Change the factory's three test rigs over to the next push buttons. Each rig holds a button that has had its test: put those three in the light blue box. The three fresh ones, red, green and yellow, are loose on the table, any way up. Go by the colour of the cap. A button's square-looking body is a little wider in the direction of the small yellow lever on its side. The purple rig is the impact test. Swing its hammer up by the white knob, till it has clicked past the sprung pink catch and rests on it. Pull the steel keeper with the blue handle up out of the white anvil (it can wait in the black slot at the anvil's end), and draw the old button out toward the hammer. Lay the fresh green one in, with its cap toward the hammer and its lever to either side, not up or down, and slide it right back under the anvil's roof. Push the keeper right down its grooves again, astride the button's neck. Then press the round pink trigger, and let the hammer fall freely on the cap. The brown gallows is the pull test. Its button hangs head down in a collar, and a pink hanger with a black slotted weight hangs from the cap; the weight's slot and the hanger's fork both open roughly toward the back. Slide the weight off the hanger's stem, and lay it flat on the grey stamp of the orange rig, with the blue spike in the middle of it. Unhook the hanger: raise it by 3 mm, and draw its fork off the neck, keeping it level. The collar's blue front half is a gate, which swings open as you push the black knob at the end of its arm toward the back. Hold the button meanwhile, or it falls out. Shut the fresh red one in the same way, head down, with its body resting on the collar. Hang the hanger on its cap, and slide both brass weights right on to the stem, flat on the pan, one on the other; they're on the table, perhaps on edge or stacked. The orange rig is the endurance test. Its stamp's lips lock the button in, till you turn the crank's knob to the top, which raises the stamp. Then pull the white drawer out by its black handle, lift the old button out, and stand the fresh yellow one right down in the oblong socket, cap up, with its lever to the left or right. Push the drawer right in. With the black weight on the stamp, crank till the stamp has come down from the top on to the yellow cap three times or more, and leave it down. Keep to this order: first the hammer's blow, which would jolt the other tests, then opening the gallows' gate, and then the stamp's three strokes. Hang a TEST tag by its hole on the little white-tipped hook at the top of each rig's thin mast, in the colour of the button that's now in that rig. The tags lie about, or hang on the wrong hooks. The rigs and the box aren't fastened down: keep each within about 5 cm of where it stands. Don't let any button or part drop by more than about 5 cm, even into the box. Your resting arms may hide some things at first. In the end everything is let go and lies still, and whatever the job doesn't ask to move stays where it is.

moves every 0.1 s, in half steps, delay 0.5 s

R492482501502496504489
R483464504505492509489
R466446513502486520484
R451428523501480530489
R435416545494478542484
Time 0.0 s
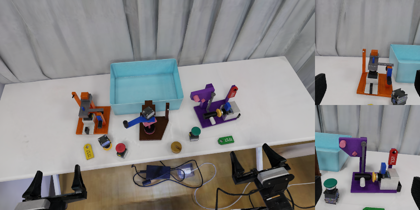C558 R571654304477509597597498523101 L430648288489503599599494512101

R423414564489480549488
R426432575487490545489
R433450577486498537494
R451470563490506523500
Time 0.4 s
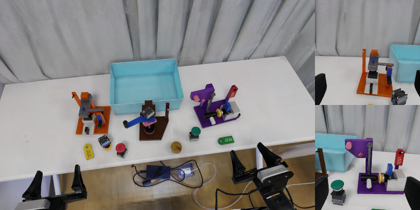C558 R566651305469510595595506530081 L430648288489503599599494512101

R466480551495508512500
R485490529500508502500
R495494514500504498500
R498490504
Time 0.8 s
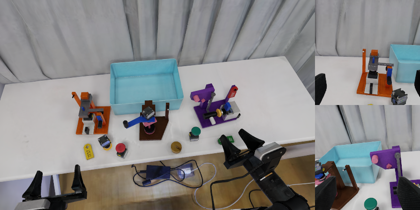C558 R553643315458512590587532537066 L430648288489503599599494512101

R498486502506498497500
R496482502506498497500
R496482502506498497500
R496482502506498497500
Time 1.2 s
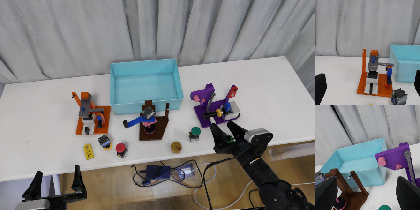C558 R549644321461516590586540531066 L430648288489503599599494512101

R494482501508496497500
R494480501508496497500
R496480502508496497500
R498484502507498495500
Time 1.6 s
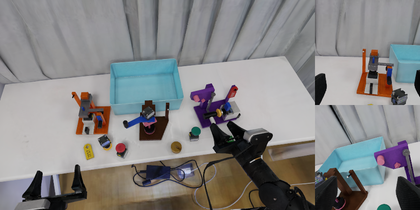C558 R550644321461517591586541530066 L430648288489503599599494512101

R496484502506498497500
R496484502506498497500
R496484502506498497500
R496484502506498497500
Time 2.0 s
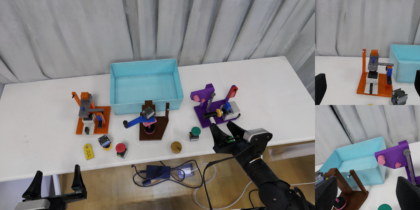C558 R549644321461516591586541530066 L430648288489503599599494512101

R496482502507496495500
R494476501509496495500
R492472503511496495500
R490474501511496495500
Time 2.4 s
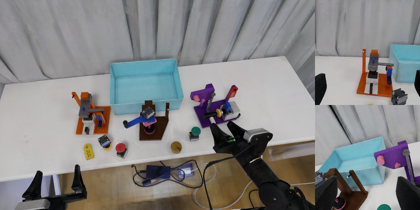C558 R549644321461516591586541530066 L430648288489503599599494512101

R490476501508496497500
R494478501508496497500
R494478501508496497500
R496480502506496497500
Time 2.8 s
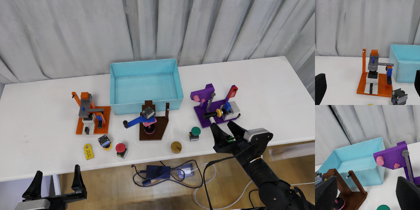C558 R550644321461516591587540530066 L430648288489503599599494512101

R496480502506498497500
R494482501506498497500
R494482501506496497500
R494480501508496497500
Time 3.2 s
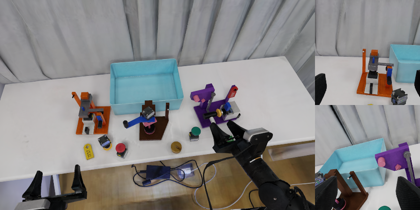C558 R549643321461515591586540531066 L430648288489503599599494512101

R494480501506496497500
R494482501506496497500
R494482501506496497500
R494484501506498497500
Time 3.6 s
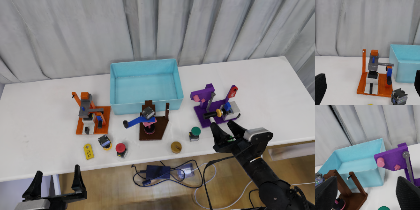C558 R549643321461515591586540531066 L430648288489503599599494512101

R494484501504498496500
R496484502507498495500
R496480502507496495500
R494480501508496497500
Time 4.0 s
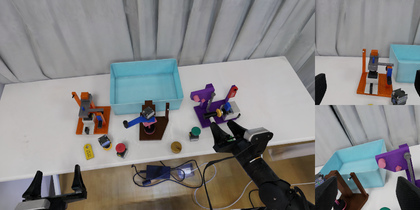C558 R549643321461514591586540531066 L430648288489503599599494512101

R494480501506496497500
R494482499506496497500
R494482499506496497500
R494482499506496497500
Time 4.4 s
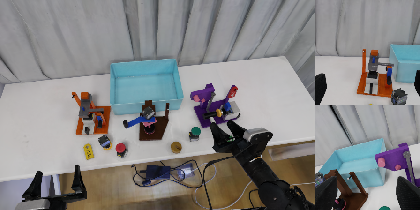C558 R549643321461515591586540531066 L430648288489503599599494512101

R494482499506496497500
R494482501506496497500
R494482499506496497500
R494482499506496497500
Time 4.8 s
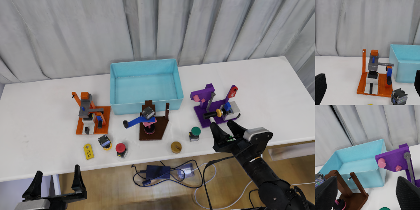C558 R549643321461515591586540531066 L430648288489503599599494512101

R494484499506498497500
R496484500506498497500
R496482502506498497500
R496482502506496497500
R496480502506496497500
R496482502506496497500
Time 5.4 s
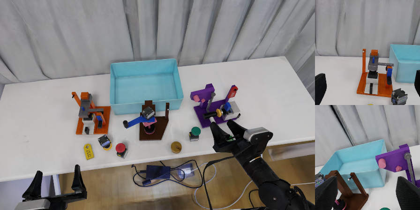C558 R549643321461515591586540531066 L430648288489503599599494512101

R494484499507496495500
R494482499506496497500
R494482499506496497500
R494480499507496495500
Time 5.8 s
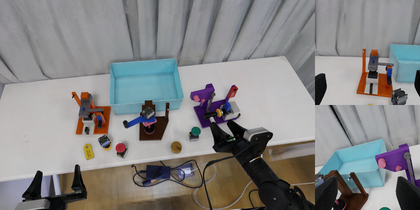C558 R549643321461515591586540531066 L430648288489503599599494512101

R492478501509496495500
R492478501509496495500
R492478499508496497500
R494478501508496497500
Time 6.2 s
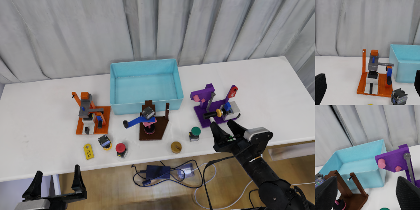C558 R549643321461515591586540531066 L430648288489503599599494512101

R494478501508498497500
R496478502506498497500
R496478502508498497500
R496478502508498497500
R494480501508496497500
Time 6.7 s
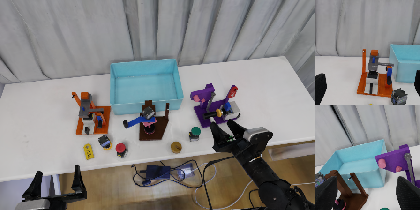C558 R549643321460515591586539532066 L430648288489503599599494512101

R494480501508496497500
R496480502506498497500
R496482502506498497500
R496482502507498495500
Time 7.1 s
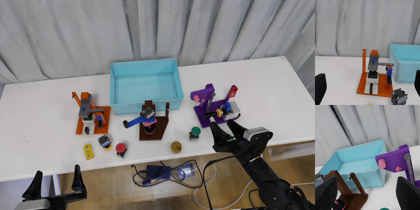C558 R549642321461515591587539531066 L430648288489503599599494512101

R494480499506496497500
R494480499508496497500
R492476497508496497500
R492472495511494495500
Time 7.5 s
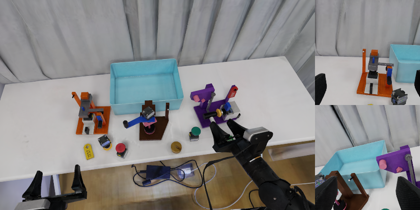C558 R549642321460514591586539532066 L430648288489503599599494512101

R494472497511494495500
R492472497510494497500
R494476497508496497500
R494478497508496497500
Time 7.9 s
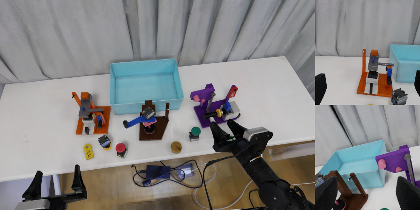C558 R549642321461515591587539531066 L430648288489503599599494512101

R494478499508496497500
R494478499508496499500
R494476499508496499500
R496476498508498499500
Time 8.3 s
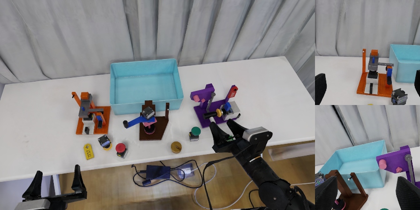C558 R549642321460514591587538532066 L430648288489503599599494512101

R498478500508498497500
R498478500508498497500
R496476500508496499500
R496474500508496499500
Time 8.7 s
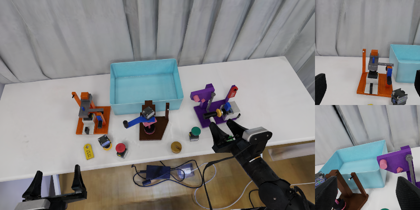C558 R548642321459514590587538533066 L430648288489503599599494512101

R496476500508498499500
R496478498508496497500
R496478498508496497500
R496476498508496497500
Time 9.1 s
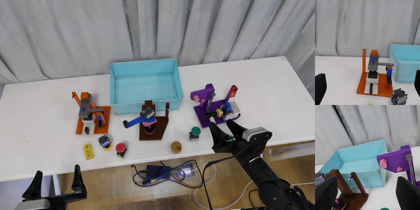C558 R548642321460514590587537533066 L430648288489503599599494512101

R489488511502500498500
R480496522498504500500
R468520541490512499500
R458542556485520494500
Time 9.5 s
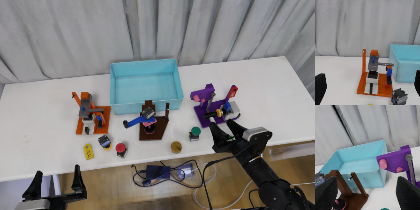C558 R548642321460514590587538533066 L430648288489503599599494512101

R450574555482530482500
R445594548483536472500
R455600527488536461500
R467594509494534457500
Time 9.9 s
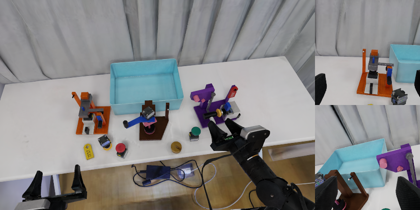C558 R546645324462518591587540528066 L430648288489503599599494512101

R481568494500526460500
R489548489504518466500
R491518491504508478500
R490500497505502486500
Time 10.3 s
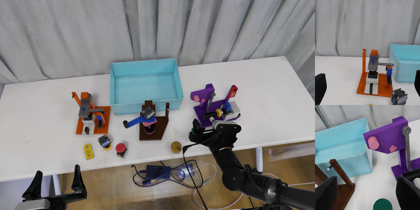C558 R538665331486537592596528504066 L430648288489503599599494512101

R492488501504498496500
R492488501504496500500
R492484503504494502500
R490482503504492502500
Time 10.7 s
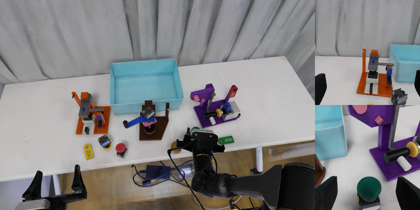C558 R538679329509541591599505488066 L430648288489503599599494512101

R489480505506492503500
R489480505506492503500
R489480505506494505500
R489480505506492505500
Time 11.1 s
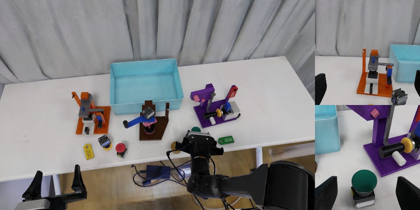C558 R539680329512541590599501487066 L430648288489503599599494512101

R489480505506492503500
R489480505506492503500
R489480505506492503500
R489480505506492503500
R489480505506492503500
R489480505506492503500
R492480503504494504500
R494484501
R498490502
R498494502
R498494502
R498494502
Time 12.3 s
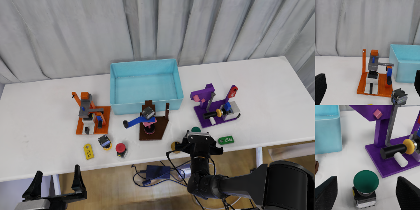C558 R538680329510540591599501489066 L430648288489503599599494512101

R498494502
R498494502
R498496502
R500498500
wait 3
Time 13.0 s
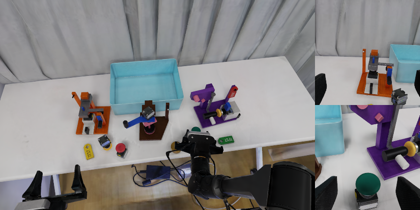C558 R537678329509540591599503489066 L430648288489503599599494512101

hold
R504516504500498498500
R505528511500496496500
R506538515500494496500
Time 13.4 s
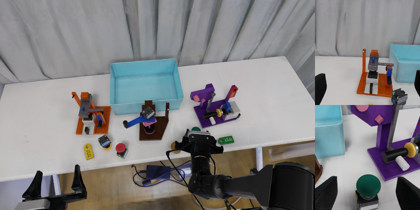C558 R537678329508540591599503490066 L430648288489503599599494512101

R506538517
R506534515
R505528513
R505522507500500500500
R505516509
R505514511502502500500
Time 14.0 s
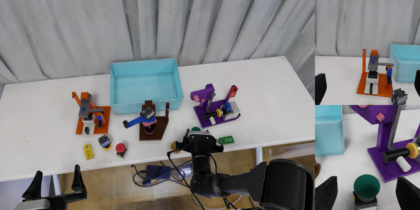C558 R538681332506539592600501493066 L430648288489503599599494512101

R504514515
R503512512504504502500
R503506510504504502500
R503502508504504502500
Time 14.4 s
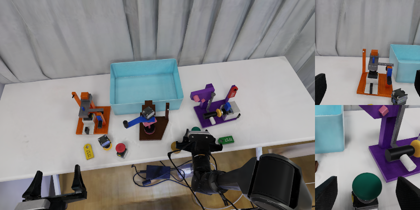C558 R538684333504539592600501495066 L430648288489503599599494512101

R503498508504506502500
R503496506504506502500
R503496506504506502500
R506496505504506502500
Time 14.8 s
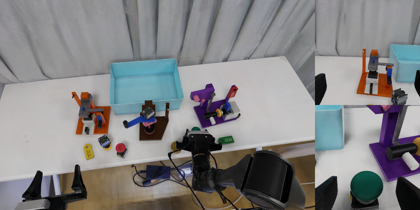C558 R538687334504539592600501496066 L430648288489503599599494512101

R506496505504506502500
R506496505504506500500
R506496505504506500500
R504494504504506500500
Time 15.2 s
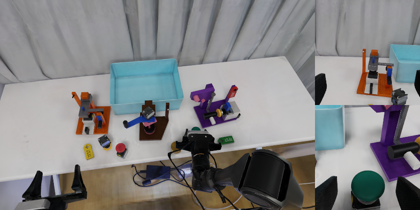C558 R538688335504539592600501495066 L430648288489503599599494512101

R504494504504506502500
R504494504504506502500
R506494505504506502500
R506494505504506502500
R506494505504506500500
R505498507504506502500
R507502509506506503500
R509506511506506503500
R509506513506506503500
R507500511506506501460
R505496509506506501460
R504496504504504500460
R502498502502502500463
R502498502502502500463
R504498502502504502463
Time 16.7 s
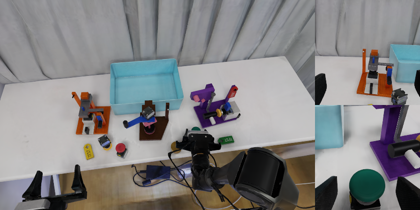C558 R539690336504539592600502495051 L430648288489503599599494512101

R508490503504506502490
R510482505506510503490
R510470505504508504490
R508458503504508504490
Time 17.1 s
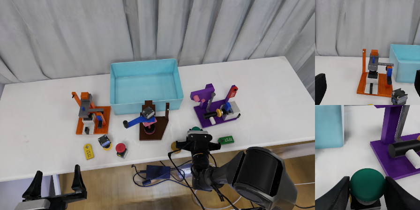C558 R538690336503539592600501496038 L430648288489503599599494512101

R502444504502504502490
R500440504500500500490
R491454507496486496490
R485468508493476493490
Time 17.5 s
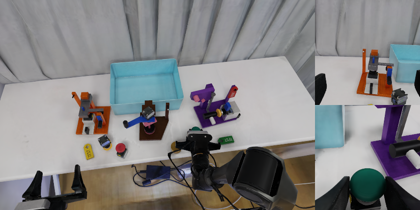C558 R539689336503539592600501496038 L430648288489503599599494512101

R479482506489466489490
R476490501488458485490
R476494495488454481490
R479494490490452479490
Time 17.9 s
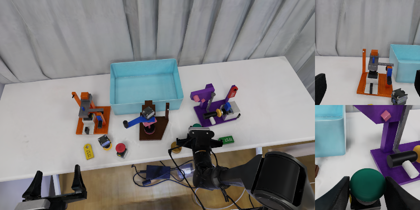C558 R538681336501540592600501498038 L430648288489503599599494512101

R483496486490454477490
R488498483493456475490
R496500481493458473490
R502502482493458471490
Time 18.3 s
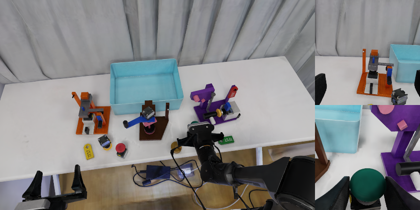C558 R535680336485547587598495520038 L430648288489503599599494512101

R510504483493460469490
R514506483493462467490
R522510484492466465490
R528512487492468465490
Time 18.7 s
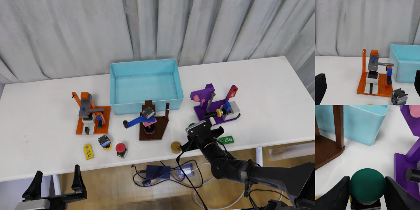C558 R534680333470555578588483545038 L430648288489503599599494512101

R533512491490468463490
R537510496490470463490
R542510500490472463490
R546512501488474463490
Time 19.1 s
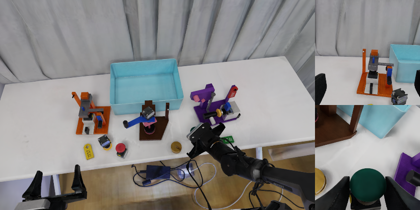C558 R537681330465563569573472563038 L430648288489503599599494512101

R554512504486476460490
R560512506486480460490
R567512509484482460490
R571514512482484460490
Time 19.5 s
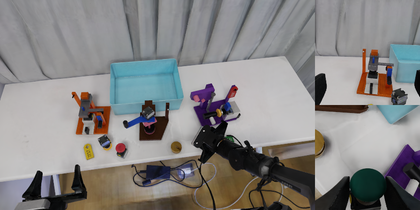C558 R545685327468575558548460578038 L430648288489503599599494512101

R577518514478484459490
R579522514476484457490
R577524512476484459490
R569524509476486465490
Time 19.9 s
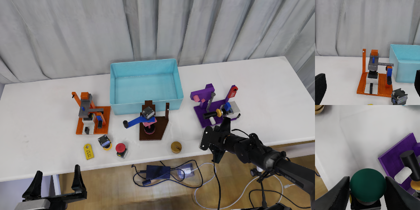C558 R555686328479584550525455586038 L430648288489503599599494512101

R560524506479490472490
R548524501480494476490
R538524498482496480490
R533522495484498484490
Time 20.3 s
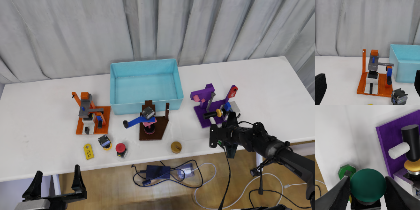C558 R568688332495591542504458591038 L430648288489503599599494512101

R527518495485502488490
R523516492487502491490
R523514492487502491490
R523516490487502491490
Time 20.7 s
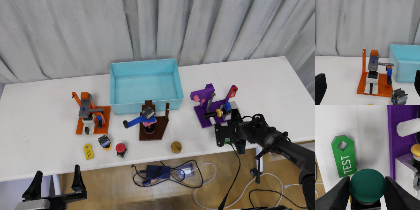C558 R577690334506593536491464593038 L430648288489503599599494512101

R523514490487502491490
R519514490487504491490
R515510490487506493490
R511508487488508497490
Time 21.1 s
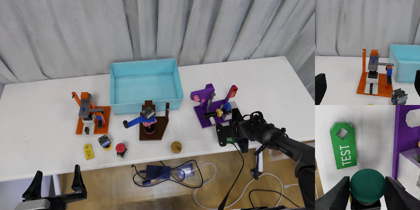C558 R580692335510593535486467593038 L430648288489503599599494512101

R508508485490508499490
R508508485490508499490
R508508485490508499490
R508508485490508499490
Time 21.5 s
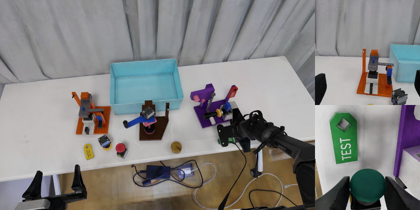C558 R582693336513593534482469593038 L430648288489503599599494512101

R508508485490508499490
R506508485490508499490
R506508485490508499490
R505506486490508499490
R505506488492508499490
R503506488492508499490
R503506488492506499490
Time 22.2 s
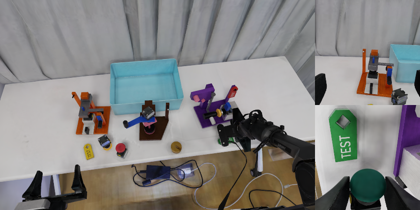C558 R582693336514593533482469594038 L430648288489503599599494512101

R503506488492506499490
R503506488492506499490
R503504488492506499490
R503506488492506499490
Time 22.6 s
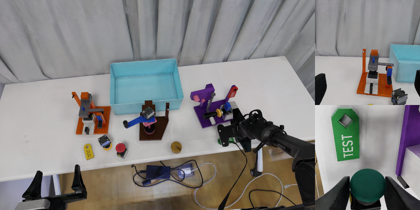C558 R583693336514594532483470594038 L430648288489503599599494512101

R503504490494506499490
R503504490494506499490
R503506490494506499490
R503504490494506499490
R507508491492506497490
R511510493490504495490
R519514496491502491490
R526516499489502487490
R532520497488502485490
R537522496488504483490
R539522492488504483490
R541522490486504480490
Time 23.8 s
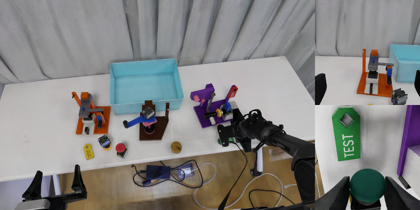C558 R583694336515594531482471594038 L430648288489503599599494512101

R543522489486504480490
R546520487486504478490
R542516484486506480490
R538510486488508483490
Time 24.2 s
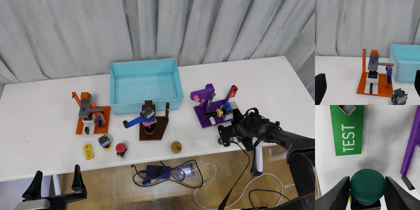C558 R587697337521593529478476594038 L430648288489503599599494512101

R530504487489508487490
R524500484491508489490
R515496488495506493490
R511492491496506496490
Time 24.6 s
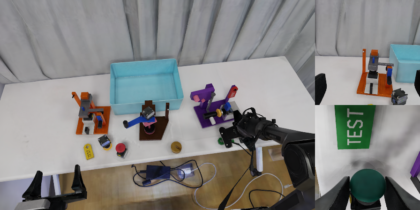C558 R592701338528592526474481595038 L430648288489503599599494512101

R509494489496506496522
R509494489496506496521
R511494489496506496518
R511494489496506496500
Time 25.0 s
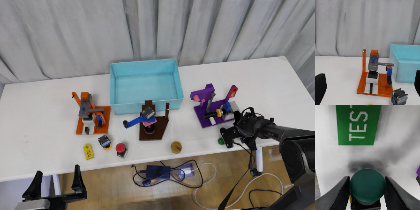C558 R593701338530592525473483595038 L430648288489503599599494512101

R512488485494508495500
R514484481494510495500
R508464477494508495500
R503448472492506495500
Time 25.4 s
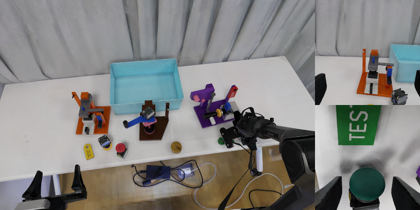C558 R593701338530592525473483595057 L430648288489503599599494512101

R497442472494508497500
R491444473498512500500
R486460484506522505500
R480472496513530507500
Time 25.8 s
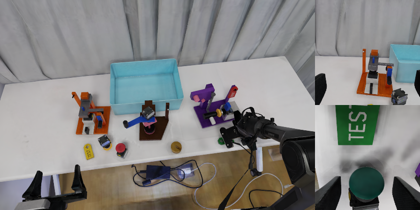C558 R593700338529592526474482595057 L430648288489503599599494512101

R476486501521544514494
R472490503526554521494
R467490505528558525491
R463492506529558527494
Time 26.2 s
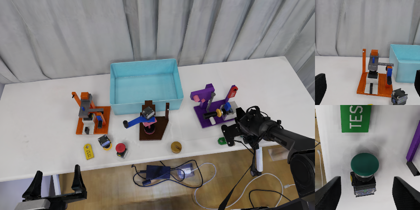C558 R591691336529592527477479595057 L430648288489503599599494512101

R461492506529556529492
R461492506529556531495
R459490506527556533500
R459490506526556535500
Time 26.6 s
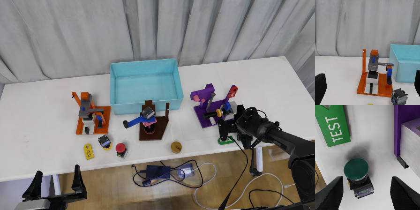C558 R585690338526591533504464593050 L430648288489503599599494512101

R457488504526556537500
R457488504526556539500
R456488501524554541500
R456488501522554543500
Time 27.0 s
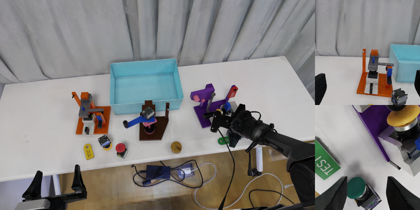C558 R578689341522588542538453580043 L430648288489503599599494512101

R456488499520550542500
R458488500518548542500
R466490498512540535500
R474490497509532529500
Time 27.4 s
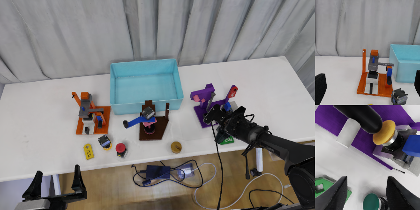C558 R570689342516586549568454557043 L430648288489503599599494512101

R486492497506522517500
R494492495503514508500
R500492496502508502500
R502494496
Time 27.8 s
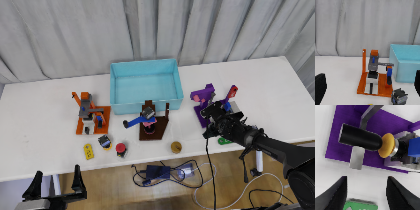C558 R562688343509583555589469533043 L430648288489503599599494512101

R502494496
R504494496
R505494494
R505494494
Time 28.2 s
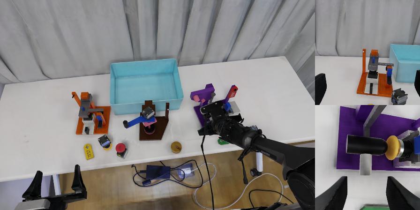C558 R559688343507583556594475525043 L430648288489503599599494512101

R504494496
R504492496
R504492496
R504492496
R504492496
R504494496
R506496497
R508498497
R508498497
R508498497
R508498497
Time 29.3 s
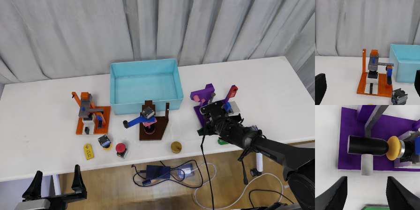C558 R558687343506582556594476526043 L430648288489503599599494512101

R508498497
R512512503498506496500
R517526508496508496500
R520538520497508494500
R523544531499508494500
R518540536500506496500
R516534536502506498500
R513524528502504498500
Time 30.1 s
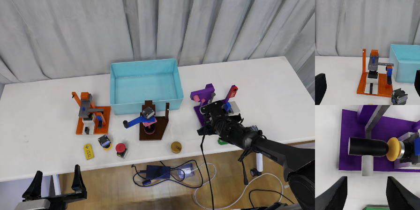C558 R559688343507582557594476524043 L430648288489503599599494512101

R512514519502506496500
R513506511502504496460
R513500509502506496460
R514498505502506496472
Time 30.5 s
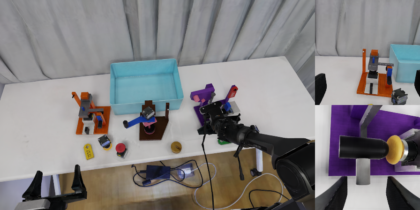C558 R561695347509583555594474523043 L430648288489503599599494512101

R517498506500506496483
R517498506500508496483
R517498506500506496483
R515496506502508496490
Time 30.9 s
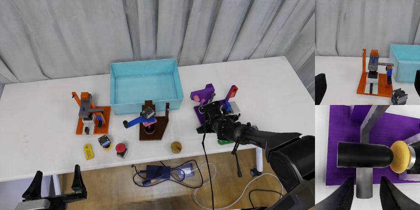C558 R560697349508582556594474524023 L430648288489503599599494512101

R514494505502508498490
R514494505502506498490
R514494505502506496490
R512496501500508496490
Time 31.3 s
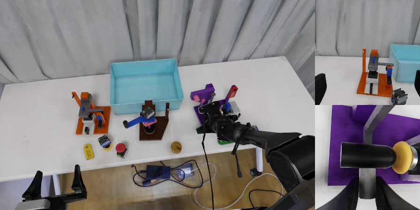C558 R560697349508582556594474524017 L430648288489503599599494512101

R512498499501510494490
R490496495501510494490
R473494489501508494490
R457480485500510496490
R449470485502508498490
R447460484500508498490
R447454484500506498490
R451446485500506498490
R455440485
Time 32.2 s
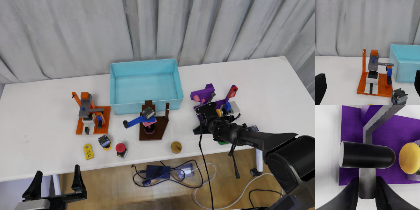C558 R554696348508582556594474524017 L430648288489503599599494512101

R465444488502506500490
R477450492
R492472497502504498490
R504488500
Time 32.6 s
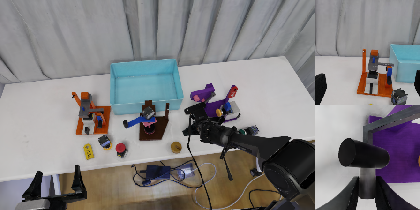C558 R544691344508583556594474524017 L430648288489503599599494512101

R514502501
R518510504500504498490
R518510502500504498519
R518506502500504496519
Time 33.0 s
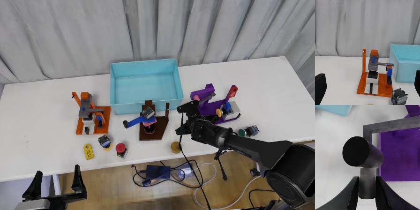C558 R538686343508583556594474524017 L430648288489503599599494512101

R516504502500504496515
R514502503
R514502501
R512502501
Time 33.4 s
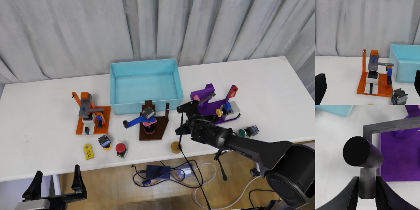C558 R538686343508583556594475525020 L430648288489503599599494512101

R512502501
R510498503
R506494503500502498500
R510490497
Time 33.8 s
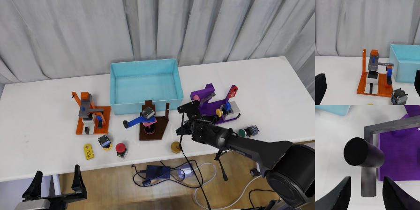C558 R539687343508583556594475524035 L430648288489503599599494512101

R515486492498504496500
R510470481
R505456472
R510446477498504498500
R516444486
R532456503492504499500
R549468515488506499500
R550480519488506499500
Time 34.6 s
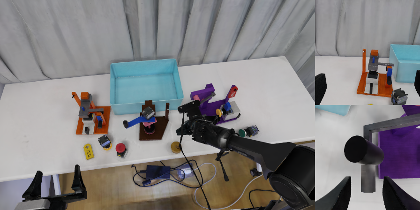C558 R539684341508583555594476523035 L430648288489503599599494512101

R541484514490506499500
R523488508494504497500
R514490505
R508492503
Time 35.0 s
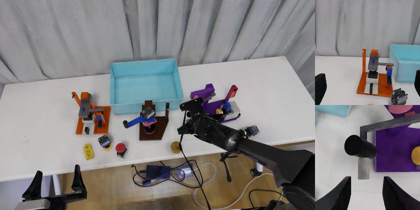C558 R541677340507585552595478523035 L430648288489503599599494512101

R508494503
R508494503
R508494503
R508494503
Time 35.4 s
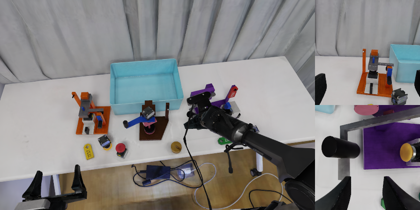C558 R545676341509587548595478522035 L430648288489503599599494512101

R508494503
R506496503
R504498500
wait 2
R510498505498500502500
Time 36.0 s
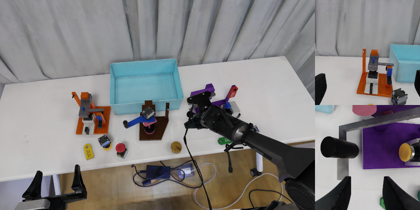C558 R546675342510587548595478521035 L430648288489503599599494512101

R519498510496500504500
R538494524491500507500
R551490534489498513500
R568486545490496519500
R577484550489494525500
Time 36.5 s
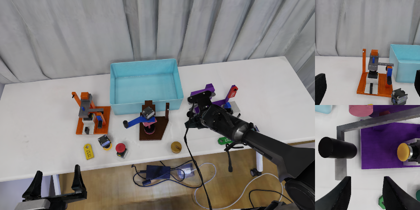C558 R547675342510587548595478521035 L430648288489503599599494512101

R580480559499494528505
R580480565507492529505
R567492553512494523500
R553498548514496518500
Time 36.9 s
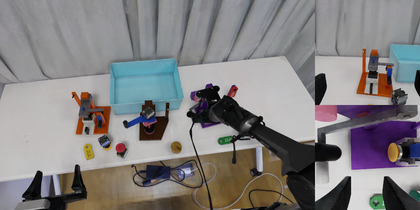C558 R556674346506591541597484521035 L430648288489503599599494512101

R528500535513498513500
R511500527511500509500
R498498522509502507500
R492498519509504507500
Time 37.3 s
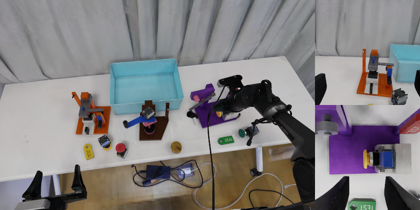C558 R569671353494592539597497523039 L430648288489503599599494512101

R492498517507504507500
R492498515507504507500
R490498515507504507500
R490498515505504507500
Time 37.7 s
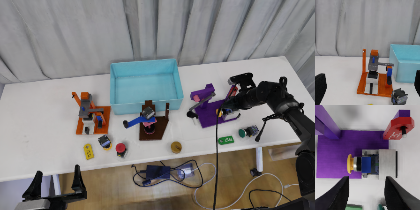C558 R576671356489590542597500526039 L430648288489503599599494512101

R490500515505504507500
R491500513505504507500
R490498515507504507500
R492498515507504507500
R493498513507504507500
R491498513505504507500
R493498513505504507500
R493498513505504507500
R490510515505504507500
R490522515503504508500
R488532519503504508500
R488536521503504508500
R490532521505504509500
R490526519505504507500
R490520517505504507500
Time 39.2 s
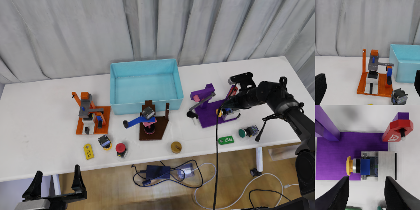C558 R576672357488590542597500526039 L430648288489503599599494512101

R492518515506504505500
R490518515506502505500
R491518513506502505500
R491514513506502505500
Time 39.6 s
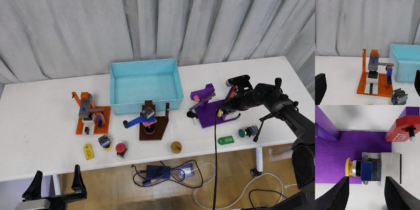C558 R575678358487590541596502526039 L430648288489503599599494512101

R491510511506504505500
R491506511506504505500
R491502511505504507500
R491502511505504507500
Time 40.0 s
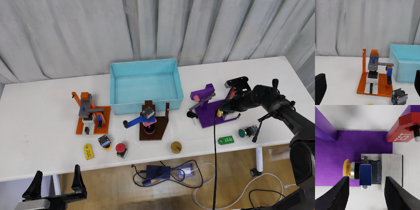C558 R575681359487591541596501527039 L430648288489503599599494512101

R491500511505504507500
R491500509506504505500
R493500509506504505500
R493500509506504505500
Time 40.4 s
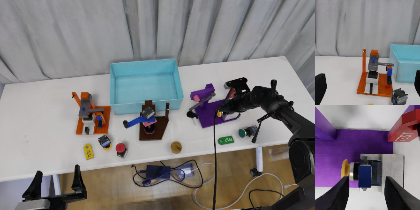C558 R575682359488591541596501527039 L430648288488503599599494512101

R493500511506504505500
R493500511506504505500
R493500509506506505500
R493500509506504505500
R493500511505506507500
R491500511505506507500
R488502515507506507500
R486506519509508507500
R486508519509508507500
R484508516509508509500
R486504515509508509461
R487502513507508507461
R489500513507506507476
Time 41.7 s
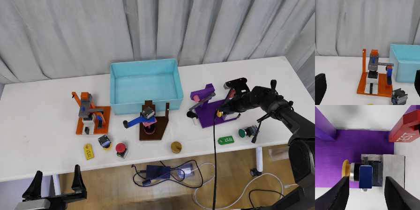C558 R575682359487590541596501527039 L430648288489503599599494512101

R489500511505506507487
R489500511506504505487
R489500511506506505487
R493500507504504504490
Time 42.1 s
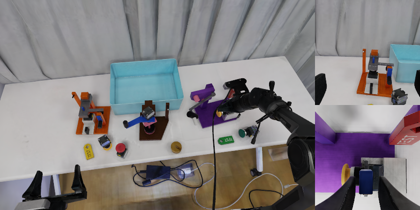C558 R575684360487589543597502526014 L430648288488503599599494512101

R496500504502502502490
R496500504
R496500504
R491488507506504505490
R487476513507506507490
R487460513507504507490
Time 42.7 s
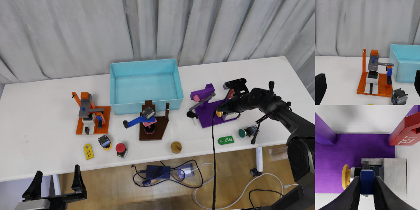C558 R575684360487589543597502526014 L430648288488503599599494512101

R489442511508504505490
R491428511510504505490
R493422511510504505490
R506432499511502509490
R524442486513502511490
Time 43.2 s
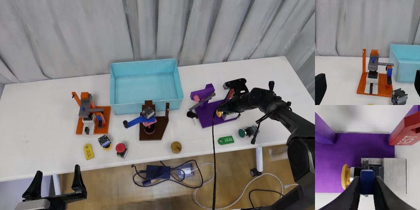C558 R575683360487590542597502526014 L430648288488503599599494512101

R557456492521502510490
R580468502529504509490
R573486530525504507490
R558494556524506505490
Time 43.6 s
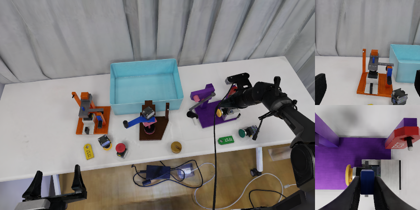C558 R575674360487589543597502526014 L430648288488503599599494512101

R529496553518506504490
R512496539514506503490
R500494520508506505490
R497494510506506505490
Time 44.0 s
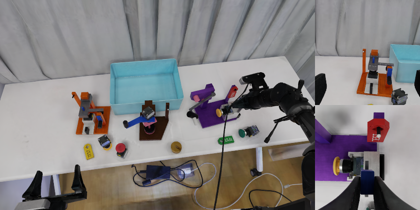C558 R587670358484585550596502527014 L430648288488503599599494512101

R497492512505506507490
R497492512505506507490
R497492512505506507490
R497492512505506507490
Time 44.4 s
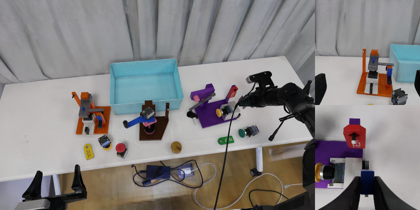C558 R590672362484584553596501528014 L430648288488503599599494512101

R497492512505506507490
R497492512505506507490
R497492512506506505490
R499494510504504502490
R499496508
R499496508
R499496508
R499496508
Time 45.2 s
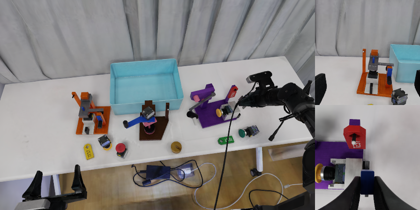C558 R590671362483583553596502527014 L430648288488503599599494512101

R499496506
R499496506
R499496506
R499496506
R499496506
R499496506
R499498506
R498498504
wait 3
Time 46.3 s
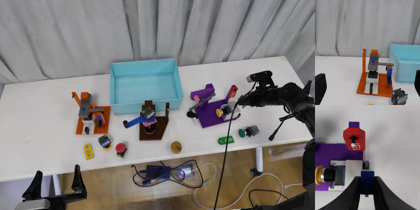C558 R590671362484583554597502526014 L430648288488503599599494512101

hold
R498506504498500498506
R498514504496498496500
R500528504492500495500
R502536502491498493500
R504528500493500493500
R502524498496500496500
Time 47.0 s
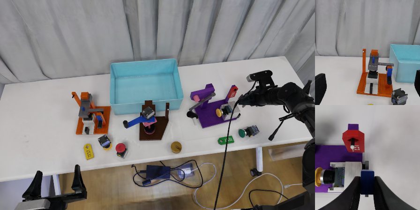C558 R590671363484582554597502526014 L430648288488503599599494512101

R502522498
R500524496
R499528492496498500500
R499522492
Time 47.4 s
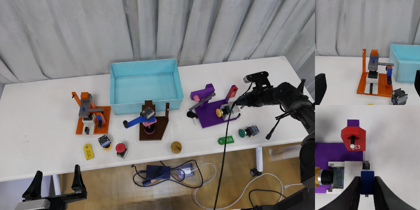C558 R590675364485585551597502526014 L430648288488503599599494512101

R499520494
R499520494
R499522492
R499518492
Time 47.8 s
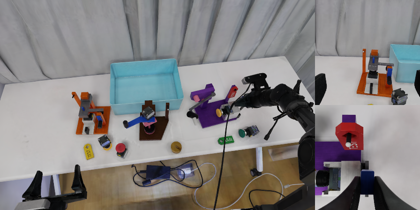C558 R590678364486585551597501524014 L430648288488503599599494512101

R499514492
R501508494
R499508492
R499506492
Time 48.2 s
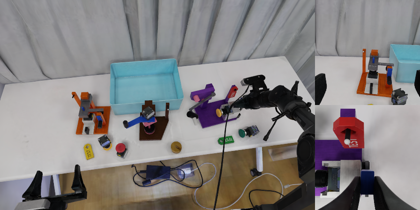C558 R590681364486585550597502524014 L430648288488503599599494512101

R501506492
R499506492
R499506492
R501506492
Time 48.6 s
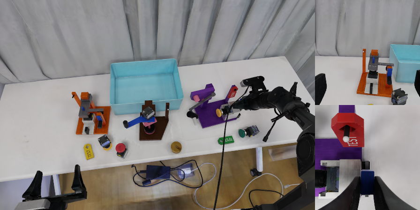C558 R590682364486585550597502524014 L430648288488503599599494512101

R499506492
R499506492
R501506492
R499506492
R501506492
R501506492
R501506492
R501502488502494500500
R504498484504490502500
R504500482506490505500
R506498485506492505500
R504504484504494502500
R504510484
R501512486
R502514484498498502500
R502512484
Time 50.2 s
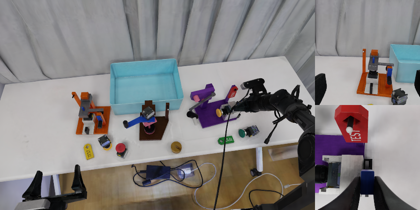C558 R589683362482584551596504529014 L430648288488503599599494512101

R500508484496498502500
R497510488490496501500
R495510491484496498500
R494510497476496495500
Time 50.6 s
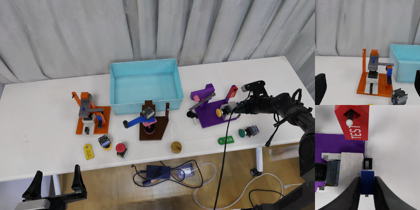C558 R590684362481582553596503529014 L430648288488503599599494512101

R494512501473498493500
R496510498477498493500
R498508496480498496500
R499506492488498499500
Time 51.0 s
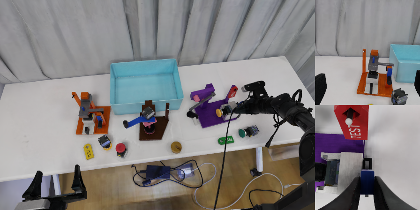C558 R590685362481583552595503530014 L430648288488503599599494512101

R499504492492498499500
R499508490
R499514492
R497518492
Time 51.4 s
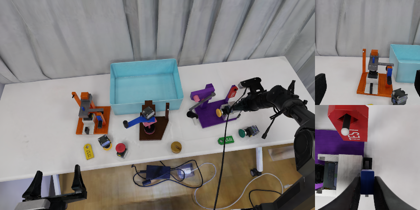C558 R590686364484589543596503529014 L430648288488503599599494512101

R497518492
R499516492
R499510492
R499506490
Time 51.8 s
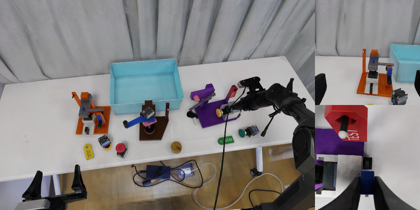C558 R589687364484590541596503529014 L430648288488503599599494512101

R499506490
R499506490
R499506490
R499506490
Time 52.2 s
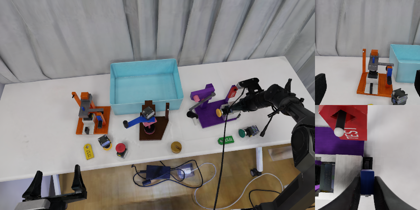C558 R589689364484590541596503529014 L430648288488503599599494512101

R499506490
R499506490
R499506490
R499504492
R499504492
R499504492
R499504492
R499504492498500500514
R499504492498500500508
R498502496
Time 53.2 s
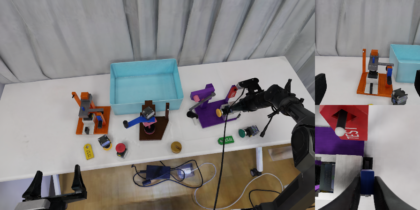C558 R589689364484590541595503530014 L430648288488503599599494512101

R498500500
R499492494
R499484488
R503462486
R507442487
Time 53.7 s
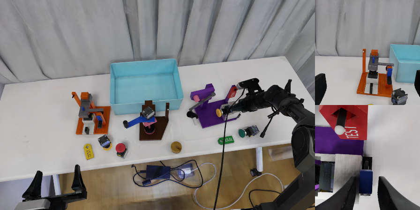C558 R589689364485590541596503529023 L430648288488503599599494512101

R514436485502500496500
R518438484503498492500
R522460486508490479504
R524480486513482469500
R524498486518472460512
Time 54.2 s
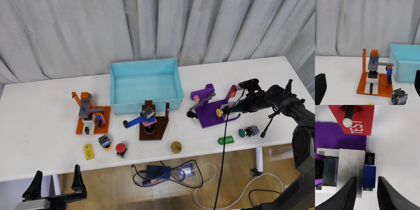C558 R589686361484591539595503531023 L430648288488503599599494512101

R523502488521464452510
R519500492523458450514
R512496497526454448510
R502494502525450452514
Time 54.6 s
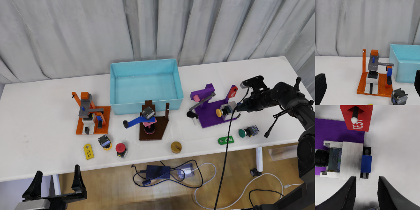C558 R592680358490591540593494536025 L430648288488503599599494512101

R493492505527448455510
R481490508527446459505
R473490511528444461500
R461490512528442463500
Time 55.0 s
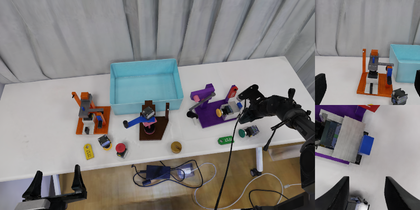C558 R595684353502588547578469554043 L430648288488503599599494512101

R453492511530442467500
R440496512529440471500
R432500511527438477500
R420500512526438481500
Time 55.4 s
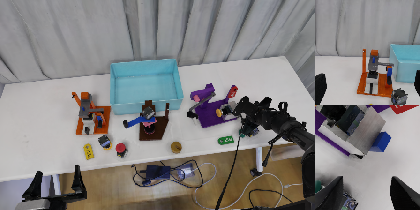C558 R593685351505582557550448569052 L430648288488503599599494512101

R413502509526438485500
R419506509521446492500
R427506510519452496500
R446502512514468499500
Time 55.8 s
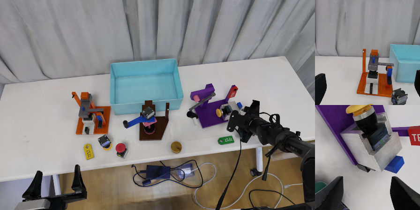C558 R586687349498575566516435574052 L430648288488503599599494512101

R461498512512478501500
R477496512508488503500
R483496512506494505500
R487496513505496507500
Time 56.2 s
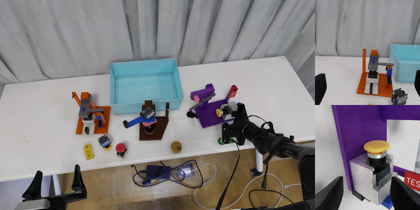C558 R575689349483569570488428568052 L430648288488503599599494512101

R487496513505498507500
R489496513505498507500
R489496513505498507500
R489494513505498507500
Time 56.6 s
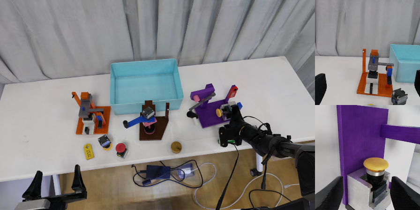C558 R572689349478568570481426565052 L430648288488503599599494512101

R491494513505498507500
R491494513503498506500
R491494513504498504500
R491494513505500507500
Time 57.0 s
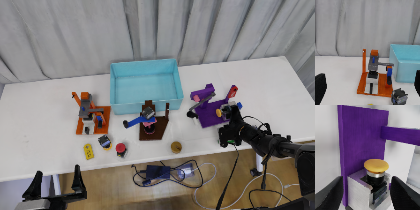C558 R571689349478567570481426565052 L430648288488503599599494512101

R492494515505500507500
R492494515505500507500
R490494515505500507500
R490494515506500505500
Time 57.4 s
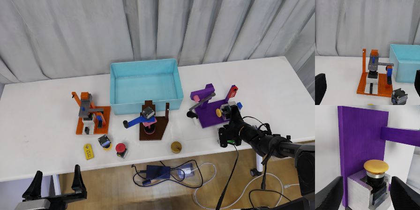C558 R571690349477567570481426565052 L430648288488503599599494512101

R491492525507500507500
R490490537509500509500
R487492551509500511500
R486492561511502513500
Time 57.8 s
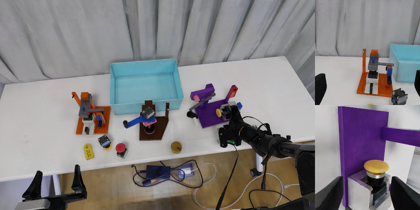C558 R571690349477567570481426565052 L430648288488503599599494512101

R486492553511502513500
R485496545509500511500
R484498541509500507500
R484498541509500507500
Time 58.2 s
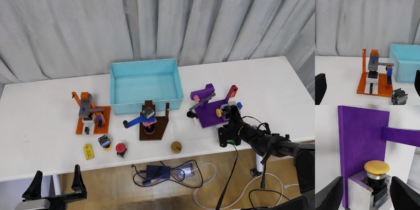C558 R571690351477567571481426564052 L430648288488503599599494512101

R486494537510498505500
R486492533510498505500
R487492529510498505500
R490494521508498505500
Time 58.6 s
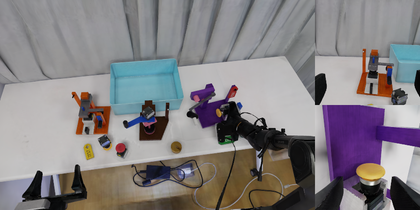C558 R570692355476566571484425564052 L430648288488503599599494512101

R492494517506498505500
R493492513506500505500
R492490515506500505500
R492490515506500505500
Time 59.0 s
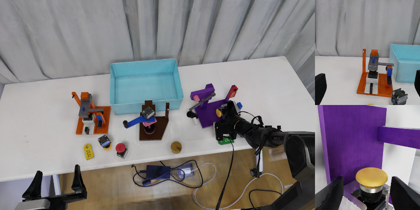C558 R570695357476567571483426565052 L430648288488503599599494512101

R492490515506500505500
R492490515506500505500
R492490515506500505500
R492490515506500505500
R492490515506500505500
R493490513506500505500
R495490512506500505500
R497492510
R497494508
R497494508
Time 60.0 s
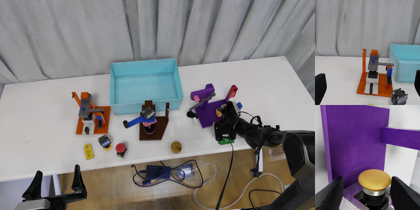C558 R569695357476567570482426565052 L430648288488503599599494512101

R497494506
R497492506
R497492506
R497492506
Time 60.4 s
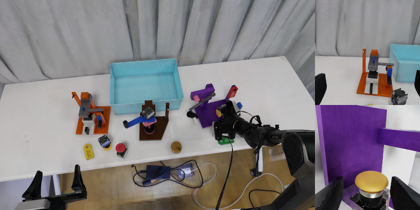C558 R569695358476566571483425564052 L430648288488503599599494512101

R497492506
R497492506
R499494506
R500496504
R500498502
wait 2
R499500508
R497502514502498500500
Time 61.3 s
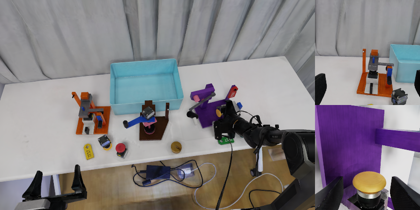C558 R569694359475565572484424563052 L430648288488503599599494512101

R494504515
R495506514504498498500
R495504508504498498460
R498502504502498498460
R500500502502498498462
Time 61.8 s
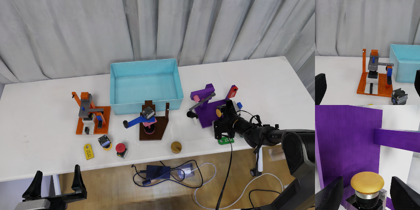C558 R569694360475565572484424563052 L430648288488503599599494512101

R500498502502498500463
R498498502502498498463
R498498502502498498463
R500502498500500500490
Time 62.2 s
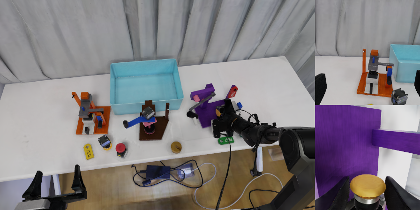C558 R568695361475564572484423562038 L430648288488503599599494512101

R502504496
R502504496
R500504496
R494498495
R488494497502498498490
R477494490
R469494485
R468494483500496498490
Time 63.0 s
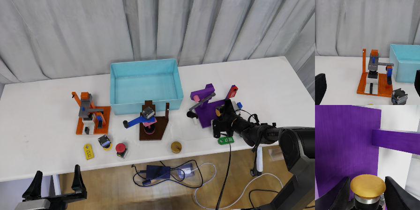C558 R568695361475564573484423562038 L430648288488503599599494512101

R477492486
R489480491
R496468496
R502458496
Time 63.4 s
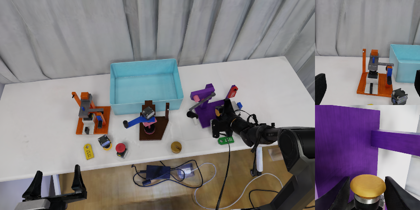C558 R566695360475564573484423562038 L430648288488503599599494512101

R504452500
R504456500
R506462499
R508474499
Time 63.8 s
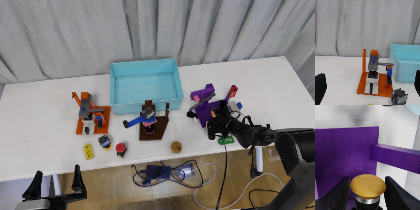C558 R562694359474564573484423562038 L430648288488503599599494512101

R510482501
R510488501
R510490501
R508490503
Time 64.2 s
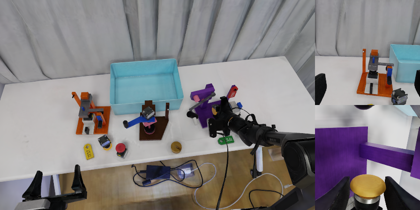C558 R562688359474564572483423562038 L430648288488503599599494512101

R508492501
R508492503
R508492503
R508492501
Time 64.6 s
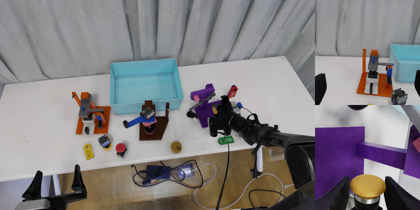C558 R562686359474564572483423562038 L430648288488503599599494512101

R508490501
R508492501
R508492503
R508492503
R508492501
R508492501
R512482499502504496490
R515472496503504494490
R521440492507508491490
R527416489509510489490
R527384491509514487490
R527362495509516487490
R506348515509516493490
R484346533506516499490
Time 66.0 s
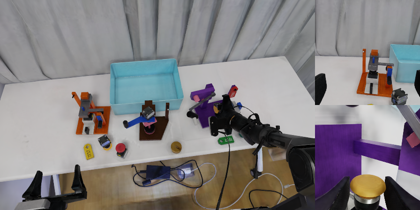C558 R564682359476563574484422561038 L430648288488503599599494512101

R450374555499510506490
R424400570495504512490
R401438580490500515490
R385466582488496517490
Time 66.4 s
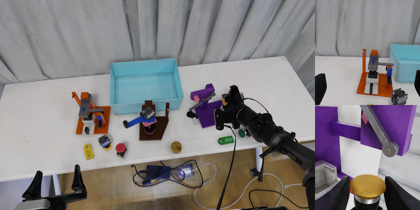C558 R567661359486559580483419557038 L430648288488503599599494512101

R392486573489494513490
R401494562491494511490
R427496543493496507490
R447494527497496506490
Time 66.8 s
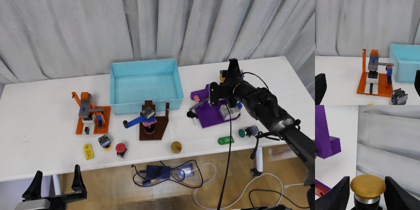C558 R555642371485557580492418557038 L430648288488503599599494512101

R477490512
R500486502502500498490
R508480499
R508476497
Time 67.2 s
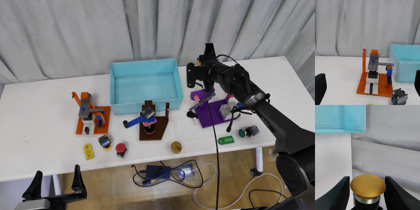C558 R537643383477562576495422562038 L430648288488503599599494512101

R508474497
R508474499
R508474499
R508474499
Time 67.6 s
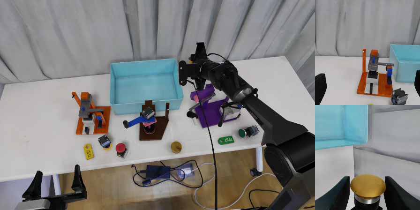C558 R533645384476563574496423564038 L430648288488503599599494512101

R508474497
R508474497
R506476497
R506476499
R506476499
R506476497
R506476497
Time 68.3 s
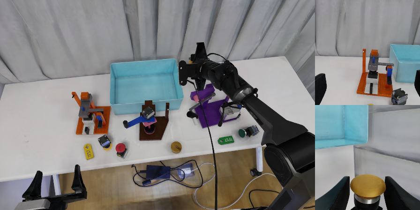C558 R533645384477563574495423564038 L430648288488503599599494512101

R506476497
R506478497
R506476497
R506476497
R504476496
R491478505504498500490
R479478512504498502490
R449482525503496506490
R424488532501494510490
R399510540497492514490
R383528540495490514490
R381546540493490513490
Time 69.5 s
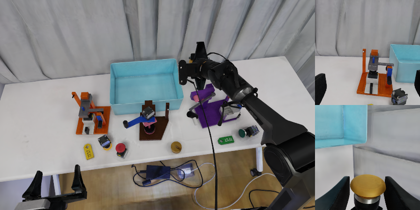C558 R532644386476562574496423563038 L430648288488503599599494512101

R384556536493490513490
R400556530497490512490
R419550528499492510490
R445536526505496509490
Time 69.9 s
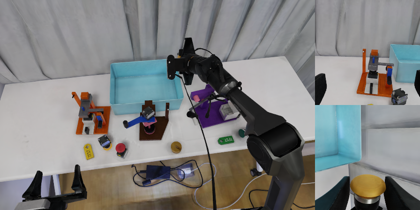C558 R517649393470563572498424565038 L430648288488503599599494512101

R463522526509498509490
R480522520509498507490
R488524515512498505490
R493518511512498503490
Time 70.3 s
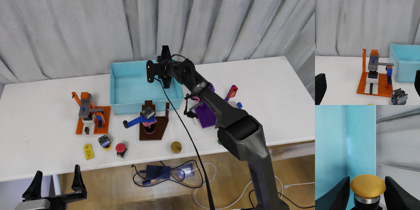C558 R499667399463566566497429570038 L430648288488503599599494512101

R493514509512500505490
R495492508512500505490
R493472507512500505490
R493452505512498505490
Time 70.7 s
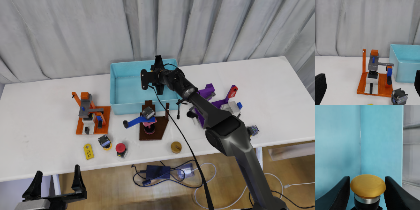C558 R495682402462567564497430571038 L430648288488503599599494512101

R493442505512498505490
R497440506510498503518
R500442504508500503518
R500442504508500503515
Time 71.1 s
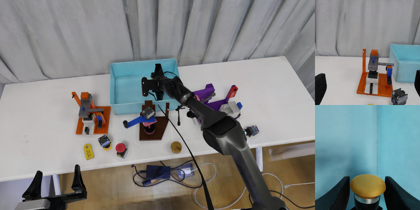C558 R495693402463567564497430571038 L430648288488503599599494512101

R500442504508500503500
R498436502508498503500
R498428502508498503500
R498396500510498505500
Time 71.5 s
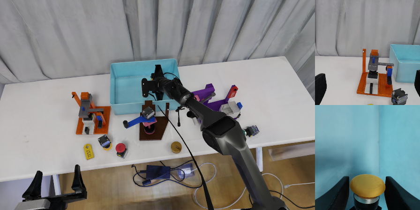C558 R495693402462567564497430571053 L430648288488503599599494512101

R498364500510498505500
R510336499509502507500
R522324498507504507500
R549350493497514510500
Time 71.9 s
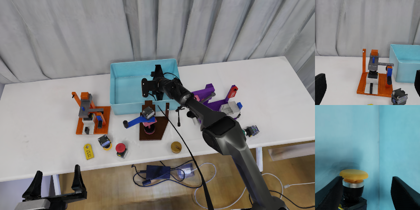C558 R495693402462567564497430571054 L430648288488503599599494512101

R573380492487522513500
R604402485476534520500
R625410479469544525500
R636414466465550528507
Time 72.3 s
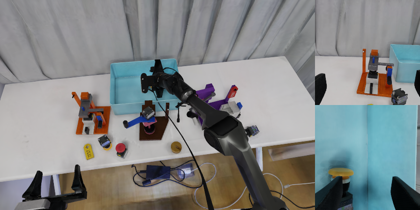C558 R495680402462566565498429571054 L430648288488503599599494512101

R639418458465552528507
R632426448463552528506
R627434441463554530500
R620446432463554530500
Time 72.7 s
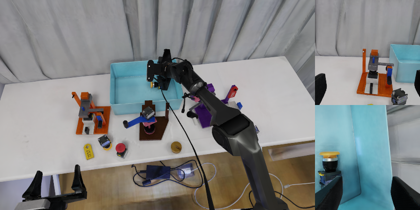C558 R507669400467572561514439578054 L430648288488503599599494512101

R614454428463554530500
R598464428465548526500
R584470432469542523500
R560478442476532518500
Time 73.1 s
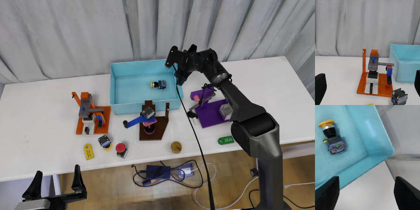C558 R528661394474580555546460580062 L430648288488503599599494512101

R543482450480522514500
R526490467487512507500
R514496479492504501500
R508496483
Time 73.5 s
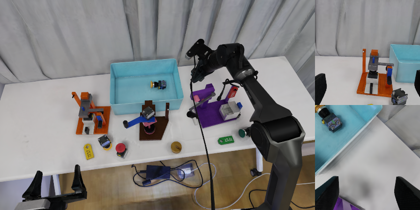C558 R545656386477585547572482567062 L430648288488503599599494512101

R506496483
R506496483
R506496483
R506496483
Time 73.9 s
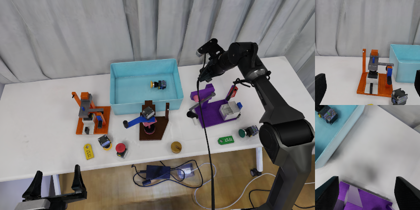C558 R550655383478587544579489560062 L430648288488503599599494512101

R506496485
R505494488
R505492494
R502494498
hold
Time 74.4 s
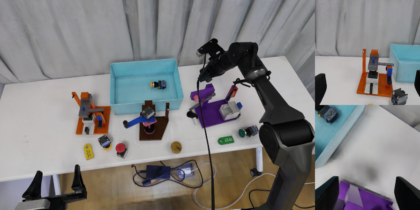C558 R550656382478587544579490561062 L430648288488503599599494512101

hold
hold
hold
R507500495498506504500
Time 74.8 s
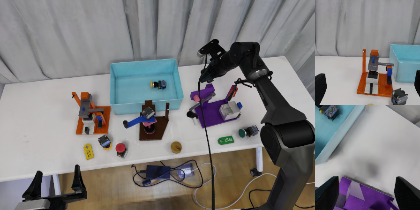C558 R551655381478588542579491561062 L430648288488503599599494512101

R515500490493512507500
R531504477486524515500
R542510464480534520500
R557512458475546524500
R565510457475554528500
R567514457475560530500
R565518457475562531500
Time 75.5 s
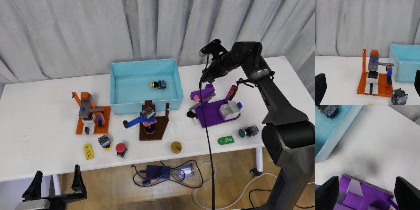C558 R553655379478588541582494557062 L430648288488503599599494512101

R561528456473562531500
R557536454471560531500
R551546451469558531500
R548552449467558531500
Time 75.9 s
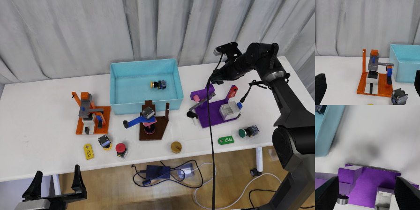C558 R564655373477590537594510532062 L430648288488503599599494512101

R542560446462558532500
R538564444460558532500
R531574439458556532500
R525580434454554531500
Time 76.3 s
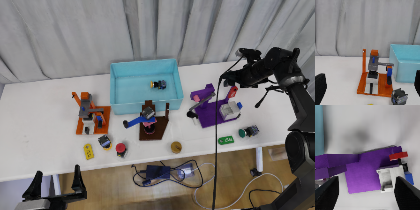C558 R575658366476591534596527495062 L430648288488503599599494512101

R520584430452554531500
R516586425450554531500
R509590418446552533500
R501590416444552534500
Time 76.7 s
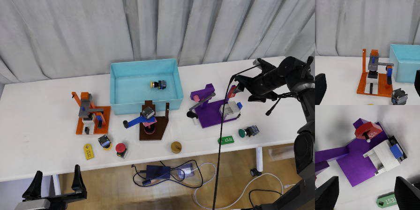C558 R583665359473592527584536459062 L430648288488503599599494512101

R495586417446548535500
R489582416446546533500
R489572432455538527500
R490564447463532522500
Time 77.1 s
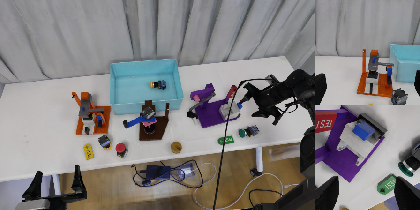C558 R589675349468593517561535429062 L430648288488503599599494512101

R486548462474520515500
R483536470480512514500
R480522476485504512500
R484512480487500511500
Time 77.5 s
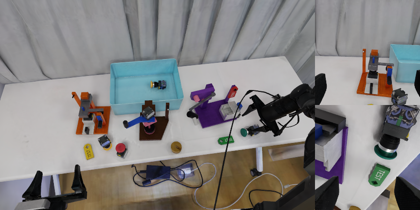C558 R591685340460591508536524410062 L430648288488503599599494512101

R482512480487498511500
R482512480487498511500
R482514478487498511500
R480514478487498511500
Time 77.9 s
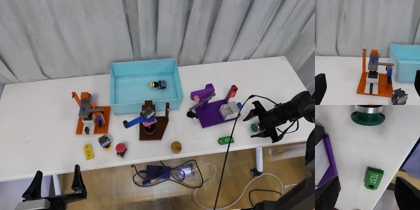C558 R592688338459591508527521406062 L430648288488503599599494512101

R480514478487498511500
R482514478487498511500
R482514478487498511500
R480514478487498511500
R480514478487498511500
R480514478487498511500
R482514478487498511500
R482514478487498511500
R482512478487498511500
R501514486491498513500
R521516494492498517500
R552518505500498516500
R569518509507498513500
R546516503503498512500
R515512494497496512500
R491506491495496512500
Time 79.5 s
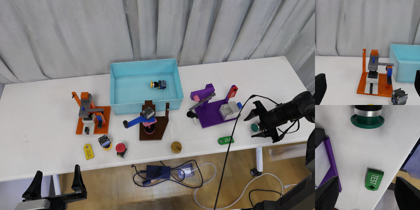C558 R595689339459591509526521406062 L430648288488503599599494512101

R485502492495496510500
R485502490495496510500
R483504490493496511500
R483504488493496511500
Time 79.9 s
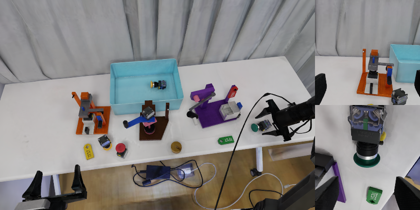C558 R607690342458590515524527407062 L430648288488503599599494512101

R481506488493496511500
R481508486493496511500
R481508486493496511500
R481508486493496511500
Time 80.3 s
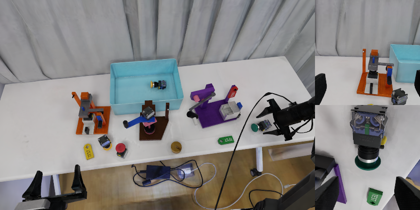C558 R607690343459590516525527407062 L430648288488503599599494512101

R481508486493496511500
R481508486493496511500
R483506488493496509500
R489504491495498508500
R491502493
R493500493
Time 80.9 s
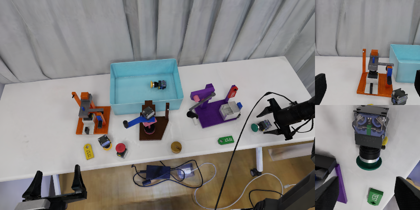C558 R607690343458589515525528407062 L430648288488503599599494512101

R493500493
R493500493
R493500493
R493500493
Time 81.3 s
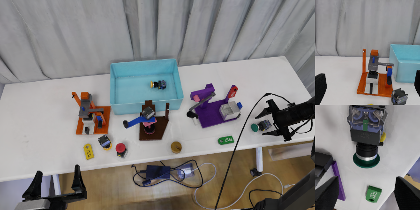C558 R606690342456589514525527407062 L430648288488503599599494512101

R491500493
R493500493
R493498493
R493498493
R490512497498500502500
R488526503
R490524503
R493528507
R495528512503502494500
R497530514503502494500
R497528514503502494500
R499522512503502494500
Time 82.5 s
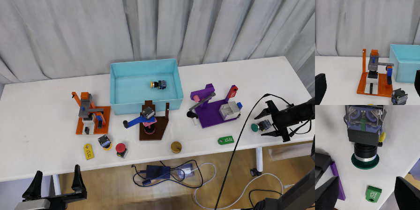C558 R605693341453588512524526406062 L430648288488503599599494512101

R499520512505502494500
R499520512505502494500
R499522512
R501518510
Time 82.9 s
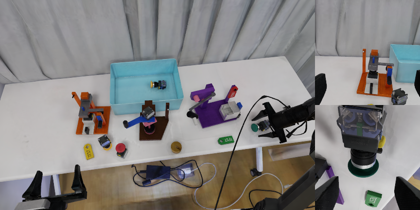C558 R604696342453588512524525406062 L430648288488503599599494512101

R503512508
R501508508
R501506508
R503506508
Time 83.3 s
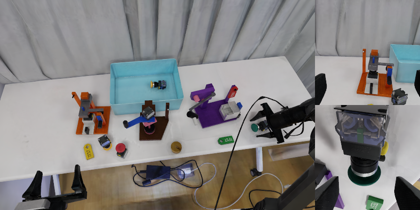C558 R603698343454588513523526406062 L430648288488503599599494512101

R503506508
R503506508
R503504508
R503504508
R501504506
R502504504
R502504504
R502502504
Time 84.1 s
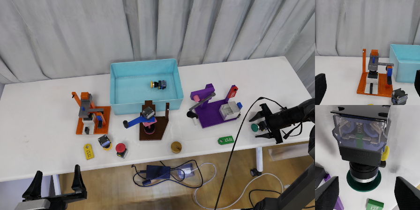C558 R603700343454588513523526406062 L430648288488503599599494512101

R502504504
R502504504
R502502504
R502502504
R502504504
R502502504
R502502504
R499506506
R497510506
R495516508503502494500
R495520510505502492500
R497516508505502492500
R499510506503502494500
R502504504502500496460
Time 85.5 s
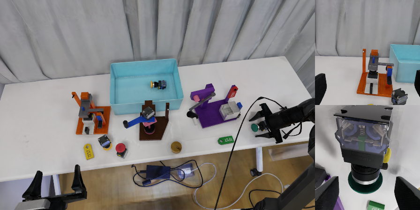C558 R603700344455588513523526406062 L430648288488503599599494512101

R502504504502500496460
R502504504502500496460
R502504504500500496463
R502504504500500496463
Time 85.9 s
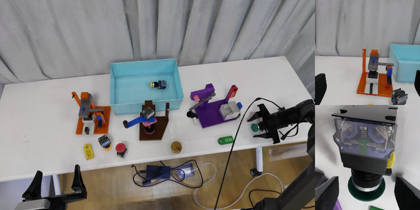C558 R602702344456589515523527406062 L430648288488503599599494512101

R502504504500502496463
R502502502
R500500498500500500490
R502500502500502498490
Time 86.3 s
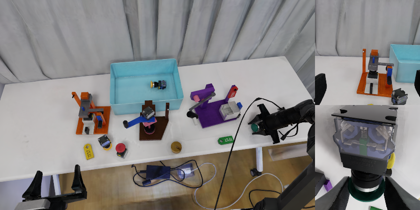C558 R602702344456589515523527407038 L430648288488503599599494512101

R502500504502500496490
R502482504
R503464506503500494490
R501444506503500494490
R499428506505500494490
R476432503507502495490
R456440501511504495490
R420444512517502496490
R397444525523502496490
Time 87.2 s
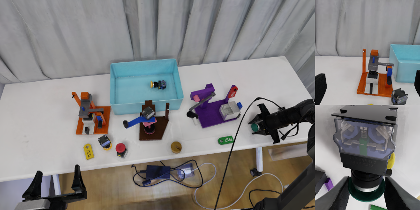C558 R602699345456589515523527406038 L430648288488503599599494512101

R383436556530502497490
R381430580536504500490
R382448588534506502490
R382466586530508503490
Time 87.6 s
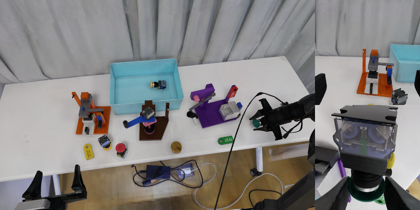C558 R596689344457589518523530407038 L430648288488503599599494512101

R407490563522512502490
R427508543516514500490
R463514526510514499490
R486512519506512497490
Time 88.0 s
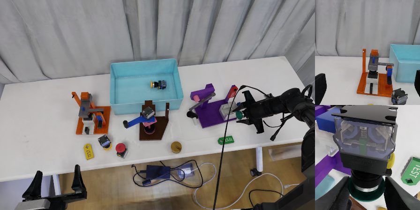C558 R574681352455585528526543413038 L430648288488503599599494512101

R500502516506508497490
R504496515506504497490
R506496515506504497490
R506496515506504497490
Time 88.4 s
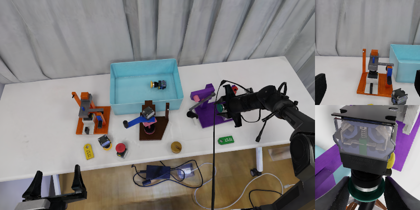C558 R559681357454582534523548416038 L430648288488503599599494512101

R508496517507506495490
R508494517507506495490
R508496517507506495490
R508496517507504495490
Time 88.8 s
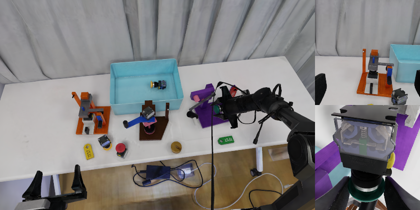C558 R558682357454582534522548415038 L430648288488503599599494512101

R508494517509504495490
R508494517509504495490
R508496517509504495490
R508496517507504495490
R508494517507504495490
R508494517509504495490
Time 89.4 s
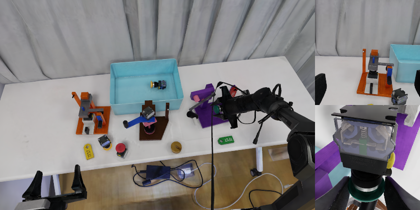C558 R558682356454582534522548415038 L430648288488503599599494512101

R508494517509504495490
R510498523508504499506
R507502527508502503500
R509504531508502505500
R511504527508504503500
R510504521506504501500
R508506517506504499500
R508504515506504497500
R510500515506504497500
R512498515506506497500
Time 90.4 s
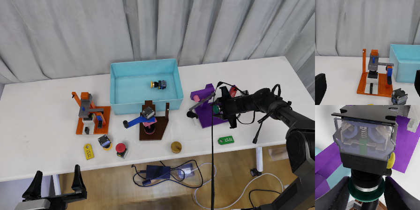C558 R558684358452581534520548415038 L430648288488503599599494512101

R512496515506506497500
R512496515506506497500
R512496515506506497500
R512496515507506495500
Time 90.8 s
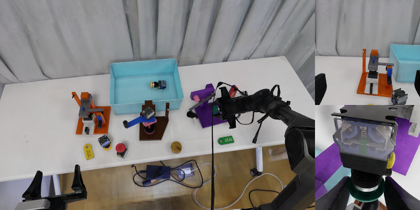C558 R558685358451580534520548415038 L430648288488503599599494512101

R512498515507504495500
R512496515507506495500
R512496515507506495500
R512496515507504495500
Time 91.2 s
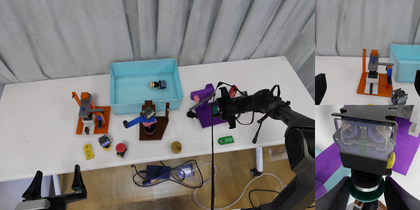C558 R558686358450580534520549415038 L430648288488503599599494512101

R512496515506504497500
R512496515506504497500
R512496515507504495500
R513496513504506496500
R510496515504506496500
R512496515506506497500
R512496515506506497500
R512496515507504495500
R512496515507504495500
R512496515507506495500
R512496515507506495500
R512496515507506495500
R511496513504504496500
R511496513504504496500
R509496513504504496500
R509496513504504496500
R509496511504504496500
R509496513504504496500
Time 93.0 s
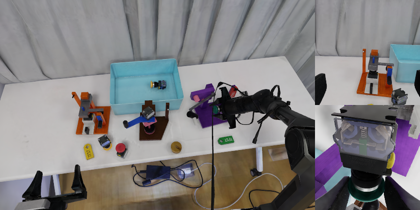C558 R558686358451580535520549415038 L430648288488503599599494512101

R509496511504504496500
R509496511504504496500
R509496511504504496500
R509496511504504496500
R509496511504504496500
R507496509
R505496507
R504496504
R502496502
R502496502
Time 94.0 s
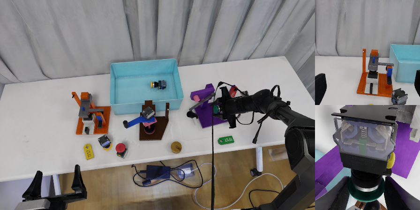C558 R559686359452580536519550415038 L430648288488503599599494512101

R502496502
R502496502
R502496502
R500496502
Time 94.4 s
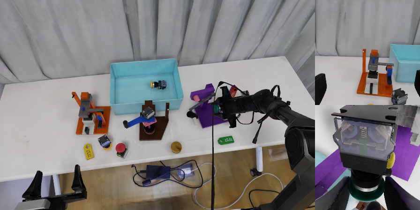C558 R559686360453580537519550415038 L430648288488503599599494512101

R500496502
R500496502
R500496502
R496494496500496502500
R491492491498494502500
R489492487498492504500
R488492485498492504500
R488490485498494504500
R489494489498494504500
R491496489498494504500
R495504491498498502500
R498510496
R498510496
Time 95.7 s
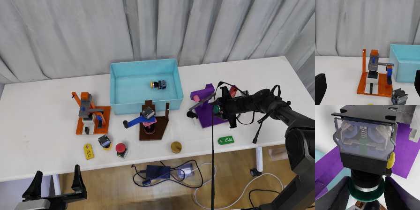C558 R559685359452580536520550416038 L430648288488503599599494512101

R498508496
R498508496
R498508496
R498508496
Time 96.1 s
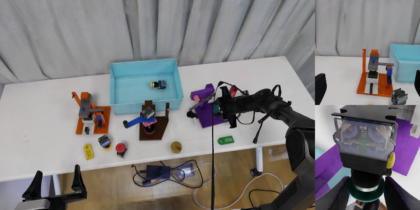C558 R558685358451580535521550416038 L430648288488503599599494512101

R498508496
R498508496
R498506498
R500506498
R500504498
R500504498
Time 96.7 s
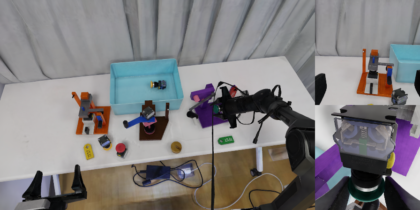C558 R558685358451580535521550416038 L430648288488503599599494512101

R500504498
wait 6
R496506500498502500500
R496510500
R496516498496502498500
R496516496
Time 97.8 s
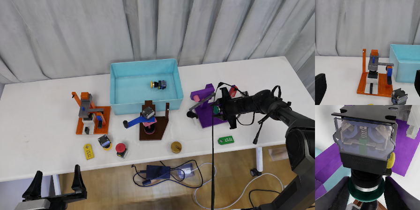C558 R558686358451580534521549415038 L430648288488503599599494512101

R499514490
R502512484494498497500
R501508486
R501506488
R497506490488498497500
R495506491482498496500
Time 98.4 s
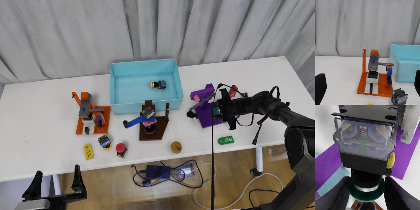C558 R559688357452581534520548414038 L430648288488503599599494512101

R495508493474498495500
R495510493468498495500
R495510493467498492500
R494508495469498493500
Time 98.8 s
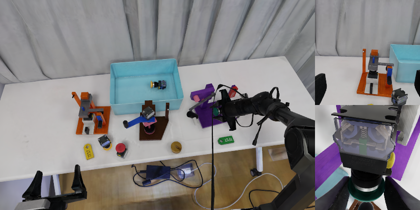C558 R559688357452581534521548415038 L430648288488503599599494512101

R494512499480498498500
R496518504490500503500
R496518504
R498516504498500504500
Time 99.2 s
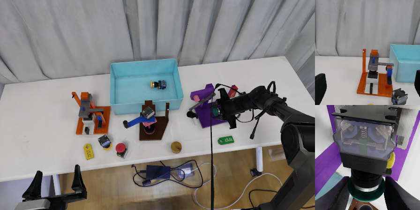C558 R559690358455586522522535409038 L430648288488503599599494512101

R500508504
R500506502
R500506502
R500504502
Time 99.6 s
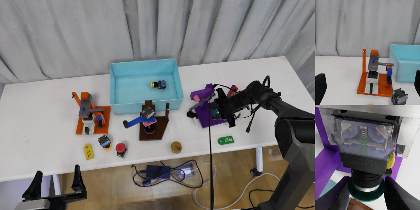C558 R558694358455588514522526406038 L430648288488503599599494512101

R500506498
R501506494498498502500
R502506496500498502500
R504506496500500504500
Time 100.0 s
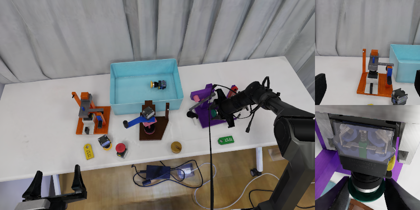C558 R558694358454588514522527406038 L430648288488503599599494512101

R507502493501498508500
R509500491501498512500
R515500494493496505500
R515500496484496498500
R513498495483498494500
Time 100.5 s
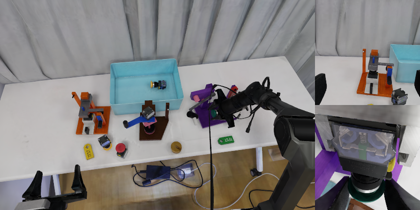C558 R558694358453587514521527406038 L430648288488503599599494512101

R514496497491500493500
R516494500501500494500
R516492500505500494500
R514492501505500494500
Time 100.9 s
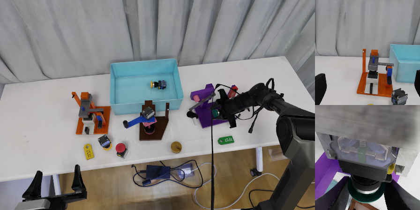C558 R560694359449585513521527406038 L430648288488503599599494512101

R510490501506500497500
R506488501506500499500
R504488500
R502488500
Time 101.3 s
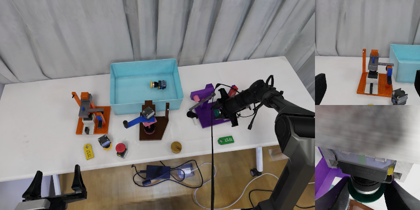C558 R562695359452587511522524405038 L430648288488503599599494512101

R502488500
R502486500
R502486500
R502488500
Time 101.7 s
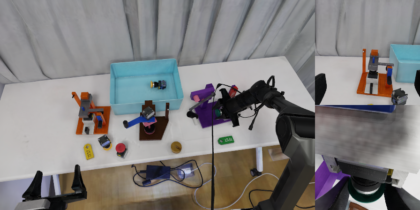C558 R563695359452587513522526406038 L430648288488503599599494512101

R502488500
R502488500
R502488500
R502486500
R502488500
R500490500
R500490500
R500490500
R500490500
R500490500
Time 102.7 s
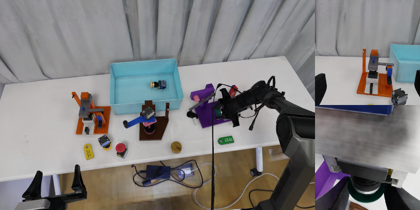C558 R563695359453587513522526406038 L430648288488503599599494512101

R500490500
R500492500
R500494500
R500494500
R500496500
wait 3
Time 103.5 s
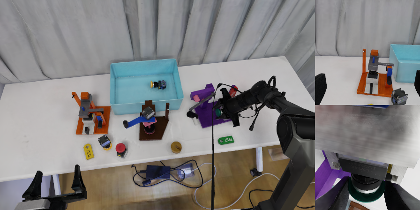C558 R563694359453587514522527406038 L430648288488503599599494512101

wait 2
R502498500500500500514
R502500500500500498513
R500502498498500500508
R498508498
R486508495
R475508491
R461510488
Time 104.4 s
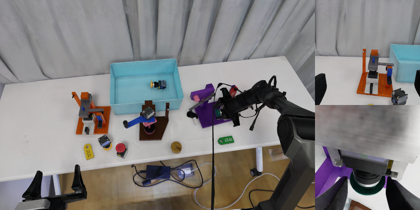C558 R564693359453587515522528406050 L430648288488503599599494512101

R451512485
R459512488
R471510493
R484510496498502500464
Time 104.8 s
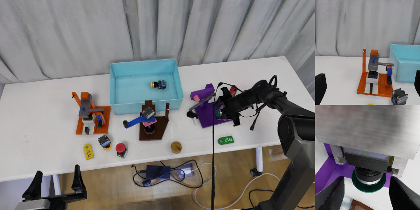C558 R563693359453587515521527406050 L430648288488503599599494512101

R492512499498502500464
R494512499498502500478
R494512499
R494512499
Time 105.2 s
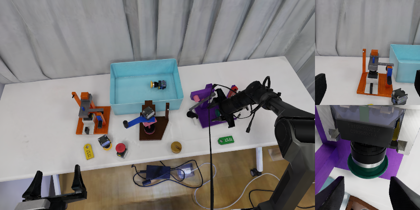C558 R557692357453587514523527406050 L430648288488503599599494512101

R492512497
R492512497
R494512497
R496512498500498502500
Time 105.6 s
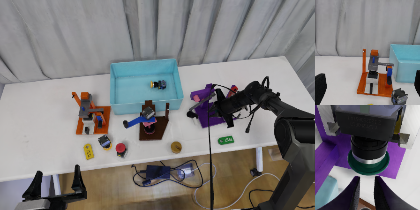C558 R557692357453587514522527406015 L430648288488503599599494512101

R500512498
R502512500498498500500
R514516501
R522518502494496497500
R526518503494496497500
R524518501494496499500
R517520496494496499500
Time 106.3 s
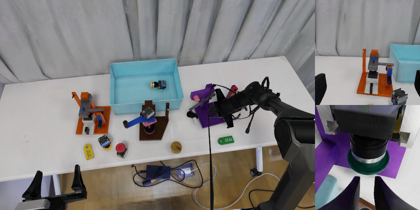C558 R557692357453587514522527406015 L430648288488503599599494512101

R510520497494496499500
R504520496496496500500
R504520496
R492514495
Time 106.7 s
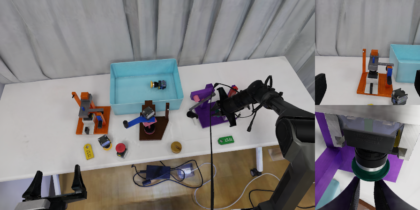C558 R560692358453587515522527406015 L430648288488503599599494512101

R481508494498500498500
R489492491
R499476490
R509470489500496498500
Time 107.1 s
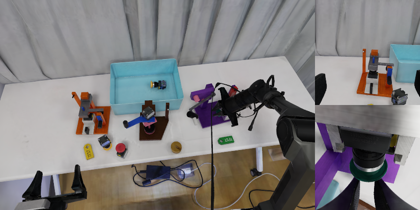C558 R561692358453587514522527406015 L430648288488503599599494512101

R517470488500492498500
R519478492500492498500
R517484494500492498500
R508496497500494498500
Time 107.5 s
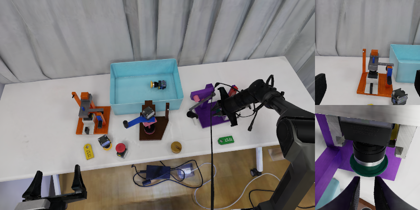C558 R560689358454587515522528406015 L430648288488503599599494512101

R502502496
R500506498
R500508498
R498510498
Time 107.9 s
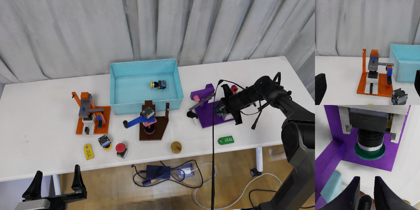C558 R562684357454587515524528407015 L430648288488503599599494512101

R498510498
R498510498
R498510498
R500510498
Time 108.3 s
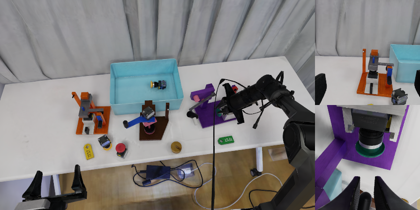C558 R563683357454588515525529408015 L430648288488503599599494512101

R500510498
R498508500
R498508500
R498508500
R500508500500494500500
R502508500502490498500
R508506501507484495500
R512506501509478493500
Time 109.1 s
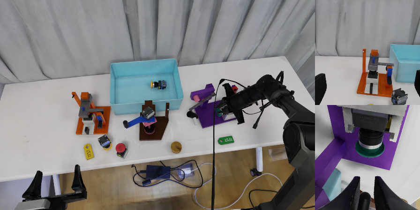C558 R563683357454588515525529408015 L430648288488503599599494512101

R521500506518466486500
R529492511524456480500
R537488514529448475505
R541484514529444471505
R541480514529444469505
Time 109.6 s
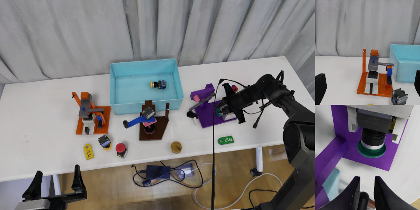C558 R564683357455588515533532411015 L430648288488503599599494512101

R543478515529444469500
R544478517529444469500
R546478519530444467500
R550478521530444465500
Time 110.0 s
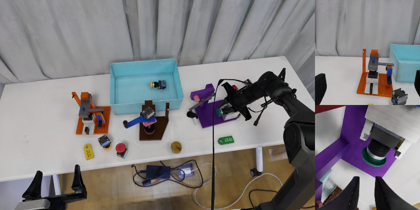C558 R568681358461591516559538429019 L430648288488503599599494512101

R552478526530444463500
R552480526528444463500
R554482526528444461500
R553486528526446461500
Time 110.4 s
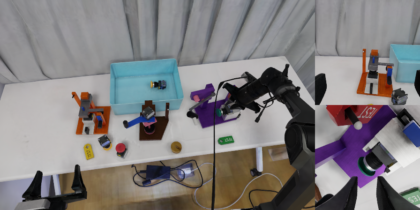C558 R574679359470594518583535457021 L430648288488503599599494512101

R554490526524446460500
R548496523520454466500
R544498521517462470500
R532500517514474477500
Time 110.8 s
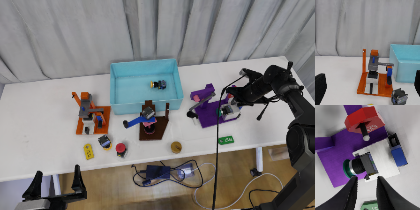C558 R581677360479596521597523491021 L430648288488503599599494512101

R524500517512484483500
R514496516511492491500
R506494515509498495500
R505494513508500497500
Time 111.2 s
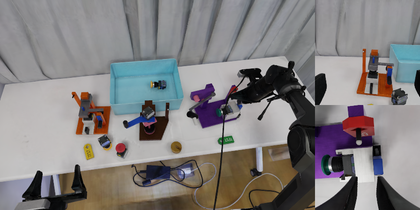C558 R587677361487596524598509518021 L430648288488503599599494512101

R507494513508502497500
R507494513508502497500
R506496515506500497500
R507496513506500497500
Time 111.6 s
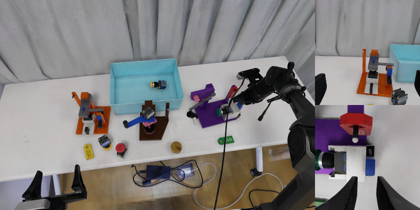C558 R589677362490596524596503527021 L430648288488503599599494512101

R507496513506500497500
R507496513506502497500
R506496515508502497500
R506496515508502497500
R507496513506502497500
R507496513506502497500
R507496513506502497500
R506496515508502497500
R508512515508502497500
R508526517508502497500
R508534515506500497500
R506536515506500497500
R505534513
R503530510
R503526510
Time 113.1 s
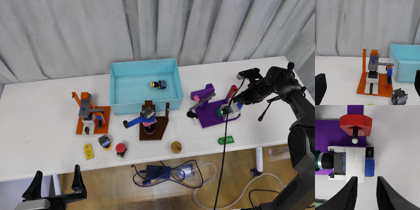C558 R589678362491596526596502527021 L430648288488503599599494512101

R501524510
R501524510502500500500
R499524508
R499520508
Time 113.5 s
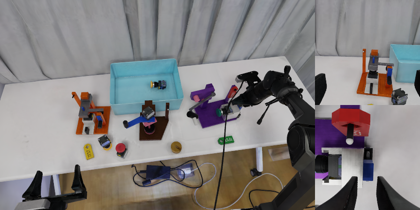C558 R589682362491596527596501527021 L430648288488503599599494512101

R501514508
R503510508
R503508510
R503508510
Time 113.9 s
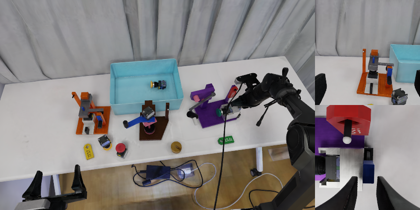C558 R589685362491596526596502527021 L430648288488503599599494512101

R503508510
R503508510
R503508510
R501506508
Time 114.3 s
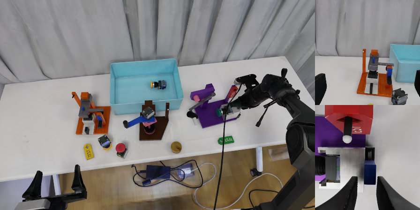C558 R589686362490596526596502527021 L430648288488503599599494512101

R502504504
hold
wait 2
R500506500498498498500
R500510500
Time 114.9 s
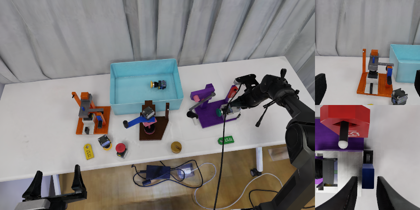C558 R589686363491596527596502526021 L430648288488503599599494512101

R500514502
R500516504
R500512504
R500506502
R498506500498498500479
R498506500498498500479
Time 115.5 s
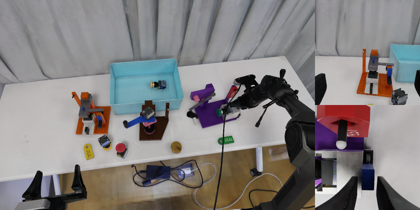C558 R589688363491596527596502527021 L430648288488503599599494512101

R498506498498498500487
R500506498498498500487
R500506498498498500487
R498506498
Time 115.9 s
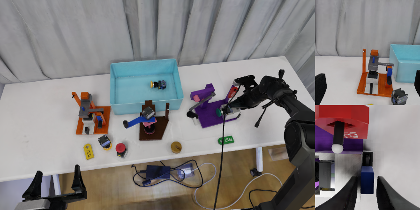C558 R589689364491596527596501527014 L430648288488503599599494512101

R498504498
R500488498
R502472500500500498490
R502454498
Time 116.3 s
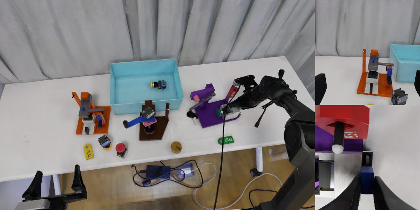C558 R589689364491596527596501527014 L430648288488503599599494512101

R504436496
R502422496
R504416496
R501416490
R499418486
R478430461506504501490
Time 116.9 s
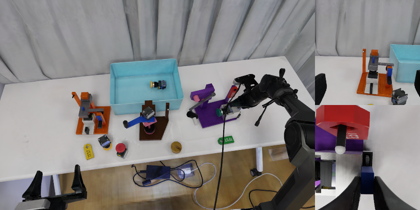C558 R589685364491596526596501528014 L430648288488503599599494512101

R456444439510504503490
R432472461517504506490
R416498499525504509490
R436504517523504508490
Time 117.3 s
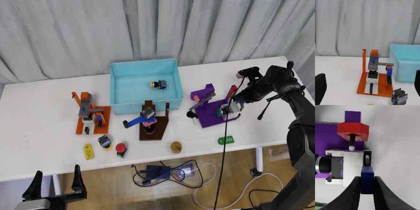C558 R589674363491596526596501528014 L430648288488503599599494512101

R460500516517504506490
R485490510512504503490
R495486510508504503490
R497486508506502503490
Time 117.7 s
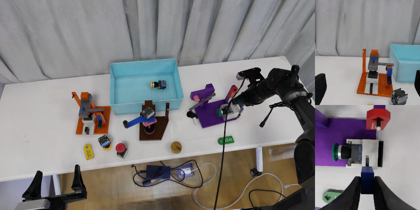C558 R581670356490594532596501528014 L430648288488503599599494512101

R497486508506502501490
R499486508506502501490
R499486508506502501490
R499488508506502501490
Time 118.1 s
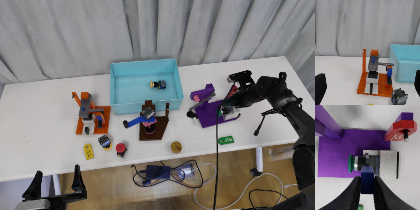C558 R575672357488592537596502527014 L430648288488503599599494512101

R499488508506502501490
R499488508
R499486508
R499486508
R499490506
R499492506
R499492506
R497492506
R497492506
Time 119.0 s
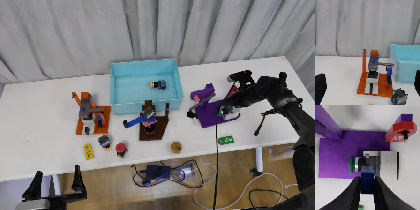C558 R575671357488592538596502527014 L430648288488503599599494512101

R500492504
R500494504
R500494504
R500494504
R500494504
R500494504
R500494504
R500494504
R500494504
R500496504
R500496504
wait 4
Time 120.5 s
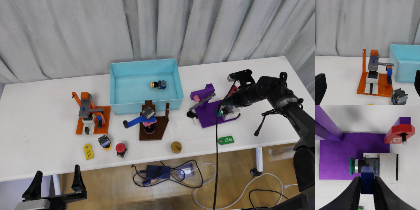C558 R575670358488591539596502527014 L430648288488503599599494512101

R500504502500500500506
R500512502
R500518502
R500524500500500502500
R498530496
R498528496
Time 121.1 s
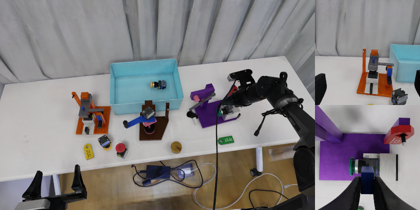C558 R575670358488591539596502526014 L430648288488503599599494512101

R500522496
R500520496
R500520496
R501520494
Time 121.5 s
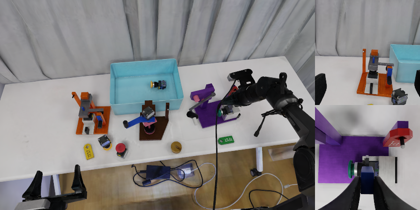C558 R575671359487590541597502526014 L430648288488503599599494512101

R501518494
R501518494
R500518496
R500518496
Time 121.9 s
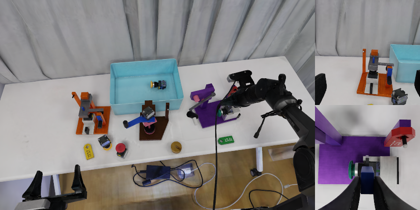C558 R575672359487590542597502526014 L430648288488503599599494512101

R500518496
R500518496
R500518496
R500514496
R500508496
R502504498
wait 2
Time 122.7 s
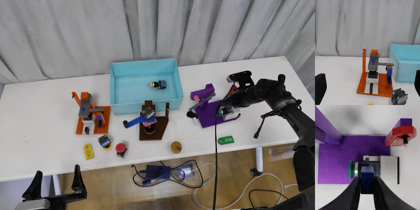C558 R575673358487590541597502526014 L430648288488503599599494512101

R506504499
R508510497500502502500
R509514495
R509518495
R507516495
R504514496
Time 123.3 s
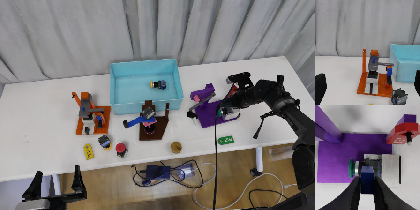C558 R575674358487591540596502527014 L430648288488503599599494512101

R505510494
R505506494
R502504496492500497500
R500504498486500495500
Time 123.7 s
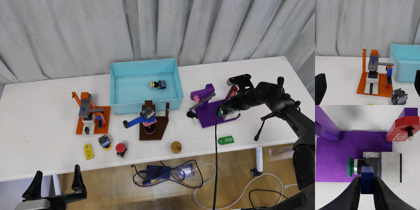C558 R575676358486590541597503526014 L430648288488503599599494512101

R500506502481500494500
R500506504475500491500
R500506502477500493500
R500504500481500494500
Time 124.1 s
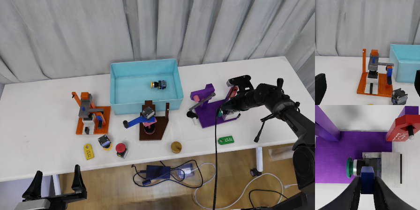C558 R575677358486590541597503526014 L430648288488503599599494512101

R500500496486500495500
R501498494490500495500
R503504492
R503512492496500498500
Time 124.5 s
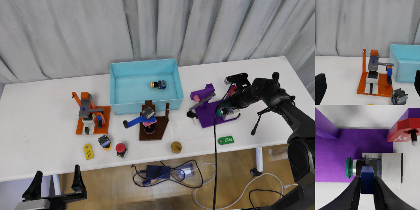C558 R575678359489594532597503526014 L430648288488503599599494512101

R501516492
R501518494
R501518494
R501514494
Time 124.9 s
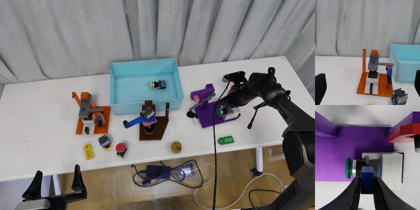C558 R575679360490596528597503526014 L430648288488503599599494512101

R501514494498500500500
R499516494
R498514496
R499514494
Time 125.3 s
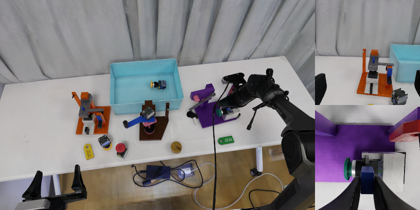C558 R575681360490596527597503525014 L430648288488503599599494512101

R501514494
R501514494
R501514492
R501514492
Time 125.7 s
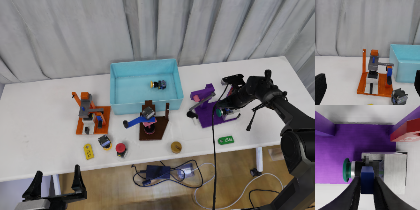C558 R575683360490596528597502525014 L430648288488503599599494512101

R501514492
R501514492
R501514492
R501514492
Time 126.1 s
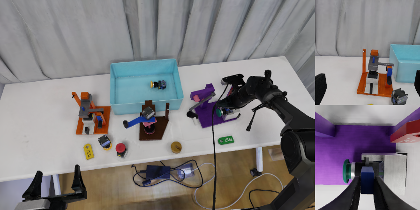C558 R575683360490595528597502525014 L430648288488503599599494512101

R501514492
R501512492
R501512492
R501514492
R501512492
R501512492
R501514492496500500520
R501514492496498500520
R501502494498500500512
R500486500
R500478498
R501472494
R505454488
R508436485
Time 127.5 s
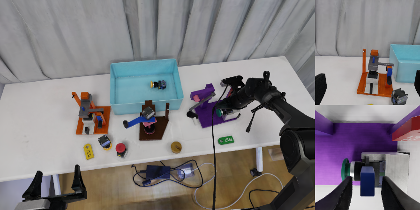C558 R575685360490596527597503526033 L430648288488503599599494512101

R504428482501502492500
R500430480501502488500
R486450476509502475496
R472466475516502465500
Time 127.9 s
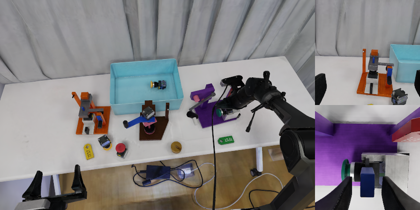C558 R575684360490596527597503526033 L430648288488503599599494512101

R444472474532496463492
R428468480546490463492
R402456480555480474492
R384448478560472484492
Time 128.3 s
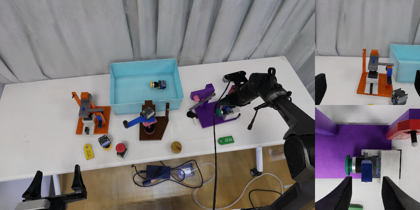C558 R574675358495595530597497525032 L430648288488503599599494512101

R386448474553470496492
R398454473544470503492
R430464480532478503494
R455472485522484502495
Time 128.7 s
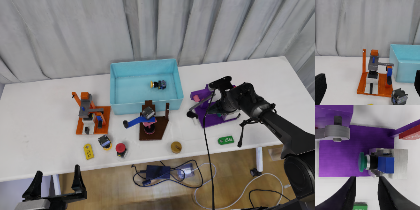C558 R562673353511588547592473529021 L430648288488503599599494512101

R482478496514492499495
R498480504511498495495
R507482507509500493500
R509482507507500493500
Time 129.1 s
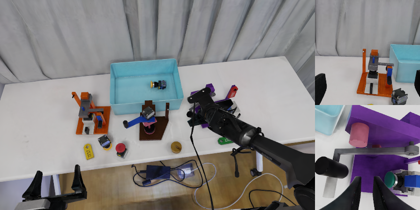C558 R543669347499574567587467537011 L430648288488503599599494512101

R511484507507500493500
R511484507507500493500
R511484507507502493500
R511484507507502493500
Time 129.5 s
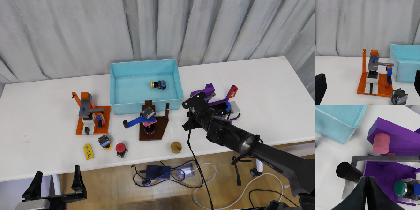C558 R539668346495572570586468539000 L430648288488503599599494512101

R511486507507502493500
R511484507507500493500
R511484507507500493500
R513486507507500493500
R511486509507502493500
R510488515507502493500
R510492523505504494500
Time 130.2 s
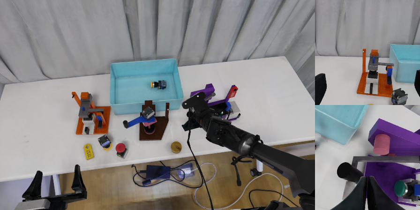C558 R539668346495571570587468539000 L430648288488503599599494512101

R509494527507504495500
R511496531507504495500
R511496531507504495500
R511494531507504493500
R509494529507504493500
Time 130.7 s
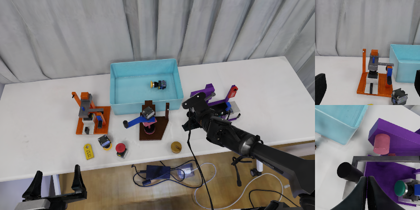C558 R539668346495571570587468539000 L430648288488503599599494512101

R509494527507502495500
R510492523507502495500
R510490519507502495500
R512486515507502495500
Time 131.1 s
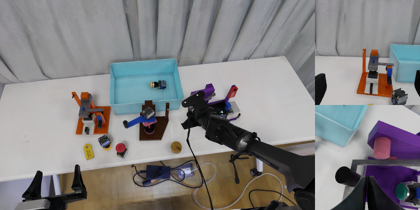C558 R539669349495571570587469538000 L430648288488503599599494512101

R512486515507504493500
R512486515507504493500
R513486513507504493500
R513486513507502493500
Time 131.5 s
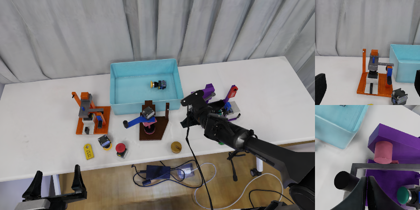C558 R538670350494571570587470538000 L430648288488503599599494512101

R513486513507502493500
R513486513505502492500
R513486513505502492500
R513486513505502492500
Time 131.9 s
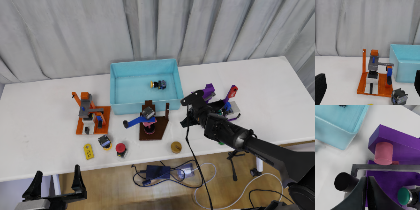C558 R538670350494571570588470538000 L430648288488503599599494512101

R515486514507502493500
R515486514507504493500
R516486518507504491500
R520486520507504489500
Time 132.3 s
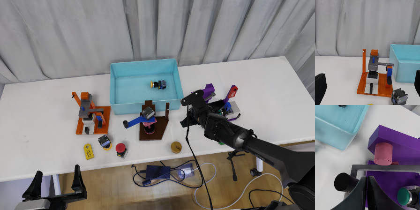C558 R538670350494571570588470538000 L430648288488503599599494512101

R521482528507506487500
R524478535508506485500
R526476537510508485500
R528478537510508483500
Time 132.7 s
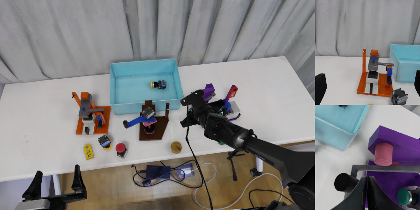C558 R538670350494571570588470538000 L430648288488503599599494512101

R527478533508508485500
R527478531507506487500
R526478525507506487500
R526480521507506489500
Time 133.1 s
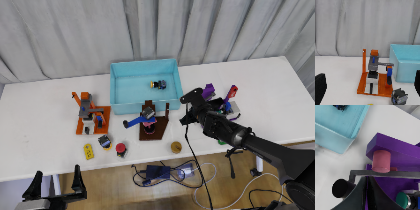C558 R538669353495570571587468537000 L430648288488503599599494512101

R521484514507504491500
R515488510505504492500
R522484500507504493500
R529478493507506491500
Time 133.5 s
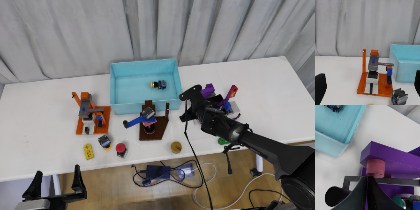C558 R539669356497570572587466536000 L430648288488503599599494512101

R530476481507506491500
R527470473507506493500
R518462464505502492500
R509454457503500492500
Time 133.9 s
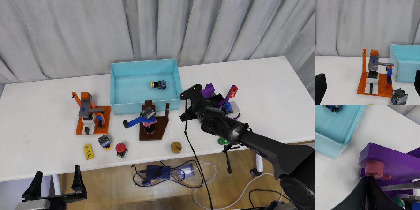C558 R539669356498570572587466536000 L430648288488503599599494512101

R477470455496490498507
R451488455492480503507
R415518447485470510522
R390538440478462516520
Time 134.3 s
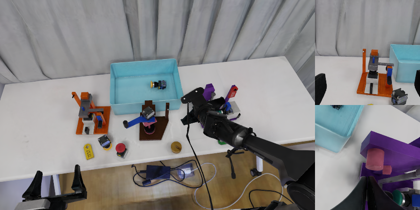C558 R540668351497570572587467536000 L430648288488503599599494512101

R373536428480456522529
R364534421481454526520
R360516417486454533528
R358504417492456537520
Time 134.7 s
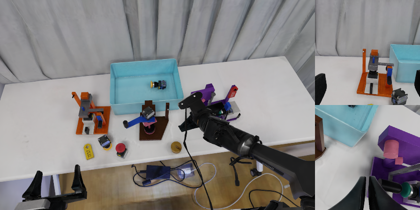C558 R532667342488574566585474545012 L430648288488503599599494512101

R360490421500462540514
R363480427506468543506
R373470446512480541500
R381462463518488538500
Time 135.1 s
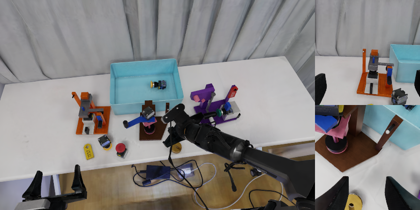C558 R511673328462578550574494567049 L430648288488503599599494512101

R401466482519496530500
R428474498520502520500
R433480509523510514500
R436492513523514508500
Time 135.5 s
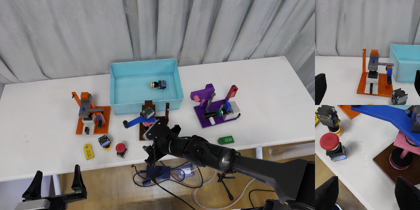C558 R489673315438568539560509579064 L430648288488503599599494512101

R436500515524514505500
R452500513518512500500
R465494512514508501500
R479488510510504501500
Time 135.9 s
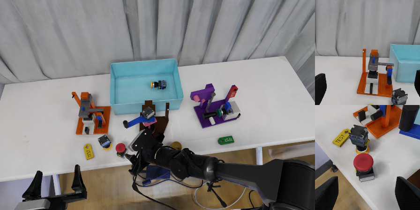C558 R477673311430559541557511581064 L430648288488503599599494512101

R487484505506498503500
R490478501506496503500
R488474501506496505500
R488474501506496505500
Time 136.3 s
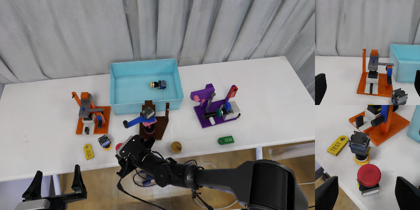C558 R469679312435556551564504577064 L430648288488503599599494512101

R488474501506496505500
R488474501506496505500
R488474501506496505500
R488472501506496505500
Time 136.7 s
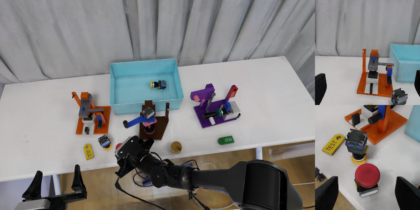C558 R469680312436557552565503576064 L430648288488503599599494512101

R488474501506496505500
R488474501506496505500
R488474501506496505500
R488474501506496505500
R490476501506496505500
R490476501506496505500
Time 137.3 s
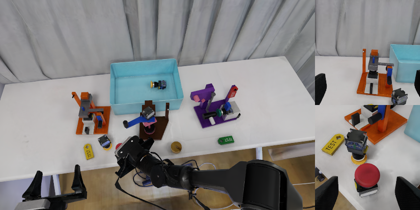C558 R469680312436557552565503576064 L430648288488503599599494512101

R490476499506496505500
R490476501504496504500
R490476501504498504500
R490476501503498506500
R490476501504498504500
R490476501503498506500
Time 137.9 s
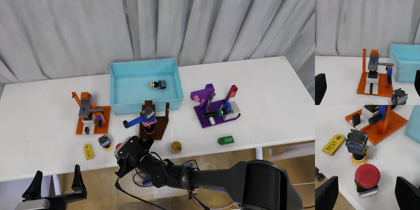C558 R469680312436557552564502577064 L430648288488503599599494512101

R488472501505496507500
R486468501505496509500
R488468501505496507500
R490470501503498506500
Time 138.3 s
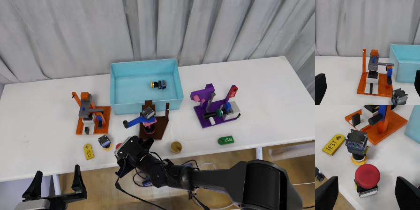C558 R469680312436557552564502577064 L430648288488503599599494512101

R490470501503498506500
R490470501505498507500
R490470501505496507500
R490470501505498507500
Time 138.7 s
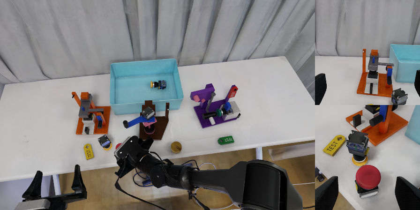C558 R469679312436556552564503577064 L430648288488503599599494512101

R490470501505498507500
R490470501503498506500
R490472501503498506500
R490470501503498506500
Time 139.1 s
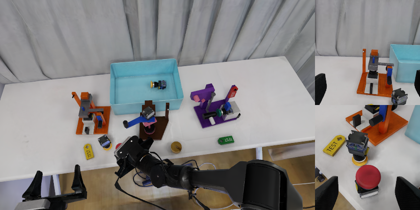C558 R469679312436556552564502577064 L430648288488503599599494512101

R490470501503498506500
R490470501505498507500
R490470501505498507500
R488468501505498507500
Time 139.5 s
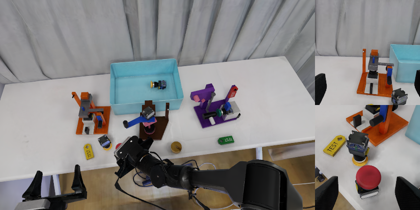C558 R469679312436556552564502577064 L430648288488503599599494512101

R488466501505498507500
R488466501505496507500
R490466501505496507500
R490468501505498507500
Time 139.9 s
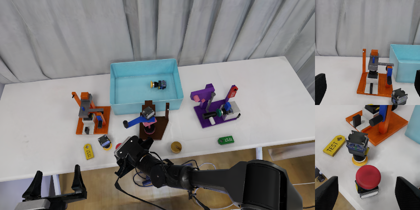C558 R469679312436556552564503577064 L430648288488503599599494512101

R490468501505498507500
R490468501505498507500
R490466503505498507500
R490468501505496507500
R490468501505496507500
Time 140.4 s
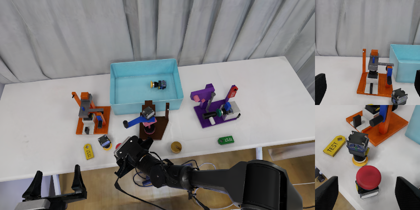C558 R469679312436556552564503577064 L430648288488503599599494512101

R490468501505498507500
R490468503503498506500
R490468503503498506500
R490468501505498507500
R490468501505498507500
R490468501505498507500
R490468501505498507500
R490468501505498507500
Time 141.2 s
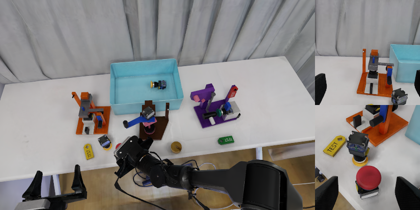C558 R468679312436556552564502577064 L430648288488503599599494512101

R490468501505498507500
R490468501505496507500
R492472501503498506500
R494480501
R496486502
R496486502
R496486502
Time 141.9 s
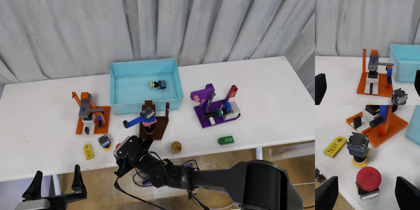C558 R468678312435555552564502577064 L430648288488503599599494512101

R496488502
R496488502
R496488502
R496488500
R498488500
R498488502
R498488500
R498490500
R496488500
R498488502
R500510504500498500500
R503528508498500498500
R505534511
R500536518500498498500
R495528524504498502500
R493518525506498505500
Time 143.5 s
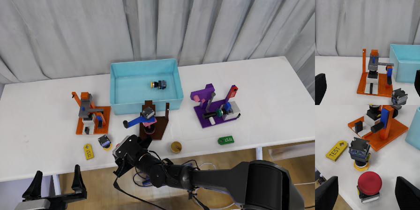C558 R467676312434554552563502578064 L430648288488503599599494512101

R492514523506500505500
R492512519
R492510517
R492508519
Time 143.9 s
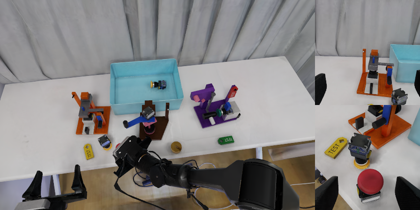C558 R467681314433555551562502579064 L430648288488503599599494512101

R494502517504502504500
R496500518501504506500
R496500518501504506500
R496496516504504504500
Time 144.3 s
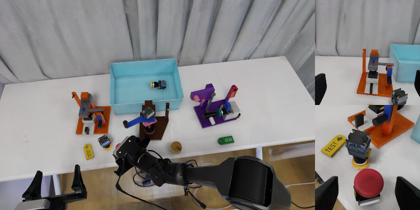C558 R465685315433554550561502580064 L430648288488503599599494512101

R499494514504504504500
R499490514504502504500
R499490514
R499490514
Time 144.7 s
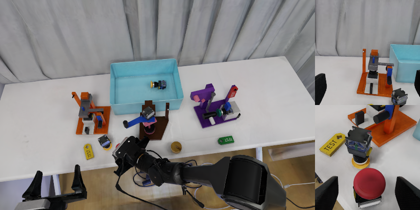C558 R465687315432554550560502580064 L430648288488503599599494512101

R501492512
R501492512
R501492512
R501492512
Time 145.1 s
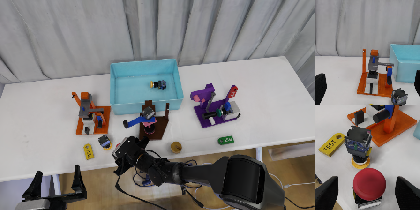C558 R464687316432554550560502580064 L430648288488503599599494512101

R501492512
R501492512
R501492512
R501492512
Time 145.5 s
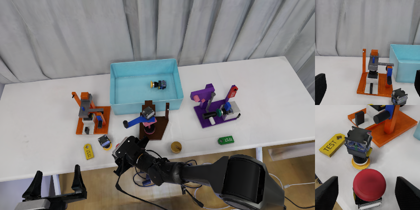C558 R464687316432554550560502580064 L430648288488503599599494512101

R501496514504504504500
R498500516502506504500
R498504518502506504500
R498506518502506504500
R498500516502504504460
R499496512502504504460
R498496502500500502460
R499500494498498500463
R499500494500498500463
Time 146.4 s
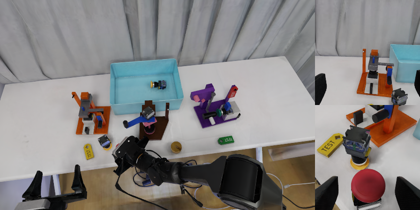C558 R464689317432554551561502579064 L430648288488503599599494512101

R498498496500498500463
R500488504500502502490
R499478512502504504490
R499464508
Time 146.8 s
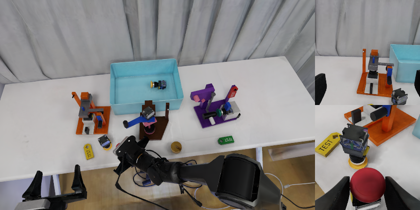C558 R464689317433554551562503579038 L430648288488503599599494512101

R499448506
R498434502500498502490
R496428498500496502490
R495446489500486496490
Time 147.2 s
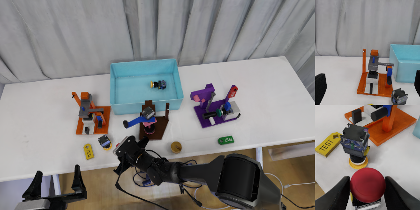C558 R464689317433554551562503579038 L430648288488503599599494512101

R494466481501478492490
R497486472497470486490
R500496464496464481490
R508494461497460476490
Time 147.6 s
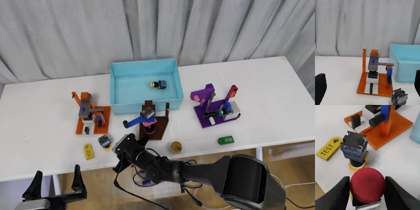C558 R464683317433554550562503579038 L430648288488503599599494512101

R516492459497458474490
R532490463497460470490
R544492466498462466490
R559494474498468462490
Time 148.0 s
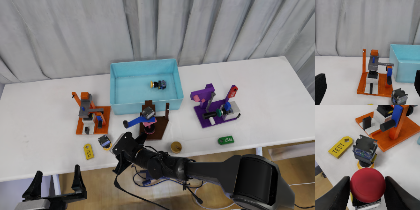C558 R464681313431560540550501586038 L430648288488503599599494512101

R570496481500472458490
R583498493503476456490
R593502500503480452490
R603504511505486450490
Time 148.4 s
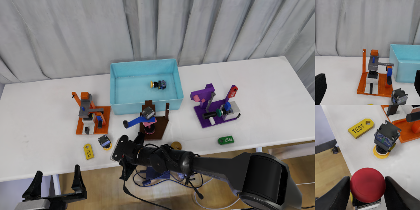C558 R468681307434572523528495596038 L430648288488503599599494512101

R611506516505488448490
R618508525506494446490
R622512529508496443490
R625518533508500441490
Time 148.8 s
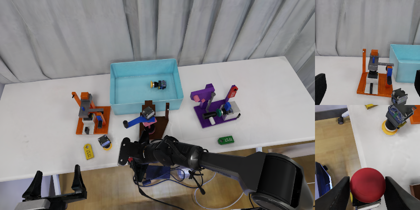C558 R480681305450585515509487599038 L430648288488503599599494512101

R629522538507504438490
R619522535506506442490
R611522532504506446490
R590524522501506454490
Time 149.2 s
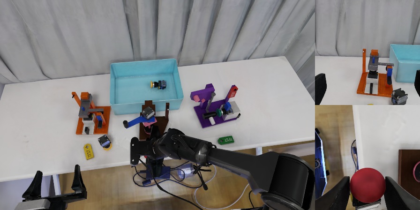C558 R497681310473594519497480598038 L430648288488503599599494512101

R577522514500506462490
R552516503499504474490
R535510496496504481490
R531512491494504485490
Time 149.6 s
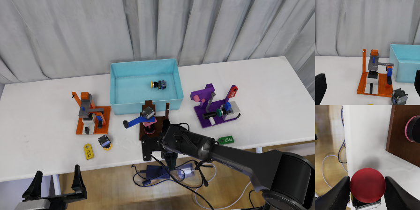C558 R510681316494597525491474596038 L430648288488503599599494512101

R531512489494504485490
R531512489494504485490
R533514489494504483490
R533514489494504483490
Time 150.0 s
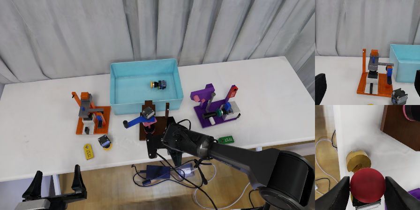C558 R516681320503596529488472595038 L430648288488503599599494512101

R533512489494506483490
R533512489494506483490
R533514489494504483490
R531512489494504485490
R531512489494504485490
R533512489494504483490
R533514489494504483490
R533514489494506483490
R533512489494506483490
R533512489494504483490
R531512489494504483490
R531512489494504485490
R531512489494504485490
R531512489494504485490
R533512489494506483490
R533512489494506483490
R533514489494504483490
R531512489494504485490
R531512489494504485490
R533512489494504483490
R533514489494506483490
R533512489494506483490
R533512489494504483490
R531514489494504483490
R531512489494504485490
R531512489494504485490
R533514489494504483490
R533514489494504483490
R533512489494506483490
R533512489494506483490
R533512489494504483490
R531512489494504485490
R531512489494504485490
R531512489494504483490
R533512489494506483490
R533514489494506483490
R531512489494504485490
R531512489494504485490
R533514489494504483490
R533514489494504483490
R533512489494504483490
R533512489494506483490
R533514489494506483490
R531514489494504485490
R531512489494504485490
R533512489494504483490
R533514489494506483490
R533514489494504483490
R533512489494504483490
R533512489494504483490
R533512489494504483490
R533514489494504483490
R533514489494506485490
R533512489494504485490
R533512489494504483490
R533514489494504483490
R533514489494506483490
R533512489494506483490
R533512489494504483490
R533512489494504483490
R531512489494504485490
R531512489494504485490
R533512489494504483490
R533514489494506483490
R533512489494506483490
R533512489494504485490
R531512489494504483490
R531514489494504483490
R533512489494506483490
R533512489494504485490
R531512489494504485490
R531514489494504483490
R533514489494506483490
R533512489494506483490
R533512489494504483490
R531512489494504483490
R531514489494504485490
R531514489494504485490
R533514489494504485490
R533514489494506483490
R547518493494506477490
R563524497495506469490
R588530505497508455490
R614538510496510443490
R608536507496510445490
R606534509496508445490
R601530513498506445490
R601528513498506445490
R588520505497508453490
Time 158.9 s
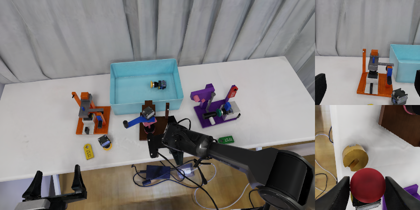C558 R519682321509595531486471594038 L430648288488503599599494512101

R582518501496508457490
R578518500496506457490
R580518500496506457490
R575512496496506461490
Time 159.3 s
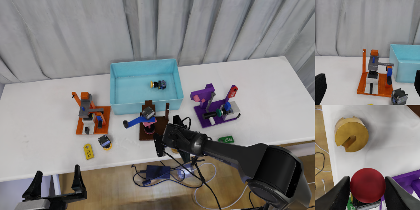C558 R529687326527590533480472594038 L430648288488503599599494512101

R573508494496508463490
R571508493496508463490
R561504492497508468490
R553498490497508474490
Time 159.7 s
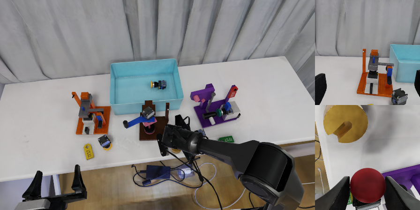C558 R533689328535587534477473593038 L430648288488503599599494512101

R545494489498506478490
R545494489499506476490
R545494489497506476490
R545494489497506476490
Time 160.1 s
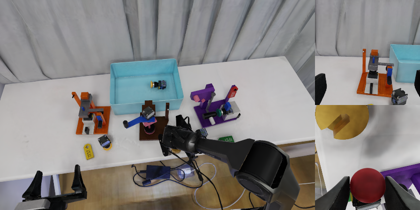C558 R535691330538586535475473593038 L430648288488503599599494512101

R545494489499506476490
R545494489499508476490
R545494489498508478490
R545494489497506476490
R545494489497506476490
R545494489497506476490
R545494489497506476490
R545494489497506476490
R545494489497506476490
R545494489497506476490
R545494489497506476490
R543494489498506478490
R537496488498506482490
R529498489497506486490
R527500489497506488490
R525498491497506488490
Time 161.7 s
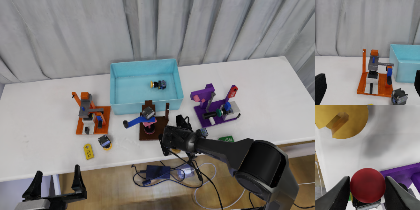C558 R536691330539585535475473593038 L430648288488503599599494512101

R525498491497506488490
R525498491497506488490
R525498491497506488490
R523498490497506488490
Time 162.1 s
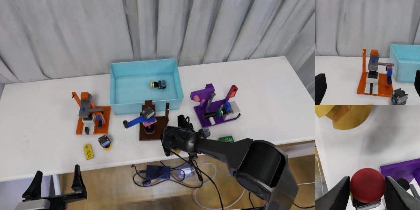C558 R537690330542584535474474593038 L430648288488503599599494512101

R519498492499504492490
R515500494499504494490
R515500494499502494490
R515498494499502494490
R515498494499502494490
R515498496499502494490
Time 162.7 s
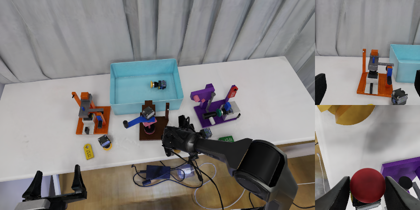C558 R539690329544583534475475593038 L430648288488503599599494512101

R515498496499502494490
R515498496499502494490
R515498496499502494490
R515498496499502494490
R513498495499502494490
R511498495
R506498497
R504500498
R504500498
R504500498
R504500498
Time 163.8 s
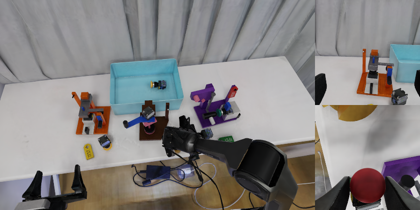C558 R540690329546582533475476594038 L430648288488503599599494512101

R504500498
R500506500500500500490
R496512504502500502490
R489520505502498504490
R485526506501498506490
R481526506501496508490
R483524506501496508490
R483522504501498508490
R485516504501498508490
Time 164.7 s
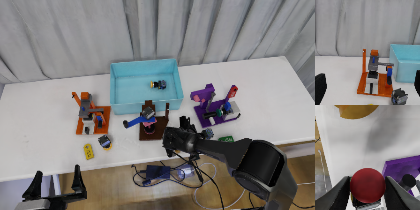C558 R540691329546582534474476594038 L430648288488503599599494512101

R490516503501500506490
R492518503
R494516501
R492512501
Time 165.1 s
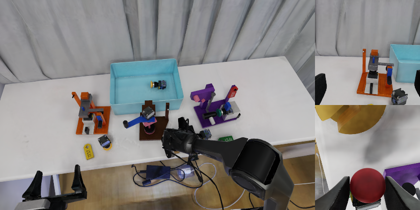C558 R539694329544583534473476593038 L430648288488503599599494512101

R492508501
R492506501
R492506501
R492504501
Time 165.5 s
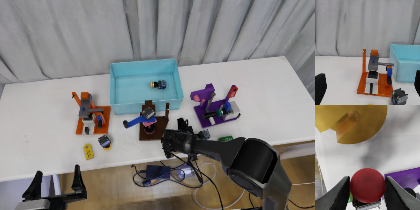C558 R538696329543583535473475593038 L430648288488503599599494512101

R494504501
R496502502
R496502502
R496502500
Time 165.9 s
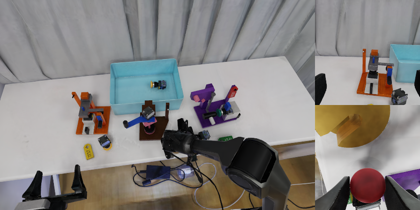C558 R538697329543583535473475593038 L430648288488503599599494512101

R496502500
R496502502
R494502501
R494502501
R494502501
R494502501
R494508501 L500492500
R494512503 L500484500502500500500
R494520503 L500490500
R493526505500500504490 L500496500500500500500
R493522505 L500494500
R496516504 L500494500
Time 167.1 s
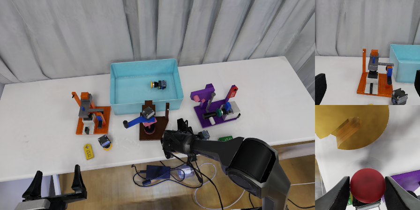C558 R538697329543584535474475593038 L430648288488503599599494512101

R500508502 L500494500
R500504502 L500494500
R502502500500500502522 L500494500
R504500498498500500522 L500496500
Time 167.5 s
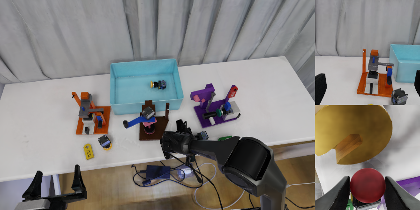C558 R537701330541584535473475593038 L430648288488503599599494512101

R504502498498500500518 L498490500
L496486500498498500500
L488482503490494501500
L479478506482490500500
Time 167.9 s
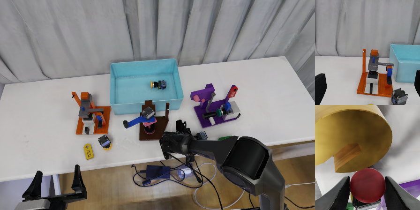C558 R537701330541584535473474593040 L430648288488503599599494512101

R496490496500502502500 L463468512470482499500
R491478491500502504500 L450464517462476498500
R486456484 L435464521454472495500
R482436480 L429466523448470493500
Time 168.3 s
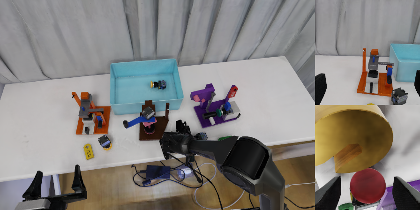C558 R537701330541584535473474593058 L430649288488506599599494512101

R484432476505504507500 L421474522447470488500
R489436473511508511500 L415478521447470486500
R486448480520512522500 L416486517449472485500
R482456484529514531500 L418492515452474481500
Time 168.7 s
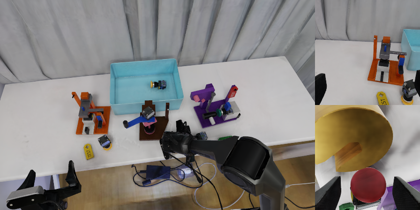C558 R537700329541585534474475593058 L423646290477528593597497525101

R469464489534520544500 L432496511462480482500
R454468493537520552500 L445496506469484487500
R440470494534522560505 L468492501483492492500
R430474493532522562505 L484488498490496495500
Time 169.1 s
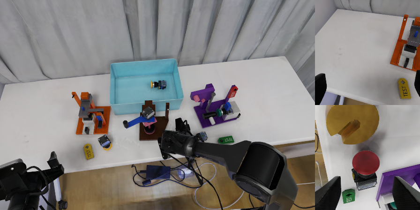C558 R534690326537585538478469592058 L409645294465558574590501543101

R416476493525522565505 L494484495
R408478492521522569500 L500482496
R392478491517520572500 L504484498
R383480488512520574500 L504486498502500498500
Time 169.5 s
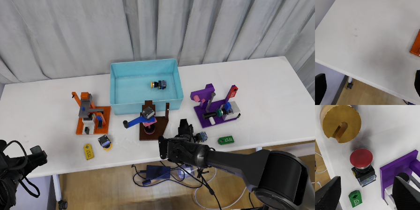C558 R530685324523584549499449586060 L399648296465575556586501551101

R369480484506518575500 L504486498
R361480481502518575500 L504486498
R347480480496516576500 L504484498
R340480477492514576500 L502484496
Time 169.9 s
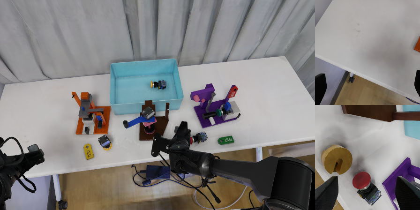C558 R519683323504581559529443577064 L398648296465576554585502552101

R344480477489512569500 L502484496
R349482478488508561500 L502484496
R379482481491504547500 L502484496
R403480482492500539500 L502484496
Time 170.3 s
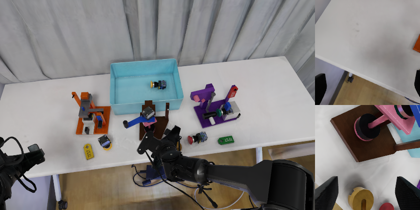C558 R500682321483576562558456569064 L398648296466576555585501552101

R443482488495500526500 L502484496
R470482495496502516500 L502484496
R478480496499500512500 L502484496
R478478496499498510500 L502486498
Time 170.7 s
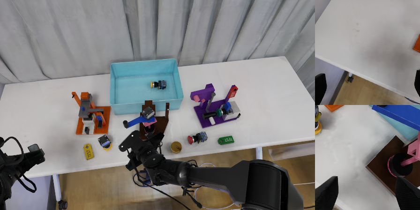C558 R480683319466572561573479565064 L398648296466576555585501552101

R478476496499498510500 L502484498
R478476496499496510500 L502484498
R478476496499498510500 L502484498
R478476496499498510500 L502486498
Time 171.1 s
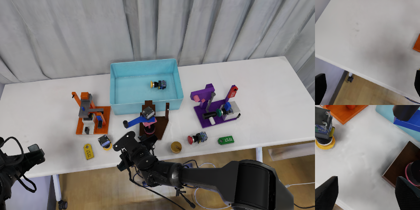C558 R476684318464571560576484563064 L398648296466577554585501552101

R478474496501496510500 L502486498
R478474496501496510500 L502486498
R478476496501496510500 L502486498
R478476496501496510500 L502486498
R478476496499496510500 L502486498
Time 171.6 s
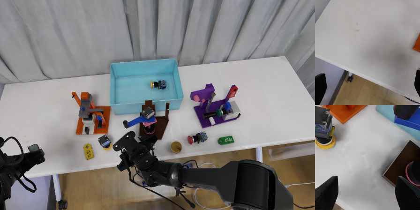C558 R476684318464571560576485563064 L398648296466577554585501552101

R480476496499498510500 L502488498
R478476496499498510500 L502488498
R478476496499498510500 L502488498
R478476496501496510500 L502488498
R480476496501496510500 L502488498
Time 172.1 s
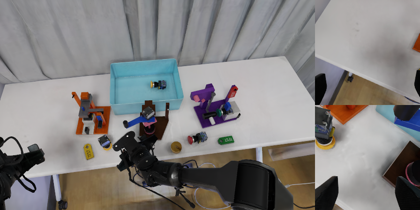C558 R476684318464571560576485563064 L398648296466577554585501552101

R480476496501496510500 L502490498
R481476494499498510500 L502492498
R481476494499498510500 L500496500
R481476494499496510500
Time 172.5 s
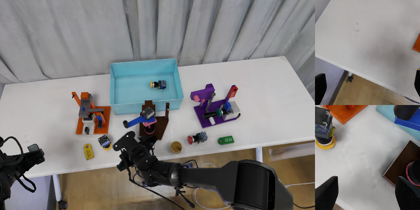C558 R476684318464571560576485563064 L398648296466577554585501552101

R480476496499498510500
R481476494499498510500
R481476494499498510500
R480476496499496510500
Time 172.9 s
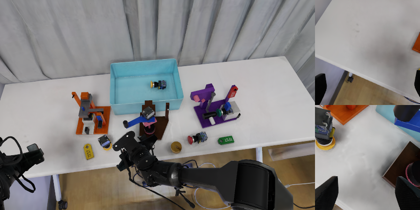C558 R476684318464571560576485563064 L398647296466576555585501552101

R480476496501496510500
R480476496501496510500
R481476494499498510500
R481476494499498510500
R481476494499498510500
R481476494499498510500
R481476494499498510500
R481476494499498510500
R480476496499496510500
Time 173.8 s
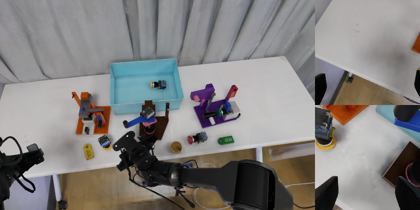C558 R476684318464571560576485563064 L398647296466576555585501552101

R480476496501496510500
R480478496501496508500
R480478496499496510500
R480478496501496508500
R481478494499496508500
R481478494499498510500
R483478494501496508500
R482478496501496508500
R482478496501496508500
R483478494501496508500
R482478496501496508500
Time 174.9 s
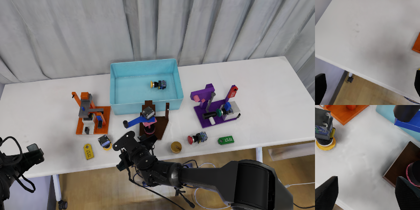C558 R476684318464571560576485563064 L398647296466576555585501552101

R483480494501496508500
R483478494501496508500
R483480494499496508500
R483480494499496508500
R483480494499496508500
R481476494501496510500
R477472493501496512500
R479472494501496512500
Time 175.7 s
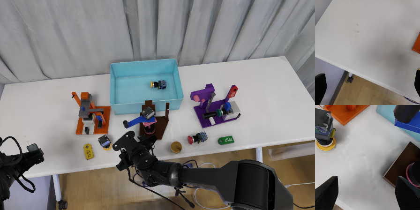C558 R476684318464571560576485563064 L398647296466576555585501552101

R479472494499496510500
R479474494499496510500
R479474494501496510500
R481474494501496510500
R481474494501496510500
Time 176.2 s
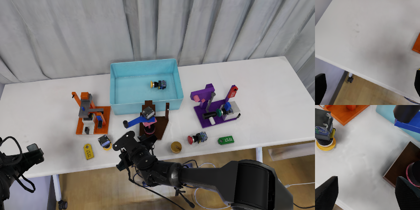C558 R476683318464571561576485563064 L398647296466576555585501552101

R481474494501496510500
R481474494501496510500
R481476494501496510500
R481476494501496510500
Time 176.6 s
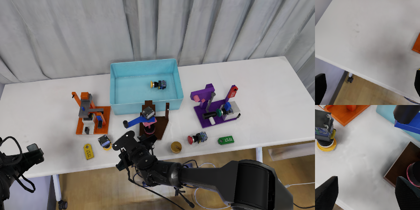C558 R476683318463571560576486563064 L398647296466576555585501552101

R481476494501494510500
R481476492499494508500
R481476492499494508500
R481476492499496510500
R481474494501496510500
R481474494501496510500
R481474494501496510500
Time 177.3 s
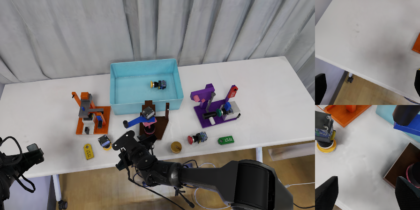C558 R475683319463570561577486563064 L398647296466576555585501552101

R481476494501496510500
R481474494501496510500
R481476494499496510500
R481476492499496510500
R481476492501496510500
R481476494501496510500
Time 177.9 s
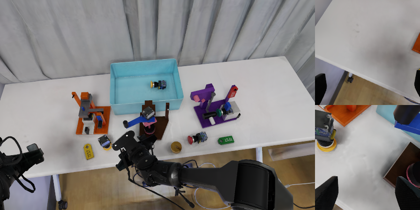C558 R475683318463571560576486563064 L398647296466576555585501552101

R481476494499496510500
R481476492499494508500
R481476492499494508500
R481476494501496510500
R481474494501496510500
R481474494501496510500
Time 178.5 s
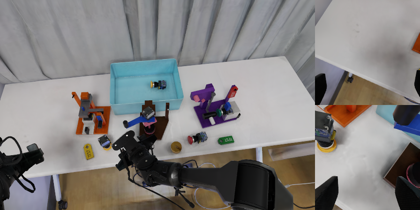C558 R475683318463570561577486563064 L398647296466576555585501552101

R481476494501496510500
R481476494501496510500
R481476494499496510500
R481476492499494508500
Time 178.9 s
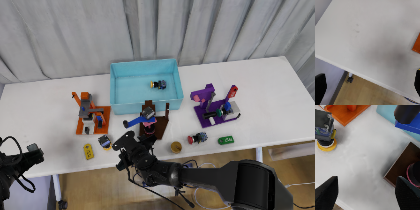C558 R475683318463571560576486563064 L398647296466576555585501552101

R481476494499494508500
R481476494501496510500
R479472494501496512500
R477468493501494512500
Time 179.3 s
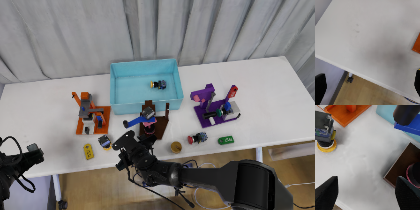C558 R475683318463571561577486563064 L398647296466576555585501552101

R477470492501494512500
R477470492501494512500
R479470494499496512500
R479470494499494512500
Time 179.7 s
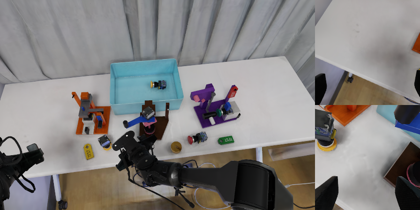C558 R475683318463571560576486563064 L398647296466576555585501552101

R479470492501494512500
R479470494501494512500
R481470494501496510500
R481472494499496510500
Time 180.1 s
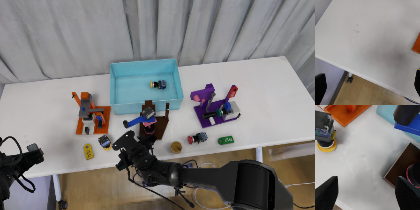C558 R475683318463571561576486563064 L398647296466576555585501552101

R481472494499496510500
R479472492499494512500
R479472494501494512500
R479472494501494510500
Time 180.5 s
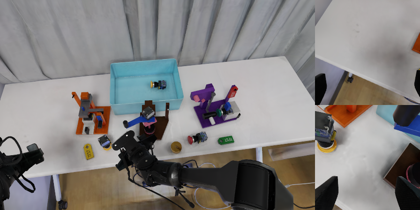C558 R475683318463570561576486563064 L398647296466576555585501552101

R481472494501496510500
R481472494501496510500
R479472494499496512500
R479470492499494512500
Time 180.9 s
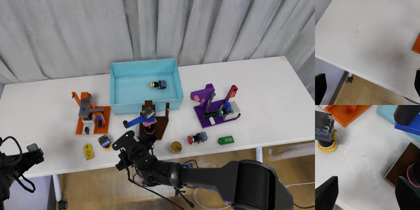C558 R475683318463571560576486563064 L398647296466576555585501552101

R477470492501494512500
R479470492501496512500
R479470494501496512500
R479470492499494512500
R479472492499494510500
R479472492501494510500
R479470494501494510500
R479470494501494512500
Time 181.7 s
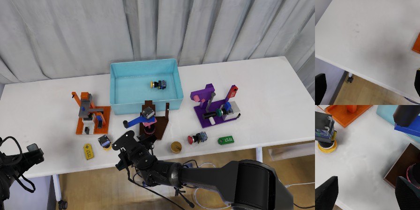C558 R475683318463570561576486563064 L398647296466576555585501552101

R477470492501494512500
R479472494501496512500
R479472494499496510500
R479472492499494510500
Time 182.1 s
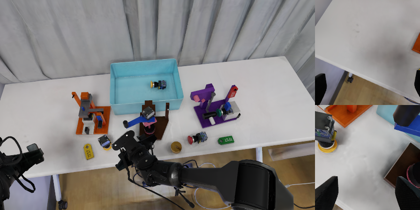C558 R475683318463571560576486563064 L398647296466576555585501552101

R479472492499494512500
R479472492501494512500
R481472494501496512500
R481472494501496510500
R481474492499496510500
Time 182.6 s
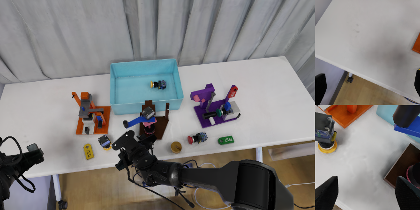C558 R475683318463570560576486563064 L398647296466576555585501552101

R481474492499494510500
R479474492499494510500
R479472492501494510500
R481472492501494510500
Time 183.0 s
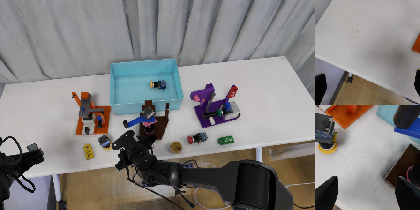C558 R475682319463570561577486563064 L398647296466576555585501552101

R479472492499494510500
R479472492499494510500
R479472492501494510500
R479472494501496512500
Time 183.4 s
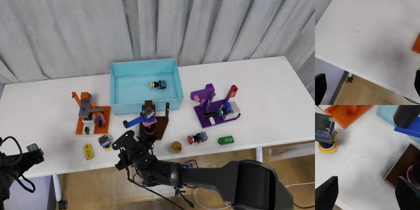C558 R475682318463570561576486563064 L398647296466576555585501552101

R479472494501496512500
R479472492501494512500
R479472492501494510500
R479474492499494510500
R481474492499494510500
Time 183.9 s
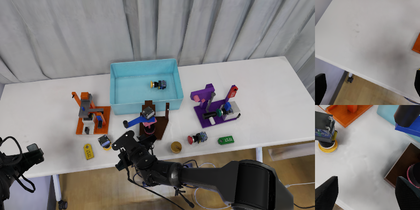C558 R475683318463571560576486563064 L398647296466576555585501552101

R479474492499494512500
R481472492501496510500
R481472494501496510500
R481472494501496510500
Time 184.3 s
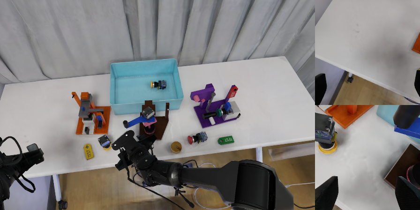C558 R475682318463570561576486563064 L398647296466576555585501552101

R479472492501494510500
R479472492499494510500
R479472492501494510500
R479472492501494512500
R479472494501496512500
R479472494499496512500
R481474492499494510500
R463474492499494514500
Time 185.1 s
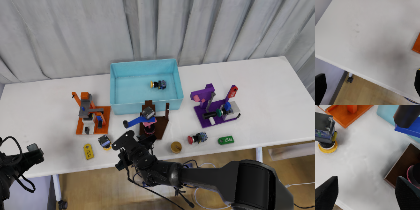C558 R475683318463571560576486563064 L398647296466576555585501552101

R447476492500496518500
R414482493497498526500
R388492490497498532500
R378492495497498532500
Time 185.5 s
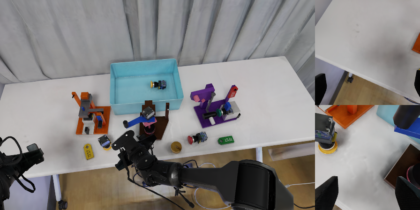C558 R475682318463570561577486563064 L398647296466576555585501552101

R375488503499498532500
R403482508501500526500
R431478507502500520500
R460474502501498514500
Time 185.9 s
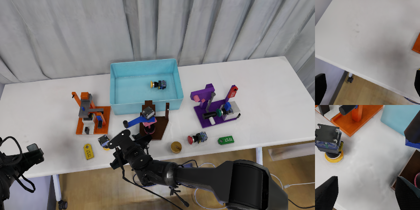C558 R466683319459568561578492562064 L398647296466576555585501552101

R478472500501498510500
R484468498501498510500
R486466499501498510500
R486464499501498510500
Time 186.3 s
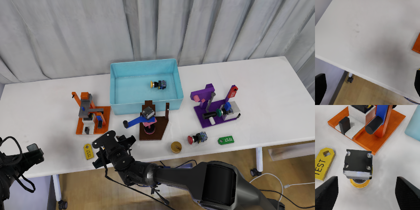C558 R452687321454564561580500560064 L398647296466576555585501552101

R486464497501498510500
R484464496501498510500
R486464499501498510500
R486464499501496510500
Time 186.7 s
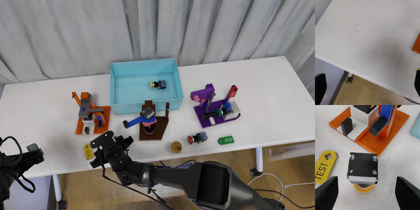C558 R451688321454564561580501559064 L398647296466576555585501552101

R484464496501498510500
R484464496501498510500
R486464499501498510500
R486464499501498510500
R486464497501498510500
R484464496501496510500
R484464498501496510500
R486464499501496508500
R486464497501498510500
R484464498501498510500
R484464498501498510500
R486464499501496510500
R484462498501498510500
R484462496501498510500
R484462498501498510500
R484462498501498510500
R484462498501498510500
R484462498503496510500
R486462499503496510500
R486466497501498508500
R486466497501498508500
R486466497501498508500
R488468497501496508500
R488468497501496508500
R488468497501496508500
R488468497501498508500
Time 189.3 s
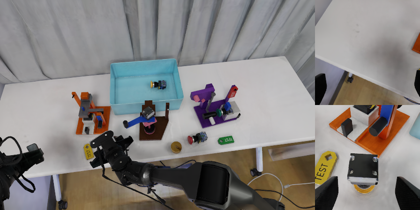C558 R451688321453564562580502559064 L398647296466576555585501552101

R488470497501496508500
R488468497501496508500
R488468497501498508500
R488468497501498508500
R488468497501496508500
R488468497501496508500
R488468497501498508500
R488468497501498508500
R490468497501496508500
R488468497501496508500
R488470497501498508500
R488468497501498508500
R488468497501496508500
R490470497501496508500
R488468497501496508500
R488468497501498508500
R488470497501498508500
R490470497501496508500
R488468497501496508500
R488468497501496508500
R488470497501496508500
R488470497501498508500
R488468497501498508500
R490468497501498508500
R488468497501496508500
R488468497501498508500
R488468497501498508500
R490468497501498508500
R488468497501496508500
R488468497501498508500
R488468497501498508500
R490468497501496508500
R488468497501496508500
R488468497501498508500
R488468497501498508500
R488468497501496508500
R488468497501496508500
R488468497501498508500
R488468497501498508500
R488468497501496508500
R488468497501498508500
R488468497501498508500
R490468497501496508500
R488468497501496508500
R488468497501498508500
R488470497501498508500
R488468497501496508500
R488468497501498508500
R488468497501498508500
R488468497501498508500
R488468497501496508500
R490468497501496508500
R490470497501498508500
R490472497501498506500
R490474497501496506500
R490474497501496506500
R490476497501498506500
R490474497501498506500
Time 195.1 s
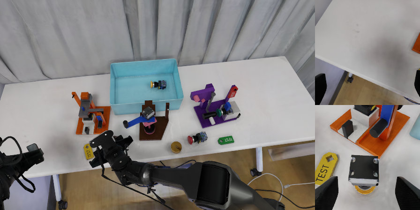C558 R451687321453563562580502559064 L398647296466576555585501552101

R490474497501498506500
R490474497501498506500
R490474497501498506500
R490474497501498506500
R492478497501498506500
R492484497
R494492495
R494496495
R496496496
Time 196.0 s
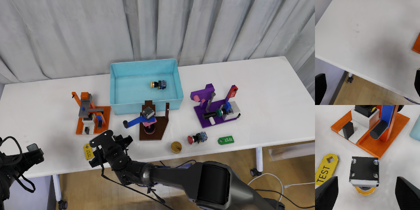C558 R450686321453563562580502559064 L398647296466576555585501552101

R496496498
R496496498
R496496498
R496496498
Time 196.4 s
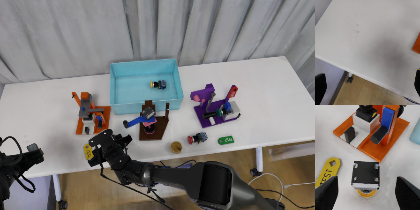C558 R450684321451562562580503559064 L398647296466576555585501552101

R496496498
R496498498
R496496498
R496498498
R496498498
R496518502500500498500
R497534506500502496500
R497546508501502494500
R501554508501504492500
R501542506503502492500
R501534510503504494500
R497526510
R497526510
R499526510
R501526510
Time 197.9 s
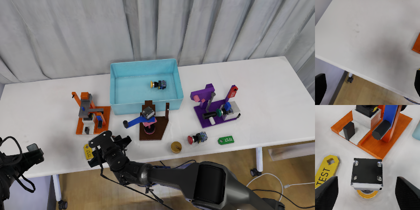C558 R449690322453562563581502559064 L398647296466576555585501552101

R503524512500504498500
R503522512
R505518513
R507514511
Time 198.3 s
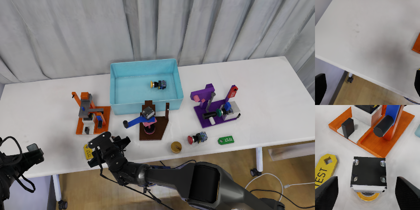C558 R448692323454562563581501559064 L398647296466576555585501552101

R507512511
R507510511
R507510511
R507510511
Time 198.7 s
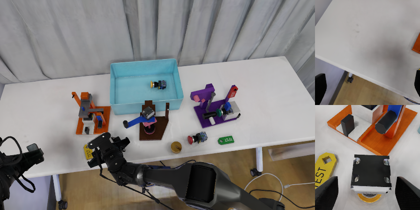C558 R447695323454562563581501558064 L398647296466576555585501552101

R507510511
R507512511
R507510509
R505506507
R506506505
R505506507
R505506507
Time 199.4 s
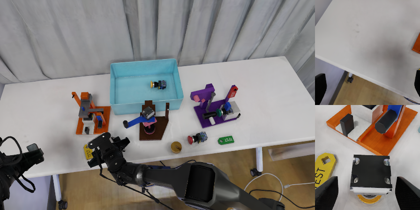C558 R447695324454562563582501558064 L398647296466576555585501552101

R506506505
R506506505
R505506507
R506506505
R506506505
R505506507
R509510511502504498500
R514512518504506498500
R514514520506508497500
R516514520506508497500
R517514514504506496460
R513508511502506496460
R506506503500502498460
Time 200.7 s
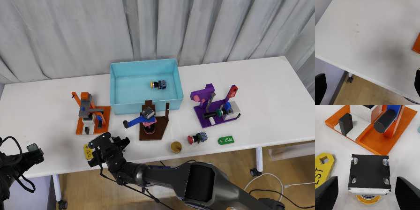C558 R447695324454562564582501557064 L398647296466576555585501552101

R500504496498500498468
R500504496498500498468
R500504496498500498468
R506496503500502498490
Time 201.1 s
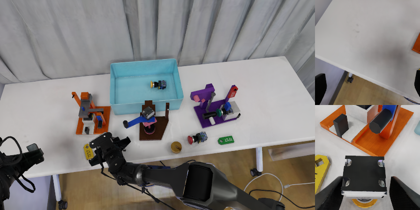C558 R447696326455560566583501556033 L398647296466576555585501552101

R511486509502504498490
R509468507
R510452505
R512448501498502500490
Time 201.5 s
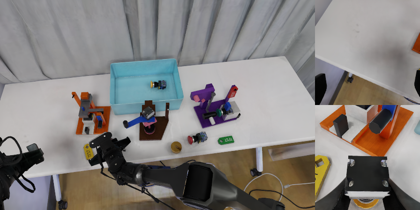C558 R447696326455561566583501556033 L398647296466576555585501552101

R512452497496502500490
R512466497
R514478499496502500490
R512488501
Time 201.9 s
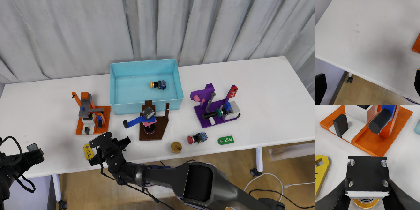C558 R448695325456562566583500555033 L398647296466576555585501552101

R510492501
R508494503
R508494503
R508494503
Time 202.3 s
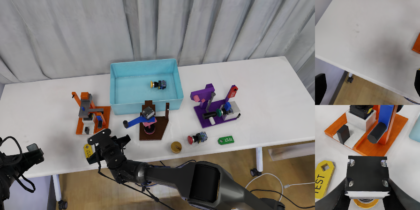C558 R448689324456563564584502555033 L398647296466576555585501552101

R508494503
R506494505
R506494505
R506492505
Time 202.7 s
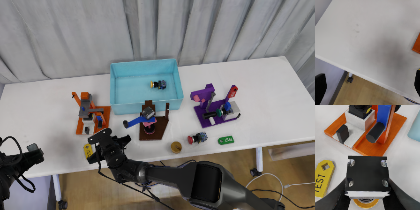C558 R449688324456563564584503555033 L398647296466576555585501552101

R506494505
R506494505
R506492505
R504492502
R510494499498502500490
R514496497494502501490
R523496490488504503490
R528498485481506506490
R543502478471514509490
R553506471465520512490
R554508469460524516490
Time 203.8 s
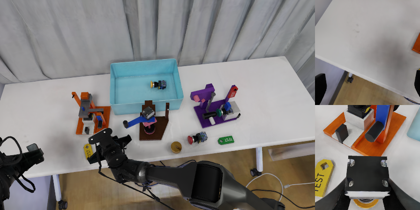C558 R450689324457564564584503554033 L398647296466576555585501552101

R550506469460528518490
R537504470459530522490
R531502471459530524490
R523498474461530524490
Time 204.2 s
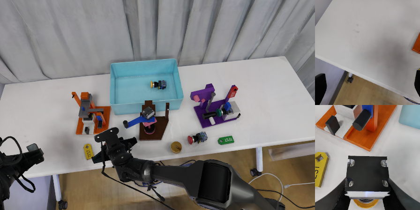C558 R457689321461571559588512545033 L398647296466576555585501552101

R515498475463530524490
R507494477463530524490
R502494478463532526490
R494492481463532526490
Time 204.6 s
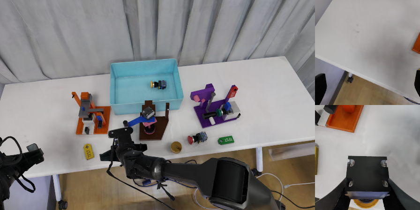C558 R465688317464579550593527525033 L398647296466576555585501552101

R488490483463532526490
R482488484463532528490
R473484487463532530490
R467482488463532530490
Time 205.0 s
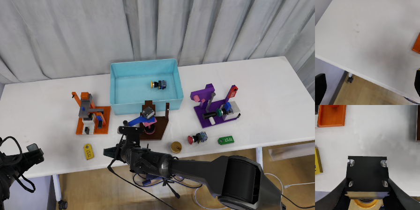C558 R468686314463582543592539504033 L398647296466576555585501552101

R463484488463532530490
R459484490463532530490
R457486491463532530490
R454490493461530530490
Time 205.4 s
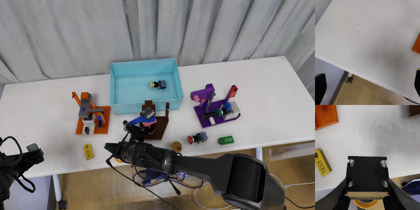C558 R467684311460586533584548476033 L398647296466576555585501552101

R452494493461530530490
R452496495459532530490
R450494499459532530490
R451496503459534530490
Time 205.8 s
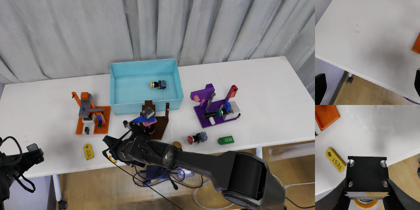C558 R462680310454586524572552453033 L398647296466576555585501552101

R451496505459534530490
R455502507459534528490
R455504509459536528490
R458508514459538526490
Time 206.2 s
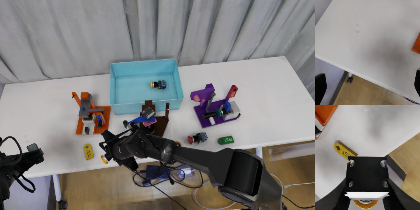C558 R457678308447584515557548433033 L398647296466576555585501552101

R462512518459540526490
R467520523461542524490
R475526528461544522490
R485538529462548518490
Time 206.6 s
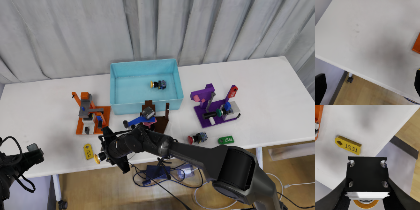C558 R452679308441581506541536417033 L398647296466576555585501552101

R493548529460548514490
R499550528465544510490
R503546526471540507490
R502530520479530506490
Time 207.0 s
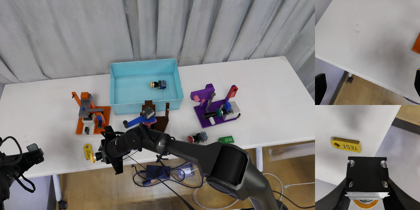C558 R449682309435576502524522405033 L398647296466576555585501552101

R500526516485524506490
R499526514489518505490
R499530514491516505490
R499530514494514503490
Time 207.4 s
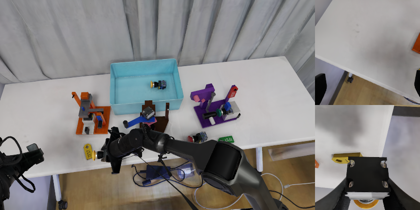C558 R449689311434575501507508401033 L398647296466576555585501552101

R501526512494512503490
R501520512494512503490
R499520512496512504490
R499522512496512504490
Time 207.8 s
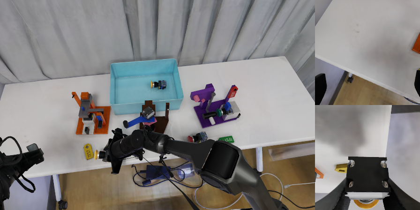C558 R449693312433575502499502400033 L398647296466576555585501552101

R499522510496512504490
R499516508494510503490
R499512508494510503490
R499508508494510503490
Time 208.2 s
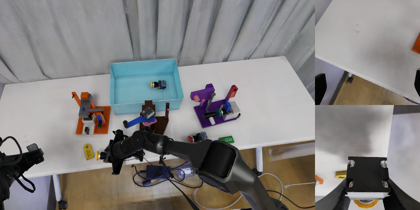C558 R450695312433574502499502400033 L398647296466576555585501552101

R499508508494510503490
R499508508494510503490
R499508508494510503490
R501508508494510501490
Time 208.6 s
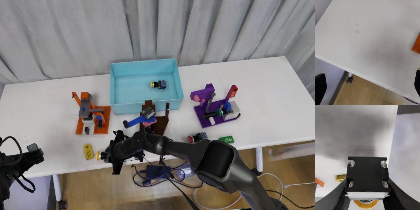C558 R450697313433574503498502400033 L398647296466576555585501552101

R501506508494510501490
R501508508494510503490
R499506508494510503490
R499506508494510503490
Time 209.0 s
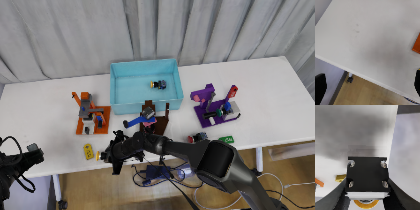C558 R449697313433574503498502400033 L398647296466576555585501552101

R499506508494510503490
R499506508494510503490
R499512508494512503490
R501516508492512503490
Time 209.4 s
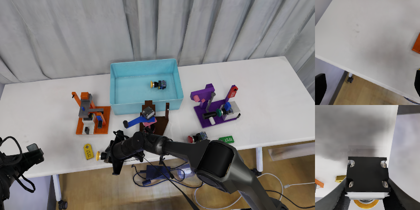C558 R450697313433574503498502400033 L398647296466576555585501552101

R501526510492514503490
R503532512490516503490
R503532512490516503490
R503528512490514501490
R503520510492512501490
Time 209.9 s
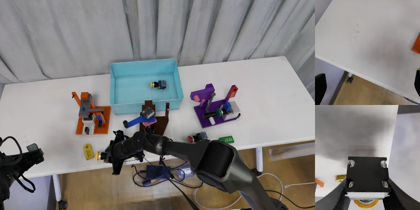C558 R449697313433574503498502400033 L398647296466576555585501552101

R501512510494512503490
R499506506498506502490
R500504502500502500490
R500504502500502500526
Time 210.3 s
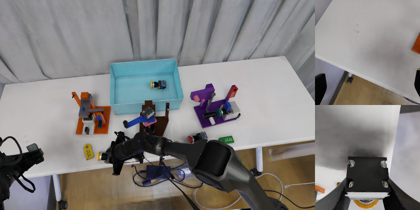C558 R450701313433574503495499400033 L398647296466576555585501552101

R500504502498504502526
R500504500496506502522
R498502500496506502500
R498504500494508501500
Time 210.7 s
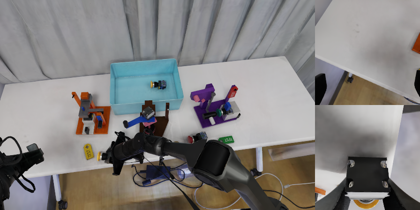C558 R450701313433574503496500400033 L398647296466576555585501552101

R498504500494508503500
R498502500494508503500
R498502500494508503500
R498502500494508503500
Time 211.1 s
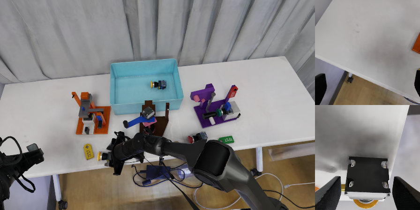C558 R450701313433574503497502400058 L398647296466576555585501552101

R502496502492512503500
R504490504487514505500
R512474503487514505500
R518456502489512505500
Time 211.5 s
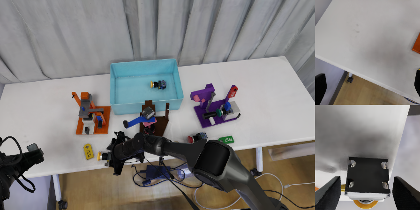C558 R450702313433574503498502400058 L398647296466576555585501552101

R522448504491510505500
R522450502492508503500
R516468500492508503500
R510486499492508501500
R506498499492508501500
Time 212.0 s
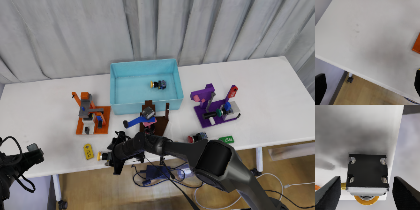C558 R451698314433574504495501400058 L398647296466576555585501552101

R504502498492508501500
R502502498492508503500
R500502498492508503500
R500502500492508503500
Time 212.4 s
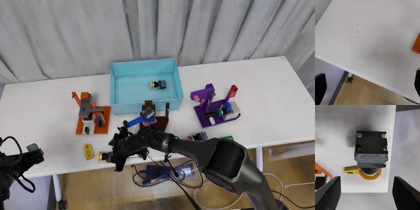C558 R453691314432573505494501400058 L398647296466576555585501552101

R500502500492508503500
R500502500492508503500
R487494493493504505500
R474488483495500508500
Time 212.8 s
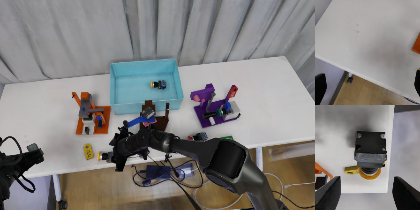C558 R454691314433574505494501400058 L398647296466576555585501552101

R452474463501490510500
R433464445503482510500
R417440425511470513500
R409422412516464518500
R418386423526460523500
R428360440535458526500
R461348488544464525500
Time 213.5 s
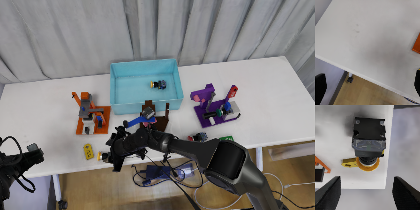C558 R448686311430571503500504400058 L398647296466576555585501552101

R489340529550470523500
R521352569550480519500 L505508513502504500483
R540362593548486517500 L507514525504506500483
R559380607547494513500 L518526554508514501475
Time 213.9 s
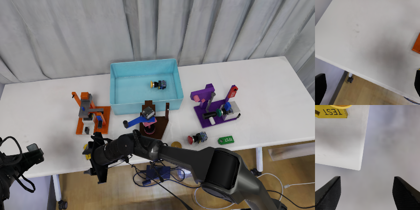C558 R435671297425565494525520405058 L398647296466576555585501552101

R569392610543498511500 L528538577510520499482
R577404609541500508500 L548550602514528497475
R583410607539502508500 L562558617518532498482
R590422604538504504500 L578564617520534498483
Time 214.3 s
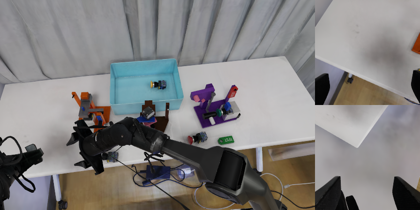C558 R437649304421562498539548421058 L399646297466575557586501551085

R596430601536504502500 L589568610520532500491
R605438596534506498500 L601570595520532502495
R609444592535506496500 L608570584522530502500
R614450586533508493500 L614570564522528504500
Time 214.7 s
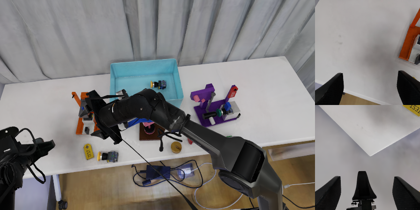C558 R451636323422562511542565436058 L405654312476572565593497538052

R616456581533508493500 L615570550523528507500
R607464570529508493500 L591554530519522508500
R594472560525506495500 L569534515517516506500
R566480545518504498500 L546512507516510504500
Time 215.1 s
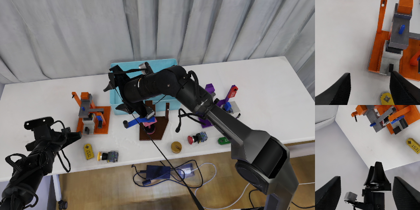C558 R471626339427563525546573450058 L421668329490566574598495518043

R543486535512502499500 L532502503514506503500
R514492524508502505500 L516494500510504503500
R494496517503500510500 L506492499506502501500
R482494514503500512500 L502488498
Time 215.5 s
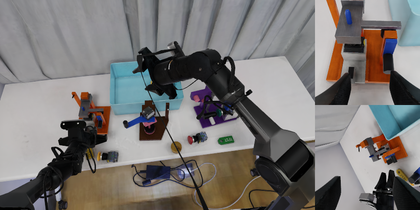C558 R490621349434565537551576459058 L437680335498561579600497504043

R480496514503500512500 L502486498
R479496512501500514500 L502486498
R479496512501500514500 L502486498
R479494512503500512500 L500486498
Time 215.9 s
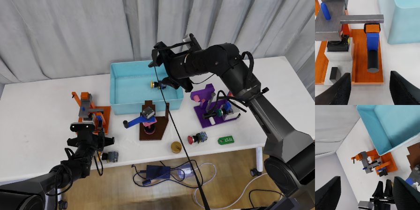C558 R499620352438567542555575463058 L441683335500559581600498501043

R479494512503500512500 L502486498
R479494512503500514500 L500486498
R479494512503500514500 L500484498
R478494514503500514500 L500484498
R478492514503500514500 L500484498
R478492514503500514500 L500484498
R478492514503500514500 L500484498
R478492514503500514500 L500484498
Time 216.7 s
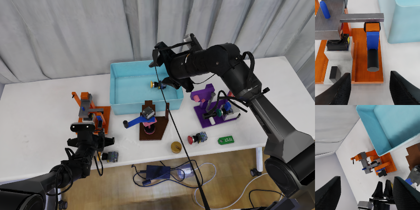C558 R500620352439567542556574463058 L441684335500559581600498501043

R476494518503500514500 L500486498
R476496520503502514500 L500484500
R482502518501502510500 L500484502
R484504516499502508500 L500484502
R486506515499502506500 L500484502
R489504513499502506500 L500484502
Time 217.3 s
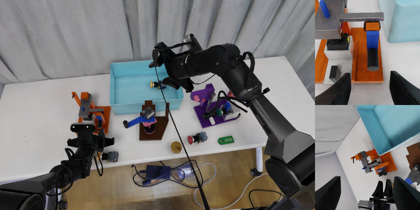C558 R499619352437565542554576464058 L441684335500559581600499501043

R489502513501502506500 L500488502
R489502513501502506500 L500494500
R489502513501502506500
R489502511501502506500
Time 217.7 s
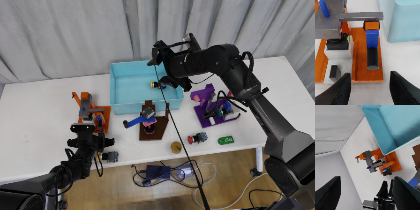C558 R498619353436564542553577464058 L442683335500559581600499501043

R489502511499502506500
R489502509
R489502507
R491500507
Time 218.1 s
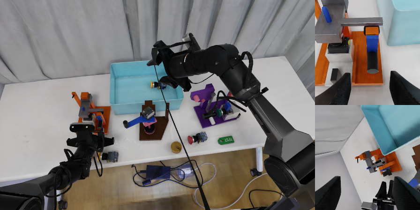C558 R498619353436564542553577464058 L442682335500557582600499501043

R491498505
R491498505
R491498505
R491498505
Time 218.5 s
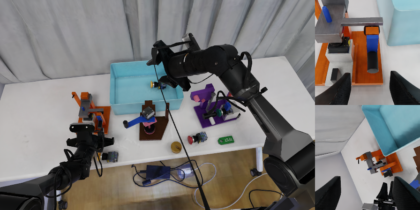C558 R498619354436564543552577464058 L441682335500557582600499501043

R491498505
R493498505
R496498504
R498496504
R498496502
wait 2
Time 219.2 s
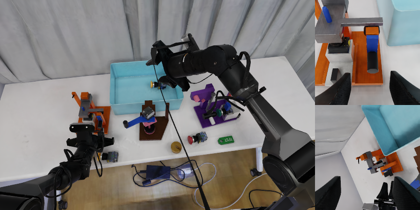C558 R497620354435563542551577463058 L441682335500557582600499501043

hold
R518496504504500498500 L502502500
R535494508507502493500 L504504502
R577488510512504483500 L506510503500500502500
R612480508517504476500 L510516503
R644482509521506468500 L508516501
R660490511522508464500 L504514500
R666500508520510462500 L500514498496502504500
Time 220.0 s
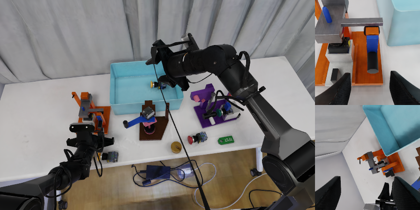C558 R498620355435563543551578463058 L441682335500557582600499501043

R667508504516510461500 L500514496494502501500
R666514491514510459500 L500514496494502501500
R665518483512510459500 L500514496
R664524473511512457500 L500514496494500501500
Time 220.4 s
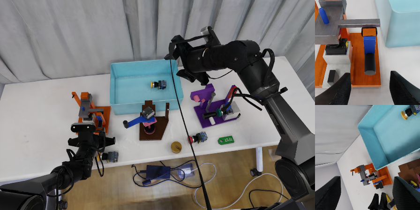C558 R515616358444565552557575468058 L443682336500556583600498501042

R662530467509512457500 L500514496494500501500
R658540454505512454500 L500514496494502501500
R653548446503510452500 L500514496
R644562433499510452500 L500514496494500501500
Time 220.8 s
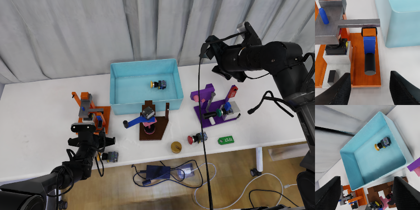C558 R545615359462567563570566472058 L442682336500556583600499500042

R637572426495508451500 L500514496494500501500
R625584419491506451500 L500514496494500501500
R616594414489504449500 L502514496
R598606410487502450500 L502514496
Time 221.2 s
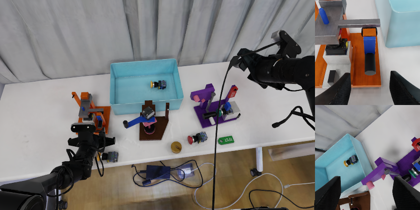C558 R571619351482570569580551470058 L442682336500556583600499500042

R586612411485500452500 L502514496
R564604424484498458500 L502514496494502501500
R549594439484496464500 L502514496494502501500
R532570461486496476500 L502514496494502501500
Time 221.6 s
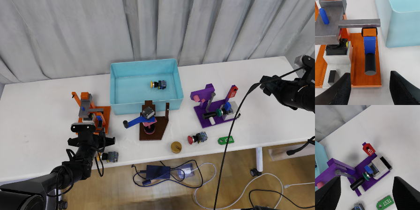C558 R591629336502572569589530466058 L442682336500556583600499501042

R524552478488496483500 L502514496494502501500
R517532494491498491500 L502514496496502504500
R510520503492498495500 L502512498496502504500
R510518505490500497500 L502512498496502504500
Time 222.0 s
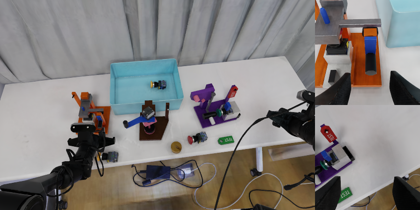C558 R601644322517572567593509466058 L442682336500556583600498501042

R510520505490500497500 L504512498
R510520505490500497500 L504512498
R510522505490500497500 L504512498
R510522505490500499500 L502512498
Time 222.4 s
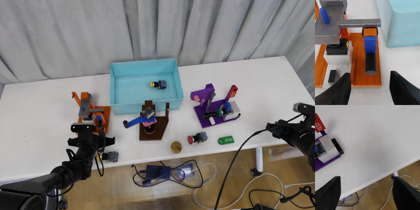C558 R602647319520572567594504467058 L442682336500556583600499501042

R510520505490500499500 L502512498
R510522505490500497500 L502512498
R510522505490500497500 L502512498
R510522505490500499500 L502512498
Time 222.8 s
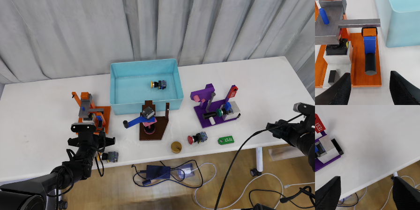C558 R602647319520571567594504467058 L442682336500556583600499500042

R510522505490500499500 L502512498
R510522505490500497500 L502510498
R510522505490500497500 L502510498
R508522505490500499500 L502510498
R508522505490500499500 L502510498
R510522505490500499500 L500508498
R510522505490500499500 L500508498
R510522505490500499500 L500508498
R510522505490500497500 L500508498
R510522505490500497500 L500508498
R508518503492500497500 L500508498
R508516503492500499500 L500506498
R506516503492500499500 L502504500
R506516503492500499500 L502504500
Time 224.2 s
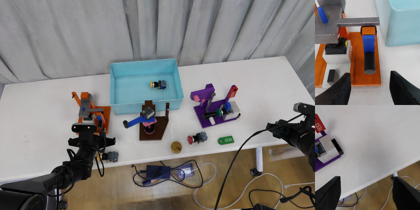C558 R602647319520571567594504467058 L443683336500556583600500500042

R506516503492500499500 L502504500
R506516503492500499500
R506516503492500499500
R506516503492500499500
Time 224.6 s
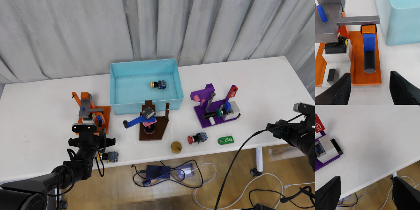C558 R602647319521571567594503467058 L442683335500557582600500500042

R506516503492500499500
R506514503494500499500
R504510500
R504506500
R502506500
R502506500
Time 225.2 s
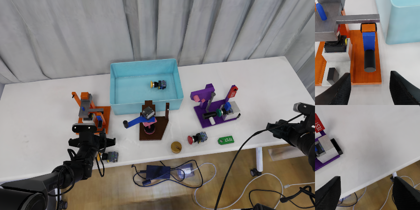C558 R602647319520572566594503467058 L443684335500557582600500500042

R502504500
R502504500
R502504500
R502506500
R502506500
R502504500
R502504500
R502504500 L499502514
R502504500 L499506528502500498500
L498514540
L495520544
L495516544
L494510542506498497500
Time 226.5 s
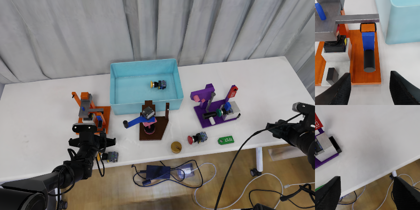C558 R603648319520573565594503467058 L443684336500557582600500500042

L495500530508498497500
L496492520508498497500
L497488510506500499460
L497486508506500499460
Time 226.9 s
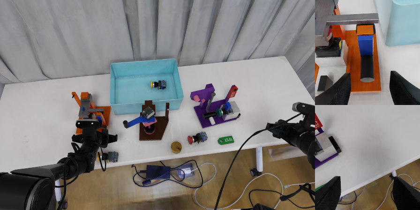C558 R603648319521573565594502467058 L443689342501559581600500499042

L495486508506500499473
L497486506506498499486
L497486506506498499485
L497486506506500499485
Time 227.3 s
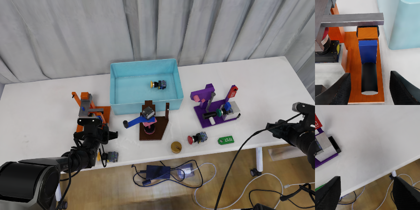C558 R603649319521573565594502467058 L443691345501559581600499500027

L498492502504500500490
L498498498502500500490
L498498498
L498496498
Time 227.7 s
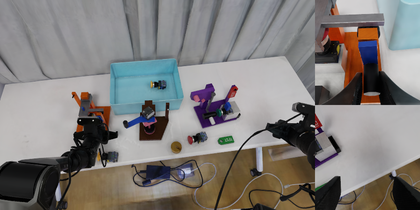C558 R603649319521573565594502467058 L443691345501559581600499500016

L506490501
L514484505504500498490
L532474503
L546464503
L546450503
L540442502
L522434502504502496490
L508430501504502496490
L492432501504502496490
L480434502506504501490
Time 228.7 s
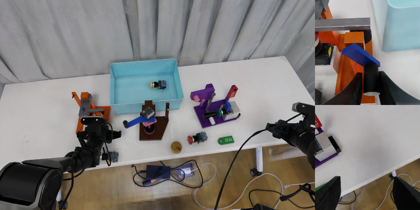C558 R603649319521573565594502467058 L447689345500559581600500500016

L474448499
L472460499
L476468499504502500490
L478474498
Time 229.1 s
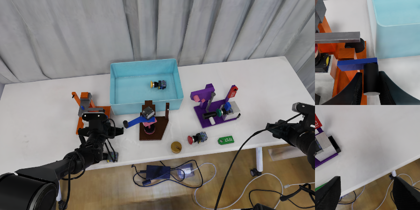C558 R603649319521573565594502467058 L449681345500559581600499500016

L480476498
L484482498
L486488501
L486494501
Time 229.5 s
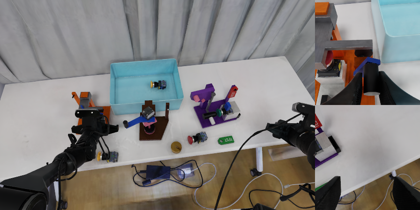C558 R603649319521573565594502467058 L445677345501559581600498500016

L486494501506500505490
L486492501506500505490
L486492501505500507490
L486492501505500507490
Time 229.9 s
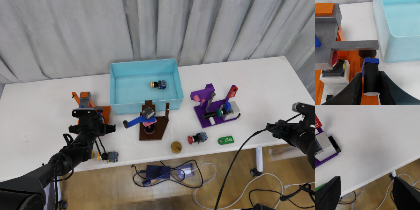C558 R603649319521573565594502467058 L443677345502559580600497500016

L486492501505500507490
L486492501505500507490
L486492501505500507490
L486492501505500507490
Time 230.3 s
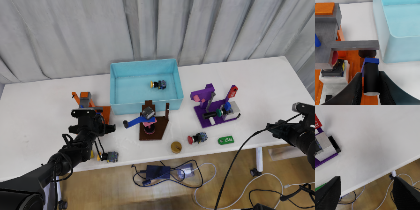C558 R603649319521573565594502467058 L443677345502559581600496500016

L486492501505500507490
L486492501505500507490
L488494501504500504490
L494494499
L498494500
L500494500
L500494500
L500494500
L500494500
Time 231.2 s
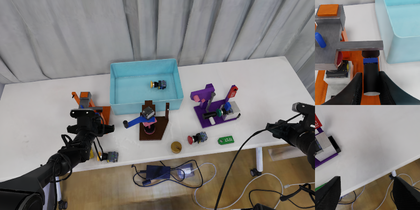C558 R603649319521573565594502467058 L442677345501558581600499500016

L502494500
L502494500
L502494500
L502496500
L502494500
L502494500502500500521
L502496500502500500521
L502498498500500500516
L502504498
L505496490
L506488485499498494500
L510480465497500494500
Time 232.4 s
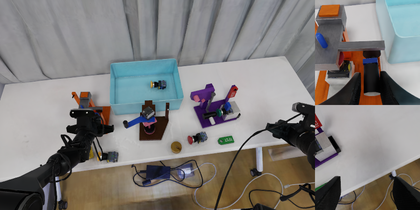C558 R603649319521573565594502467058 L441676345500558582600500499034

L512476447495500493500
L505482430492502495500
L496488423490502497500
L480514438486500497500
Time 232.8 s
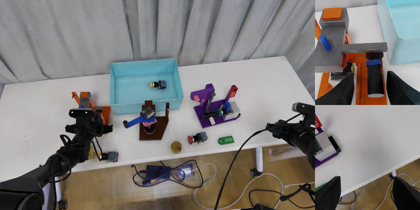C558 R603649319521573565594502467058 L440675345500557582600501499035

L465538454482498498500
L454566483478496498500
L449582505476496497500
L456594513477498493500
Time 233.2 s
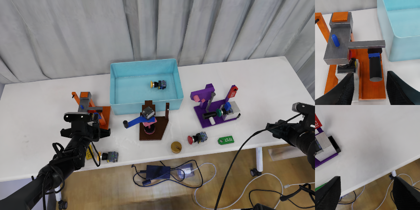C558 R603649319521573565594502467058 L440669336500556583600501499035

L466588520479498492500
L482562518487498491500
L491542513491498491500
L497522508495498493500
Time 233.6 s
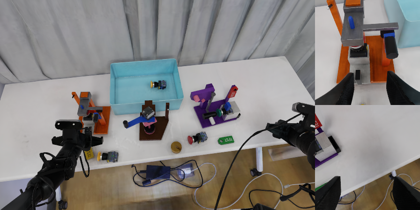C558 R603649319521573565594502467058 L432676331498563578600503500035

L500512504495496493500
L502510502495496493500
L500510502495494493500
L500510500494494495500
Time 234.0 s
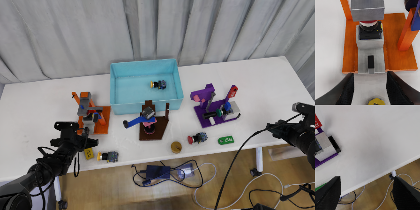C558 R603649319521573565594502467058 L427687333500569573600502499035

L498510500494494495500
L498510500494494495500
L498510500494494495500
L498512500494494495500
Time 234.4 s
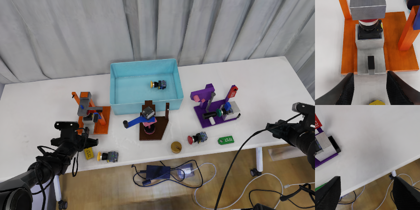C558 R603649319521573565594502467058 L427687334501569573600501498035

L500512500494494495500
L500512500494494495500
L500510500494494495500
L500510500494494495500
L502518504494494495500
L505526509492492495500
L506538519491492493500
L507544529491492493500
L506544535495494493500
L506540535496494496500
L505530529498496496500
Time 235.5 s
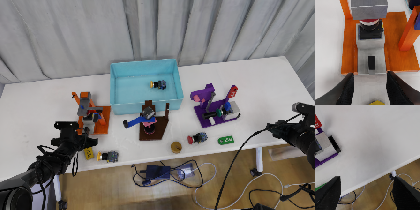C558 R603649319521573565594502467058 L426688334500569572600501499035

L506522523498496496500
L504514515498496496465
L505508509496496496465
L506504505496496496479
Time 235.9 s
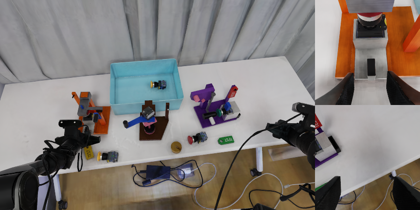C558 R603649319521573565594502467058 L427695339500571570600499501035

L506504503496496496491
L506504503496496496491
L506504503496496496491
L504502502498498498491
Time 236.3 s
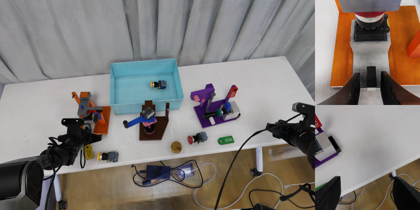C558 R603649319521573565594502467058 L427697342500571570600499500010

L504498502500502500491
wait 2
L504502498498498498491
L505506492496494496491
L502504478496494496491
L502504464496494496491
L501506448496494496491
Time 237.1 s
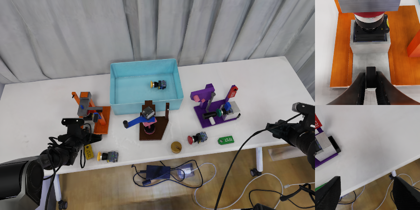C558 R603649319521573565594502467058 L427697341500571570600499500010

L500508440496494498491
L501510438494494497491
L500510442494496497491
L499512450494496497491
L501512456494496497491
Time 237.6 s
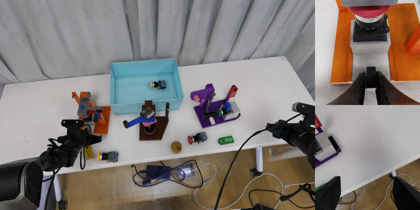C558 R603649319521573565594502467058 L427697338500571570600500500010

L500512462494498497491
L500512464494498497491
L502512466494498497491
L502512466494498497491
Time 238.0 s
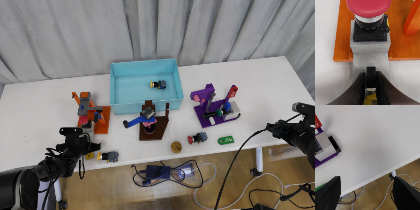C558 R603649319521573565594502467058 L427697331500571570600500501010

L501512472494498497491
L501512474494498497491
L501512476494498497491
L502512478494498497491
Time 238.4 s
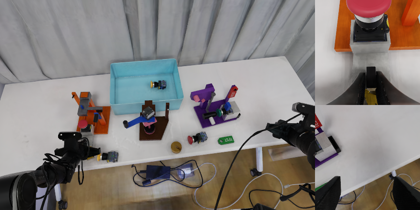C558 R603649319521573565594502467058 L427697327500571570600499501010

L502512480494498497491
L502512484494498497491
L502512484494498497491
L502512484494498497491
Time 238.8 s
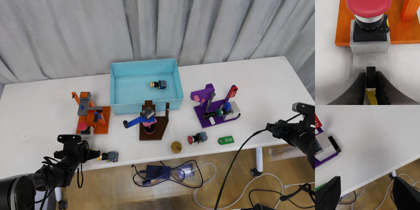C558 R603649319521573565594502467058 L427697325500571570600499500010

L502512484494498497491
L502512484494498497491
L502512484494498497491
L501512486494498497491
L501512488494498497491
L499512490494496497491
L499510490494496499491
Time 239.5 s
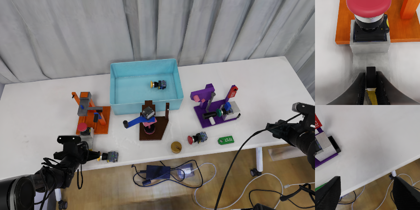C558 R603649319521573565594502467058 L427697324500571570600499500010

L501510490494498499491
L501510490494498499491
L501510490494498497491
L501510490494498499491
L499510490494498497491
L501510490494498499491
L501510490494498499491
L501512490494498499521
L501512490494498499521
L501508494496498500515
L500502504
L498502496496498498500
L499502486494496497500
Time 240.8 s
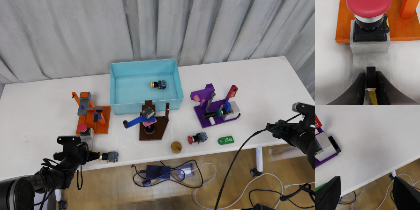C558 R603649319521573565594502467058 L427697324500571570600499500014

L499486472494496499500
L496468459
L485454468495496506500
L476446481493494509500
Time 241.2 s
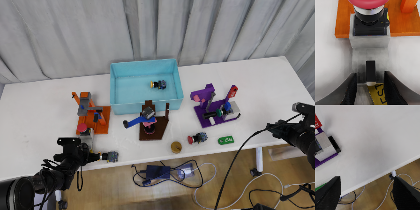C558 R603649319521573565594502467058 L427698322500573569600499501029

L467442505487490513508
L461438524482488514508
L479434544475492507514
L496452536480496500511
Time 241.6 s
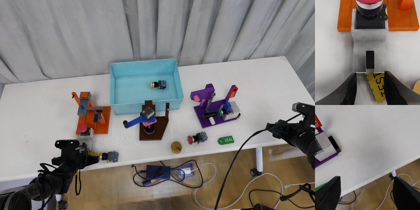C558 R603649319521573565594502467058 L427694317499574568600499502029

L518448540475502493506
L537450552475510485511
L549446570476514481510
L546466559482516484513
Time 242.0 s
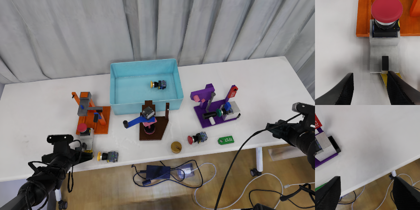C558 R603649319521573565594502467058 L421684320490579561599507508041

L540484544485512486508
L522492522493508493500
L509490513498504498500
L505490507
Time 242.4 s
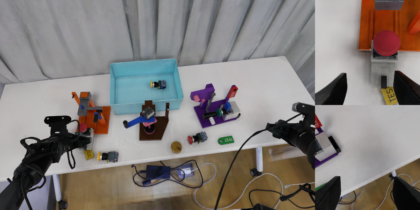C558 R603649319521573565594502467058 L423676327493584553600503507054

L506492505
L506492505
L506492505
L506492505
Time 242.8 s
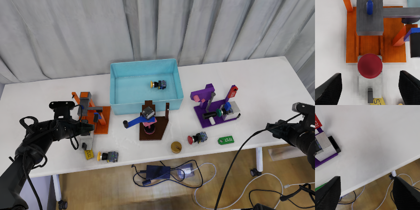C558 R603649319521573565594502467058 L427673334501587549600498503064

L506492505
L506492505
L506496503
L506500501
L506500501
L506500501
L506502501
L504502498
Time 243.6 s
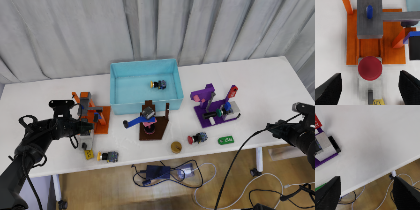C558 R603649319521573565594502467058 L427671335501587549600498502064

L504502498
L504502500
L504502498
L504502498
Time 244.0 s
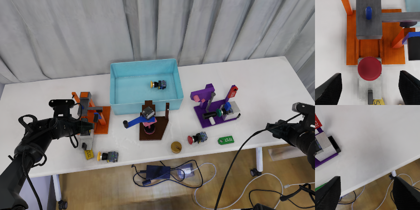C558 R603649319521573565594502467058 L427671335501587549600498501064

L504502498
L504518500
L502532502500502500500
L502530502
L500532504
L499530506
L499530508504500500500
L499528506
L498518504
L498516504
L498518504
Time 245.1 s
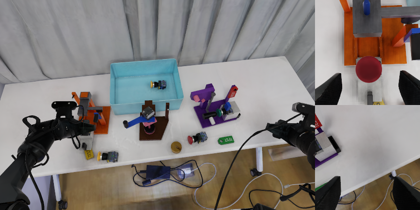C558 R603649319521573565594502467058 L428676336501587549600498500064

L497520506
L498520504
L498514502
L498508500
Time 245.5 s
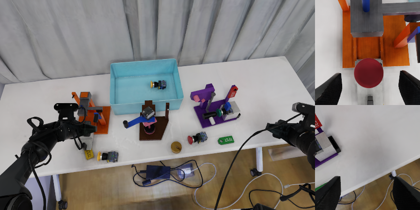C558 R603649319521573565594502467058 L428679336501587550600499500064

L498506500
L498504500
L498504500
L498504498
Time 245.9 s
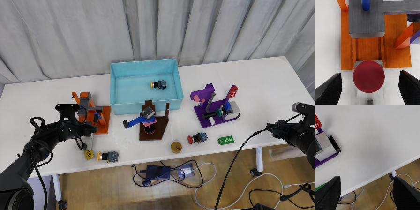C558 R603649319521573565594502467058 L427681337502587550600498500064

hold
hold
hold
hold
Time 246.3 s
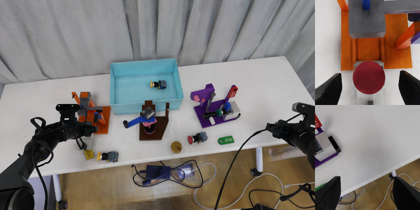C558 R603649319521573565594502467058 L427682337501587550600498500064

hold
hold
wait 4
L500504502
L500508504
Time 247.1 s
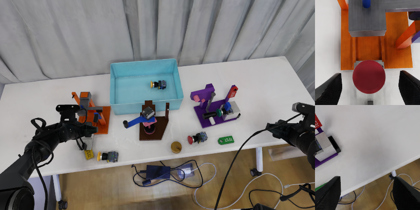C558 R603649319521573565594502467058 L427682337501587550600498500064

L498510504502500502500
L498510502
L498506502502498500460
L500504502500500500460
L500502500500500500460
L500502500500500500464
L500502500500500500464
L500502500500500500464
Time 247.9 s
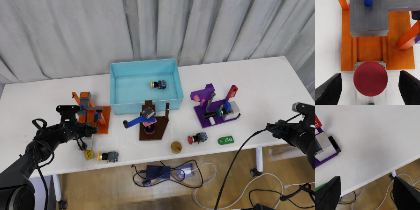C558 R603649319521573565594502467058 L427684338501586551600499501050

hold
L502504498
hold
hold
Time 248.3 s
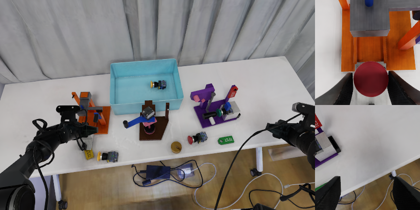C558 R603649319521573565594502467058 L427684338501586551600499501038

L500490500
L500476504502502502490
L500458502
L500442502
L500428502
L500424502
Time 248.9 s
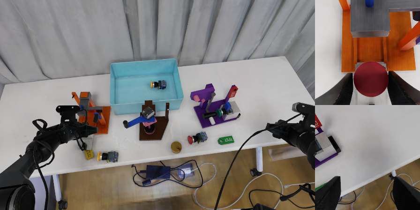C558 R603649319521573565594502467058 L427684338501586552600499501038

L500438502
L498454504
L498468504
L498476504
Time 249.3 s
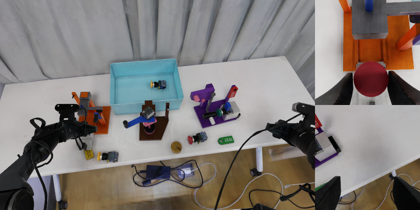C558 R603649319521573565594502467058 L427679338501586551600499500038

L498478504
L498476504
L498478504
L498478504
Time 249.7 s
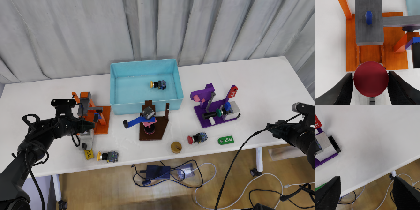C558 R603649319521573565594502467058 L427674338501586551600499500038

L498478504
L498478504
L498478504
L498480504
L497480506
L497482506
L498484504
L498486504
L500486504
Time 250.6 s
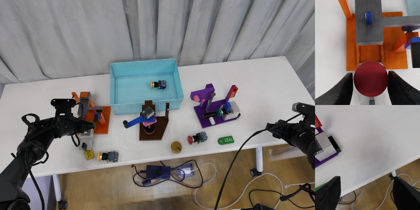C558 R603649319521573565594502467058 L427673337501586551600499500038

L500486504
L498486504
L500486504
L500486504
L500486504
L500486504
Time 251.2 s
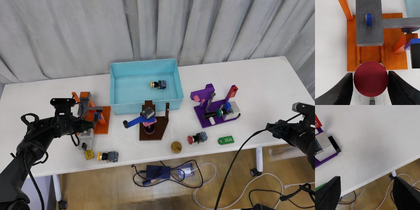C558 R603649319521573565594502467058 L427673338500586551600499500038

L500486504
L500488504
L500492502
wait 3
L502488496
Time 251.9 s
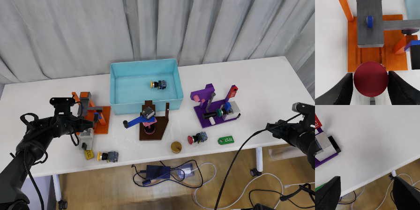C558 R603649319521573565594502467058 L427671338500586552600500500038

L505478492
L515448496500502498490
L526422499500504498490
L544410537498506498490
L557412570496506498490
L570436602
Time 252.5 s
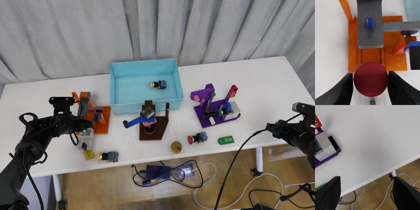C558 R603649319521573565594502467058 L427669337500586552600500500038

L578466615496502498490
L588498616
L592514614498498498490
L600528603
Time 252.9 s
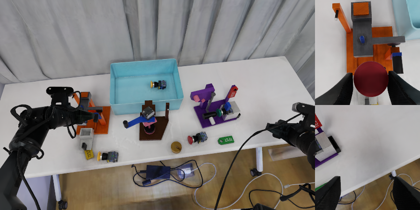C558 R603649319521573565594502467058 L432654343502585553600499498038

L603536593502496500490
L597538573506496499490
L588536558508498499490
L562540537508498499490
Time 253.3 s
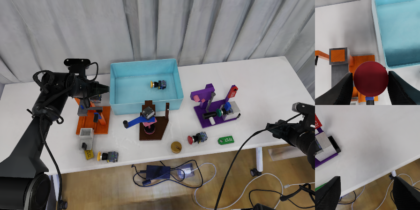C558 R603649319521573565594502467058 L446651364504585552600498497038

L543544527508500501490
L520550518508500501490
L509558513508502501490
L501554508508502501490
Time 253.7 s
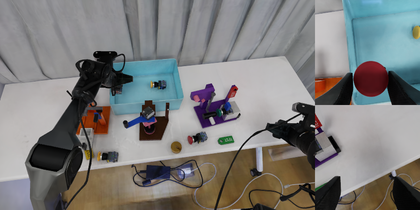C558 R603649319521573565594502467058 L463661377504586551600497498038

L501542508508502501490
L499516508508502501490
L499494508508502501490
L499480506508502501490
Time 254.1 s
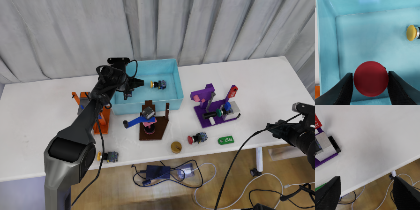C558 R603649319521573565594502467058 L469673380504586551600496499038

L498476504508502501490
L496478502506500503518
L494478499504500502518
L494478499504500500515
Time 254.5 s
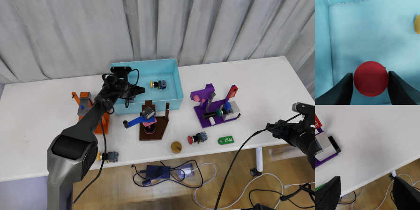C558 R603649319521573565594502467058 L469682380504586551600496499038

L496478498
L498462500506502501500
L498446500508502501500
L498414498508502501500
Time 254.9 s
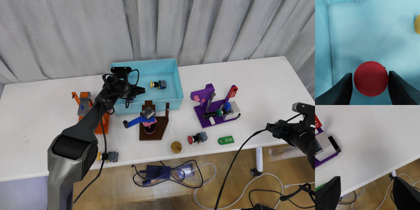C558 R603649319521573565594502467058 L469682380504586551600496499052

L498384496508502501500
L494370483506502499500
L489372471504502498500
L474412441493492493500
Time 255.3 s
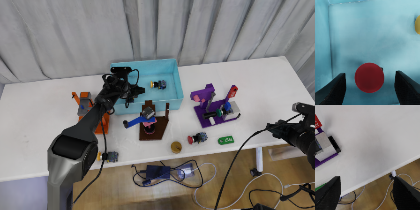C558 R603649319521573565594502467058 L469682380504586551600496499054

L457446415485484486500
L447480390474470477505
L441502375467460470505
L447514374461454466505
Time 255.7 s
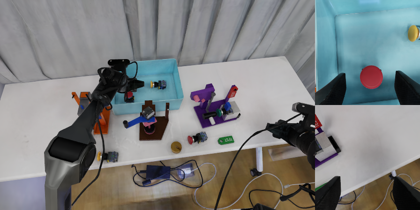C558 R603649319521573565594502467058 L469667379504585552600495500054

L455520377462452464500
L467524392463456466505
L478526405467460470500
L490522427472472477500
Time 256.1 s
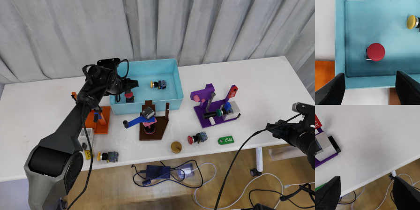C558 R603649319521573565594502467058 L462662364507590543598486514058

L494518439478480482500
L498512464487490491500
L498510482492496495500
L499508488494498499500
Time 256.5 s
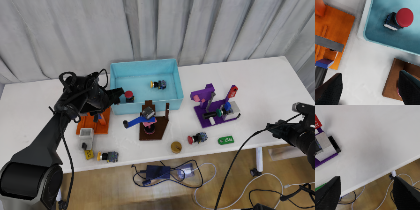C558 R603649319521573565594502467058 L455665350513594530588475540063

L501508488494500499500
L501508486494500497500
L501508486494500499500
L501508488
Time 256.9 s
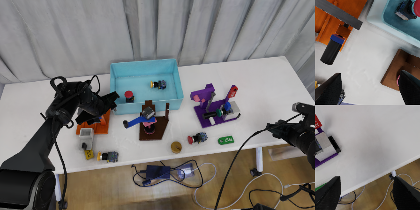C558 R603649319521573565594502467058 L453666344517595525581472551064

L501508488494500499500
L501508488
L501508486
L501506486
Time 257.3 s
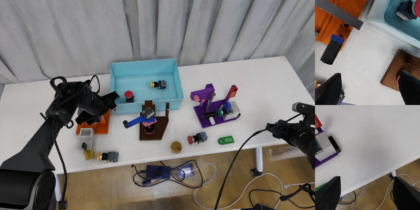C558 R603649319521573565594502467058 L453666344517595525581472551064

L501506488
L501506488
L501506488
L501506488
L501512476490496495500
L498516466485490490500
L496526441476480483500
L498528425468472477500
L497536415463460472500
L501540412459454470500
L502540424463454470500
L505538436467458474500
L507530454474466479500
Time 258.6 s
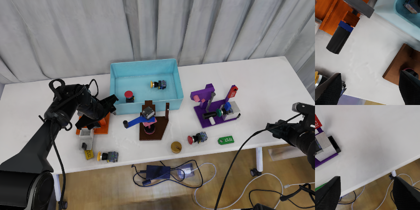C558 R603649319521573565594502467058 L453670337521596518575472560064

L508524465480474484500
L507514477487486489500
L505506486493494493500
L505504490494498495500
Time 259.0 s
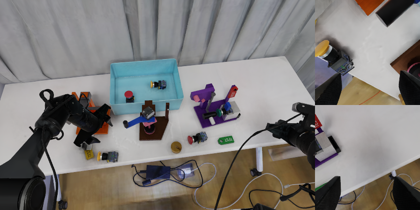C558 R603649319521573565594502467058 L451675326531595508553476581064

L507504491494498495500
L507504491494498495500
L507504489494498495500
L507506489492498495500
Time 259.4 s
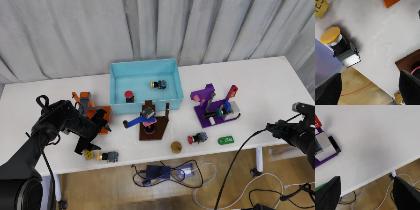C558 R603649319521573565594502467058 L451677323534594506544478587064

L507506489492498495500
L507506489492498495500
L507506489494498495500
L507506489494500495500
L507506491494500495500
L507506491494500495500
L507506491494500495500
L507506491494500495500
L505514486491494493500
L506522481487488491500
L505540468477476486500
L504554460470464481500
L505568452464456480500
L506574446460452480500
L505568450464458482500
L507558456467466486500
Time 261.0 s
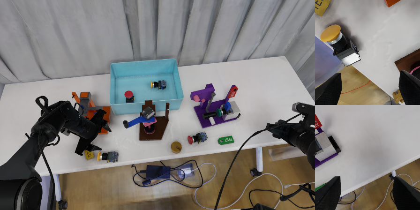C558 R603649319521573565594502467058 L451679322536593505539480590064

L507540469477478490500
L511526473483488492500
L510512481489494493500
L509504487493498493500
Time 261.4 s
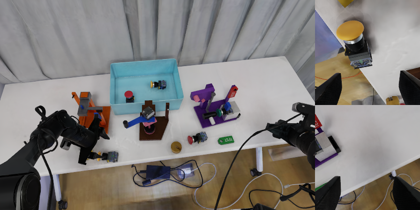C558 R603649319521573565594502467058 L449688316543590502514492599064

L510504485491500493500
L510504485491500493500
L510504485491500493500
L510504485491500493500
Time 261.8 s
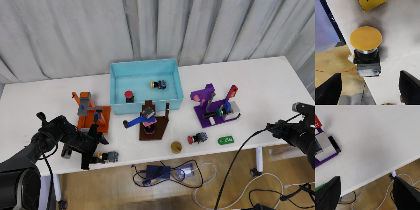C558 R603649319521573565594502467058 L449692314544590501505496600064

L510504483491500493500
L510504485490500495500
L510504485492502495500
L507504487492502495500
L507504487492502495500
L507504487494502497500
L507504489494500497500
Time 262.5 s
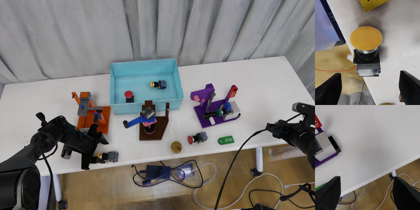C558 R603649319521573565594502467058 L449692314545590501505496600064

L507504489494500497500
L507504489494500497500
L507504489494500497500
L507504489494500497500
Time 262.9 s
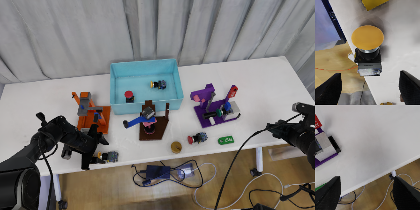C558 R603649319521573565594502467058 L449692314545589501505497600064

L507504489494502497500
L507504491494502497500
L505504490
L505502494
L503502494
L503502494
L503502494
L503502494
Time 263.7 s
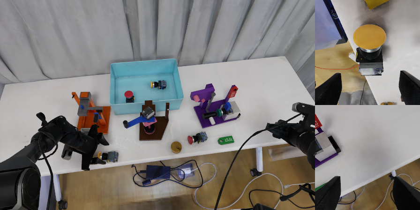C558 R603649319521573565594502467058 L449692313545589499505498600064

L503502494
L502502496
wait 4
L504516498502498502500
L506532501504496504500
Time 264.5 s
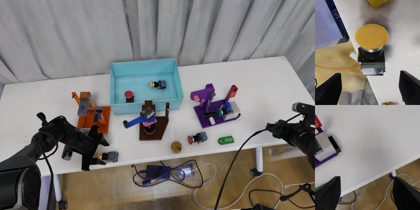C558 R603649319521573565594502467058 L450692313546589498505499600064

L508548501506496505500
L507556507505496507500
L505552507506498505500
L505546507506500505500
L501530506506502503500
L499516506506502503500
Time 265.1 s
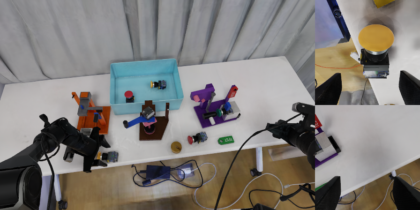C558 R603649319521573565594502467058 L451696312545589498503500600064

L495508506504502502460
L495504506504502504460
L495504506504502504460
L495502506504502504469
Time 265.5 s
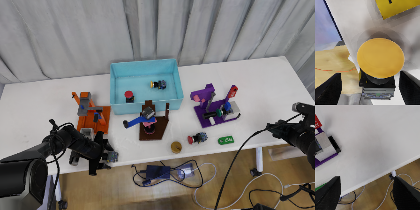C558 R603649319521573565594502467058 L453703312545590499502500600064

L495502506504502504470
L495502506504502504470
L495502506504502502470
L495498508
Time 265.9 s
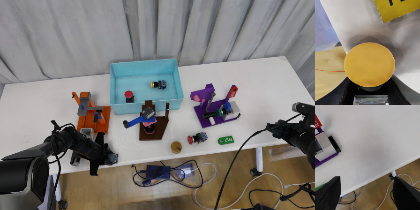C558 R603649319521573565594502467058 L453704312545589499502499600031

L493494511504500502490
L495494512
L495494510
L495484508
L495474508506504503490
L495456508506504503490
L497438510508504503490
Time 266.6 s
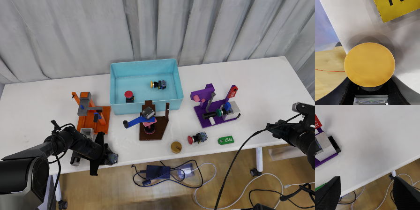C558 R603649319521573565594502467058 L453704312545589500502499600031

L488432515512506505490
L482434520515510510490
L460444532528518519490
L443450544537524528490
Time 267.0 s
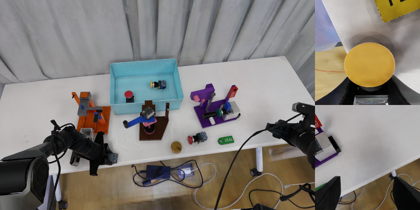C558 R603649319521573565594502467058 L453703312544590500502499600031

L428452555546530539490
L415452565551534546490
L409456565553536550490
L407458563551538552490
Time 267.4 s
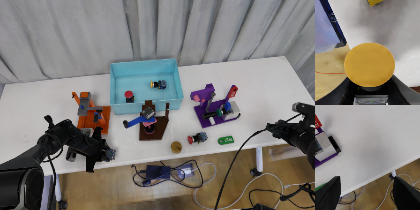C558 R603649319521573565594502467058 L451693314541591503507494600031

L415462559547536549490
L426466555544534545490
L441470546536526536490
L453468543531522529490
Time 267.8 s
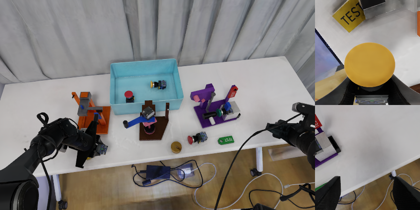C558 R603649319521573565594502467058 L441688319525596514528479594031

L468476535522512520490
L481484526517508512490
L485484527515504510490
L487482527515504508490
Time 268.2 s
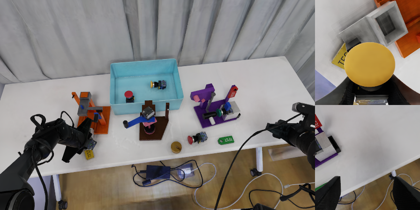C558 R603649319521573565594502467058 L431686324509596527549472583031

L487480529517504508490
L487480529517504508490
L487480529517504508490
L487480531517504508490
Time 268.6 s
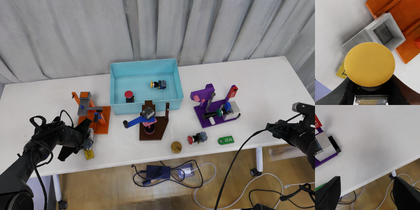C558 R603649319521573565594502467058 L430686324507596528554473580031

L487478531517504508490
L487478531517504508490
L487478531517504508490
L487478531517504508490
L487480531517504508490
L487480527515504508490
L490484521512502505490
L490486517510502505490
L490486517510502505490
L492486517510502505490
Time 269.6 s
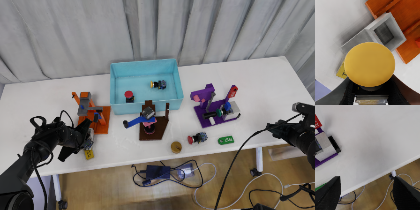C558 R603649319521573565594502467058 L429685325506595530554472579031

L492486515510502505490
L492486515508502505490
L492486515508502503490
L492486515508500503490
L492486515508500503490
L492486515508500503490
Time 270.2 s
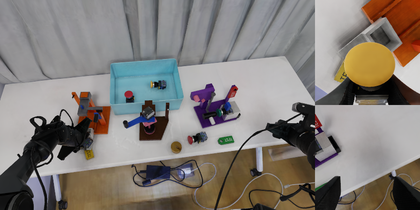C558 R603649319521573565594502467058 L429685326505595531555471578031

L492486515508500503490
L492486515508500503490
L492482519510500503490
L492478521512500505490
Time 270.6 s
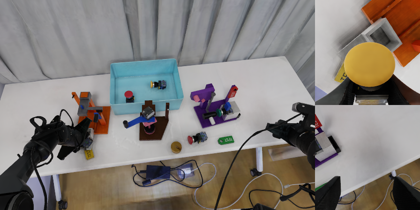C558 R603649319521573565594502467058 L429685326505595531556471578031

L492478521512500505490
L492480521512500503490
L492480521512500503490
L494480521512500503490
L494482519510500503490
L494482519510500503490
L494482519510500503490
L494482519510500503490
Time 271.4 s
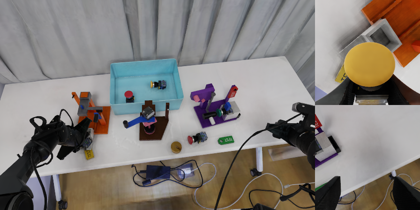C558 R603649319521573565594502467058 L429685326504595532556471578031

L494482519510500503490
L494482519510500503490
L494482519510500503490
L494484517510500503490
L495490512506500503490
L497494506
L498496504
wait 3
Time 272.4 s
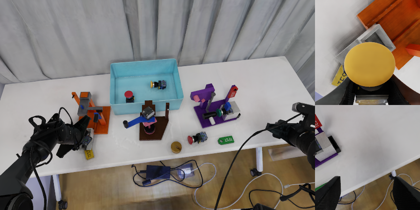C558 R603649319521573565594502467058 L428683328504594535557469577031

L494500503504504504490
L488500503505506509490
L477500506508516517490
L469504505512522523490
L462502514519532534490
L459496524524540541490
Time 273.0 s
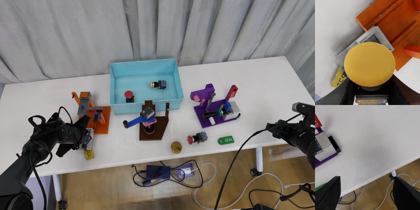C558 R603649319521573565594502467058 L428683328503593535557469576031

L466492533529546545490
L474490537529550545490
L488494535530552543490
L500496536530554541490
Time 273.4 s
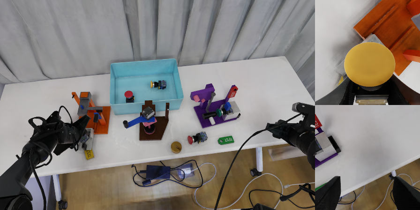C558 R603649319521573565594502467058 L425682330498591541567471568031

L515498532528556537490
L525498529529556533490
L532500521523550527490
L532500517522542520490
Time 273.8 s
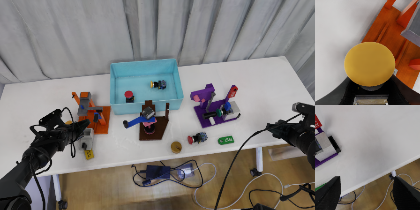C558 R603649319521573565594502467058 L420681335490582556587480544031

L525500513515528512490
L517500510511518507490
L509502507508510503490
L506502505506506501490
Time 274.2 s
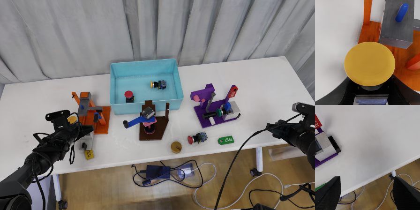C558 R603649319521573565594502467058 L423681339494572569599494514031

L504502504504504498490
L504502504
L504500504
L504500504
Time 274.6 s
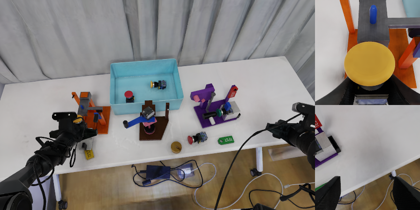C558 R603649319521573565594502467058 L426680340499568573600499502031

L503500506504500496490
L503500506504500496490
L503500506
L503500506504500496490
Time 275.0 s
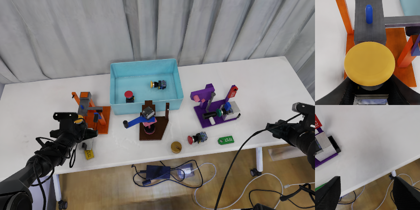C558 R603649319521573565594502467058 L427681340500568573600501500031

L503500506
L503500506
L503500506
L505508511504500496506
L506512515
L504512515
L505510511
L503508506502500498500
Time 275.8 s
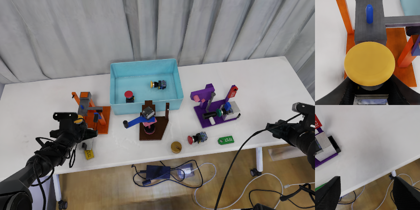C558 R603649319521573565594502467058 L427681340500568573600500500031

L504508504
L504512502
L504510500
L504506500
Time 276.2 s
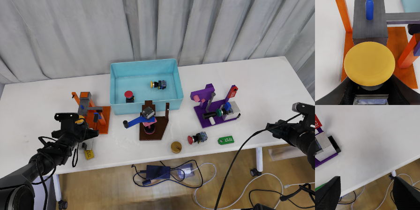C558 R603649319521573565594502467058 L427684341500569573600499501031

hold
L504498502
L504498502
L504498502
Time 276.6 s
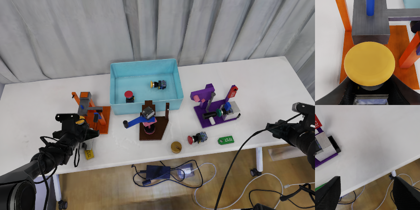C558 R603649319521573565594502467058 L427686341500568573600498502031

hold
hold
hold
hold
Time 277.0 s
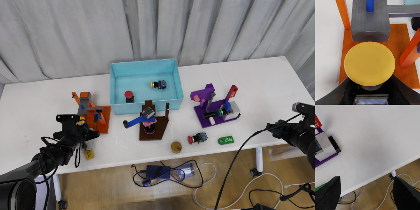C558 R603649319521573565594502467058 L427686341500568573600498501031

hold
hold
L498502500496500504500
L496506502493502505500
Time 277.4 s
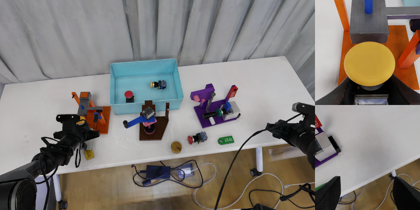C558 R603649319521573565594502467058 L427686341501568574600498501031

L495508506495502506500
L497508514500500502500
L499504514
L499500514
L499494512
L499494510
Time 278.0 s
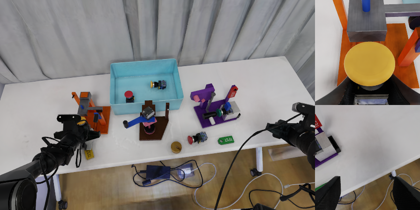C558 R603649319521573565594502467058 L427687341500569572600499500031

L500496504514502501500
L502500496522500502500
L503502492532500501500
L503504488536500502500
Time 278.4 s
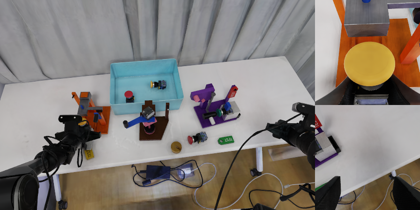C558 R603649319521573565594502467058 L427689341500570572600499500031

L503502492526502501500
L505500494516502502500
L504502496506502501500
L504502496
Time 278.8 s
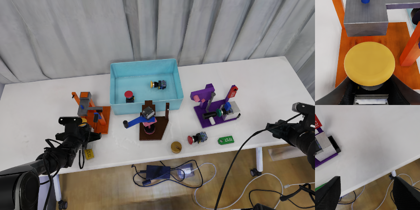C558 R603649319521573565594502467058 L428689341500562578600500500031

L498504498
L492506497
L488506497
L490506497
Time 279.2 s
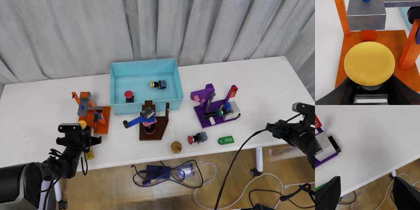C558 R603649319521573565594502467058 L428689340499552585600500501031

L494504497
hold
L504502498
L510504499
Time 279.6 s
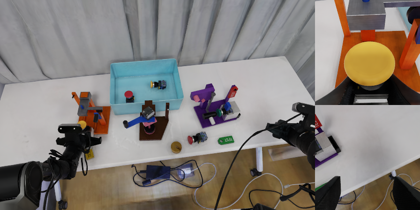C558 R603649319521573565594502467058 L427690340500552586600500500031

L510506499
L514504499
L512500499
L512500499
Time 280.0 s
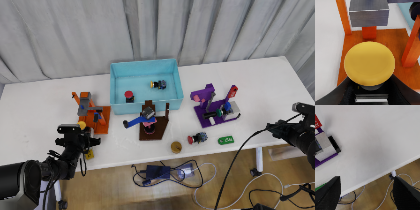C558 R603649319521573565594502467058 L427690340500552585600501499031

L510502501
L508506501500506500500
L504510500502506502500
L500512502502506502500
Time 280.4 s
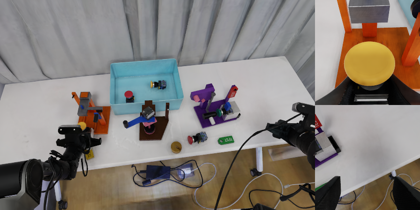C558 R603649319521573565594502467058 L427691339499553585600500502031

L500510502
L498508502
L498508500
L500508498
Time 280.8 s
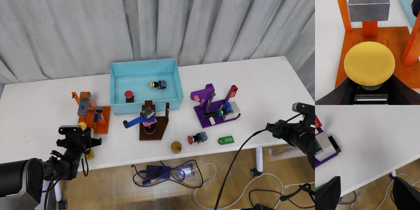C558 R603649319521573565594502467058 L427692339499553585600500501031

L500508498
L498508498
L498508498
L498508498
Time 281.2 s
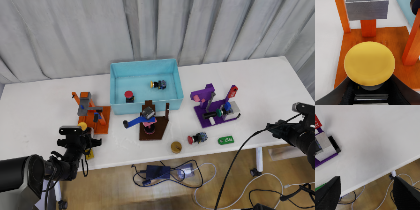C558 R603649319521573565594502467058 L427692340500551586600501500031

L500508498
L500508498
L500508498
L500508498
L500508498
L500508498
L498508498
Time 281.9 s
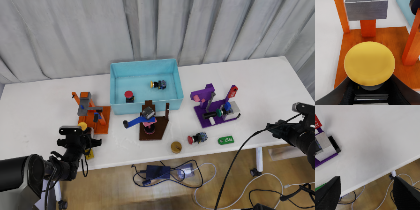C558 R603649319521573565594502467058 L427692340500551586600501499031

L498508498
L500510496496500500528
L500512496494500499528
L496506498496500500517
L494502497498498500500
L493502491496498498500
L494502485492496497500
L495486475492496497500
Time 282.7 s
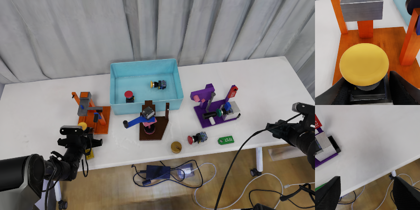C558 R603649319521573565594502467058 L428692340502550586600502497056

L494470465492496497500
L497462451488496495500
L502462440485498494500
L504492410468498495495
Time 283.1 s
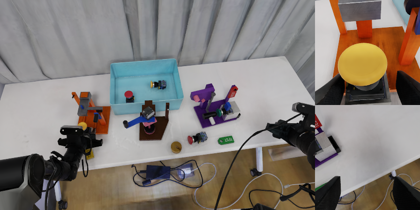C558 R603649319521573565594502467058 L428692340502551586600502497057

L500520385456496495495
L497530397458496498492
L493528419466494500492
L494512459484496500492
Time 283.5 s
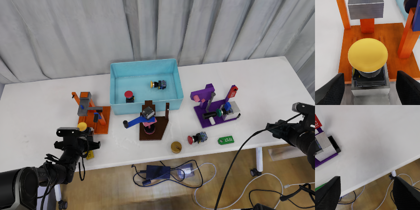C558 R603649319521573565594502467058 L427688333501556583600500499058

L497500488496496500492
L498500498498498498492
L498502498498498498494
hold
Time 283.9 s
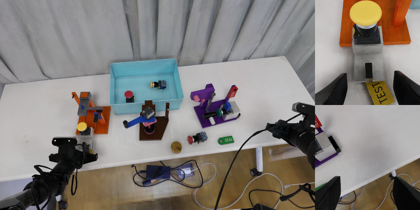C558 R603649319521573565594502467058 L427689318501571570600499499048

hold
hold
hold
hold
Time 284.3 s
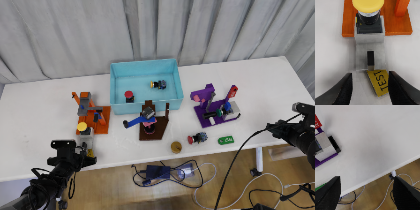C558 R603649319521573565594502467058 L427689317501572569600499500037

L499506512502498500500
L501510524506498503500
L502518538506500503500
L501524546508500503500
L499524546506500503500
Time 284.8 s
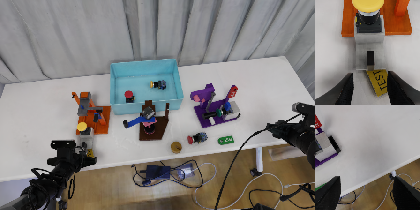C558 R603649319521573565594502467058 L427689317501572569600498501036

L500522540506502503500
L501514528
L502506520
L503498514504502502464
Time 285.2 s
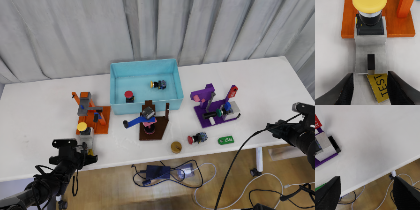C558 R603649319521573565594502467058 L427693320500571570600499502036

L503496510504502502464
L503496508504502502479
L501496508502500502491
L501496508502500500491
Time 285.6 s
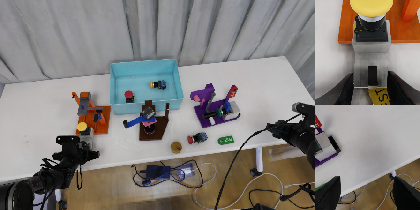C558 R603649319521573565594502467058 L427696324499571571600499502036

L501496508502500500491
L502500504
L502506502498502498491
L502504502
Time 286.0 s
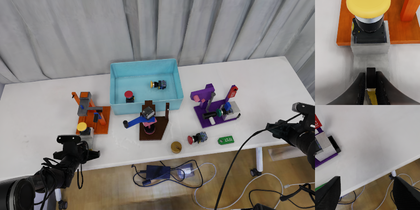C558 R603649319521573565594502467058 L427696325499571571600500501010

L502504502
L501502508498500500491
L500500516500498500491
L501498532
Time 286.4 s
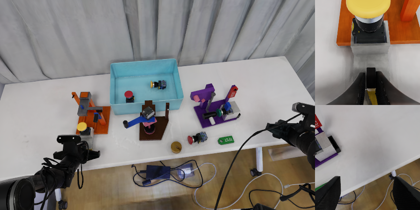C558 R603649319521573565594502467058 L427696325499571571600500501010

L501496544
L500494552
L500492554
L502494538
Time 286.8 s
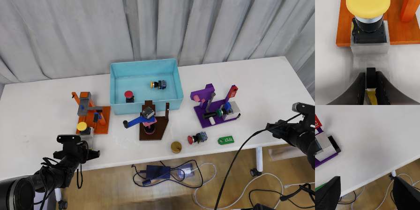C558 R603649319521573565594502467058 L427696326500571571600499500010

L502492534
L502490534502498500491
L502490534
L503490528
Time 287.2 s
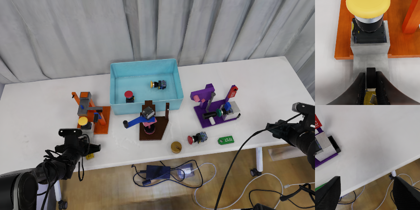C558 R603649319521573565594502467058 L427696333500571571600500501010

L501490524
L503488524504500500491
L503488524
L503488524
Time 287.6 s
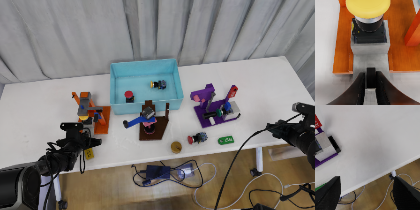C558 R603649319521573565594502467058 L427696338499571570600500501010

L504488523
L504488521
L504486521
L504486521
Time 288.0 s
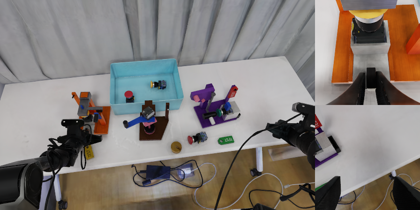C558 R603649319521573565594502467058 L427696341499571570600500501010

L504486519
L504486519
L504486519
L504486519
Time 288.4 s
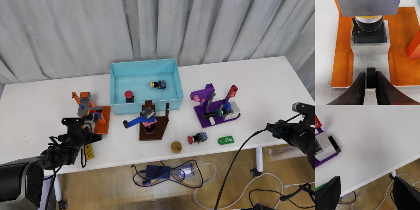C558 R603649319521573565594502467058 L427696342499571570600500501010

L504486519
L504486519
L504486519
L504486519
L504486519
L504486519
L504486519
L504486519
L504488519504502500521
L504488519506502501521
L503490512504502500515
L502492502
L504484498
L505476494
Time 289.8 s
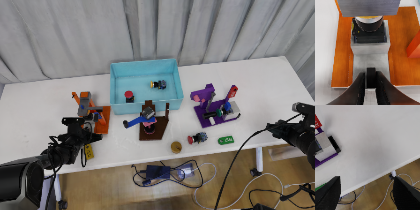C558 R603649319521573565594502467058 L427696342499572570600500501014

L504468482
L501464468
L502470466
L501476472500500500500
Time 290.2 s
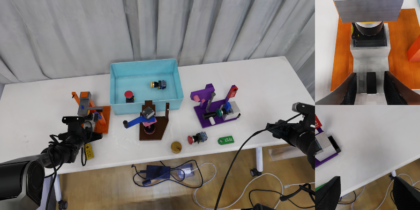C558 R603649319521573565594502467058 L427696343500571570600500501029

L500484484
L499488490
L499492494
L500492496
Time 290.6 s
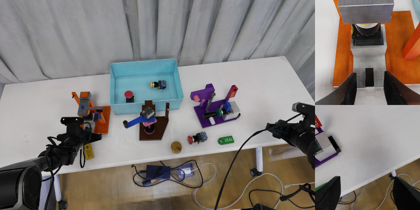C558 R603649319521573565594502467058 L428693340500571571600500500029

L500492496
L500492496
L500492496
L500492496
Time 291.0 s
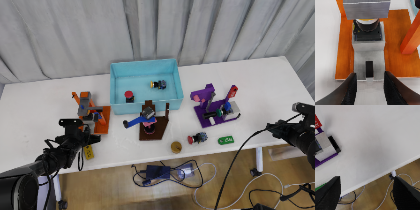C558 R603649319521573565594502467058 L427691338500571570600499501029

L500492496
L500492498
L500492496
L500494498
L500494498
L500494498
L500494498
L500494498
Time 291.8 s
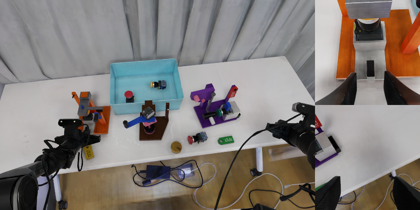C558 R603649319521573565594502467058 L427691338500571571600500501029

L500496498
L500496498
L500496498
L500496498
L500496498
L500496498
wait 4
L506496497
L513494495500502500500
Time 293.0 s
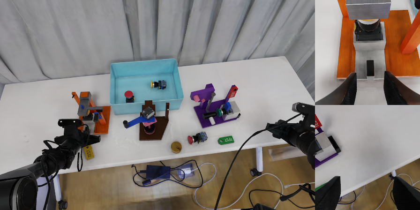C558 R603649319521573565594502467058 L427690337500571571600500501029

L527490489500504498500
L538488484500508498500
L571490491507512495509
L598492504511516491509
L628488509517520490516
L646482511523524490513
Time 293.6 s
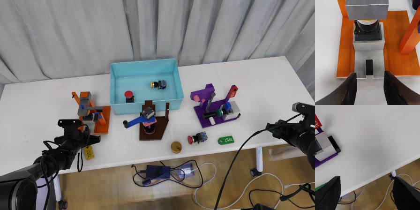C558 R603649319521573565594502467058 L428689336500570571600499500029

L653484500525524495518
L654488490524522497512
L652490486524520499515
L651492484526518501510
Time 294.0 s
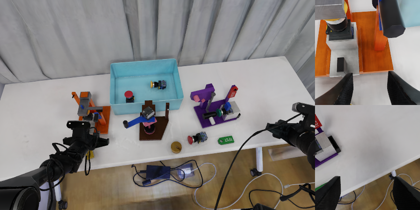C558 R603649319521573565594502467058 L443687335509567573600496492043

L634498492524512503505
L618500506522508504500
L580498521516504502500
L554498526512502501500
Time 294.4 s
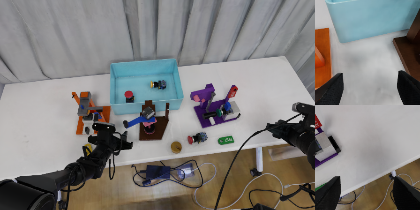C558 R603649319521573565594502467058 L469685333522558578597494477065

L528496521510502501500
L519492514508502501500
L511488511508502501500
L511486509508502499500
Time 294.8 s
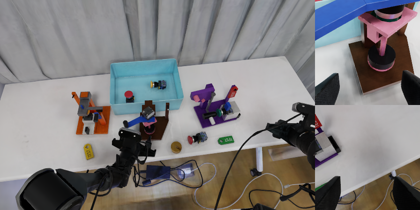C558 R603649319521573565594502467058 L488687331526552581595498470070

L511488509508502499500
L511488509508502499500
L511488509508502499500
L511486509508502499500
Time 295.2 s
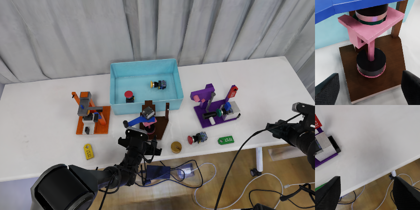C558 R603649319521573565594502467058 L490688333526552581595499470070

L511486509508502499500
L511486509508502499500
L511488509508502499500
L511486509508502499500
L509488507506502499500
L509490507
L509490507
L509490507
L510492505
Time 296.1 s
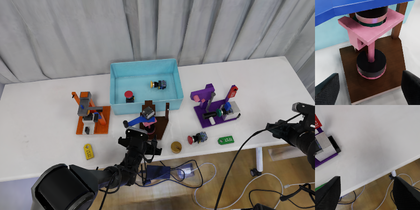C558 R603649319521573565594502467058 L490688333526551582595499470070

L508492505
L508494505
L508494503
L508494503
L508494503
L506494505
L506494505
L506494503
L504496502
L504496502
L504496502
L504496502
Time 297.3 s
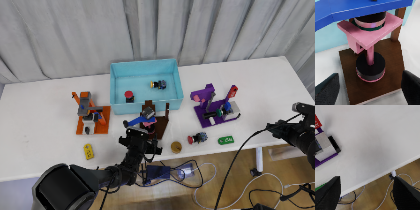C558 R603649319521573565594502467058 L491687334526550582595499470070

L504496502
L504496502
L502498500
L502498500
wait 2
L503508508500496502500
L506516517500492502500
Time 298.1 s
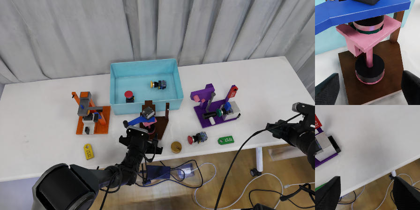C558 R603649319521573565594502467058 L491687334527549583595499469070

L507522525500490502500
L501520528498490502500
L499516526498492500500
L498512522
L494512515
L495510514
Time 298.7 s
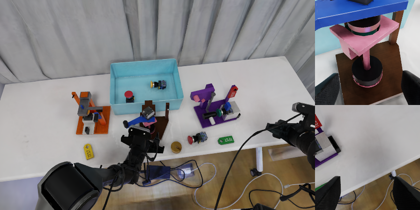C558 R603649319521573565594502467058 L493689336525549583596500471070

L499508514
L500508516
L501506514
L497504508
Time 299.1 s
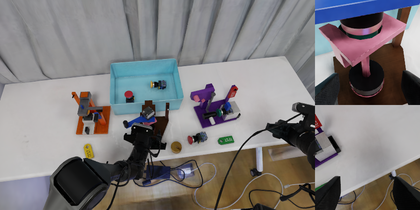C558 R603649319521573565594502467058 L494691340523549584597500474070

L496502504
L496502502
hold
hold
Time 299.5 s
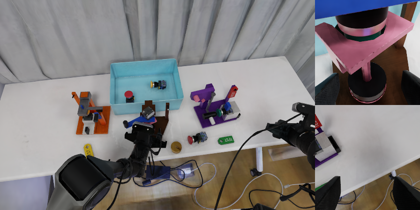C558 R603649319521573565594502467058 L495693342522549584597500475070

hold
L496498502
hold
hold
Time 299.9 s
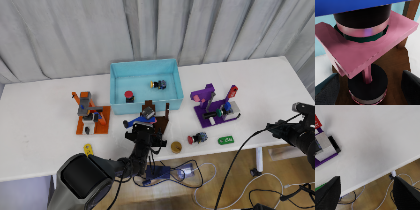C558 R603649319521573565594502467058 L495693343522549584597500475070

hold
hold
hold
L500496500
L502494500
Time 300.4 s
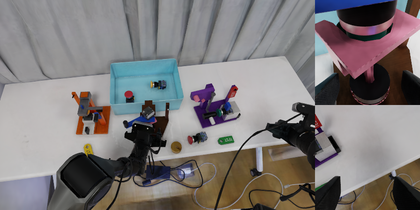C558 R603649319521573565594502467058 L494694343522550584597500475070

L502494500
L502492504
L499488506504502498500
L499490506
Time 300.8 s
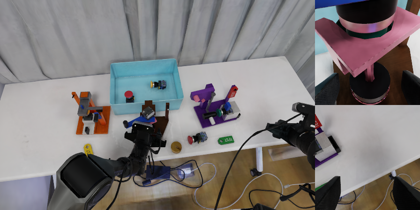C558 R603649319521573565594502467058 L494694343522550584597500475070

L500490504
L498496502500498498500
L496500500
hold
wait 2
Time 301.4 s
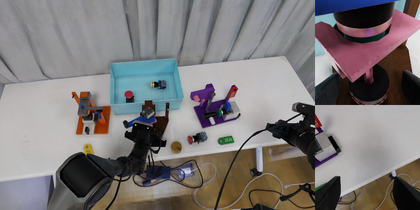C558 R603649319521573565594502467058 L494694343523550583596500473070

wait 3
L498500500500498500460
L498500500500500500460
L498500500500500500460
L500500498500502502460
L498494502502500500460
L498488504504498498460
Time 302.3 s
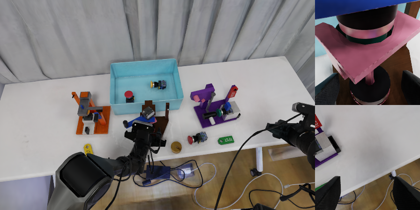C558 R603649319521573565594502467058 L494694343523550584597500474056

L498482496
L497478490
L496476479506498499490
L499476474508498499490
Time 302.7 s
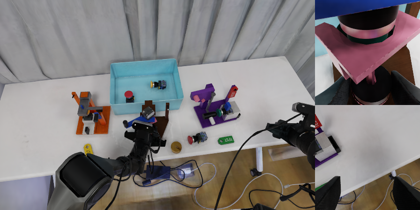C558 R603649319521573565594502467058 L494694343523550584597500474044

L499482468506498499490
L498486466
L498488464
L498490462
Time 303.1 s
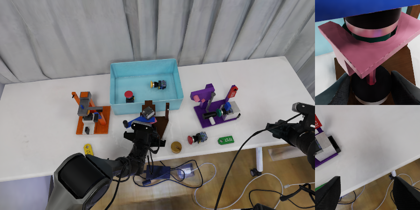C558 R603649319521573565594502467058 L493693342522550584597499475044

L500484460502502498490
L502476458500504498490
L506444464501508490490
L509420469502510484490
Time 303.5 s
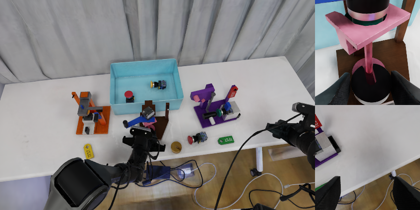C558 R603649319521573565594502467058 L492692336521550584597498476044

L503390474503514476490
L498370478505516470490
L476360497511516473490
L456360515516514478490
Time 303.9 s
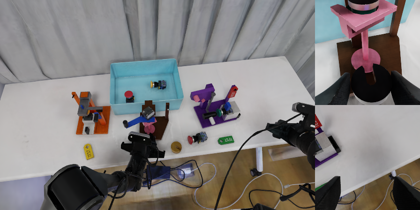C558 R603649319521573565594502467058 L492688329523549584597496476044

L432384539519508490490
L416408553518502502490
L400444570513496513490
L391468579508492519490
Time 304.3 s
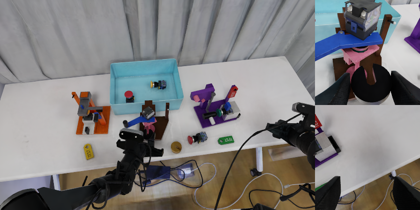C558 R603649319521573565594502467058 L491666326537541584593478470044

L377494579502490522490
L371510577497488524490
L366532568492488523490
L363544562488486521490
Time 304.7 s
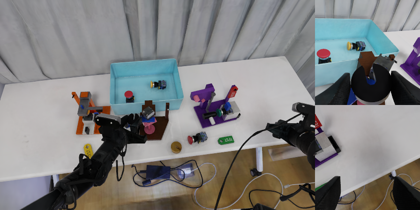C558 R603649319521573565594502467058 L477649334538532587592477468044

L366554550484486518490
L371556541482488514490
L394550529485490510490
L416542519487492507490
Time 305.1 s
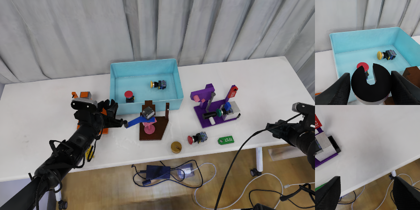C558 R603649319521573565594502467058 L454649346527536589596489475044

L450526515492494503490
L470514513496496500490
L485506510
L489502511
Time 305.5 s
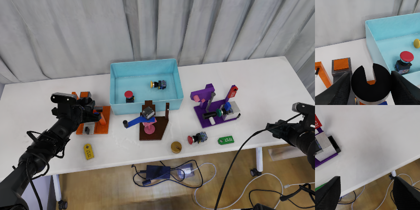C558 R603649319521573565594502467058 L435657351517545587598497482044

L489502511
L489502511500494500490
L487502511500494500490
L487504511500494500490
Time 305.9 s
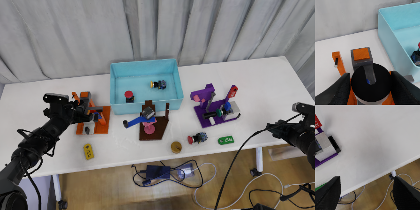C558 R603649319521573565594502467058 L428661352516550585599499483044

L487502511498494498490
L487502511498494498490
L487502511500494498490
L487504511500494500490
L487504511500492500490
L487504509500492498490
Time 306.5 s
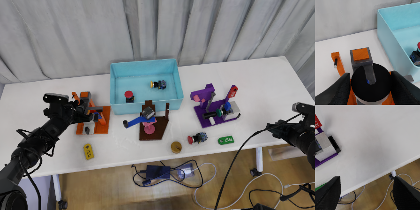C558 R603649319521573565594502467058 L428661352516550585598499482044

L487504509500492498490
L489506509498494500490
L489506507498494500490
L489506507498494500490
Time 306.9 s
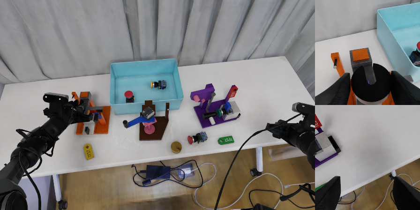C558 R603649319521573565594502467058 L428661352517549585598498482044

L489506509498494500490
L489506509498494500490
L489514509498492500490
L491520511498490502490
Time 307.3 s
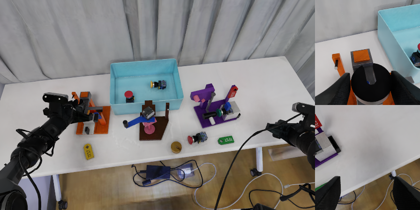C558 R603649319521573565594502467058 L428661352516549586598499482044

L491522509498490502490
L491526511498492502490
L491530511498492502490
L493530513498494502490
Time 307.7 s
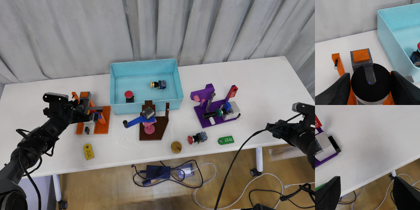C558 R603649319521573565594502467058 L428661352516549586598498482044

L495526514
L495520512
L495514510500496500490
L497508508
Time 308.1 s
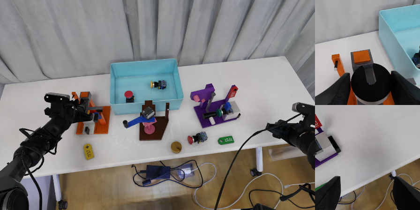C558 R603649319521573565594502467058 L427662354514548586599500484044

L499506508
L499506506
L501508506
L500508504
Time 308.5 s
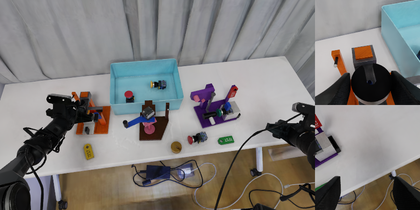C558 R603649319521573565594502467058 L427665354513549586599501485044

L500508504
L500506504
L499506506
L499506506
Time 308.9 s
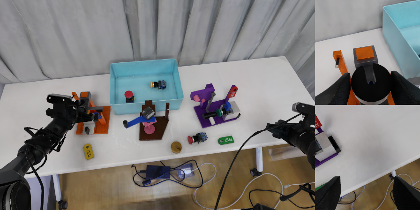C558 R603649319521573565594502467058 L427665355512549586599502485044

L499506506
L499506506
L499506506
L500506504
L501506510
L502506516502498496490
L503516514
L501522510500498496490
L501518508
L501518506
L501520506
L501522506
L501522506
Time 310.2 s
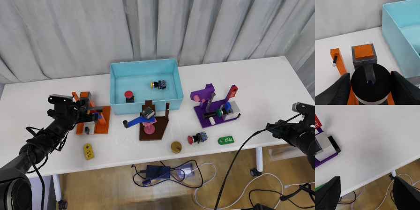C558 R603649319521573565594502467058 L427667356513549586599501485044

L501516506
L501516508
L501516508
L501516508504498498490
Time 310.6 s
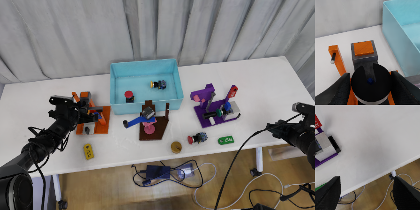C558 R603649319521573565594502467058 L427670356513549586599500485044

L501514506
L502514504
L502514504
L502514504
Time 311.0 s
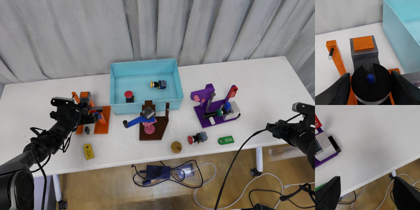C558 R603649319521573565594502467058 L427672356513549586599500485044

L504514504
L504514504
L504514504
L504514504
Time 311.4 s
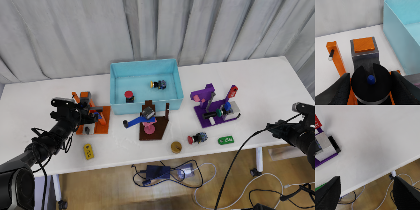C558 R603649319521573565594502467058 L427672357513547587599500485044

L504514504
L504514502
L504514502
L504514502
L504514504
L504514504
L504514502
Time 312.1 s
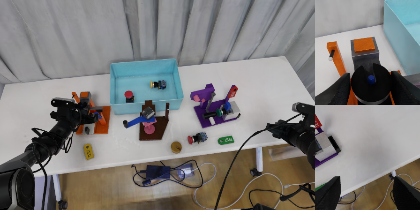C558 R603649319521573565594502467058 L427672357512547587599501486044

R498500502 L502518502496500500517
L500522500494500499516
R483506512504494502500 L500512500496500500513
R469514525506488505500 L496494500500498502500
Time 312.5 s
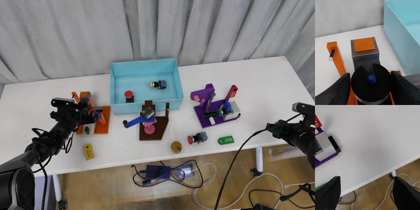C558 R603649319521573565594502467058 L427672357512547587599501486044

R447516541509482507495 L494496495
R434516551513476509495 L495500491496498504500
R432514551513476509500 L493500489494498503500
R430512549515478510492 L490490483494498503500
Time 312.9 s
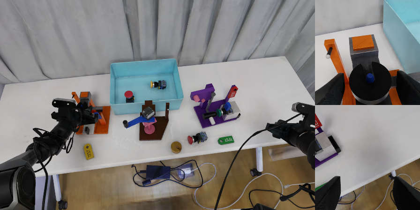C558 R603649319521573565595502468058 L427673357513548587599500486058

R424512548515478510492 L488478477494496503500
R421512548517476510495 L485470472496496504500
R436506537513482509500 L482474476496494502500
R432504533513482509492 L482482478496494502500
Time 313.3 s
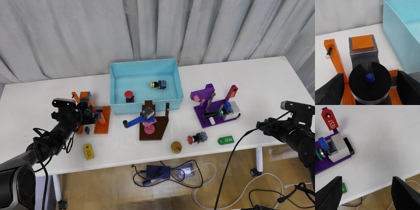C558 R594652326510571570598508479054 L427673357513548587599500485058

R426506530515482508493 L482484478494494501500
R418510532517480510500 L482486478494494501500
R433506525515486510500 L482490480496494502500
R433504521513486509494 L483496486496494502500
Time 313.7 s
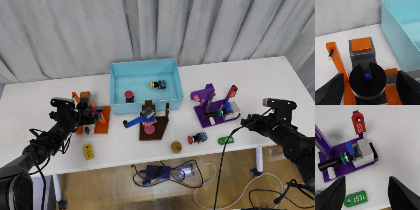C558 R582655333497567574599513492047 L428669354513549586599501484058

R426504518515486508494 L483502488496494502500
R416508517515484508500 L483504490496494502500
R432504515515488508500 L483504492496492502500
R433502509515488506500 L485504492496492502500
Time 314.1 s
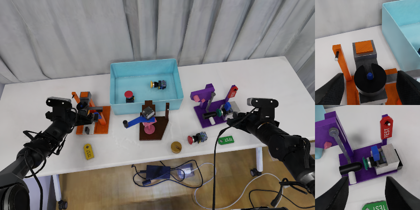C558 R570658337486562577598518503040 L427665352513549586599501485058

R427504506517488506500 L485504492496492502500
R415506503517486506500 L485506492496494502500
R435502503516490504500 L485506494496494502500
R438502499516490502500 L486500497498494502500
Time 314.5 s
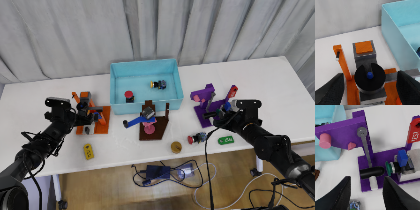C558 R558662340477558578597521513035 L427665351513549586599501485058

R432504495518490500500 L490498499
R421508490520488500500 L492494501500496502500
R439502491518490500500 L492492501
R441498490520492500500 L490494501
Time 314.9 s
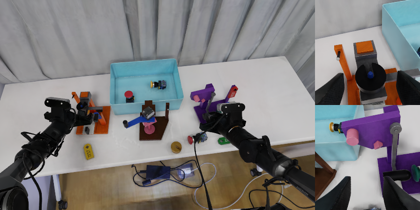C558 R546665340469553579595523522035 L426665351513549586599501485058

R443496490520492500500 L490494501
R443494490520492500500 L490494501
R451492491518492500500 L490494501
R458486494518494500500 L490494501
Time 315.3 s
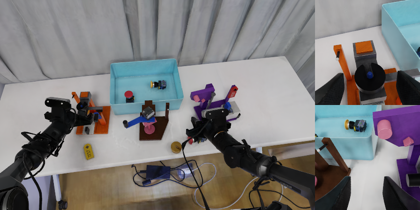C558 R534670338465550579594520529035 L427665351513549586599501485058

R466482496516496502500 L490494501
R472476497516496502500 L492496501
R474472499516496504500 L494498501
R476470499516496504500 L496500500
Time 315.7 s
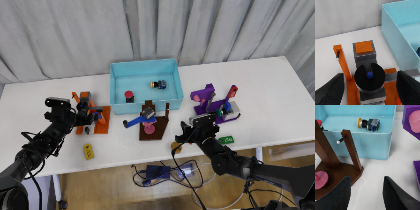C558 R526674336462546581593517534035 L427665351513549586599501485058

R476470499516496504500
R476470497514496503500
R476470497514496503500
R482470500514496505500
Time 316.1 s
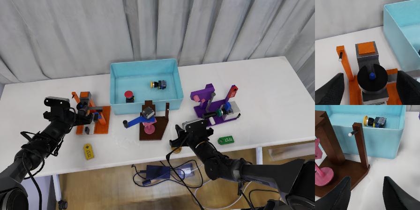C558 R522676335462544581592514536035 L426664351511549586599502486058

R486468503514496505500
R490466503512498505500
R490464503511496507500
R490466503509496507500
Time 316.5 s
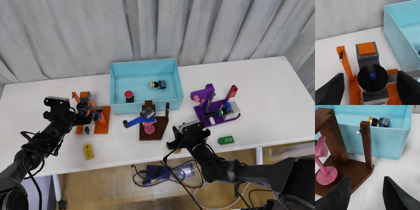C558 R520677334461543582592512537035 L426664351511549586599502486058

R492466503509498507500
R492466503509498507500
R492466503509498507500
R492466503509498507500
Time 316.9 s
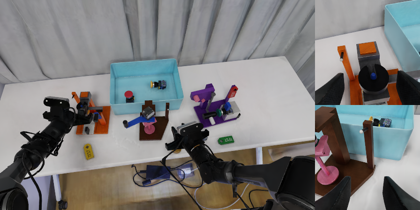C558 R519677334461542582592511538035 L425664351511549586599502487058

R492466503509498507500
R492466503509498507500
R492466503509498507500
R492466503509498507500
R494468503509498507500
R494472501508498505500
R496482502506498503500
R496486500
R496488500
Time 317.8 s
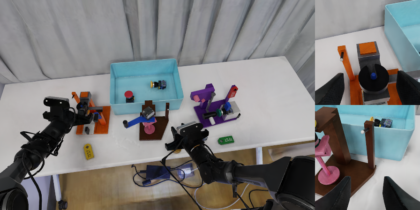C558 R518676334461541582592511538035 L425664351511549586599502487058

R496488500
R498490500
R498490500
R498488500
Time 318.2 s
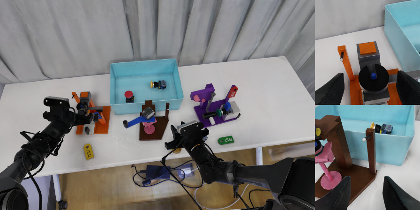C558 R518674334460539583591512539035 L425664351511549586599502487058

R498490500
R498490500
R498490500
R498490500
R498490500
R484496498504498500500
R468502497508498499500
R441518488513496495500
R422536480517494492500
R411540485517494492500
R408536494517496496500
R431524505510498499500
R455516509506500501500
R483510508502500498500
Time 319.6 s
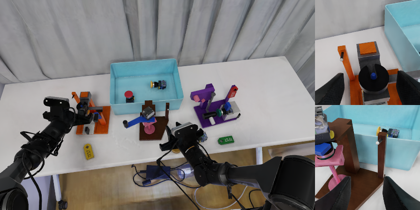C558 R509676333458534584590508542035 L425664351511549586599502487058

R500510502498500498500
R506504501
R506502501
R506500501
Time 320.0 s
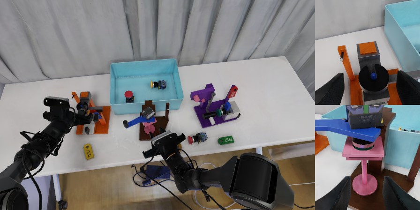C558 R496682332456530584589504545035 L425664351511549586599502487058

R506502501
R506502501
R504500500
R506502501
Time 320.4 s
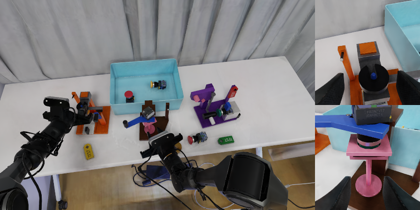C558 R495683332456531584589504545035 L425664351511549586599502487058

R506502501
R504500500
R506500501
R506502501
R506502501
R504500500
R499504508500500498500
R492506517500500496500
R489510529
R486512535503500494500
R488512533
R494508521
R494504517
R494502517
R492502519
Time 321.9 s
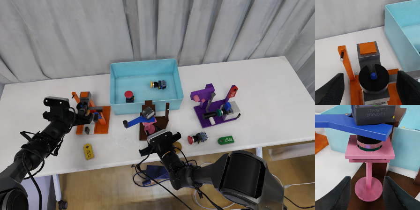C558 R493685336457530585589503545035 L425664351511549586599502487058

R494502517
R494500517
R494500515
R497500514
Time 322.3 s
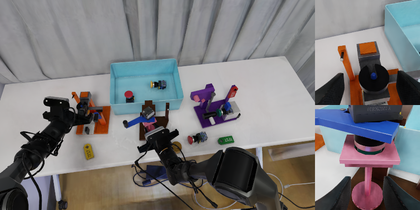C558 R492687339457530585589501545035 L425664351511549586599502487058

R497498508
R499494506
R500492504
R502492504
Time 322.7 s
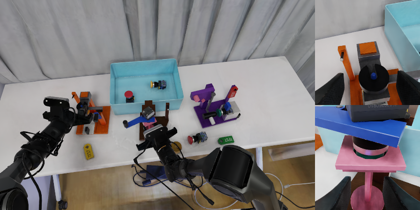C558 R491688341457531585589501545035 L425664351511549586599502487058

R502492504
R502492504
R502492504
R500492502
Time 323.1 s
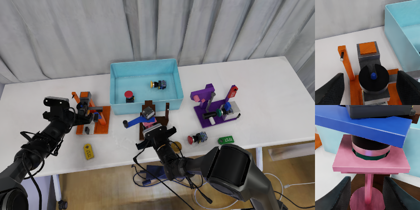C558 R491689342457531585589501545035 L425664351511549586599502487058

R500492502
R500490502
R500490502
R500490502
R498490500
R498482504502502504500
R497476506501504506500
R499478506501504506500
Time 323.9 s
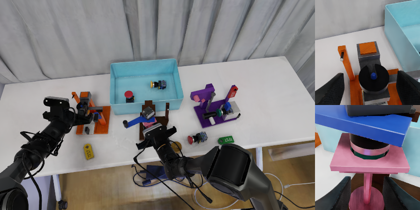C558 R491689342457532585589501545035 L425664351511549586599502487058

R500482504
R500492500500500502500
R500498498
hold
R502498498
R502498498
R502496498
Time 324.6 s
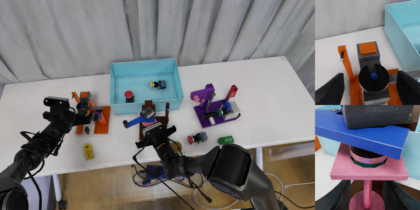C558 R490688343457531585590502545035 L425664351511549586599502487058

R502498498
R502498498
R502498498
R502498498
R502498498
R502498498
R502498498
hold
R500496500
R500494500
R500494500
R500496500500500500465
R500496500500500500465
R500498498500500500480
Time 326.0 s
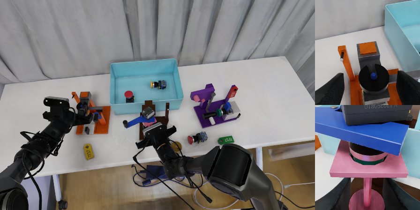C558 R491688343457531585590502544035 L425664351511549586599502487058

R498502498500500500493
R498498500500500500493
R498492500500500498493
R502486496502500498493
R507480491504500498493
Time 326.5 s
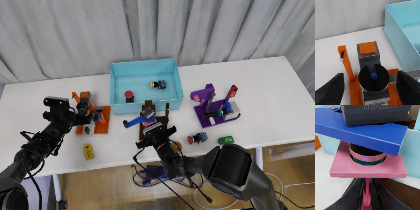C558 R491688343457531585590502544008 L425664351511549586599502487058

R512484479
R515490469504502500493
R516494465
R518496466
R520496466
R520496466500502502493
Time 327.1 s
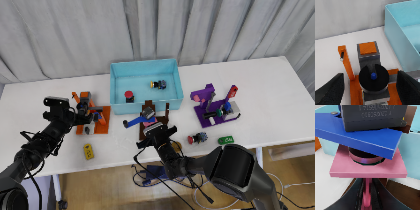C558 R492687341457531585590501545008 L425664351511549586599502487058

R525492458500500500493
R527490453500498498493
R490490459500490498493
R453492467500484498493
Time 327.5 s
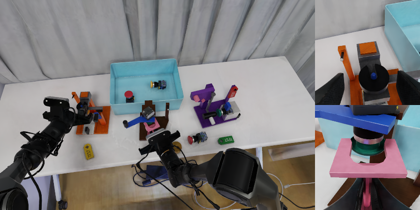C558 R495687335458531585589500545008 L425664351511549586599502487058

R444494476500484498493
R428500480500484498493
R417506485498484498493
R413510489498484498493
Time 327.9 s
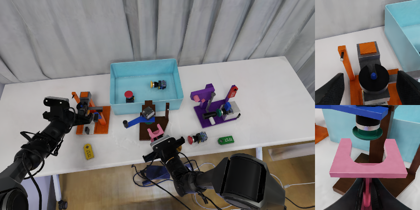C558 R498686328456532584588500547008 L425664351511549586599502487058

R439516491498488496493
R447514490498488498493
R451510489500488498493
R449508489500488498493
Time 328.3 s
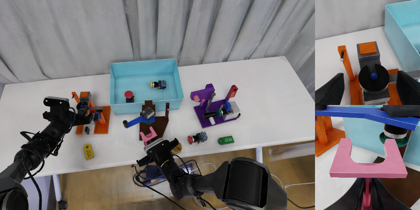C558 R487684325449531580585502553008 L425664351511549586599502487058

R453506487500490498493
R465514490500492498493
R475518493
R480522496502496500493
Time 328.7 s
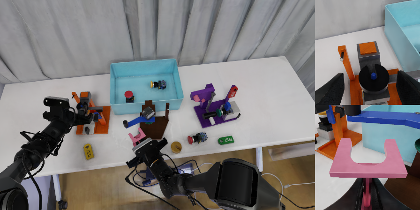C558 R478685324444531577581503558008 L425664351511549586599502487058

R482520496
R484516496
R488512499
R490506499
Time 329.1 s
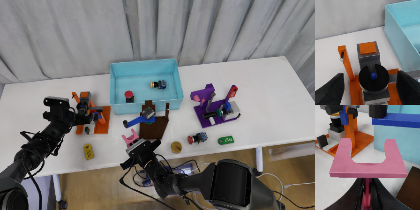C558 R474686323442531575580503561008 L425664351511549586599502487058

R490500499
R490496499
R490494499
R492494499
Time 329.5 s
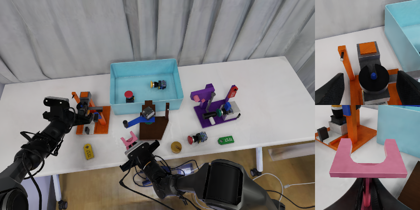C558 R473690323441532574579502561008 L425664351511549586599502487058

R492494499
R492494499
R494496499
R494496499
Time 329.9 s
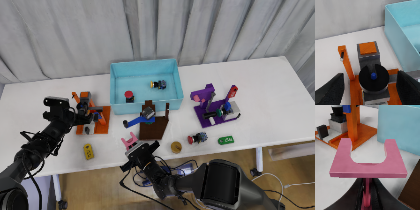C558 R472691323441532574579502561008 L425664351511549586599502487058

R494498499
R494498499
R494496499
R494496499
R494496499
R494496499
R496496500
R496496500
R496496500
R496498500
R498502500
R498508500
R500518500
R502524500 L498502498
R502524502500500502493
R502522502
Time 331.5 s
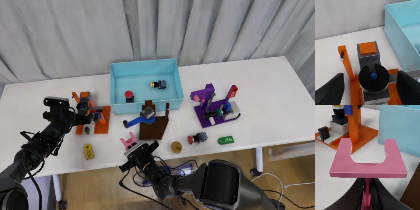C558 R472691323441531574579502562008 L425664351511549586599502487058

R502514502
R502506504
R502500504
R502500504
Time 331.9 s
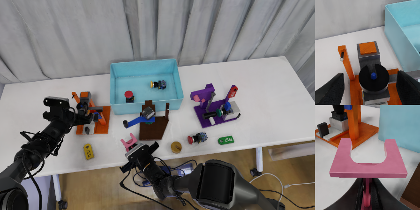C558 R472694323440531574578502562008 L425664351511549586599502487058

R504502502498502498521
R502504500498502498521
R502504500498502498515 L516494498502506498500
R502504500 L529490495506512499500
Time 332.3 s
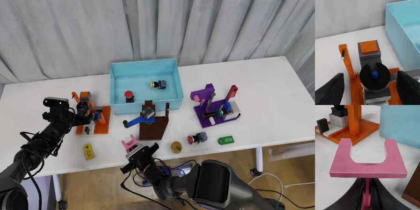C558 R472696323440530574578503562008 L425665351510550586599502487058

R506500499 L556490486508526499500
R510498497 L577492478510536499500
R520494486498504500500 L604492463512550499493
R531488475 L624492451512558497493
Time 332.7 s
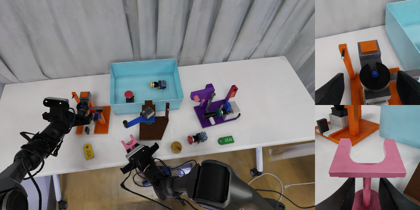C558 R472696323440530574578503562027 L425664351511549586599501487058

R546482465 L634494432511564493492
R555476458500504500500 L635494420509566491495
R569472471497504494500 L622496414505562488492
R582468489495506489500 L610498413503556488494
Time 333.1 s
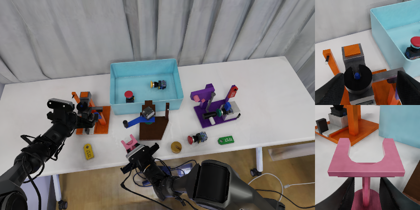C558 R473696322441531574579503562027 L435663348525545586596502472056

R584444521487504487513 L580500428501542490500
R582426543482502484513 L560502444499532490500
R570404562479496486516 L534504467497518494500
R553394566479488486511 L520506484496508496500
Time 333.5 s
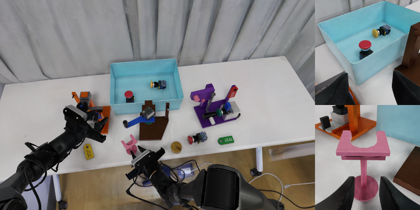C558 R480692315441532574579502562027 L455661336555538574580502440045

R538408562486484484515 L511508493496502496500
R526422557490482483511 L506508497494500495500
R516460542494484483508 L504508498
R507486531494486485500 L502508502496500498500
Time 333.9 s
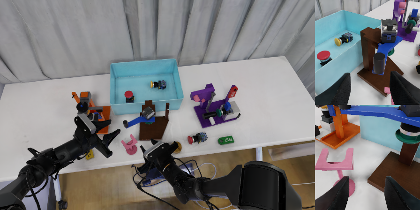C558 R492677322444538573580505559044 L466660326571534562566501425043

R501508514493492489500 L502508502
R500516502493494491500 L502508502
R498520496493496493500 L502508502
R498520496492498495500 L502506504
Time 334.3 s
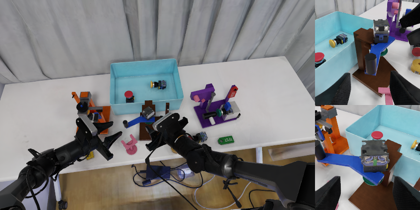C558 R497661332441543568577504563059 L466660325571534561565501424043

R500518498492498497500 L502506504
R498518498492498497500 L502506504
R498518498490498497500 L502506504
R500520496490498497500 L502506504
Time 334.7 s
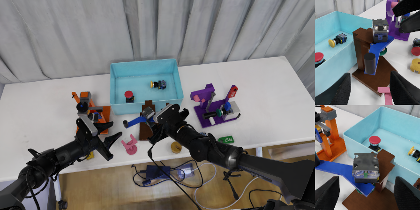C558 R498659335440545566575501567061 L466660325571535561564502424043

R500520498492498497500 L502506502
R500518498492500497500 L500506502
R500520496492500497500 L500506502
R500520496492500495500 L500506502
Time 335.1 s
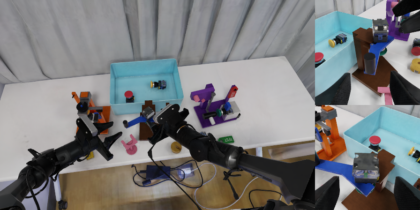C558 R498659335440545566574501567061 L466660325571535561564502424043

R498518496492498495500 L500504502
R498518496492498495500 L500504502
R496518496492498497500 L500504502
R496518496492498497500 L500504502
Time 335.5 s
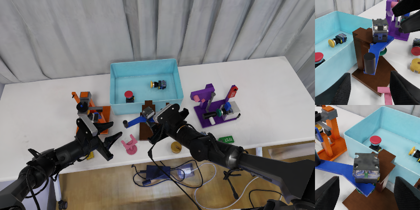C558 R498659335440545566574501567061 L466660325571535561564501424043

R492524501492498499500 L502504502
R485528506492500499500 L500504502
R482532514492500499500
R482534518494500497500
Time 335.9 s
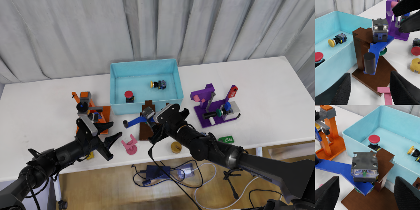C558 R498659335441546566575501567061 L466660325571535561564501424043

R484530518494502497500
R488526519494502497500
R488522519
R490522517
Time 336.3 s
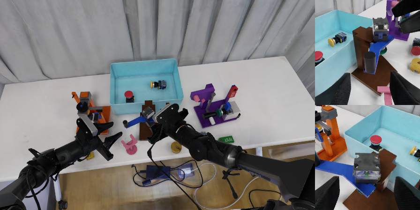C558 R496660335440546565574502567061 L466661325571535561565500424043

R490522517498502498500
R493520513
R495518512
R497514506
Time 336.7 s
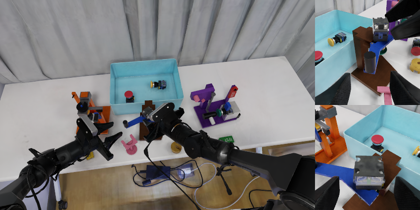C558 R494662338440546565574502567061 L466661325571535561565500424043

R498514504
R500512504
R500512504
R500514504
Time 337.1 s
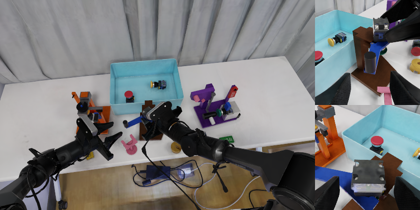C558 R492663340440546566574501567061 L466661325571535561565500424043

R500514504
R500514502
R500514504
R500514504
R500514502
R500514502
R500514502
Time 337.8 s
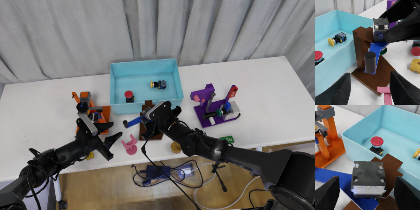C558 R492663340440546566574501567061 L466661325571535561565500424043

R500514502
R500514502
R500518500492500497500
R500522498490498497500
R500522498490498497500
R500522498490500497500
R500522498492500495500
R502520500492500495500
R500520498492500497500
R500520498492500497500
R500520498492500497500
R500520498492500497500
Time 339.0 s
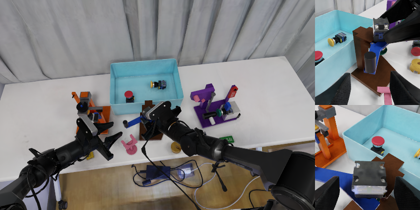C558 R492663340440546565574501567061 L466661325571535561565500424043

R500520498492500497500
R500520498492500497500
R500520498492500495500
R500520498492500495500
R500518498494500497500
R500514498
R500514498
R500514500
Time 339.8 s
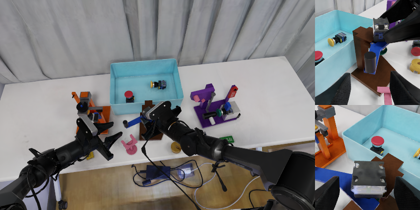C558 R492664340440547565574502567061 L466661325571535561565500424043

R502514500
R502514500
R502512500
R502512500
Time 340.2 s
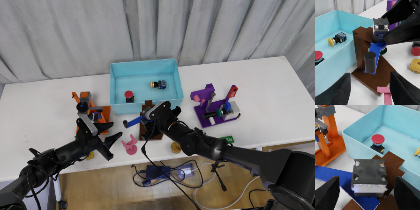C558 R492664340440547565574502567061 L466661325571535561565500424043

R502514500
R502512500
R502512500
R502514504
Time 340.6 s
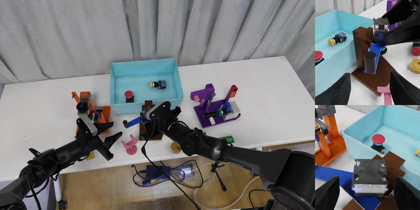C558 R492664340440547565574502567061 L466661325571535561565500424043

R499516508496504498500
R497518512496504498500
R496516516
R495512514498504498500
R497508510
R499508508
R500506504500500500460
R498506502500500500460
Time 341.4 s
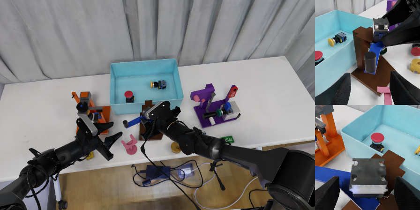C558 R491666341441548565575502566061 L466661325571535561565500424043

R500506502498500500460
R502508502498502500465
R502508502498502498465
R502506502498502498465
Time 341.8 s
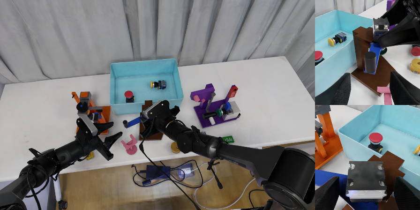C558 R491666342442548566575501566047 L466661325571535561565500424043

R498504498498500498490
R496500496500498500490
R496500496
R496502496
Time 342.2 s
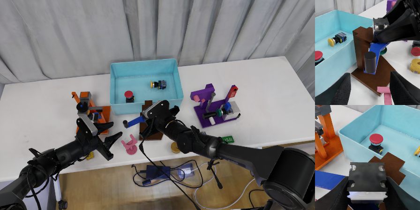C558 R491666342442548566576502565036 L466661325571535561565500424043

R498502498
hold
hold
hold
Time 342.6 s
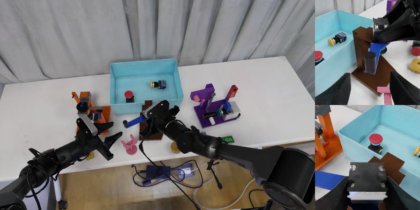C558 R491666342442548566575501566036 L466661325571535561565500424043

hold
hold
L509504509
R498502498 L516508516
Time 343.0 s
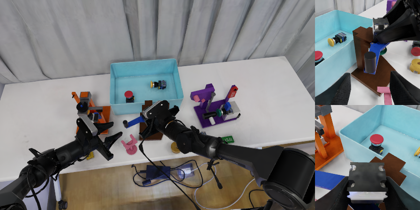C558 R491666342442548566575501566036 L466661325571535561565500424043

L531512527
R498500498 L538510536
L536510538506500505500
L534506536506500505500
L523502527508500505500
L516498520508500505500
L509496513506500505477
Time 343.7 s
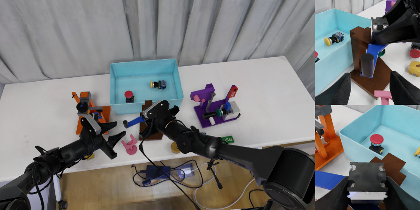C558 R491666342442548566575501566036 L471663327572534560565496424043

L505494509506502505477
L503492506506502505489
L504490504506502505500
L504490502506502505500
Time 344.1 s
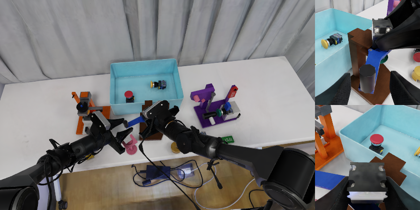C558 R491666342442548566575502566036 L475665331572534560565497424043

L504490502506502505500
L502490502506502505500
L498490502506502505500
L500490502506502505500
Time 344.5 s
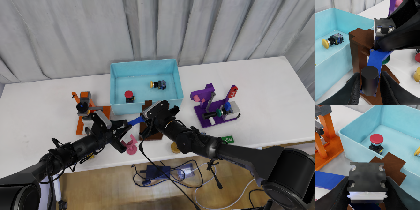C558 R491666342442548566575501566036 L475666332572535561566497425021

L500490502506502505500
L500490504506504505500
L499490508506504505500
L494486521508504503500
L488482533508506503500
L487482543506504503500
L487482549506502503500
L495482552506502503500
L498484556506502505500
L506482555506500505500
L508480555506500505500
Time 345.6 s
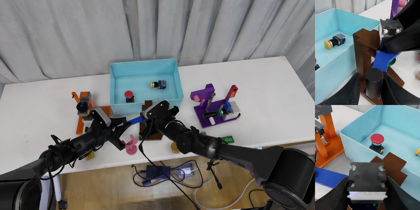C558 R490666342442548566575501566036 L474666336572535560565498424021

L515478550506498505500
L517476546506498505500
L513476534508498505500
L506476523508498503500
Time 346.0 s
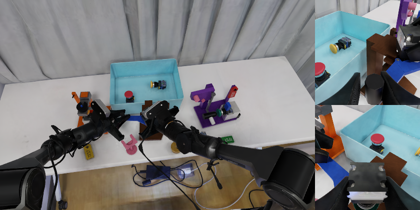C558 R490666341442548566575501566036 L473665345572534560564498424021

L501478514508498503516
L499476510506498503516
L499476510508498505508
L499474508508498505500
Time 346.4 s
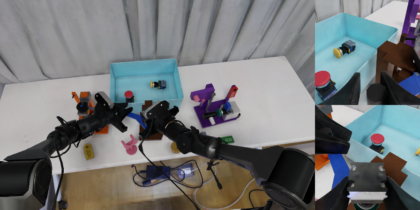C558 R490666341442548566575501566036 L476665351572534560564498424021

L499474508508498505500
L499474506508498505500
L500476504508500505500
L498480502506500503500
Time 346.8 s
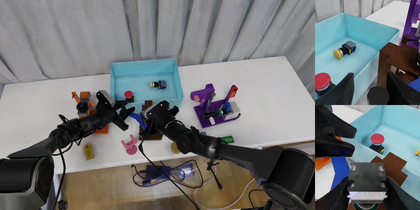C558 R490666341442548566575501566036 L476666352572534560565497424035

R500498500 L500476504508500503500
R502498500 L502472504508500503500
R505498492 L491466493510500503500
R508500485 L482460482510502503500
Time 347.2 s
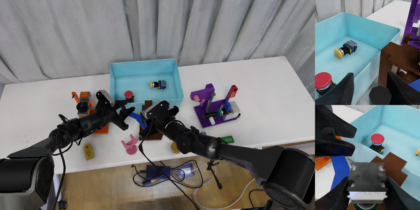C558 R490666341442548566575501566035 L476666352572535560565497424035

R509502473498500498490 L465456470508500503500
R510502463 L454454463508500503500
R510504459 L440452480511490507500
R510502459 L432450497513480511500
R510500465 L424446516517470514500
R508498467 L412444531518462516500
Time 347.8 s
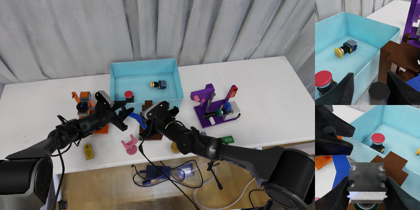C558 R491666340442549565575502566035 L473665350572535560565498424035

R505500472 L427452526516466516500
R504502478 L442460520513474513500
R505502486 L467468509509484511500
R505502492 L481474504507492509500
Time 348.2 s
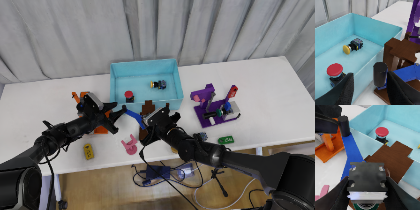C558 R492666334442549565576502565035 L464660348566535567571501429036

R505504494 L490476501507496507500
R504504496 L492476499507496507500
R504504496 L492476501507496507500
R504504496 L494476499507496507500
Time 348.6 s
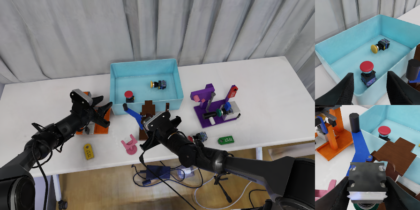C558 R492666331442549565576502565035 L454657352554534577580507441036

R504504496 L494476499507498507500
R504504496 L494478499507498507500
R504504496 L494478499505498507500
R504504496 L494476499505498507500
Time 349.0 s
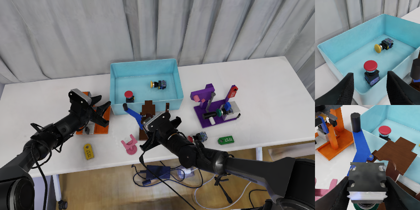C558 R492665330442549565576502565035 L453657352553534578581507442036

R504504496 L494476499505498507500
R504504496 L494478499507498507500
R505504494 L494476501507498507500
R507500489500498498490 L479468504509492509500
R510498483500496500490 L465460506511484511500
R515494471 L434442511514472518500
R520492462498494502490 L410430513516460522500
R513460469490496515490 L377424505514448524500
R504430482483498528490 L358426495512438523500
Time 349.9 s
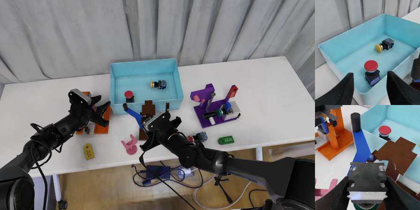C558 R492665330442549565576502566035 L453657353552534578581508442036

R474424517468504539490 L346432476506434521500
R449426549459510544490 L343438459502432518500
R433438583451514545490 L348446438494432515500
R429456603447516543490 L355452422491434513500
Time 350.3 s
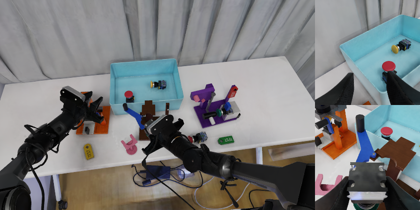C558 R494661326439547564574505567035 L442650355535533587589517458036

R437478622443520540490 L366464401485436508500
R444490631442522538490 L377474386482438502500
R461510637444524532490 L397488366476440495500
R475522638447524529490 L413500354471444489500
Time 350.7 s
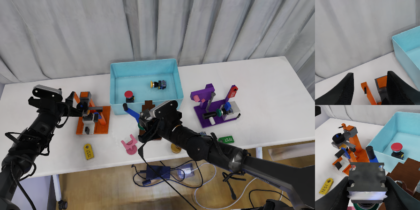C558 R486645332431540560572535560035 L417642351498534594597525493036

R493536638451526527490 L448518344466452478500
R508542634453528525490 L479530339463460470500
R525552627457532524490 L516538353465472466500
R534556620459532522490 L538540369468482464500
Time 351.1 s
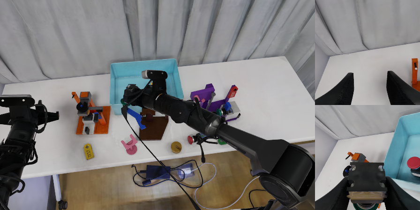C558 R475641355429541557567565536035 L396639334465543583593523528036

R541558605466532520490 L542534406475492471500
R547558591468530519490 L539526432480498480500
R541550569478526516490 L520516460485502490500
R533538552486522515490 L507510475488502499500
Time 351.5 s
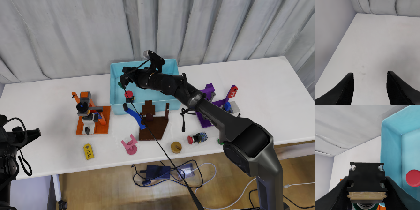C558 R474652378432548556561579506035 L390643309456563563586511549036

R519540528495512510490 L497506486489504505500
R510542515501506508490 L493504487491502507500
R505538509503504506490 L493504491491502507500
R503538508503502506490 L491504493491502507500
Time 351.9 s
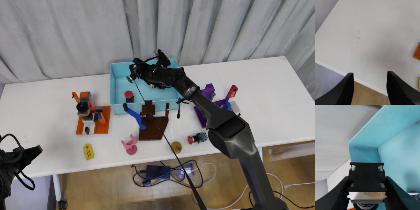C558 R479667394438554557555581482035 L397646298464574557585500553036

R503518508503502506490 L490504495491502507500
R501498506505502507490 L491504493491502507500
R503476506505502507490 L491504493491502507500
R503460508505502507490 L491504493491502507500
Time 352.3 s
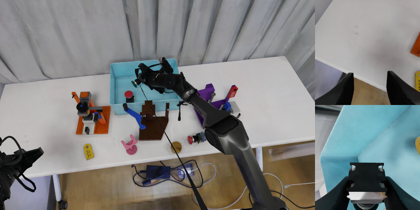C558 R482684397441558557553580472035 L398647297466575556585499553036

R500458502506500505517 L491504493491502507500
R496458498504498502517 L491504493491502507500
R498458498504498502515 L492504495491502505500
R498458498 L494504497494502503500
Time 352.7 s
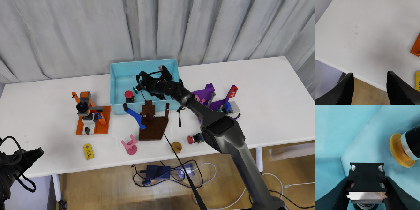C558 R482693397441558556552580472035 L398647297466575556585499553036

R500452500503500506500 L496504498
R502446504505502509500 L498502500
R513434491503500506500
R522420480503500506500
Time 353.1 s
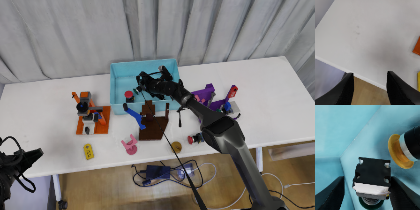C558 R482693397441558557553580472051 L398647296464575555585502552036

R524398478504500504500
R524382482506500505500
R524366480502500504500
R529362473496500504500
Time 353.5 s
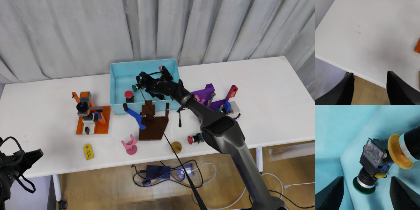C558 R482693397441558556553580472051 L398647296464576555585502552036

R539382458486500503500
R548404447482500502500
R546432449482500502500
R537450456484500500500
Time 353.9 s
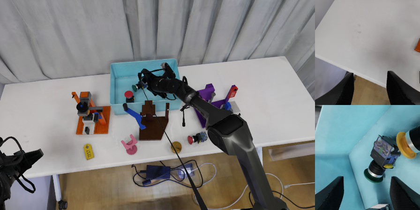C558 R485681394441557557552581473051 L398647296465576554585503552036

R521472470490500501500
R508486479492500501500
R503488486
R503484488
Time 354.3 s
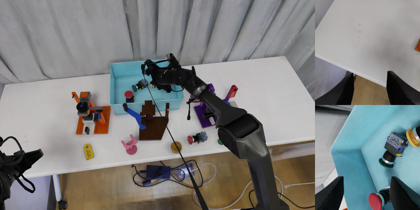C558 R491667388441562553553578467051 L397647296464576554585503552036

R501484488
R501482488
R501482488
R501482488
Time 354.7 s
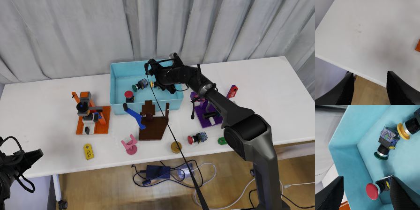C558 R493666386442564551554576464051 L397647296464576554585503552036

R501482488
R501482488
R501482488
R501482490
R501484494
R500490496
R502494498
R502494498
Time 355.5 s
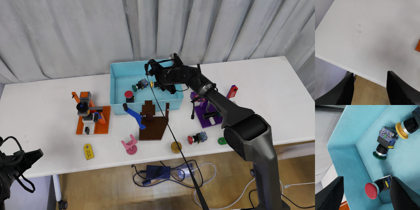C558 R493666385443565550554576464051 L397647296464576554585503552036

R500494498
R502494500
R500494498
R502494498
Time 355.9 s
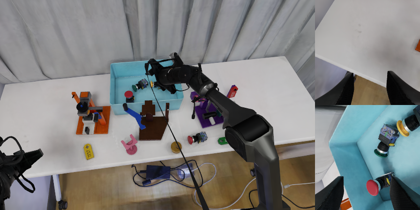C558 R493665385442565550554576464051 L397647296464576554585503552036

R502494500
R500494500
R500494500
R502494500
R511490491496500502505
R520486482492500501505
R542478460484502500500
R560474444478504500500
R581478416466508496500
R594486395457510491500
R603506380449514489506
R608524375445518484506
R612548375444522482500
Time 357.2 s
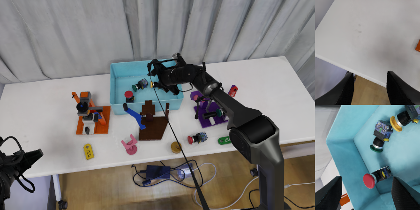C558 R498662379443568545554573458055 L397647296464576554585503552036

R612566377440526480500
R609588383438530477500
R607604387436532477500
R592616411442532478500
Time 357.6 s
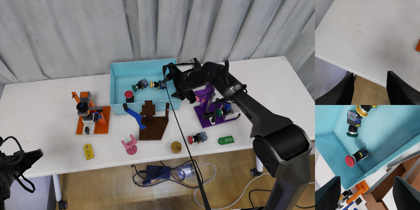C558 R514658362449580533553559439060 L397647296464576554585503552036

R580622430446530478500
R558604448456522481500
R543590456461518486500
R523562470473510491500
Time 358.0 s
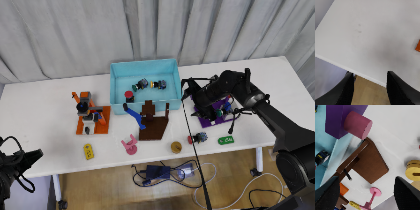C558 R532665344462591517546535418061 L397647296464576554585503552036

R512538479482504496500
R506532483484500496500
R506532481482500496500
R506532479482500496500
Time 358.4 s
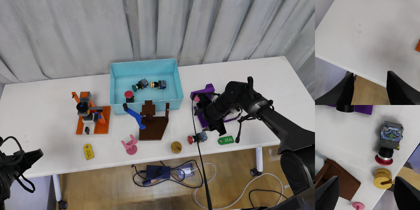C558 R542677337471596506536516408061 L397647296464576554585503552036

R506532479482500496500
R506532479482500496500
R506532479482500496500
R506532479482500496500
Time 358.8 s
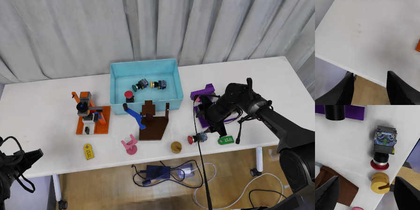C558 R543678337472596506533515407061 L397647296464576554585503552036

R506530481484500498500
R506522485488500499500
R503514486492498499500
R501508486494498499500
R501508486494498499500
R501508488494498499500
R501508488494498499500
R501508488494498499500
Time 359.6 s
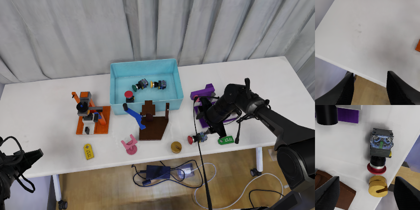C558 R543681337473596503533512406061 L397647296464576554585503552036

R501508488494498499500
R501508488494498499500
R501508488494498499500
R501506490
R501504492
R500502496
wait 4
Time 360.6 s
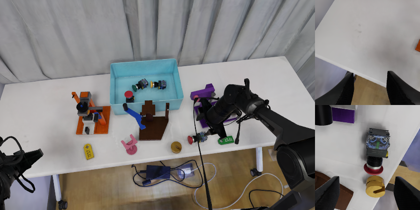C558 R544681336473596500533510406061 L397647296464576554585503552036

R504510498498502498500
R510520499496504496500
R520538498493510493500
R530554501493514489500
R528552503495514489500
R522544504497512492500
R514524505499508494500
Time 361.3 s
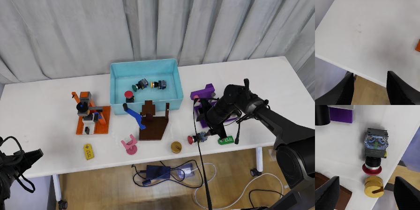C558 R544683335473596499533508406061 L397647296464576554585503552036

R508510505500506496500
R503502506
R503502506
R503500506
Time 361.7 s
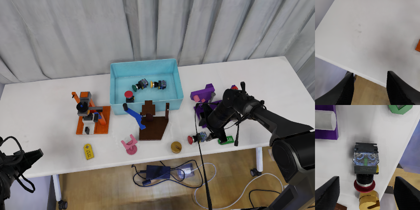C558 R548691334478597495528502404061 L397647296464576554585503552036

R503500506
R503502506
R503500506
R503500506
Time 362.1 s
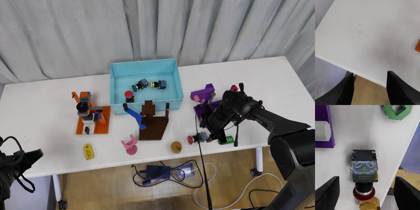C558 R548692334479598494526500404061 L397647296464576554585503552036

R503500506
R503500506
R503500506
R502500504
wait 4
R494512499500498500500 L489492511503500506500
R488522499500496498500 L480484522507500511500
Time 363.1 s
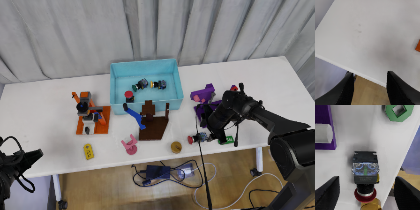C558 R549692335479598495526501403061 L397647296464576554585503552036

R482538496 L462470550514504524500
R480548496502496500500 L450460575520506534500
R484548496 L458448610530516543506
R486544499 L470438636535526546506
R490528499 L504438651540538542500
R490516499 L534440654542548537500
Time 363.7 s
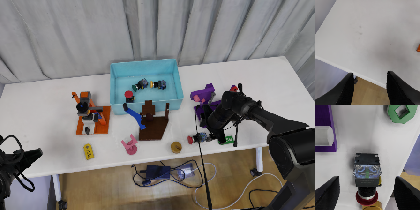C558 R548695335480598496526501403061 L395646299462574555586507551036

R492506497500496500460 L569452644539556526500
R492502497500496500460 L592458634538560518500
R496502498500498500460 L617470615533564508500
R500502498498500500465 L632476598530566501500
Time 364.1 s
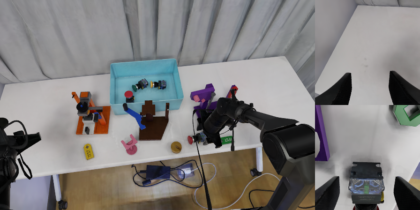C558 R547702334481598496526502404061 L389642318455557569589521541041

R500502498498500500465 L645488576525568495500
R500502498500500500465 L651492560521566490500
R496486500500498500490 L651498538516566486500
R494470503502496500490 L653502522512564481500
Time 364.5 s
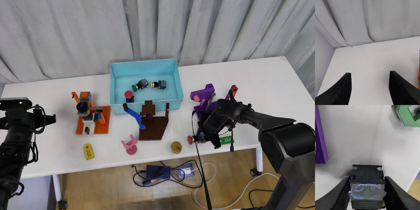C558 R546703334481598496527502404036 L401641341474540588595527516041

R494452501 L651508502506564479500
R494434501 L648508490503562476500
R502436498508492499490 L640508473497560474500
R508444497515488496490 L631508462495558473500
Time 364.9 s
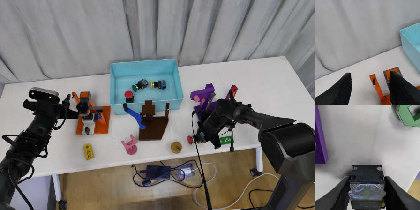C558 R546703334481598496527502404036 L425646353511535593595525479041

R518458500527478491490 L605500459495548475500
R526470501536472486490 L584492463494538477500
R529474511548462483490 L553480475498522482500
R528472523556456482490 L532472485502510484500
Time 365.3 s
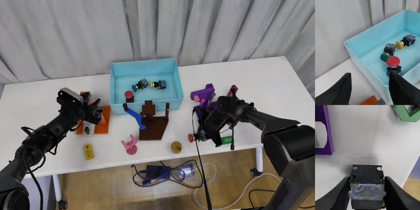C558 R546696335481598498528503404036 L450655352548536580582514445041

R519466528558450482490 L513464495503502486500
R511460533560448482490 L504460500505496488500
R500456536560448482490 L498464502505492490500
R492452539560446484490 L494468503505490492500
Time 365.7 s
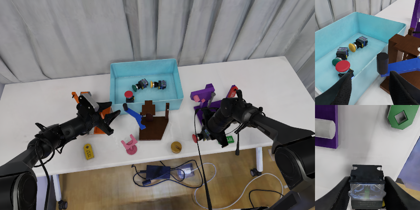C558 R551691333487599510539514409036 L465661345570536561565502424041

R477448542560444484490 L494468503505490492500
R469444543562444486490 L494466503505490492500
R455440544562442488490 L494468503505490492500
R445436540561442490490 L494468503505490492500
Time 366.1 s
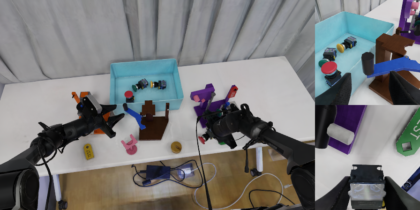C558 R555688334491594534563532429036 L467662344573536559563500422041

R435430539561440490490 L494466503505490492500
R428428537561440492490 L494466503505490492500
R416426531561440494490 L494468503505490492500
R409424525561438498490 L494468503505490492500
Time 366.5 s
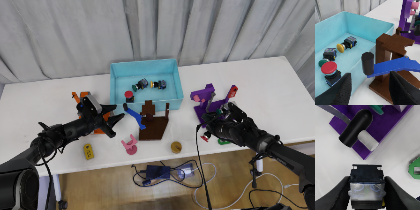C558 R553683337486583554581541458036 L467662344573536559563500422041

R402426518558438500490 L494468503505490492500
R396428513556438502490 L494468503505490492500
R389424506556436504490 L494466503505490492500
R383424502556436506490 L496468504505492494500
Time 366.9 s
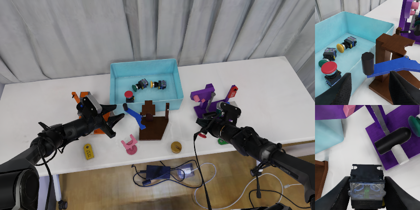C558 R546678340473570566591541494036 L467662344573536559563500422041

R388428496552440507490 L496474504505494494500
R394430493547446511490 L498482504502496496500
R412434495541458514490 L498482504502496496500
R428438496533466516490 L498482502502496496500
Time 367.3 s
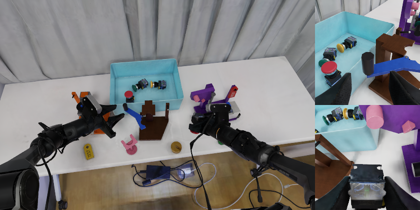C558 R535671341454555570589534531036 L466661344572535560564500423041

R452452501523480514490 L498482502502496496500
R470462503515488514490 L498482502502496496500
R475462505513492513490 L498482502502496496500
R477460506512494515490 L498482502502496496500
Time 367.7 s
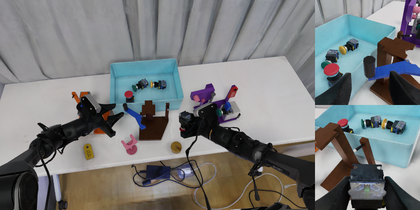C558 R522668339437544564577524559036 L466660344572534561565500424041

R477460506512494515490 L498486502
R475460505512494515490 L498492502
R477460506510494515490
R477460506510494515490
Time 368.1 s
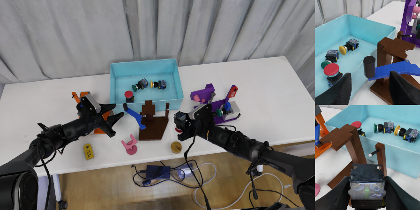C558 R520667338434543562574522564036 L466660344572534561565500424041

R475460505510494515490
R475460505510494515490
R477460506510494515490
R477460506510494515490
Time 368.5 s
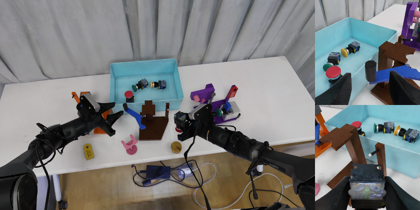C558 R520667338434543562574521564036 L466658344571533562566500425041

R475460505510494515490
R475460505510494515490
R477460506510494515490
R500500500500500500490
hold
R496494502
R485474504507496509490
R479466506509496513490
R481468506509496513490
R481470506509496511490
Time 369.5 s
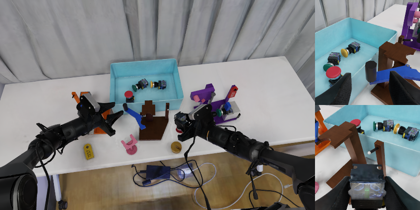C558 R522670337437547561575520563036 L466658344571533562566500425041

R481470506509496511490
R481468506509496513490
R479466506509496513490
R479466506509496513490
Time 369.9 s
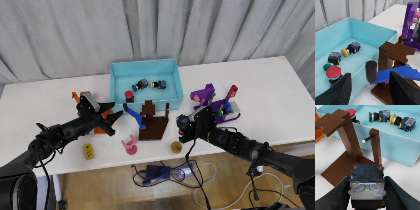C558 R523672337438549561576519562036 L466658344571533562566500425041

R479466508509496513490
R479464508511494513490
R477464508510494515490
R477464508510496515490
R479464508510496515490
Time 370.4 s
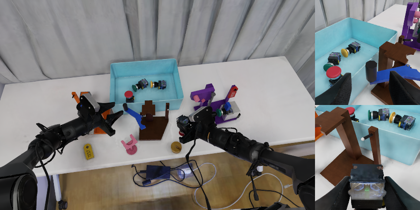C558 R523672337439550561577519561036 L466658344571533562566500425041

R477464508510494515490
R477462508511494513490
R477462508511494513490
R477462508510494515490
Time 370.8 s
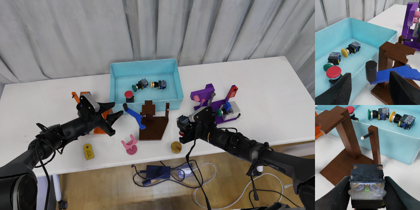C558 R523673337439550561577519562036 L466658344571533562566500425041

R500500500500500500490
hold
R496494502
R485478506507496509490
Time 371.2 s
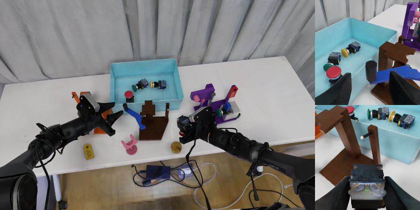C558 R523673337439551561577519562036 L466658344571533562566500425041

R479470508509496511490
R479470508509496511490
R481472508509496511490
R481474506507496511490
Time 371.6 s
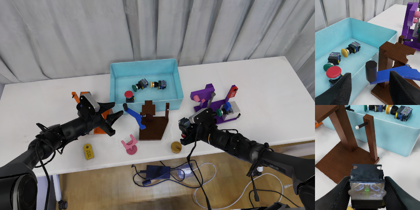C558 R526676336443556560579517559036 L466658344571533562566500425041

R481474506509496511490
R481472506509496511490
R479472508509494511490
R479470510509494511490
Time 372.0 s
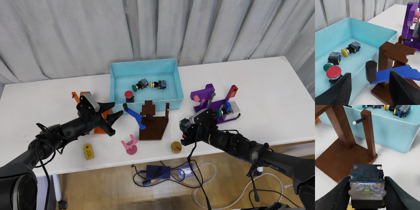C558 R526677336443556560579517559036 L466658344571533562566500425041

R479468510509494511490
R479468510509496513490
R479468512509496513490
R479466512509496513490
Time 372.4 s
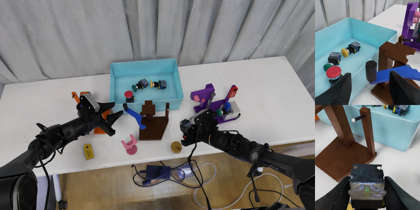C558 R527677335444557560579517559036 L466658344571533562566500425041

R479466512509496513490
R479466512511496513490
R479466512511496513490
R479466512511496513490
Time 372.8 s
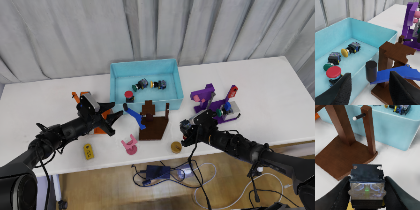C558 R527678335443557559579516559036 L466658344571533562566500425041

R479466512511496513490
R500500500500500500490
hold
R496494502
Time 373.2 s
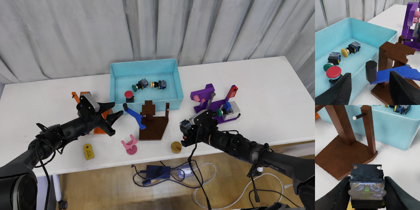C558 R527678335443557559579517559036 L466658344571533562566500425041

R485480506505498509490
R479474510507496511490
R479472510509496511490
R454450513518486520490
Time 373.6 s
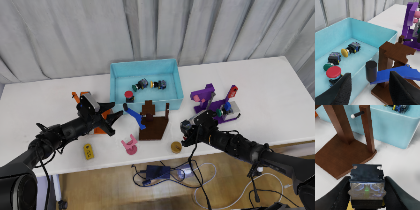C558 R529680334446561559580515558036 L466658344571533562566500425041

R428426518527476529490
R394384517542462545490
R370352514553452554490
R356360493557438552490
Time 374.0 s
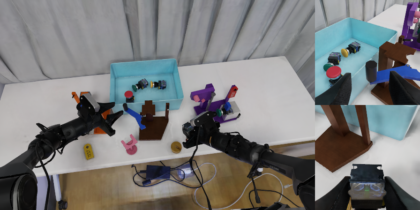C558 R529681334448562558581515557036 L466658344571533562566500425041

R354378474557430548490
R373412460548434539490
R396430457541442532490
R425442464531456527490
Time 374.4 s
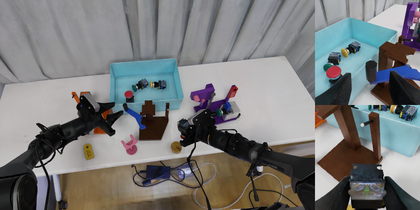C558 R520672336433547558571517568036 L466658344571533562566500425041

R445444472523468527490
R467450484516482524490
R481454492510490521490
R484452496508494519490
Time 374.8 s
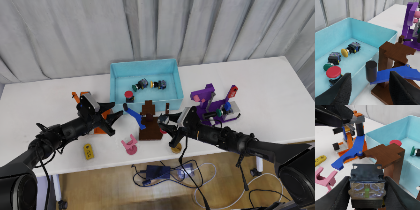C558 R501664332412526539542509590036 L466658344571533562566500425041

R486450497508494519490
R486450497508494521490
R486450499508494521490
R486448499508496521490
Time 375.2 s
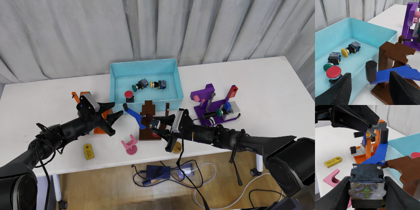C558 R497665329408523531533505594036 L466658344571533562566500425041

R486448499508496521490
R486448499508496521490
R486448499508496521490
R486448499508496521490
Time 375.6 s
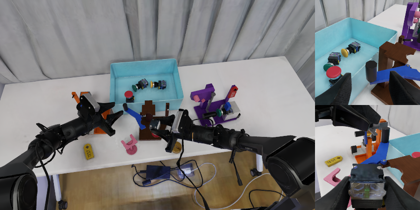C558 R497665329408524530532504595036 L466658344571533562566500425041

R486452499508496519490
R488460497506496515490
R492470497505496511490
R494476495503496508490
R494478495503496508490
R494478495503496508490
R494478495503496508490
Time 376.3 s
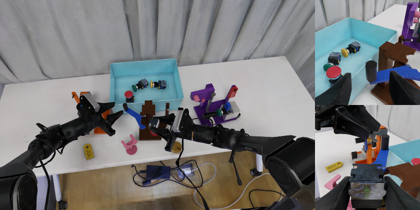C558 R496662329406518530531504595036 L466658344571533562566500425041

R494480497503496508490
R496480498503498508490
R496482498501498506490
R496484496501498506490
R496484498501498506490
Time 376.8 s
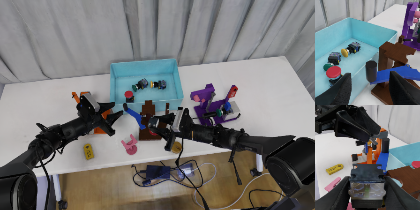C558 R496661329406518530531504595036 L466658344571533562566500425041

R496484498501498506490
R496484498501498506490
R496484498501498506490
R496482498501498506490
R496484498501498506490
R496486498
R498488498
R498490498
R498490498
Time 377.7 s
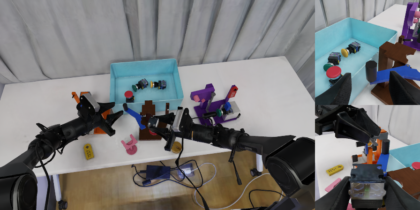C558 R495661329406517530531504595036 L466658344571533562566500425041

R498490498
R498490498
R498490498
R498492498
R498492500
R500494500
R500496500
R500496500
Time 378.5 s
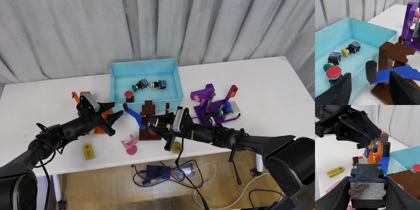C558 R495660329406516529530504595036 L466658344571533562566500425041

R500496500
R500496500
hold
R500498500
R500500500
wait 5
R496506498500498498490
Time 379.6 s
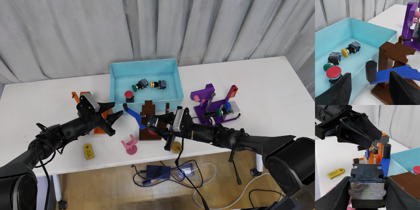C558 R495659329405514529530504595036 L466658344571533562566500425041

R494508495502494498490
R485516488504488496490
R480526482505482494490
R482524482505484494490
R487518487504488496490
R493512491502494496490
R496508496
R498510496
R498508498
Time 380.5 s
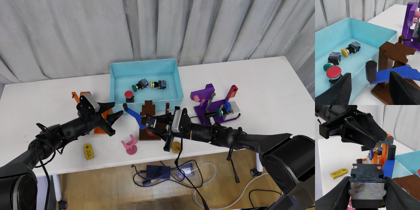C558 R493661327404515523524503597036 L466658344571533562566500425041

R498510498
R498508498
R498508498
R498510498
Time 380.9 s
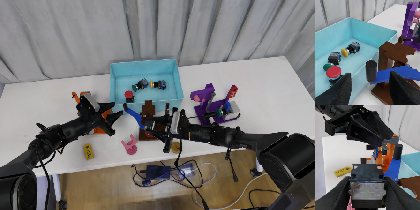C558 R492661326403515521522502598036 L466658344571533562566500425041

R498510498
R498510498
R500510498
R500510498
R500508498
R500508500
R500508500
R501510508
R500510516500502500490
R499512528
R500512534
R503508532
R501506528
R502504522
R500504520
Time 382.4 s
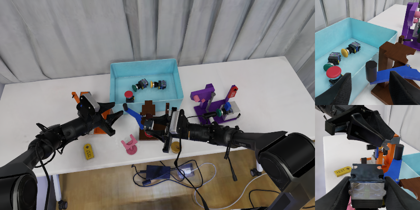C558 R491662328403515521521502598036 L466658344571533562566500425041

R502504520
R502504516
R503504514
R503502514500500500490
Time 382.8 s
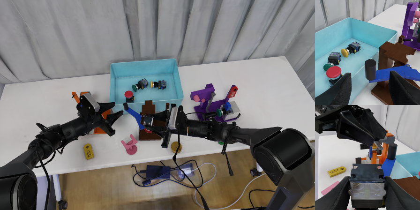C558 R491663332403514522522501598036 L466658344571533562566500425041

R503502512
R503502508
R504502504
R506502505
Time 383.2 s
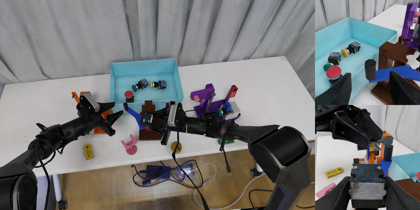C558 R490663334403514521522501598036 L466658344571533562566500425041

R506500505
R506500505
R504500504
R504500504
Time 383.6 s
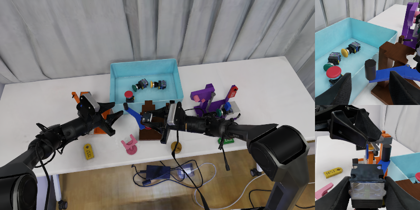C558 R490663335403514521521500598036 L466658344571533562566500425041

R506500505
R506500505
R504500504
R504500504
R506500505
R510494505498504504490
R515488506497506506490
R514490505497506506490
R512492505498506504490
R506496503500502500490
R502502500500500496490
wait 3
R502500504
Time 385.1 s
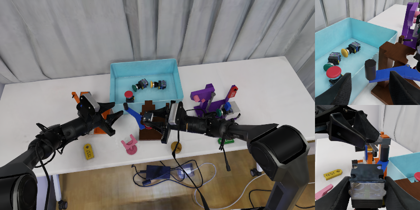C558 R491662335403512522523502597036 L466658344571533562566500425041

R502498504
R502498502
hold
hold
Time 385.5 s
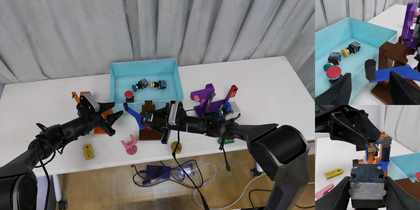C558 R491663335403513521522502598036 L466658344571533562566500425041

R502498502
R502496502
hold
R502496502
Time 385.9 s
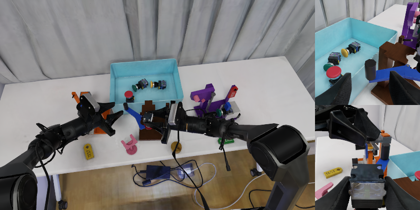C558 R491663335403514522522501598036 L466658344571533562566500425041

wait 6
R503500506502500502490
R503500510
R502500516
R500504516
R499508512
R499512510
R499510512
R499510510
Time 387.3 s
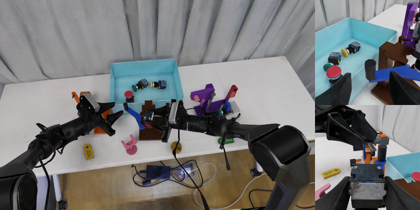C558 R491662337404513523523500597036 L466658344571533562566500425041

R499508512496500502490
R499508514
R501508512
R501508508
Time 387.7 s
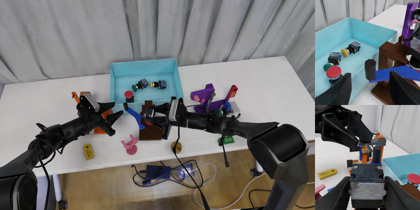C558 R491662340403513523523499597036 L466658344571533562566500425041

R503508506
R503508506
R503508506
R503508506
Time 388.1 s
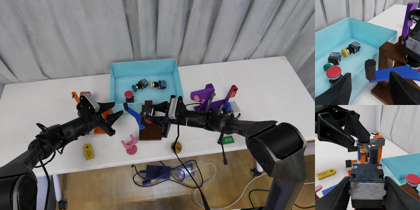C558 R491662341403513522522500598036 L466658344571533562566500425041

R503508506
R503506506
R504504504
R504502504
R504502504
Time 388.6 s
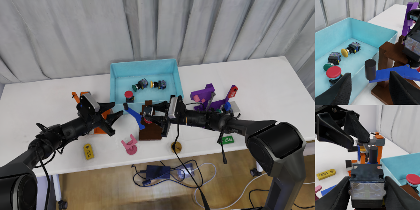C558 R491662341403513522522501598036 L466658344571533562566500425041

R504502504
R504502504
R502502504
R502502504
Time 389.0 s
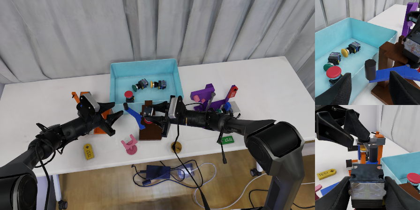C558 R491663341403513521522502598036 L466658344571533562566500425041

R502502504
R502502504
R502500504
hold
L507508509500502502500
L512518515
L525526527500504504500
L535532534499504506500
L536526536501504506500
L535520534
L526512525
L518506518
L511502511504500500478
L507500509504502500478
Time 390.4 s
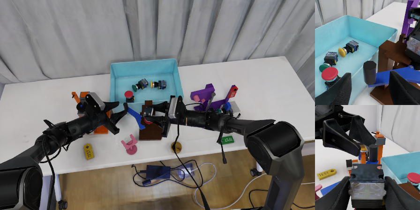C558 R491663341403513521522502598036 L471662348572534560564499423041

L505500507504502502489
L506500505
L506498505
L506498505
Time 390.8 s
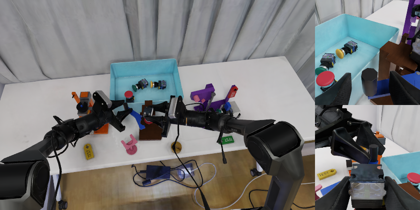C558 R491663341403513521522502598036 L474664351572535560564500423031

L504498500500502500500
L502500498
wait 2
L503496494
L501490490504504500500
L497492476
L492494461
L495494449
L500496444502506498500
L510496441502506498500
L518498440502508498500
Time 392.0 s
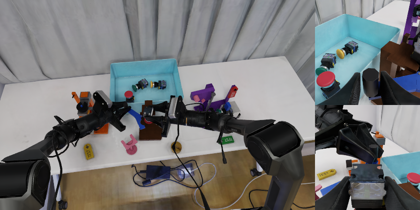C558 R491663341403513521522502598036 L473664350572535561565499424020

L521496454502508498500
L527498459502508498500
L528500461502508498500
L530502461502508498500
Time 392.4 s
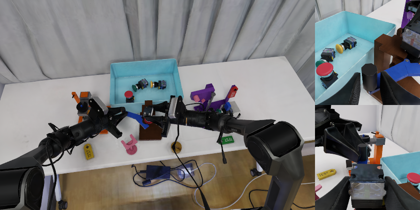C558 R491663341403513521522502598036 L471664344571535561565500424020

L525502470502508500500
L523502476500506500500
L522502478
L520502478
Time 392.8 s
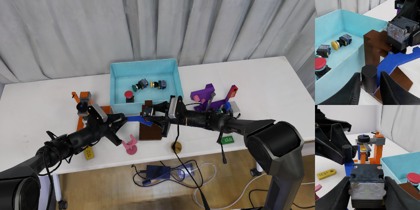C558 R491663341403513521522501598036 L472665337571535561565500424020

L518504480
L514504485
L511504489
L511504491
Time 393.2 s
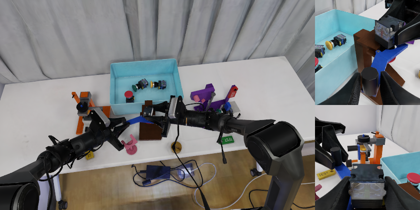C558 R491663341403513521522501598036 L474665333572535560565499424020

L511504491500506500500
L509504495500506500500
L506506499500508500500
L506506499500508500500
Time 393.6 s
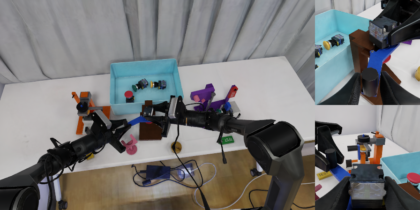C558 R491663341403513521522501598036 L475665332571535561565499424020

L506504499500508500500
L508504499500506500500
L508504501
L508504501
L508504499
L508504499
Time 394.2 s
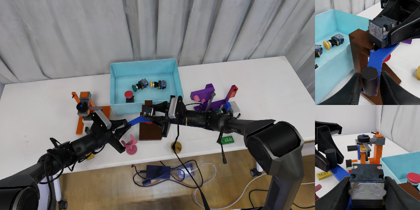C558 R491663341403513522522501598036 L475665332571535560565500424020

L508504499
L508504499
L508504499
L508504499
L508504499
L506502499
L504500498
L504500498
L504500498
L504500498
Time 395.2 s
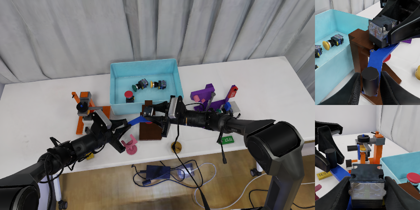C558 R491663341403513522522501598036 L475665332572535560564500423020

L504500498
L504500498
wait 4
L502500498500502500516
L502500498500502500516
L498500500500500500509
L494500503
L492496497
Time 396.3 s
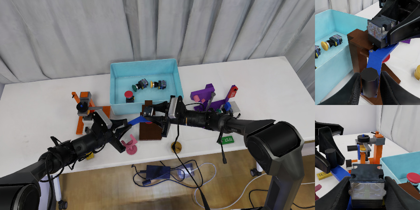C558 R491663341403513522522501598036 L475665332573535559563500422020

R500502500 L491492489500498498500
R500504500500502500520 L474488479
R500506498500502498520 L459484470
R500504500500500500517 L445480472502492502500
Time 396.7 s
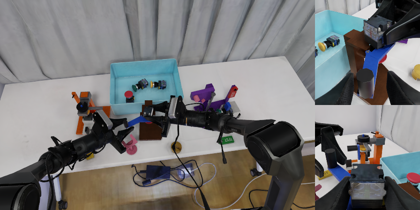C558 R491663341403513522522501598036 L476665332574535558562500421036

R493500487500494500500 L438480479502488504500
R496498477502492500500 L423478510507474511500
R503498470502492502500 L410478537510460515500
R522498464500492500500 L388474554512446521500
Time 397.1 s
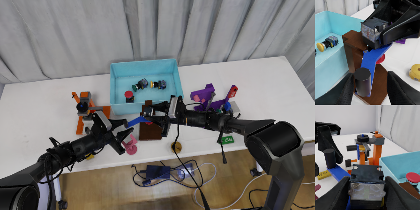C558 R492663343404513525525501597053 L474664329575534557561499421036

R537500458500490500500 L366470564513436526500
R538490448500492504500 L349464556511430525500
R531480439499492508500 L340460547509428525500
R495466411501494514500 L334458529506426523500
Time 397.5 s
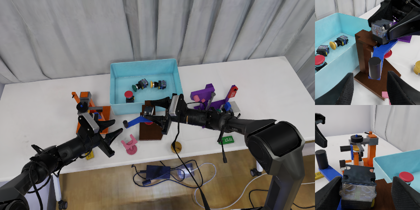C558 R493662345404513526526501596055 L465659329568534565567504426036

R465456390500496518500 L332458514502426522500
R446460384500504522491 L332458492498426518500
R436470383498508522491 L334460476494426515500
R442498399494516515489 L340466453489426511500
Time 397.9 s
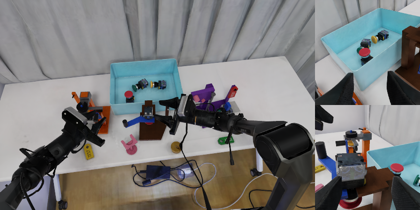C558 R502663344406515531531501595055 L446654338540536584586518452036

R449518416493520509493 L346472437485428506500
R455546431492522499490 L360480415480430500500
R456562437493522491492 L372488400477432493500
R454580439494522483500 L396500380474434483500
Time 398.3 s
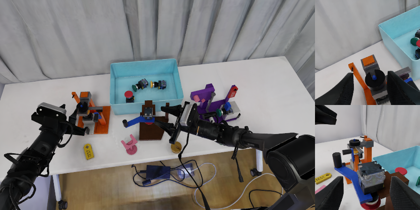C558 R498657332408507540540505591048 L422648339502537593595528487036

R452590441496520479500 L421510369469440475500
R449604434497520474500 L464524365466452464500
R443612430499518470500 L496530367464460456500
R435600431501510474500 L524530388468474456500
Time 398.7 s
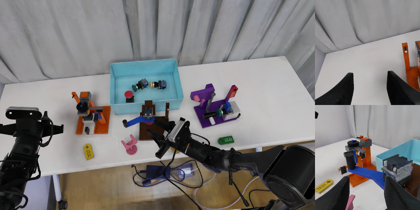C558 R493662325418510557558511581035 L400643328468543584594528521036

R426584436502502480500 L538528409474486459500
R429550450505494490500 L533522439481494472500
R434524459508488497500 L522518460484500484500
R451496467512484501500 L506514479489500493500
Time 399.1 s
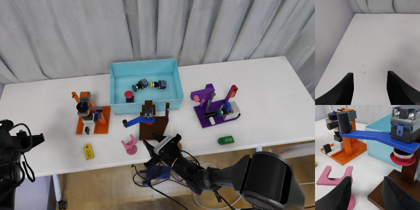C558 R490681320436527572575507565034 L392644308455562564587515547036

R463480472514482503500 L497512488490500499500
R469478471514480503500 L495510491490500501500
R467480468514480503500 L493510489490500501500
R467480468514480503500 L493510489490500503500
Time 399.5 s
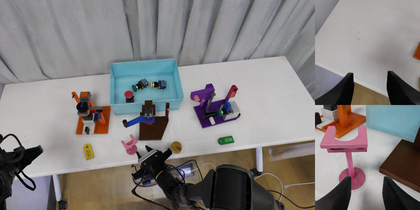C558 R483694316445536576582503557034 L398646298465574557586501552036

R467478468514480503500 L493512489490500503500
R469480469514480503500 L493512489490500501500
R469480469514480503500 L491512489490500501500
R467480468514480503500 L491512489490500503500
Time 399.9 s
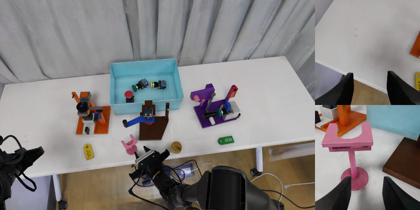C558 R482694316446536576582503557034 L398646298466574557586500552036

R469480469514480503500 L493512489490500501500
R469480469514480503500 L491512489490500501500
R467480468514480503500 L491512489490500503500
R469480469514480503500 L493512489490500503500
R469478469514480503500 L491512489490500501500
R467480468514480503500 L491512489490500503500
R500500500500500500500 L500500500500500500500
hold
R493496493
R478486480510486501500 L494508495
R469482475512480501500 L494510495494500501500
R467480474512480501500 L494510495494500501500
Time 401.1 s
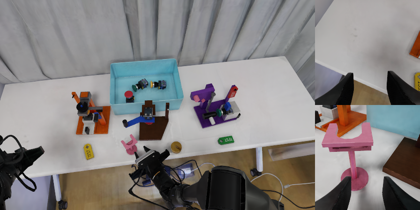C558 R483695317447537577583504555034 L399646298466574558586499552036

R467480474512480501500 L494510495494500501500
R467480472514480501500 L494510495494500501500
R469480473514480501500 L494510495494500501500
R469480475514480501500 L494508495494500501500
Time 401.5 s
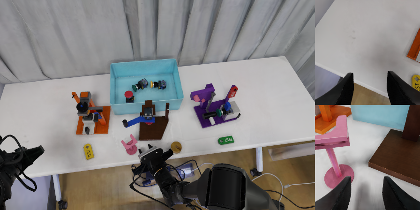C558 R486697320453540579587506549034 L399645298466573559586498552036

R469480475514480501500 L494508495
R469480473514480501500 L496508496
R469480473514480501500 L496508498
R476484481510484501500 L496508498
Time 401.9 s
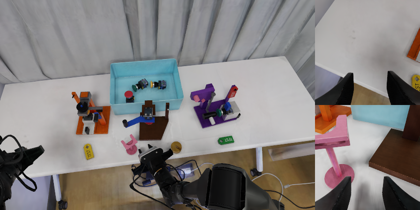C558 R486697320453541578587506549034 L399645298466573559586498551036

R493494493504494500500 L496508498
R498500498500500500500 L496508498
R491494493 L496508498
R479488486508488501500 L498506498
R472484479512482499500 L498504496
R468482479514480499500
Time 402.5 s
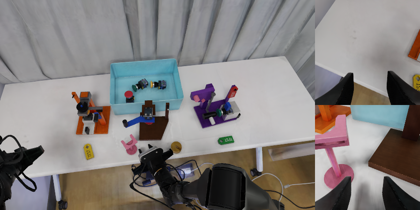C558 R488697320455542579588507547034 L399645298466573559586499551036

R468482479514480499500
R468482479514480499500
R468482479514480499500
R468482479514480499500
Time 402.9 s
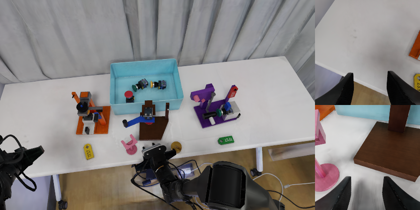C558 R490699322460545580591509540034 L399646298466574558586499551036

R470482479512480499500
R478488484508484499500
R487494487504490498500
R493496491504494498500
R495498491504494498500
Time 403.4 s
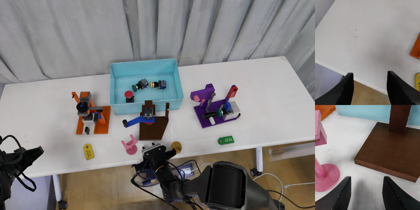C558 R489698322459543580590508542034 L398646298465574558586500552036

R495496493504494498500
R495498493504494498500
R497498494504494498500
R495498493504494498500
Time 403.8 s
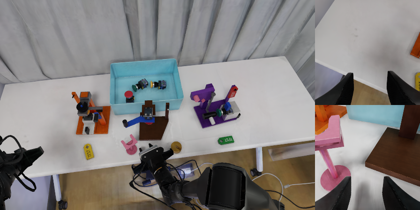C558 R487697321455541579588508546034 L398646298466574558586500552036

R495498493502494498500
R495498493502494498500
R495498493502494498500
R495498493502494498500
R495498493502494498500
R484490480510486499500
R471484469516478500500
R456472457522470502500
R447468450522466504500
R460478464516476504500
R478488480510486503500
R493494493504496502500
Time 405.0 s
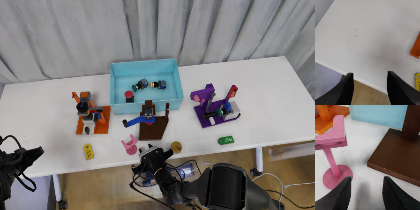C558 R486696319452539578586505551034 L398646298466574558586500552036

R498496498
hold
hold
hold
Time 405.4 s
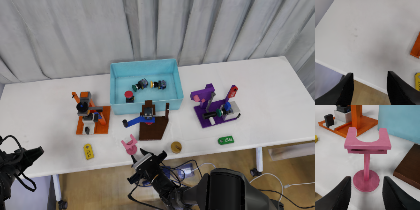C558 R479692313440532573577501563034 L398646298466574558586500552036

hold
hold
hold
hold
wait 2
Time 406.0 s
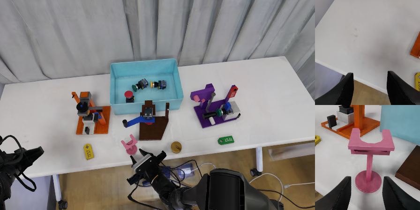C558 R479692313439531573577501564034 L398646298466574558586500552036

hold
R493504509
R488506519498502500500
R481506532
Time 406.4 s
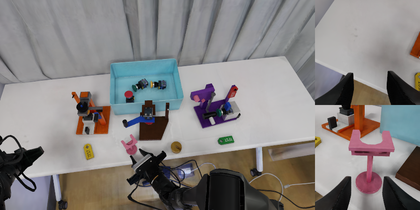C558 R479692312439531573577501564034 L398646298466574558586500552036

R478506540
R478508538
R485508527
R486506521
R486504519
R486504519
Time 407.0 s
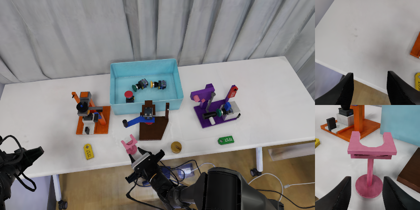C558 R476693316440530574578502563034 L398646298466574558586500552036

R486504521500500500500
R488502519
R488502517
R490500515
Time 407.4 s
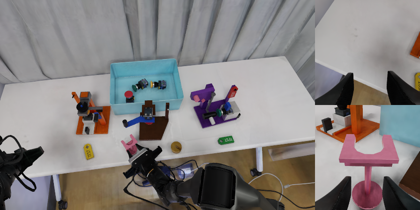C558 R474694319440531574578502563034 L398646298466574558586500552036

R493498513
R495496510
R495496508
R495496508
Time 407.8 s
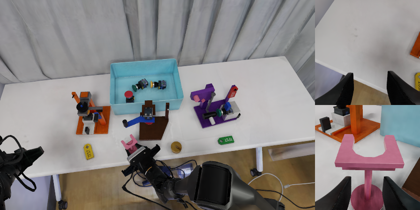C558 R473696321440530574578502563034 L398646298466574558586500552036

R495496508
R495494508
R495494508
R495494508
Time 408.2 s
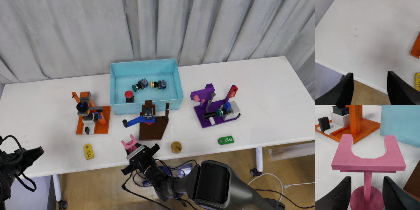C558 R472696322440530574578502563034 L398646298466574558586500552036

R495494508
R497494508
R497494506
R498494502
R498494502
R498494502
R498494502
R498494502
R498494502
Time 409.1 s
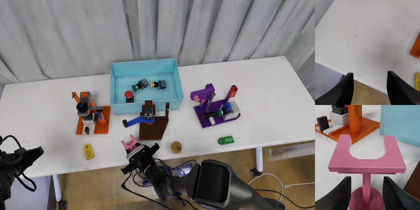C558 R472696322440531574578502563034 L398646298466574558586500552036

R498494502
R498494502
R498494500
R498494500
R498494500
R498492502502504500500
R498490504
R500492502
R500496498
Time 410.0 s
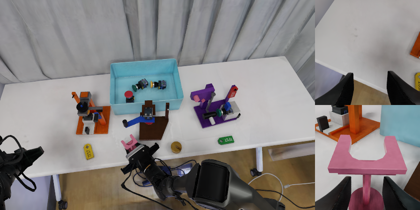C558 R472696322440531573578502563034 L398646298466574558586500552036

R498500496
R498502496498498500500
R498502496
R498502496
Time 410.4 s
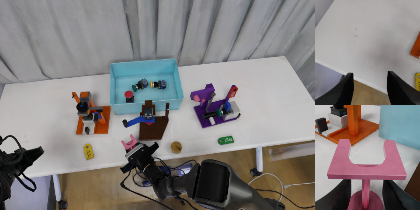C558 R472696323441531575579501562034 L398646298466574558586500552036

hold
hold
hold
hold
hold
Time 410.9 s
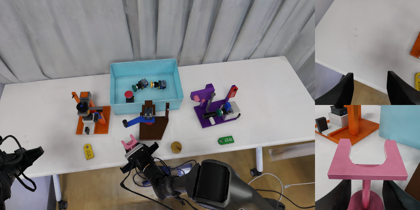C558 R472696323441531574578501562034 L398646298466574558586500552036

hold
hold
R502502498500500500466
R502502500500500500466
R502502500500500500481
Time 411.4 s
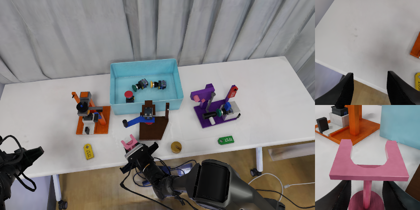C558 R471696323440531574578501563034 L398646298466574558586500552036

R500500502500500500493
R502500500500500500493
R502500500500500500493
R506486501
R508474501500502500493
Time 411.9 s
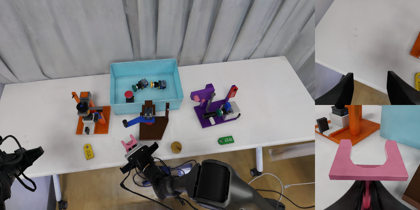C558 R471696323440531574578501563008 L398646298466574558586500552036

R510456499
R510446499
R532450497504506496493
R553456496507510495493
R574480508505526494493
R582496521502542498493
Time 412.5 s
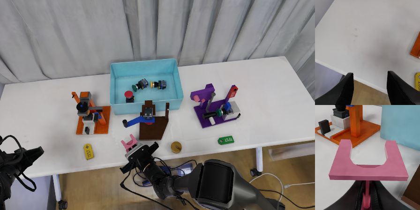C558 R472692322440531573578502563008 L398646298466574558586500552036

R575510530502554500493
R567520533500558502493
R554524524500550500493
R549526513500540496493
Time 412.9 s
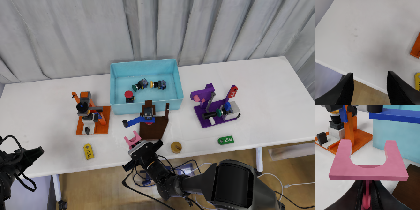C558 R477685322443531576580501560008 L398646298466574558586500552036

R534522504501524494493
R520516500503512492493
R508512499503504492493
R502510498503500492493
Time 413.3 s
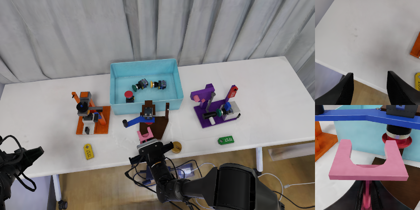C558 R490685328469531590595505531008 L398646298466574558586500552036

R500512498503500492493
R498510498503498494493
R498510498503498494493
R498510498503498492493
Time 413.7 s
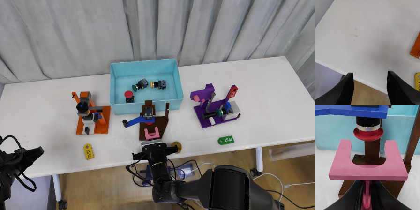C558 R494686328479532593598505520008 L398646298466574558586500552036

R498510498503498492493
R498510498503498494493
R498510498503498494493
R498510498503498494493
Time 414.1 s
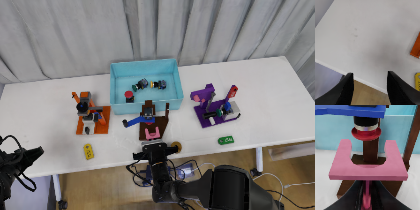C558 R494686328480532593598505520008 L398646298466574558586500552036

R498510498503498494493
R498510498503498494493
R498510498505498494493
R498510500503498494493
R498506500
R496504500
R496504500
R493504509
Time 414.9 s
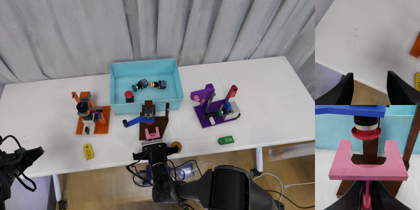C558 R495687328480532593598504520008 L398646298466574558586500552036

R490506517501496494493
R488506523499496494493
R492508519499496494493
R494510517498496496493
R494510517
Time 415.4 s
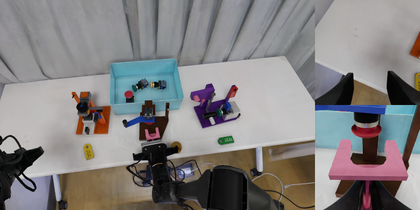C558 R494687328480532593598503520008 L398646298466574558586500552036

R494508519
R494508519
R497508514498500498493
R497508510
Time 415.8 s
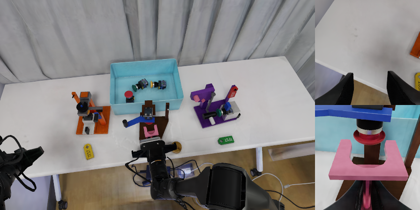C558 R493687331480531593598502520008 L398646298466574558586500552036

R497508506
R499508506
R500508504
R500508504
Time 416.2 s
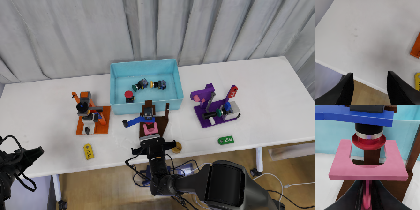C558 R493687334480531593598502520008 L398646298466574558586500552036

R500508504
R500508504
R500508502
R498508502
R500508502
R500508502
R500508502
R500508502
R500508502
R500508502
R498506502
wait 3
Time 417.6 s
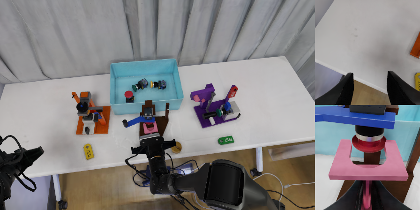C558 R493687334480531593598502520008 L398646298466574558586500552036

hold
R504500500
R508500501498498500493
R506500501
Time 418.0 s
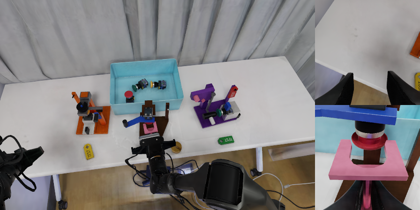C558 R493688335480532593598501520008 L398646298466574558586500552036

R504498498
R500494498
R498494498
R498494498
R498494498
R498494498
R498494498
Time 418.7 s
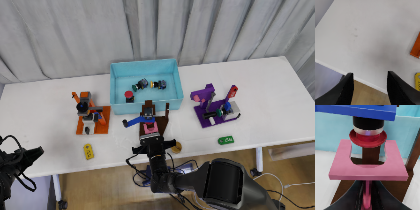C558 R493689335480533592598501521008 L398646298466574558586500552036

R498494498
R500494498
R500494498
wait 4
R500500502500500502493
R497500508
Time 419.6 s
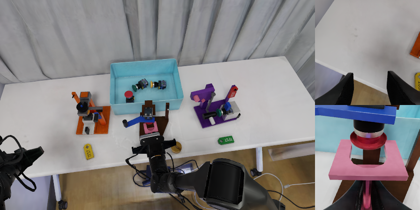C558 R493688335480533592598501521008 L398646298466574558586500552036

R497500514
R496500522
R493498525
R493498527
R493502527
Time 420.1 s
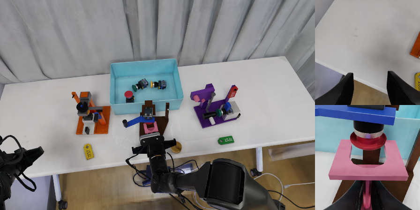C558 R493688335479533592598501522008 L398646298466574558586500552036

R493506527
R496506520
R496506518
R494506519
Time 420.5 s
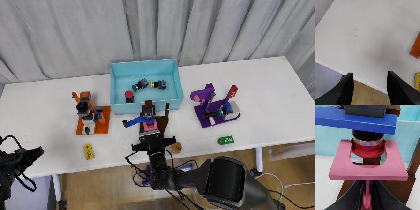C558 R492687338479533592598503521008 L398646298466574558586500552036

R494504519
R494504519
R496504518
R497504514
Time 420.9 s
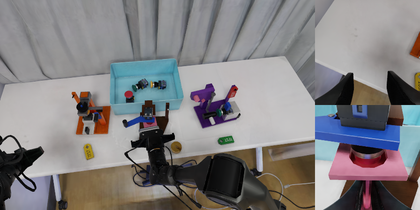C558 R492687341479533592598503521008 L398646298466574558586500552036

R497504510
R497504506
R497506506
R497504506
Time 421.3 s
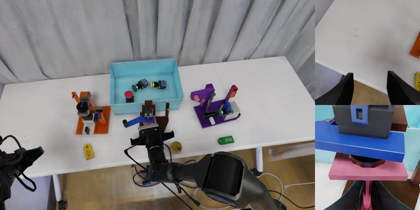C558 R491687343479533592598503521008 L398646298466574558586500552036

R497504506
R497504506
R497504506
R497504506
R497504506
R497504506
R498504504
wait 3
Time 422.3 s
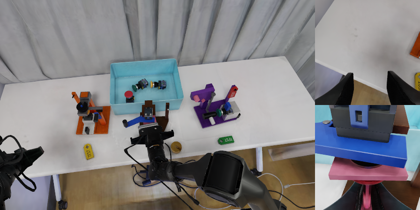C558 R491687344479533592598503521008 L398646298466574558586500552036

hold
R500502502502500502493
R502504502 L502500500
R502504502502502502521 L502498502
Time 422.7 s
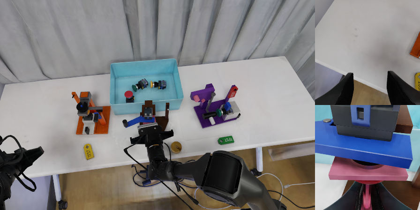C558 R491687344479533592598503521008 L398646298466574558586500552036

R504504502502502500521 L502496502
R504502502502502500515 L498500504500500502500
R504498502 L491504505498500504500
R502498500 L478504520501502514500
R502502496500500500500 L466502535504502523500
R507494489500502502500 L459488566514510538500
R514486479502504502500 L460482588519518546500
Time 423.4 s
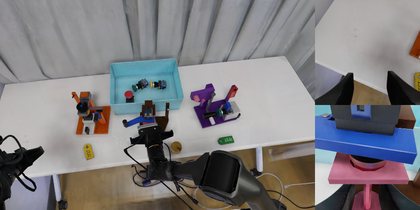C558 R491688344479533592598503521027 L399646298466574558586500551036

R519480458 L488476611525532549500
R522472442 L517474624529544545500
R537468440502504502500 L555480623530554535505
R550468445500504500500 L582484617529560527505
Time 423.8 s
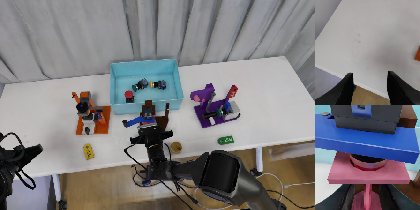C558 R491688344479533592598503521027 L394646302459569559586508550036

R578464470494504501500 L610494600526564517500
R597462492490502503500 L626500586525566511500
R612452524480500516500 L642510565520570502500
R614444546473496529500 L652514550517570496500
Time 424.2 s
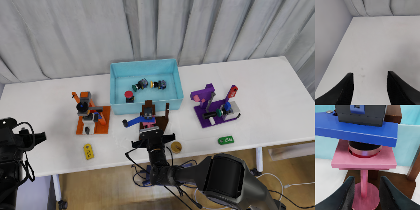C558 R493686337479533592598501522027 L394644321458550576591524534038

R611434558472494535500 L658520529511570489500
R607430558472494535500 L658524511508568485500
R610430548477496526500 L656526490502568480500
R614430540480498520500 L655528476499566476500
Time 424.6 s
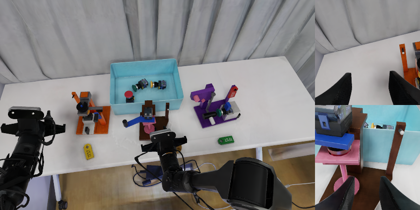C558 R507678335479537591598504521027 L411646336485539591596529504041

R622446521481502508500 L647526459495564473500
R630454508479506504500 L642526447491562471500
R636466490478510496500 L621520440489554473500
R637476478477514492500 L601514440487546474500
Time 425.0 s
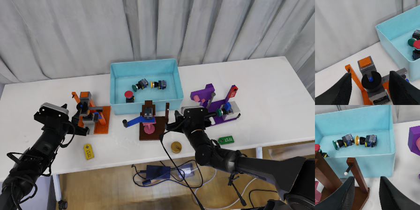C558 R526663347470542586594528520027 L435651340523536590591525467041

R637490462475520489500 L569506453490532479500
R638500452471526489500 L548500465492520481500
R635508438471530489500 L528494479496508485500
R632510430469534489500 L515490488497502490500
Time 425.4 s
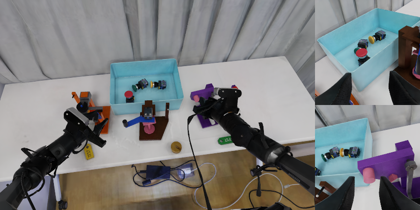C558 R549651350471547583594531515027 L458658333557536574575512435041

R623516419469536491500 L508482497503500490500
R618520410469538491500 L506476503505498492500
R596528410468536495500 L506476503505498492500
R575534415470534499500 L504478504505498492500
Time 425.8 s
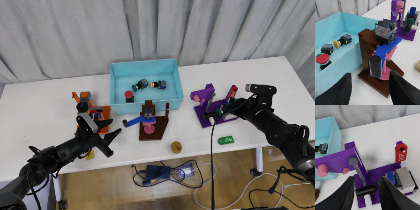C558 R573647343487558581598521500027 L466660327571535562565504424041

R547536437476526503500 L504478502505498492500
R527536457481518508500 L504478502505498492500
R508528483489510509500 L502482502503496492500
R498520502493504509500 L500486502503494494500
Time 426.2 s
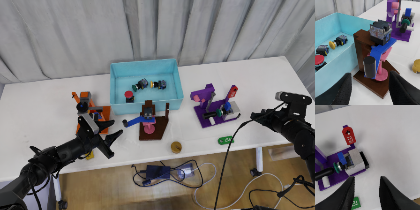C558 R595647328511568573597507479027 L467660326571535561564503423041

R493520509495502512500 L500486502503494494500
R491522509495502512500 L500486502503494494500
R491522509495502512500 L500484502503494494500
R489522511495502514500 L500486502503494494500
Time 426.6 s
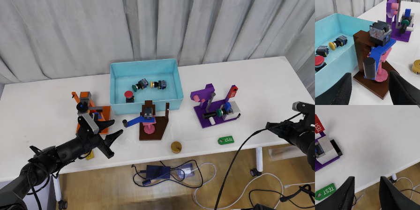C558 R603647319522571567594502467027 L467659326572534561564503423041

R489522511495502514500 L500486502503494494500
R489522511495502514500 L500486502503494494500
R489522511495502514500 L500484502503494494500
R489522511495502514500 L500486502503494494500
R489522511495502514500 L500488502501496494500
R489520509495500512500 L502488500501496494500
R493516507495500508500 L502488500502496496500
R496510504 L502488500
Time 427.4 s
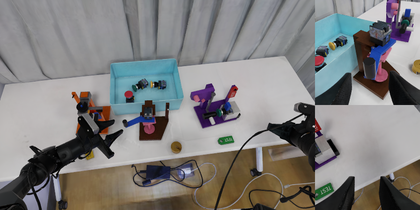C558 R604647319523571567594501467027 L467659327572534561564503423041

R498508502 L500488500
R498506502 L500488500500496496500
R498506502 L500488500500496496500
R498506502 L500488502502496496500
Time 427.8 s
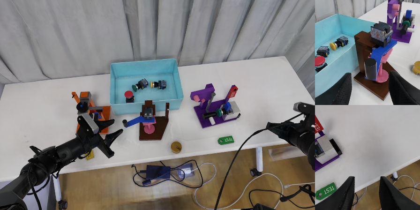C558 R602648320520572566594505466027 L467659327571534561564503423041

R498506502 L500488500502496496500
R498506502 L500488500
R498506502 L500488500502496496500
R498506500 L500488500502496496500
R498504500 L500488500502496496500
L500488500500496496500
L500488500500496496500
L500490500
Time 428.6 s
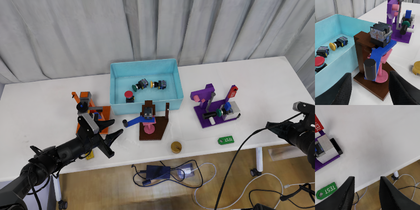C558 R603648320520573566594505466027 L467659327572534561564503423041

L500492500
L500492500
L500494500
L500494500
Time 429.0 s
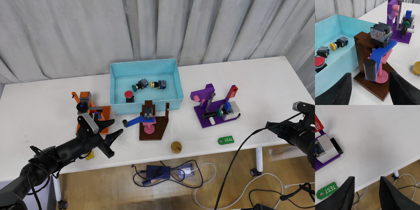C558 R602648320520573565594505466027 L467659327571533561564503423041

L500494500
L498496500
hold
hold
L501506508
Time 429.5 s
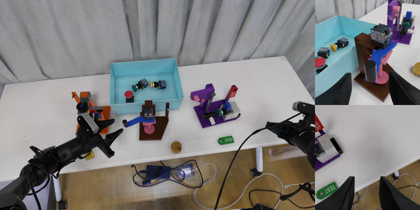C558 R602648320520573565594505466027 L467658327571533562565503424041

L504514515496496500500
L516524524
L525532531494498499500
L528524535
L528514535502500502500
L521506528
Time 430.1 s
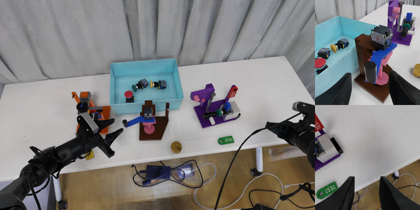C558 R602648320520573565594505466027 L468658327571532562565502424041

L514502520
L507498513504502500479
L505496509504502500479
L503494506506502501489
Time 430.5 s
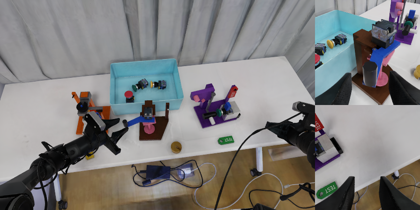C558 R602648320520573565594505466027 L472663331571535562566498425041

L503494506506502501500
L503494506
L504494504
L506488503506504501500
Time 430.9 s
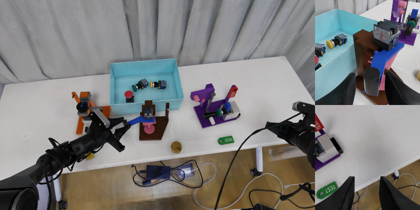C558 R602649320520573565594505466027 L474664333570535562567498425021

L508480501506506499500
L508480501506506499500
L508482501506506499500
L509486495506504501500
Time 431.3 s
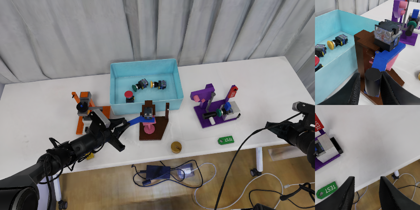C558 R602649320520573565594505466027 L474664333570535562567499426021

L511490491506504501500
L512494485504504500500
L509496487
L509494489
L509494491
L509494493504504502500
L507494493504504502500
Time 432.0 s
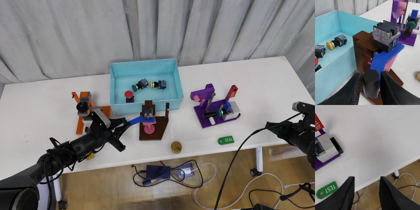C558 R602649320520573565594505466027 L474664333570534562567499425021

L504494498504504502500
L502494502504506502500
L502494502504506502500
L502494502504506502500
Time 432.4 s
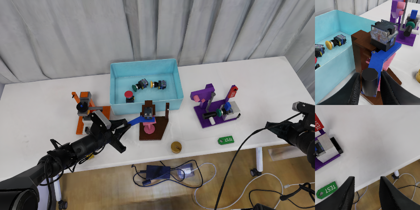C558 R602649320520573565594505466027 L475664332570534563567499426021

L502494502
L502494504
L502494504
L502494504
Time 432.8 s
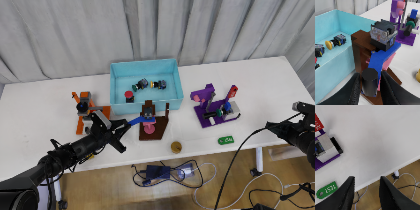C558 R602649320520573565594505466027 L475664332570535562566500425021

L502494502
L502494502
L502496502
L502496502
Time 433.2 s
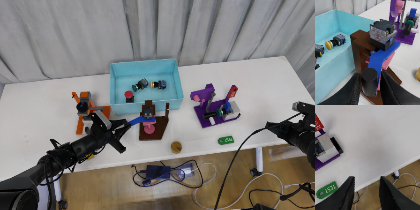C558 R602649320520573565594505466027 L475664332570535562566500425021

L502496502
L502494502
L502494502
L502494502
L502494500
L502496500502502498516
L502496500502502498516
L504488500504502498508
L504482500506502497500
L501484494
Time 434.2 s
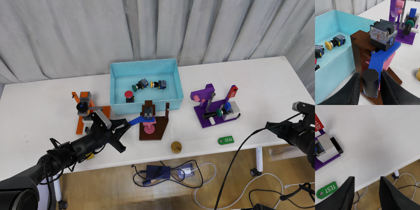C558 R602649320520573565594505466027 L475664332571535562566500425021

L497488488502504498500
L483486474
L472482463500502498500
L471474449
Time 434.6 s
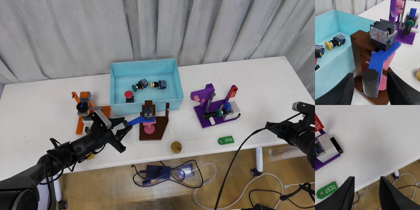C558 R602649320520573565594505466027 L475664332571535562566500425036

L474470439504502498500
L508478428506508501500
L539490420506514501500
L577524416496526502508
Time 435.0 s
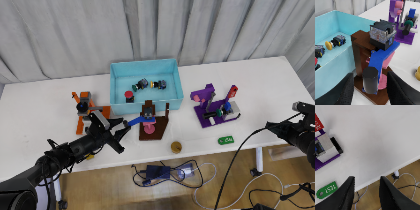C558 R602649320520573565594505466027 L472663330571535562566500425036

L603550416490536503508
L621564444489544505510
L626572471489544507506
L624578511495540510508
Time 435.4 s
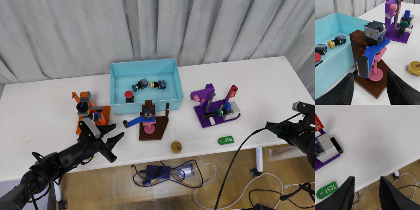C558 R602649320520573565594505466027 L471659320571534561565502424036

L621576537501536512506
L611572556505528511500
L602568563507522509500
L580552557510516505500
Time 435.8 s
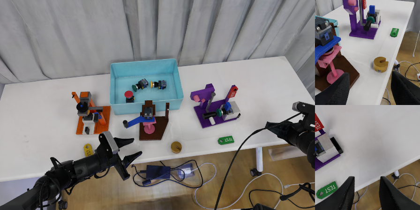C558 R602649320520573565594505466027 L489667308583538541545497411048

L563538547510512503500
L539518528510508501500
L522502516508506501500
L513484507508504499500
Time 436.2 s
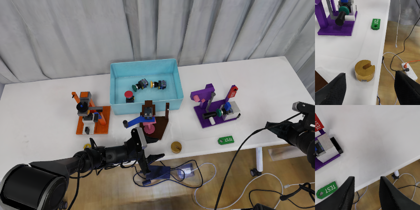C558 R602649320520573565594505466027 L508681316586543525529498404054

L510470503509504495500
L508470501511504495500
L508470501509504495500
L508470501509504495500
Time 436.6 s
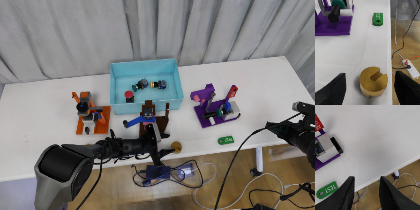C558 R602649320520573565594505466027 L516688322587545522525500403054

L508472501509504495500
L508472501509504495500
L508470501509504495500
L508470501509504495500
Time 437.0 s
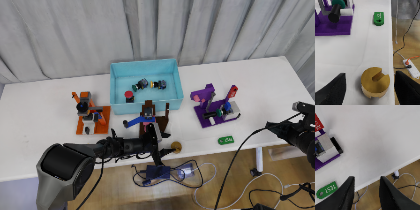C558 R602649320520573565594505466027 L516688322587545523525500403054

L508472501509504495500
L508472501509504495500
L508470501509504495500
L508470501509504495500
L508472501509504495500
L508472501509504495500
L514482499509506495500
L522494498509508495500
L528504499509510495500
L528506499509510495500
L526500499509508495500
L524494499509508495500
L522488500509506495500
L522486502509506495500
L520486504509506495500
L520488504509506495500
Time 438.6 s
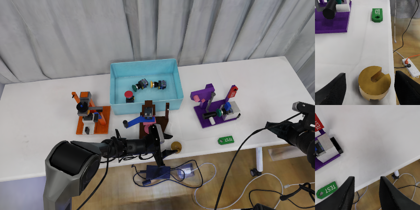C558 R602649320520573565594505466027 L518693322587545521523500403054

L518484504509506495500
L516480502509504495500
L512476501509504495500
L510474499509506495500
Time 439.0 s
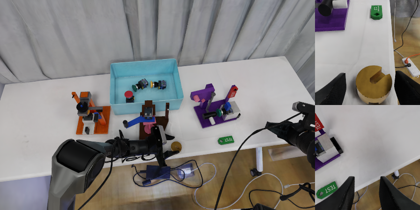C558 R602649320520573565594505466027 L521696323587545520522501403054

L510474499509506495500
L510474499509506495500
L510474499509506495500
L510474499509506495500
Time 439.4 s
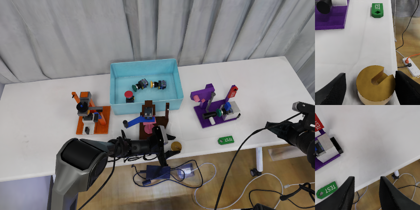C558 R602649320520573565594505466027 L522697323587545521523501403054

L510474499509506495500
L508476499507506495500
L506478497504504496500
L504484498
L502486498
L502488498
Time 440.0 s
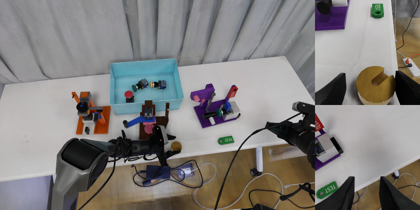C558 R602649320520573565594505466027 L522697323587545521522501403054

L502488498
L502488498
L502488498
L502488498
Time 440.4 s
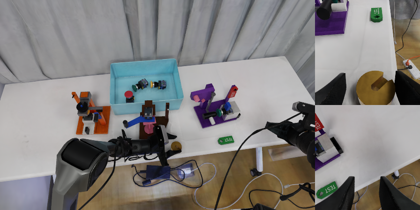C558 R602649320520573565594505466027 L522696323588543520521502402054

L502490498
L502494498
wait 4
L496506498
L496512496498500502500
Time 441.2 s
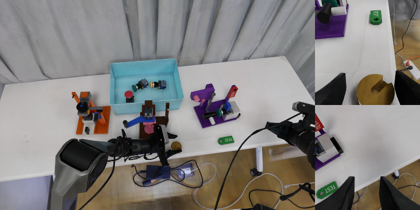C558 R602649320520573565594505466027 L523694323588543520520503402054

L493522491494498503500
L491534487492498503500
L491538487491498505500
L491538487491498505500
L493530491492496503460
L493524493494496503460
L495522493494496503460
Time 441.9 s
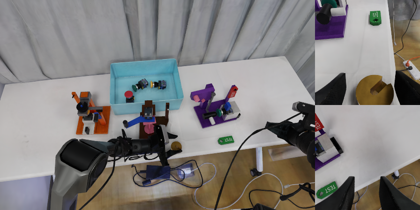C558 R602649320520573565594505466027 L523695323588543519520503402054

L495522493494498503460
L495522493494498503460
L494514499496498502490
L493506505498496502490
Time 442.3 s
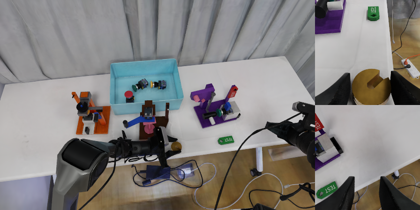C558 R602649320520573565594505466027 L523697322588544519520502402043

L496510500496498500490
L497514494
L495500493
L494488495496498504490
L493470493
L493450493
L488440479495490493490
L481436466491482487490
L466446462490466483490
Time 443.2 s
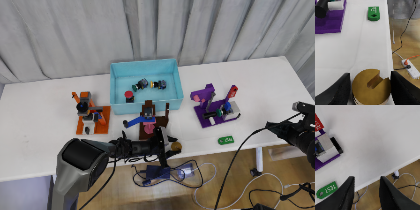C558 R602649320520573565594505466027 L522696321588544519521501402043

L457450469490454481490
L444464498494442481490
L435474521497436486490
L425488546503432490490
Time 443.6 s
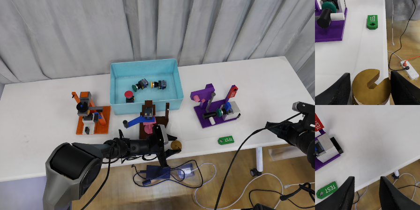C558 R602649320520573565594505466027 L521687318588543521524499403043

L419498560504430496490
L413514565504432502490
L408528567501432508490
L408532567503434510490
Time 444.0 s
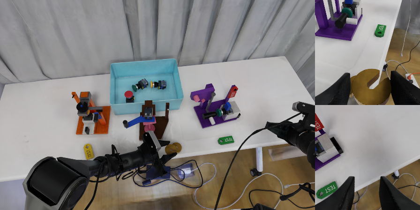C558 R602649320520573565594505466027 L513681315581538544550492414043

L411536565503434512490
L420538554501442514490
L433532547501450512490
L454524533501464510490
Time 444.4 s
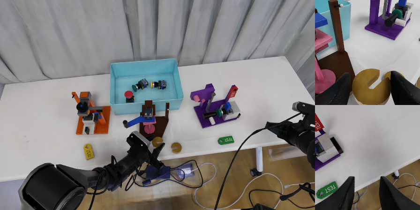C558 R602649320520573565594505466027 L499682325558538572580493440043

L471518523501478508490
L493506513504492504490
L505498509
L512496505506504503490
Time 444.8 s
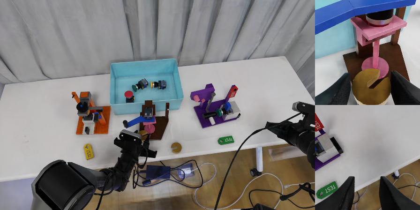C558 R602649320520573565594505466027 L485687334526542587596499472043

L514498505506506503490
L512498505504506502490
L509498507504506502490
L509500507504504502490
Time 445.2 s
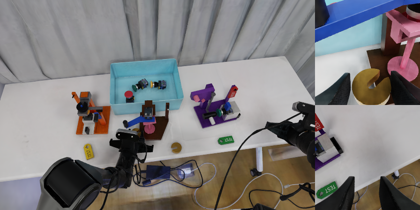C558 R602649320520573565594505466027 L480689336515543589599501483043

L509500507504504502490
L510500505504504502490
L510500505504506502490
L510500505504506502490
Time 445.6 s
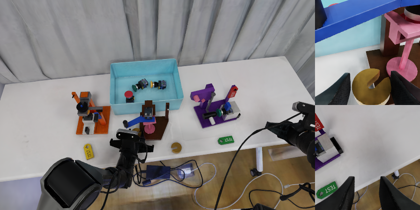C558 R602649320520573565594505466027 L480688336515543589599501483043

L510500505504506502490
L510500505504506502490
L510500505504506502490
L508502505
L506502505
L506502505
L506502505
L506502505
L504502504
L504502504
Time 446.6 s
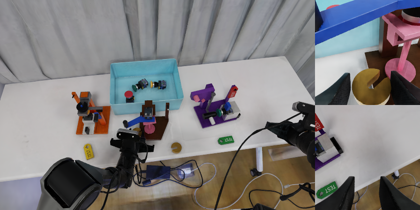C558 R602649320520573565594505466027 L481688336516542589598501482043

hold
hold
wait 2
L511508507498500502490
L519516510496500502490
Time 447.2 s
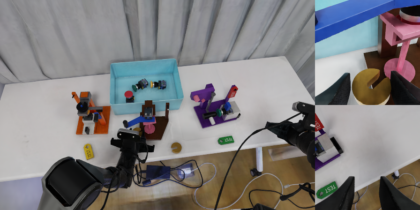C558 R602649320520573565594505466027 L481689337516542589598502481043

L521518510494500501490
L519518506492500501490
L518514504494500501490
L518510502
L514508499
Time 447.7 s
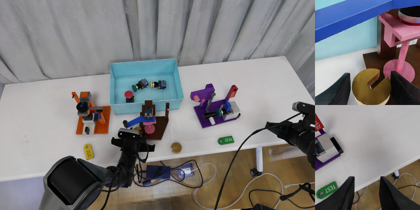C558 R602649320520573565594505466027 L483689338517541590598502481043

L508508497
L504498498498500500490
L504490500500500498490
L504490498
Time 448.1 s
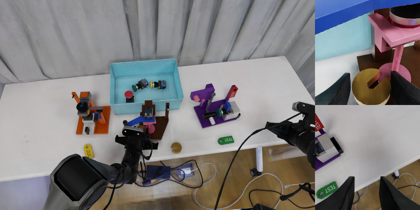C558 R602649320520573565594505466027 L486690340517542589598503481043

L504492498
L504492498
L504492498
L504492498
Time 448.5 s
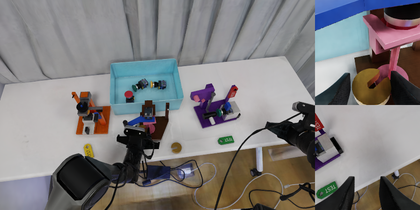C558 R602649320520573565594505466027 L486690341517541590598503481043

L502492496
L502494496
L502492496
L502492496
L502492496
L502494496
L502494496
L502494496
L502496496
L504496496
L504496496
L504496496
L504494498
L504494500
L502494500
L502494500
L502496500
L502496500
L502496500
hold
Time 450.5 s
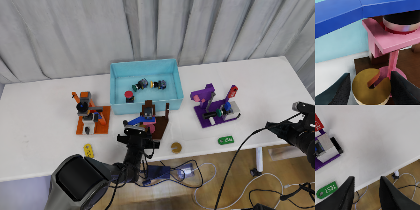C558 R602649320520573565594505466027 L487690341517542589598502481043

hold
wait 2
L500498500
L502496502502500500490
hold
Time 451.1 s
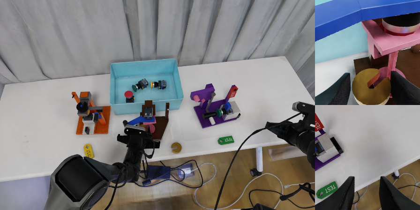C558 R602649320520573565594505466027 L487689341517542589598502481043

hold
hold
hold
L502498502
L502494504
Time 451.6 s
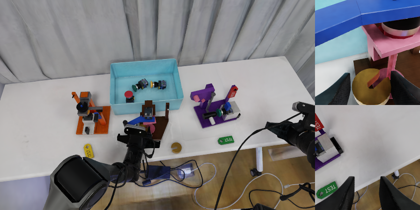C558 R602649320520573565594505466027 L487689341517542589598502481043

L500496502
hold
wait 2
L500496502
L502494504502500498490
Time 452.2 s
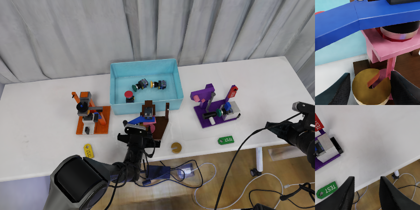C558 R602649320520573565594505466027 L487688341517541590598502481043

L502496504
hold
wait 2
L500496504
L500496504
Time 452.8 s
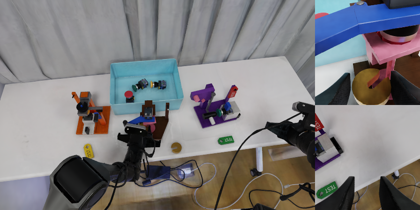C558 R602649320520573565594505466027 L487688341517541590598502481043

L500496502
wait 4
L498510500498500500490
L496520496496500502490
L498524496
L500526496494502501490
L508524501
L515518506
L523516508
L527516509
L527516509
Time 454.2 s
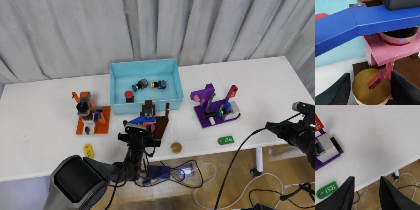C558 R602649320520573565594505466027 L488689342517541590598502481043

L525516509
L518518504
L512518499
L508516497
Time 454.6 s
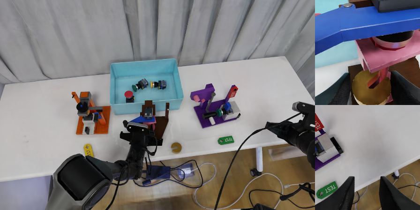C558 R602649320520573565594505466027 L491688344518540590598501480043

L506516497
L506516497
L506518497500502502490
L504520496
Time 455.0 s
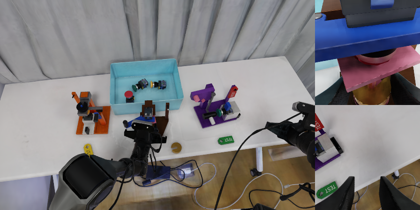C558 R602649320520573565594505466027 L494689346517541590598501481043

L503520494
L503518494
L504506496
L504498498502502498490
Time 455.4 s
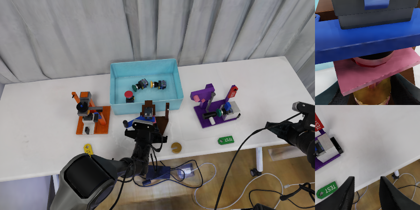C558 R602649320520573565594505466027 L494689346517541590598501481043

hold
hold
hold
hold
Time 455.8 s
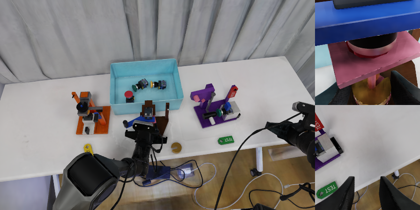C558 R602649320520573565594505466027 L494691346517541590598502481043

hold
hold
L500504498
L498504498
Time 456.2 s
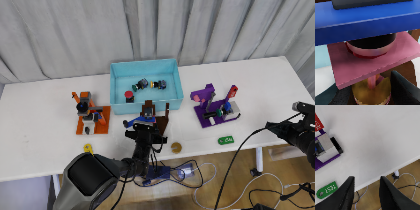C558 R602649320520573565594505466027 L494690346517541590598502480043

L498506498
L500500496498500502490
L503496494494500501490
L502494496496500502490
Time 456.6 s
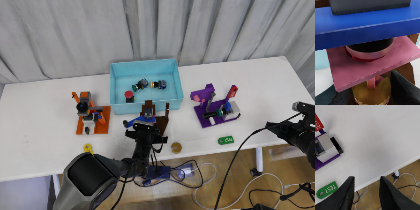C558 R602649320520573565594505466027 L494690346518540590598501480043

L500490498500500502490
L500492500
L500494500
L500494500
L500494500
L500494500
L500494500
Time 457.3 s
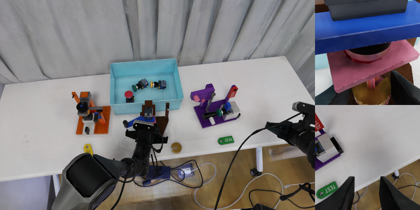C558 R602649320520573565594505466027 L494689346518540590598501480043

hold
hold
hold
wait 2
L500508498496500500490
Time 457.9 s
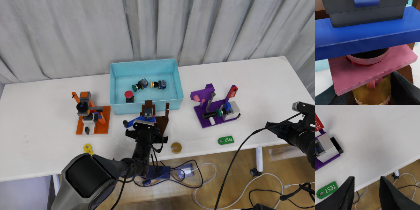C558 R602649320520573565594505466027 L494689346518540590598502480043

L498514496492500499490
L497520494490498499490
L496518496490498499490
L496514498492498497490
L498510498
L500500502500500500490
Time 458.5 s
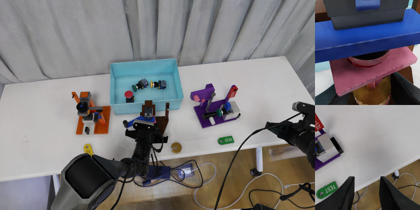C558 R602649320520573565594505466027 L494689346518541590598502480043

L502494502504502500490
L502494502
L502496502
L502496502
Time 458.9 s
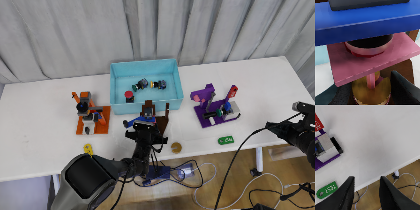C558 R602649320519573565594505466027 L494691345517544588598501481043

L502496502
L502496502
L502496502
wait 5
L500498502
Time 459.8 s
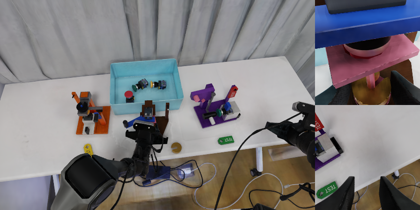C558 R602649320519573565594505466027 L495690345518543589598501480043

L500494504
L500496504
L500496504
L500496504
L500496504
L500496504
L500496504
L502496504
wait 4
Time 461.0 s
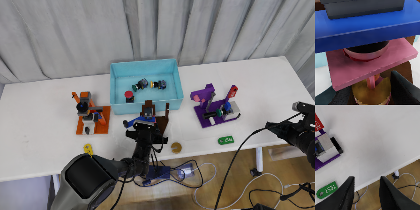C558 R602649320519573565594505466027 L495690345518542589598501480043

L500498502500500500490
L500494504502500498490
L500494504
L502496502
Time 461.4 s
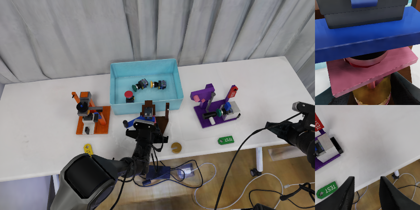C558 R602649320519573565594505466027 L495689346518542589598501480043

L502496502
L502496502
L502496502
L502496502
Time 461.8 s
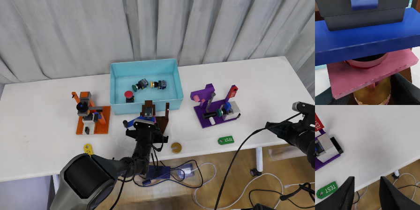C558 R602649320519573565594505466027 L495689346518542589598501480043

L502496502
L502496502
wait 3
L502494502
L502496502
L500496502
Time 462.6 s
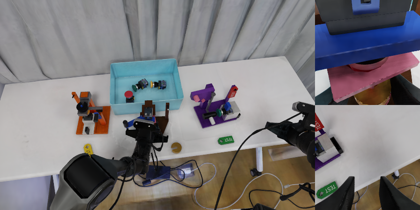C558 R602649320519573565594505466027 L495689346518542589598501479043

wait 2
L502496502
L502494502502500500490
L502494502
hold
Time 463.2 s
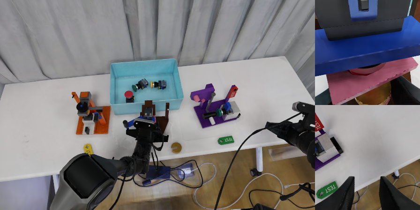C558 R602649320519573565594505466027 L495688347519541589598501479043

hold
hold
hold
L500496502
L502494502
L502494502
L502496502
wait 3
L500498502
L502496504502500500490
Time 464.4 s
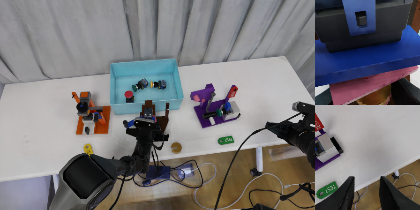C558 R602649320519573565594505466027 L496687347519540590598501479043

L502494502
L502496502
L500496502
L500496502
L500496502
L502496502
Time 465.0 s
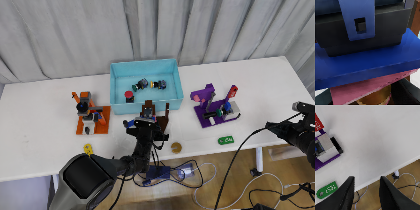C558 R602649320519573565594505466027 L496687347519540590598501479043

L500496502
L500496502
hold
L502496502
L502496502
L500496502
hold
L491510491500498500490
L482522482498496502490
L478526478
L473526473
L472522475496498500490
L478518480
L478514482
L478512484
L478514484
L480516484
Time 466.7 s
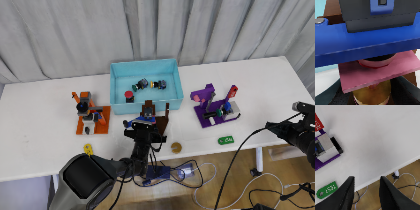C558 R602649320519573565594505466027 L492688345517540590598502481043

L482516484496498502490
L487514489
L493510493
L493512493
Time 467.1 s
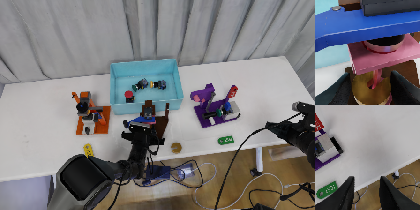C558 R602649320519573565594505466027 L490688343518540590598501480043

L493514493
L493516493
L493518493
L493518493
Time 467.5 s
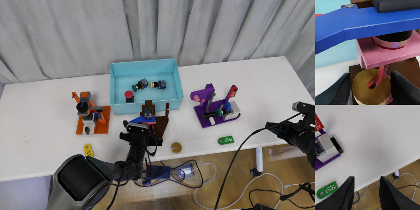C558 R602649320519573565594505466027 L489688343517540590598501481043

L493518493
L493516493
L493516493
L493516493
L493516493
L495516493
L493516493
L493516493
L491520491
L487522487494500501490
L478528482492498503490
L474532477490498503490
L476530479490500503490
L478524482492500501490
L480518484494498499490
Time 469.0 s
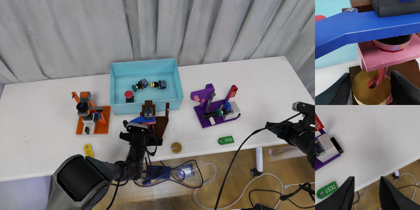C558 R602649320519573565594505466027 L489688343517540590598501481043

L482520484494496495490
L483520488494496495490
L491514493496498496490
L498508496
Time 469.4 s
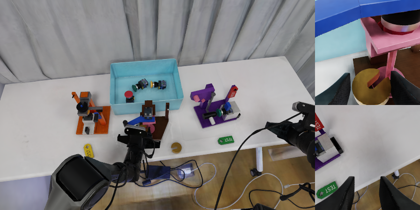C558 R602649320519573565594505466027 L486690341517543589598502481043

L499508494
L499510494
L497510494
L499510494
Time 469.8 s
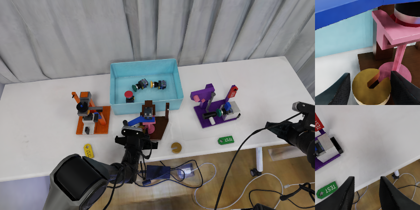C558 R602649320519573565594505466027 L484691340516543589598499483043

L499512494
L497512494
L499512494
L499512494
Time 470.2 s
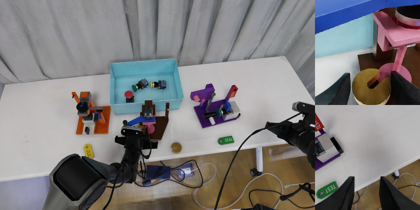C558 R602649320519573565594505466027 L484690340516543589598499482043

L497512494
L497512494
L499512494
L497512494
L497512494
L504516496
L510520499
L514522499494498501490
L512526497494498501490
L507528495494498503490
L501528494492500503490
L500518496496500502490
L500508498500500500490
L500508498
L498508498
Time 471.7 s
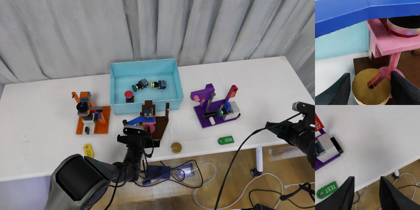C558 R602649320519573565594505466027 L487690341516542589599497483043

L498510498
L498510498
L498510498
L500510496
L498510498
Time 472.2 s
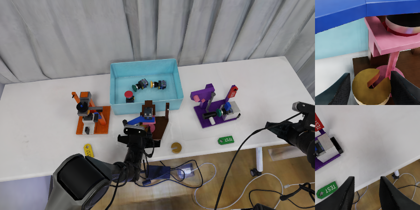C558 R602649320519573565594505466027 L487690341516542589599497483043

L498510498
L498510496
L498510498
L498510498
L498510498
L498510498
L500504500
L502498504502500500490
L502498504
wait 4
L502500502
L502498504
hold
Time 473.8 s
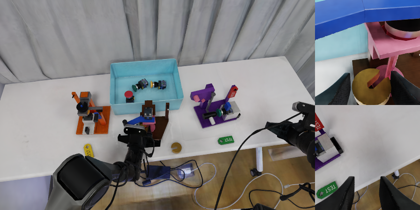C558 R602649320519573565594505466027 L487689342517541590599497483043

hold
hold
L498504498
L498504498
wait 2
L500504498
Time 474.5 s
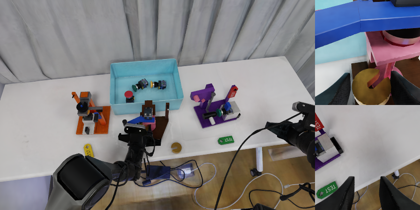C558 R602649320519573565594505466027 L488689342517540590598497483043

hold
hold
L500498500
L502496502500500500490
L502496504
L500494504
L500496502
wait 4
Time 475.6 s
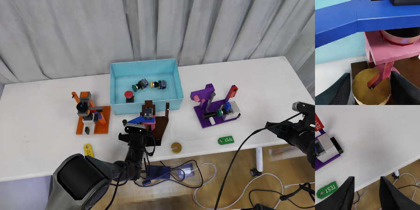C558 R602649320519573565594505466027 L488689343517541590598498482043

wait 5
L500496500
L500494502
L500494502
hold
hold
hold
hold
L500498502502500498490
L502496502
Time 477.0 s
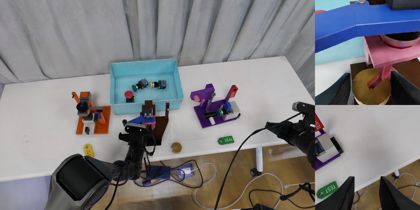C558 R602649320519573565594505466027 L488688343517541590598498482043

L502496502
L502496502
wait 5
L495506493500500504490
L487514489497500510490
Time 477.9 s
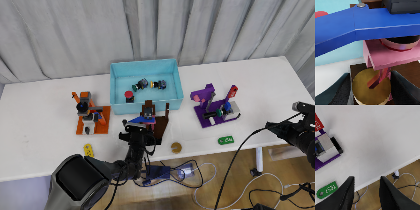C558 R602649320519573565594505466027 L488688343517540590598498482043

L491516489497502510490
L493518489495502512490
L506518497495502510490
L516520502495502508490
L525518507495502506490
L529520507496502504490
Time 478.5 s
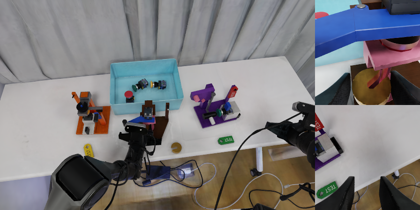C558 R602649320519573565594505466027 L488688343517540590598498482043

L530520505494502503490
L526520505494502503490
L520520500493504505490
L513522495493504505490
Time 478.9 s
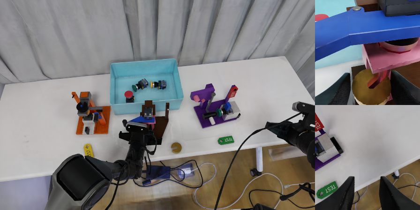C558 R602649320519573565594505466027 L489688344516540590598501482043

L511522493493504505490
L509522493494502503490
L507520493494502503490
L507524493496504504490
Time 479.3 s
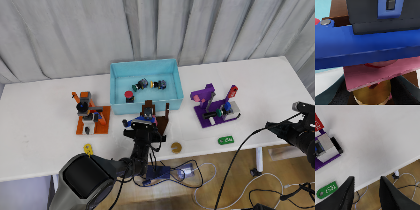C558 R602649320519573565594505466027 L493688347516539591598501482043

L505528492498504504490
L505528492498504504490
L505524492
L504510496
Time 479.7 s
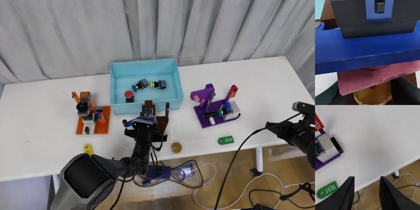C558 R602649320519573565594505466027 L493688347516540590598502482043

L504500498500502500490
L504502498
L504502498
L504502496
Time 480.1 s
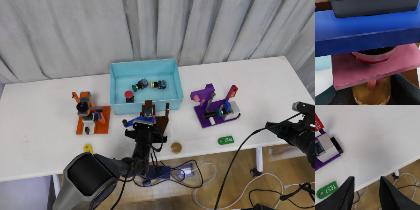C558 R602649320519573565594505466027 L493690347516540590598503482043

L504502498
L504502498
L504502498
L504502498
L504502498
L502502496
L502502498
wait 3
L502498496498500500490
L505492494496500500490
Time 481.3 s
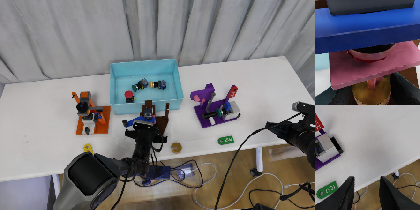C558 R602649320519573565594505466027 L494690347516540590598503481043

L504490496
L504488498500502500490
L504492498
L502496498
L502496498
L502496498
L502496498
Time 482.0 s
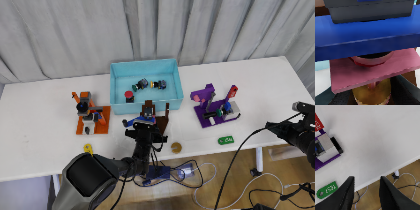C558 R602649320519573565594505466027 L494689346517540590598502481043

L502496498
L502496498
L502496498
L502496498
L502496498
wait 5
L498508496496498500490
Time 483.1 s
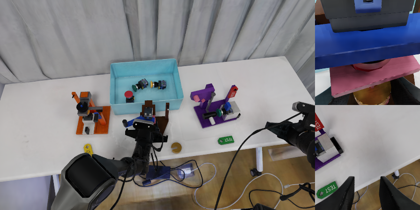C558 R602649320519573565594505466027 L494688347517540590598502481043

L497514494492498501490
L495518493490498501490
L494516495490498499490
L494512497494498499490
L494504499
L494500503500498500490
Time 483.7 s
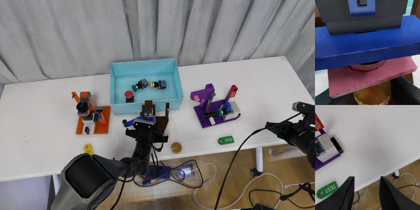C558 R602649320519573565594505466027 L495689346517541590598502480043

L494500503
L494502501
L494502501
L494502503
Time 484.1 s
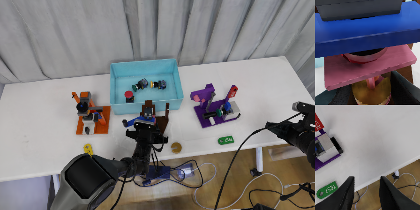C558 R602649320519573565594505466027 L495690345517543588598502480043

L494502503
L494502501
L494502503
L494502503
L494502501
L494502501
L494502503
L494500503
L494502501
L496498504
L497494506502498498490
L497494506
L497496506
L497496506
L497496506
L497496506
L497496506
L497496506
L496498504
L496500504
L496500504
hold
L498498504
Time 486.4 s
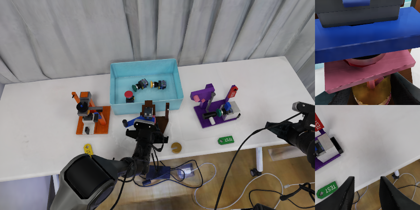C558 R602649320519573565594505466027 L495689346518543589598502480043

L500494504
L500496504
L500496502
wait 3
L500496502502500500490
L502494504
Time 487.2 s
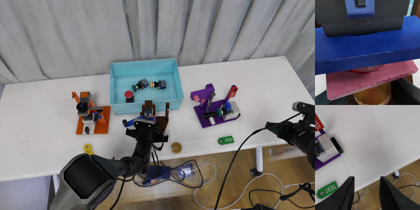C558 R602649320519573565594505466027 L495689346517542589598502480043

L502496504
L500496502
L500498502
hold
L500498502
L500494504
L500494504
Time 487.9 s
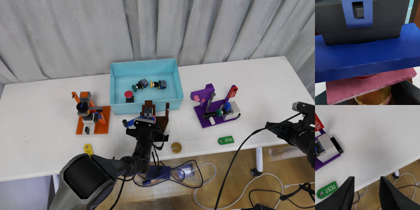C558 R602649320519573565594505466027 L495688347517542589598502480043

L500496502
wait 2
L502496502
L502494504502500498490
L502494504
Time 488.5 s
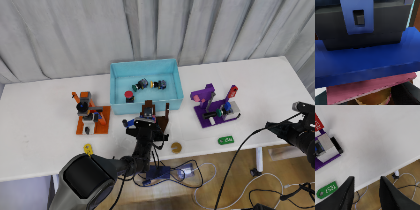C558 R602649320519573565594505466027 L495688347517541589598502480043

L502494502
L502496502
L502496502
L502494502
L502496502
L502496502
L502494502
L502496502
L502496502
L502496502
L502496502
L502496502
L502496502
L502496502
L502496502
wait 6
L491516491498500502490
L486528482494498501490
L482532480494498503490
L476532475492498503490
L472528475493500505490
L476524477494500503490
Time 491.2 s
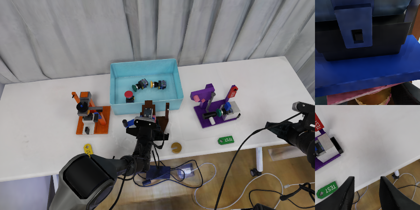C558 R602649320519573565594505466027 L495687348517540590598501480043

L478518482494500503490
L478514484
L476514483
L476516483
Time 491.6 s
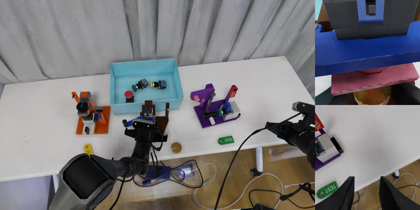C558 R602649320519573565594505466027 L493689346517541590598502481043

L478516484
L485514488
L491510491
L493512493
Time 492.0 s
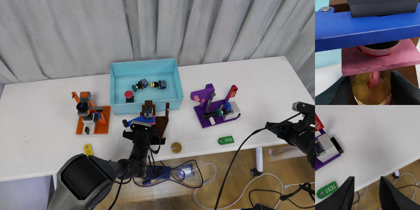C558 R602649320519573565594505466027 L491689344518541589598502480043

L491514493
L489514493
L491514493
L491514493
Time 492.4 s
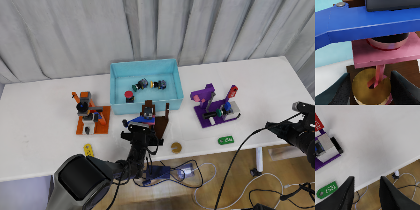C558 R602649320519573565594505466027 L490689343518541589598502480043

L489516493
L489516493
L489516493
L491516493
L491516493
L491514493
L491516493
L491514493
L485518490
L481520488494498501490
L476522483494496503490
L476520481494496503490
L476518483494496501490
L475516485494496501490
L479516486494498501490
L483516488
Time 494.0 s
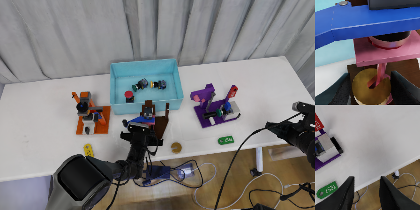C558 R602649320519573565594505466027 L489689342517542589598502480043

L485514488
L491512491
L496508496498498500490
L498510496
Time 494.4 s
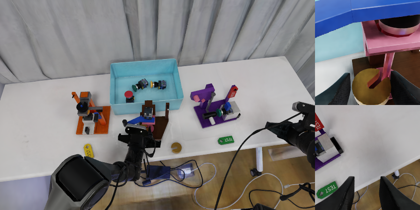C558 R602649320519573565594505466027 L487690341516543589598502481043

L496510496
L497510494
L499512494
L499512494
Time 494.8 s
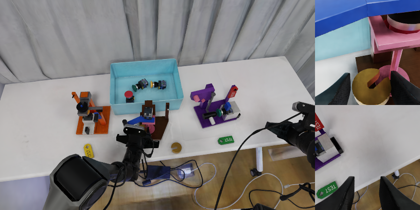C558 R602649320519573565594505466027 L486690341516544588598502481043

L499512494
L497512494
L497512494
L499512494
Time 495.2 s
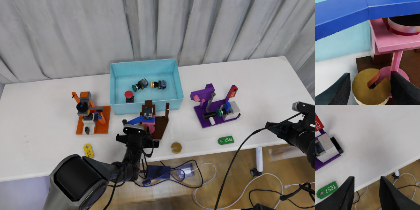C558 R602649320519573565594505466027 L486690341516543589598501482043

L497512494
L497512494
L497512494
L497512494
L498508496
L500502500500500500490
L500500500
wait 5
L498502498500494500490
L496504496498488500490
L497504490498476498490
L497504488498466498490
L499504486498462498490
L498504484496460498490
L501506492496470498490
L504508500496482500490
L507510507498492502490
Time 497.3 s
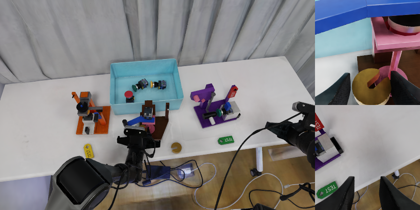C558 R602649320519573565594505466027 L486689340507543590600499492043

L513510511
L515510512
L513508509498504504490
L510508505498504504490
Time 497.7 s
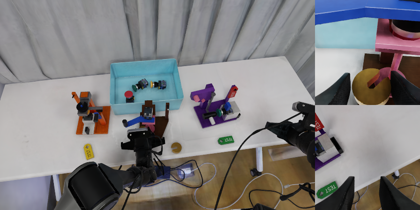C558 R602649320519573565594505466027 L486689339491543590599495513043

L508508501498504504490
L508510501497504506490
L508510501497506506490
L508508501498506504490
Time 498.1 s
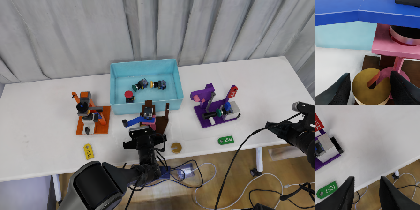C558 R602649320519573565594505466027 L487689340488543590599495515043

L508508499498506504490
L508508499498506504490
L508508499498506504490
L508508499498506504490
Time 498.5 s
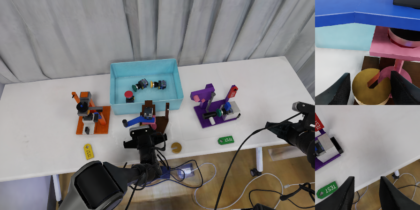C558 R602649320519573565594505466027 L487689341487543589599495516043

L508506499498506504490
L508506499498506504490
L508506499498506502490
L508506499
L508506499
L506506499
L506506499
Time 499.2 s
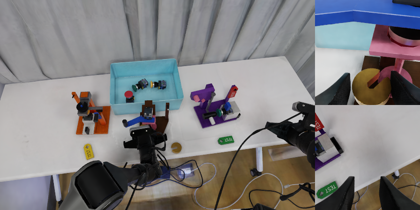C558 R602649320519573565594505466027 L487689341487543589599496516043

L506506499
L504506498
L504506498
L506504499500502504490
L508502497501500508490
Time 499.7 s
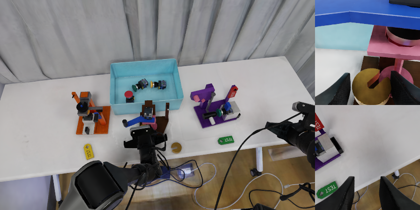C558 R602649320519573565594505466027 L487689341488543590599496515043

L515500496501502510490
L519496496501500510490
L516496504501500506490
L513498509500498504490
L512498517
L516498522
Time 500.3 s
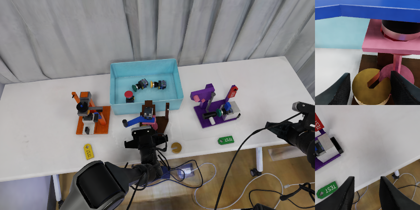C558 R602649320519573565594505466027 L489690340488543589599499513043

L518498524
L516498524
L510500517
L510500515498502498490
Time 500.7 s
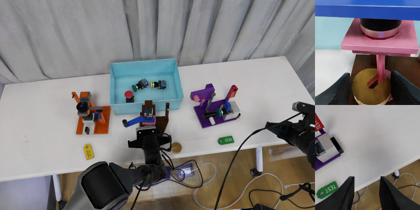C558 R602649320519573565594505466027 L492690341487543589599502513043

L510498515
L511498513
L507496509
L508498505
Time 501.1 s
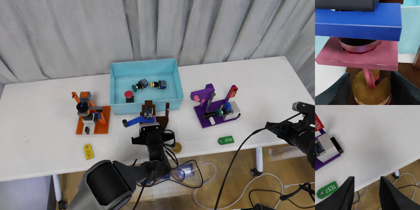C558 R602649320519573565594505466027 L495690345486542590599503514043

L506500505
L506502505
L504506502500502498490
L502512502
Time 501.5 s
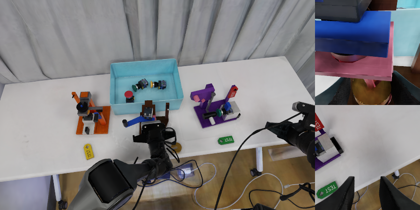C558 R602649320519573565594505466027 L495690346487542590599502514043

L502512500
L504512500500502500490
L504512498
L504512498
L506510499
L508510499
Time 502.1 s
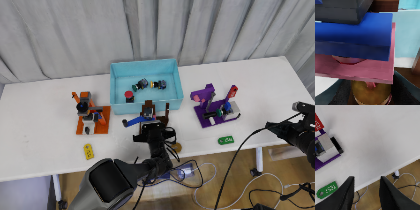C558 R602649320519573565594505466027 L495690347486541590599502515043

L508510499
L508510499
L508510499
L508510499
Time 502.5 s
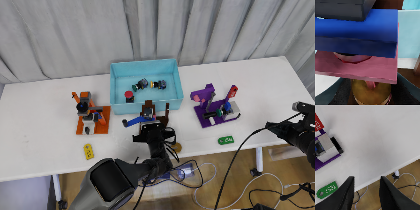C558 R602649320519573565594505466027 L495690347485541590599502515043

L506510499
L506510499
L506510499
L506510499
L504510498
L504514496
L502516496
L500522496
L499528494
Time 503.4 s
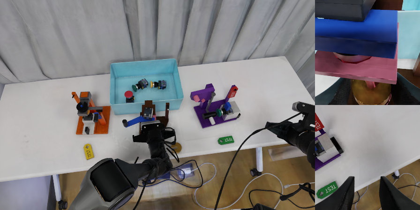C558 R602649320519573565594505466027 L495690347486540590599501515043

L499528494496504504490
L499528492494504503490
L499528492492504503490
L499528492492502503490
L501528492492502503490
L501528492492502503490
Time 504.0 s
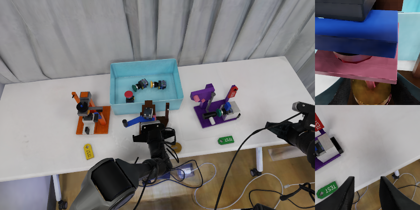C558 R602649320519573565594505466027 L495690347486538591599501515043

L501528492490504503490
L501526492490504501490
L503526492490504501490
L501528492490504501490
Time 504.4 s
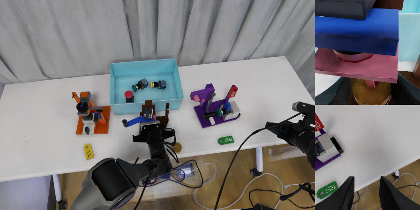C558 R602649320519573565594505466027 L495690347486538591599501515043

L501528492490504503490
L501528492490504501490
L501526492490504501490
L501528492490504501490
L501528492490504503490
L501526492490504501490
L501526492490504501490
L505514492492504501490
L507500495494502499490
L507502491490500497490
L509504487486498495490
L508506485485498494490
L508506483486498495490
L507504487488498495490
L507504491492500495490
L507502493494502495490
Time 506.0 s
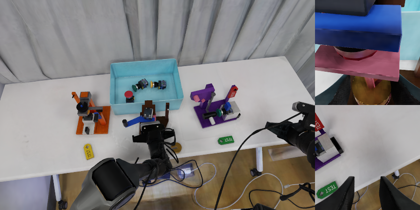C558 R602649320519573565594505466027 L494690347484540590599501516043

L509502493494502497490
L509502493494502497490
L509502495494502497490
L509502495496502498490
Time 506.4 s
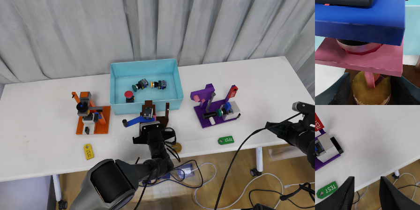C558 R602649320519573565594505466027 L494691346483544588598501519043

L509502495496504498490
L509500495496504498490
L509500495496504498490
L509502495496504498490
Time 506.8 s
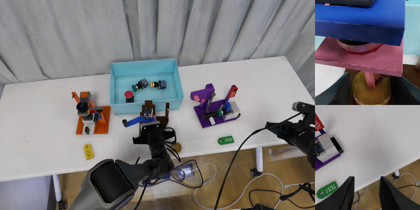C558 R602649320519573565594505466027 L494691345483544588598501519043

L507502495496504498490
L509502495496504498490
L509502495496504498490
L509502495496504498490
L507502495496504498490
L507502495496504498490
L507506493494504497522
L507510491492504497522
L505506494496502498518
L496496500502498502500
L493496491500498502500
L492498483496498502500
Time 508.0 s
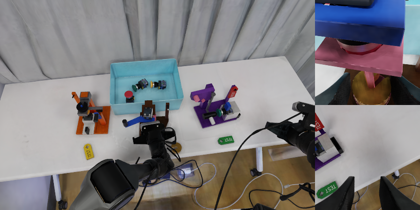C558 R602649320519573565594505466027 L494691345483544588598501519045

L496490465
L497480449
L504462442500498500500
L508448441504500496500
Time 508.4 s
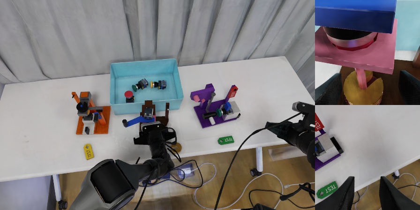C558 R602649320519573565594505466027 L495692345484546587598500518063

L516426447509502489500
L521412456512504483500
L526382463519508476491
L526360465523512470491
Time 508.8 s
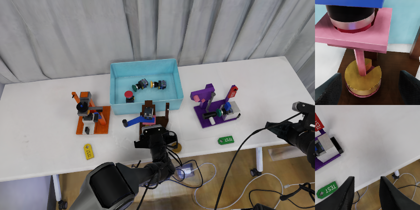C558 R602649320519573565594505466027 L497691339485547587599500516063

L513344471528514467489
L502338478532516467493
L481340490537514470490
L468342497541514472493
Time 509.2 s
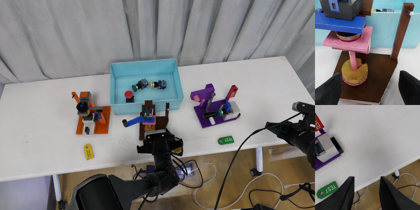C558 R602649320519573565594505466027 L503677332493543590599491512060

L455346503545514479500
L447350508548514483500
L439356508551514489500
L435362505555516494500
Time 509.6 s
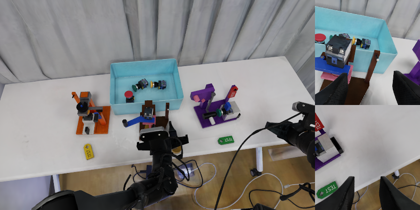C558 R602649320519573565594505466027 L505651328508527596596470500046

L436380499556518504500
L438396493557520514500
L451434491548522525500
L461464490539522530500
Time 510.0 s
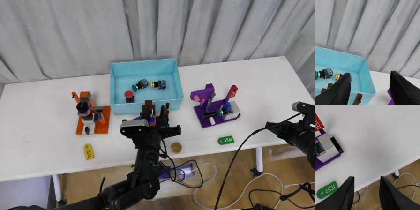C558 R602649320519573565594505466027 L497625329517500598590460484043

L472504495524522537500
L478532500514522540500
L477572510499520544500
L476602518487520545500
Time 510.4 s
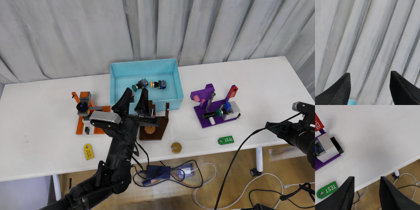C558 R602649320519573565594505466027 L485605329527470591589471464043

L468628521473518541500
L459646522464516538500
L450660521454514533500
L444662518449510529500
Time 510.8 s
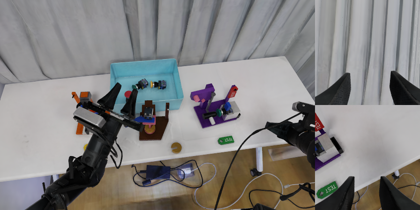C558 R602649320519573565594505466027 L481608327547468582586498449043

L438654514446506520500
L434648511446504514500
L439624510451500507500
L449598509458498500500
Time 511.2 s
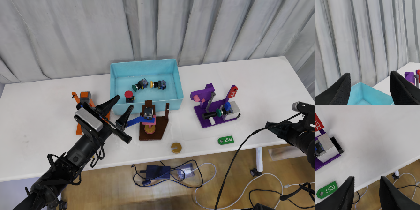C558 R602649320519573565594505466027 L477629328564496577576515437043

L463556512473494493500
L472530515481490490500
L486506515491490487500
L495492514496490483500
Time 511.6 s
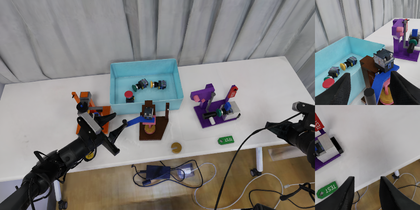C558 R602649320519573565594505466027 L469654326569528567567509427043

L494488517498488484500
L492490519498486484500
L490490521498484484500
L490490521497484486500
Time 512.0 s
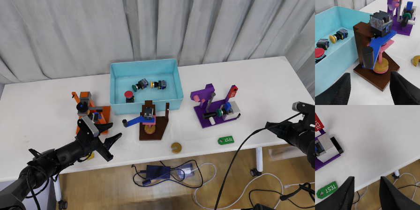C558 R602649320519573565594505466027 L466663324570539560564503423043

L490490521497484486500
L490490521498484484500
L490490521498484484500
L490490521497484486500
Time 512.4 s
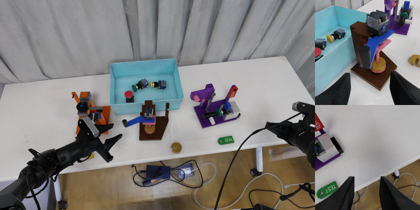C558 R602649320519573565594505466027 L466662324571538559563503423043

L490490521497484486500
L490490521497484486500
L490490521498484484500
L490490521497484486500
L490492519497486486500
L490494517497486486500
L490494517497488488500
L492494517497488488500
L490494517497488488500
L490492517497488488500
L492492517497488488500
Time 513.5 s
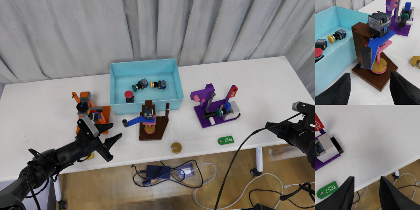C558 R602649320519573565594505466027 L466662324570538560564502423043

L492494517499488488500
L490494517499488488500
L490492517499488488500
R504508502499498494513 L490492517499488488500
R510516505497496488513 L490494519499488488500
R516524518501490474518 L490494519499488488500
R523526531504484464513 L490492517499488488500
R511526549509472455519 L490494517499488488500
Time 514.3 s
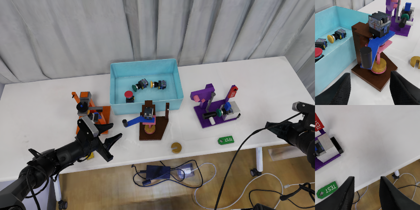C558 R602649320519573565594505466027 L466662324570538560564502423043

R497524564513462451513 L490494519499488488500
R471524569515452455512 L490494519499488488500
R448524573516444461507 L490494519499486488500
R425526566515438469500 L490494519499486488500
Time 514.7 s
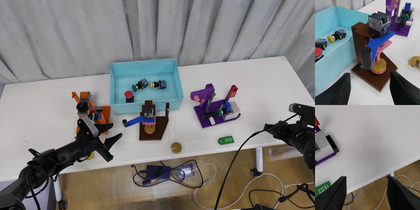C558 R604652322524572566595495471051 L466662324571538560564502423043

R407526561515436475500 L490494517499488488500
R390530547512434483500 L490494517497488488500
R381534538509432487500 L490494517497488488500
R373536525507430495500 L490496517499488488500
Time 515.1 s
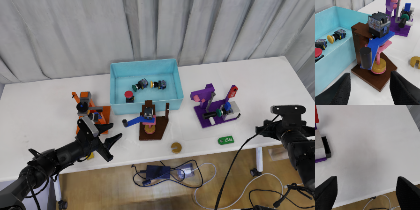C558 R602659332523563574596473493069 L466662324571538560564502423043

R368538514502430500500 L490494517499488488500
R361538499499432508500 L490494517499488488500
R363540487497434510500 L490496517497488488500
R366536478495436514500 L490496517497488488500
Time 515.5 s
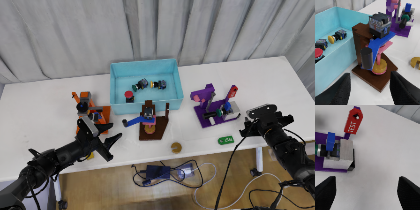C558 R586666340501558582589463525069 L466662324570537560564502424043

R370536470492436515500 L490496517499488488500
R375534461488438519500 L490496517499488490500
R378532455486438523500 L490496517499488490500
R387532448481440524500 L490496517497488488500
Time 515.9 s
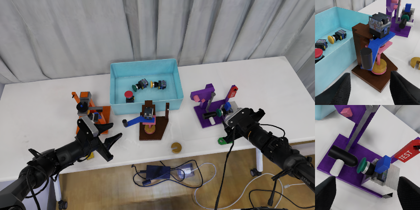C558 R565674341469558575573464558069 L466662324571537560564502424043

R393532442479442526500 L490496517497488488500
R409530444477448524500 L490496517497488488500
R421526447479452524500 L490496517499488490500
R442514460484464518500 L490496517499488490500
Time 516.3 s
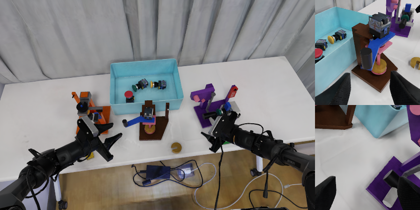C558 R544683335440560552549476584069 L466662324571537560564502424043

R457506471488474517500 L490494515499488490500
R473494485493486511500 L493496513499490490500
R485486492497494508500 L493496513499490490500
R494484497 L493496513499490492500
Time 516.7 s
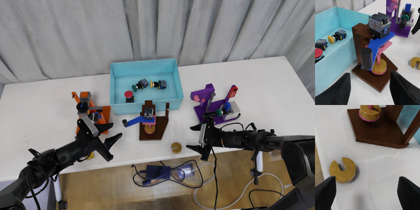C558 R529692326421557521521493598069 L466662325570537560565501424043

R498486498502502502500 L493496513499490492500
R498486498 L493496513499490492500
R498484500 L493496511499490492500
R498484500 L493496511499490492500
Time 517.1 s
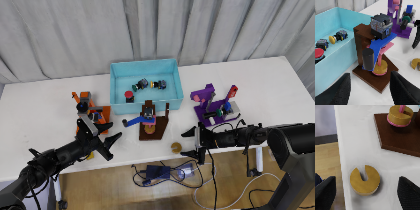C558 R525695322417555508510501600069 L466662325570537561565501424043

R498484500 L493496513499490492500
R498484500 L493496513499490492500
R498484500 L493496513499490492500
R498484500 L493496513499490492500
R498488500 L493496511499490492500
R498492500 L493498509499492494500
R498494500 L495500506498496496500
R498492500 L498502504
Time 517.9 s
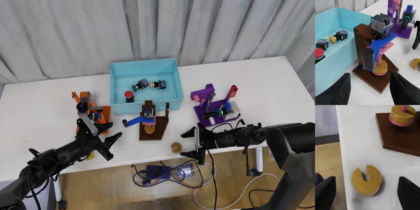C558 R525695321417555508510501600069 L466662325570537561565501424043

R498492502 L498500504
R500494502 L498498504
R500496500 L498498504
R498496500 L498498504
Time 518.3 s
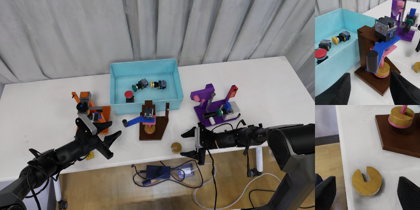C558 R525694321416554508510501599069 L465661326569535563567499426043

R500496500 L498500504
R500496502 L498498504
R500496502 L498498504
R500496502 L498498504
R500496502 L498498504
R490502503499500506500 L498498504
R481510504499498508500 L498498504
R477522504499498508500 L498498504
R477526504501496506500 L498498504
R479524504501498506500
R481518504503498506500
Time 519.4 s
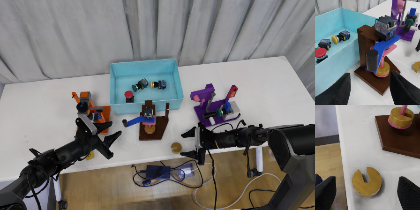C558 R524694322416554509511501599069 L465661326569535563567499426043

R483516504504496504500
R485514504504496502500
R486512503
R486512501
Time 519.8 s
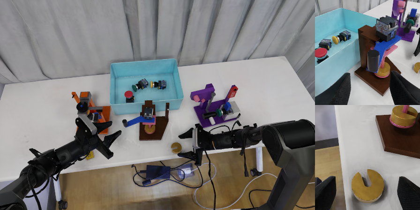C558 R522698322415552508511502599069 L465661326569535563568498427043

R490508501
R492504501
R492502501
R494502501
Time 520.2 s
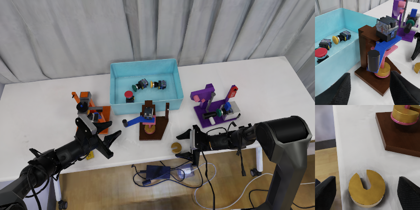C558 R520701322414551508511502599069 L465661326569535563568498427043

R494500499
R496500500
R496498500
R496498500
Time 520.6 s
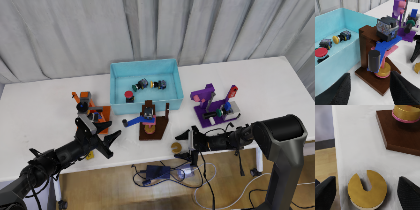C558 R519702322414551508511502599069 L465661326569535563568498427043

R496498500
R496498500
R496498500
R496498500
R496498498
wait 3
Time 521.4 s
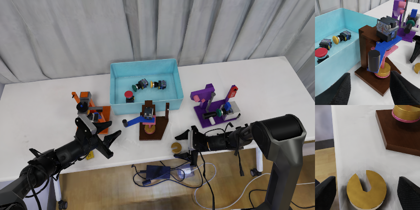C558 R519702322414551508511502599069 L465661326569535563568498427043

hold
R502508498500498498500
R504518498499500494500
R504522498499500492500
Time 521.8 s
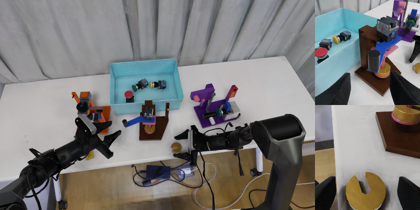C558 R518702322414550508510501599069 L465661326569535563568498427043

R504524498499502492500
R506520503499502492500
R506514505499502494500
R506510505501502494460
R506508503498504496460
R506508503498502496460
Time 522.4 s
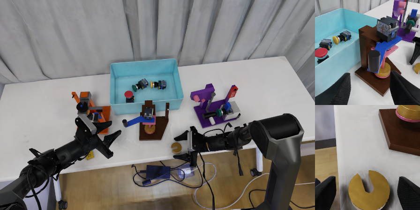C558 R518704321414551506509502600069 L465661327569535563568498427043

R506508503498502496460
R506508503498502496460
R506508503498502496460
R504504502498504498490
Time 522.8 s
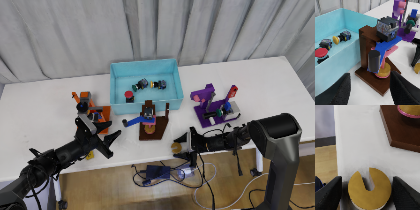C558 R518705322415552507509501600044 L465661327569535563568498427043

R502500504
R502498502
R504498502500502498490
R504486500
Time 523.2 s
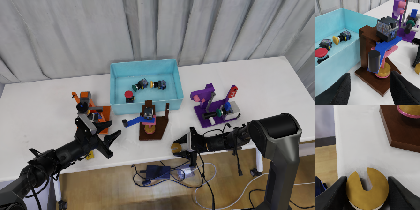C558 R518705322415552507509501600044 L465661327569535563568498427043

R504472498
R504454500
R502440504500506500490
R490440523502516500490
R479444542504526502490
R465452561508540503490
R456452576512548505490
R454454578509556507490
R456452574507560507490
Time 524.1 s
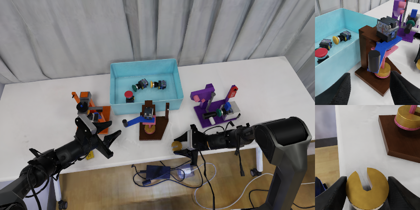C558 R518698322415552508509500600044 L465661327569535563568498427043

R467458561503558506490
R475460548499554508490
R484466533497540508490
R490468523497530506490
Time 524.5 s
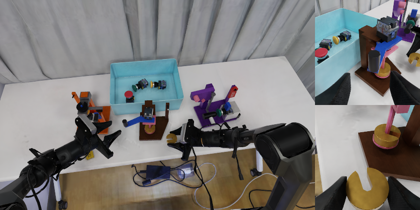C558 R510693330418551527530498595044 L465661327569535563568498427043

R494468517499518506490
R494466515503510506490
R497474514504506504490
R499482508504504502490
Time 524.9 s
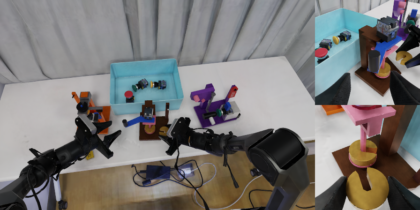C558 R505691336429552547555500583044 L465661327569535563568498427043

R499480508
R497480508
R497480508
R497480508
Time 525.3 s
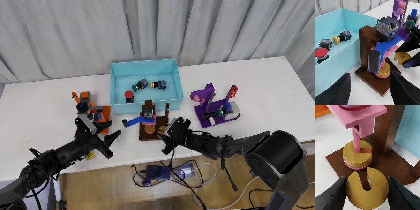C558 R505692336432553550561502579044 L465661327569535563568498427043

R499480508
R499480508
R497480508
R499480508
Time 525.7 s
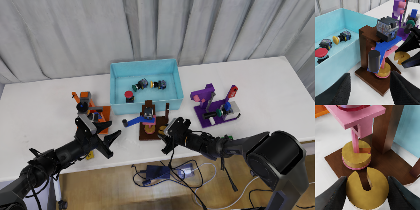C558 R505692336432553551561502579044 L465661327569535563568498427043

R499480508
R499480508
R499480508
R497480508
R499480508
R497482508
R497484506
R497484506
R497484506
R497484506
R497484506
R497486506
R497490506
R498492504
R498492504
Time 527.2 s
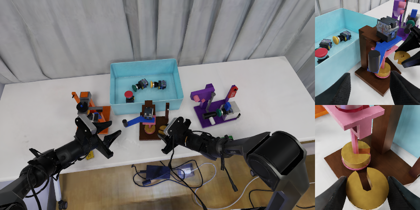C558 R505691336433553551561502579044 L465661327569535563568498427043

R498492504
R498492504
R498492504
R498494504
R498496504
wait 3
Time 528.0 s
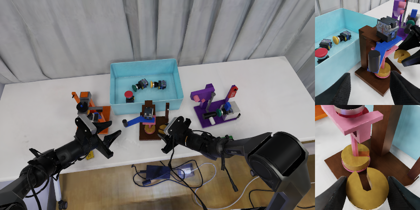C558 R505690337432552552562501579044 L465661327569535563568498427043

hold
R489500505
R483502510
R483504508
R483512506
R486516503
R484516502
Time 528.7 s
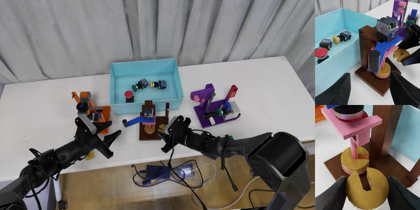C558 R505689337432552552562501579044 L465661327569535563568498427043

R484514502498498498490
R488512503
R490514501
R490514499
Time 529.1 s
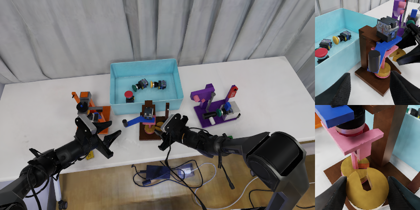C558 R501688339432551553562501579044 L465661327569535563568498427043

R492512497
R496510498
R500510498
R500510500
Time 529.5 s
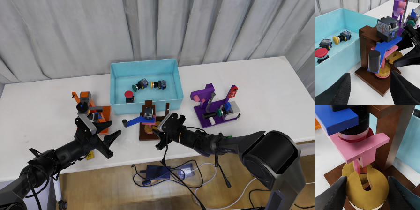C558 R499689340432551553561501579044 L465661327569535563568498427043

R500510498
R500508498
R500508500
R500508500
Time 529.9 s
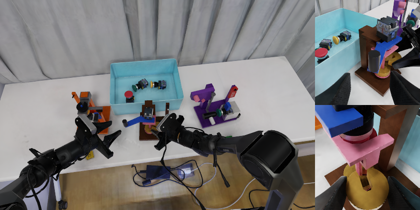C558 R498690340432551552561501579044 L465661327569535563568498427043

R500508498
R500508498
R500508498
R500508498
R500508498
R496510498500498502490
R494510497500496504490
R488506501
R485502504500500504490
R479496508
R473494507
R471494509
R473496509
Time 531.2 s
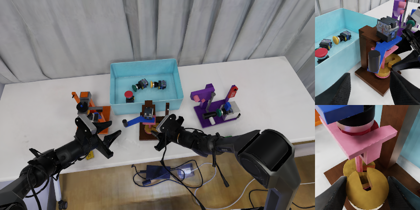C558 R498692339432552551560501580044 L465661327569535563568498427043

R481498506
R485496504
R485496504
R488496503
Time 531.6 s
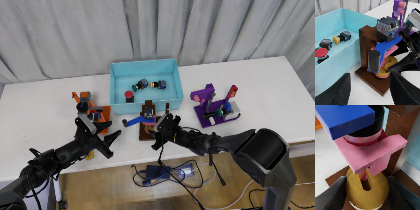C558 R494692341431551551560502580044 L465661327569535563568498427043

R492496503
R496496502
R496494502502500502490
R496494500504500504490
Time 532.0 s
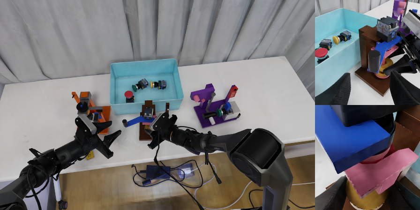C558 R491692342431551551560502580044 L465661327569535563568498427043

R498500500
R500504498
R502506496
R502506496500498502490
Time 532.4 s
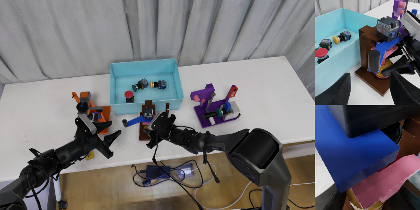C558 R491692342431551551561502580044 L465661327569535563568498427043

R504506496
R504506496
R504506496
R504506496
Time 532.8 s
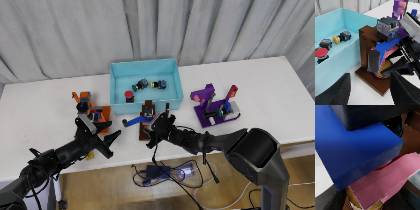C558 R490693342431550552561501579044 L465661327569535563568498427043

R504508496
R504506496
R504506496
R504506496
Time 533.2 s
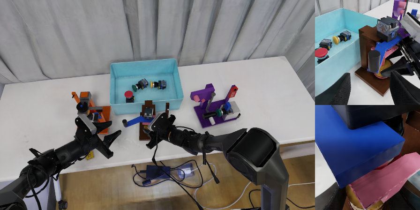C558 R490693342430549552560501580044 L465661327569535563568498427043

R504506496
R506506497
R504506496
R504506496
R504506496
R504506496
R506512497498500496514
R509516495497500494513
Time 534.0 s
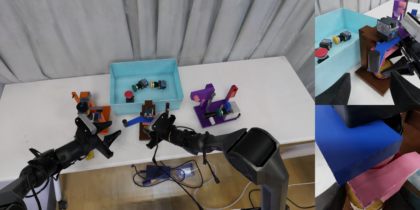C558 R490692342430549552560502580044 L465661327569535563568498427043

R504508498498500498510
R500498502500500500500
R506496497
R513496493498502498500
R524490484
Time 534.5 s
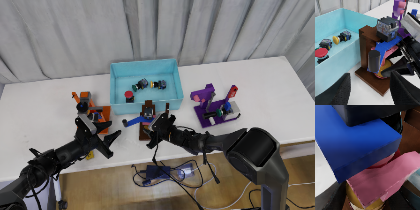C558 R490693342430549552560502580055 L465661327569535563568498427043

R530482481
R532480483
R523482490500500498500
R519484492
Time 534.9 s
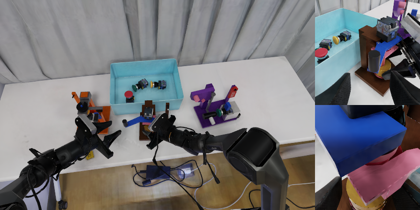C558 R491694341430550551560502580055 L465661327569535563568498427043

R515486492
R517490490
R519492490
R519492490
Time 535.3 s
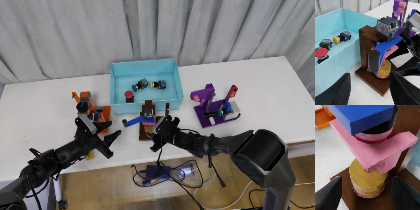C558 R495692338431551551560502580055 L465661327569535563568498427043

R515492494
R513494495
R510494497
R508496497
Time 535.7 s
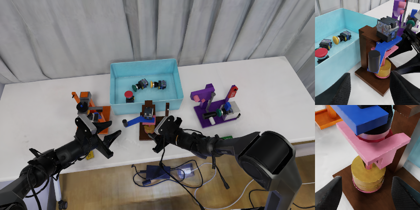C558 R497690337430551551559501580055 L465661327569535563568498427043

R506498499
R506498501
R504498500
R504498500
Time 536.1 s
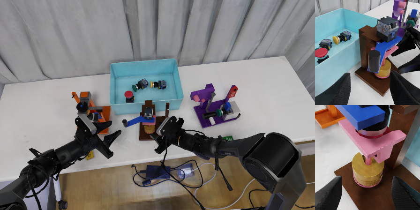C558 R498689336430551551559501580055 L465661327569535563568498427043

R504498500
R504500500
R504498500
R504500500
R504500500
R504500500
R504500500
R504500500
R504500500
R504502500
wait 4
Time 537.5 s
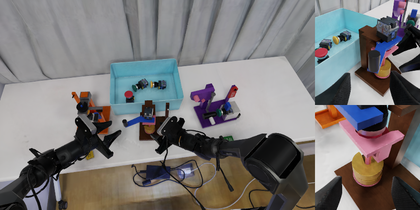C558 R499688336430551551560501580055 L465661327569535563568498427043

L507504509502500502500
L512506519504502502500
L529508529506504505500
L539512532506506505500
L530510521504506504500
L526510521504502504500
L524508521
L518506516
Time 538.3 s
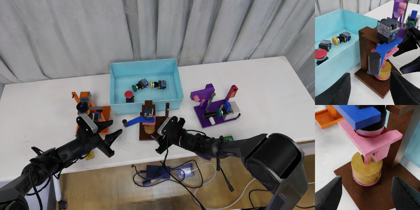C558 R499688336431551551560501580055 L467662329570534563567498426043

L513504511
L509502507
L508500505504502504477
L506498503504502504477
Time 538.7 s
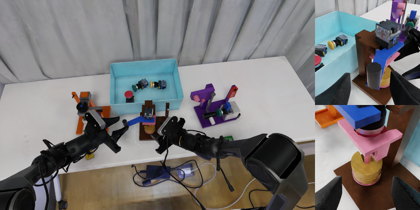C558 R499688336431551551560501580055 L472663332571534562566499425043

L504498500504502504489
hold
hold
hold
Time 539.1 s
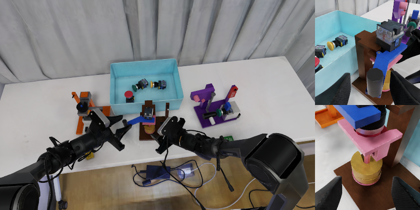C558 R499688336431551551560501580055 L474664334571534562566499425032

L504498496502502502500
L505498492500504502500
L505498494
L503498494
L505494490
L507494487502500502500
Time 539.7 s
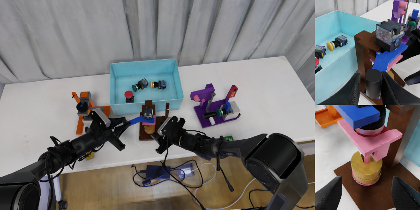C558 R499688336431551551560501580055 L474665334571534562566500425021

L508494485
L508496483
L506496485
L505496486
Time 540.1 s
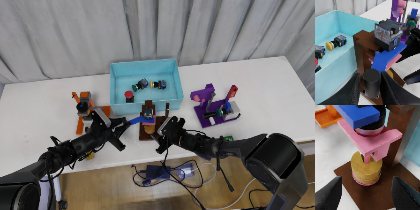C558 R499688336431551551560501580055 L474665334571534561565500424021

L503496490
L503496494
L500498496
L500498498
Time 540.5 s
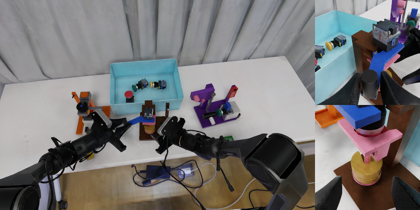C558 R499688336431551551560501580055 L475665333570535562566500425021

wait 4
L505496490502506498500
L508494485500506498500
L512492481500508498500
L514492479500508498500
L512492483500504496500
L512492485
L512492485
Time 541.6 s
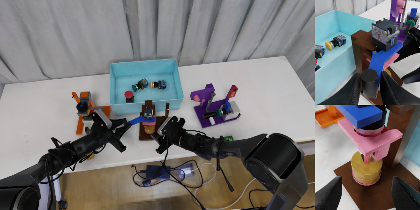C558 R499688336431551551560501580055 L475665333571535562565501424021

L512492485
L511492487
L511492489
L507494495
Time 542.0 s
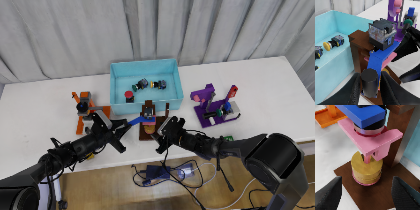C558 R499688336431551551560501580055 L475665332571535561565501424021

L504496498
L504496498
L504496496
L506496497
L506496499
L506496499
L506496499
L506496499
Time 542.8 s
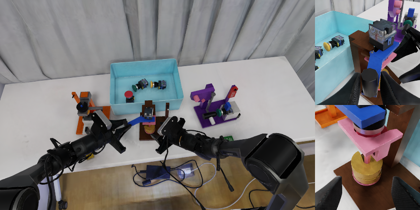C558 R499688336431551551560501580055 L475664332572534561565501424021

L506496499
L504496498
L504496498
L504498498
L504498498
L504498498
L504498498500502500516
L504498498500502500516
L498502500500500500508
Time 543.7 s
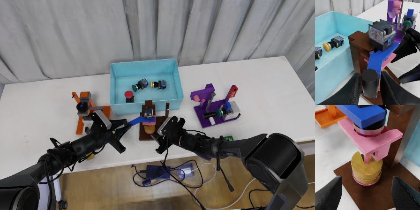C558 R499688336431551551560501580055 L475664332572534560564500423021

L491506505498496502500
L488502499
L487500493500496502500
L472496481
L457492469498494502500
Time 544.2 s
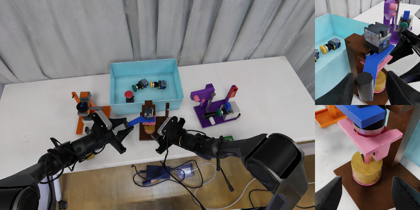C558 R499688336431551551560501580055 L476663331574533559562501422036

L442494474497490506500
L435498485495484510500
L432494519500472516500
L428490549504462519500
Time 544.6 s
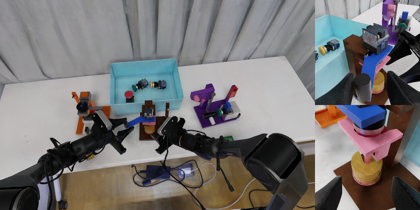C558 R499688336431551551560501580055 L476663330574532559562501421036

L412490573505448525500
L396484590505436529500
L384484584501430530505
L377484576495428528505
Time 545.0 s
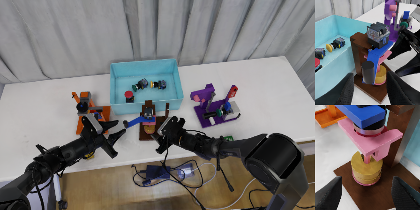C558 R499688336431551551560501580055 L468659327571533562565504424036

L377488555486428523500
L379492540480430520500
L394502517468434515500
L405512500461438510500
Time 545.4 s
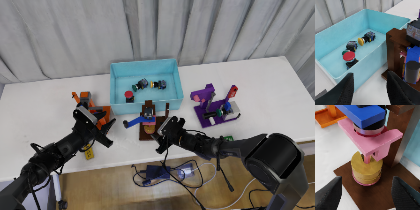C558 R499688336431551551560501580055 L456657339547539579581516444038

L432524481451444503500
L451534467444450496500
L489546453435464489500
L518554444429474482500
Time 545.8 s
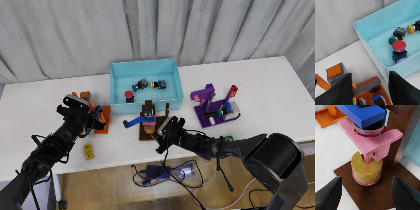C558 R499688336431551551560501580055 L440656348512549586594522474040

L538550446433486483500
L548544449441496484500
L537534458455500489500
L524526464464502494500
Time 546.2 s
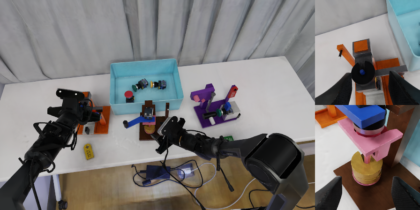C558 R499688336431551551560501580055 L433658347492569572599515497040

L507518471476502499500
L497514474483502504500
L490510477487502507500
L488510477487502509500
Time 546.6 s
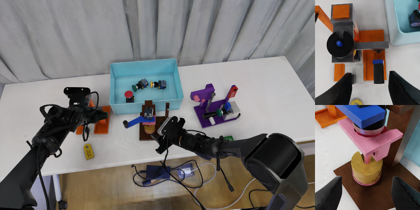C558 R499688336431551551560501580055 L441664342499587550600500501040

L486510476487502509500
L486510476487504509500
L486510476487502509500
L486510476487502509500
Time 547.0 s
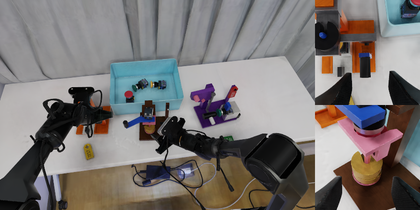C558 R499688336431551551560501580055 L444665341502589546600497501040

L486510476487502507500
L484510476487502509500
L484510476487502509500
L484510478487502509500
L484510478487502509500
L480522478487502509500
L474532477485502508500
L468550479483502510500
L466564480481502512500
L469566487483500512500
L475560491485502510500
L479546490489502509500
L479536488489502509500
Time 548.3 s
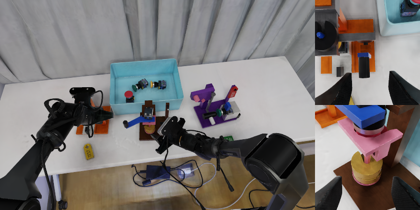C558 R499688336431551551560501580055 L443667341502589545600498500040

L480524482489502509460
L480516480489502509460
L480512478489502509475
L480510476489502509485
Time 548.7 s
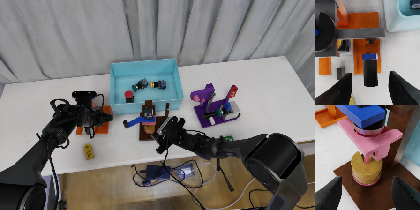C558 R499688336431551551560501580055 L442676343501591542600499500040

L480510476489502509485
L480510476489502509485
L484502480491502507490
L488494483493502505490
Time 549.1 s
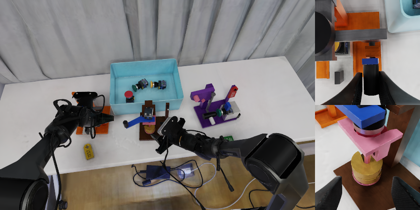C558 R499688336431551551560501580055 L442677344501591542600499501016

L490494483493502505490
L490496483493502505490
L484504480491502507490
L478514476489502507490
L468516477489500507490
L460522476489502505490
L450532477489502505490
L448544476489502505490
L462554476489502505490
L474560477490502503490
L492562477489504505490
L507562477489504505490
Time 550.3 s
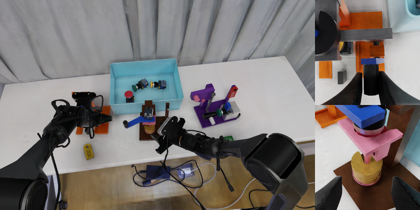C558 R499688336431551551560501580055 L438679344501591542600499501016

L520552478489504505490
L526544479489504507490
L534530480489504507490
L538516480489502507490
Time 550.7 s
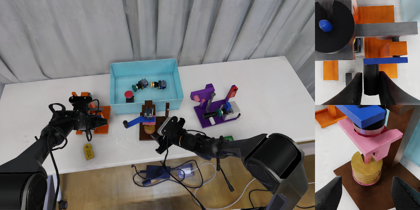C558 R499688336431551551560501580055 L435686344501591542600499501016

L540494480491502507490
L540474482493502507490
L530460481493502507490
L520450480491502505490
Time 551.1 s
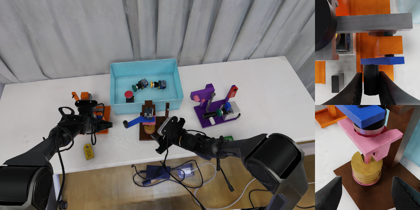C558 R499688336431551551560501580055 L440691344500591542600500501016

L502442480491500505490
L486438478491500505490
L470438477493500507490
L458444477493502507490
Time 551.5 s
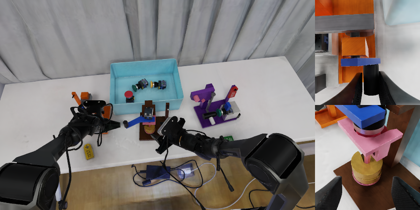C558 R499688336431551551560501580055 L447689344499591542600500501016

L452458477493502507490
L450470477491502505490
L454478475491502505490
L458484475491502507490
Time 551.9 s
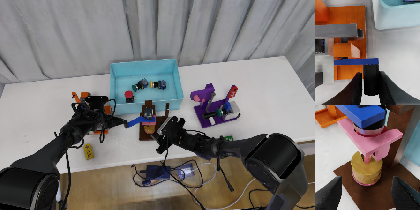C558 R499688336431551551560501580055 L449682344500591541600500501016

L464494476491502507490
L468500477491502507490
L470506477491502505490
L472508477491502505490
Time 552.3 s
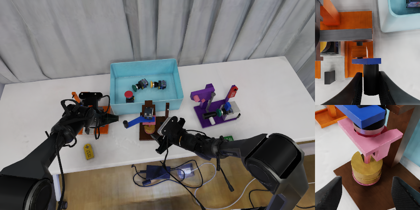C558 R499688336431551551560501580055 L444678344501591541600499501016

L476508477491502507490
L480508478491502507490
L482508476491502507490
L484508476491502505490
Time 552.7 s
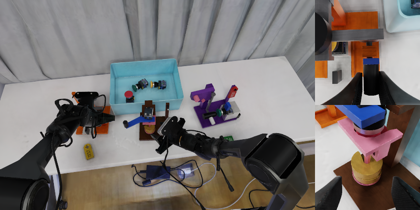C558 R499688336431551551560501580055 L442677344501591541600499501016

L484508476491502505490
L484508476491502507490
L482508478491502507490
L482508476491502507490
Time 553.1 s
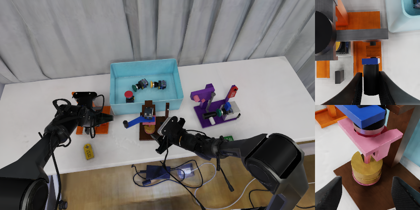C558 R499688336431551551560501580055 L441677344501591541600499501016

L484508476491502505490
L484508476491502505490
L484508476491502507490
L482508478491502507490
L482508476491502507490
L484508476491502505490
L484508476491502505490
L476510475489502507490
L469512475489502507490
L457522473489502507490
L447532472487502505490
L451546473487502505490
L459554473487502505490
L475560473487504507490
L489564475487504507490
L505560474489504507490
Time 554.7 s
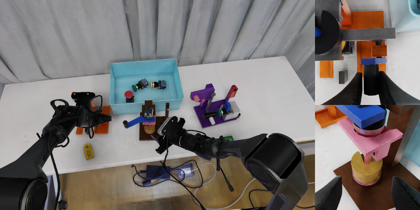C558 R499688336431551551560501580055 L439678344501591541600499501016

L517556474489504507490
L527542477489504507490
L534530480489504507490
L538508480489502507490
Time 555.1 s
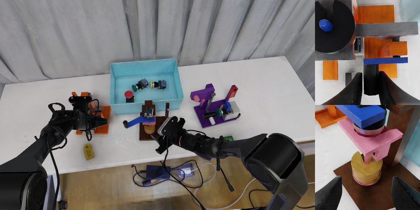C558 R499688336431551551560501580055 L435686344501591541600499501016

L541488478491502507490
L537470478491502507490
L528456479491502507490
L512444477491502507490
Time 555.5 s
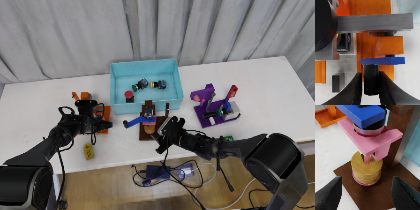C558 R499688336431551551560501580055 L439691344500591542600500501016

L497438476491500507490
L476438475491500507490
L460438476491500505490
L452452475491500505490
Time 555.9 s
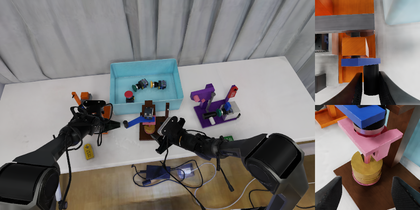C558 R499688336431551551560501580055 L446690344500591541600500501016

L448464474491500505490
L450474475491500507490
L458482475491500507490
L464490476491500507490
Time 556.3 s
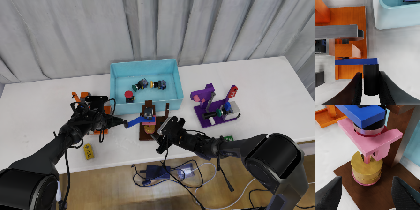C558 R499688336431551551560501580055 L449682344500591541600500500016

L466494476491500505490
L466498476491500505490
L464500476491500505490
L469500475491500505490
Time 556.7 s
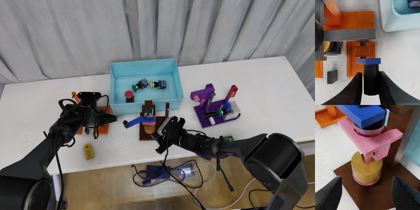C558 R499688336431551551560501580055 L444678344500591541600500500016

L476504475491500505490
L480506476491500505490
L482506476491500505490
L482504476491500505490
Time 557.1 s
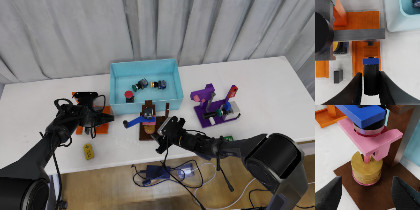C558 R499688336431551551560501580055 L441677344500591541600499500016

L482504476491500505490
L482506476491500505490
L482504476491500505490
L482504476491500505490
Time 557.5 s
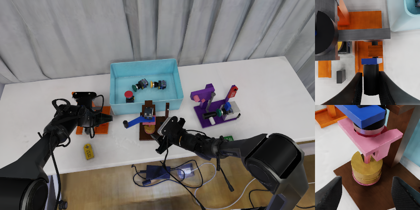C558 R499688336431551551560501580055 L440678344500591541600499500016

L482504476491500505490
L482504476491500505490
L482504476491500505490
L484504476491500505490
L486504478492500503490
L490504481492498503490
L492504481492498501490
L492504483492498501490
L492504483492498501490
L492504483492498501490
L494504483492498501490
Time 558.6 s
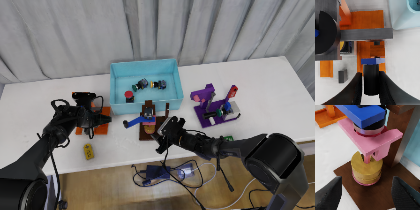C558 R499688336431551551560501580055 L440678343500591541600501499016

L492504483492498501490
L494502485494498501490
L493502487494496501490
L495502487494496499490
L495502487494496499490
L495502487494496499490
L495502487494496499490
L495502487494496499490
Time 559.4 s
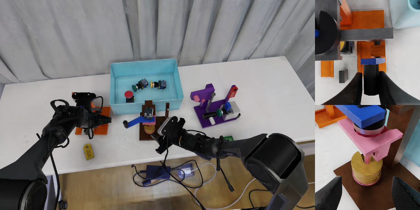C558 R499688336431551551560501580055 L439678343499592540600502498016

L495502487494496499490
L495502487496496500490
L497502490496496500490
L499502492
L499502494498494498490
L498502496498494498490
L498502496498494498490
L498502496498494498490
L498502496498494498490
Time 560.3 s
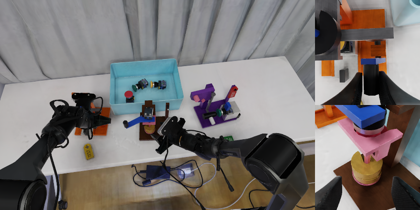C558 R499688336431551551560501580055 L439678342499592539600502497016

L498502496498494498490
L498502496498494498490
L498502496498494498490
L498502496498494498490
L498502496498494498490
L484510484492498501490
L471518471487502507490
L461528474487502505490
L456538477490498503490
L465552484492496499490
L475562489494492497490
L493570493494492497490
L509574493494494499490
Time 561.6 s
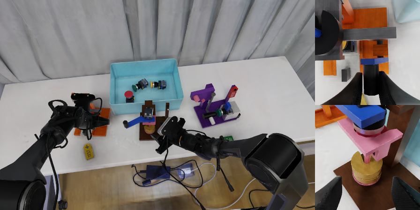C558 R499688336431551551560501580055 L436678340498593537600505494016

L525570493494494497490
L541564492494494497490
L553550494494494497490
L561536492494492497490
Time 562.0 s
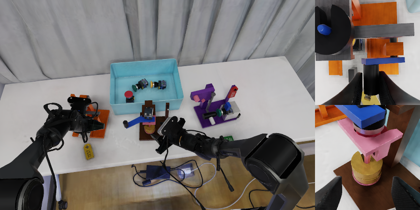C558 R499688336431551551560501580055 L432683339497593536599507492016

L565512495496494496490
L568490499500498496490
L566472501
L564456503502506496490
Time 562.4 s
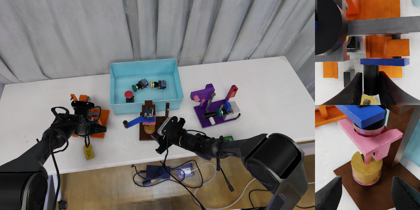C558 R499688336431551551560501580055 L434689339494593536599509494016

L549440509504510496490
L541428516508514497490
L530430521510518497490
L520438520510520497490
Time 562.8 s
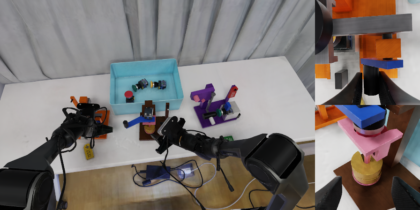C558 R499688336431551551560501580055 L439690337492594532600508502016

L504454521510520497490
L484464522510518501490
L469484523510516503490
L461496528512512501490
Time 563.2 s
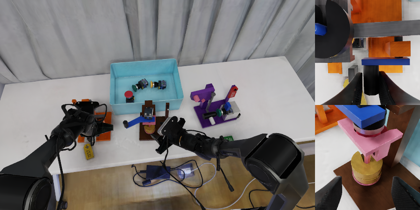C558 R499688336431551551560501580055 L439682335491595529600507506016

L458512532512506499490
L456524536514502499490
L462534538514498501490
L468542539514498501490
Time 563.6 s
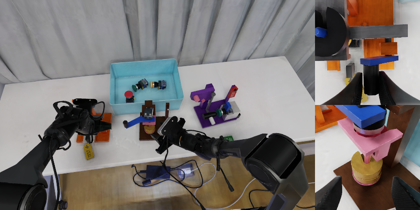C558 R499688336431551551560501580055 L439680333496596527600505498016

L482546538516498502490
L492550537516498504490
L504544539516496504490
L510538539514496503490
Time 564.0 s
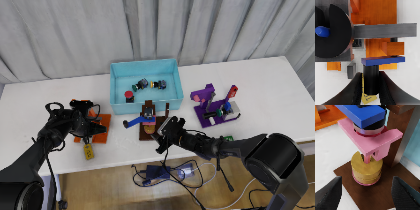C558 R499688336431551551560501580055 L435683333498596527600503494016

L510534539514496503490
L512526537514496501490
L514522536512496499490
L518520536512496499490
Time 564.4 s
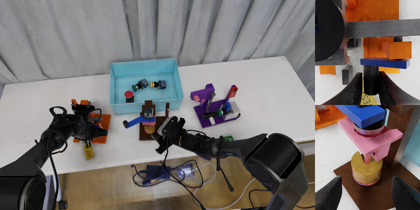C558 R499688336431551551560501580055 L436689333498596527600504493016

L516514538512496497490
L514508540513496495490
L513504544517496494490
L515500548519498492490
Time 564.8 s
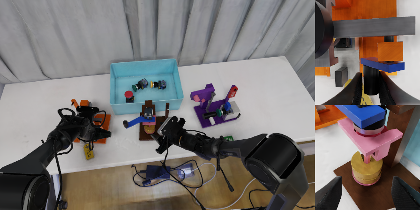C558 R499688336431551551560501580055 L437690332495596528600507494016

L515500548519498492490
L515502548517498494490
L515502548517498494490
L515502546519498492490
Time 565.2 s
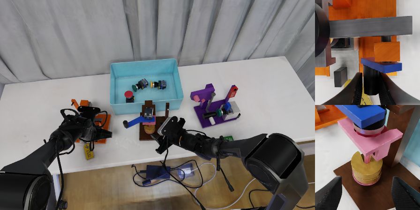C558 R499688336431551551560501580055 L438690332494596528599509494016

L515502546519498492490
L515502548517498494490
L515502548517498494490
L515502546519498494490
L515502546519498494490
L515502548517496492490
L515502546517496492490
L515502546519498494490
L515502548519498494490
L500500500500500500490
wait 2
L503502506
L505504507
L505504507
L506514497498502502490
L507522491494502503490
L509526487492502503490
L517526488492502503490
L521528488492502503490
L526528487492500501490
L526528487492500501490
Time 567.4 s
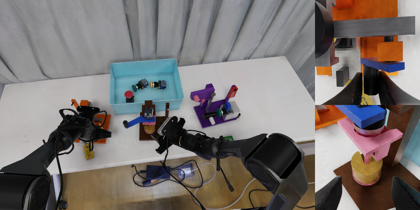C558 R499688336431551551560501580055 L437690332493596528599509494016

L523526488492500499490
L519524488492500497490
L521516490494500497490
L523510494496500496490
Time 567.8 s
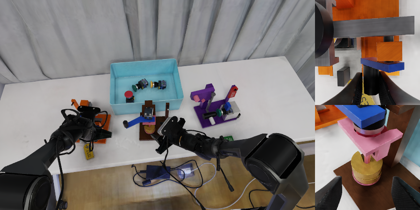C558 R499688336431551551560501580055 L437690332491596528599512494016

L523512494
L521512494
L521512494
L521512494
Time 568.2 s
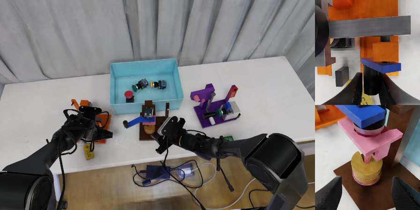C558 R499688336431551551560501580055 L438690332490596528599512494016

L521512494
L521512494
L521512494
L517510496
L510508497
L506506497
L504506496
L504506496
L504506496
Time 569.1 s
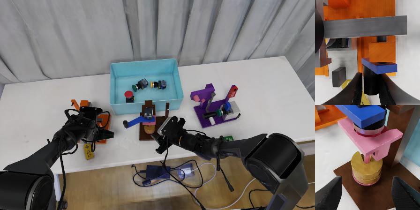C558 R499688336431551551560501580055 L439691332491596527599510495016

L504506496
L504506496
L504506496
L504506496
L504506496
L504506496
L504510496496502502490
L504514498494502503490
L505514507494500503490
L504512515494500503490
L501510524498498502490
L503510532
L502510536502496500490
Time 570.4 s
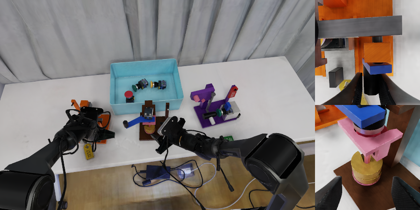C558 R499688336431551551560501580055 L440691332492596527599510495016

L504510543506496501490
L505510545508498499490
L503508549510498499490
L502508553512500499490
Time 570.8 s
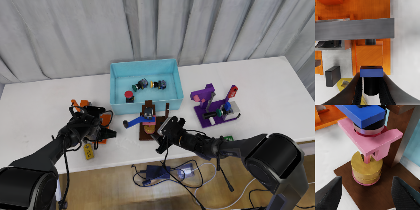C558 R499688336431551551560501580055 L441692332490597522599512495016

L502508557514500499490
L502508557514502499490
L502508557516502500490
L502508555516504500490
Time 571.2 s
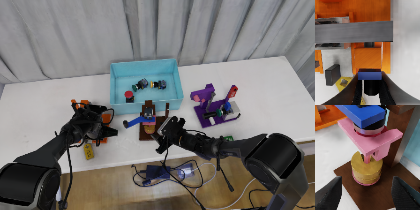C558 R499688336431551551560501580055 L442692333489598518599512497016

L500508552516506500490
L499508550518506500490
L499508550518506500490
L499508550518506500490
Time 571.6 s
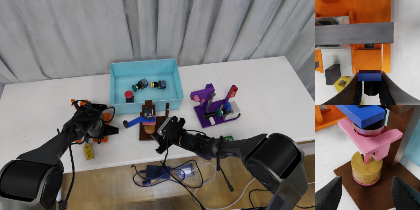C558 R499688336431551551560501580055 L442692334488598516599512500016

L499508550518506500490
L499508550518506500490
L499508550518506500490
L499508550518506500490
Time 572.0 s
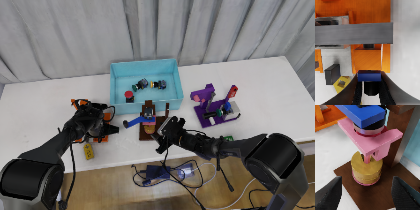C558 R499688336431551551560501580055 L442692334488598516599512501016

L499508550518506500490
L499508550518506500490
L499508550518506500490
L499508550518506500490
L499508550518506500490
L499508550518506500490
L500500500500500500490
hold
L498502504
L499502506
L499502506502502500521
L499502506502500500521
L499502506502502500516
L497500510504504502500
L499490512506506503500
L499480512508506501500
L503462508506506501500
L506442505508508501500
L506434505508508501500
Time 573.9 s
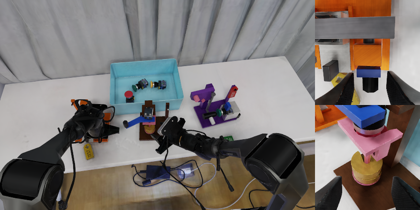C558 R499688336431551551560501580055 L443692333489598514599511503035

L505430509510510501500
L503448514510510503500
L500464516508510503500
L498476520508508503500
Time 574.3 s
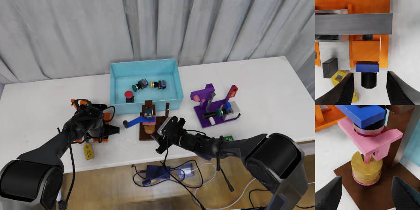C558 R499688336431551551560501580055 L443689331489599513599510504035

L498480522510508503500
L498482522510508503500
L496484522510508503500
L496484522510508503500
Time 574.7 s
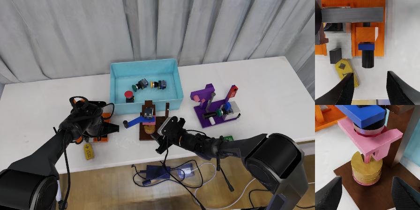C558 R499688336431551551560501580055 L445682330489599513599510504035

L496484522510508503500
L496484522510508503500
L496484522510508503500
L496484522510508503500
L496484522510508503500
L496486518508506501500
L497490514508506501500
L497494512506504501500
L495496510
L495498510
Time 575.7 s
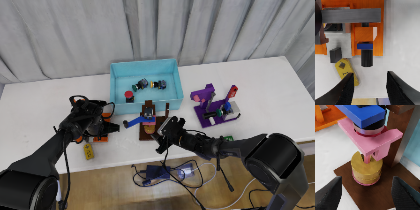C558 R499688336431551551560501580055 L445681330490599514599510503035

L495498510
L495498510
L495498510
L495498510
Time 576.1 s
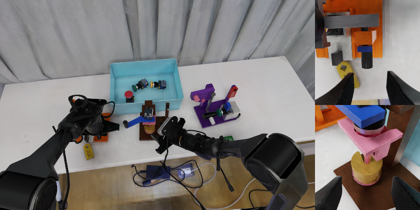C558 R499688336431551551560501580055 L445680331490598515599510501035

L497498508
L497498506
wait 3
L492508495498494498500
L483516486496490498500
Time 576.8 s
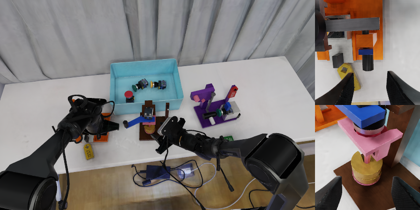C558 R499688336431551551560501580055 L445680332490598516599510501035

L472522463489478493500
L462528442483466486500
L457536427480454480500
L458544419478446476500
L470564424478452478505
L481578434480458480505
L495566453485472486500
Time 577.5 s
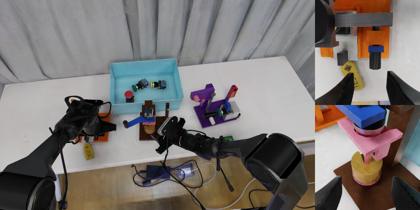C558 R499688336431551551560501580055 L440682329490599513599509508035

L503550468489482491500
L506526483492490495500
L505512490494496495500
L505510488494496495500
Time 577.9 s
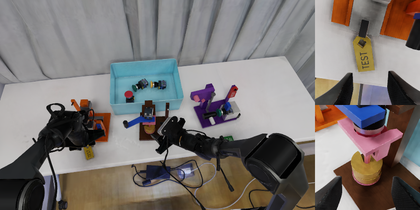C558 R499688336431551551560501580055 L432689318499600503595500532040

L507512489494496497500
L507512489494496497500
L507512487492496495500
L507512487492496495500
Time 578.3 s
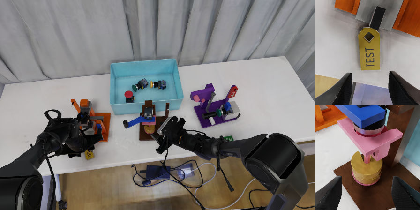C558 R499688336431551551560501580055 L432692317500600503593499537040

L507512487492496497500
L507512487492496497500
L507512487492496497500
L507512487492496497500
L507512487492496495500
L507512487492496497500
L507512487492496497500
L507512487492496497500
L505508490494498497500
L502504496498500500500
L500500500500500500500
hold
L502502498
L502504496
L502504496
L503506494
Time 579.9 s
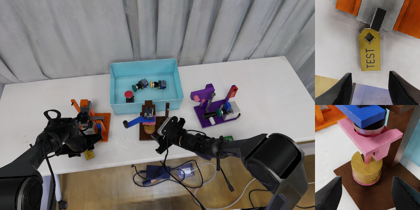C558 R499688336431551551560501580055 L431692317500600504593498537040

L505506494
L503506494
L503506494
L503506494
L503506494
L503506494
L503504494
L502504496
L502504496
L507518489494498497500
L510530481490496495500
L512542477488496495500
L513548475488496495500
L512544479488496495500
L510538485492498497500
L507532489494498497500
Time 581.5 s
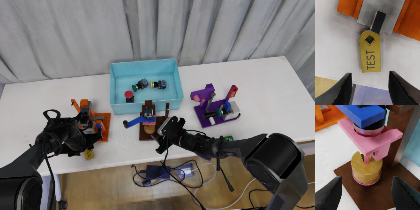C558 R499688336431551551560501580055 L431693317500600504593498537040

L505530490
L505530490
L505526488
L505524490496500500500
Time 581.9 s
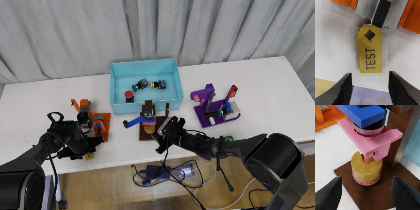C558 R499688336431551551560501580055 L432698315502600501592498538040

L503524492
L503520492
L503516488
L503512488
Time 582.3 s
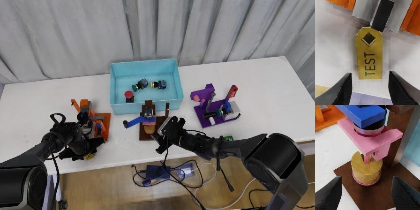C558 R499688336431551551560501580055 L432701316502600501592498538040

L503510488
L503510488
L503510488
L503510488
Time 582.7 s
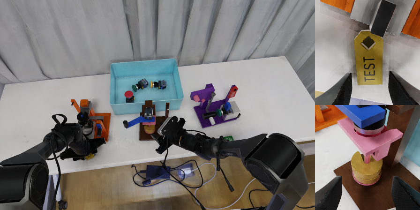C558 R499688336431551551560501580055 L432703316502600502592498538040

L503510488
L503510488
L503506490
L503504494
L502502496
L502502496
L502502496
L502502496
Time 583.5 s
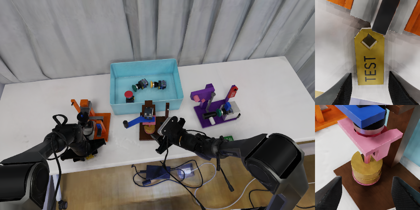C558 R499688336431551551560501580055 L432704315502600500592498538040

L502502496
L502502498
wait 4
L502504498
L502510496500498498500
L502510498
L502508498
L500504500500500498460
L500502502500500498460
L500502500500500498472
L500502500500498498472
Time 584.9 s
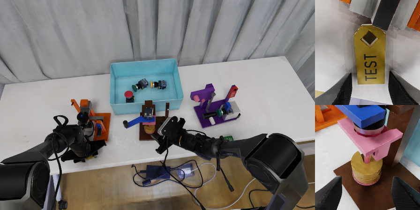C558 R499688336431551551560501580055 L432705314502600499592498539040

L500502500500498498472
L500502502
L500504502498500500490
L500492502
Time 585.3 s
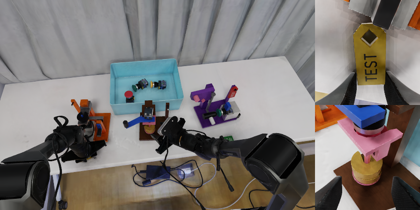C558 R499688336431551551560501580055 L432705315503600499592498539029

L500482502500498498490
L499464506
L499446506504500498490
L486436503508502503490
L474436495509504507490
L452446501522510516490
L431456509534516524490
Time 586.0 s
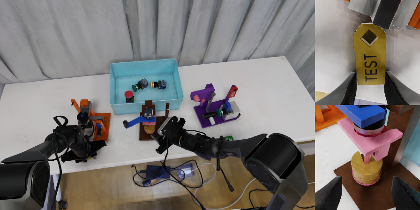C558 R499688336431551551560501580055 L433705314503600498592498539029

L415464521545522529490
L407464542555528534490
L411460561558534536490
L418454574558538538490
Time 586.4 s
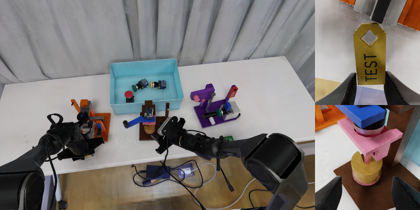C558 R499688336431551551560501580055 L431695314501600504593498537029

L436456576553538534490
L452460575547536529490
L469464563540530520490
L480470552533524516490
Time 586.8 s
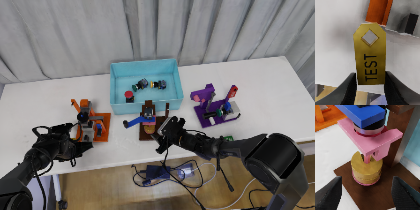C558 R499688336431551551560501580055 L417692316488595527597505525029

L490478537521514506490
L495482526514506503490
L498484522510504501490
L498484520510502501490
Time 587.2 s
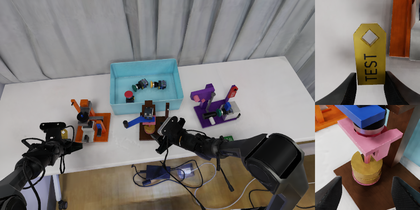C558 R499688336431551551560501580055 L408688324481585550598517509029

L498482520510502501490
L498482522510502501490
L498482522510502501490
L496482520510502501490
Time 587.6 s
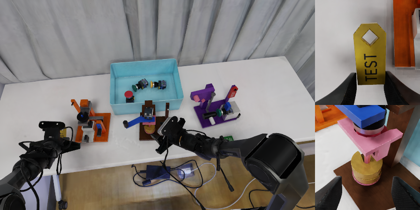C558 R499688336431551551560501580055 L408688326481582554598519505029

L498482522510502501490
L498482522510502501490
L498482520510502501490
L496482520510502501490
L498482522510502501490
L498482522510502501490
L498482520510502501490
L497480524512502501490
L497478526514502501490
L497478526514502499490
L497478526514502499490
L497478526514502499490
L497478526512502499490
L497478526512502499490
L497478526512502499490
L497478526512502501490
L497478526514502501490
L497480524512502499490
L497480524512502499490
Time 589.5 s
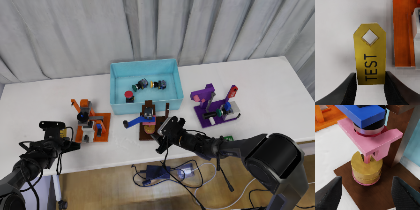C558 R499688336431551551560501580055 L408688326481582554598519505029

L496482522510502501490
L496482522510502501490
L496482522510500501490
L496482522512500499490
L496482522512500499490
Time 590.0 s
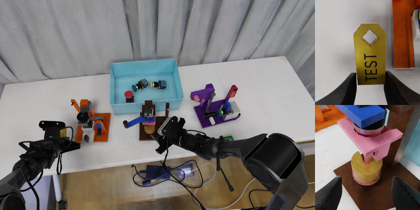C558 R499688336431551551560501580055 L408688327481582555598519505029

L496482522510500499490
L496482520510500499490
L496482520510500501490
L496482520510500501490
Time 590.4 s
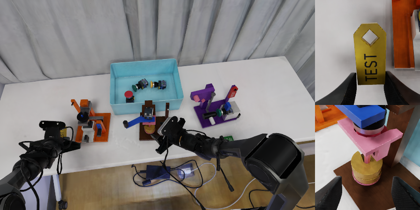C558 R499688336431551551560501580055 L408688327481582555598519504029

L496482520510500501490
L496482520510500501490
L496480522510500501490
L495478524512502501490
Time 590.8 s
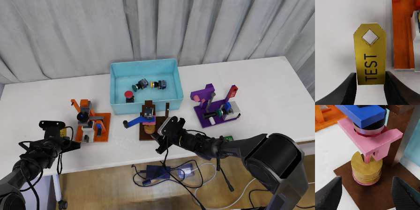C558 R499688336431551551560501580055 L408688327482581555598519505029

L495478524512502501490
L496480522512500501490
L496480522512500501490
L496480522512500501490
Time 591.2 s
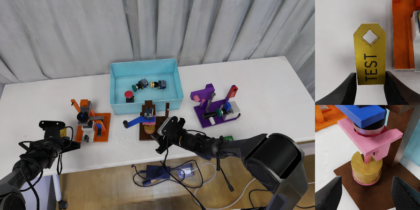C558 R499688336431551551560501580055 L408688327482581555598519505029

L496480522512500501490
L495480524512500501490
L498482520510500501490
L498484516508500501490
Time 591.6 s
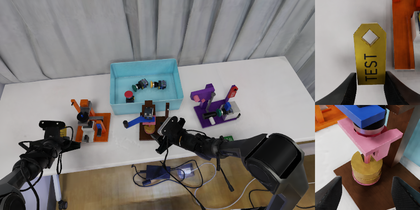C558 R499688336431551551560501580055 L408688327481581555598519505029

L499486514506500501490
L499486514506502501490
L499486514506502501490
L499488514506502501490
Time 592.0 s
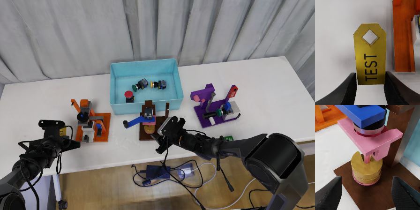C558 R499688336431551551560501580055 L407687328481580557598519505029

L499488514506502501490
L499488514506500501490
L499488514506500501490
L499488514506500501490
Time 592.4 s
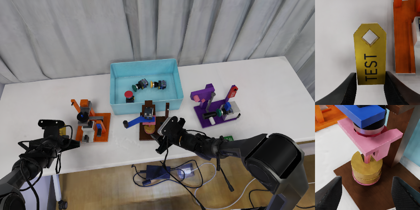C558 R499688336431551551560501580055 L407687328481580557598519505029

L499488512506500501490
L499488512506500501490
L499488512506500501490
L499490512506500501490
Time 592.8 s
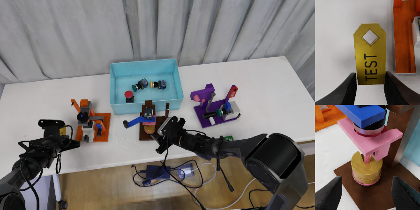C558 R499688336431551551560501580055 L407686328481580557598519505029

L499488512506500501490
L499488512506502501490
L499488514508500499490
L500486516508500499490
L501486514508500499490
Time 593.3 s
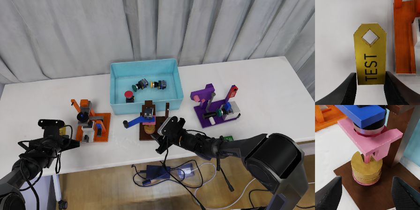C558 R499688336431551551560501580055 L407686328481580557598519506029

L501488514508500499490
L499488514506500499490
L499488514506500499490
L499488512506500499490
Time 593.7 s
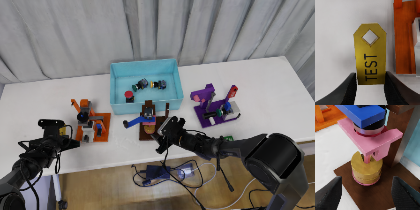C558 R499688336431551551560501580055 L407686328481580557598519506029

L499488512506500499490
L499488512506500499490
L499488512506502501490
L499488512506502501490
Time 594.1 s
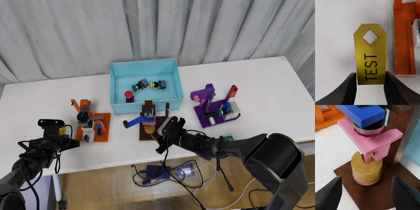C558 R499688336431551551560501580055 L407686329481580558598519506029

L499488512506502501490
L499488512506500501490
L499488512506500501490
L499488512506500499490
L499488514506500499490
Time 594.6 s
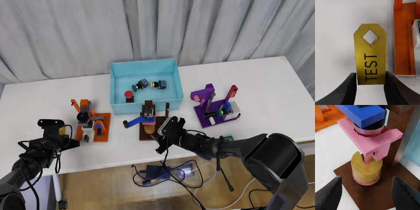C558 R499688336431551551560501580055 L407686329481580558598519506029

L499488514506500499490
L499488514506500501490
L499488514506502501490
L499488512506502501490
L499488512506502501490
L499488512506502501490
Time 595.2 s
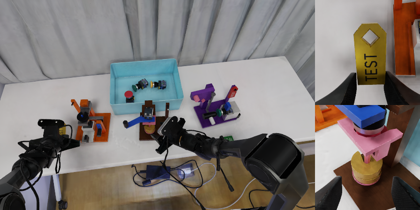C558 R499688336431551551560501580055 L407686329481580558598519506029

L499488512506502501490
L499488512506500499490
L499488512506500499490
L499488512506500499490
L499488512506502501490
L499488512506502501490
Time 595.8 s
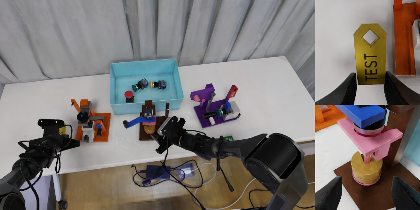C558 R499688336431551551560501580055 L407686329481580558598519506029

L499488512506502501490
L499488512506500501490
L499488512506500501490
L499488514506500499490
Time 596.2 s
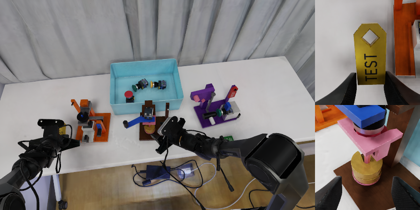C558 R499688336431551551560501580055 L407686329481580558598519506029

L499488514506500499490
L499488512506500499490
L499488512506500501490
L499488512506502501490
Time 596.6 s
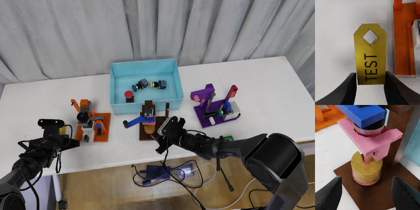C558 R499688336431551551560501580055 L407686329481580558598519506030

L499488512506502501490
L501488512506502501490
L501488512506502501490
L499488512506500501490
L499488512506500501490
L499488512506500501490
L499488514508500501490
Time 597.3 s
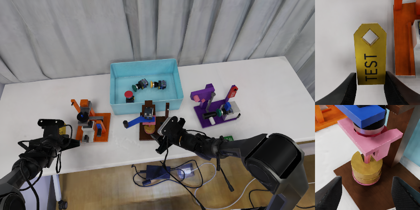C558 R499688336431551551560501580055 L407686329481580558598519506030

L499488512506500499490
L501488512506500499490
L501486514508500499490
L500486516508500499490
L500486516508502499490
L500486516508502501490
L500486516508502501490
L501486514508502501490
L501486514508502501490
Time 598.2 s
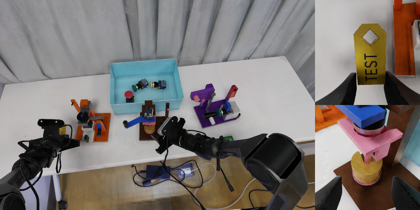C558 R499688336431551551560501580055 L407686329481580558598518506030

L501486514508502501490
L499488514508502501490
L499488514508500501490
L499490512
L499490510
L499492508
L497492508
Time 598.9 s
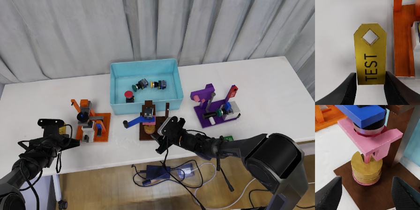C558 R499688336431551551560501580055 L407686329482579558598518506030

L497492508
L499492508
L499492508
L499492508
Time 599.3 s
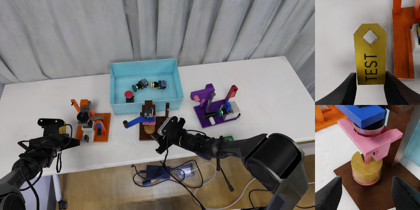C558 R499688336431551551560501580055 L408685330482578559598518506030

L499492508
L499492508
L499492508
L497494506
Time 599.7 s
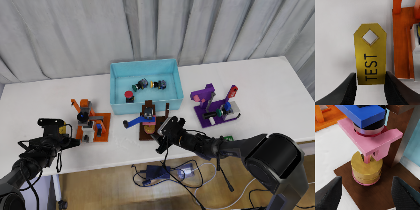C558 R499688336431551551560501580055 L407685330482579559598518506030

L497494506
L500496504
L500496504
L500496504
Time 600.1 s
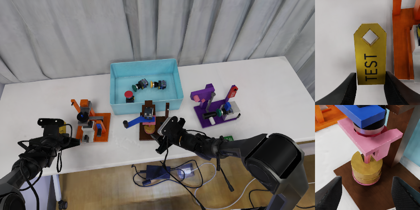C558 R499688336431551551560501580055 L408685330482578560598518506030

L500496504
L500496502
L500496504
L500496504
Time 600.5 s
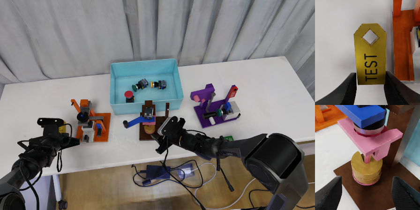C558 R499688336431551551560501580055 L407685330482578560598518506030

L500496504
L500496502
L500496502
hold
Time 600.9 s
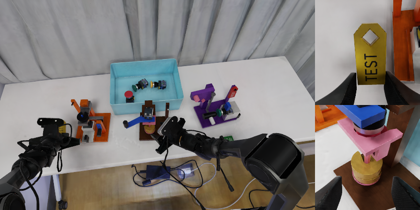C558 R499688336431551551560501580055 L407685330482578560598518506030

hold
L495498506504504504490
L493500509505510507490
L491502513509520513490
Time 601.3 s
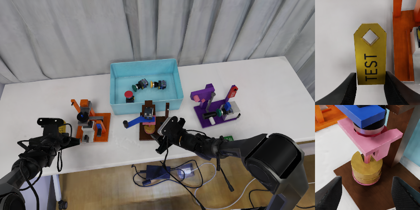C558 R499688336431551551560501580055 L407685330482578560598518506030

L492508515510528517490
L499498532524540519490
L505486549534546518490
L514474558545552515490
L522468559549552511490
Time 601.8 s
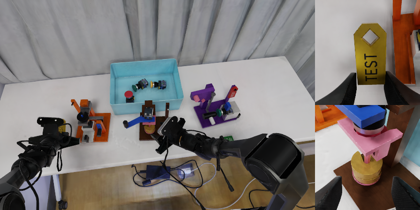C558 R499688336431551551560501580055 L406684332482575564598520503030

L529466549550552507490
L532462540548550505490
L530466525540540500490
L524470517534532498490
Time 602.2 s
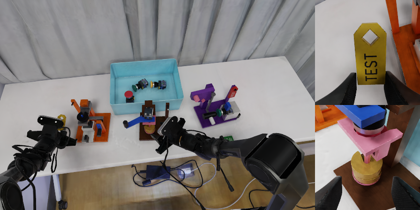C558 R499688336431551551560501580055 L405683339492562578594531485030

L517476510524520497490
L512480505516510498490
L506486503508504497490
L504492500502500496490
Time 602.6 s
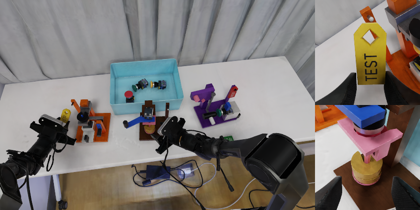C558 R499688336431551551560501580055 L409680345514543589587539468030

L502492500
L502492500
L500492500502498496490
L500492500
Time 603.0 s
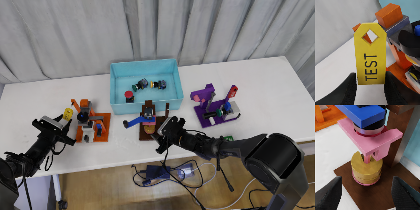C558 R499688336431551551560501580055 L411679346522536591584541464029

L500492500504498496490
L500492500504498496490
L500490500
L500490502504498496490
L500490500503498494490
L500490500503498494490
L500490502505498494490
L500490502504498496490
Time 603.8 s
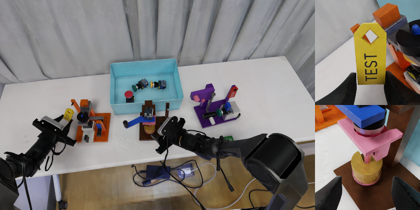C558 R499688336431551551560501580055 L412680346522536591583541463029

L500490502504498496490
L500488502504496496490
L500488502504496496490
L497488512505496494490
L494488519507496495490
L493486523507496493490
L494486519507496493490
L498488518505496492490
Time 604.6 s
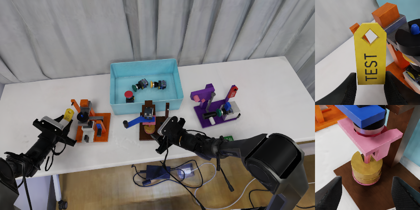C558 R499688336431551551560501580055 L412680346522536591584541463030

L500492520505496494490
L500494520505498494490
L500496520502496496490
L499492514
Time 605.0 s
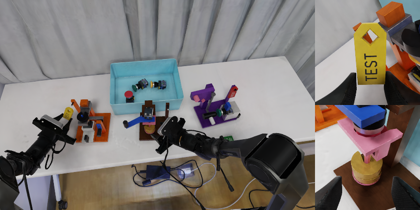C558 R499688336431551551560501580055 L411680348522535591584541464030

L501490510
L499488508504498496490
L499488506504498496490
L499488506504498496490
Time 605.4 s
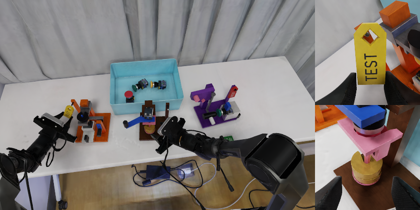C558 R499688336431551551560501580055 L410681350522535591584541464030

L500486504504498496490
L500486504504498496490
L500484504504498496490
L500484504504498496490
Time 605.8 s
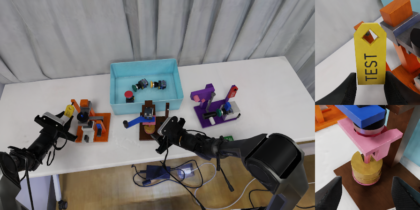C558 R499688336431551551560501580055 L410682351522535591584541464030

L500486504504498496490
L500486504504498496490
L500484504504498496490
L500484504504498496490
L500484504504496496490
L500486504504498496490
L502474504508498497490
L503464506511498495490
L503464506511498495490
L503466506511498495490
L503466506511498495490
L503466506511498495490
L503466506511498495490
L503466506510498497490
L502474504508498497490
L502484502
L502490500
L502492500
L502492500
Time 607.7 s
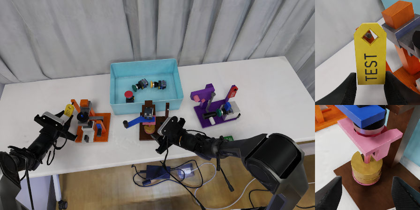C558 R499688336431551551560501580055 L410679352522533592584541465030

L502492500
L502492500
L502494498
L502494498
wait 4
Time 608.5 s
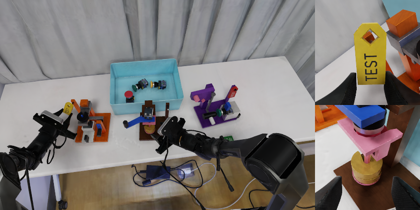C558 R499688336431551551560501580055 L410678352521531593585541467030

L500512496494500499490
L501522494490500501490
L503534490486500501490
L505544488484500502490
L505540488486502503490
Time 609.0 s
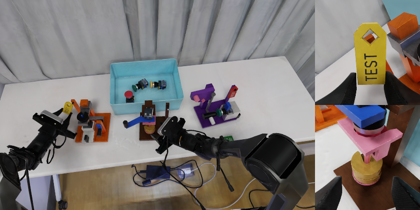C558 R499688336431551551560501580055 L411677352521531593585541467030

L505536490488502503490
L503534490488502501490
L503532492490502501490
L503530492490502501490
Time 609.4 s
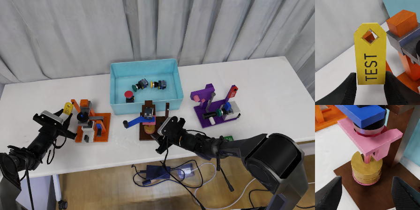C558 R499688336431551551560501580055 L411679351521533592585540466030

L498514498496500502490
L495498506502500504490
L498500504
L498500504
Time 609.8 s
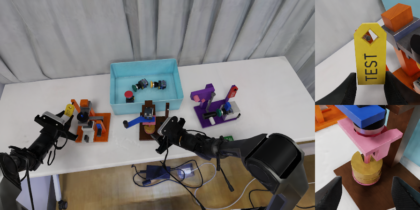C558 R499688336431551551560501580055 L411681351521535591585539465030

L498504502
L498506500498502504490
L498506500
L498506500
L498506500
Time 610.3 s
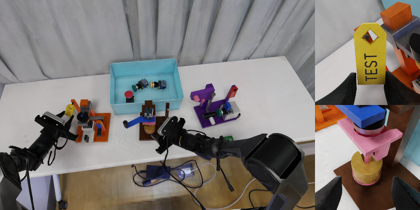C558 R499688336431551551560501580055 L411681351521535591585539465030

L498506500
L498506500
L498506500
L496504502
L496504502
L496504502
L496504502
L496504502
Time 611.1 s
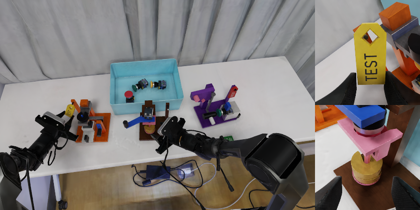C558 R499688336431551551560501580055 L412681351522536591585539464030

L496504502
L498504500
L498504500
L498504500
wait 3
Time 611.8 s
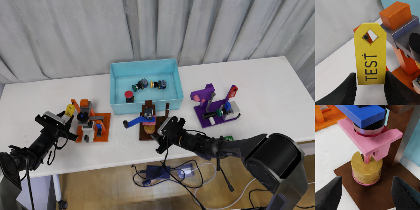C558 R499688336431551551560501580055 L411681351521536591584540464030

L498506502500498498490
L497508508
L497506508
L497504510
L499502506
L502502504
L504496502
L506490503502500500490
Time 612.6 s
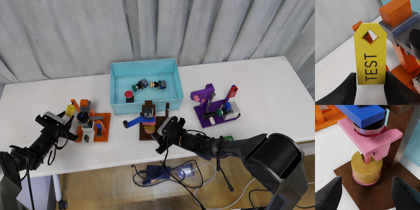C558 R499688336431551551560501580055 L411682352521537591585540464030

L504496502
L502502502
L501506506500498500490
L501508512
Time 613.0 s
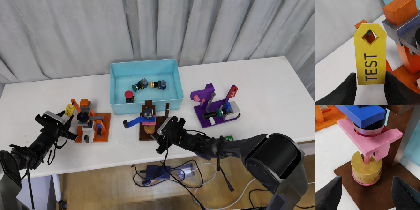C558 R499688336431551551560501580055 L410682352521536591585540465030

L501508510
L501506512
L501506514
L500508518
L500508516
L501506514
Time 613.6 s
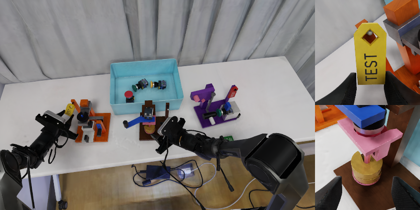C558 R499688336431551551560501580055 L410683353521536591585540465030

L501504510
L499504506
L500502504
L500502504
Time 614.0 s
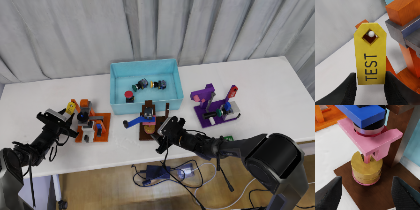C558 R499688336431551551560501580055 L410684356521536591584541465030

L500502504
L500502504
L500502504
L500502502
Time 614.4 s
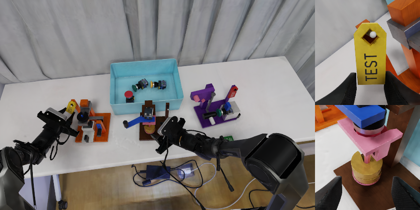C558 R499688336431551551560501580055 L410684357521536591584541465030

hold
hold
hold
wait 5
L500502500498498500522
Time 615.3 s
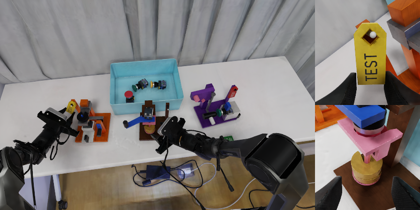C558 R499688336431551551560501580055 L410684357521536591585540465030

R500500498 L500502500498500500522
R515494494498502500500 L500500500500500500517
R530488487 L502492496
R555478498500506502500 L505486490506504501500
R572472508504510504500 L506482485506506501500
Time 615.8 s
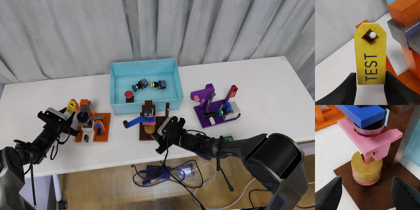C558 R499688336431551551560501580055 L410684357520536591585540465032

R573472514504510504500 L506480483506506501500
R572470520505510507496 L505478470506506501500
R572470524505510507500 L504474462506506501500
R576470526507512507500 L505470456508506501500
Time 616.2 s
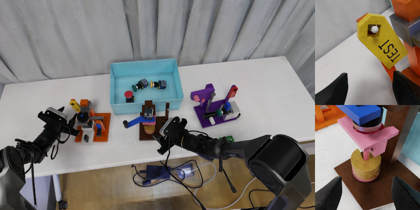C558 R503687335431551552561502579055 L410685357519538590586539466049

R558478518505508507500 L506470464508506501500
R560480518503510506500 L508472467508506501500
R566482519503510506500 L506474464508506501500
R576480522503512506500 L506476462506508501500
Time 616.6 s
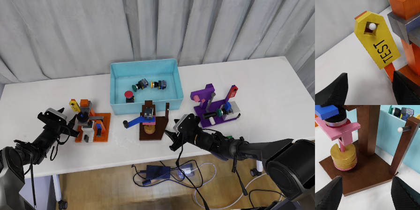C558 R514683338434549557566501575053 L410685356519539590586538465049

R561486516504510504500 L508478467506508501500
R563486517504510504494 L509480475506506501500
R569488517504510504494 L512482481506506501500
R580488521501512506500 L514484485506506501500
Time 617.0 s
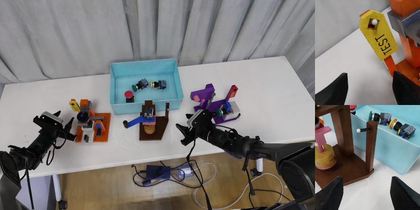C558 R527678342437544563571501570052 L408683350518539590586538466049

R563492515501510506500 L513484487506506501500
R563494515500510504500 L511486487506506499500
R569496517500510504500 L511486487506506499500
R580496521500512504500 L513486487506506499500
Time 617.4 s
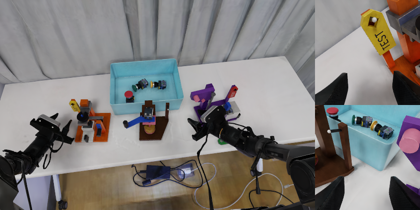C558 R539675346440541569575500566047 L407682348518539590586538466049

R564494519502510504500 L513486487506506501500
R566498523502510504500 L511488489506506501500
R572502526500510504500 L507488493506506501500
R581506529498512504500 L507488493506504503500
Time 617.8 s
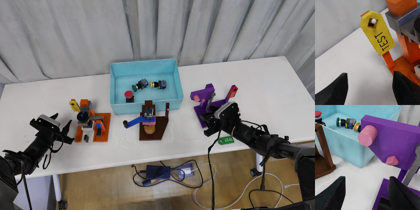C558 R550673349444540572579501561047 L407682347519539590586538466049

R566510523495510506500 L507488495506504503500
R565516529495508506500 L505488494506504503500
R569522535495508506500 L505488494506504503500
R572524538495510506500 L505488494506504503500
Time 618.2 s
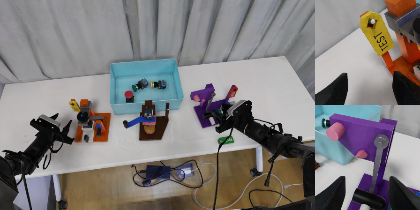C558 R562671352447538576582499557047 L407682347519539590586538466049

R563522533498510504500 L505488492506504503500
R549522531498508504500 L505488492506504503500
R539520530498506504500 L505488494506504501500
R531520527497504506500 L507488495506504501500
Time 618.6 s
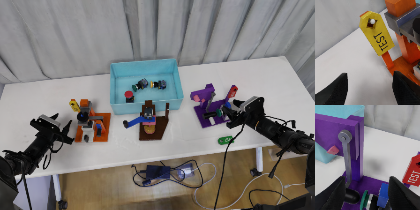C558 R573671356450538578584500554047 L408682347519539590586538466049

R528518523497504506500 L507488495506504501500
R522516520497504506500 L507490495506504501500
R520512518498506504500 L507490495506504501500
R518512516500506504500 L507490495506504501500
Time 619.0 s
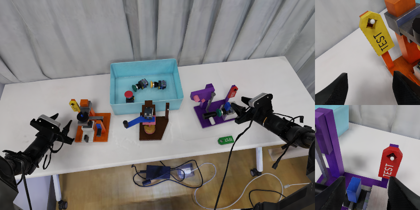C558 R581674361453538579586500551047 L408682347519539590586538466049

R520512516500506504500 L505490494504504500500
R519512514500506504500 L505492494504504502500
R515508514500506504500 L507494495
R511508511 L507494495
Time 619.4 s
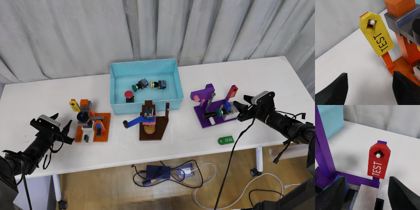C558 R584675364452538579586501551047 L408682347519538590586539466049

R511506509 L505494494
R509506507 L505494494
R507504507 L505494494
R507504507 L507494495
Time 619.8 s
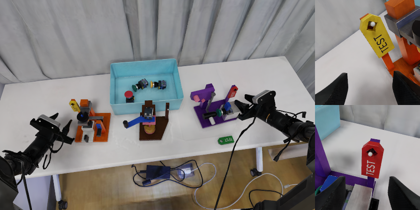C558 R586677365453538579586501551047 L408681347519537591586539466049

R507504507 L507494495
R507506507 L507494495
R508506505 L507494495
R508504505 L507494495
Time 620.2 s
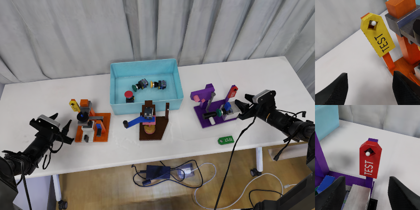C558 R586677366453539579586501551047 L407681347519537591585539466049

R508504505 L507494495
R508504505 L504496496
R508504505
R508504505
R508504505
R508504505
R506502505
R504500502
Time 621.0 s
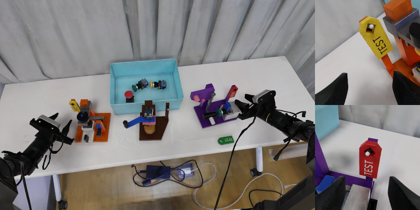C558 R586677366453539579586501551047 L408680347520537591585540465049

hold
hold
R497502510
R492506515498500500500
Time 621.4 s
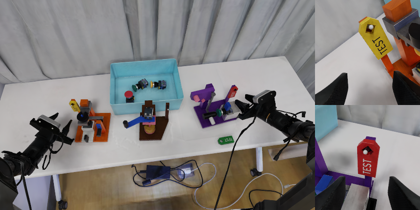C558 R587678366453538580587503549047 L408680347520537591585540465049

R487512525
R485514527
R485518525
R490514517
R492510515
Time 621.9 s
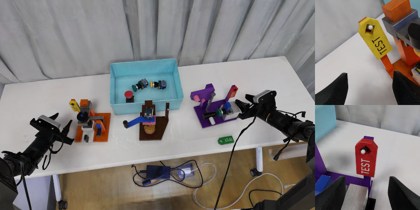C558 R588678367454538580587503549047 L408680347520537591585540465049

R492510515
R490510515
R490510515498500498500
R493508513
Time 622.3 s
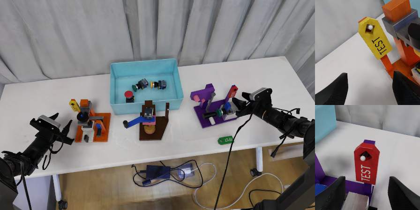C558 R585680371453538580587504549047 L408680347520537591585540465049

R495506510
R495504508
R495504506
R498502504
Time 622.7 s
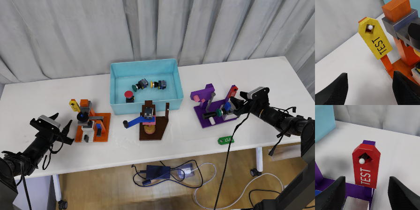C558 R584681373453538580587505549047 L408680347520537591585540465049

hold
hold
hold
R495500506
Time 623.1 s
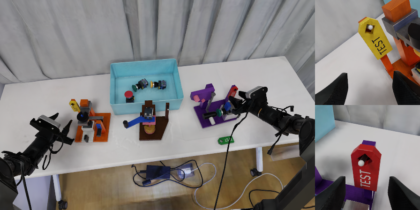C558 R583682374453538579587505549047 L408680347520537591585540465049

R493500507500498496500
R491500513
R488502515500496496500
R491502513
R493502507
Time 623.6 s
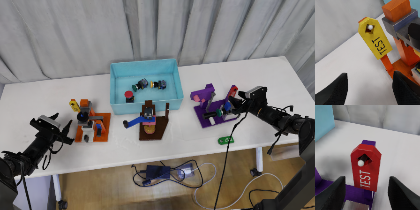C558 R583682374453539579587505549047 L408680347520537591585540465049

R496502502500500498460
R498502500500500498460
R498502500500500498468
R498502500500500498470
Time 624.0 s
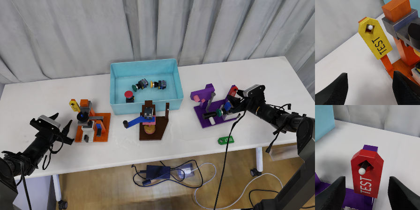C558 R582682376452539579586503550047 L408680347520537591585540465049

R498502500498500500470
R498502500498500500470
R500504496
R501506494498502502490
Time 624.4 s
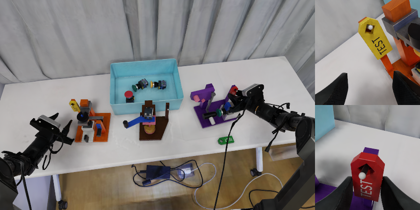C558 R581682377452539579586503551031 L408680347520537591585540465049

R499498492498500500490
R497492490
R500488482498498500490
R501484474
R504482464
R506482458
R507480454
R505478454
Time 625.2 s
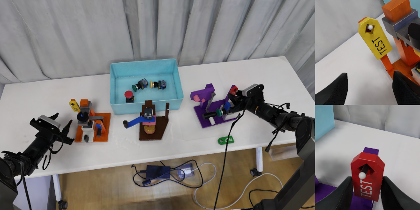C558 R581682376452539579586503551031 L408680347520537591585540465049

R506458460508500497490
R505440468513506493490
R480410476519508494490
R456390483525510495490
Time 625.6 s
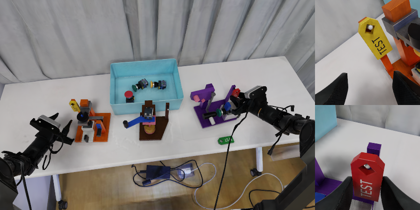C558 R583681371453540578586503550031 L408680347520537591585540465049

R421386482526512505490
R398388479525514513490
R384412472517514526490
R383432467511516533490
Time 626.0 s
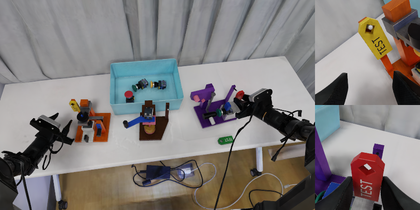C558 R583672366456537582587498549030 L408680347520537591585540465049

R385466462498514538490
R390488460488512539490
R390522458476508536490
R386546458468506533490
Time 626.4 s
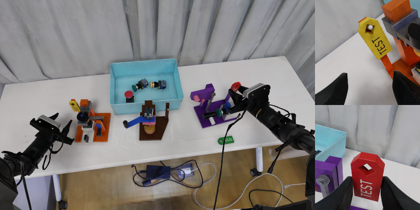C558 R567653363459522588590496543030 L408680347520537591585540465049

R378560455465504528490
R372568454461502524490
R372578454460500518490
R370582452463498512490
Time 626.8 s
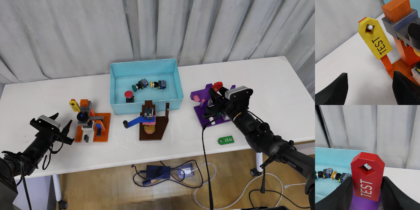C558 R547649357461518590592518536030 L408680347520537591585540465049

R380582455467496507490
R390580458472494501490
R415560471482494498490
R434544477488494497490
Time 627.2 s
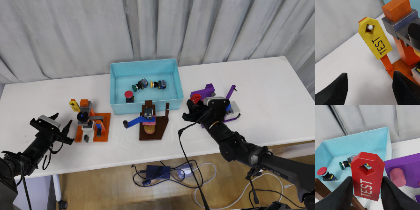C558 R527660348460532586588541525030 L408680347520537591585540465049

R459522488496492496490
R473508493503490494490
R486502499505490494490
R494498499507492495490
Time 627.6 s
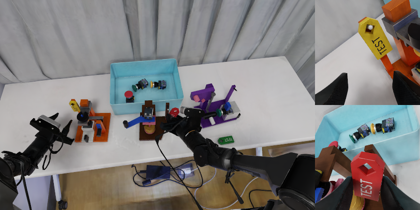C558 R510673341460546579585550514030 L408680347520537591585540465049

R494498499507492495490
R492496499507492495490
R492496499507492495490
R492496499507492495490
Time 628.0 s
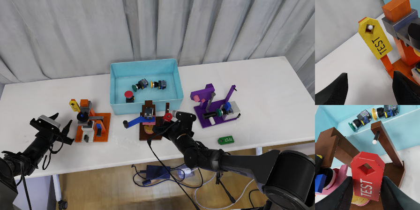C558 R507676340461549578585551511030 L408680347520537591585540465049

R492496499507490493490
R492496499507490493490
R492496499507490493490
R492496499507490493490
R492496499507490495490
R490496499507490495490
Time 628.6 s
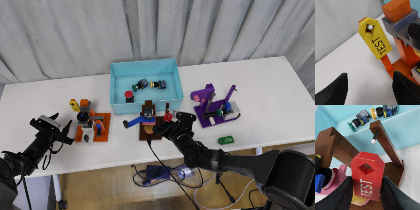C558 R507677340461549578585551510030 L408680347520537591585540465049

R490496499507490495490
R492496499507490493490
R492496499507490495490
R489496511507488493490
R488498519507486493490
R488498519507486493490
R486500517505486492490
R486500515505488492490
R488500517505490494490
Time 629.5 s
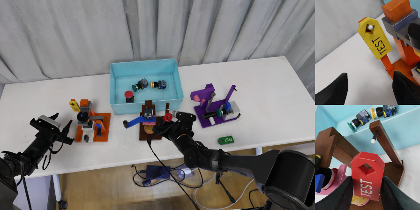C558 R507677340461549578585551510030 L408680347520537591585540465049

R490500517505490494490
R490498515505490494490
R491498511505490494490
R491498509504492496490
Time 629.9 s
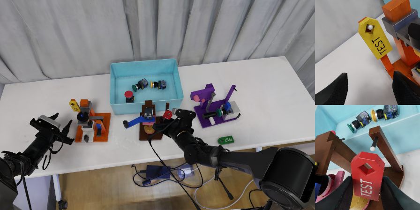C558 R507677343461550577586550512030 L408680347520537591585540465049

R489496505506492497490
R490496503506490497490
R490494503507490495490
R490492503507490495490
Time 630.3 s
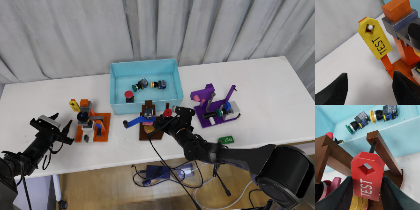C558 R507678345461550577586550511030 L408680347520537591585540465049

R492492503507492495490
R492492503507492495490
R492492503507490495490
R490492503507490495490
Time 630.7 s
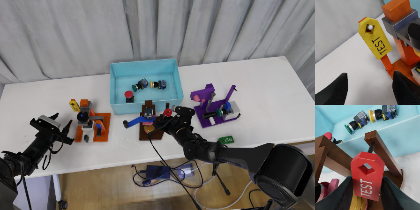C558 R507678346461550577586550511030 L408680347520537591585540465049

R490492503507490495490
R490492501507490495490
R490492501507490495490
R490494501507490495490
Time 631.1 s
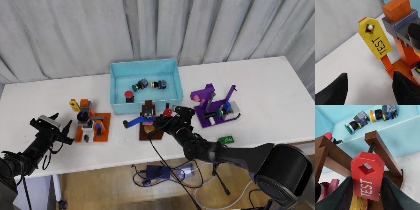C558 R507678346461550577586550511030 L408680347520537591585540465049

R490494501507490495490
R489488507511490495490
R491484513515492494490
R490484515515492496490
R490486515513492495490
R491486513511490495490
R491486509511492495490
R494492503506494497490
R496500500500496498490
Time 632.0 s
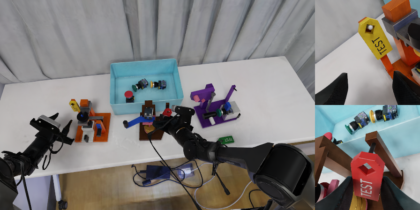C558 R507678346461549578586550512030 L408680347520537591585540465049

R496498500
R494498499502494498490
R489492507507490495490
R485488512511486493490
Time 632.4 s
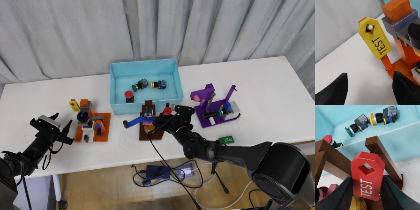C558 R507678347461549578586549512030 L408680347520537591585540465049

R485488510511486493490
R487492513509488495490
R488494515507490495490
R490496517506490497490
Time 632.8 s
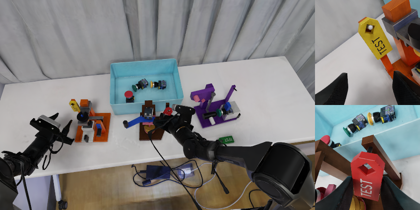C558 R507679347462550578586550510030 L408680347520537591585540465049

R490496519506490497490
R488496519506490497490
R489494513507492495490
R489490507507492495490
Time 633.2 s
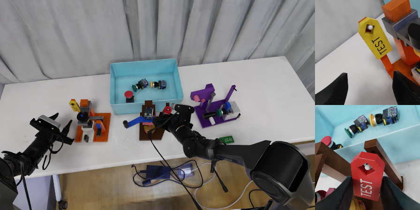C558 R507679349461549578586549512030 L408680347520537591585540465049

R492490503507490495490
R490490503507490495490
R490490503506490497490
R490490503506492497490
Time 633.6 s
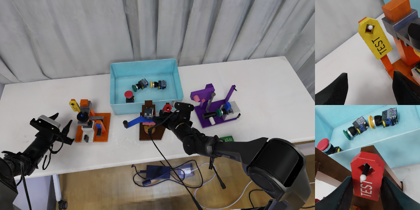C558 R507680352461549578586550512030 L408680347520537591585540465049

R492490503506492497490
R492490503507492495490
R492488503507492495490
R492488503507492495490
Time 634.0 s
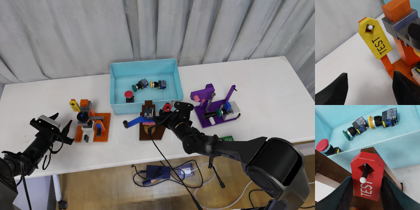C558 R507680352461549578586549513030 L408680347520537591585540465049

R490488501506490497490
R490488501506492497490
R490488501506492497490
R492488503506492497490
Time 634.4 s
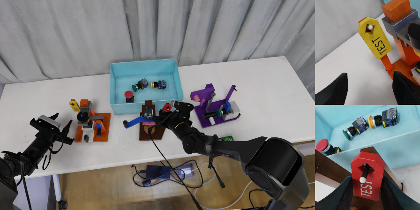C558 R507680352461549578586549513030 L408680347520537591585540465049

R492488503506490497490
R490488501506492497490
R492488501506492497521
R492488501507492495521
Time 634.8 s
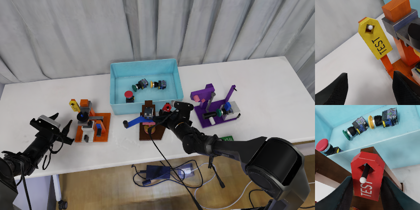C558 R507680352461549578586549512030 L408680347520537591585540465049

R494492501504494496517
R498496500502496496500
R497488494506492497500
R495478487509488495500
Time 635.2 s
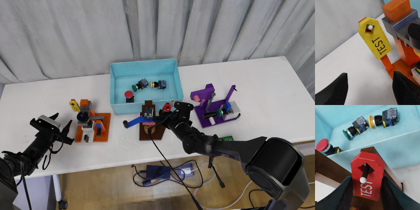C558 R506680352461549578586550512033 L408680347520537591585540465049

R503470468509488493500
R509460453509488493500
R509464449507484489500
R507474452504480484500
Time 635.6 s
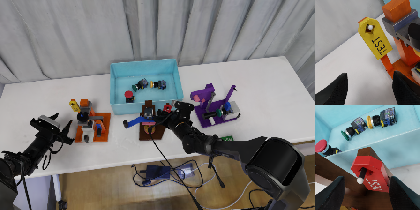C558 R507680352462549578586550510050 L408680347520537591585540465049

R497492468505468472500
R488506481504458464500
R492526485503450452500
R496536485501444448500
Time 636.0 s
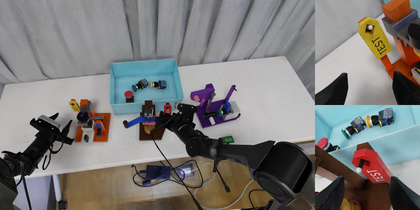C558 R510677347461549578586549512050 L408680347520537591585540465049

R504540482502442444505
R512544481500442444505
R524546480498442441500
R534548480498442441500
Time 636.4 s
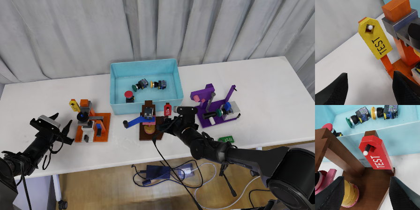C558 R510678343457556571589537525050 L408680347520537591585540465049

R545548479496442441500
R553548477494444441500
R565548479492444439500
R575548478490444439500
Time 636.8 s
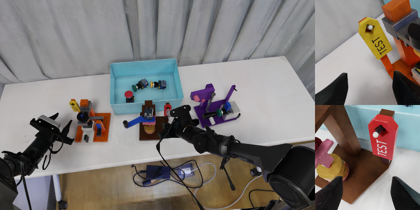C558 R512684340455569557586514550054 L408680347520537591585540465049

R587544477486446438500
R595542476484446438500
R607538477483448436500
R615536476481448436500
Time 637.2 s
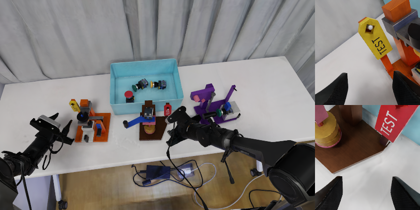C558 R519690337462582543569494572054 L408680347520537591585540465049

R613528476478454439500
R609522475478460443500
R591518475479468454500
R579516476482476462500
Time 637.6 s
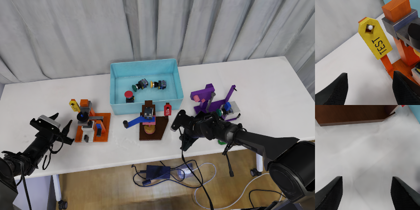C558 R532694335477592530543482588054 L408680347520537591585540465049

R552510481487484474500
R534506483492492483500
R526506485491494487500
R526506485491496487500
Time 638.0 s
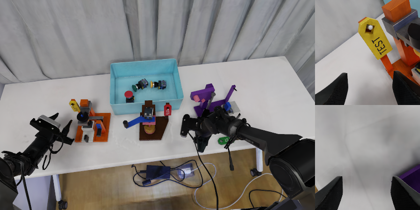C558 R545696334494597521519480596054 L408680347520537591585540465049

R526506485491496487500
R526508483491496487500
R526508483491496487500
R526508483491496487500
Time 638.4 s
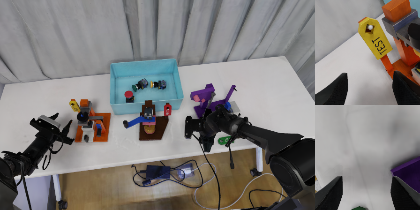C558 R548696334497598520514480597054 L408680347520537591585540465049

R526508483491496487500
R526508483491496487500
R526508483491496487500
R524508482491496487500
R520506486493498491500
R513504491497500494500
R509504493
R509504493
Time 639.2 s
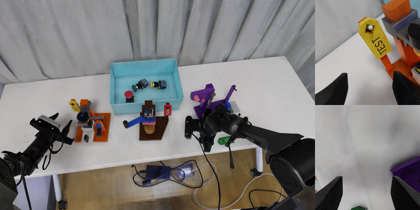C558 R549696334499598519513481597054 L408680347520537591585540465049

R507504493
R507504493
R507504493
R507506493
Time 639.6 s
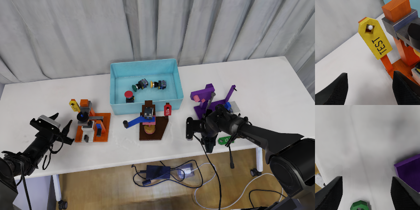C558 R550696333501598518511482598054 L408680347520537591585540465049

R507506493
R507504493
R507504493
R507504493
R519506490493496491500
R531508489491492487500
R558508486484486476500
R580506484479480468500
R600498482474474457500
R615490482471470451500
R602486483473472455500
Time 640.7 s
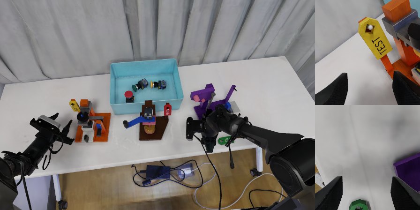C558 R551696333503598517509482598054 L408680347520537591585540465049

R588486483476478461500
R560490486483486474500
R541496488486492480500
R521498492491496489500
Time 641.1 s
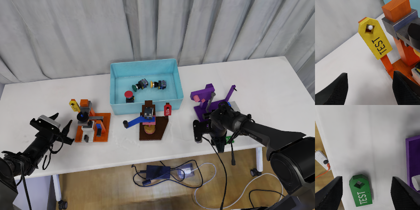C558 R565695331519598509495492600054 L408680347520537591585540465049

R509498495497498494500
R509498493496498496500
R509500493494498495500
R509500493495498493500
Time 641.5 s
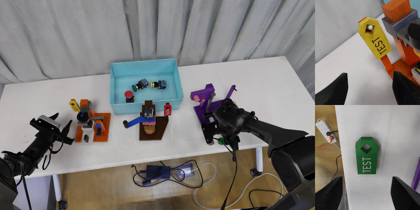C558 R574692331531595505485500599054 L408680347520537591585540465049

R509500493497498494500
R509500491494498495500
R509500491494498495500
R509500491495498493500
R509500491497498494500
R509500491496500496500
R509500491496500496500
R509500491495500493500
R509500491495500493500
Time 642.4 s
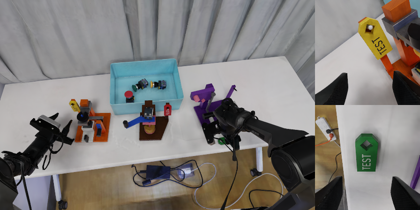C558 R574692331532595505484500599054 L408680347520537591585540465049

R509500491496500496500
R513514489494498495500
R517528488495498493500
R519538488494498495500
R519542490494500495500
R519538492494500495500
R517532492494500495500
R515528492496500496500
R513526491496500496500
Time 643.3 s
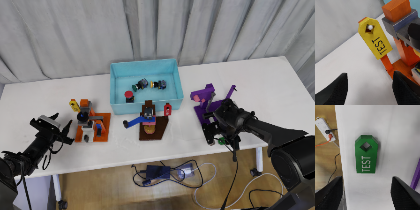C558 R574694331531595505483500599054 L408680347520537591585540465049

R513526491496500496500
R513524491494500495500
R513520491494500495500
R513514491494500495500
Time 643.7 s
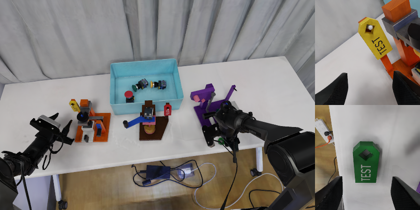C558 R575699331530595506483499599054 L408680347520537591585540465049

R513510489495500493500
R513510489495500493500
R513508487495500493500
R511508487495500493500
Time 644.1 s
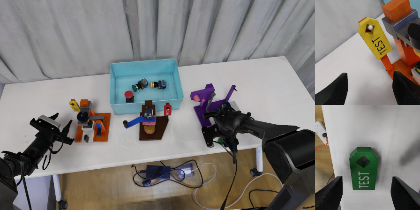C558 R575701332529595506484498599054 L408680347520537591585540465049

R511508487494498495500
R511508487494498495500
R511508487494498495500
R511506487495498493500
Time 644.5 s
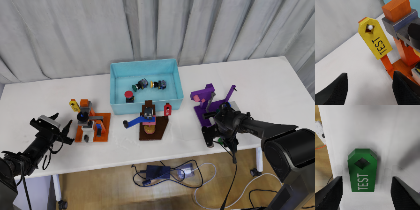C558 R575702332530595507484498599054 L408680347520537591585540465049

R511506487495498493500
R511506487495500493500
R511506487494500495500
R511506487494500495500
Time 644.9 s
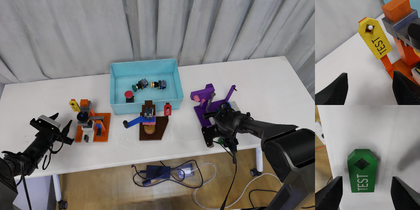C558 R575702332529595507484498599054 L408680347520537591585540465049

R511506487493498493500
R514510485493498493500
R518514482491498491500
R520518480489498489500
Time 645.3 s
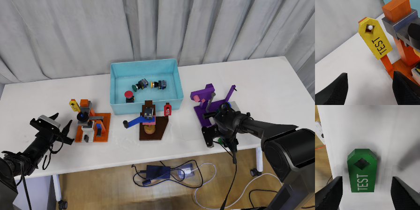C558 R575702332530595507484498599054 L408680347520537591585540465049

R525522476487498487500
R522518478489498489500
R518512480491498491500
R516508484493498493460
R514506483493500493460
R514506485493500493460
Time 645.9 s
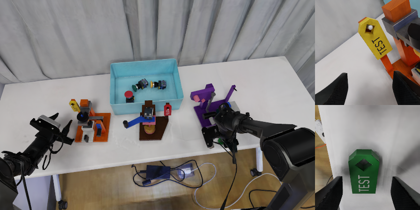C558 R576703332531595506483500599054 L408680347520537591585540465049

R514506485493500493471
R514506485493500493471
R514506485493500493471
R509502489496500496490
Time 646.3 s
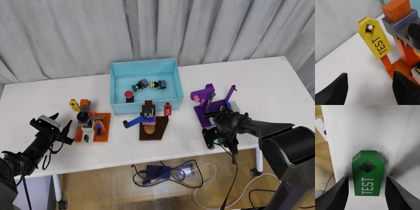C558 R576704331532595505483501599035 L408680347521537591585540465049

R503500494498502498490
R509502491496500496490
R514504485493500493490
R511486487495500493490
R509470489494502495490
R507450493
R504434500500500498490
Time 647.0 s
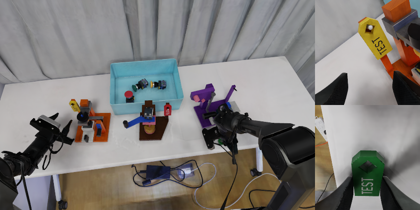C558 R577704331532595505483501599029 L408680347521537591585540465049

R508436517512506501490
R513442532522510504490
R520454542533520510490
R527460549541528512490
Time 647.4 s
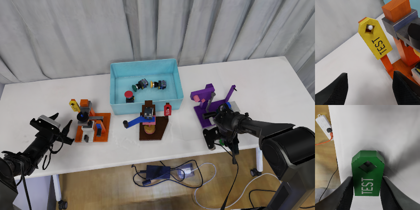C558 R577702330534594503484503599029 L408680347521537591585540465049

R528462557550534519490
R530462559554536524490
R528460559557536528490
R524456559559534530490
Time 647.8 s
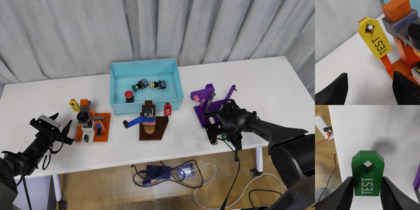C558 R579693333532594509488494599029 L408680347521537591585540465049

R518456558558532536490
R512456556558532540490
R506454553558530544490
R500452552557528548490
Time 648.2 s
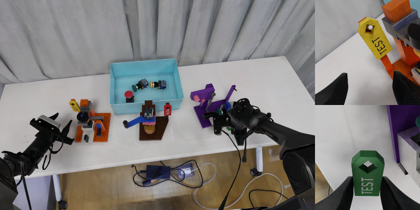C558 R584689341526593527512469594029 L408680347521537591585540465049

R494450554557524554490
R488448557556522558490
R484450561552520562490
R483452565549522566490
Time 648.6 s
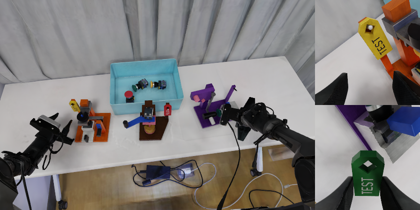C558 R589685347518586547537450578029 L408680347521537591585540465049

R483448569546518563490
R482448571540510559490
R482452560534504544490
R481452550529502533490
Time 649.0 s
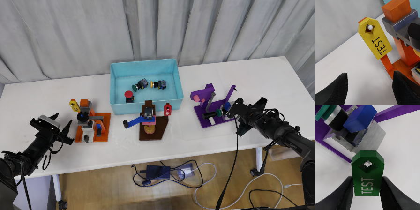C558 R590682352506577564562447558029 L408680347521537591585540465049

R482462534522500522490
R488470523516500516490
R488468521515500514490
R486466523515500514490
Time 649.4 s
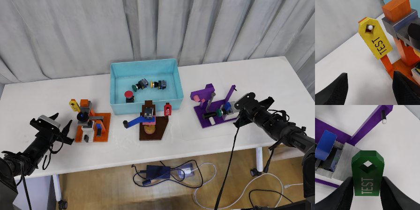C558 R590680360496566575580458542029 L408680347521537591585540465049

R484466522515498514490
R486466523515498512490
R486466523515498510490
R485466525517498510490
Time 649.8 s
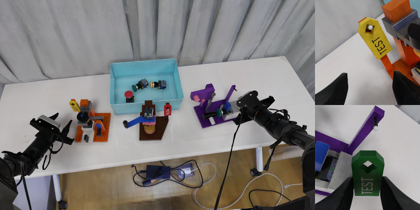C558 R590680361494565576582460540029 L408680347521537591585540465049

R485466525517498510490
R486466523517498510490
R484466522515498512490
R484466522515498512490
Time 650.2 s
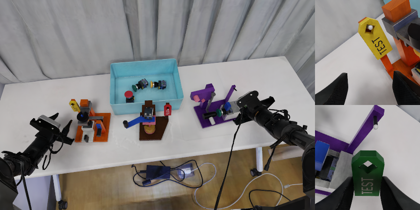C558 R590680361494565576583461540029 L408680347521537591585540465049

R484466522515498512490
R484464522517498510490
R484464522517498510490
R500500500500500500490
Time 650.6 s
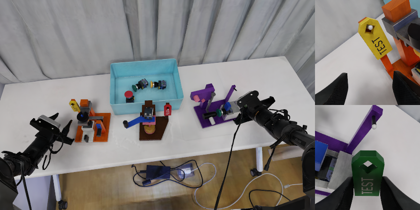C558 R590680361494565576583461540029 L408680347521537591585540465049

R500500500
R498494504
R491484513509500507490
R488478517511500509490
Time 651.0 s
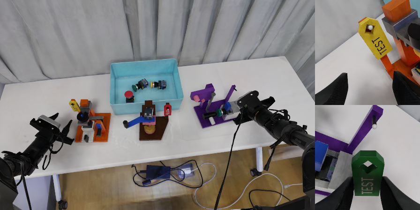C558 R590680361494565576583461539029 L408680347521537591585540465049

R486478517511500509490
R486476517511498509490
R486476519513498509490
R486476519513498509490
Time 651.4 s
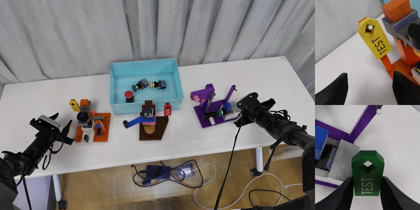C558 R592683359497569573582460541029 L408680347521537591585540465049

R486476519513498509490
R486476519513498509490
R486474519513498509490
R486474519513498509490
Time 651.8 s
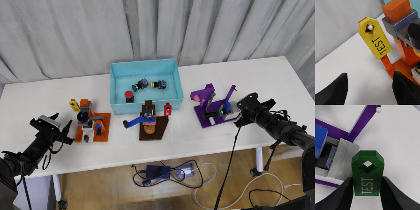C558 R592683358497569572582460541029 L408680347521537591585540465049

R486476519513498509490
R486474519513498509490
R486474519513498509490
R486474519513498509490
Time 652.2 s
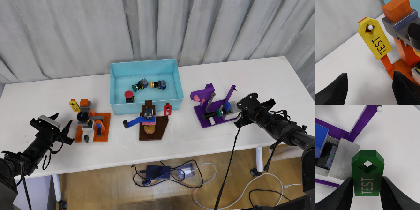C558 R592683358497569573582460541029 L408680347521537591585540465049

R486474519513498509490
R486474519513498509490
R486476519511498509490
R486476517511498509490
R488476517511498507490
R488476517511498507490
R488476517511498507490
R488476519511498507490
R488476517511498507490
R488476517511498507490
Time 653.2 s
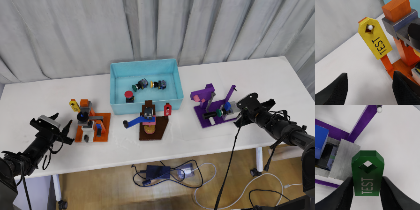C558 R592683358497569573582461541029 L408680347521537591585540465049

R488476517511498507490
R488476517511498507490
R488478517511498507490
R491482513510500505490
R495486512508500503490
R497488510
R493488507
R493490507
R493490507
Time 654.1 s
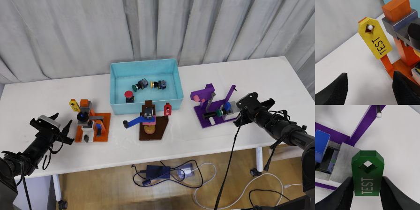C558 R591682359496567574583461540029 L408680347521537591585540465049

R493490507
R493490507
R493490507
R493490505
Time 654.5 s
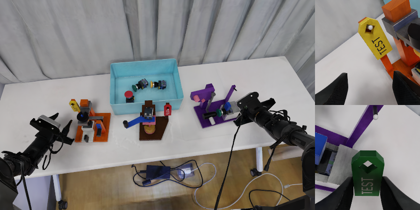C558 R591682360496567574583461539029 L408680347521537591585540465049

R495492506
R495492506
R495492506
R495492506
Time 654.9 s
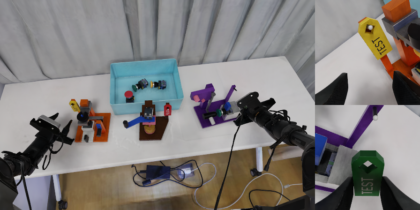C558 R591682360496566575583461539030 L408680347521537591585540465049

R495492506
R495492506
R498494504
R498494504
R498494504
R498494504
R498494504
R498494504
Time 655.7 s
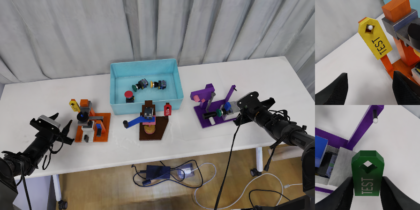C558 R591681360495565575583461539030 L408680347521537591585540465049

R498494504
R498494504
R498494504
R498496502
R498496502
R498496502
R498496502
hold
hold
hold
hold
R498498500
R500500500
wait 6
R497496506502500500490
R495490514504500502490
R488480523508498505490
R481476530511498507490
R481484528509498507490
R485496525506498505490
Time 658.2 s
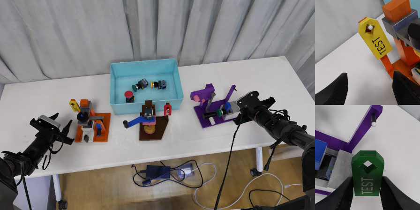C558 R591681361495565576583461539030 L408680347521537591585540465049

R490502521
R492504517
R492504515
R495506514
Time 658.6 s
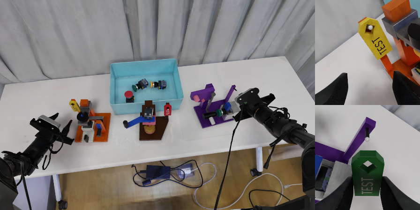C558 R589677365493561579584461537030 L408680347521537591585540465049

R495506510
R497506506
R496504504
R496502504
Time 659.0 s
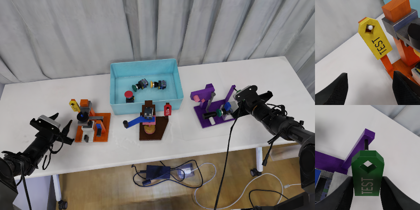C558 R588677367492560580584461537030 L408680347521537591585540465049

R496500504
R496500504
R498500504
R498500504
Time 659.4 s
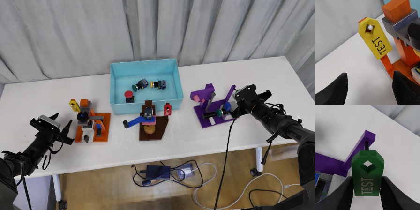C558 R588678368492560580584461538030 L408680347521537591585540465049

R496502502
R498502502
R496502502
R496502502
R498502502
R494506503
R492508503498498502490
R492508503
R494504503
R498502502
R502500502
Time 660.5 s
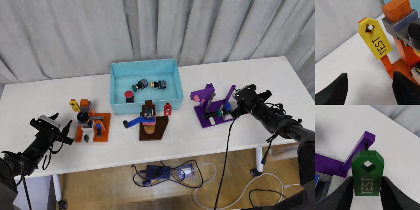C558 R588678368492560580584461537030 L408680347521537591585540465049

hold
hold
hold
R502498502
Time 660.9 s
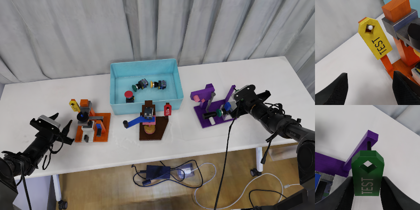C558 R587679368492560579584462538030 L408680347521537591585540465049

hold
hold
hold
R499502506502504502490
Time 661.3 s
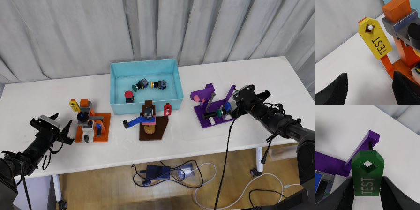C558 R587679368491561579584462539030 L408680347521537591585540465049

R499504510
R497506512
R493504509
R493502507
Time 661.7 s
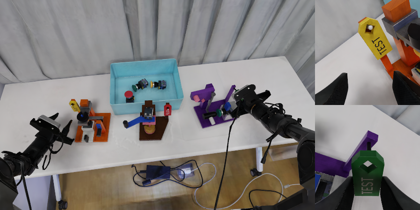C558 R587678368491560579584462539030 L408680347521537591585540465049

R494500503
R494498501
R494496499500496498490
R496498500
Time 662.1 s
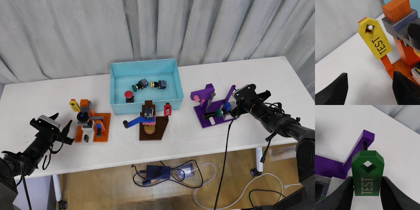C558 R588679370492560580586463536030 L408680347521537591585540465049

R496498500
R497500506500500500490
R497502510500504502490
R497504514
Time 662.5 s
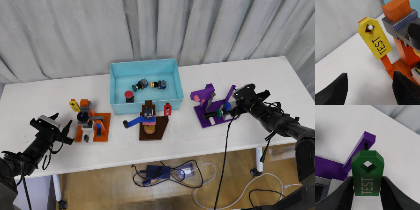C558 R587679370492560580585463537030 L408680347521537591585540465049

R492506515
R492506515
R492506515
R493506513
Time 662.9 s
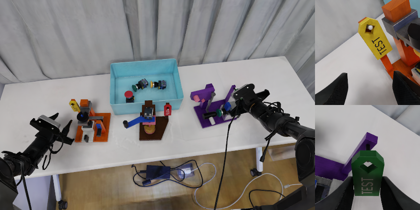C558 R587679371492560580585463537030 L408680347521537591585540465049

R493506507
R494504503
R496502500
hold
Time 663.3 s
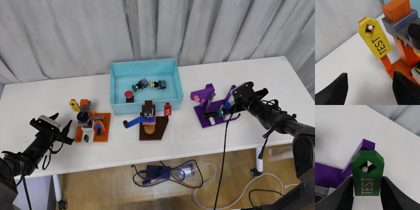C558 R587680374492559580586464536030 L408680347521537591585540465049

hold
hold
hold
R498500500498498498521 L498500500
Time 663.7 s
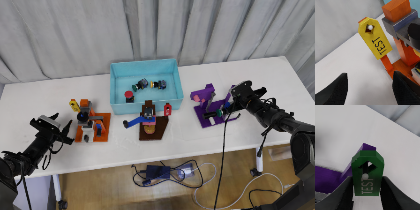C558 R586681375492560580586464536030 L408680347521537591585540465049

R498502498498500498521 L498498500
R500500500500500500517 L486492501500492502500
R502500500 L472484501497486506500
R501496490 L444470496493470509500
R502492482500498498500 L421460490489458513500
R506482462498500498500 L402448474485444510500
R512470447 L394440459483436508500
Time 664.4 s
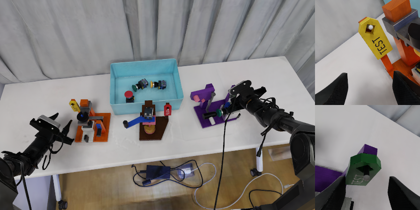C558 R586681375492560579585463536049 L408680347520536591585540465049

R528458441498512500500 L400438437482432500500
R542454442498518500500 L411438424481432494500
R566446443498532500500 L433444406482434484500
R585442443498544500500 L451448394482436478500
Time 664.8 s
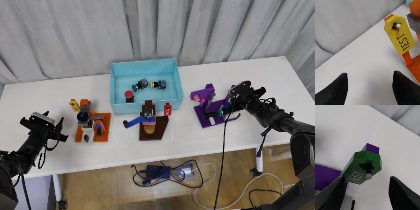C558 R585680373492561579585462538049 L397673346500540591586546480049

R596440426497556506500 L480460383483438468500
R602440408495562510500 L501470373484442462500
R591450383490564521500 L536486369483450450500
R574458367487562527500 L562498370484458444500
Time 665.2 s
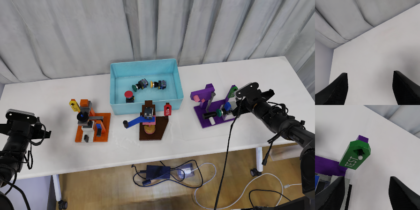C558 R590671365498560580587461531049 L382660335466548581588546510049

R538476353484554539500 L584510386484470442500
R510486348483550546500 L593518403486480444500
R480500365483534546500 L582522430487490454500
R462510383485524545500 L566524451488496465500
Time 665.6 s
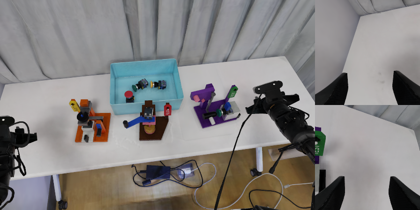C558 R605657353522559578594466500049 L380650315450558564587531539049

R462518420486512533500 L537526472486500478500
R471522447487506525500 L518528484485502488500
R490518477491504511500 L502520496488502497500
R502512496496502504500 L494514501490502499500
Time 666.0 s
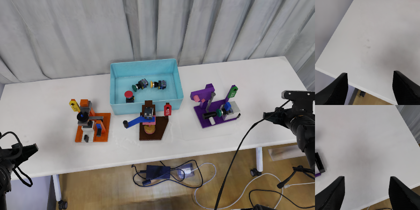C558 R608649330527568568596489473049 L393647299460572557585506552049

R510514505 L494516501490502499500
R510516505 L494516501490502499500
R510516505494500499500 L494516501490502499500
R510516505494500497500 L494516501488502499500
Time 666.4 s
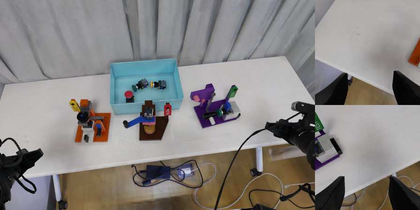C558 R602648319519573566595504468049 L398647296465574557585500553049

R510516505494500497500 L494516501488502499500
R508516505494500499500 L494516501488502499500
R508516505494500499500 L494516501488502499500
R510518505494500499500 L494516501488502501500
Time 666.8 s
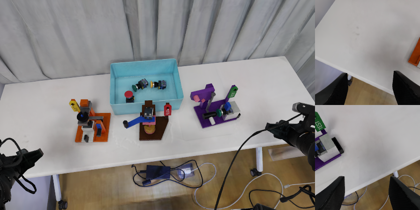C558 R602647319520572566595504468049 L398646296465574557585499553049

R510516505494502497500 L494516501488502501500
R510516505494502497500 L494516501488502499500
R508516505494502499500 L492516501490502499500
R508516505494500499500 L492516501490502499500
R508516505494500499500 L494516501488502499500
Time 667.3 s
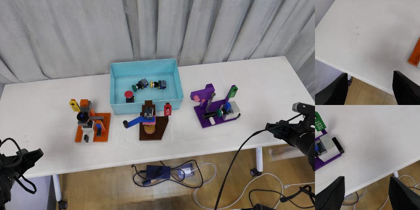C558 R602647319519572566595504468049 L398646296465574557585499553049

R508518505494500499500 L494516501488502501500
R510518505494500499500 L492516501488502501500
R510516505494500497500 L492516501488502501500
R510518505494500497500 L494516501488502499500
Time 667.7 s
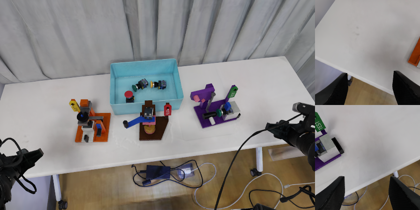C558 R602647319520572566594504467049 L398646296465574557585499553049

R510518505494500499500 L494516501490502499500
R510518505494500499500 L494516501488502499500
R510518505494500499500 L494516501488502501500
R508518505494502499500 L494516501488502501500
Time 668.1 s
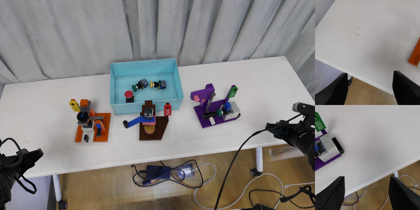C558 R602647319519572566595504468049 L398646296465574557585499553049

R508518505494502499500 L494516501488502499500
R507518507494502499500 L492516501490502499500
R508518505494500497500 L492516501490502499500
R508518505492500497500 L492516501488502499500
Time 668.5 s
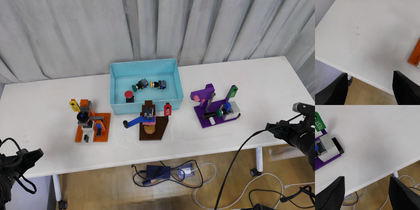C558 R602647319519572566595504468049 L398646296465574557585499553049

R510518505492500497500 L494516501488504501500
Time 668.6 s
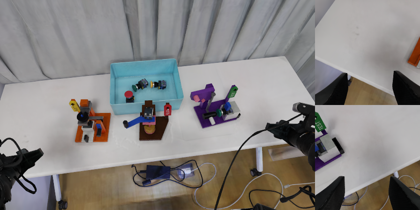C558 R602647319519572566595504468049 L398646296465574557585499553049

done
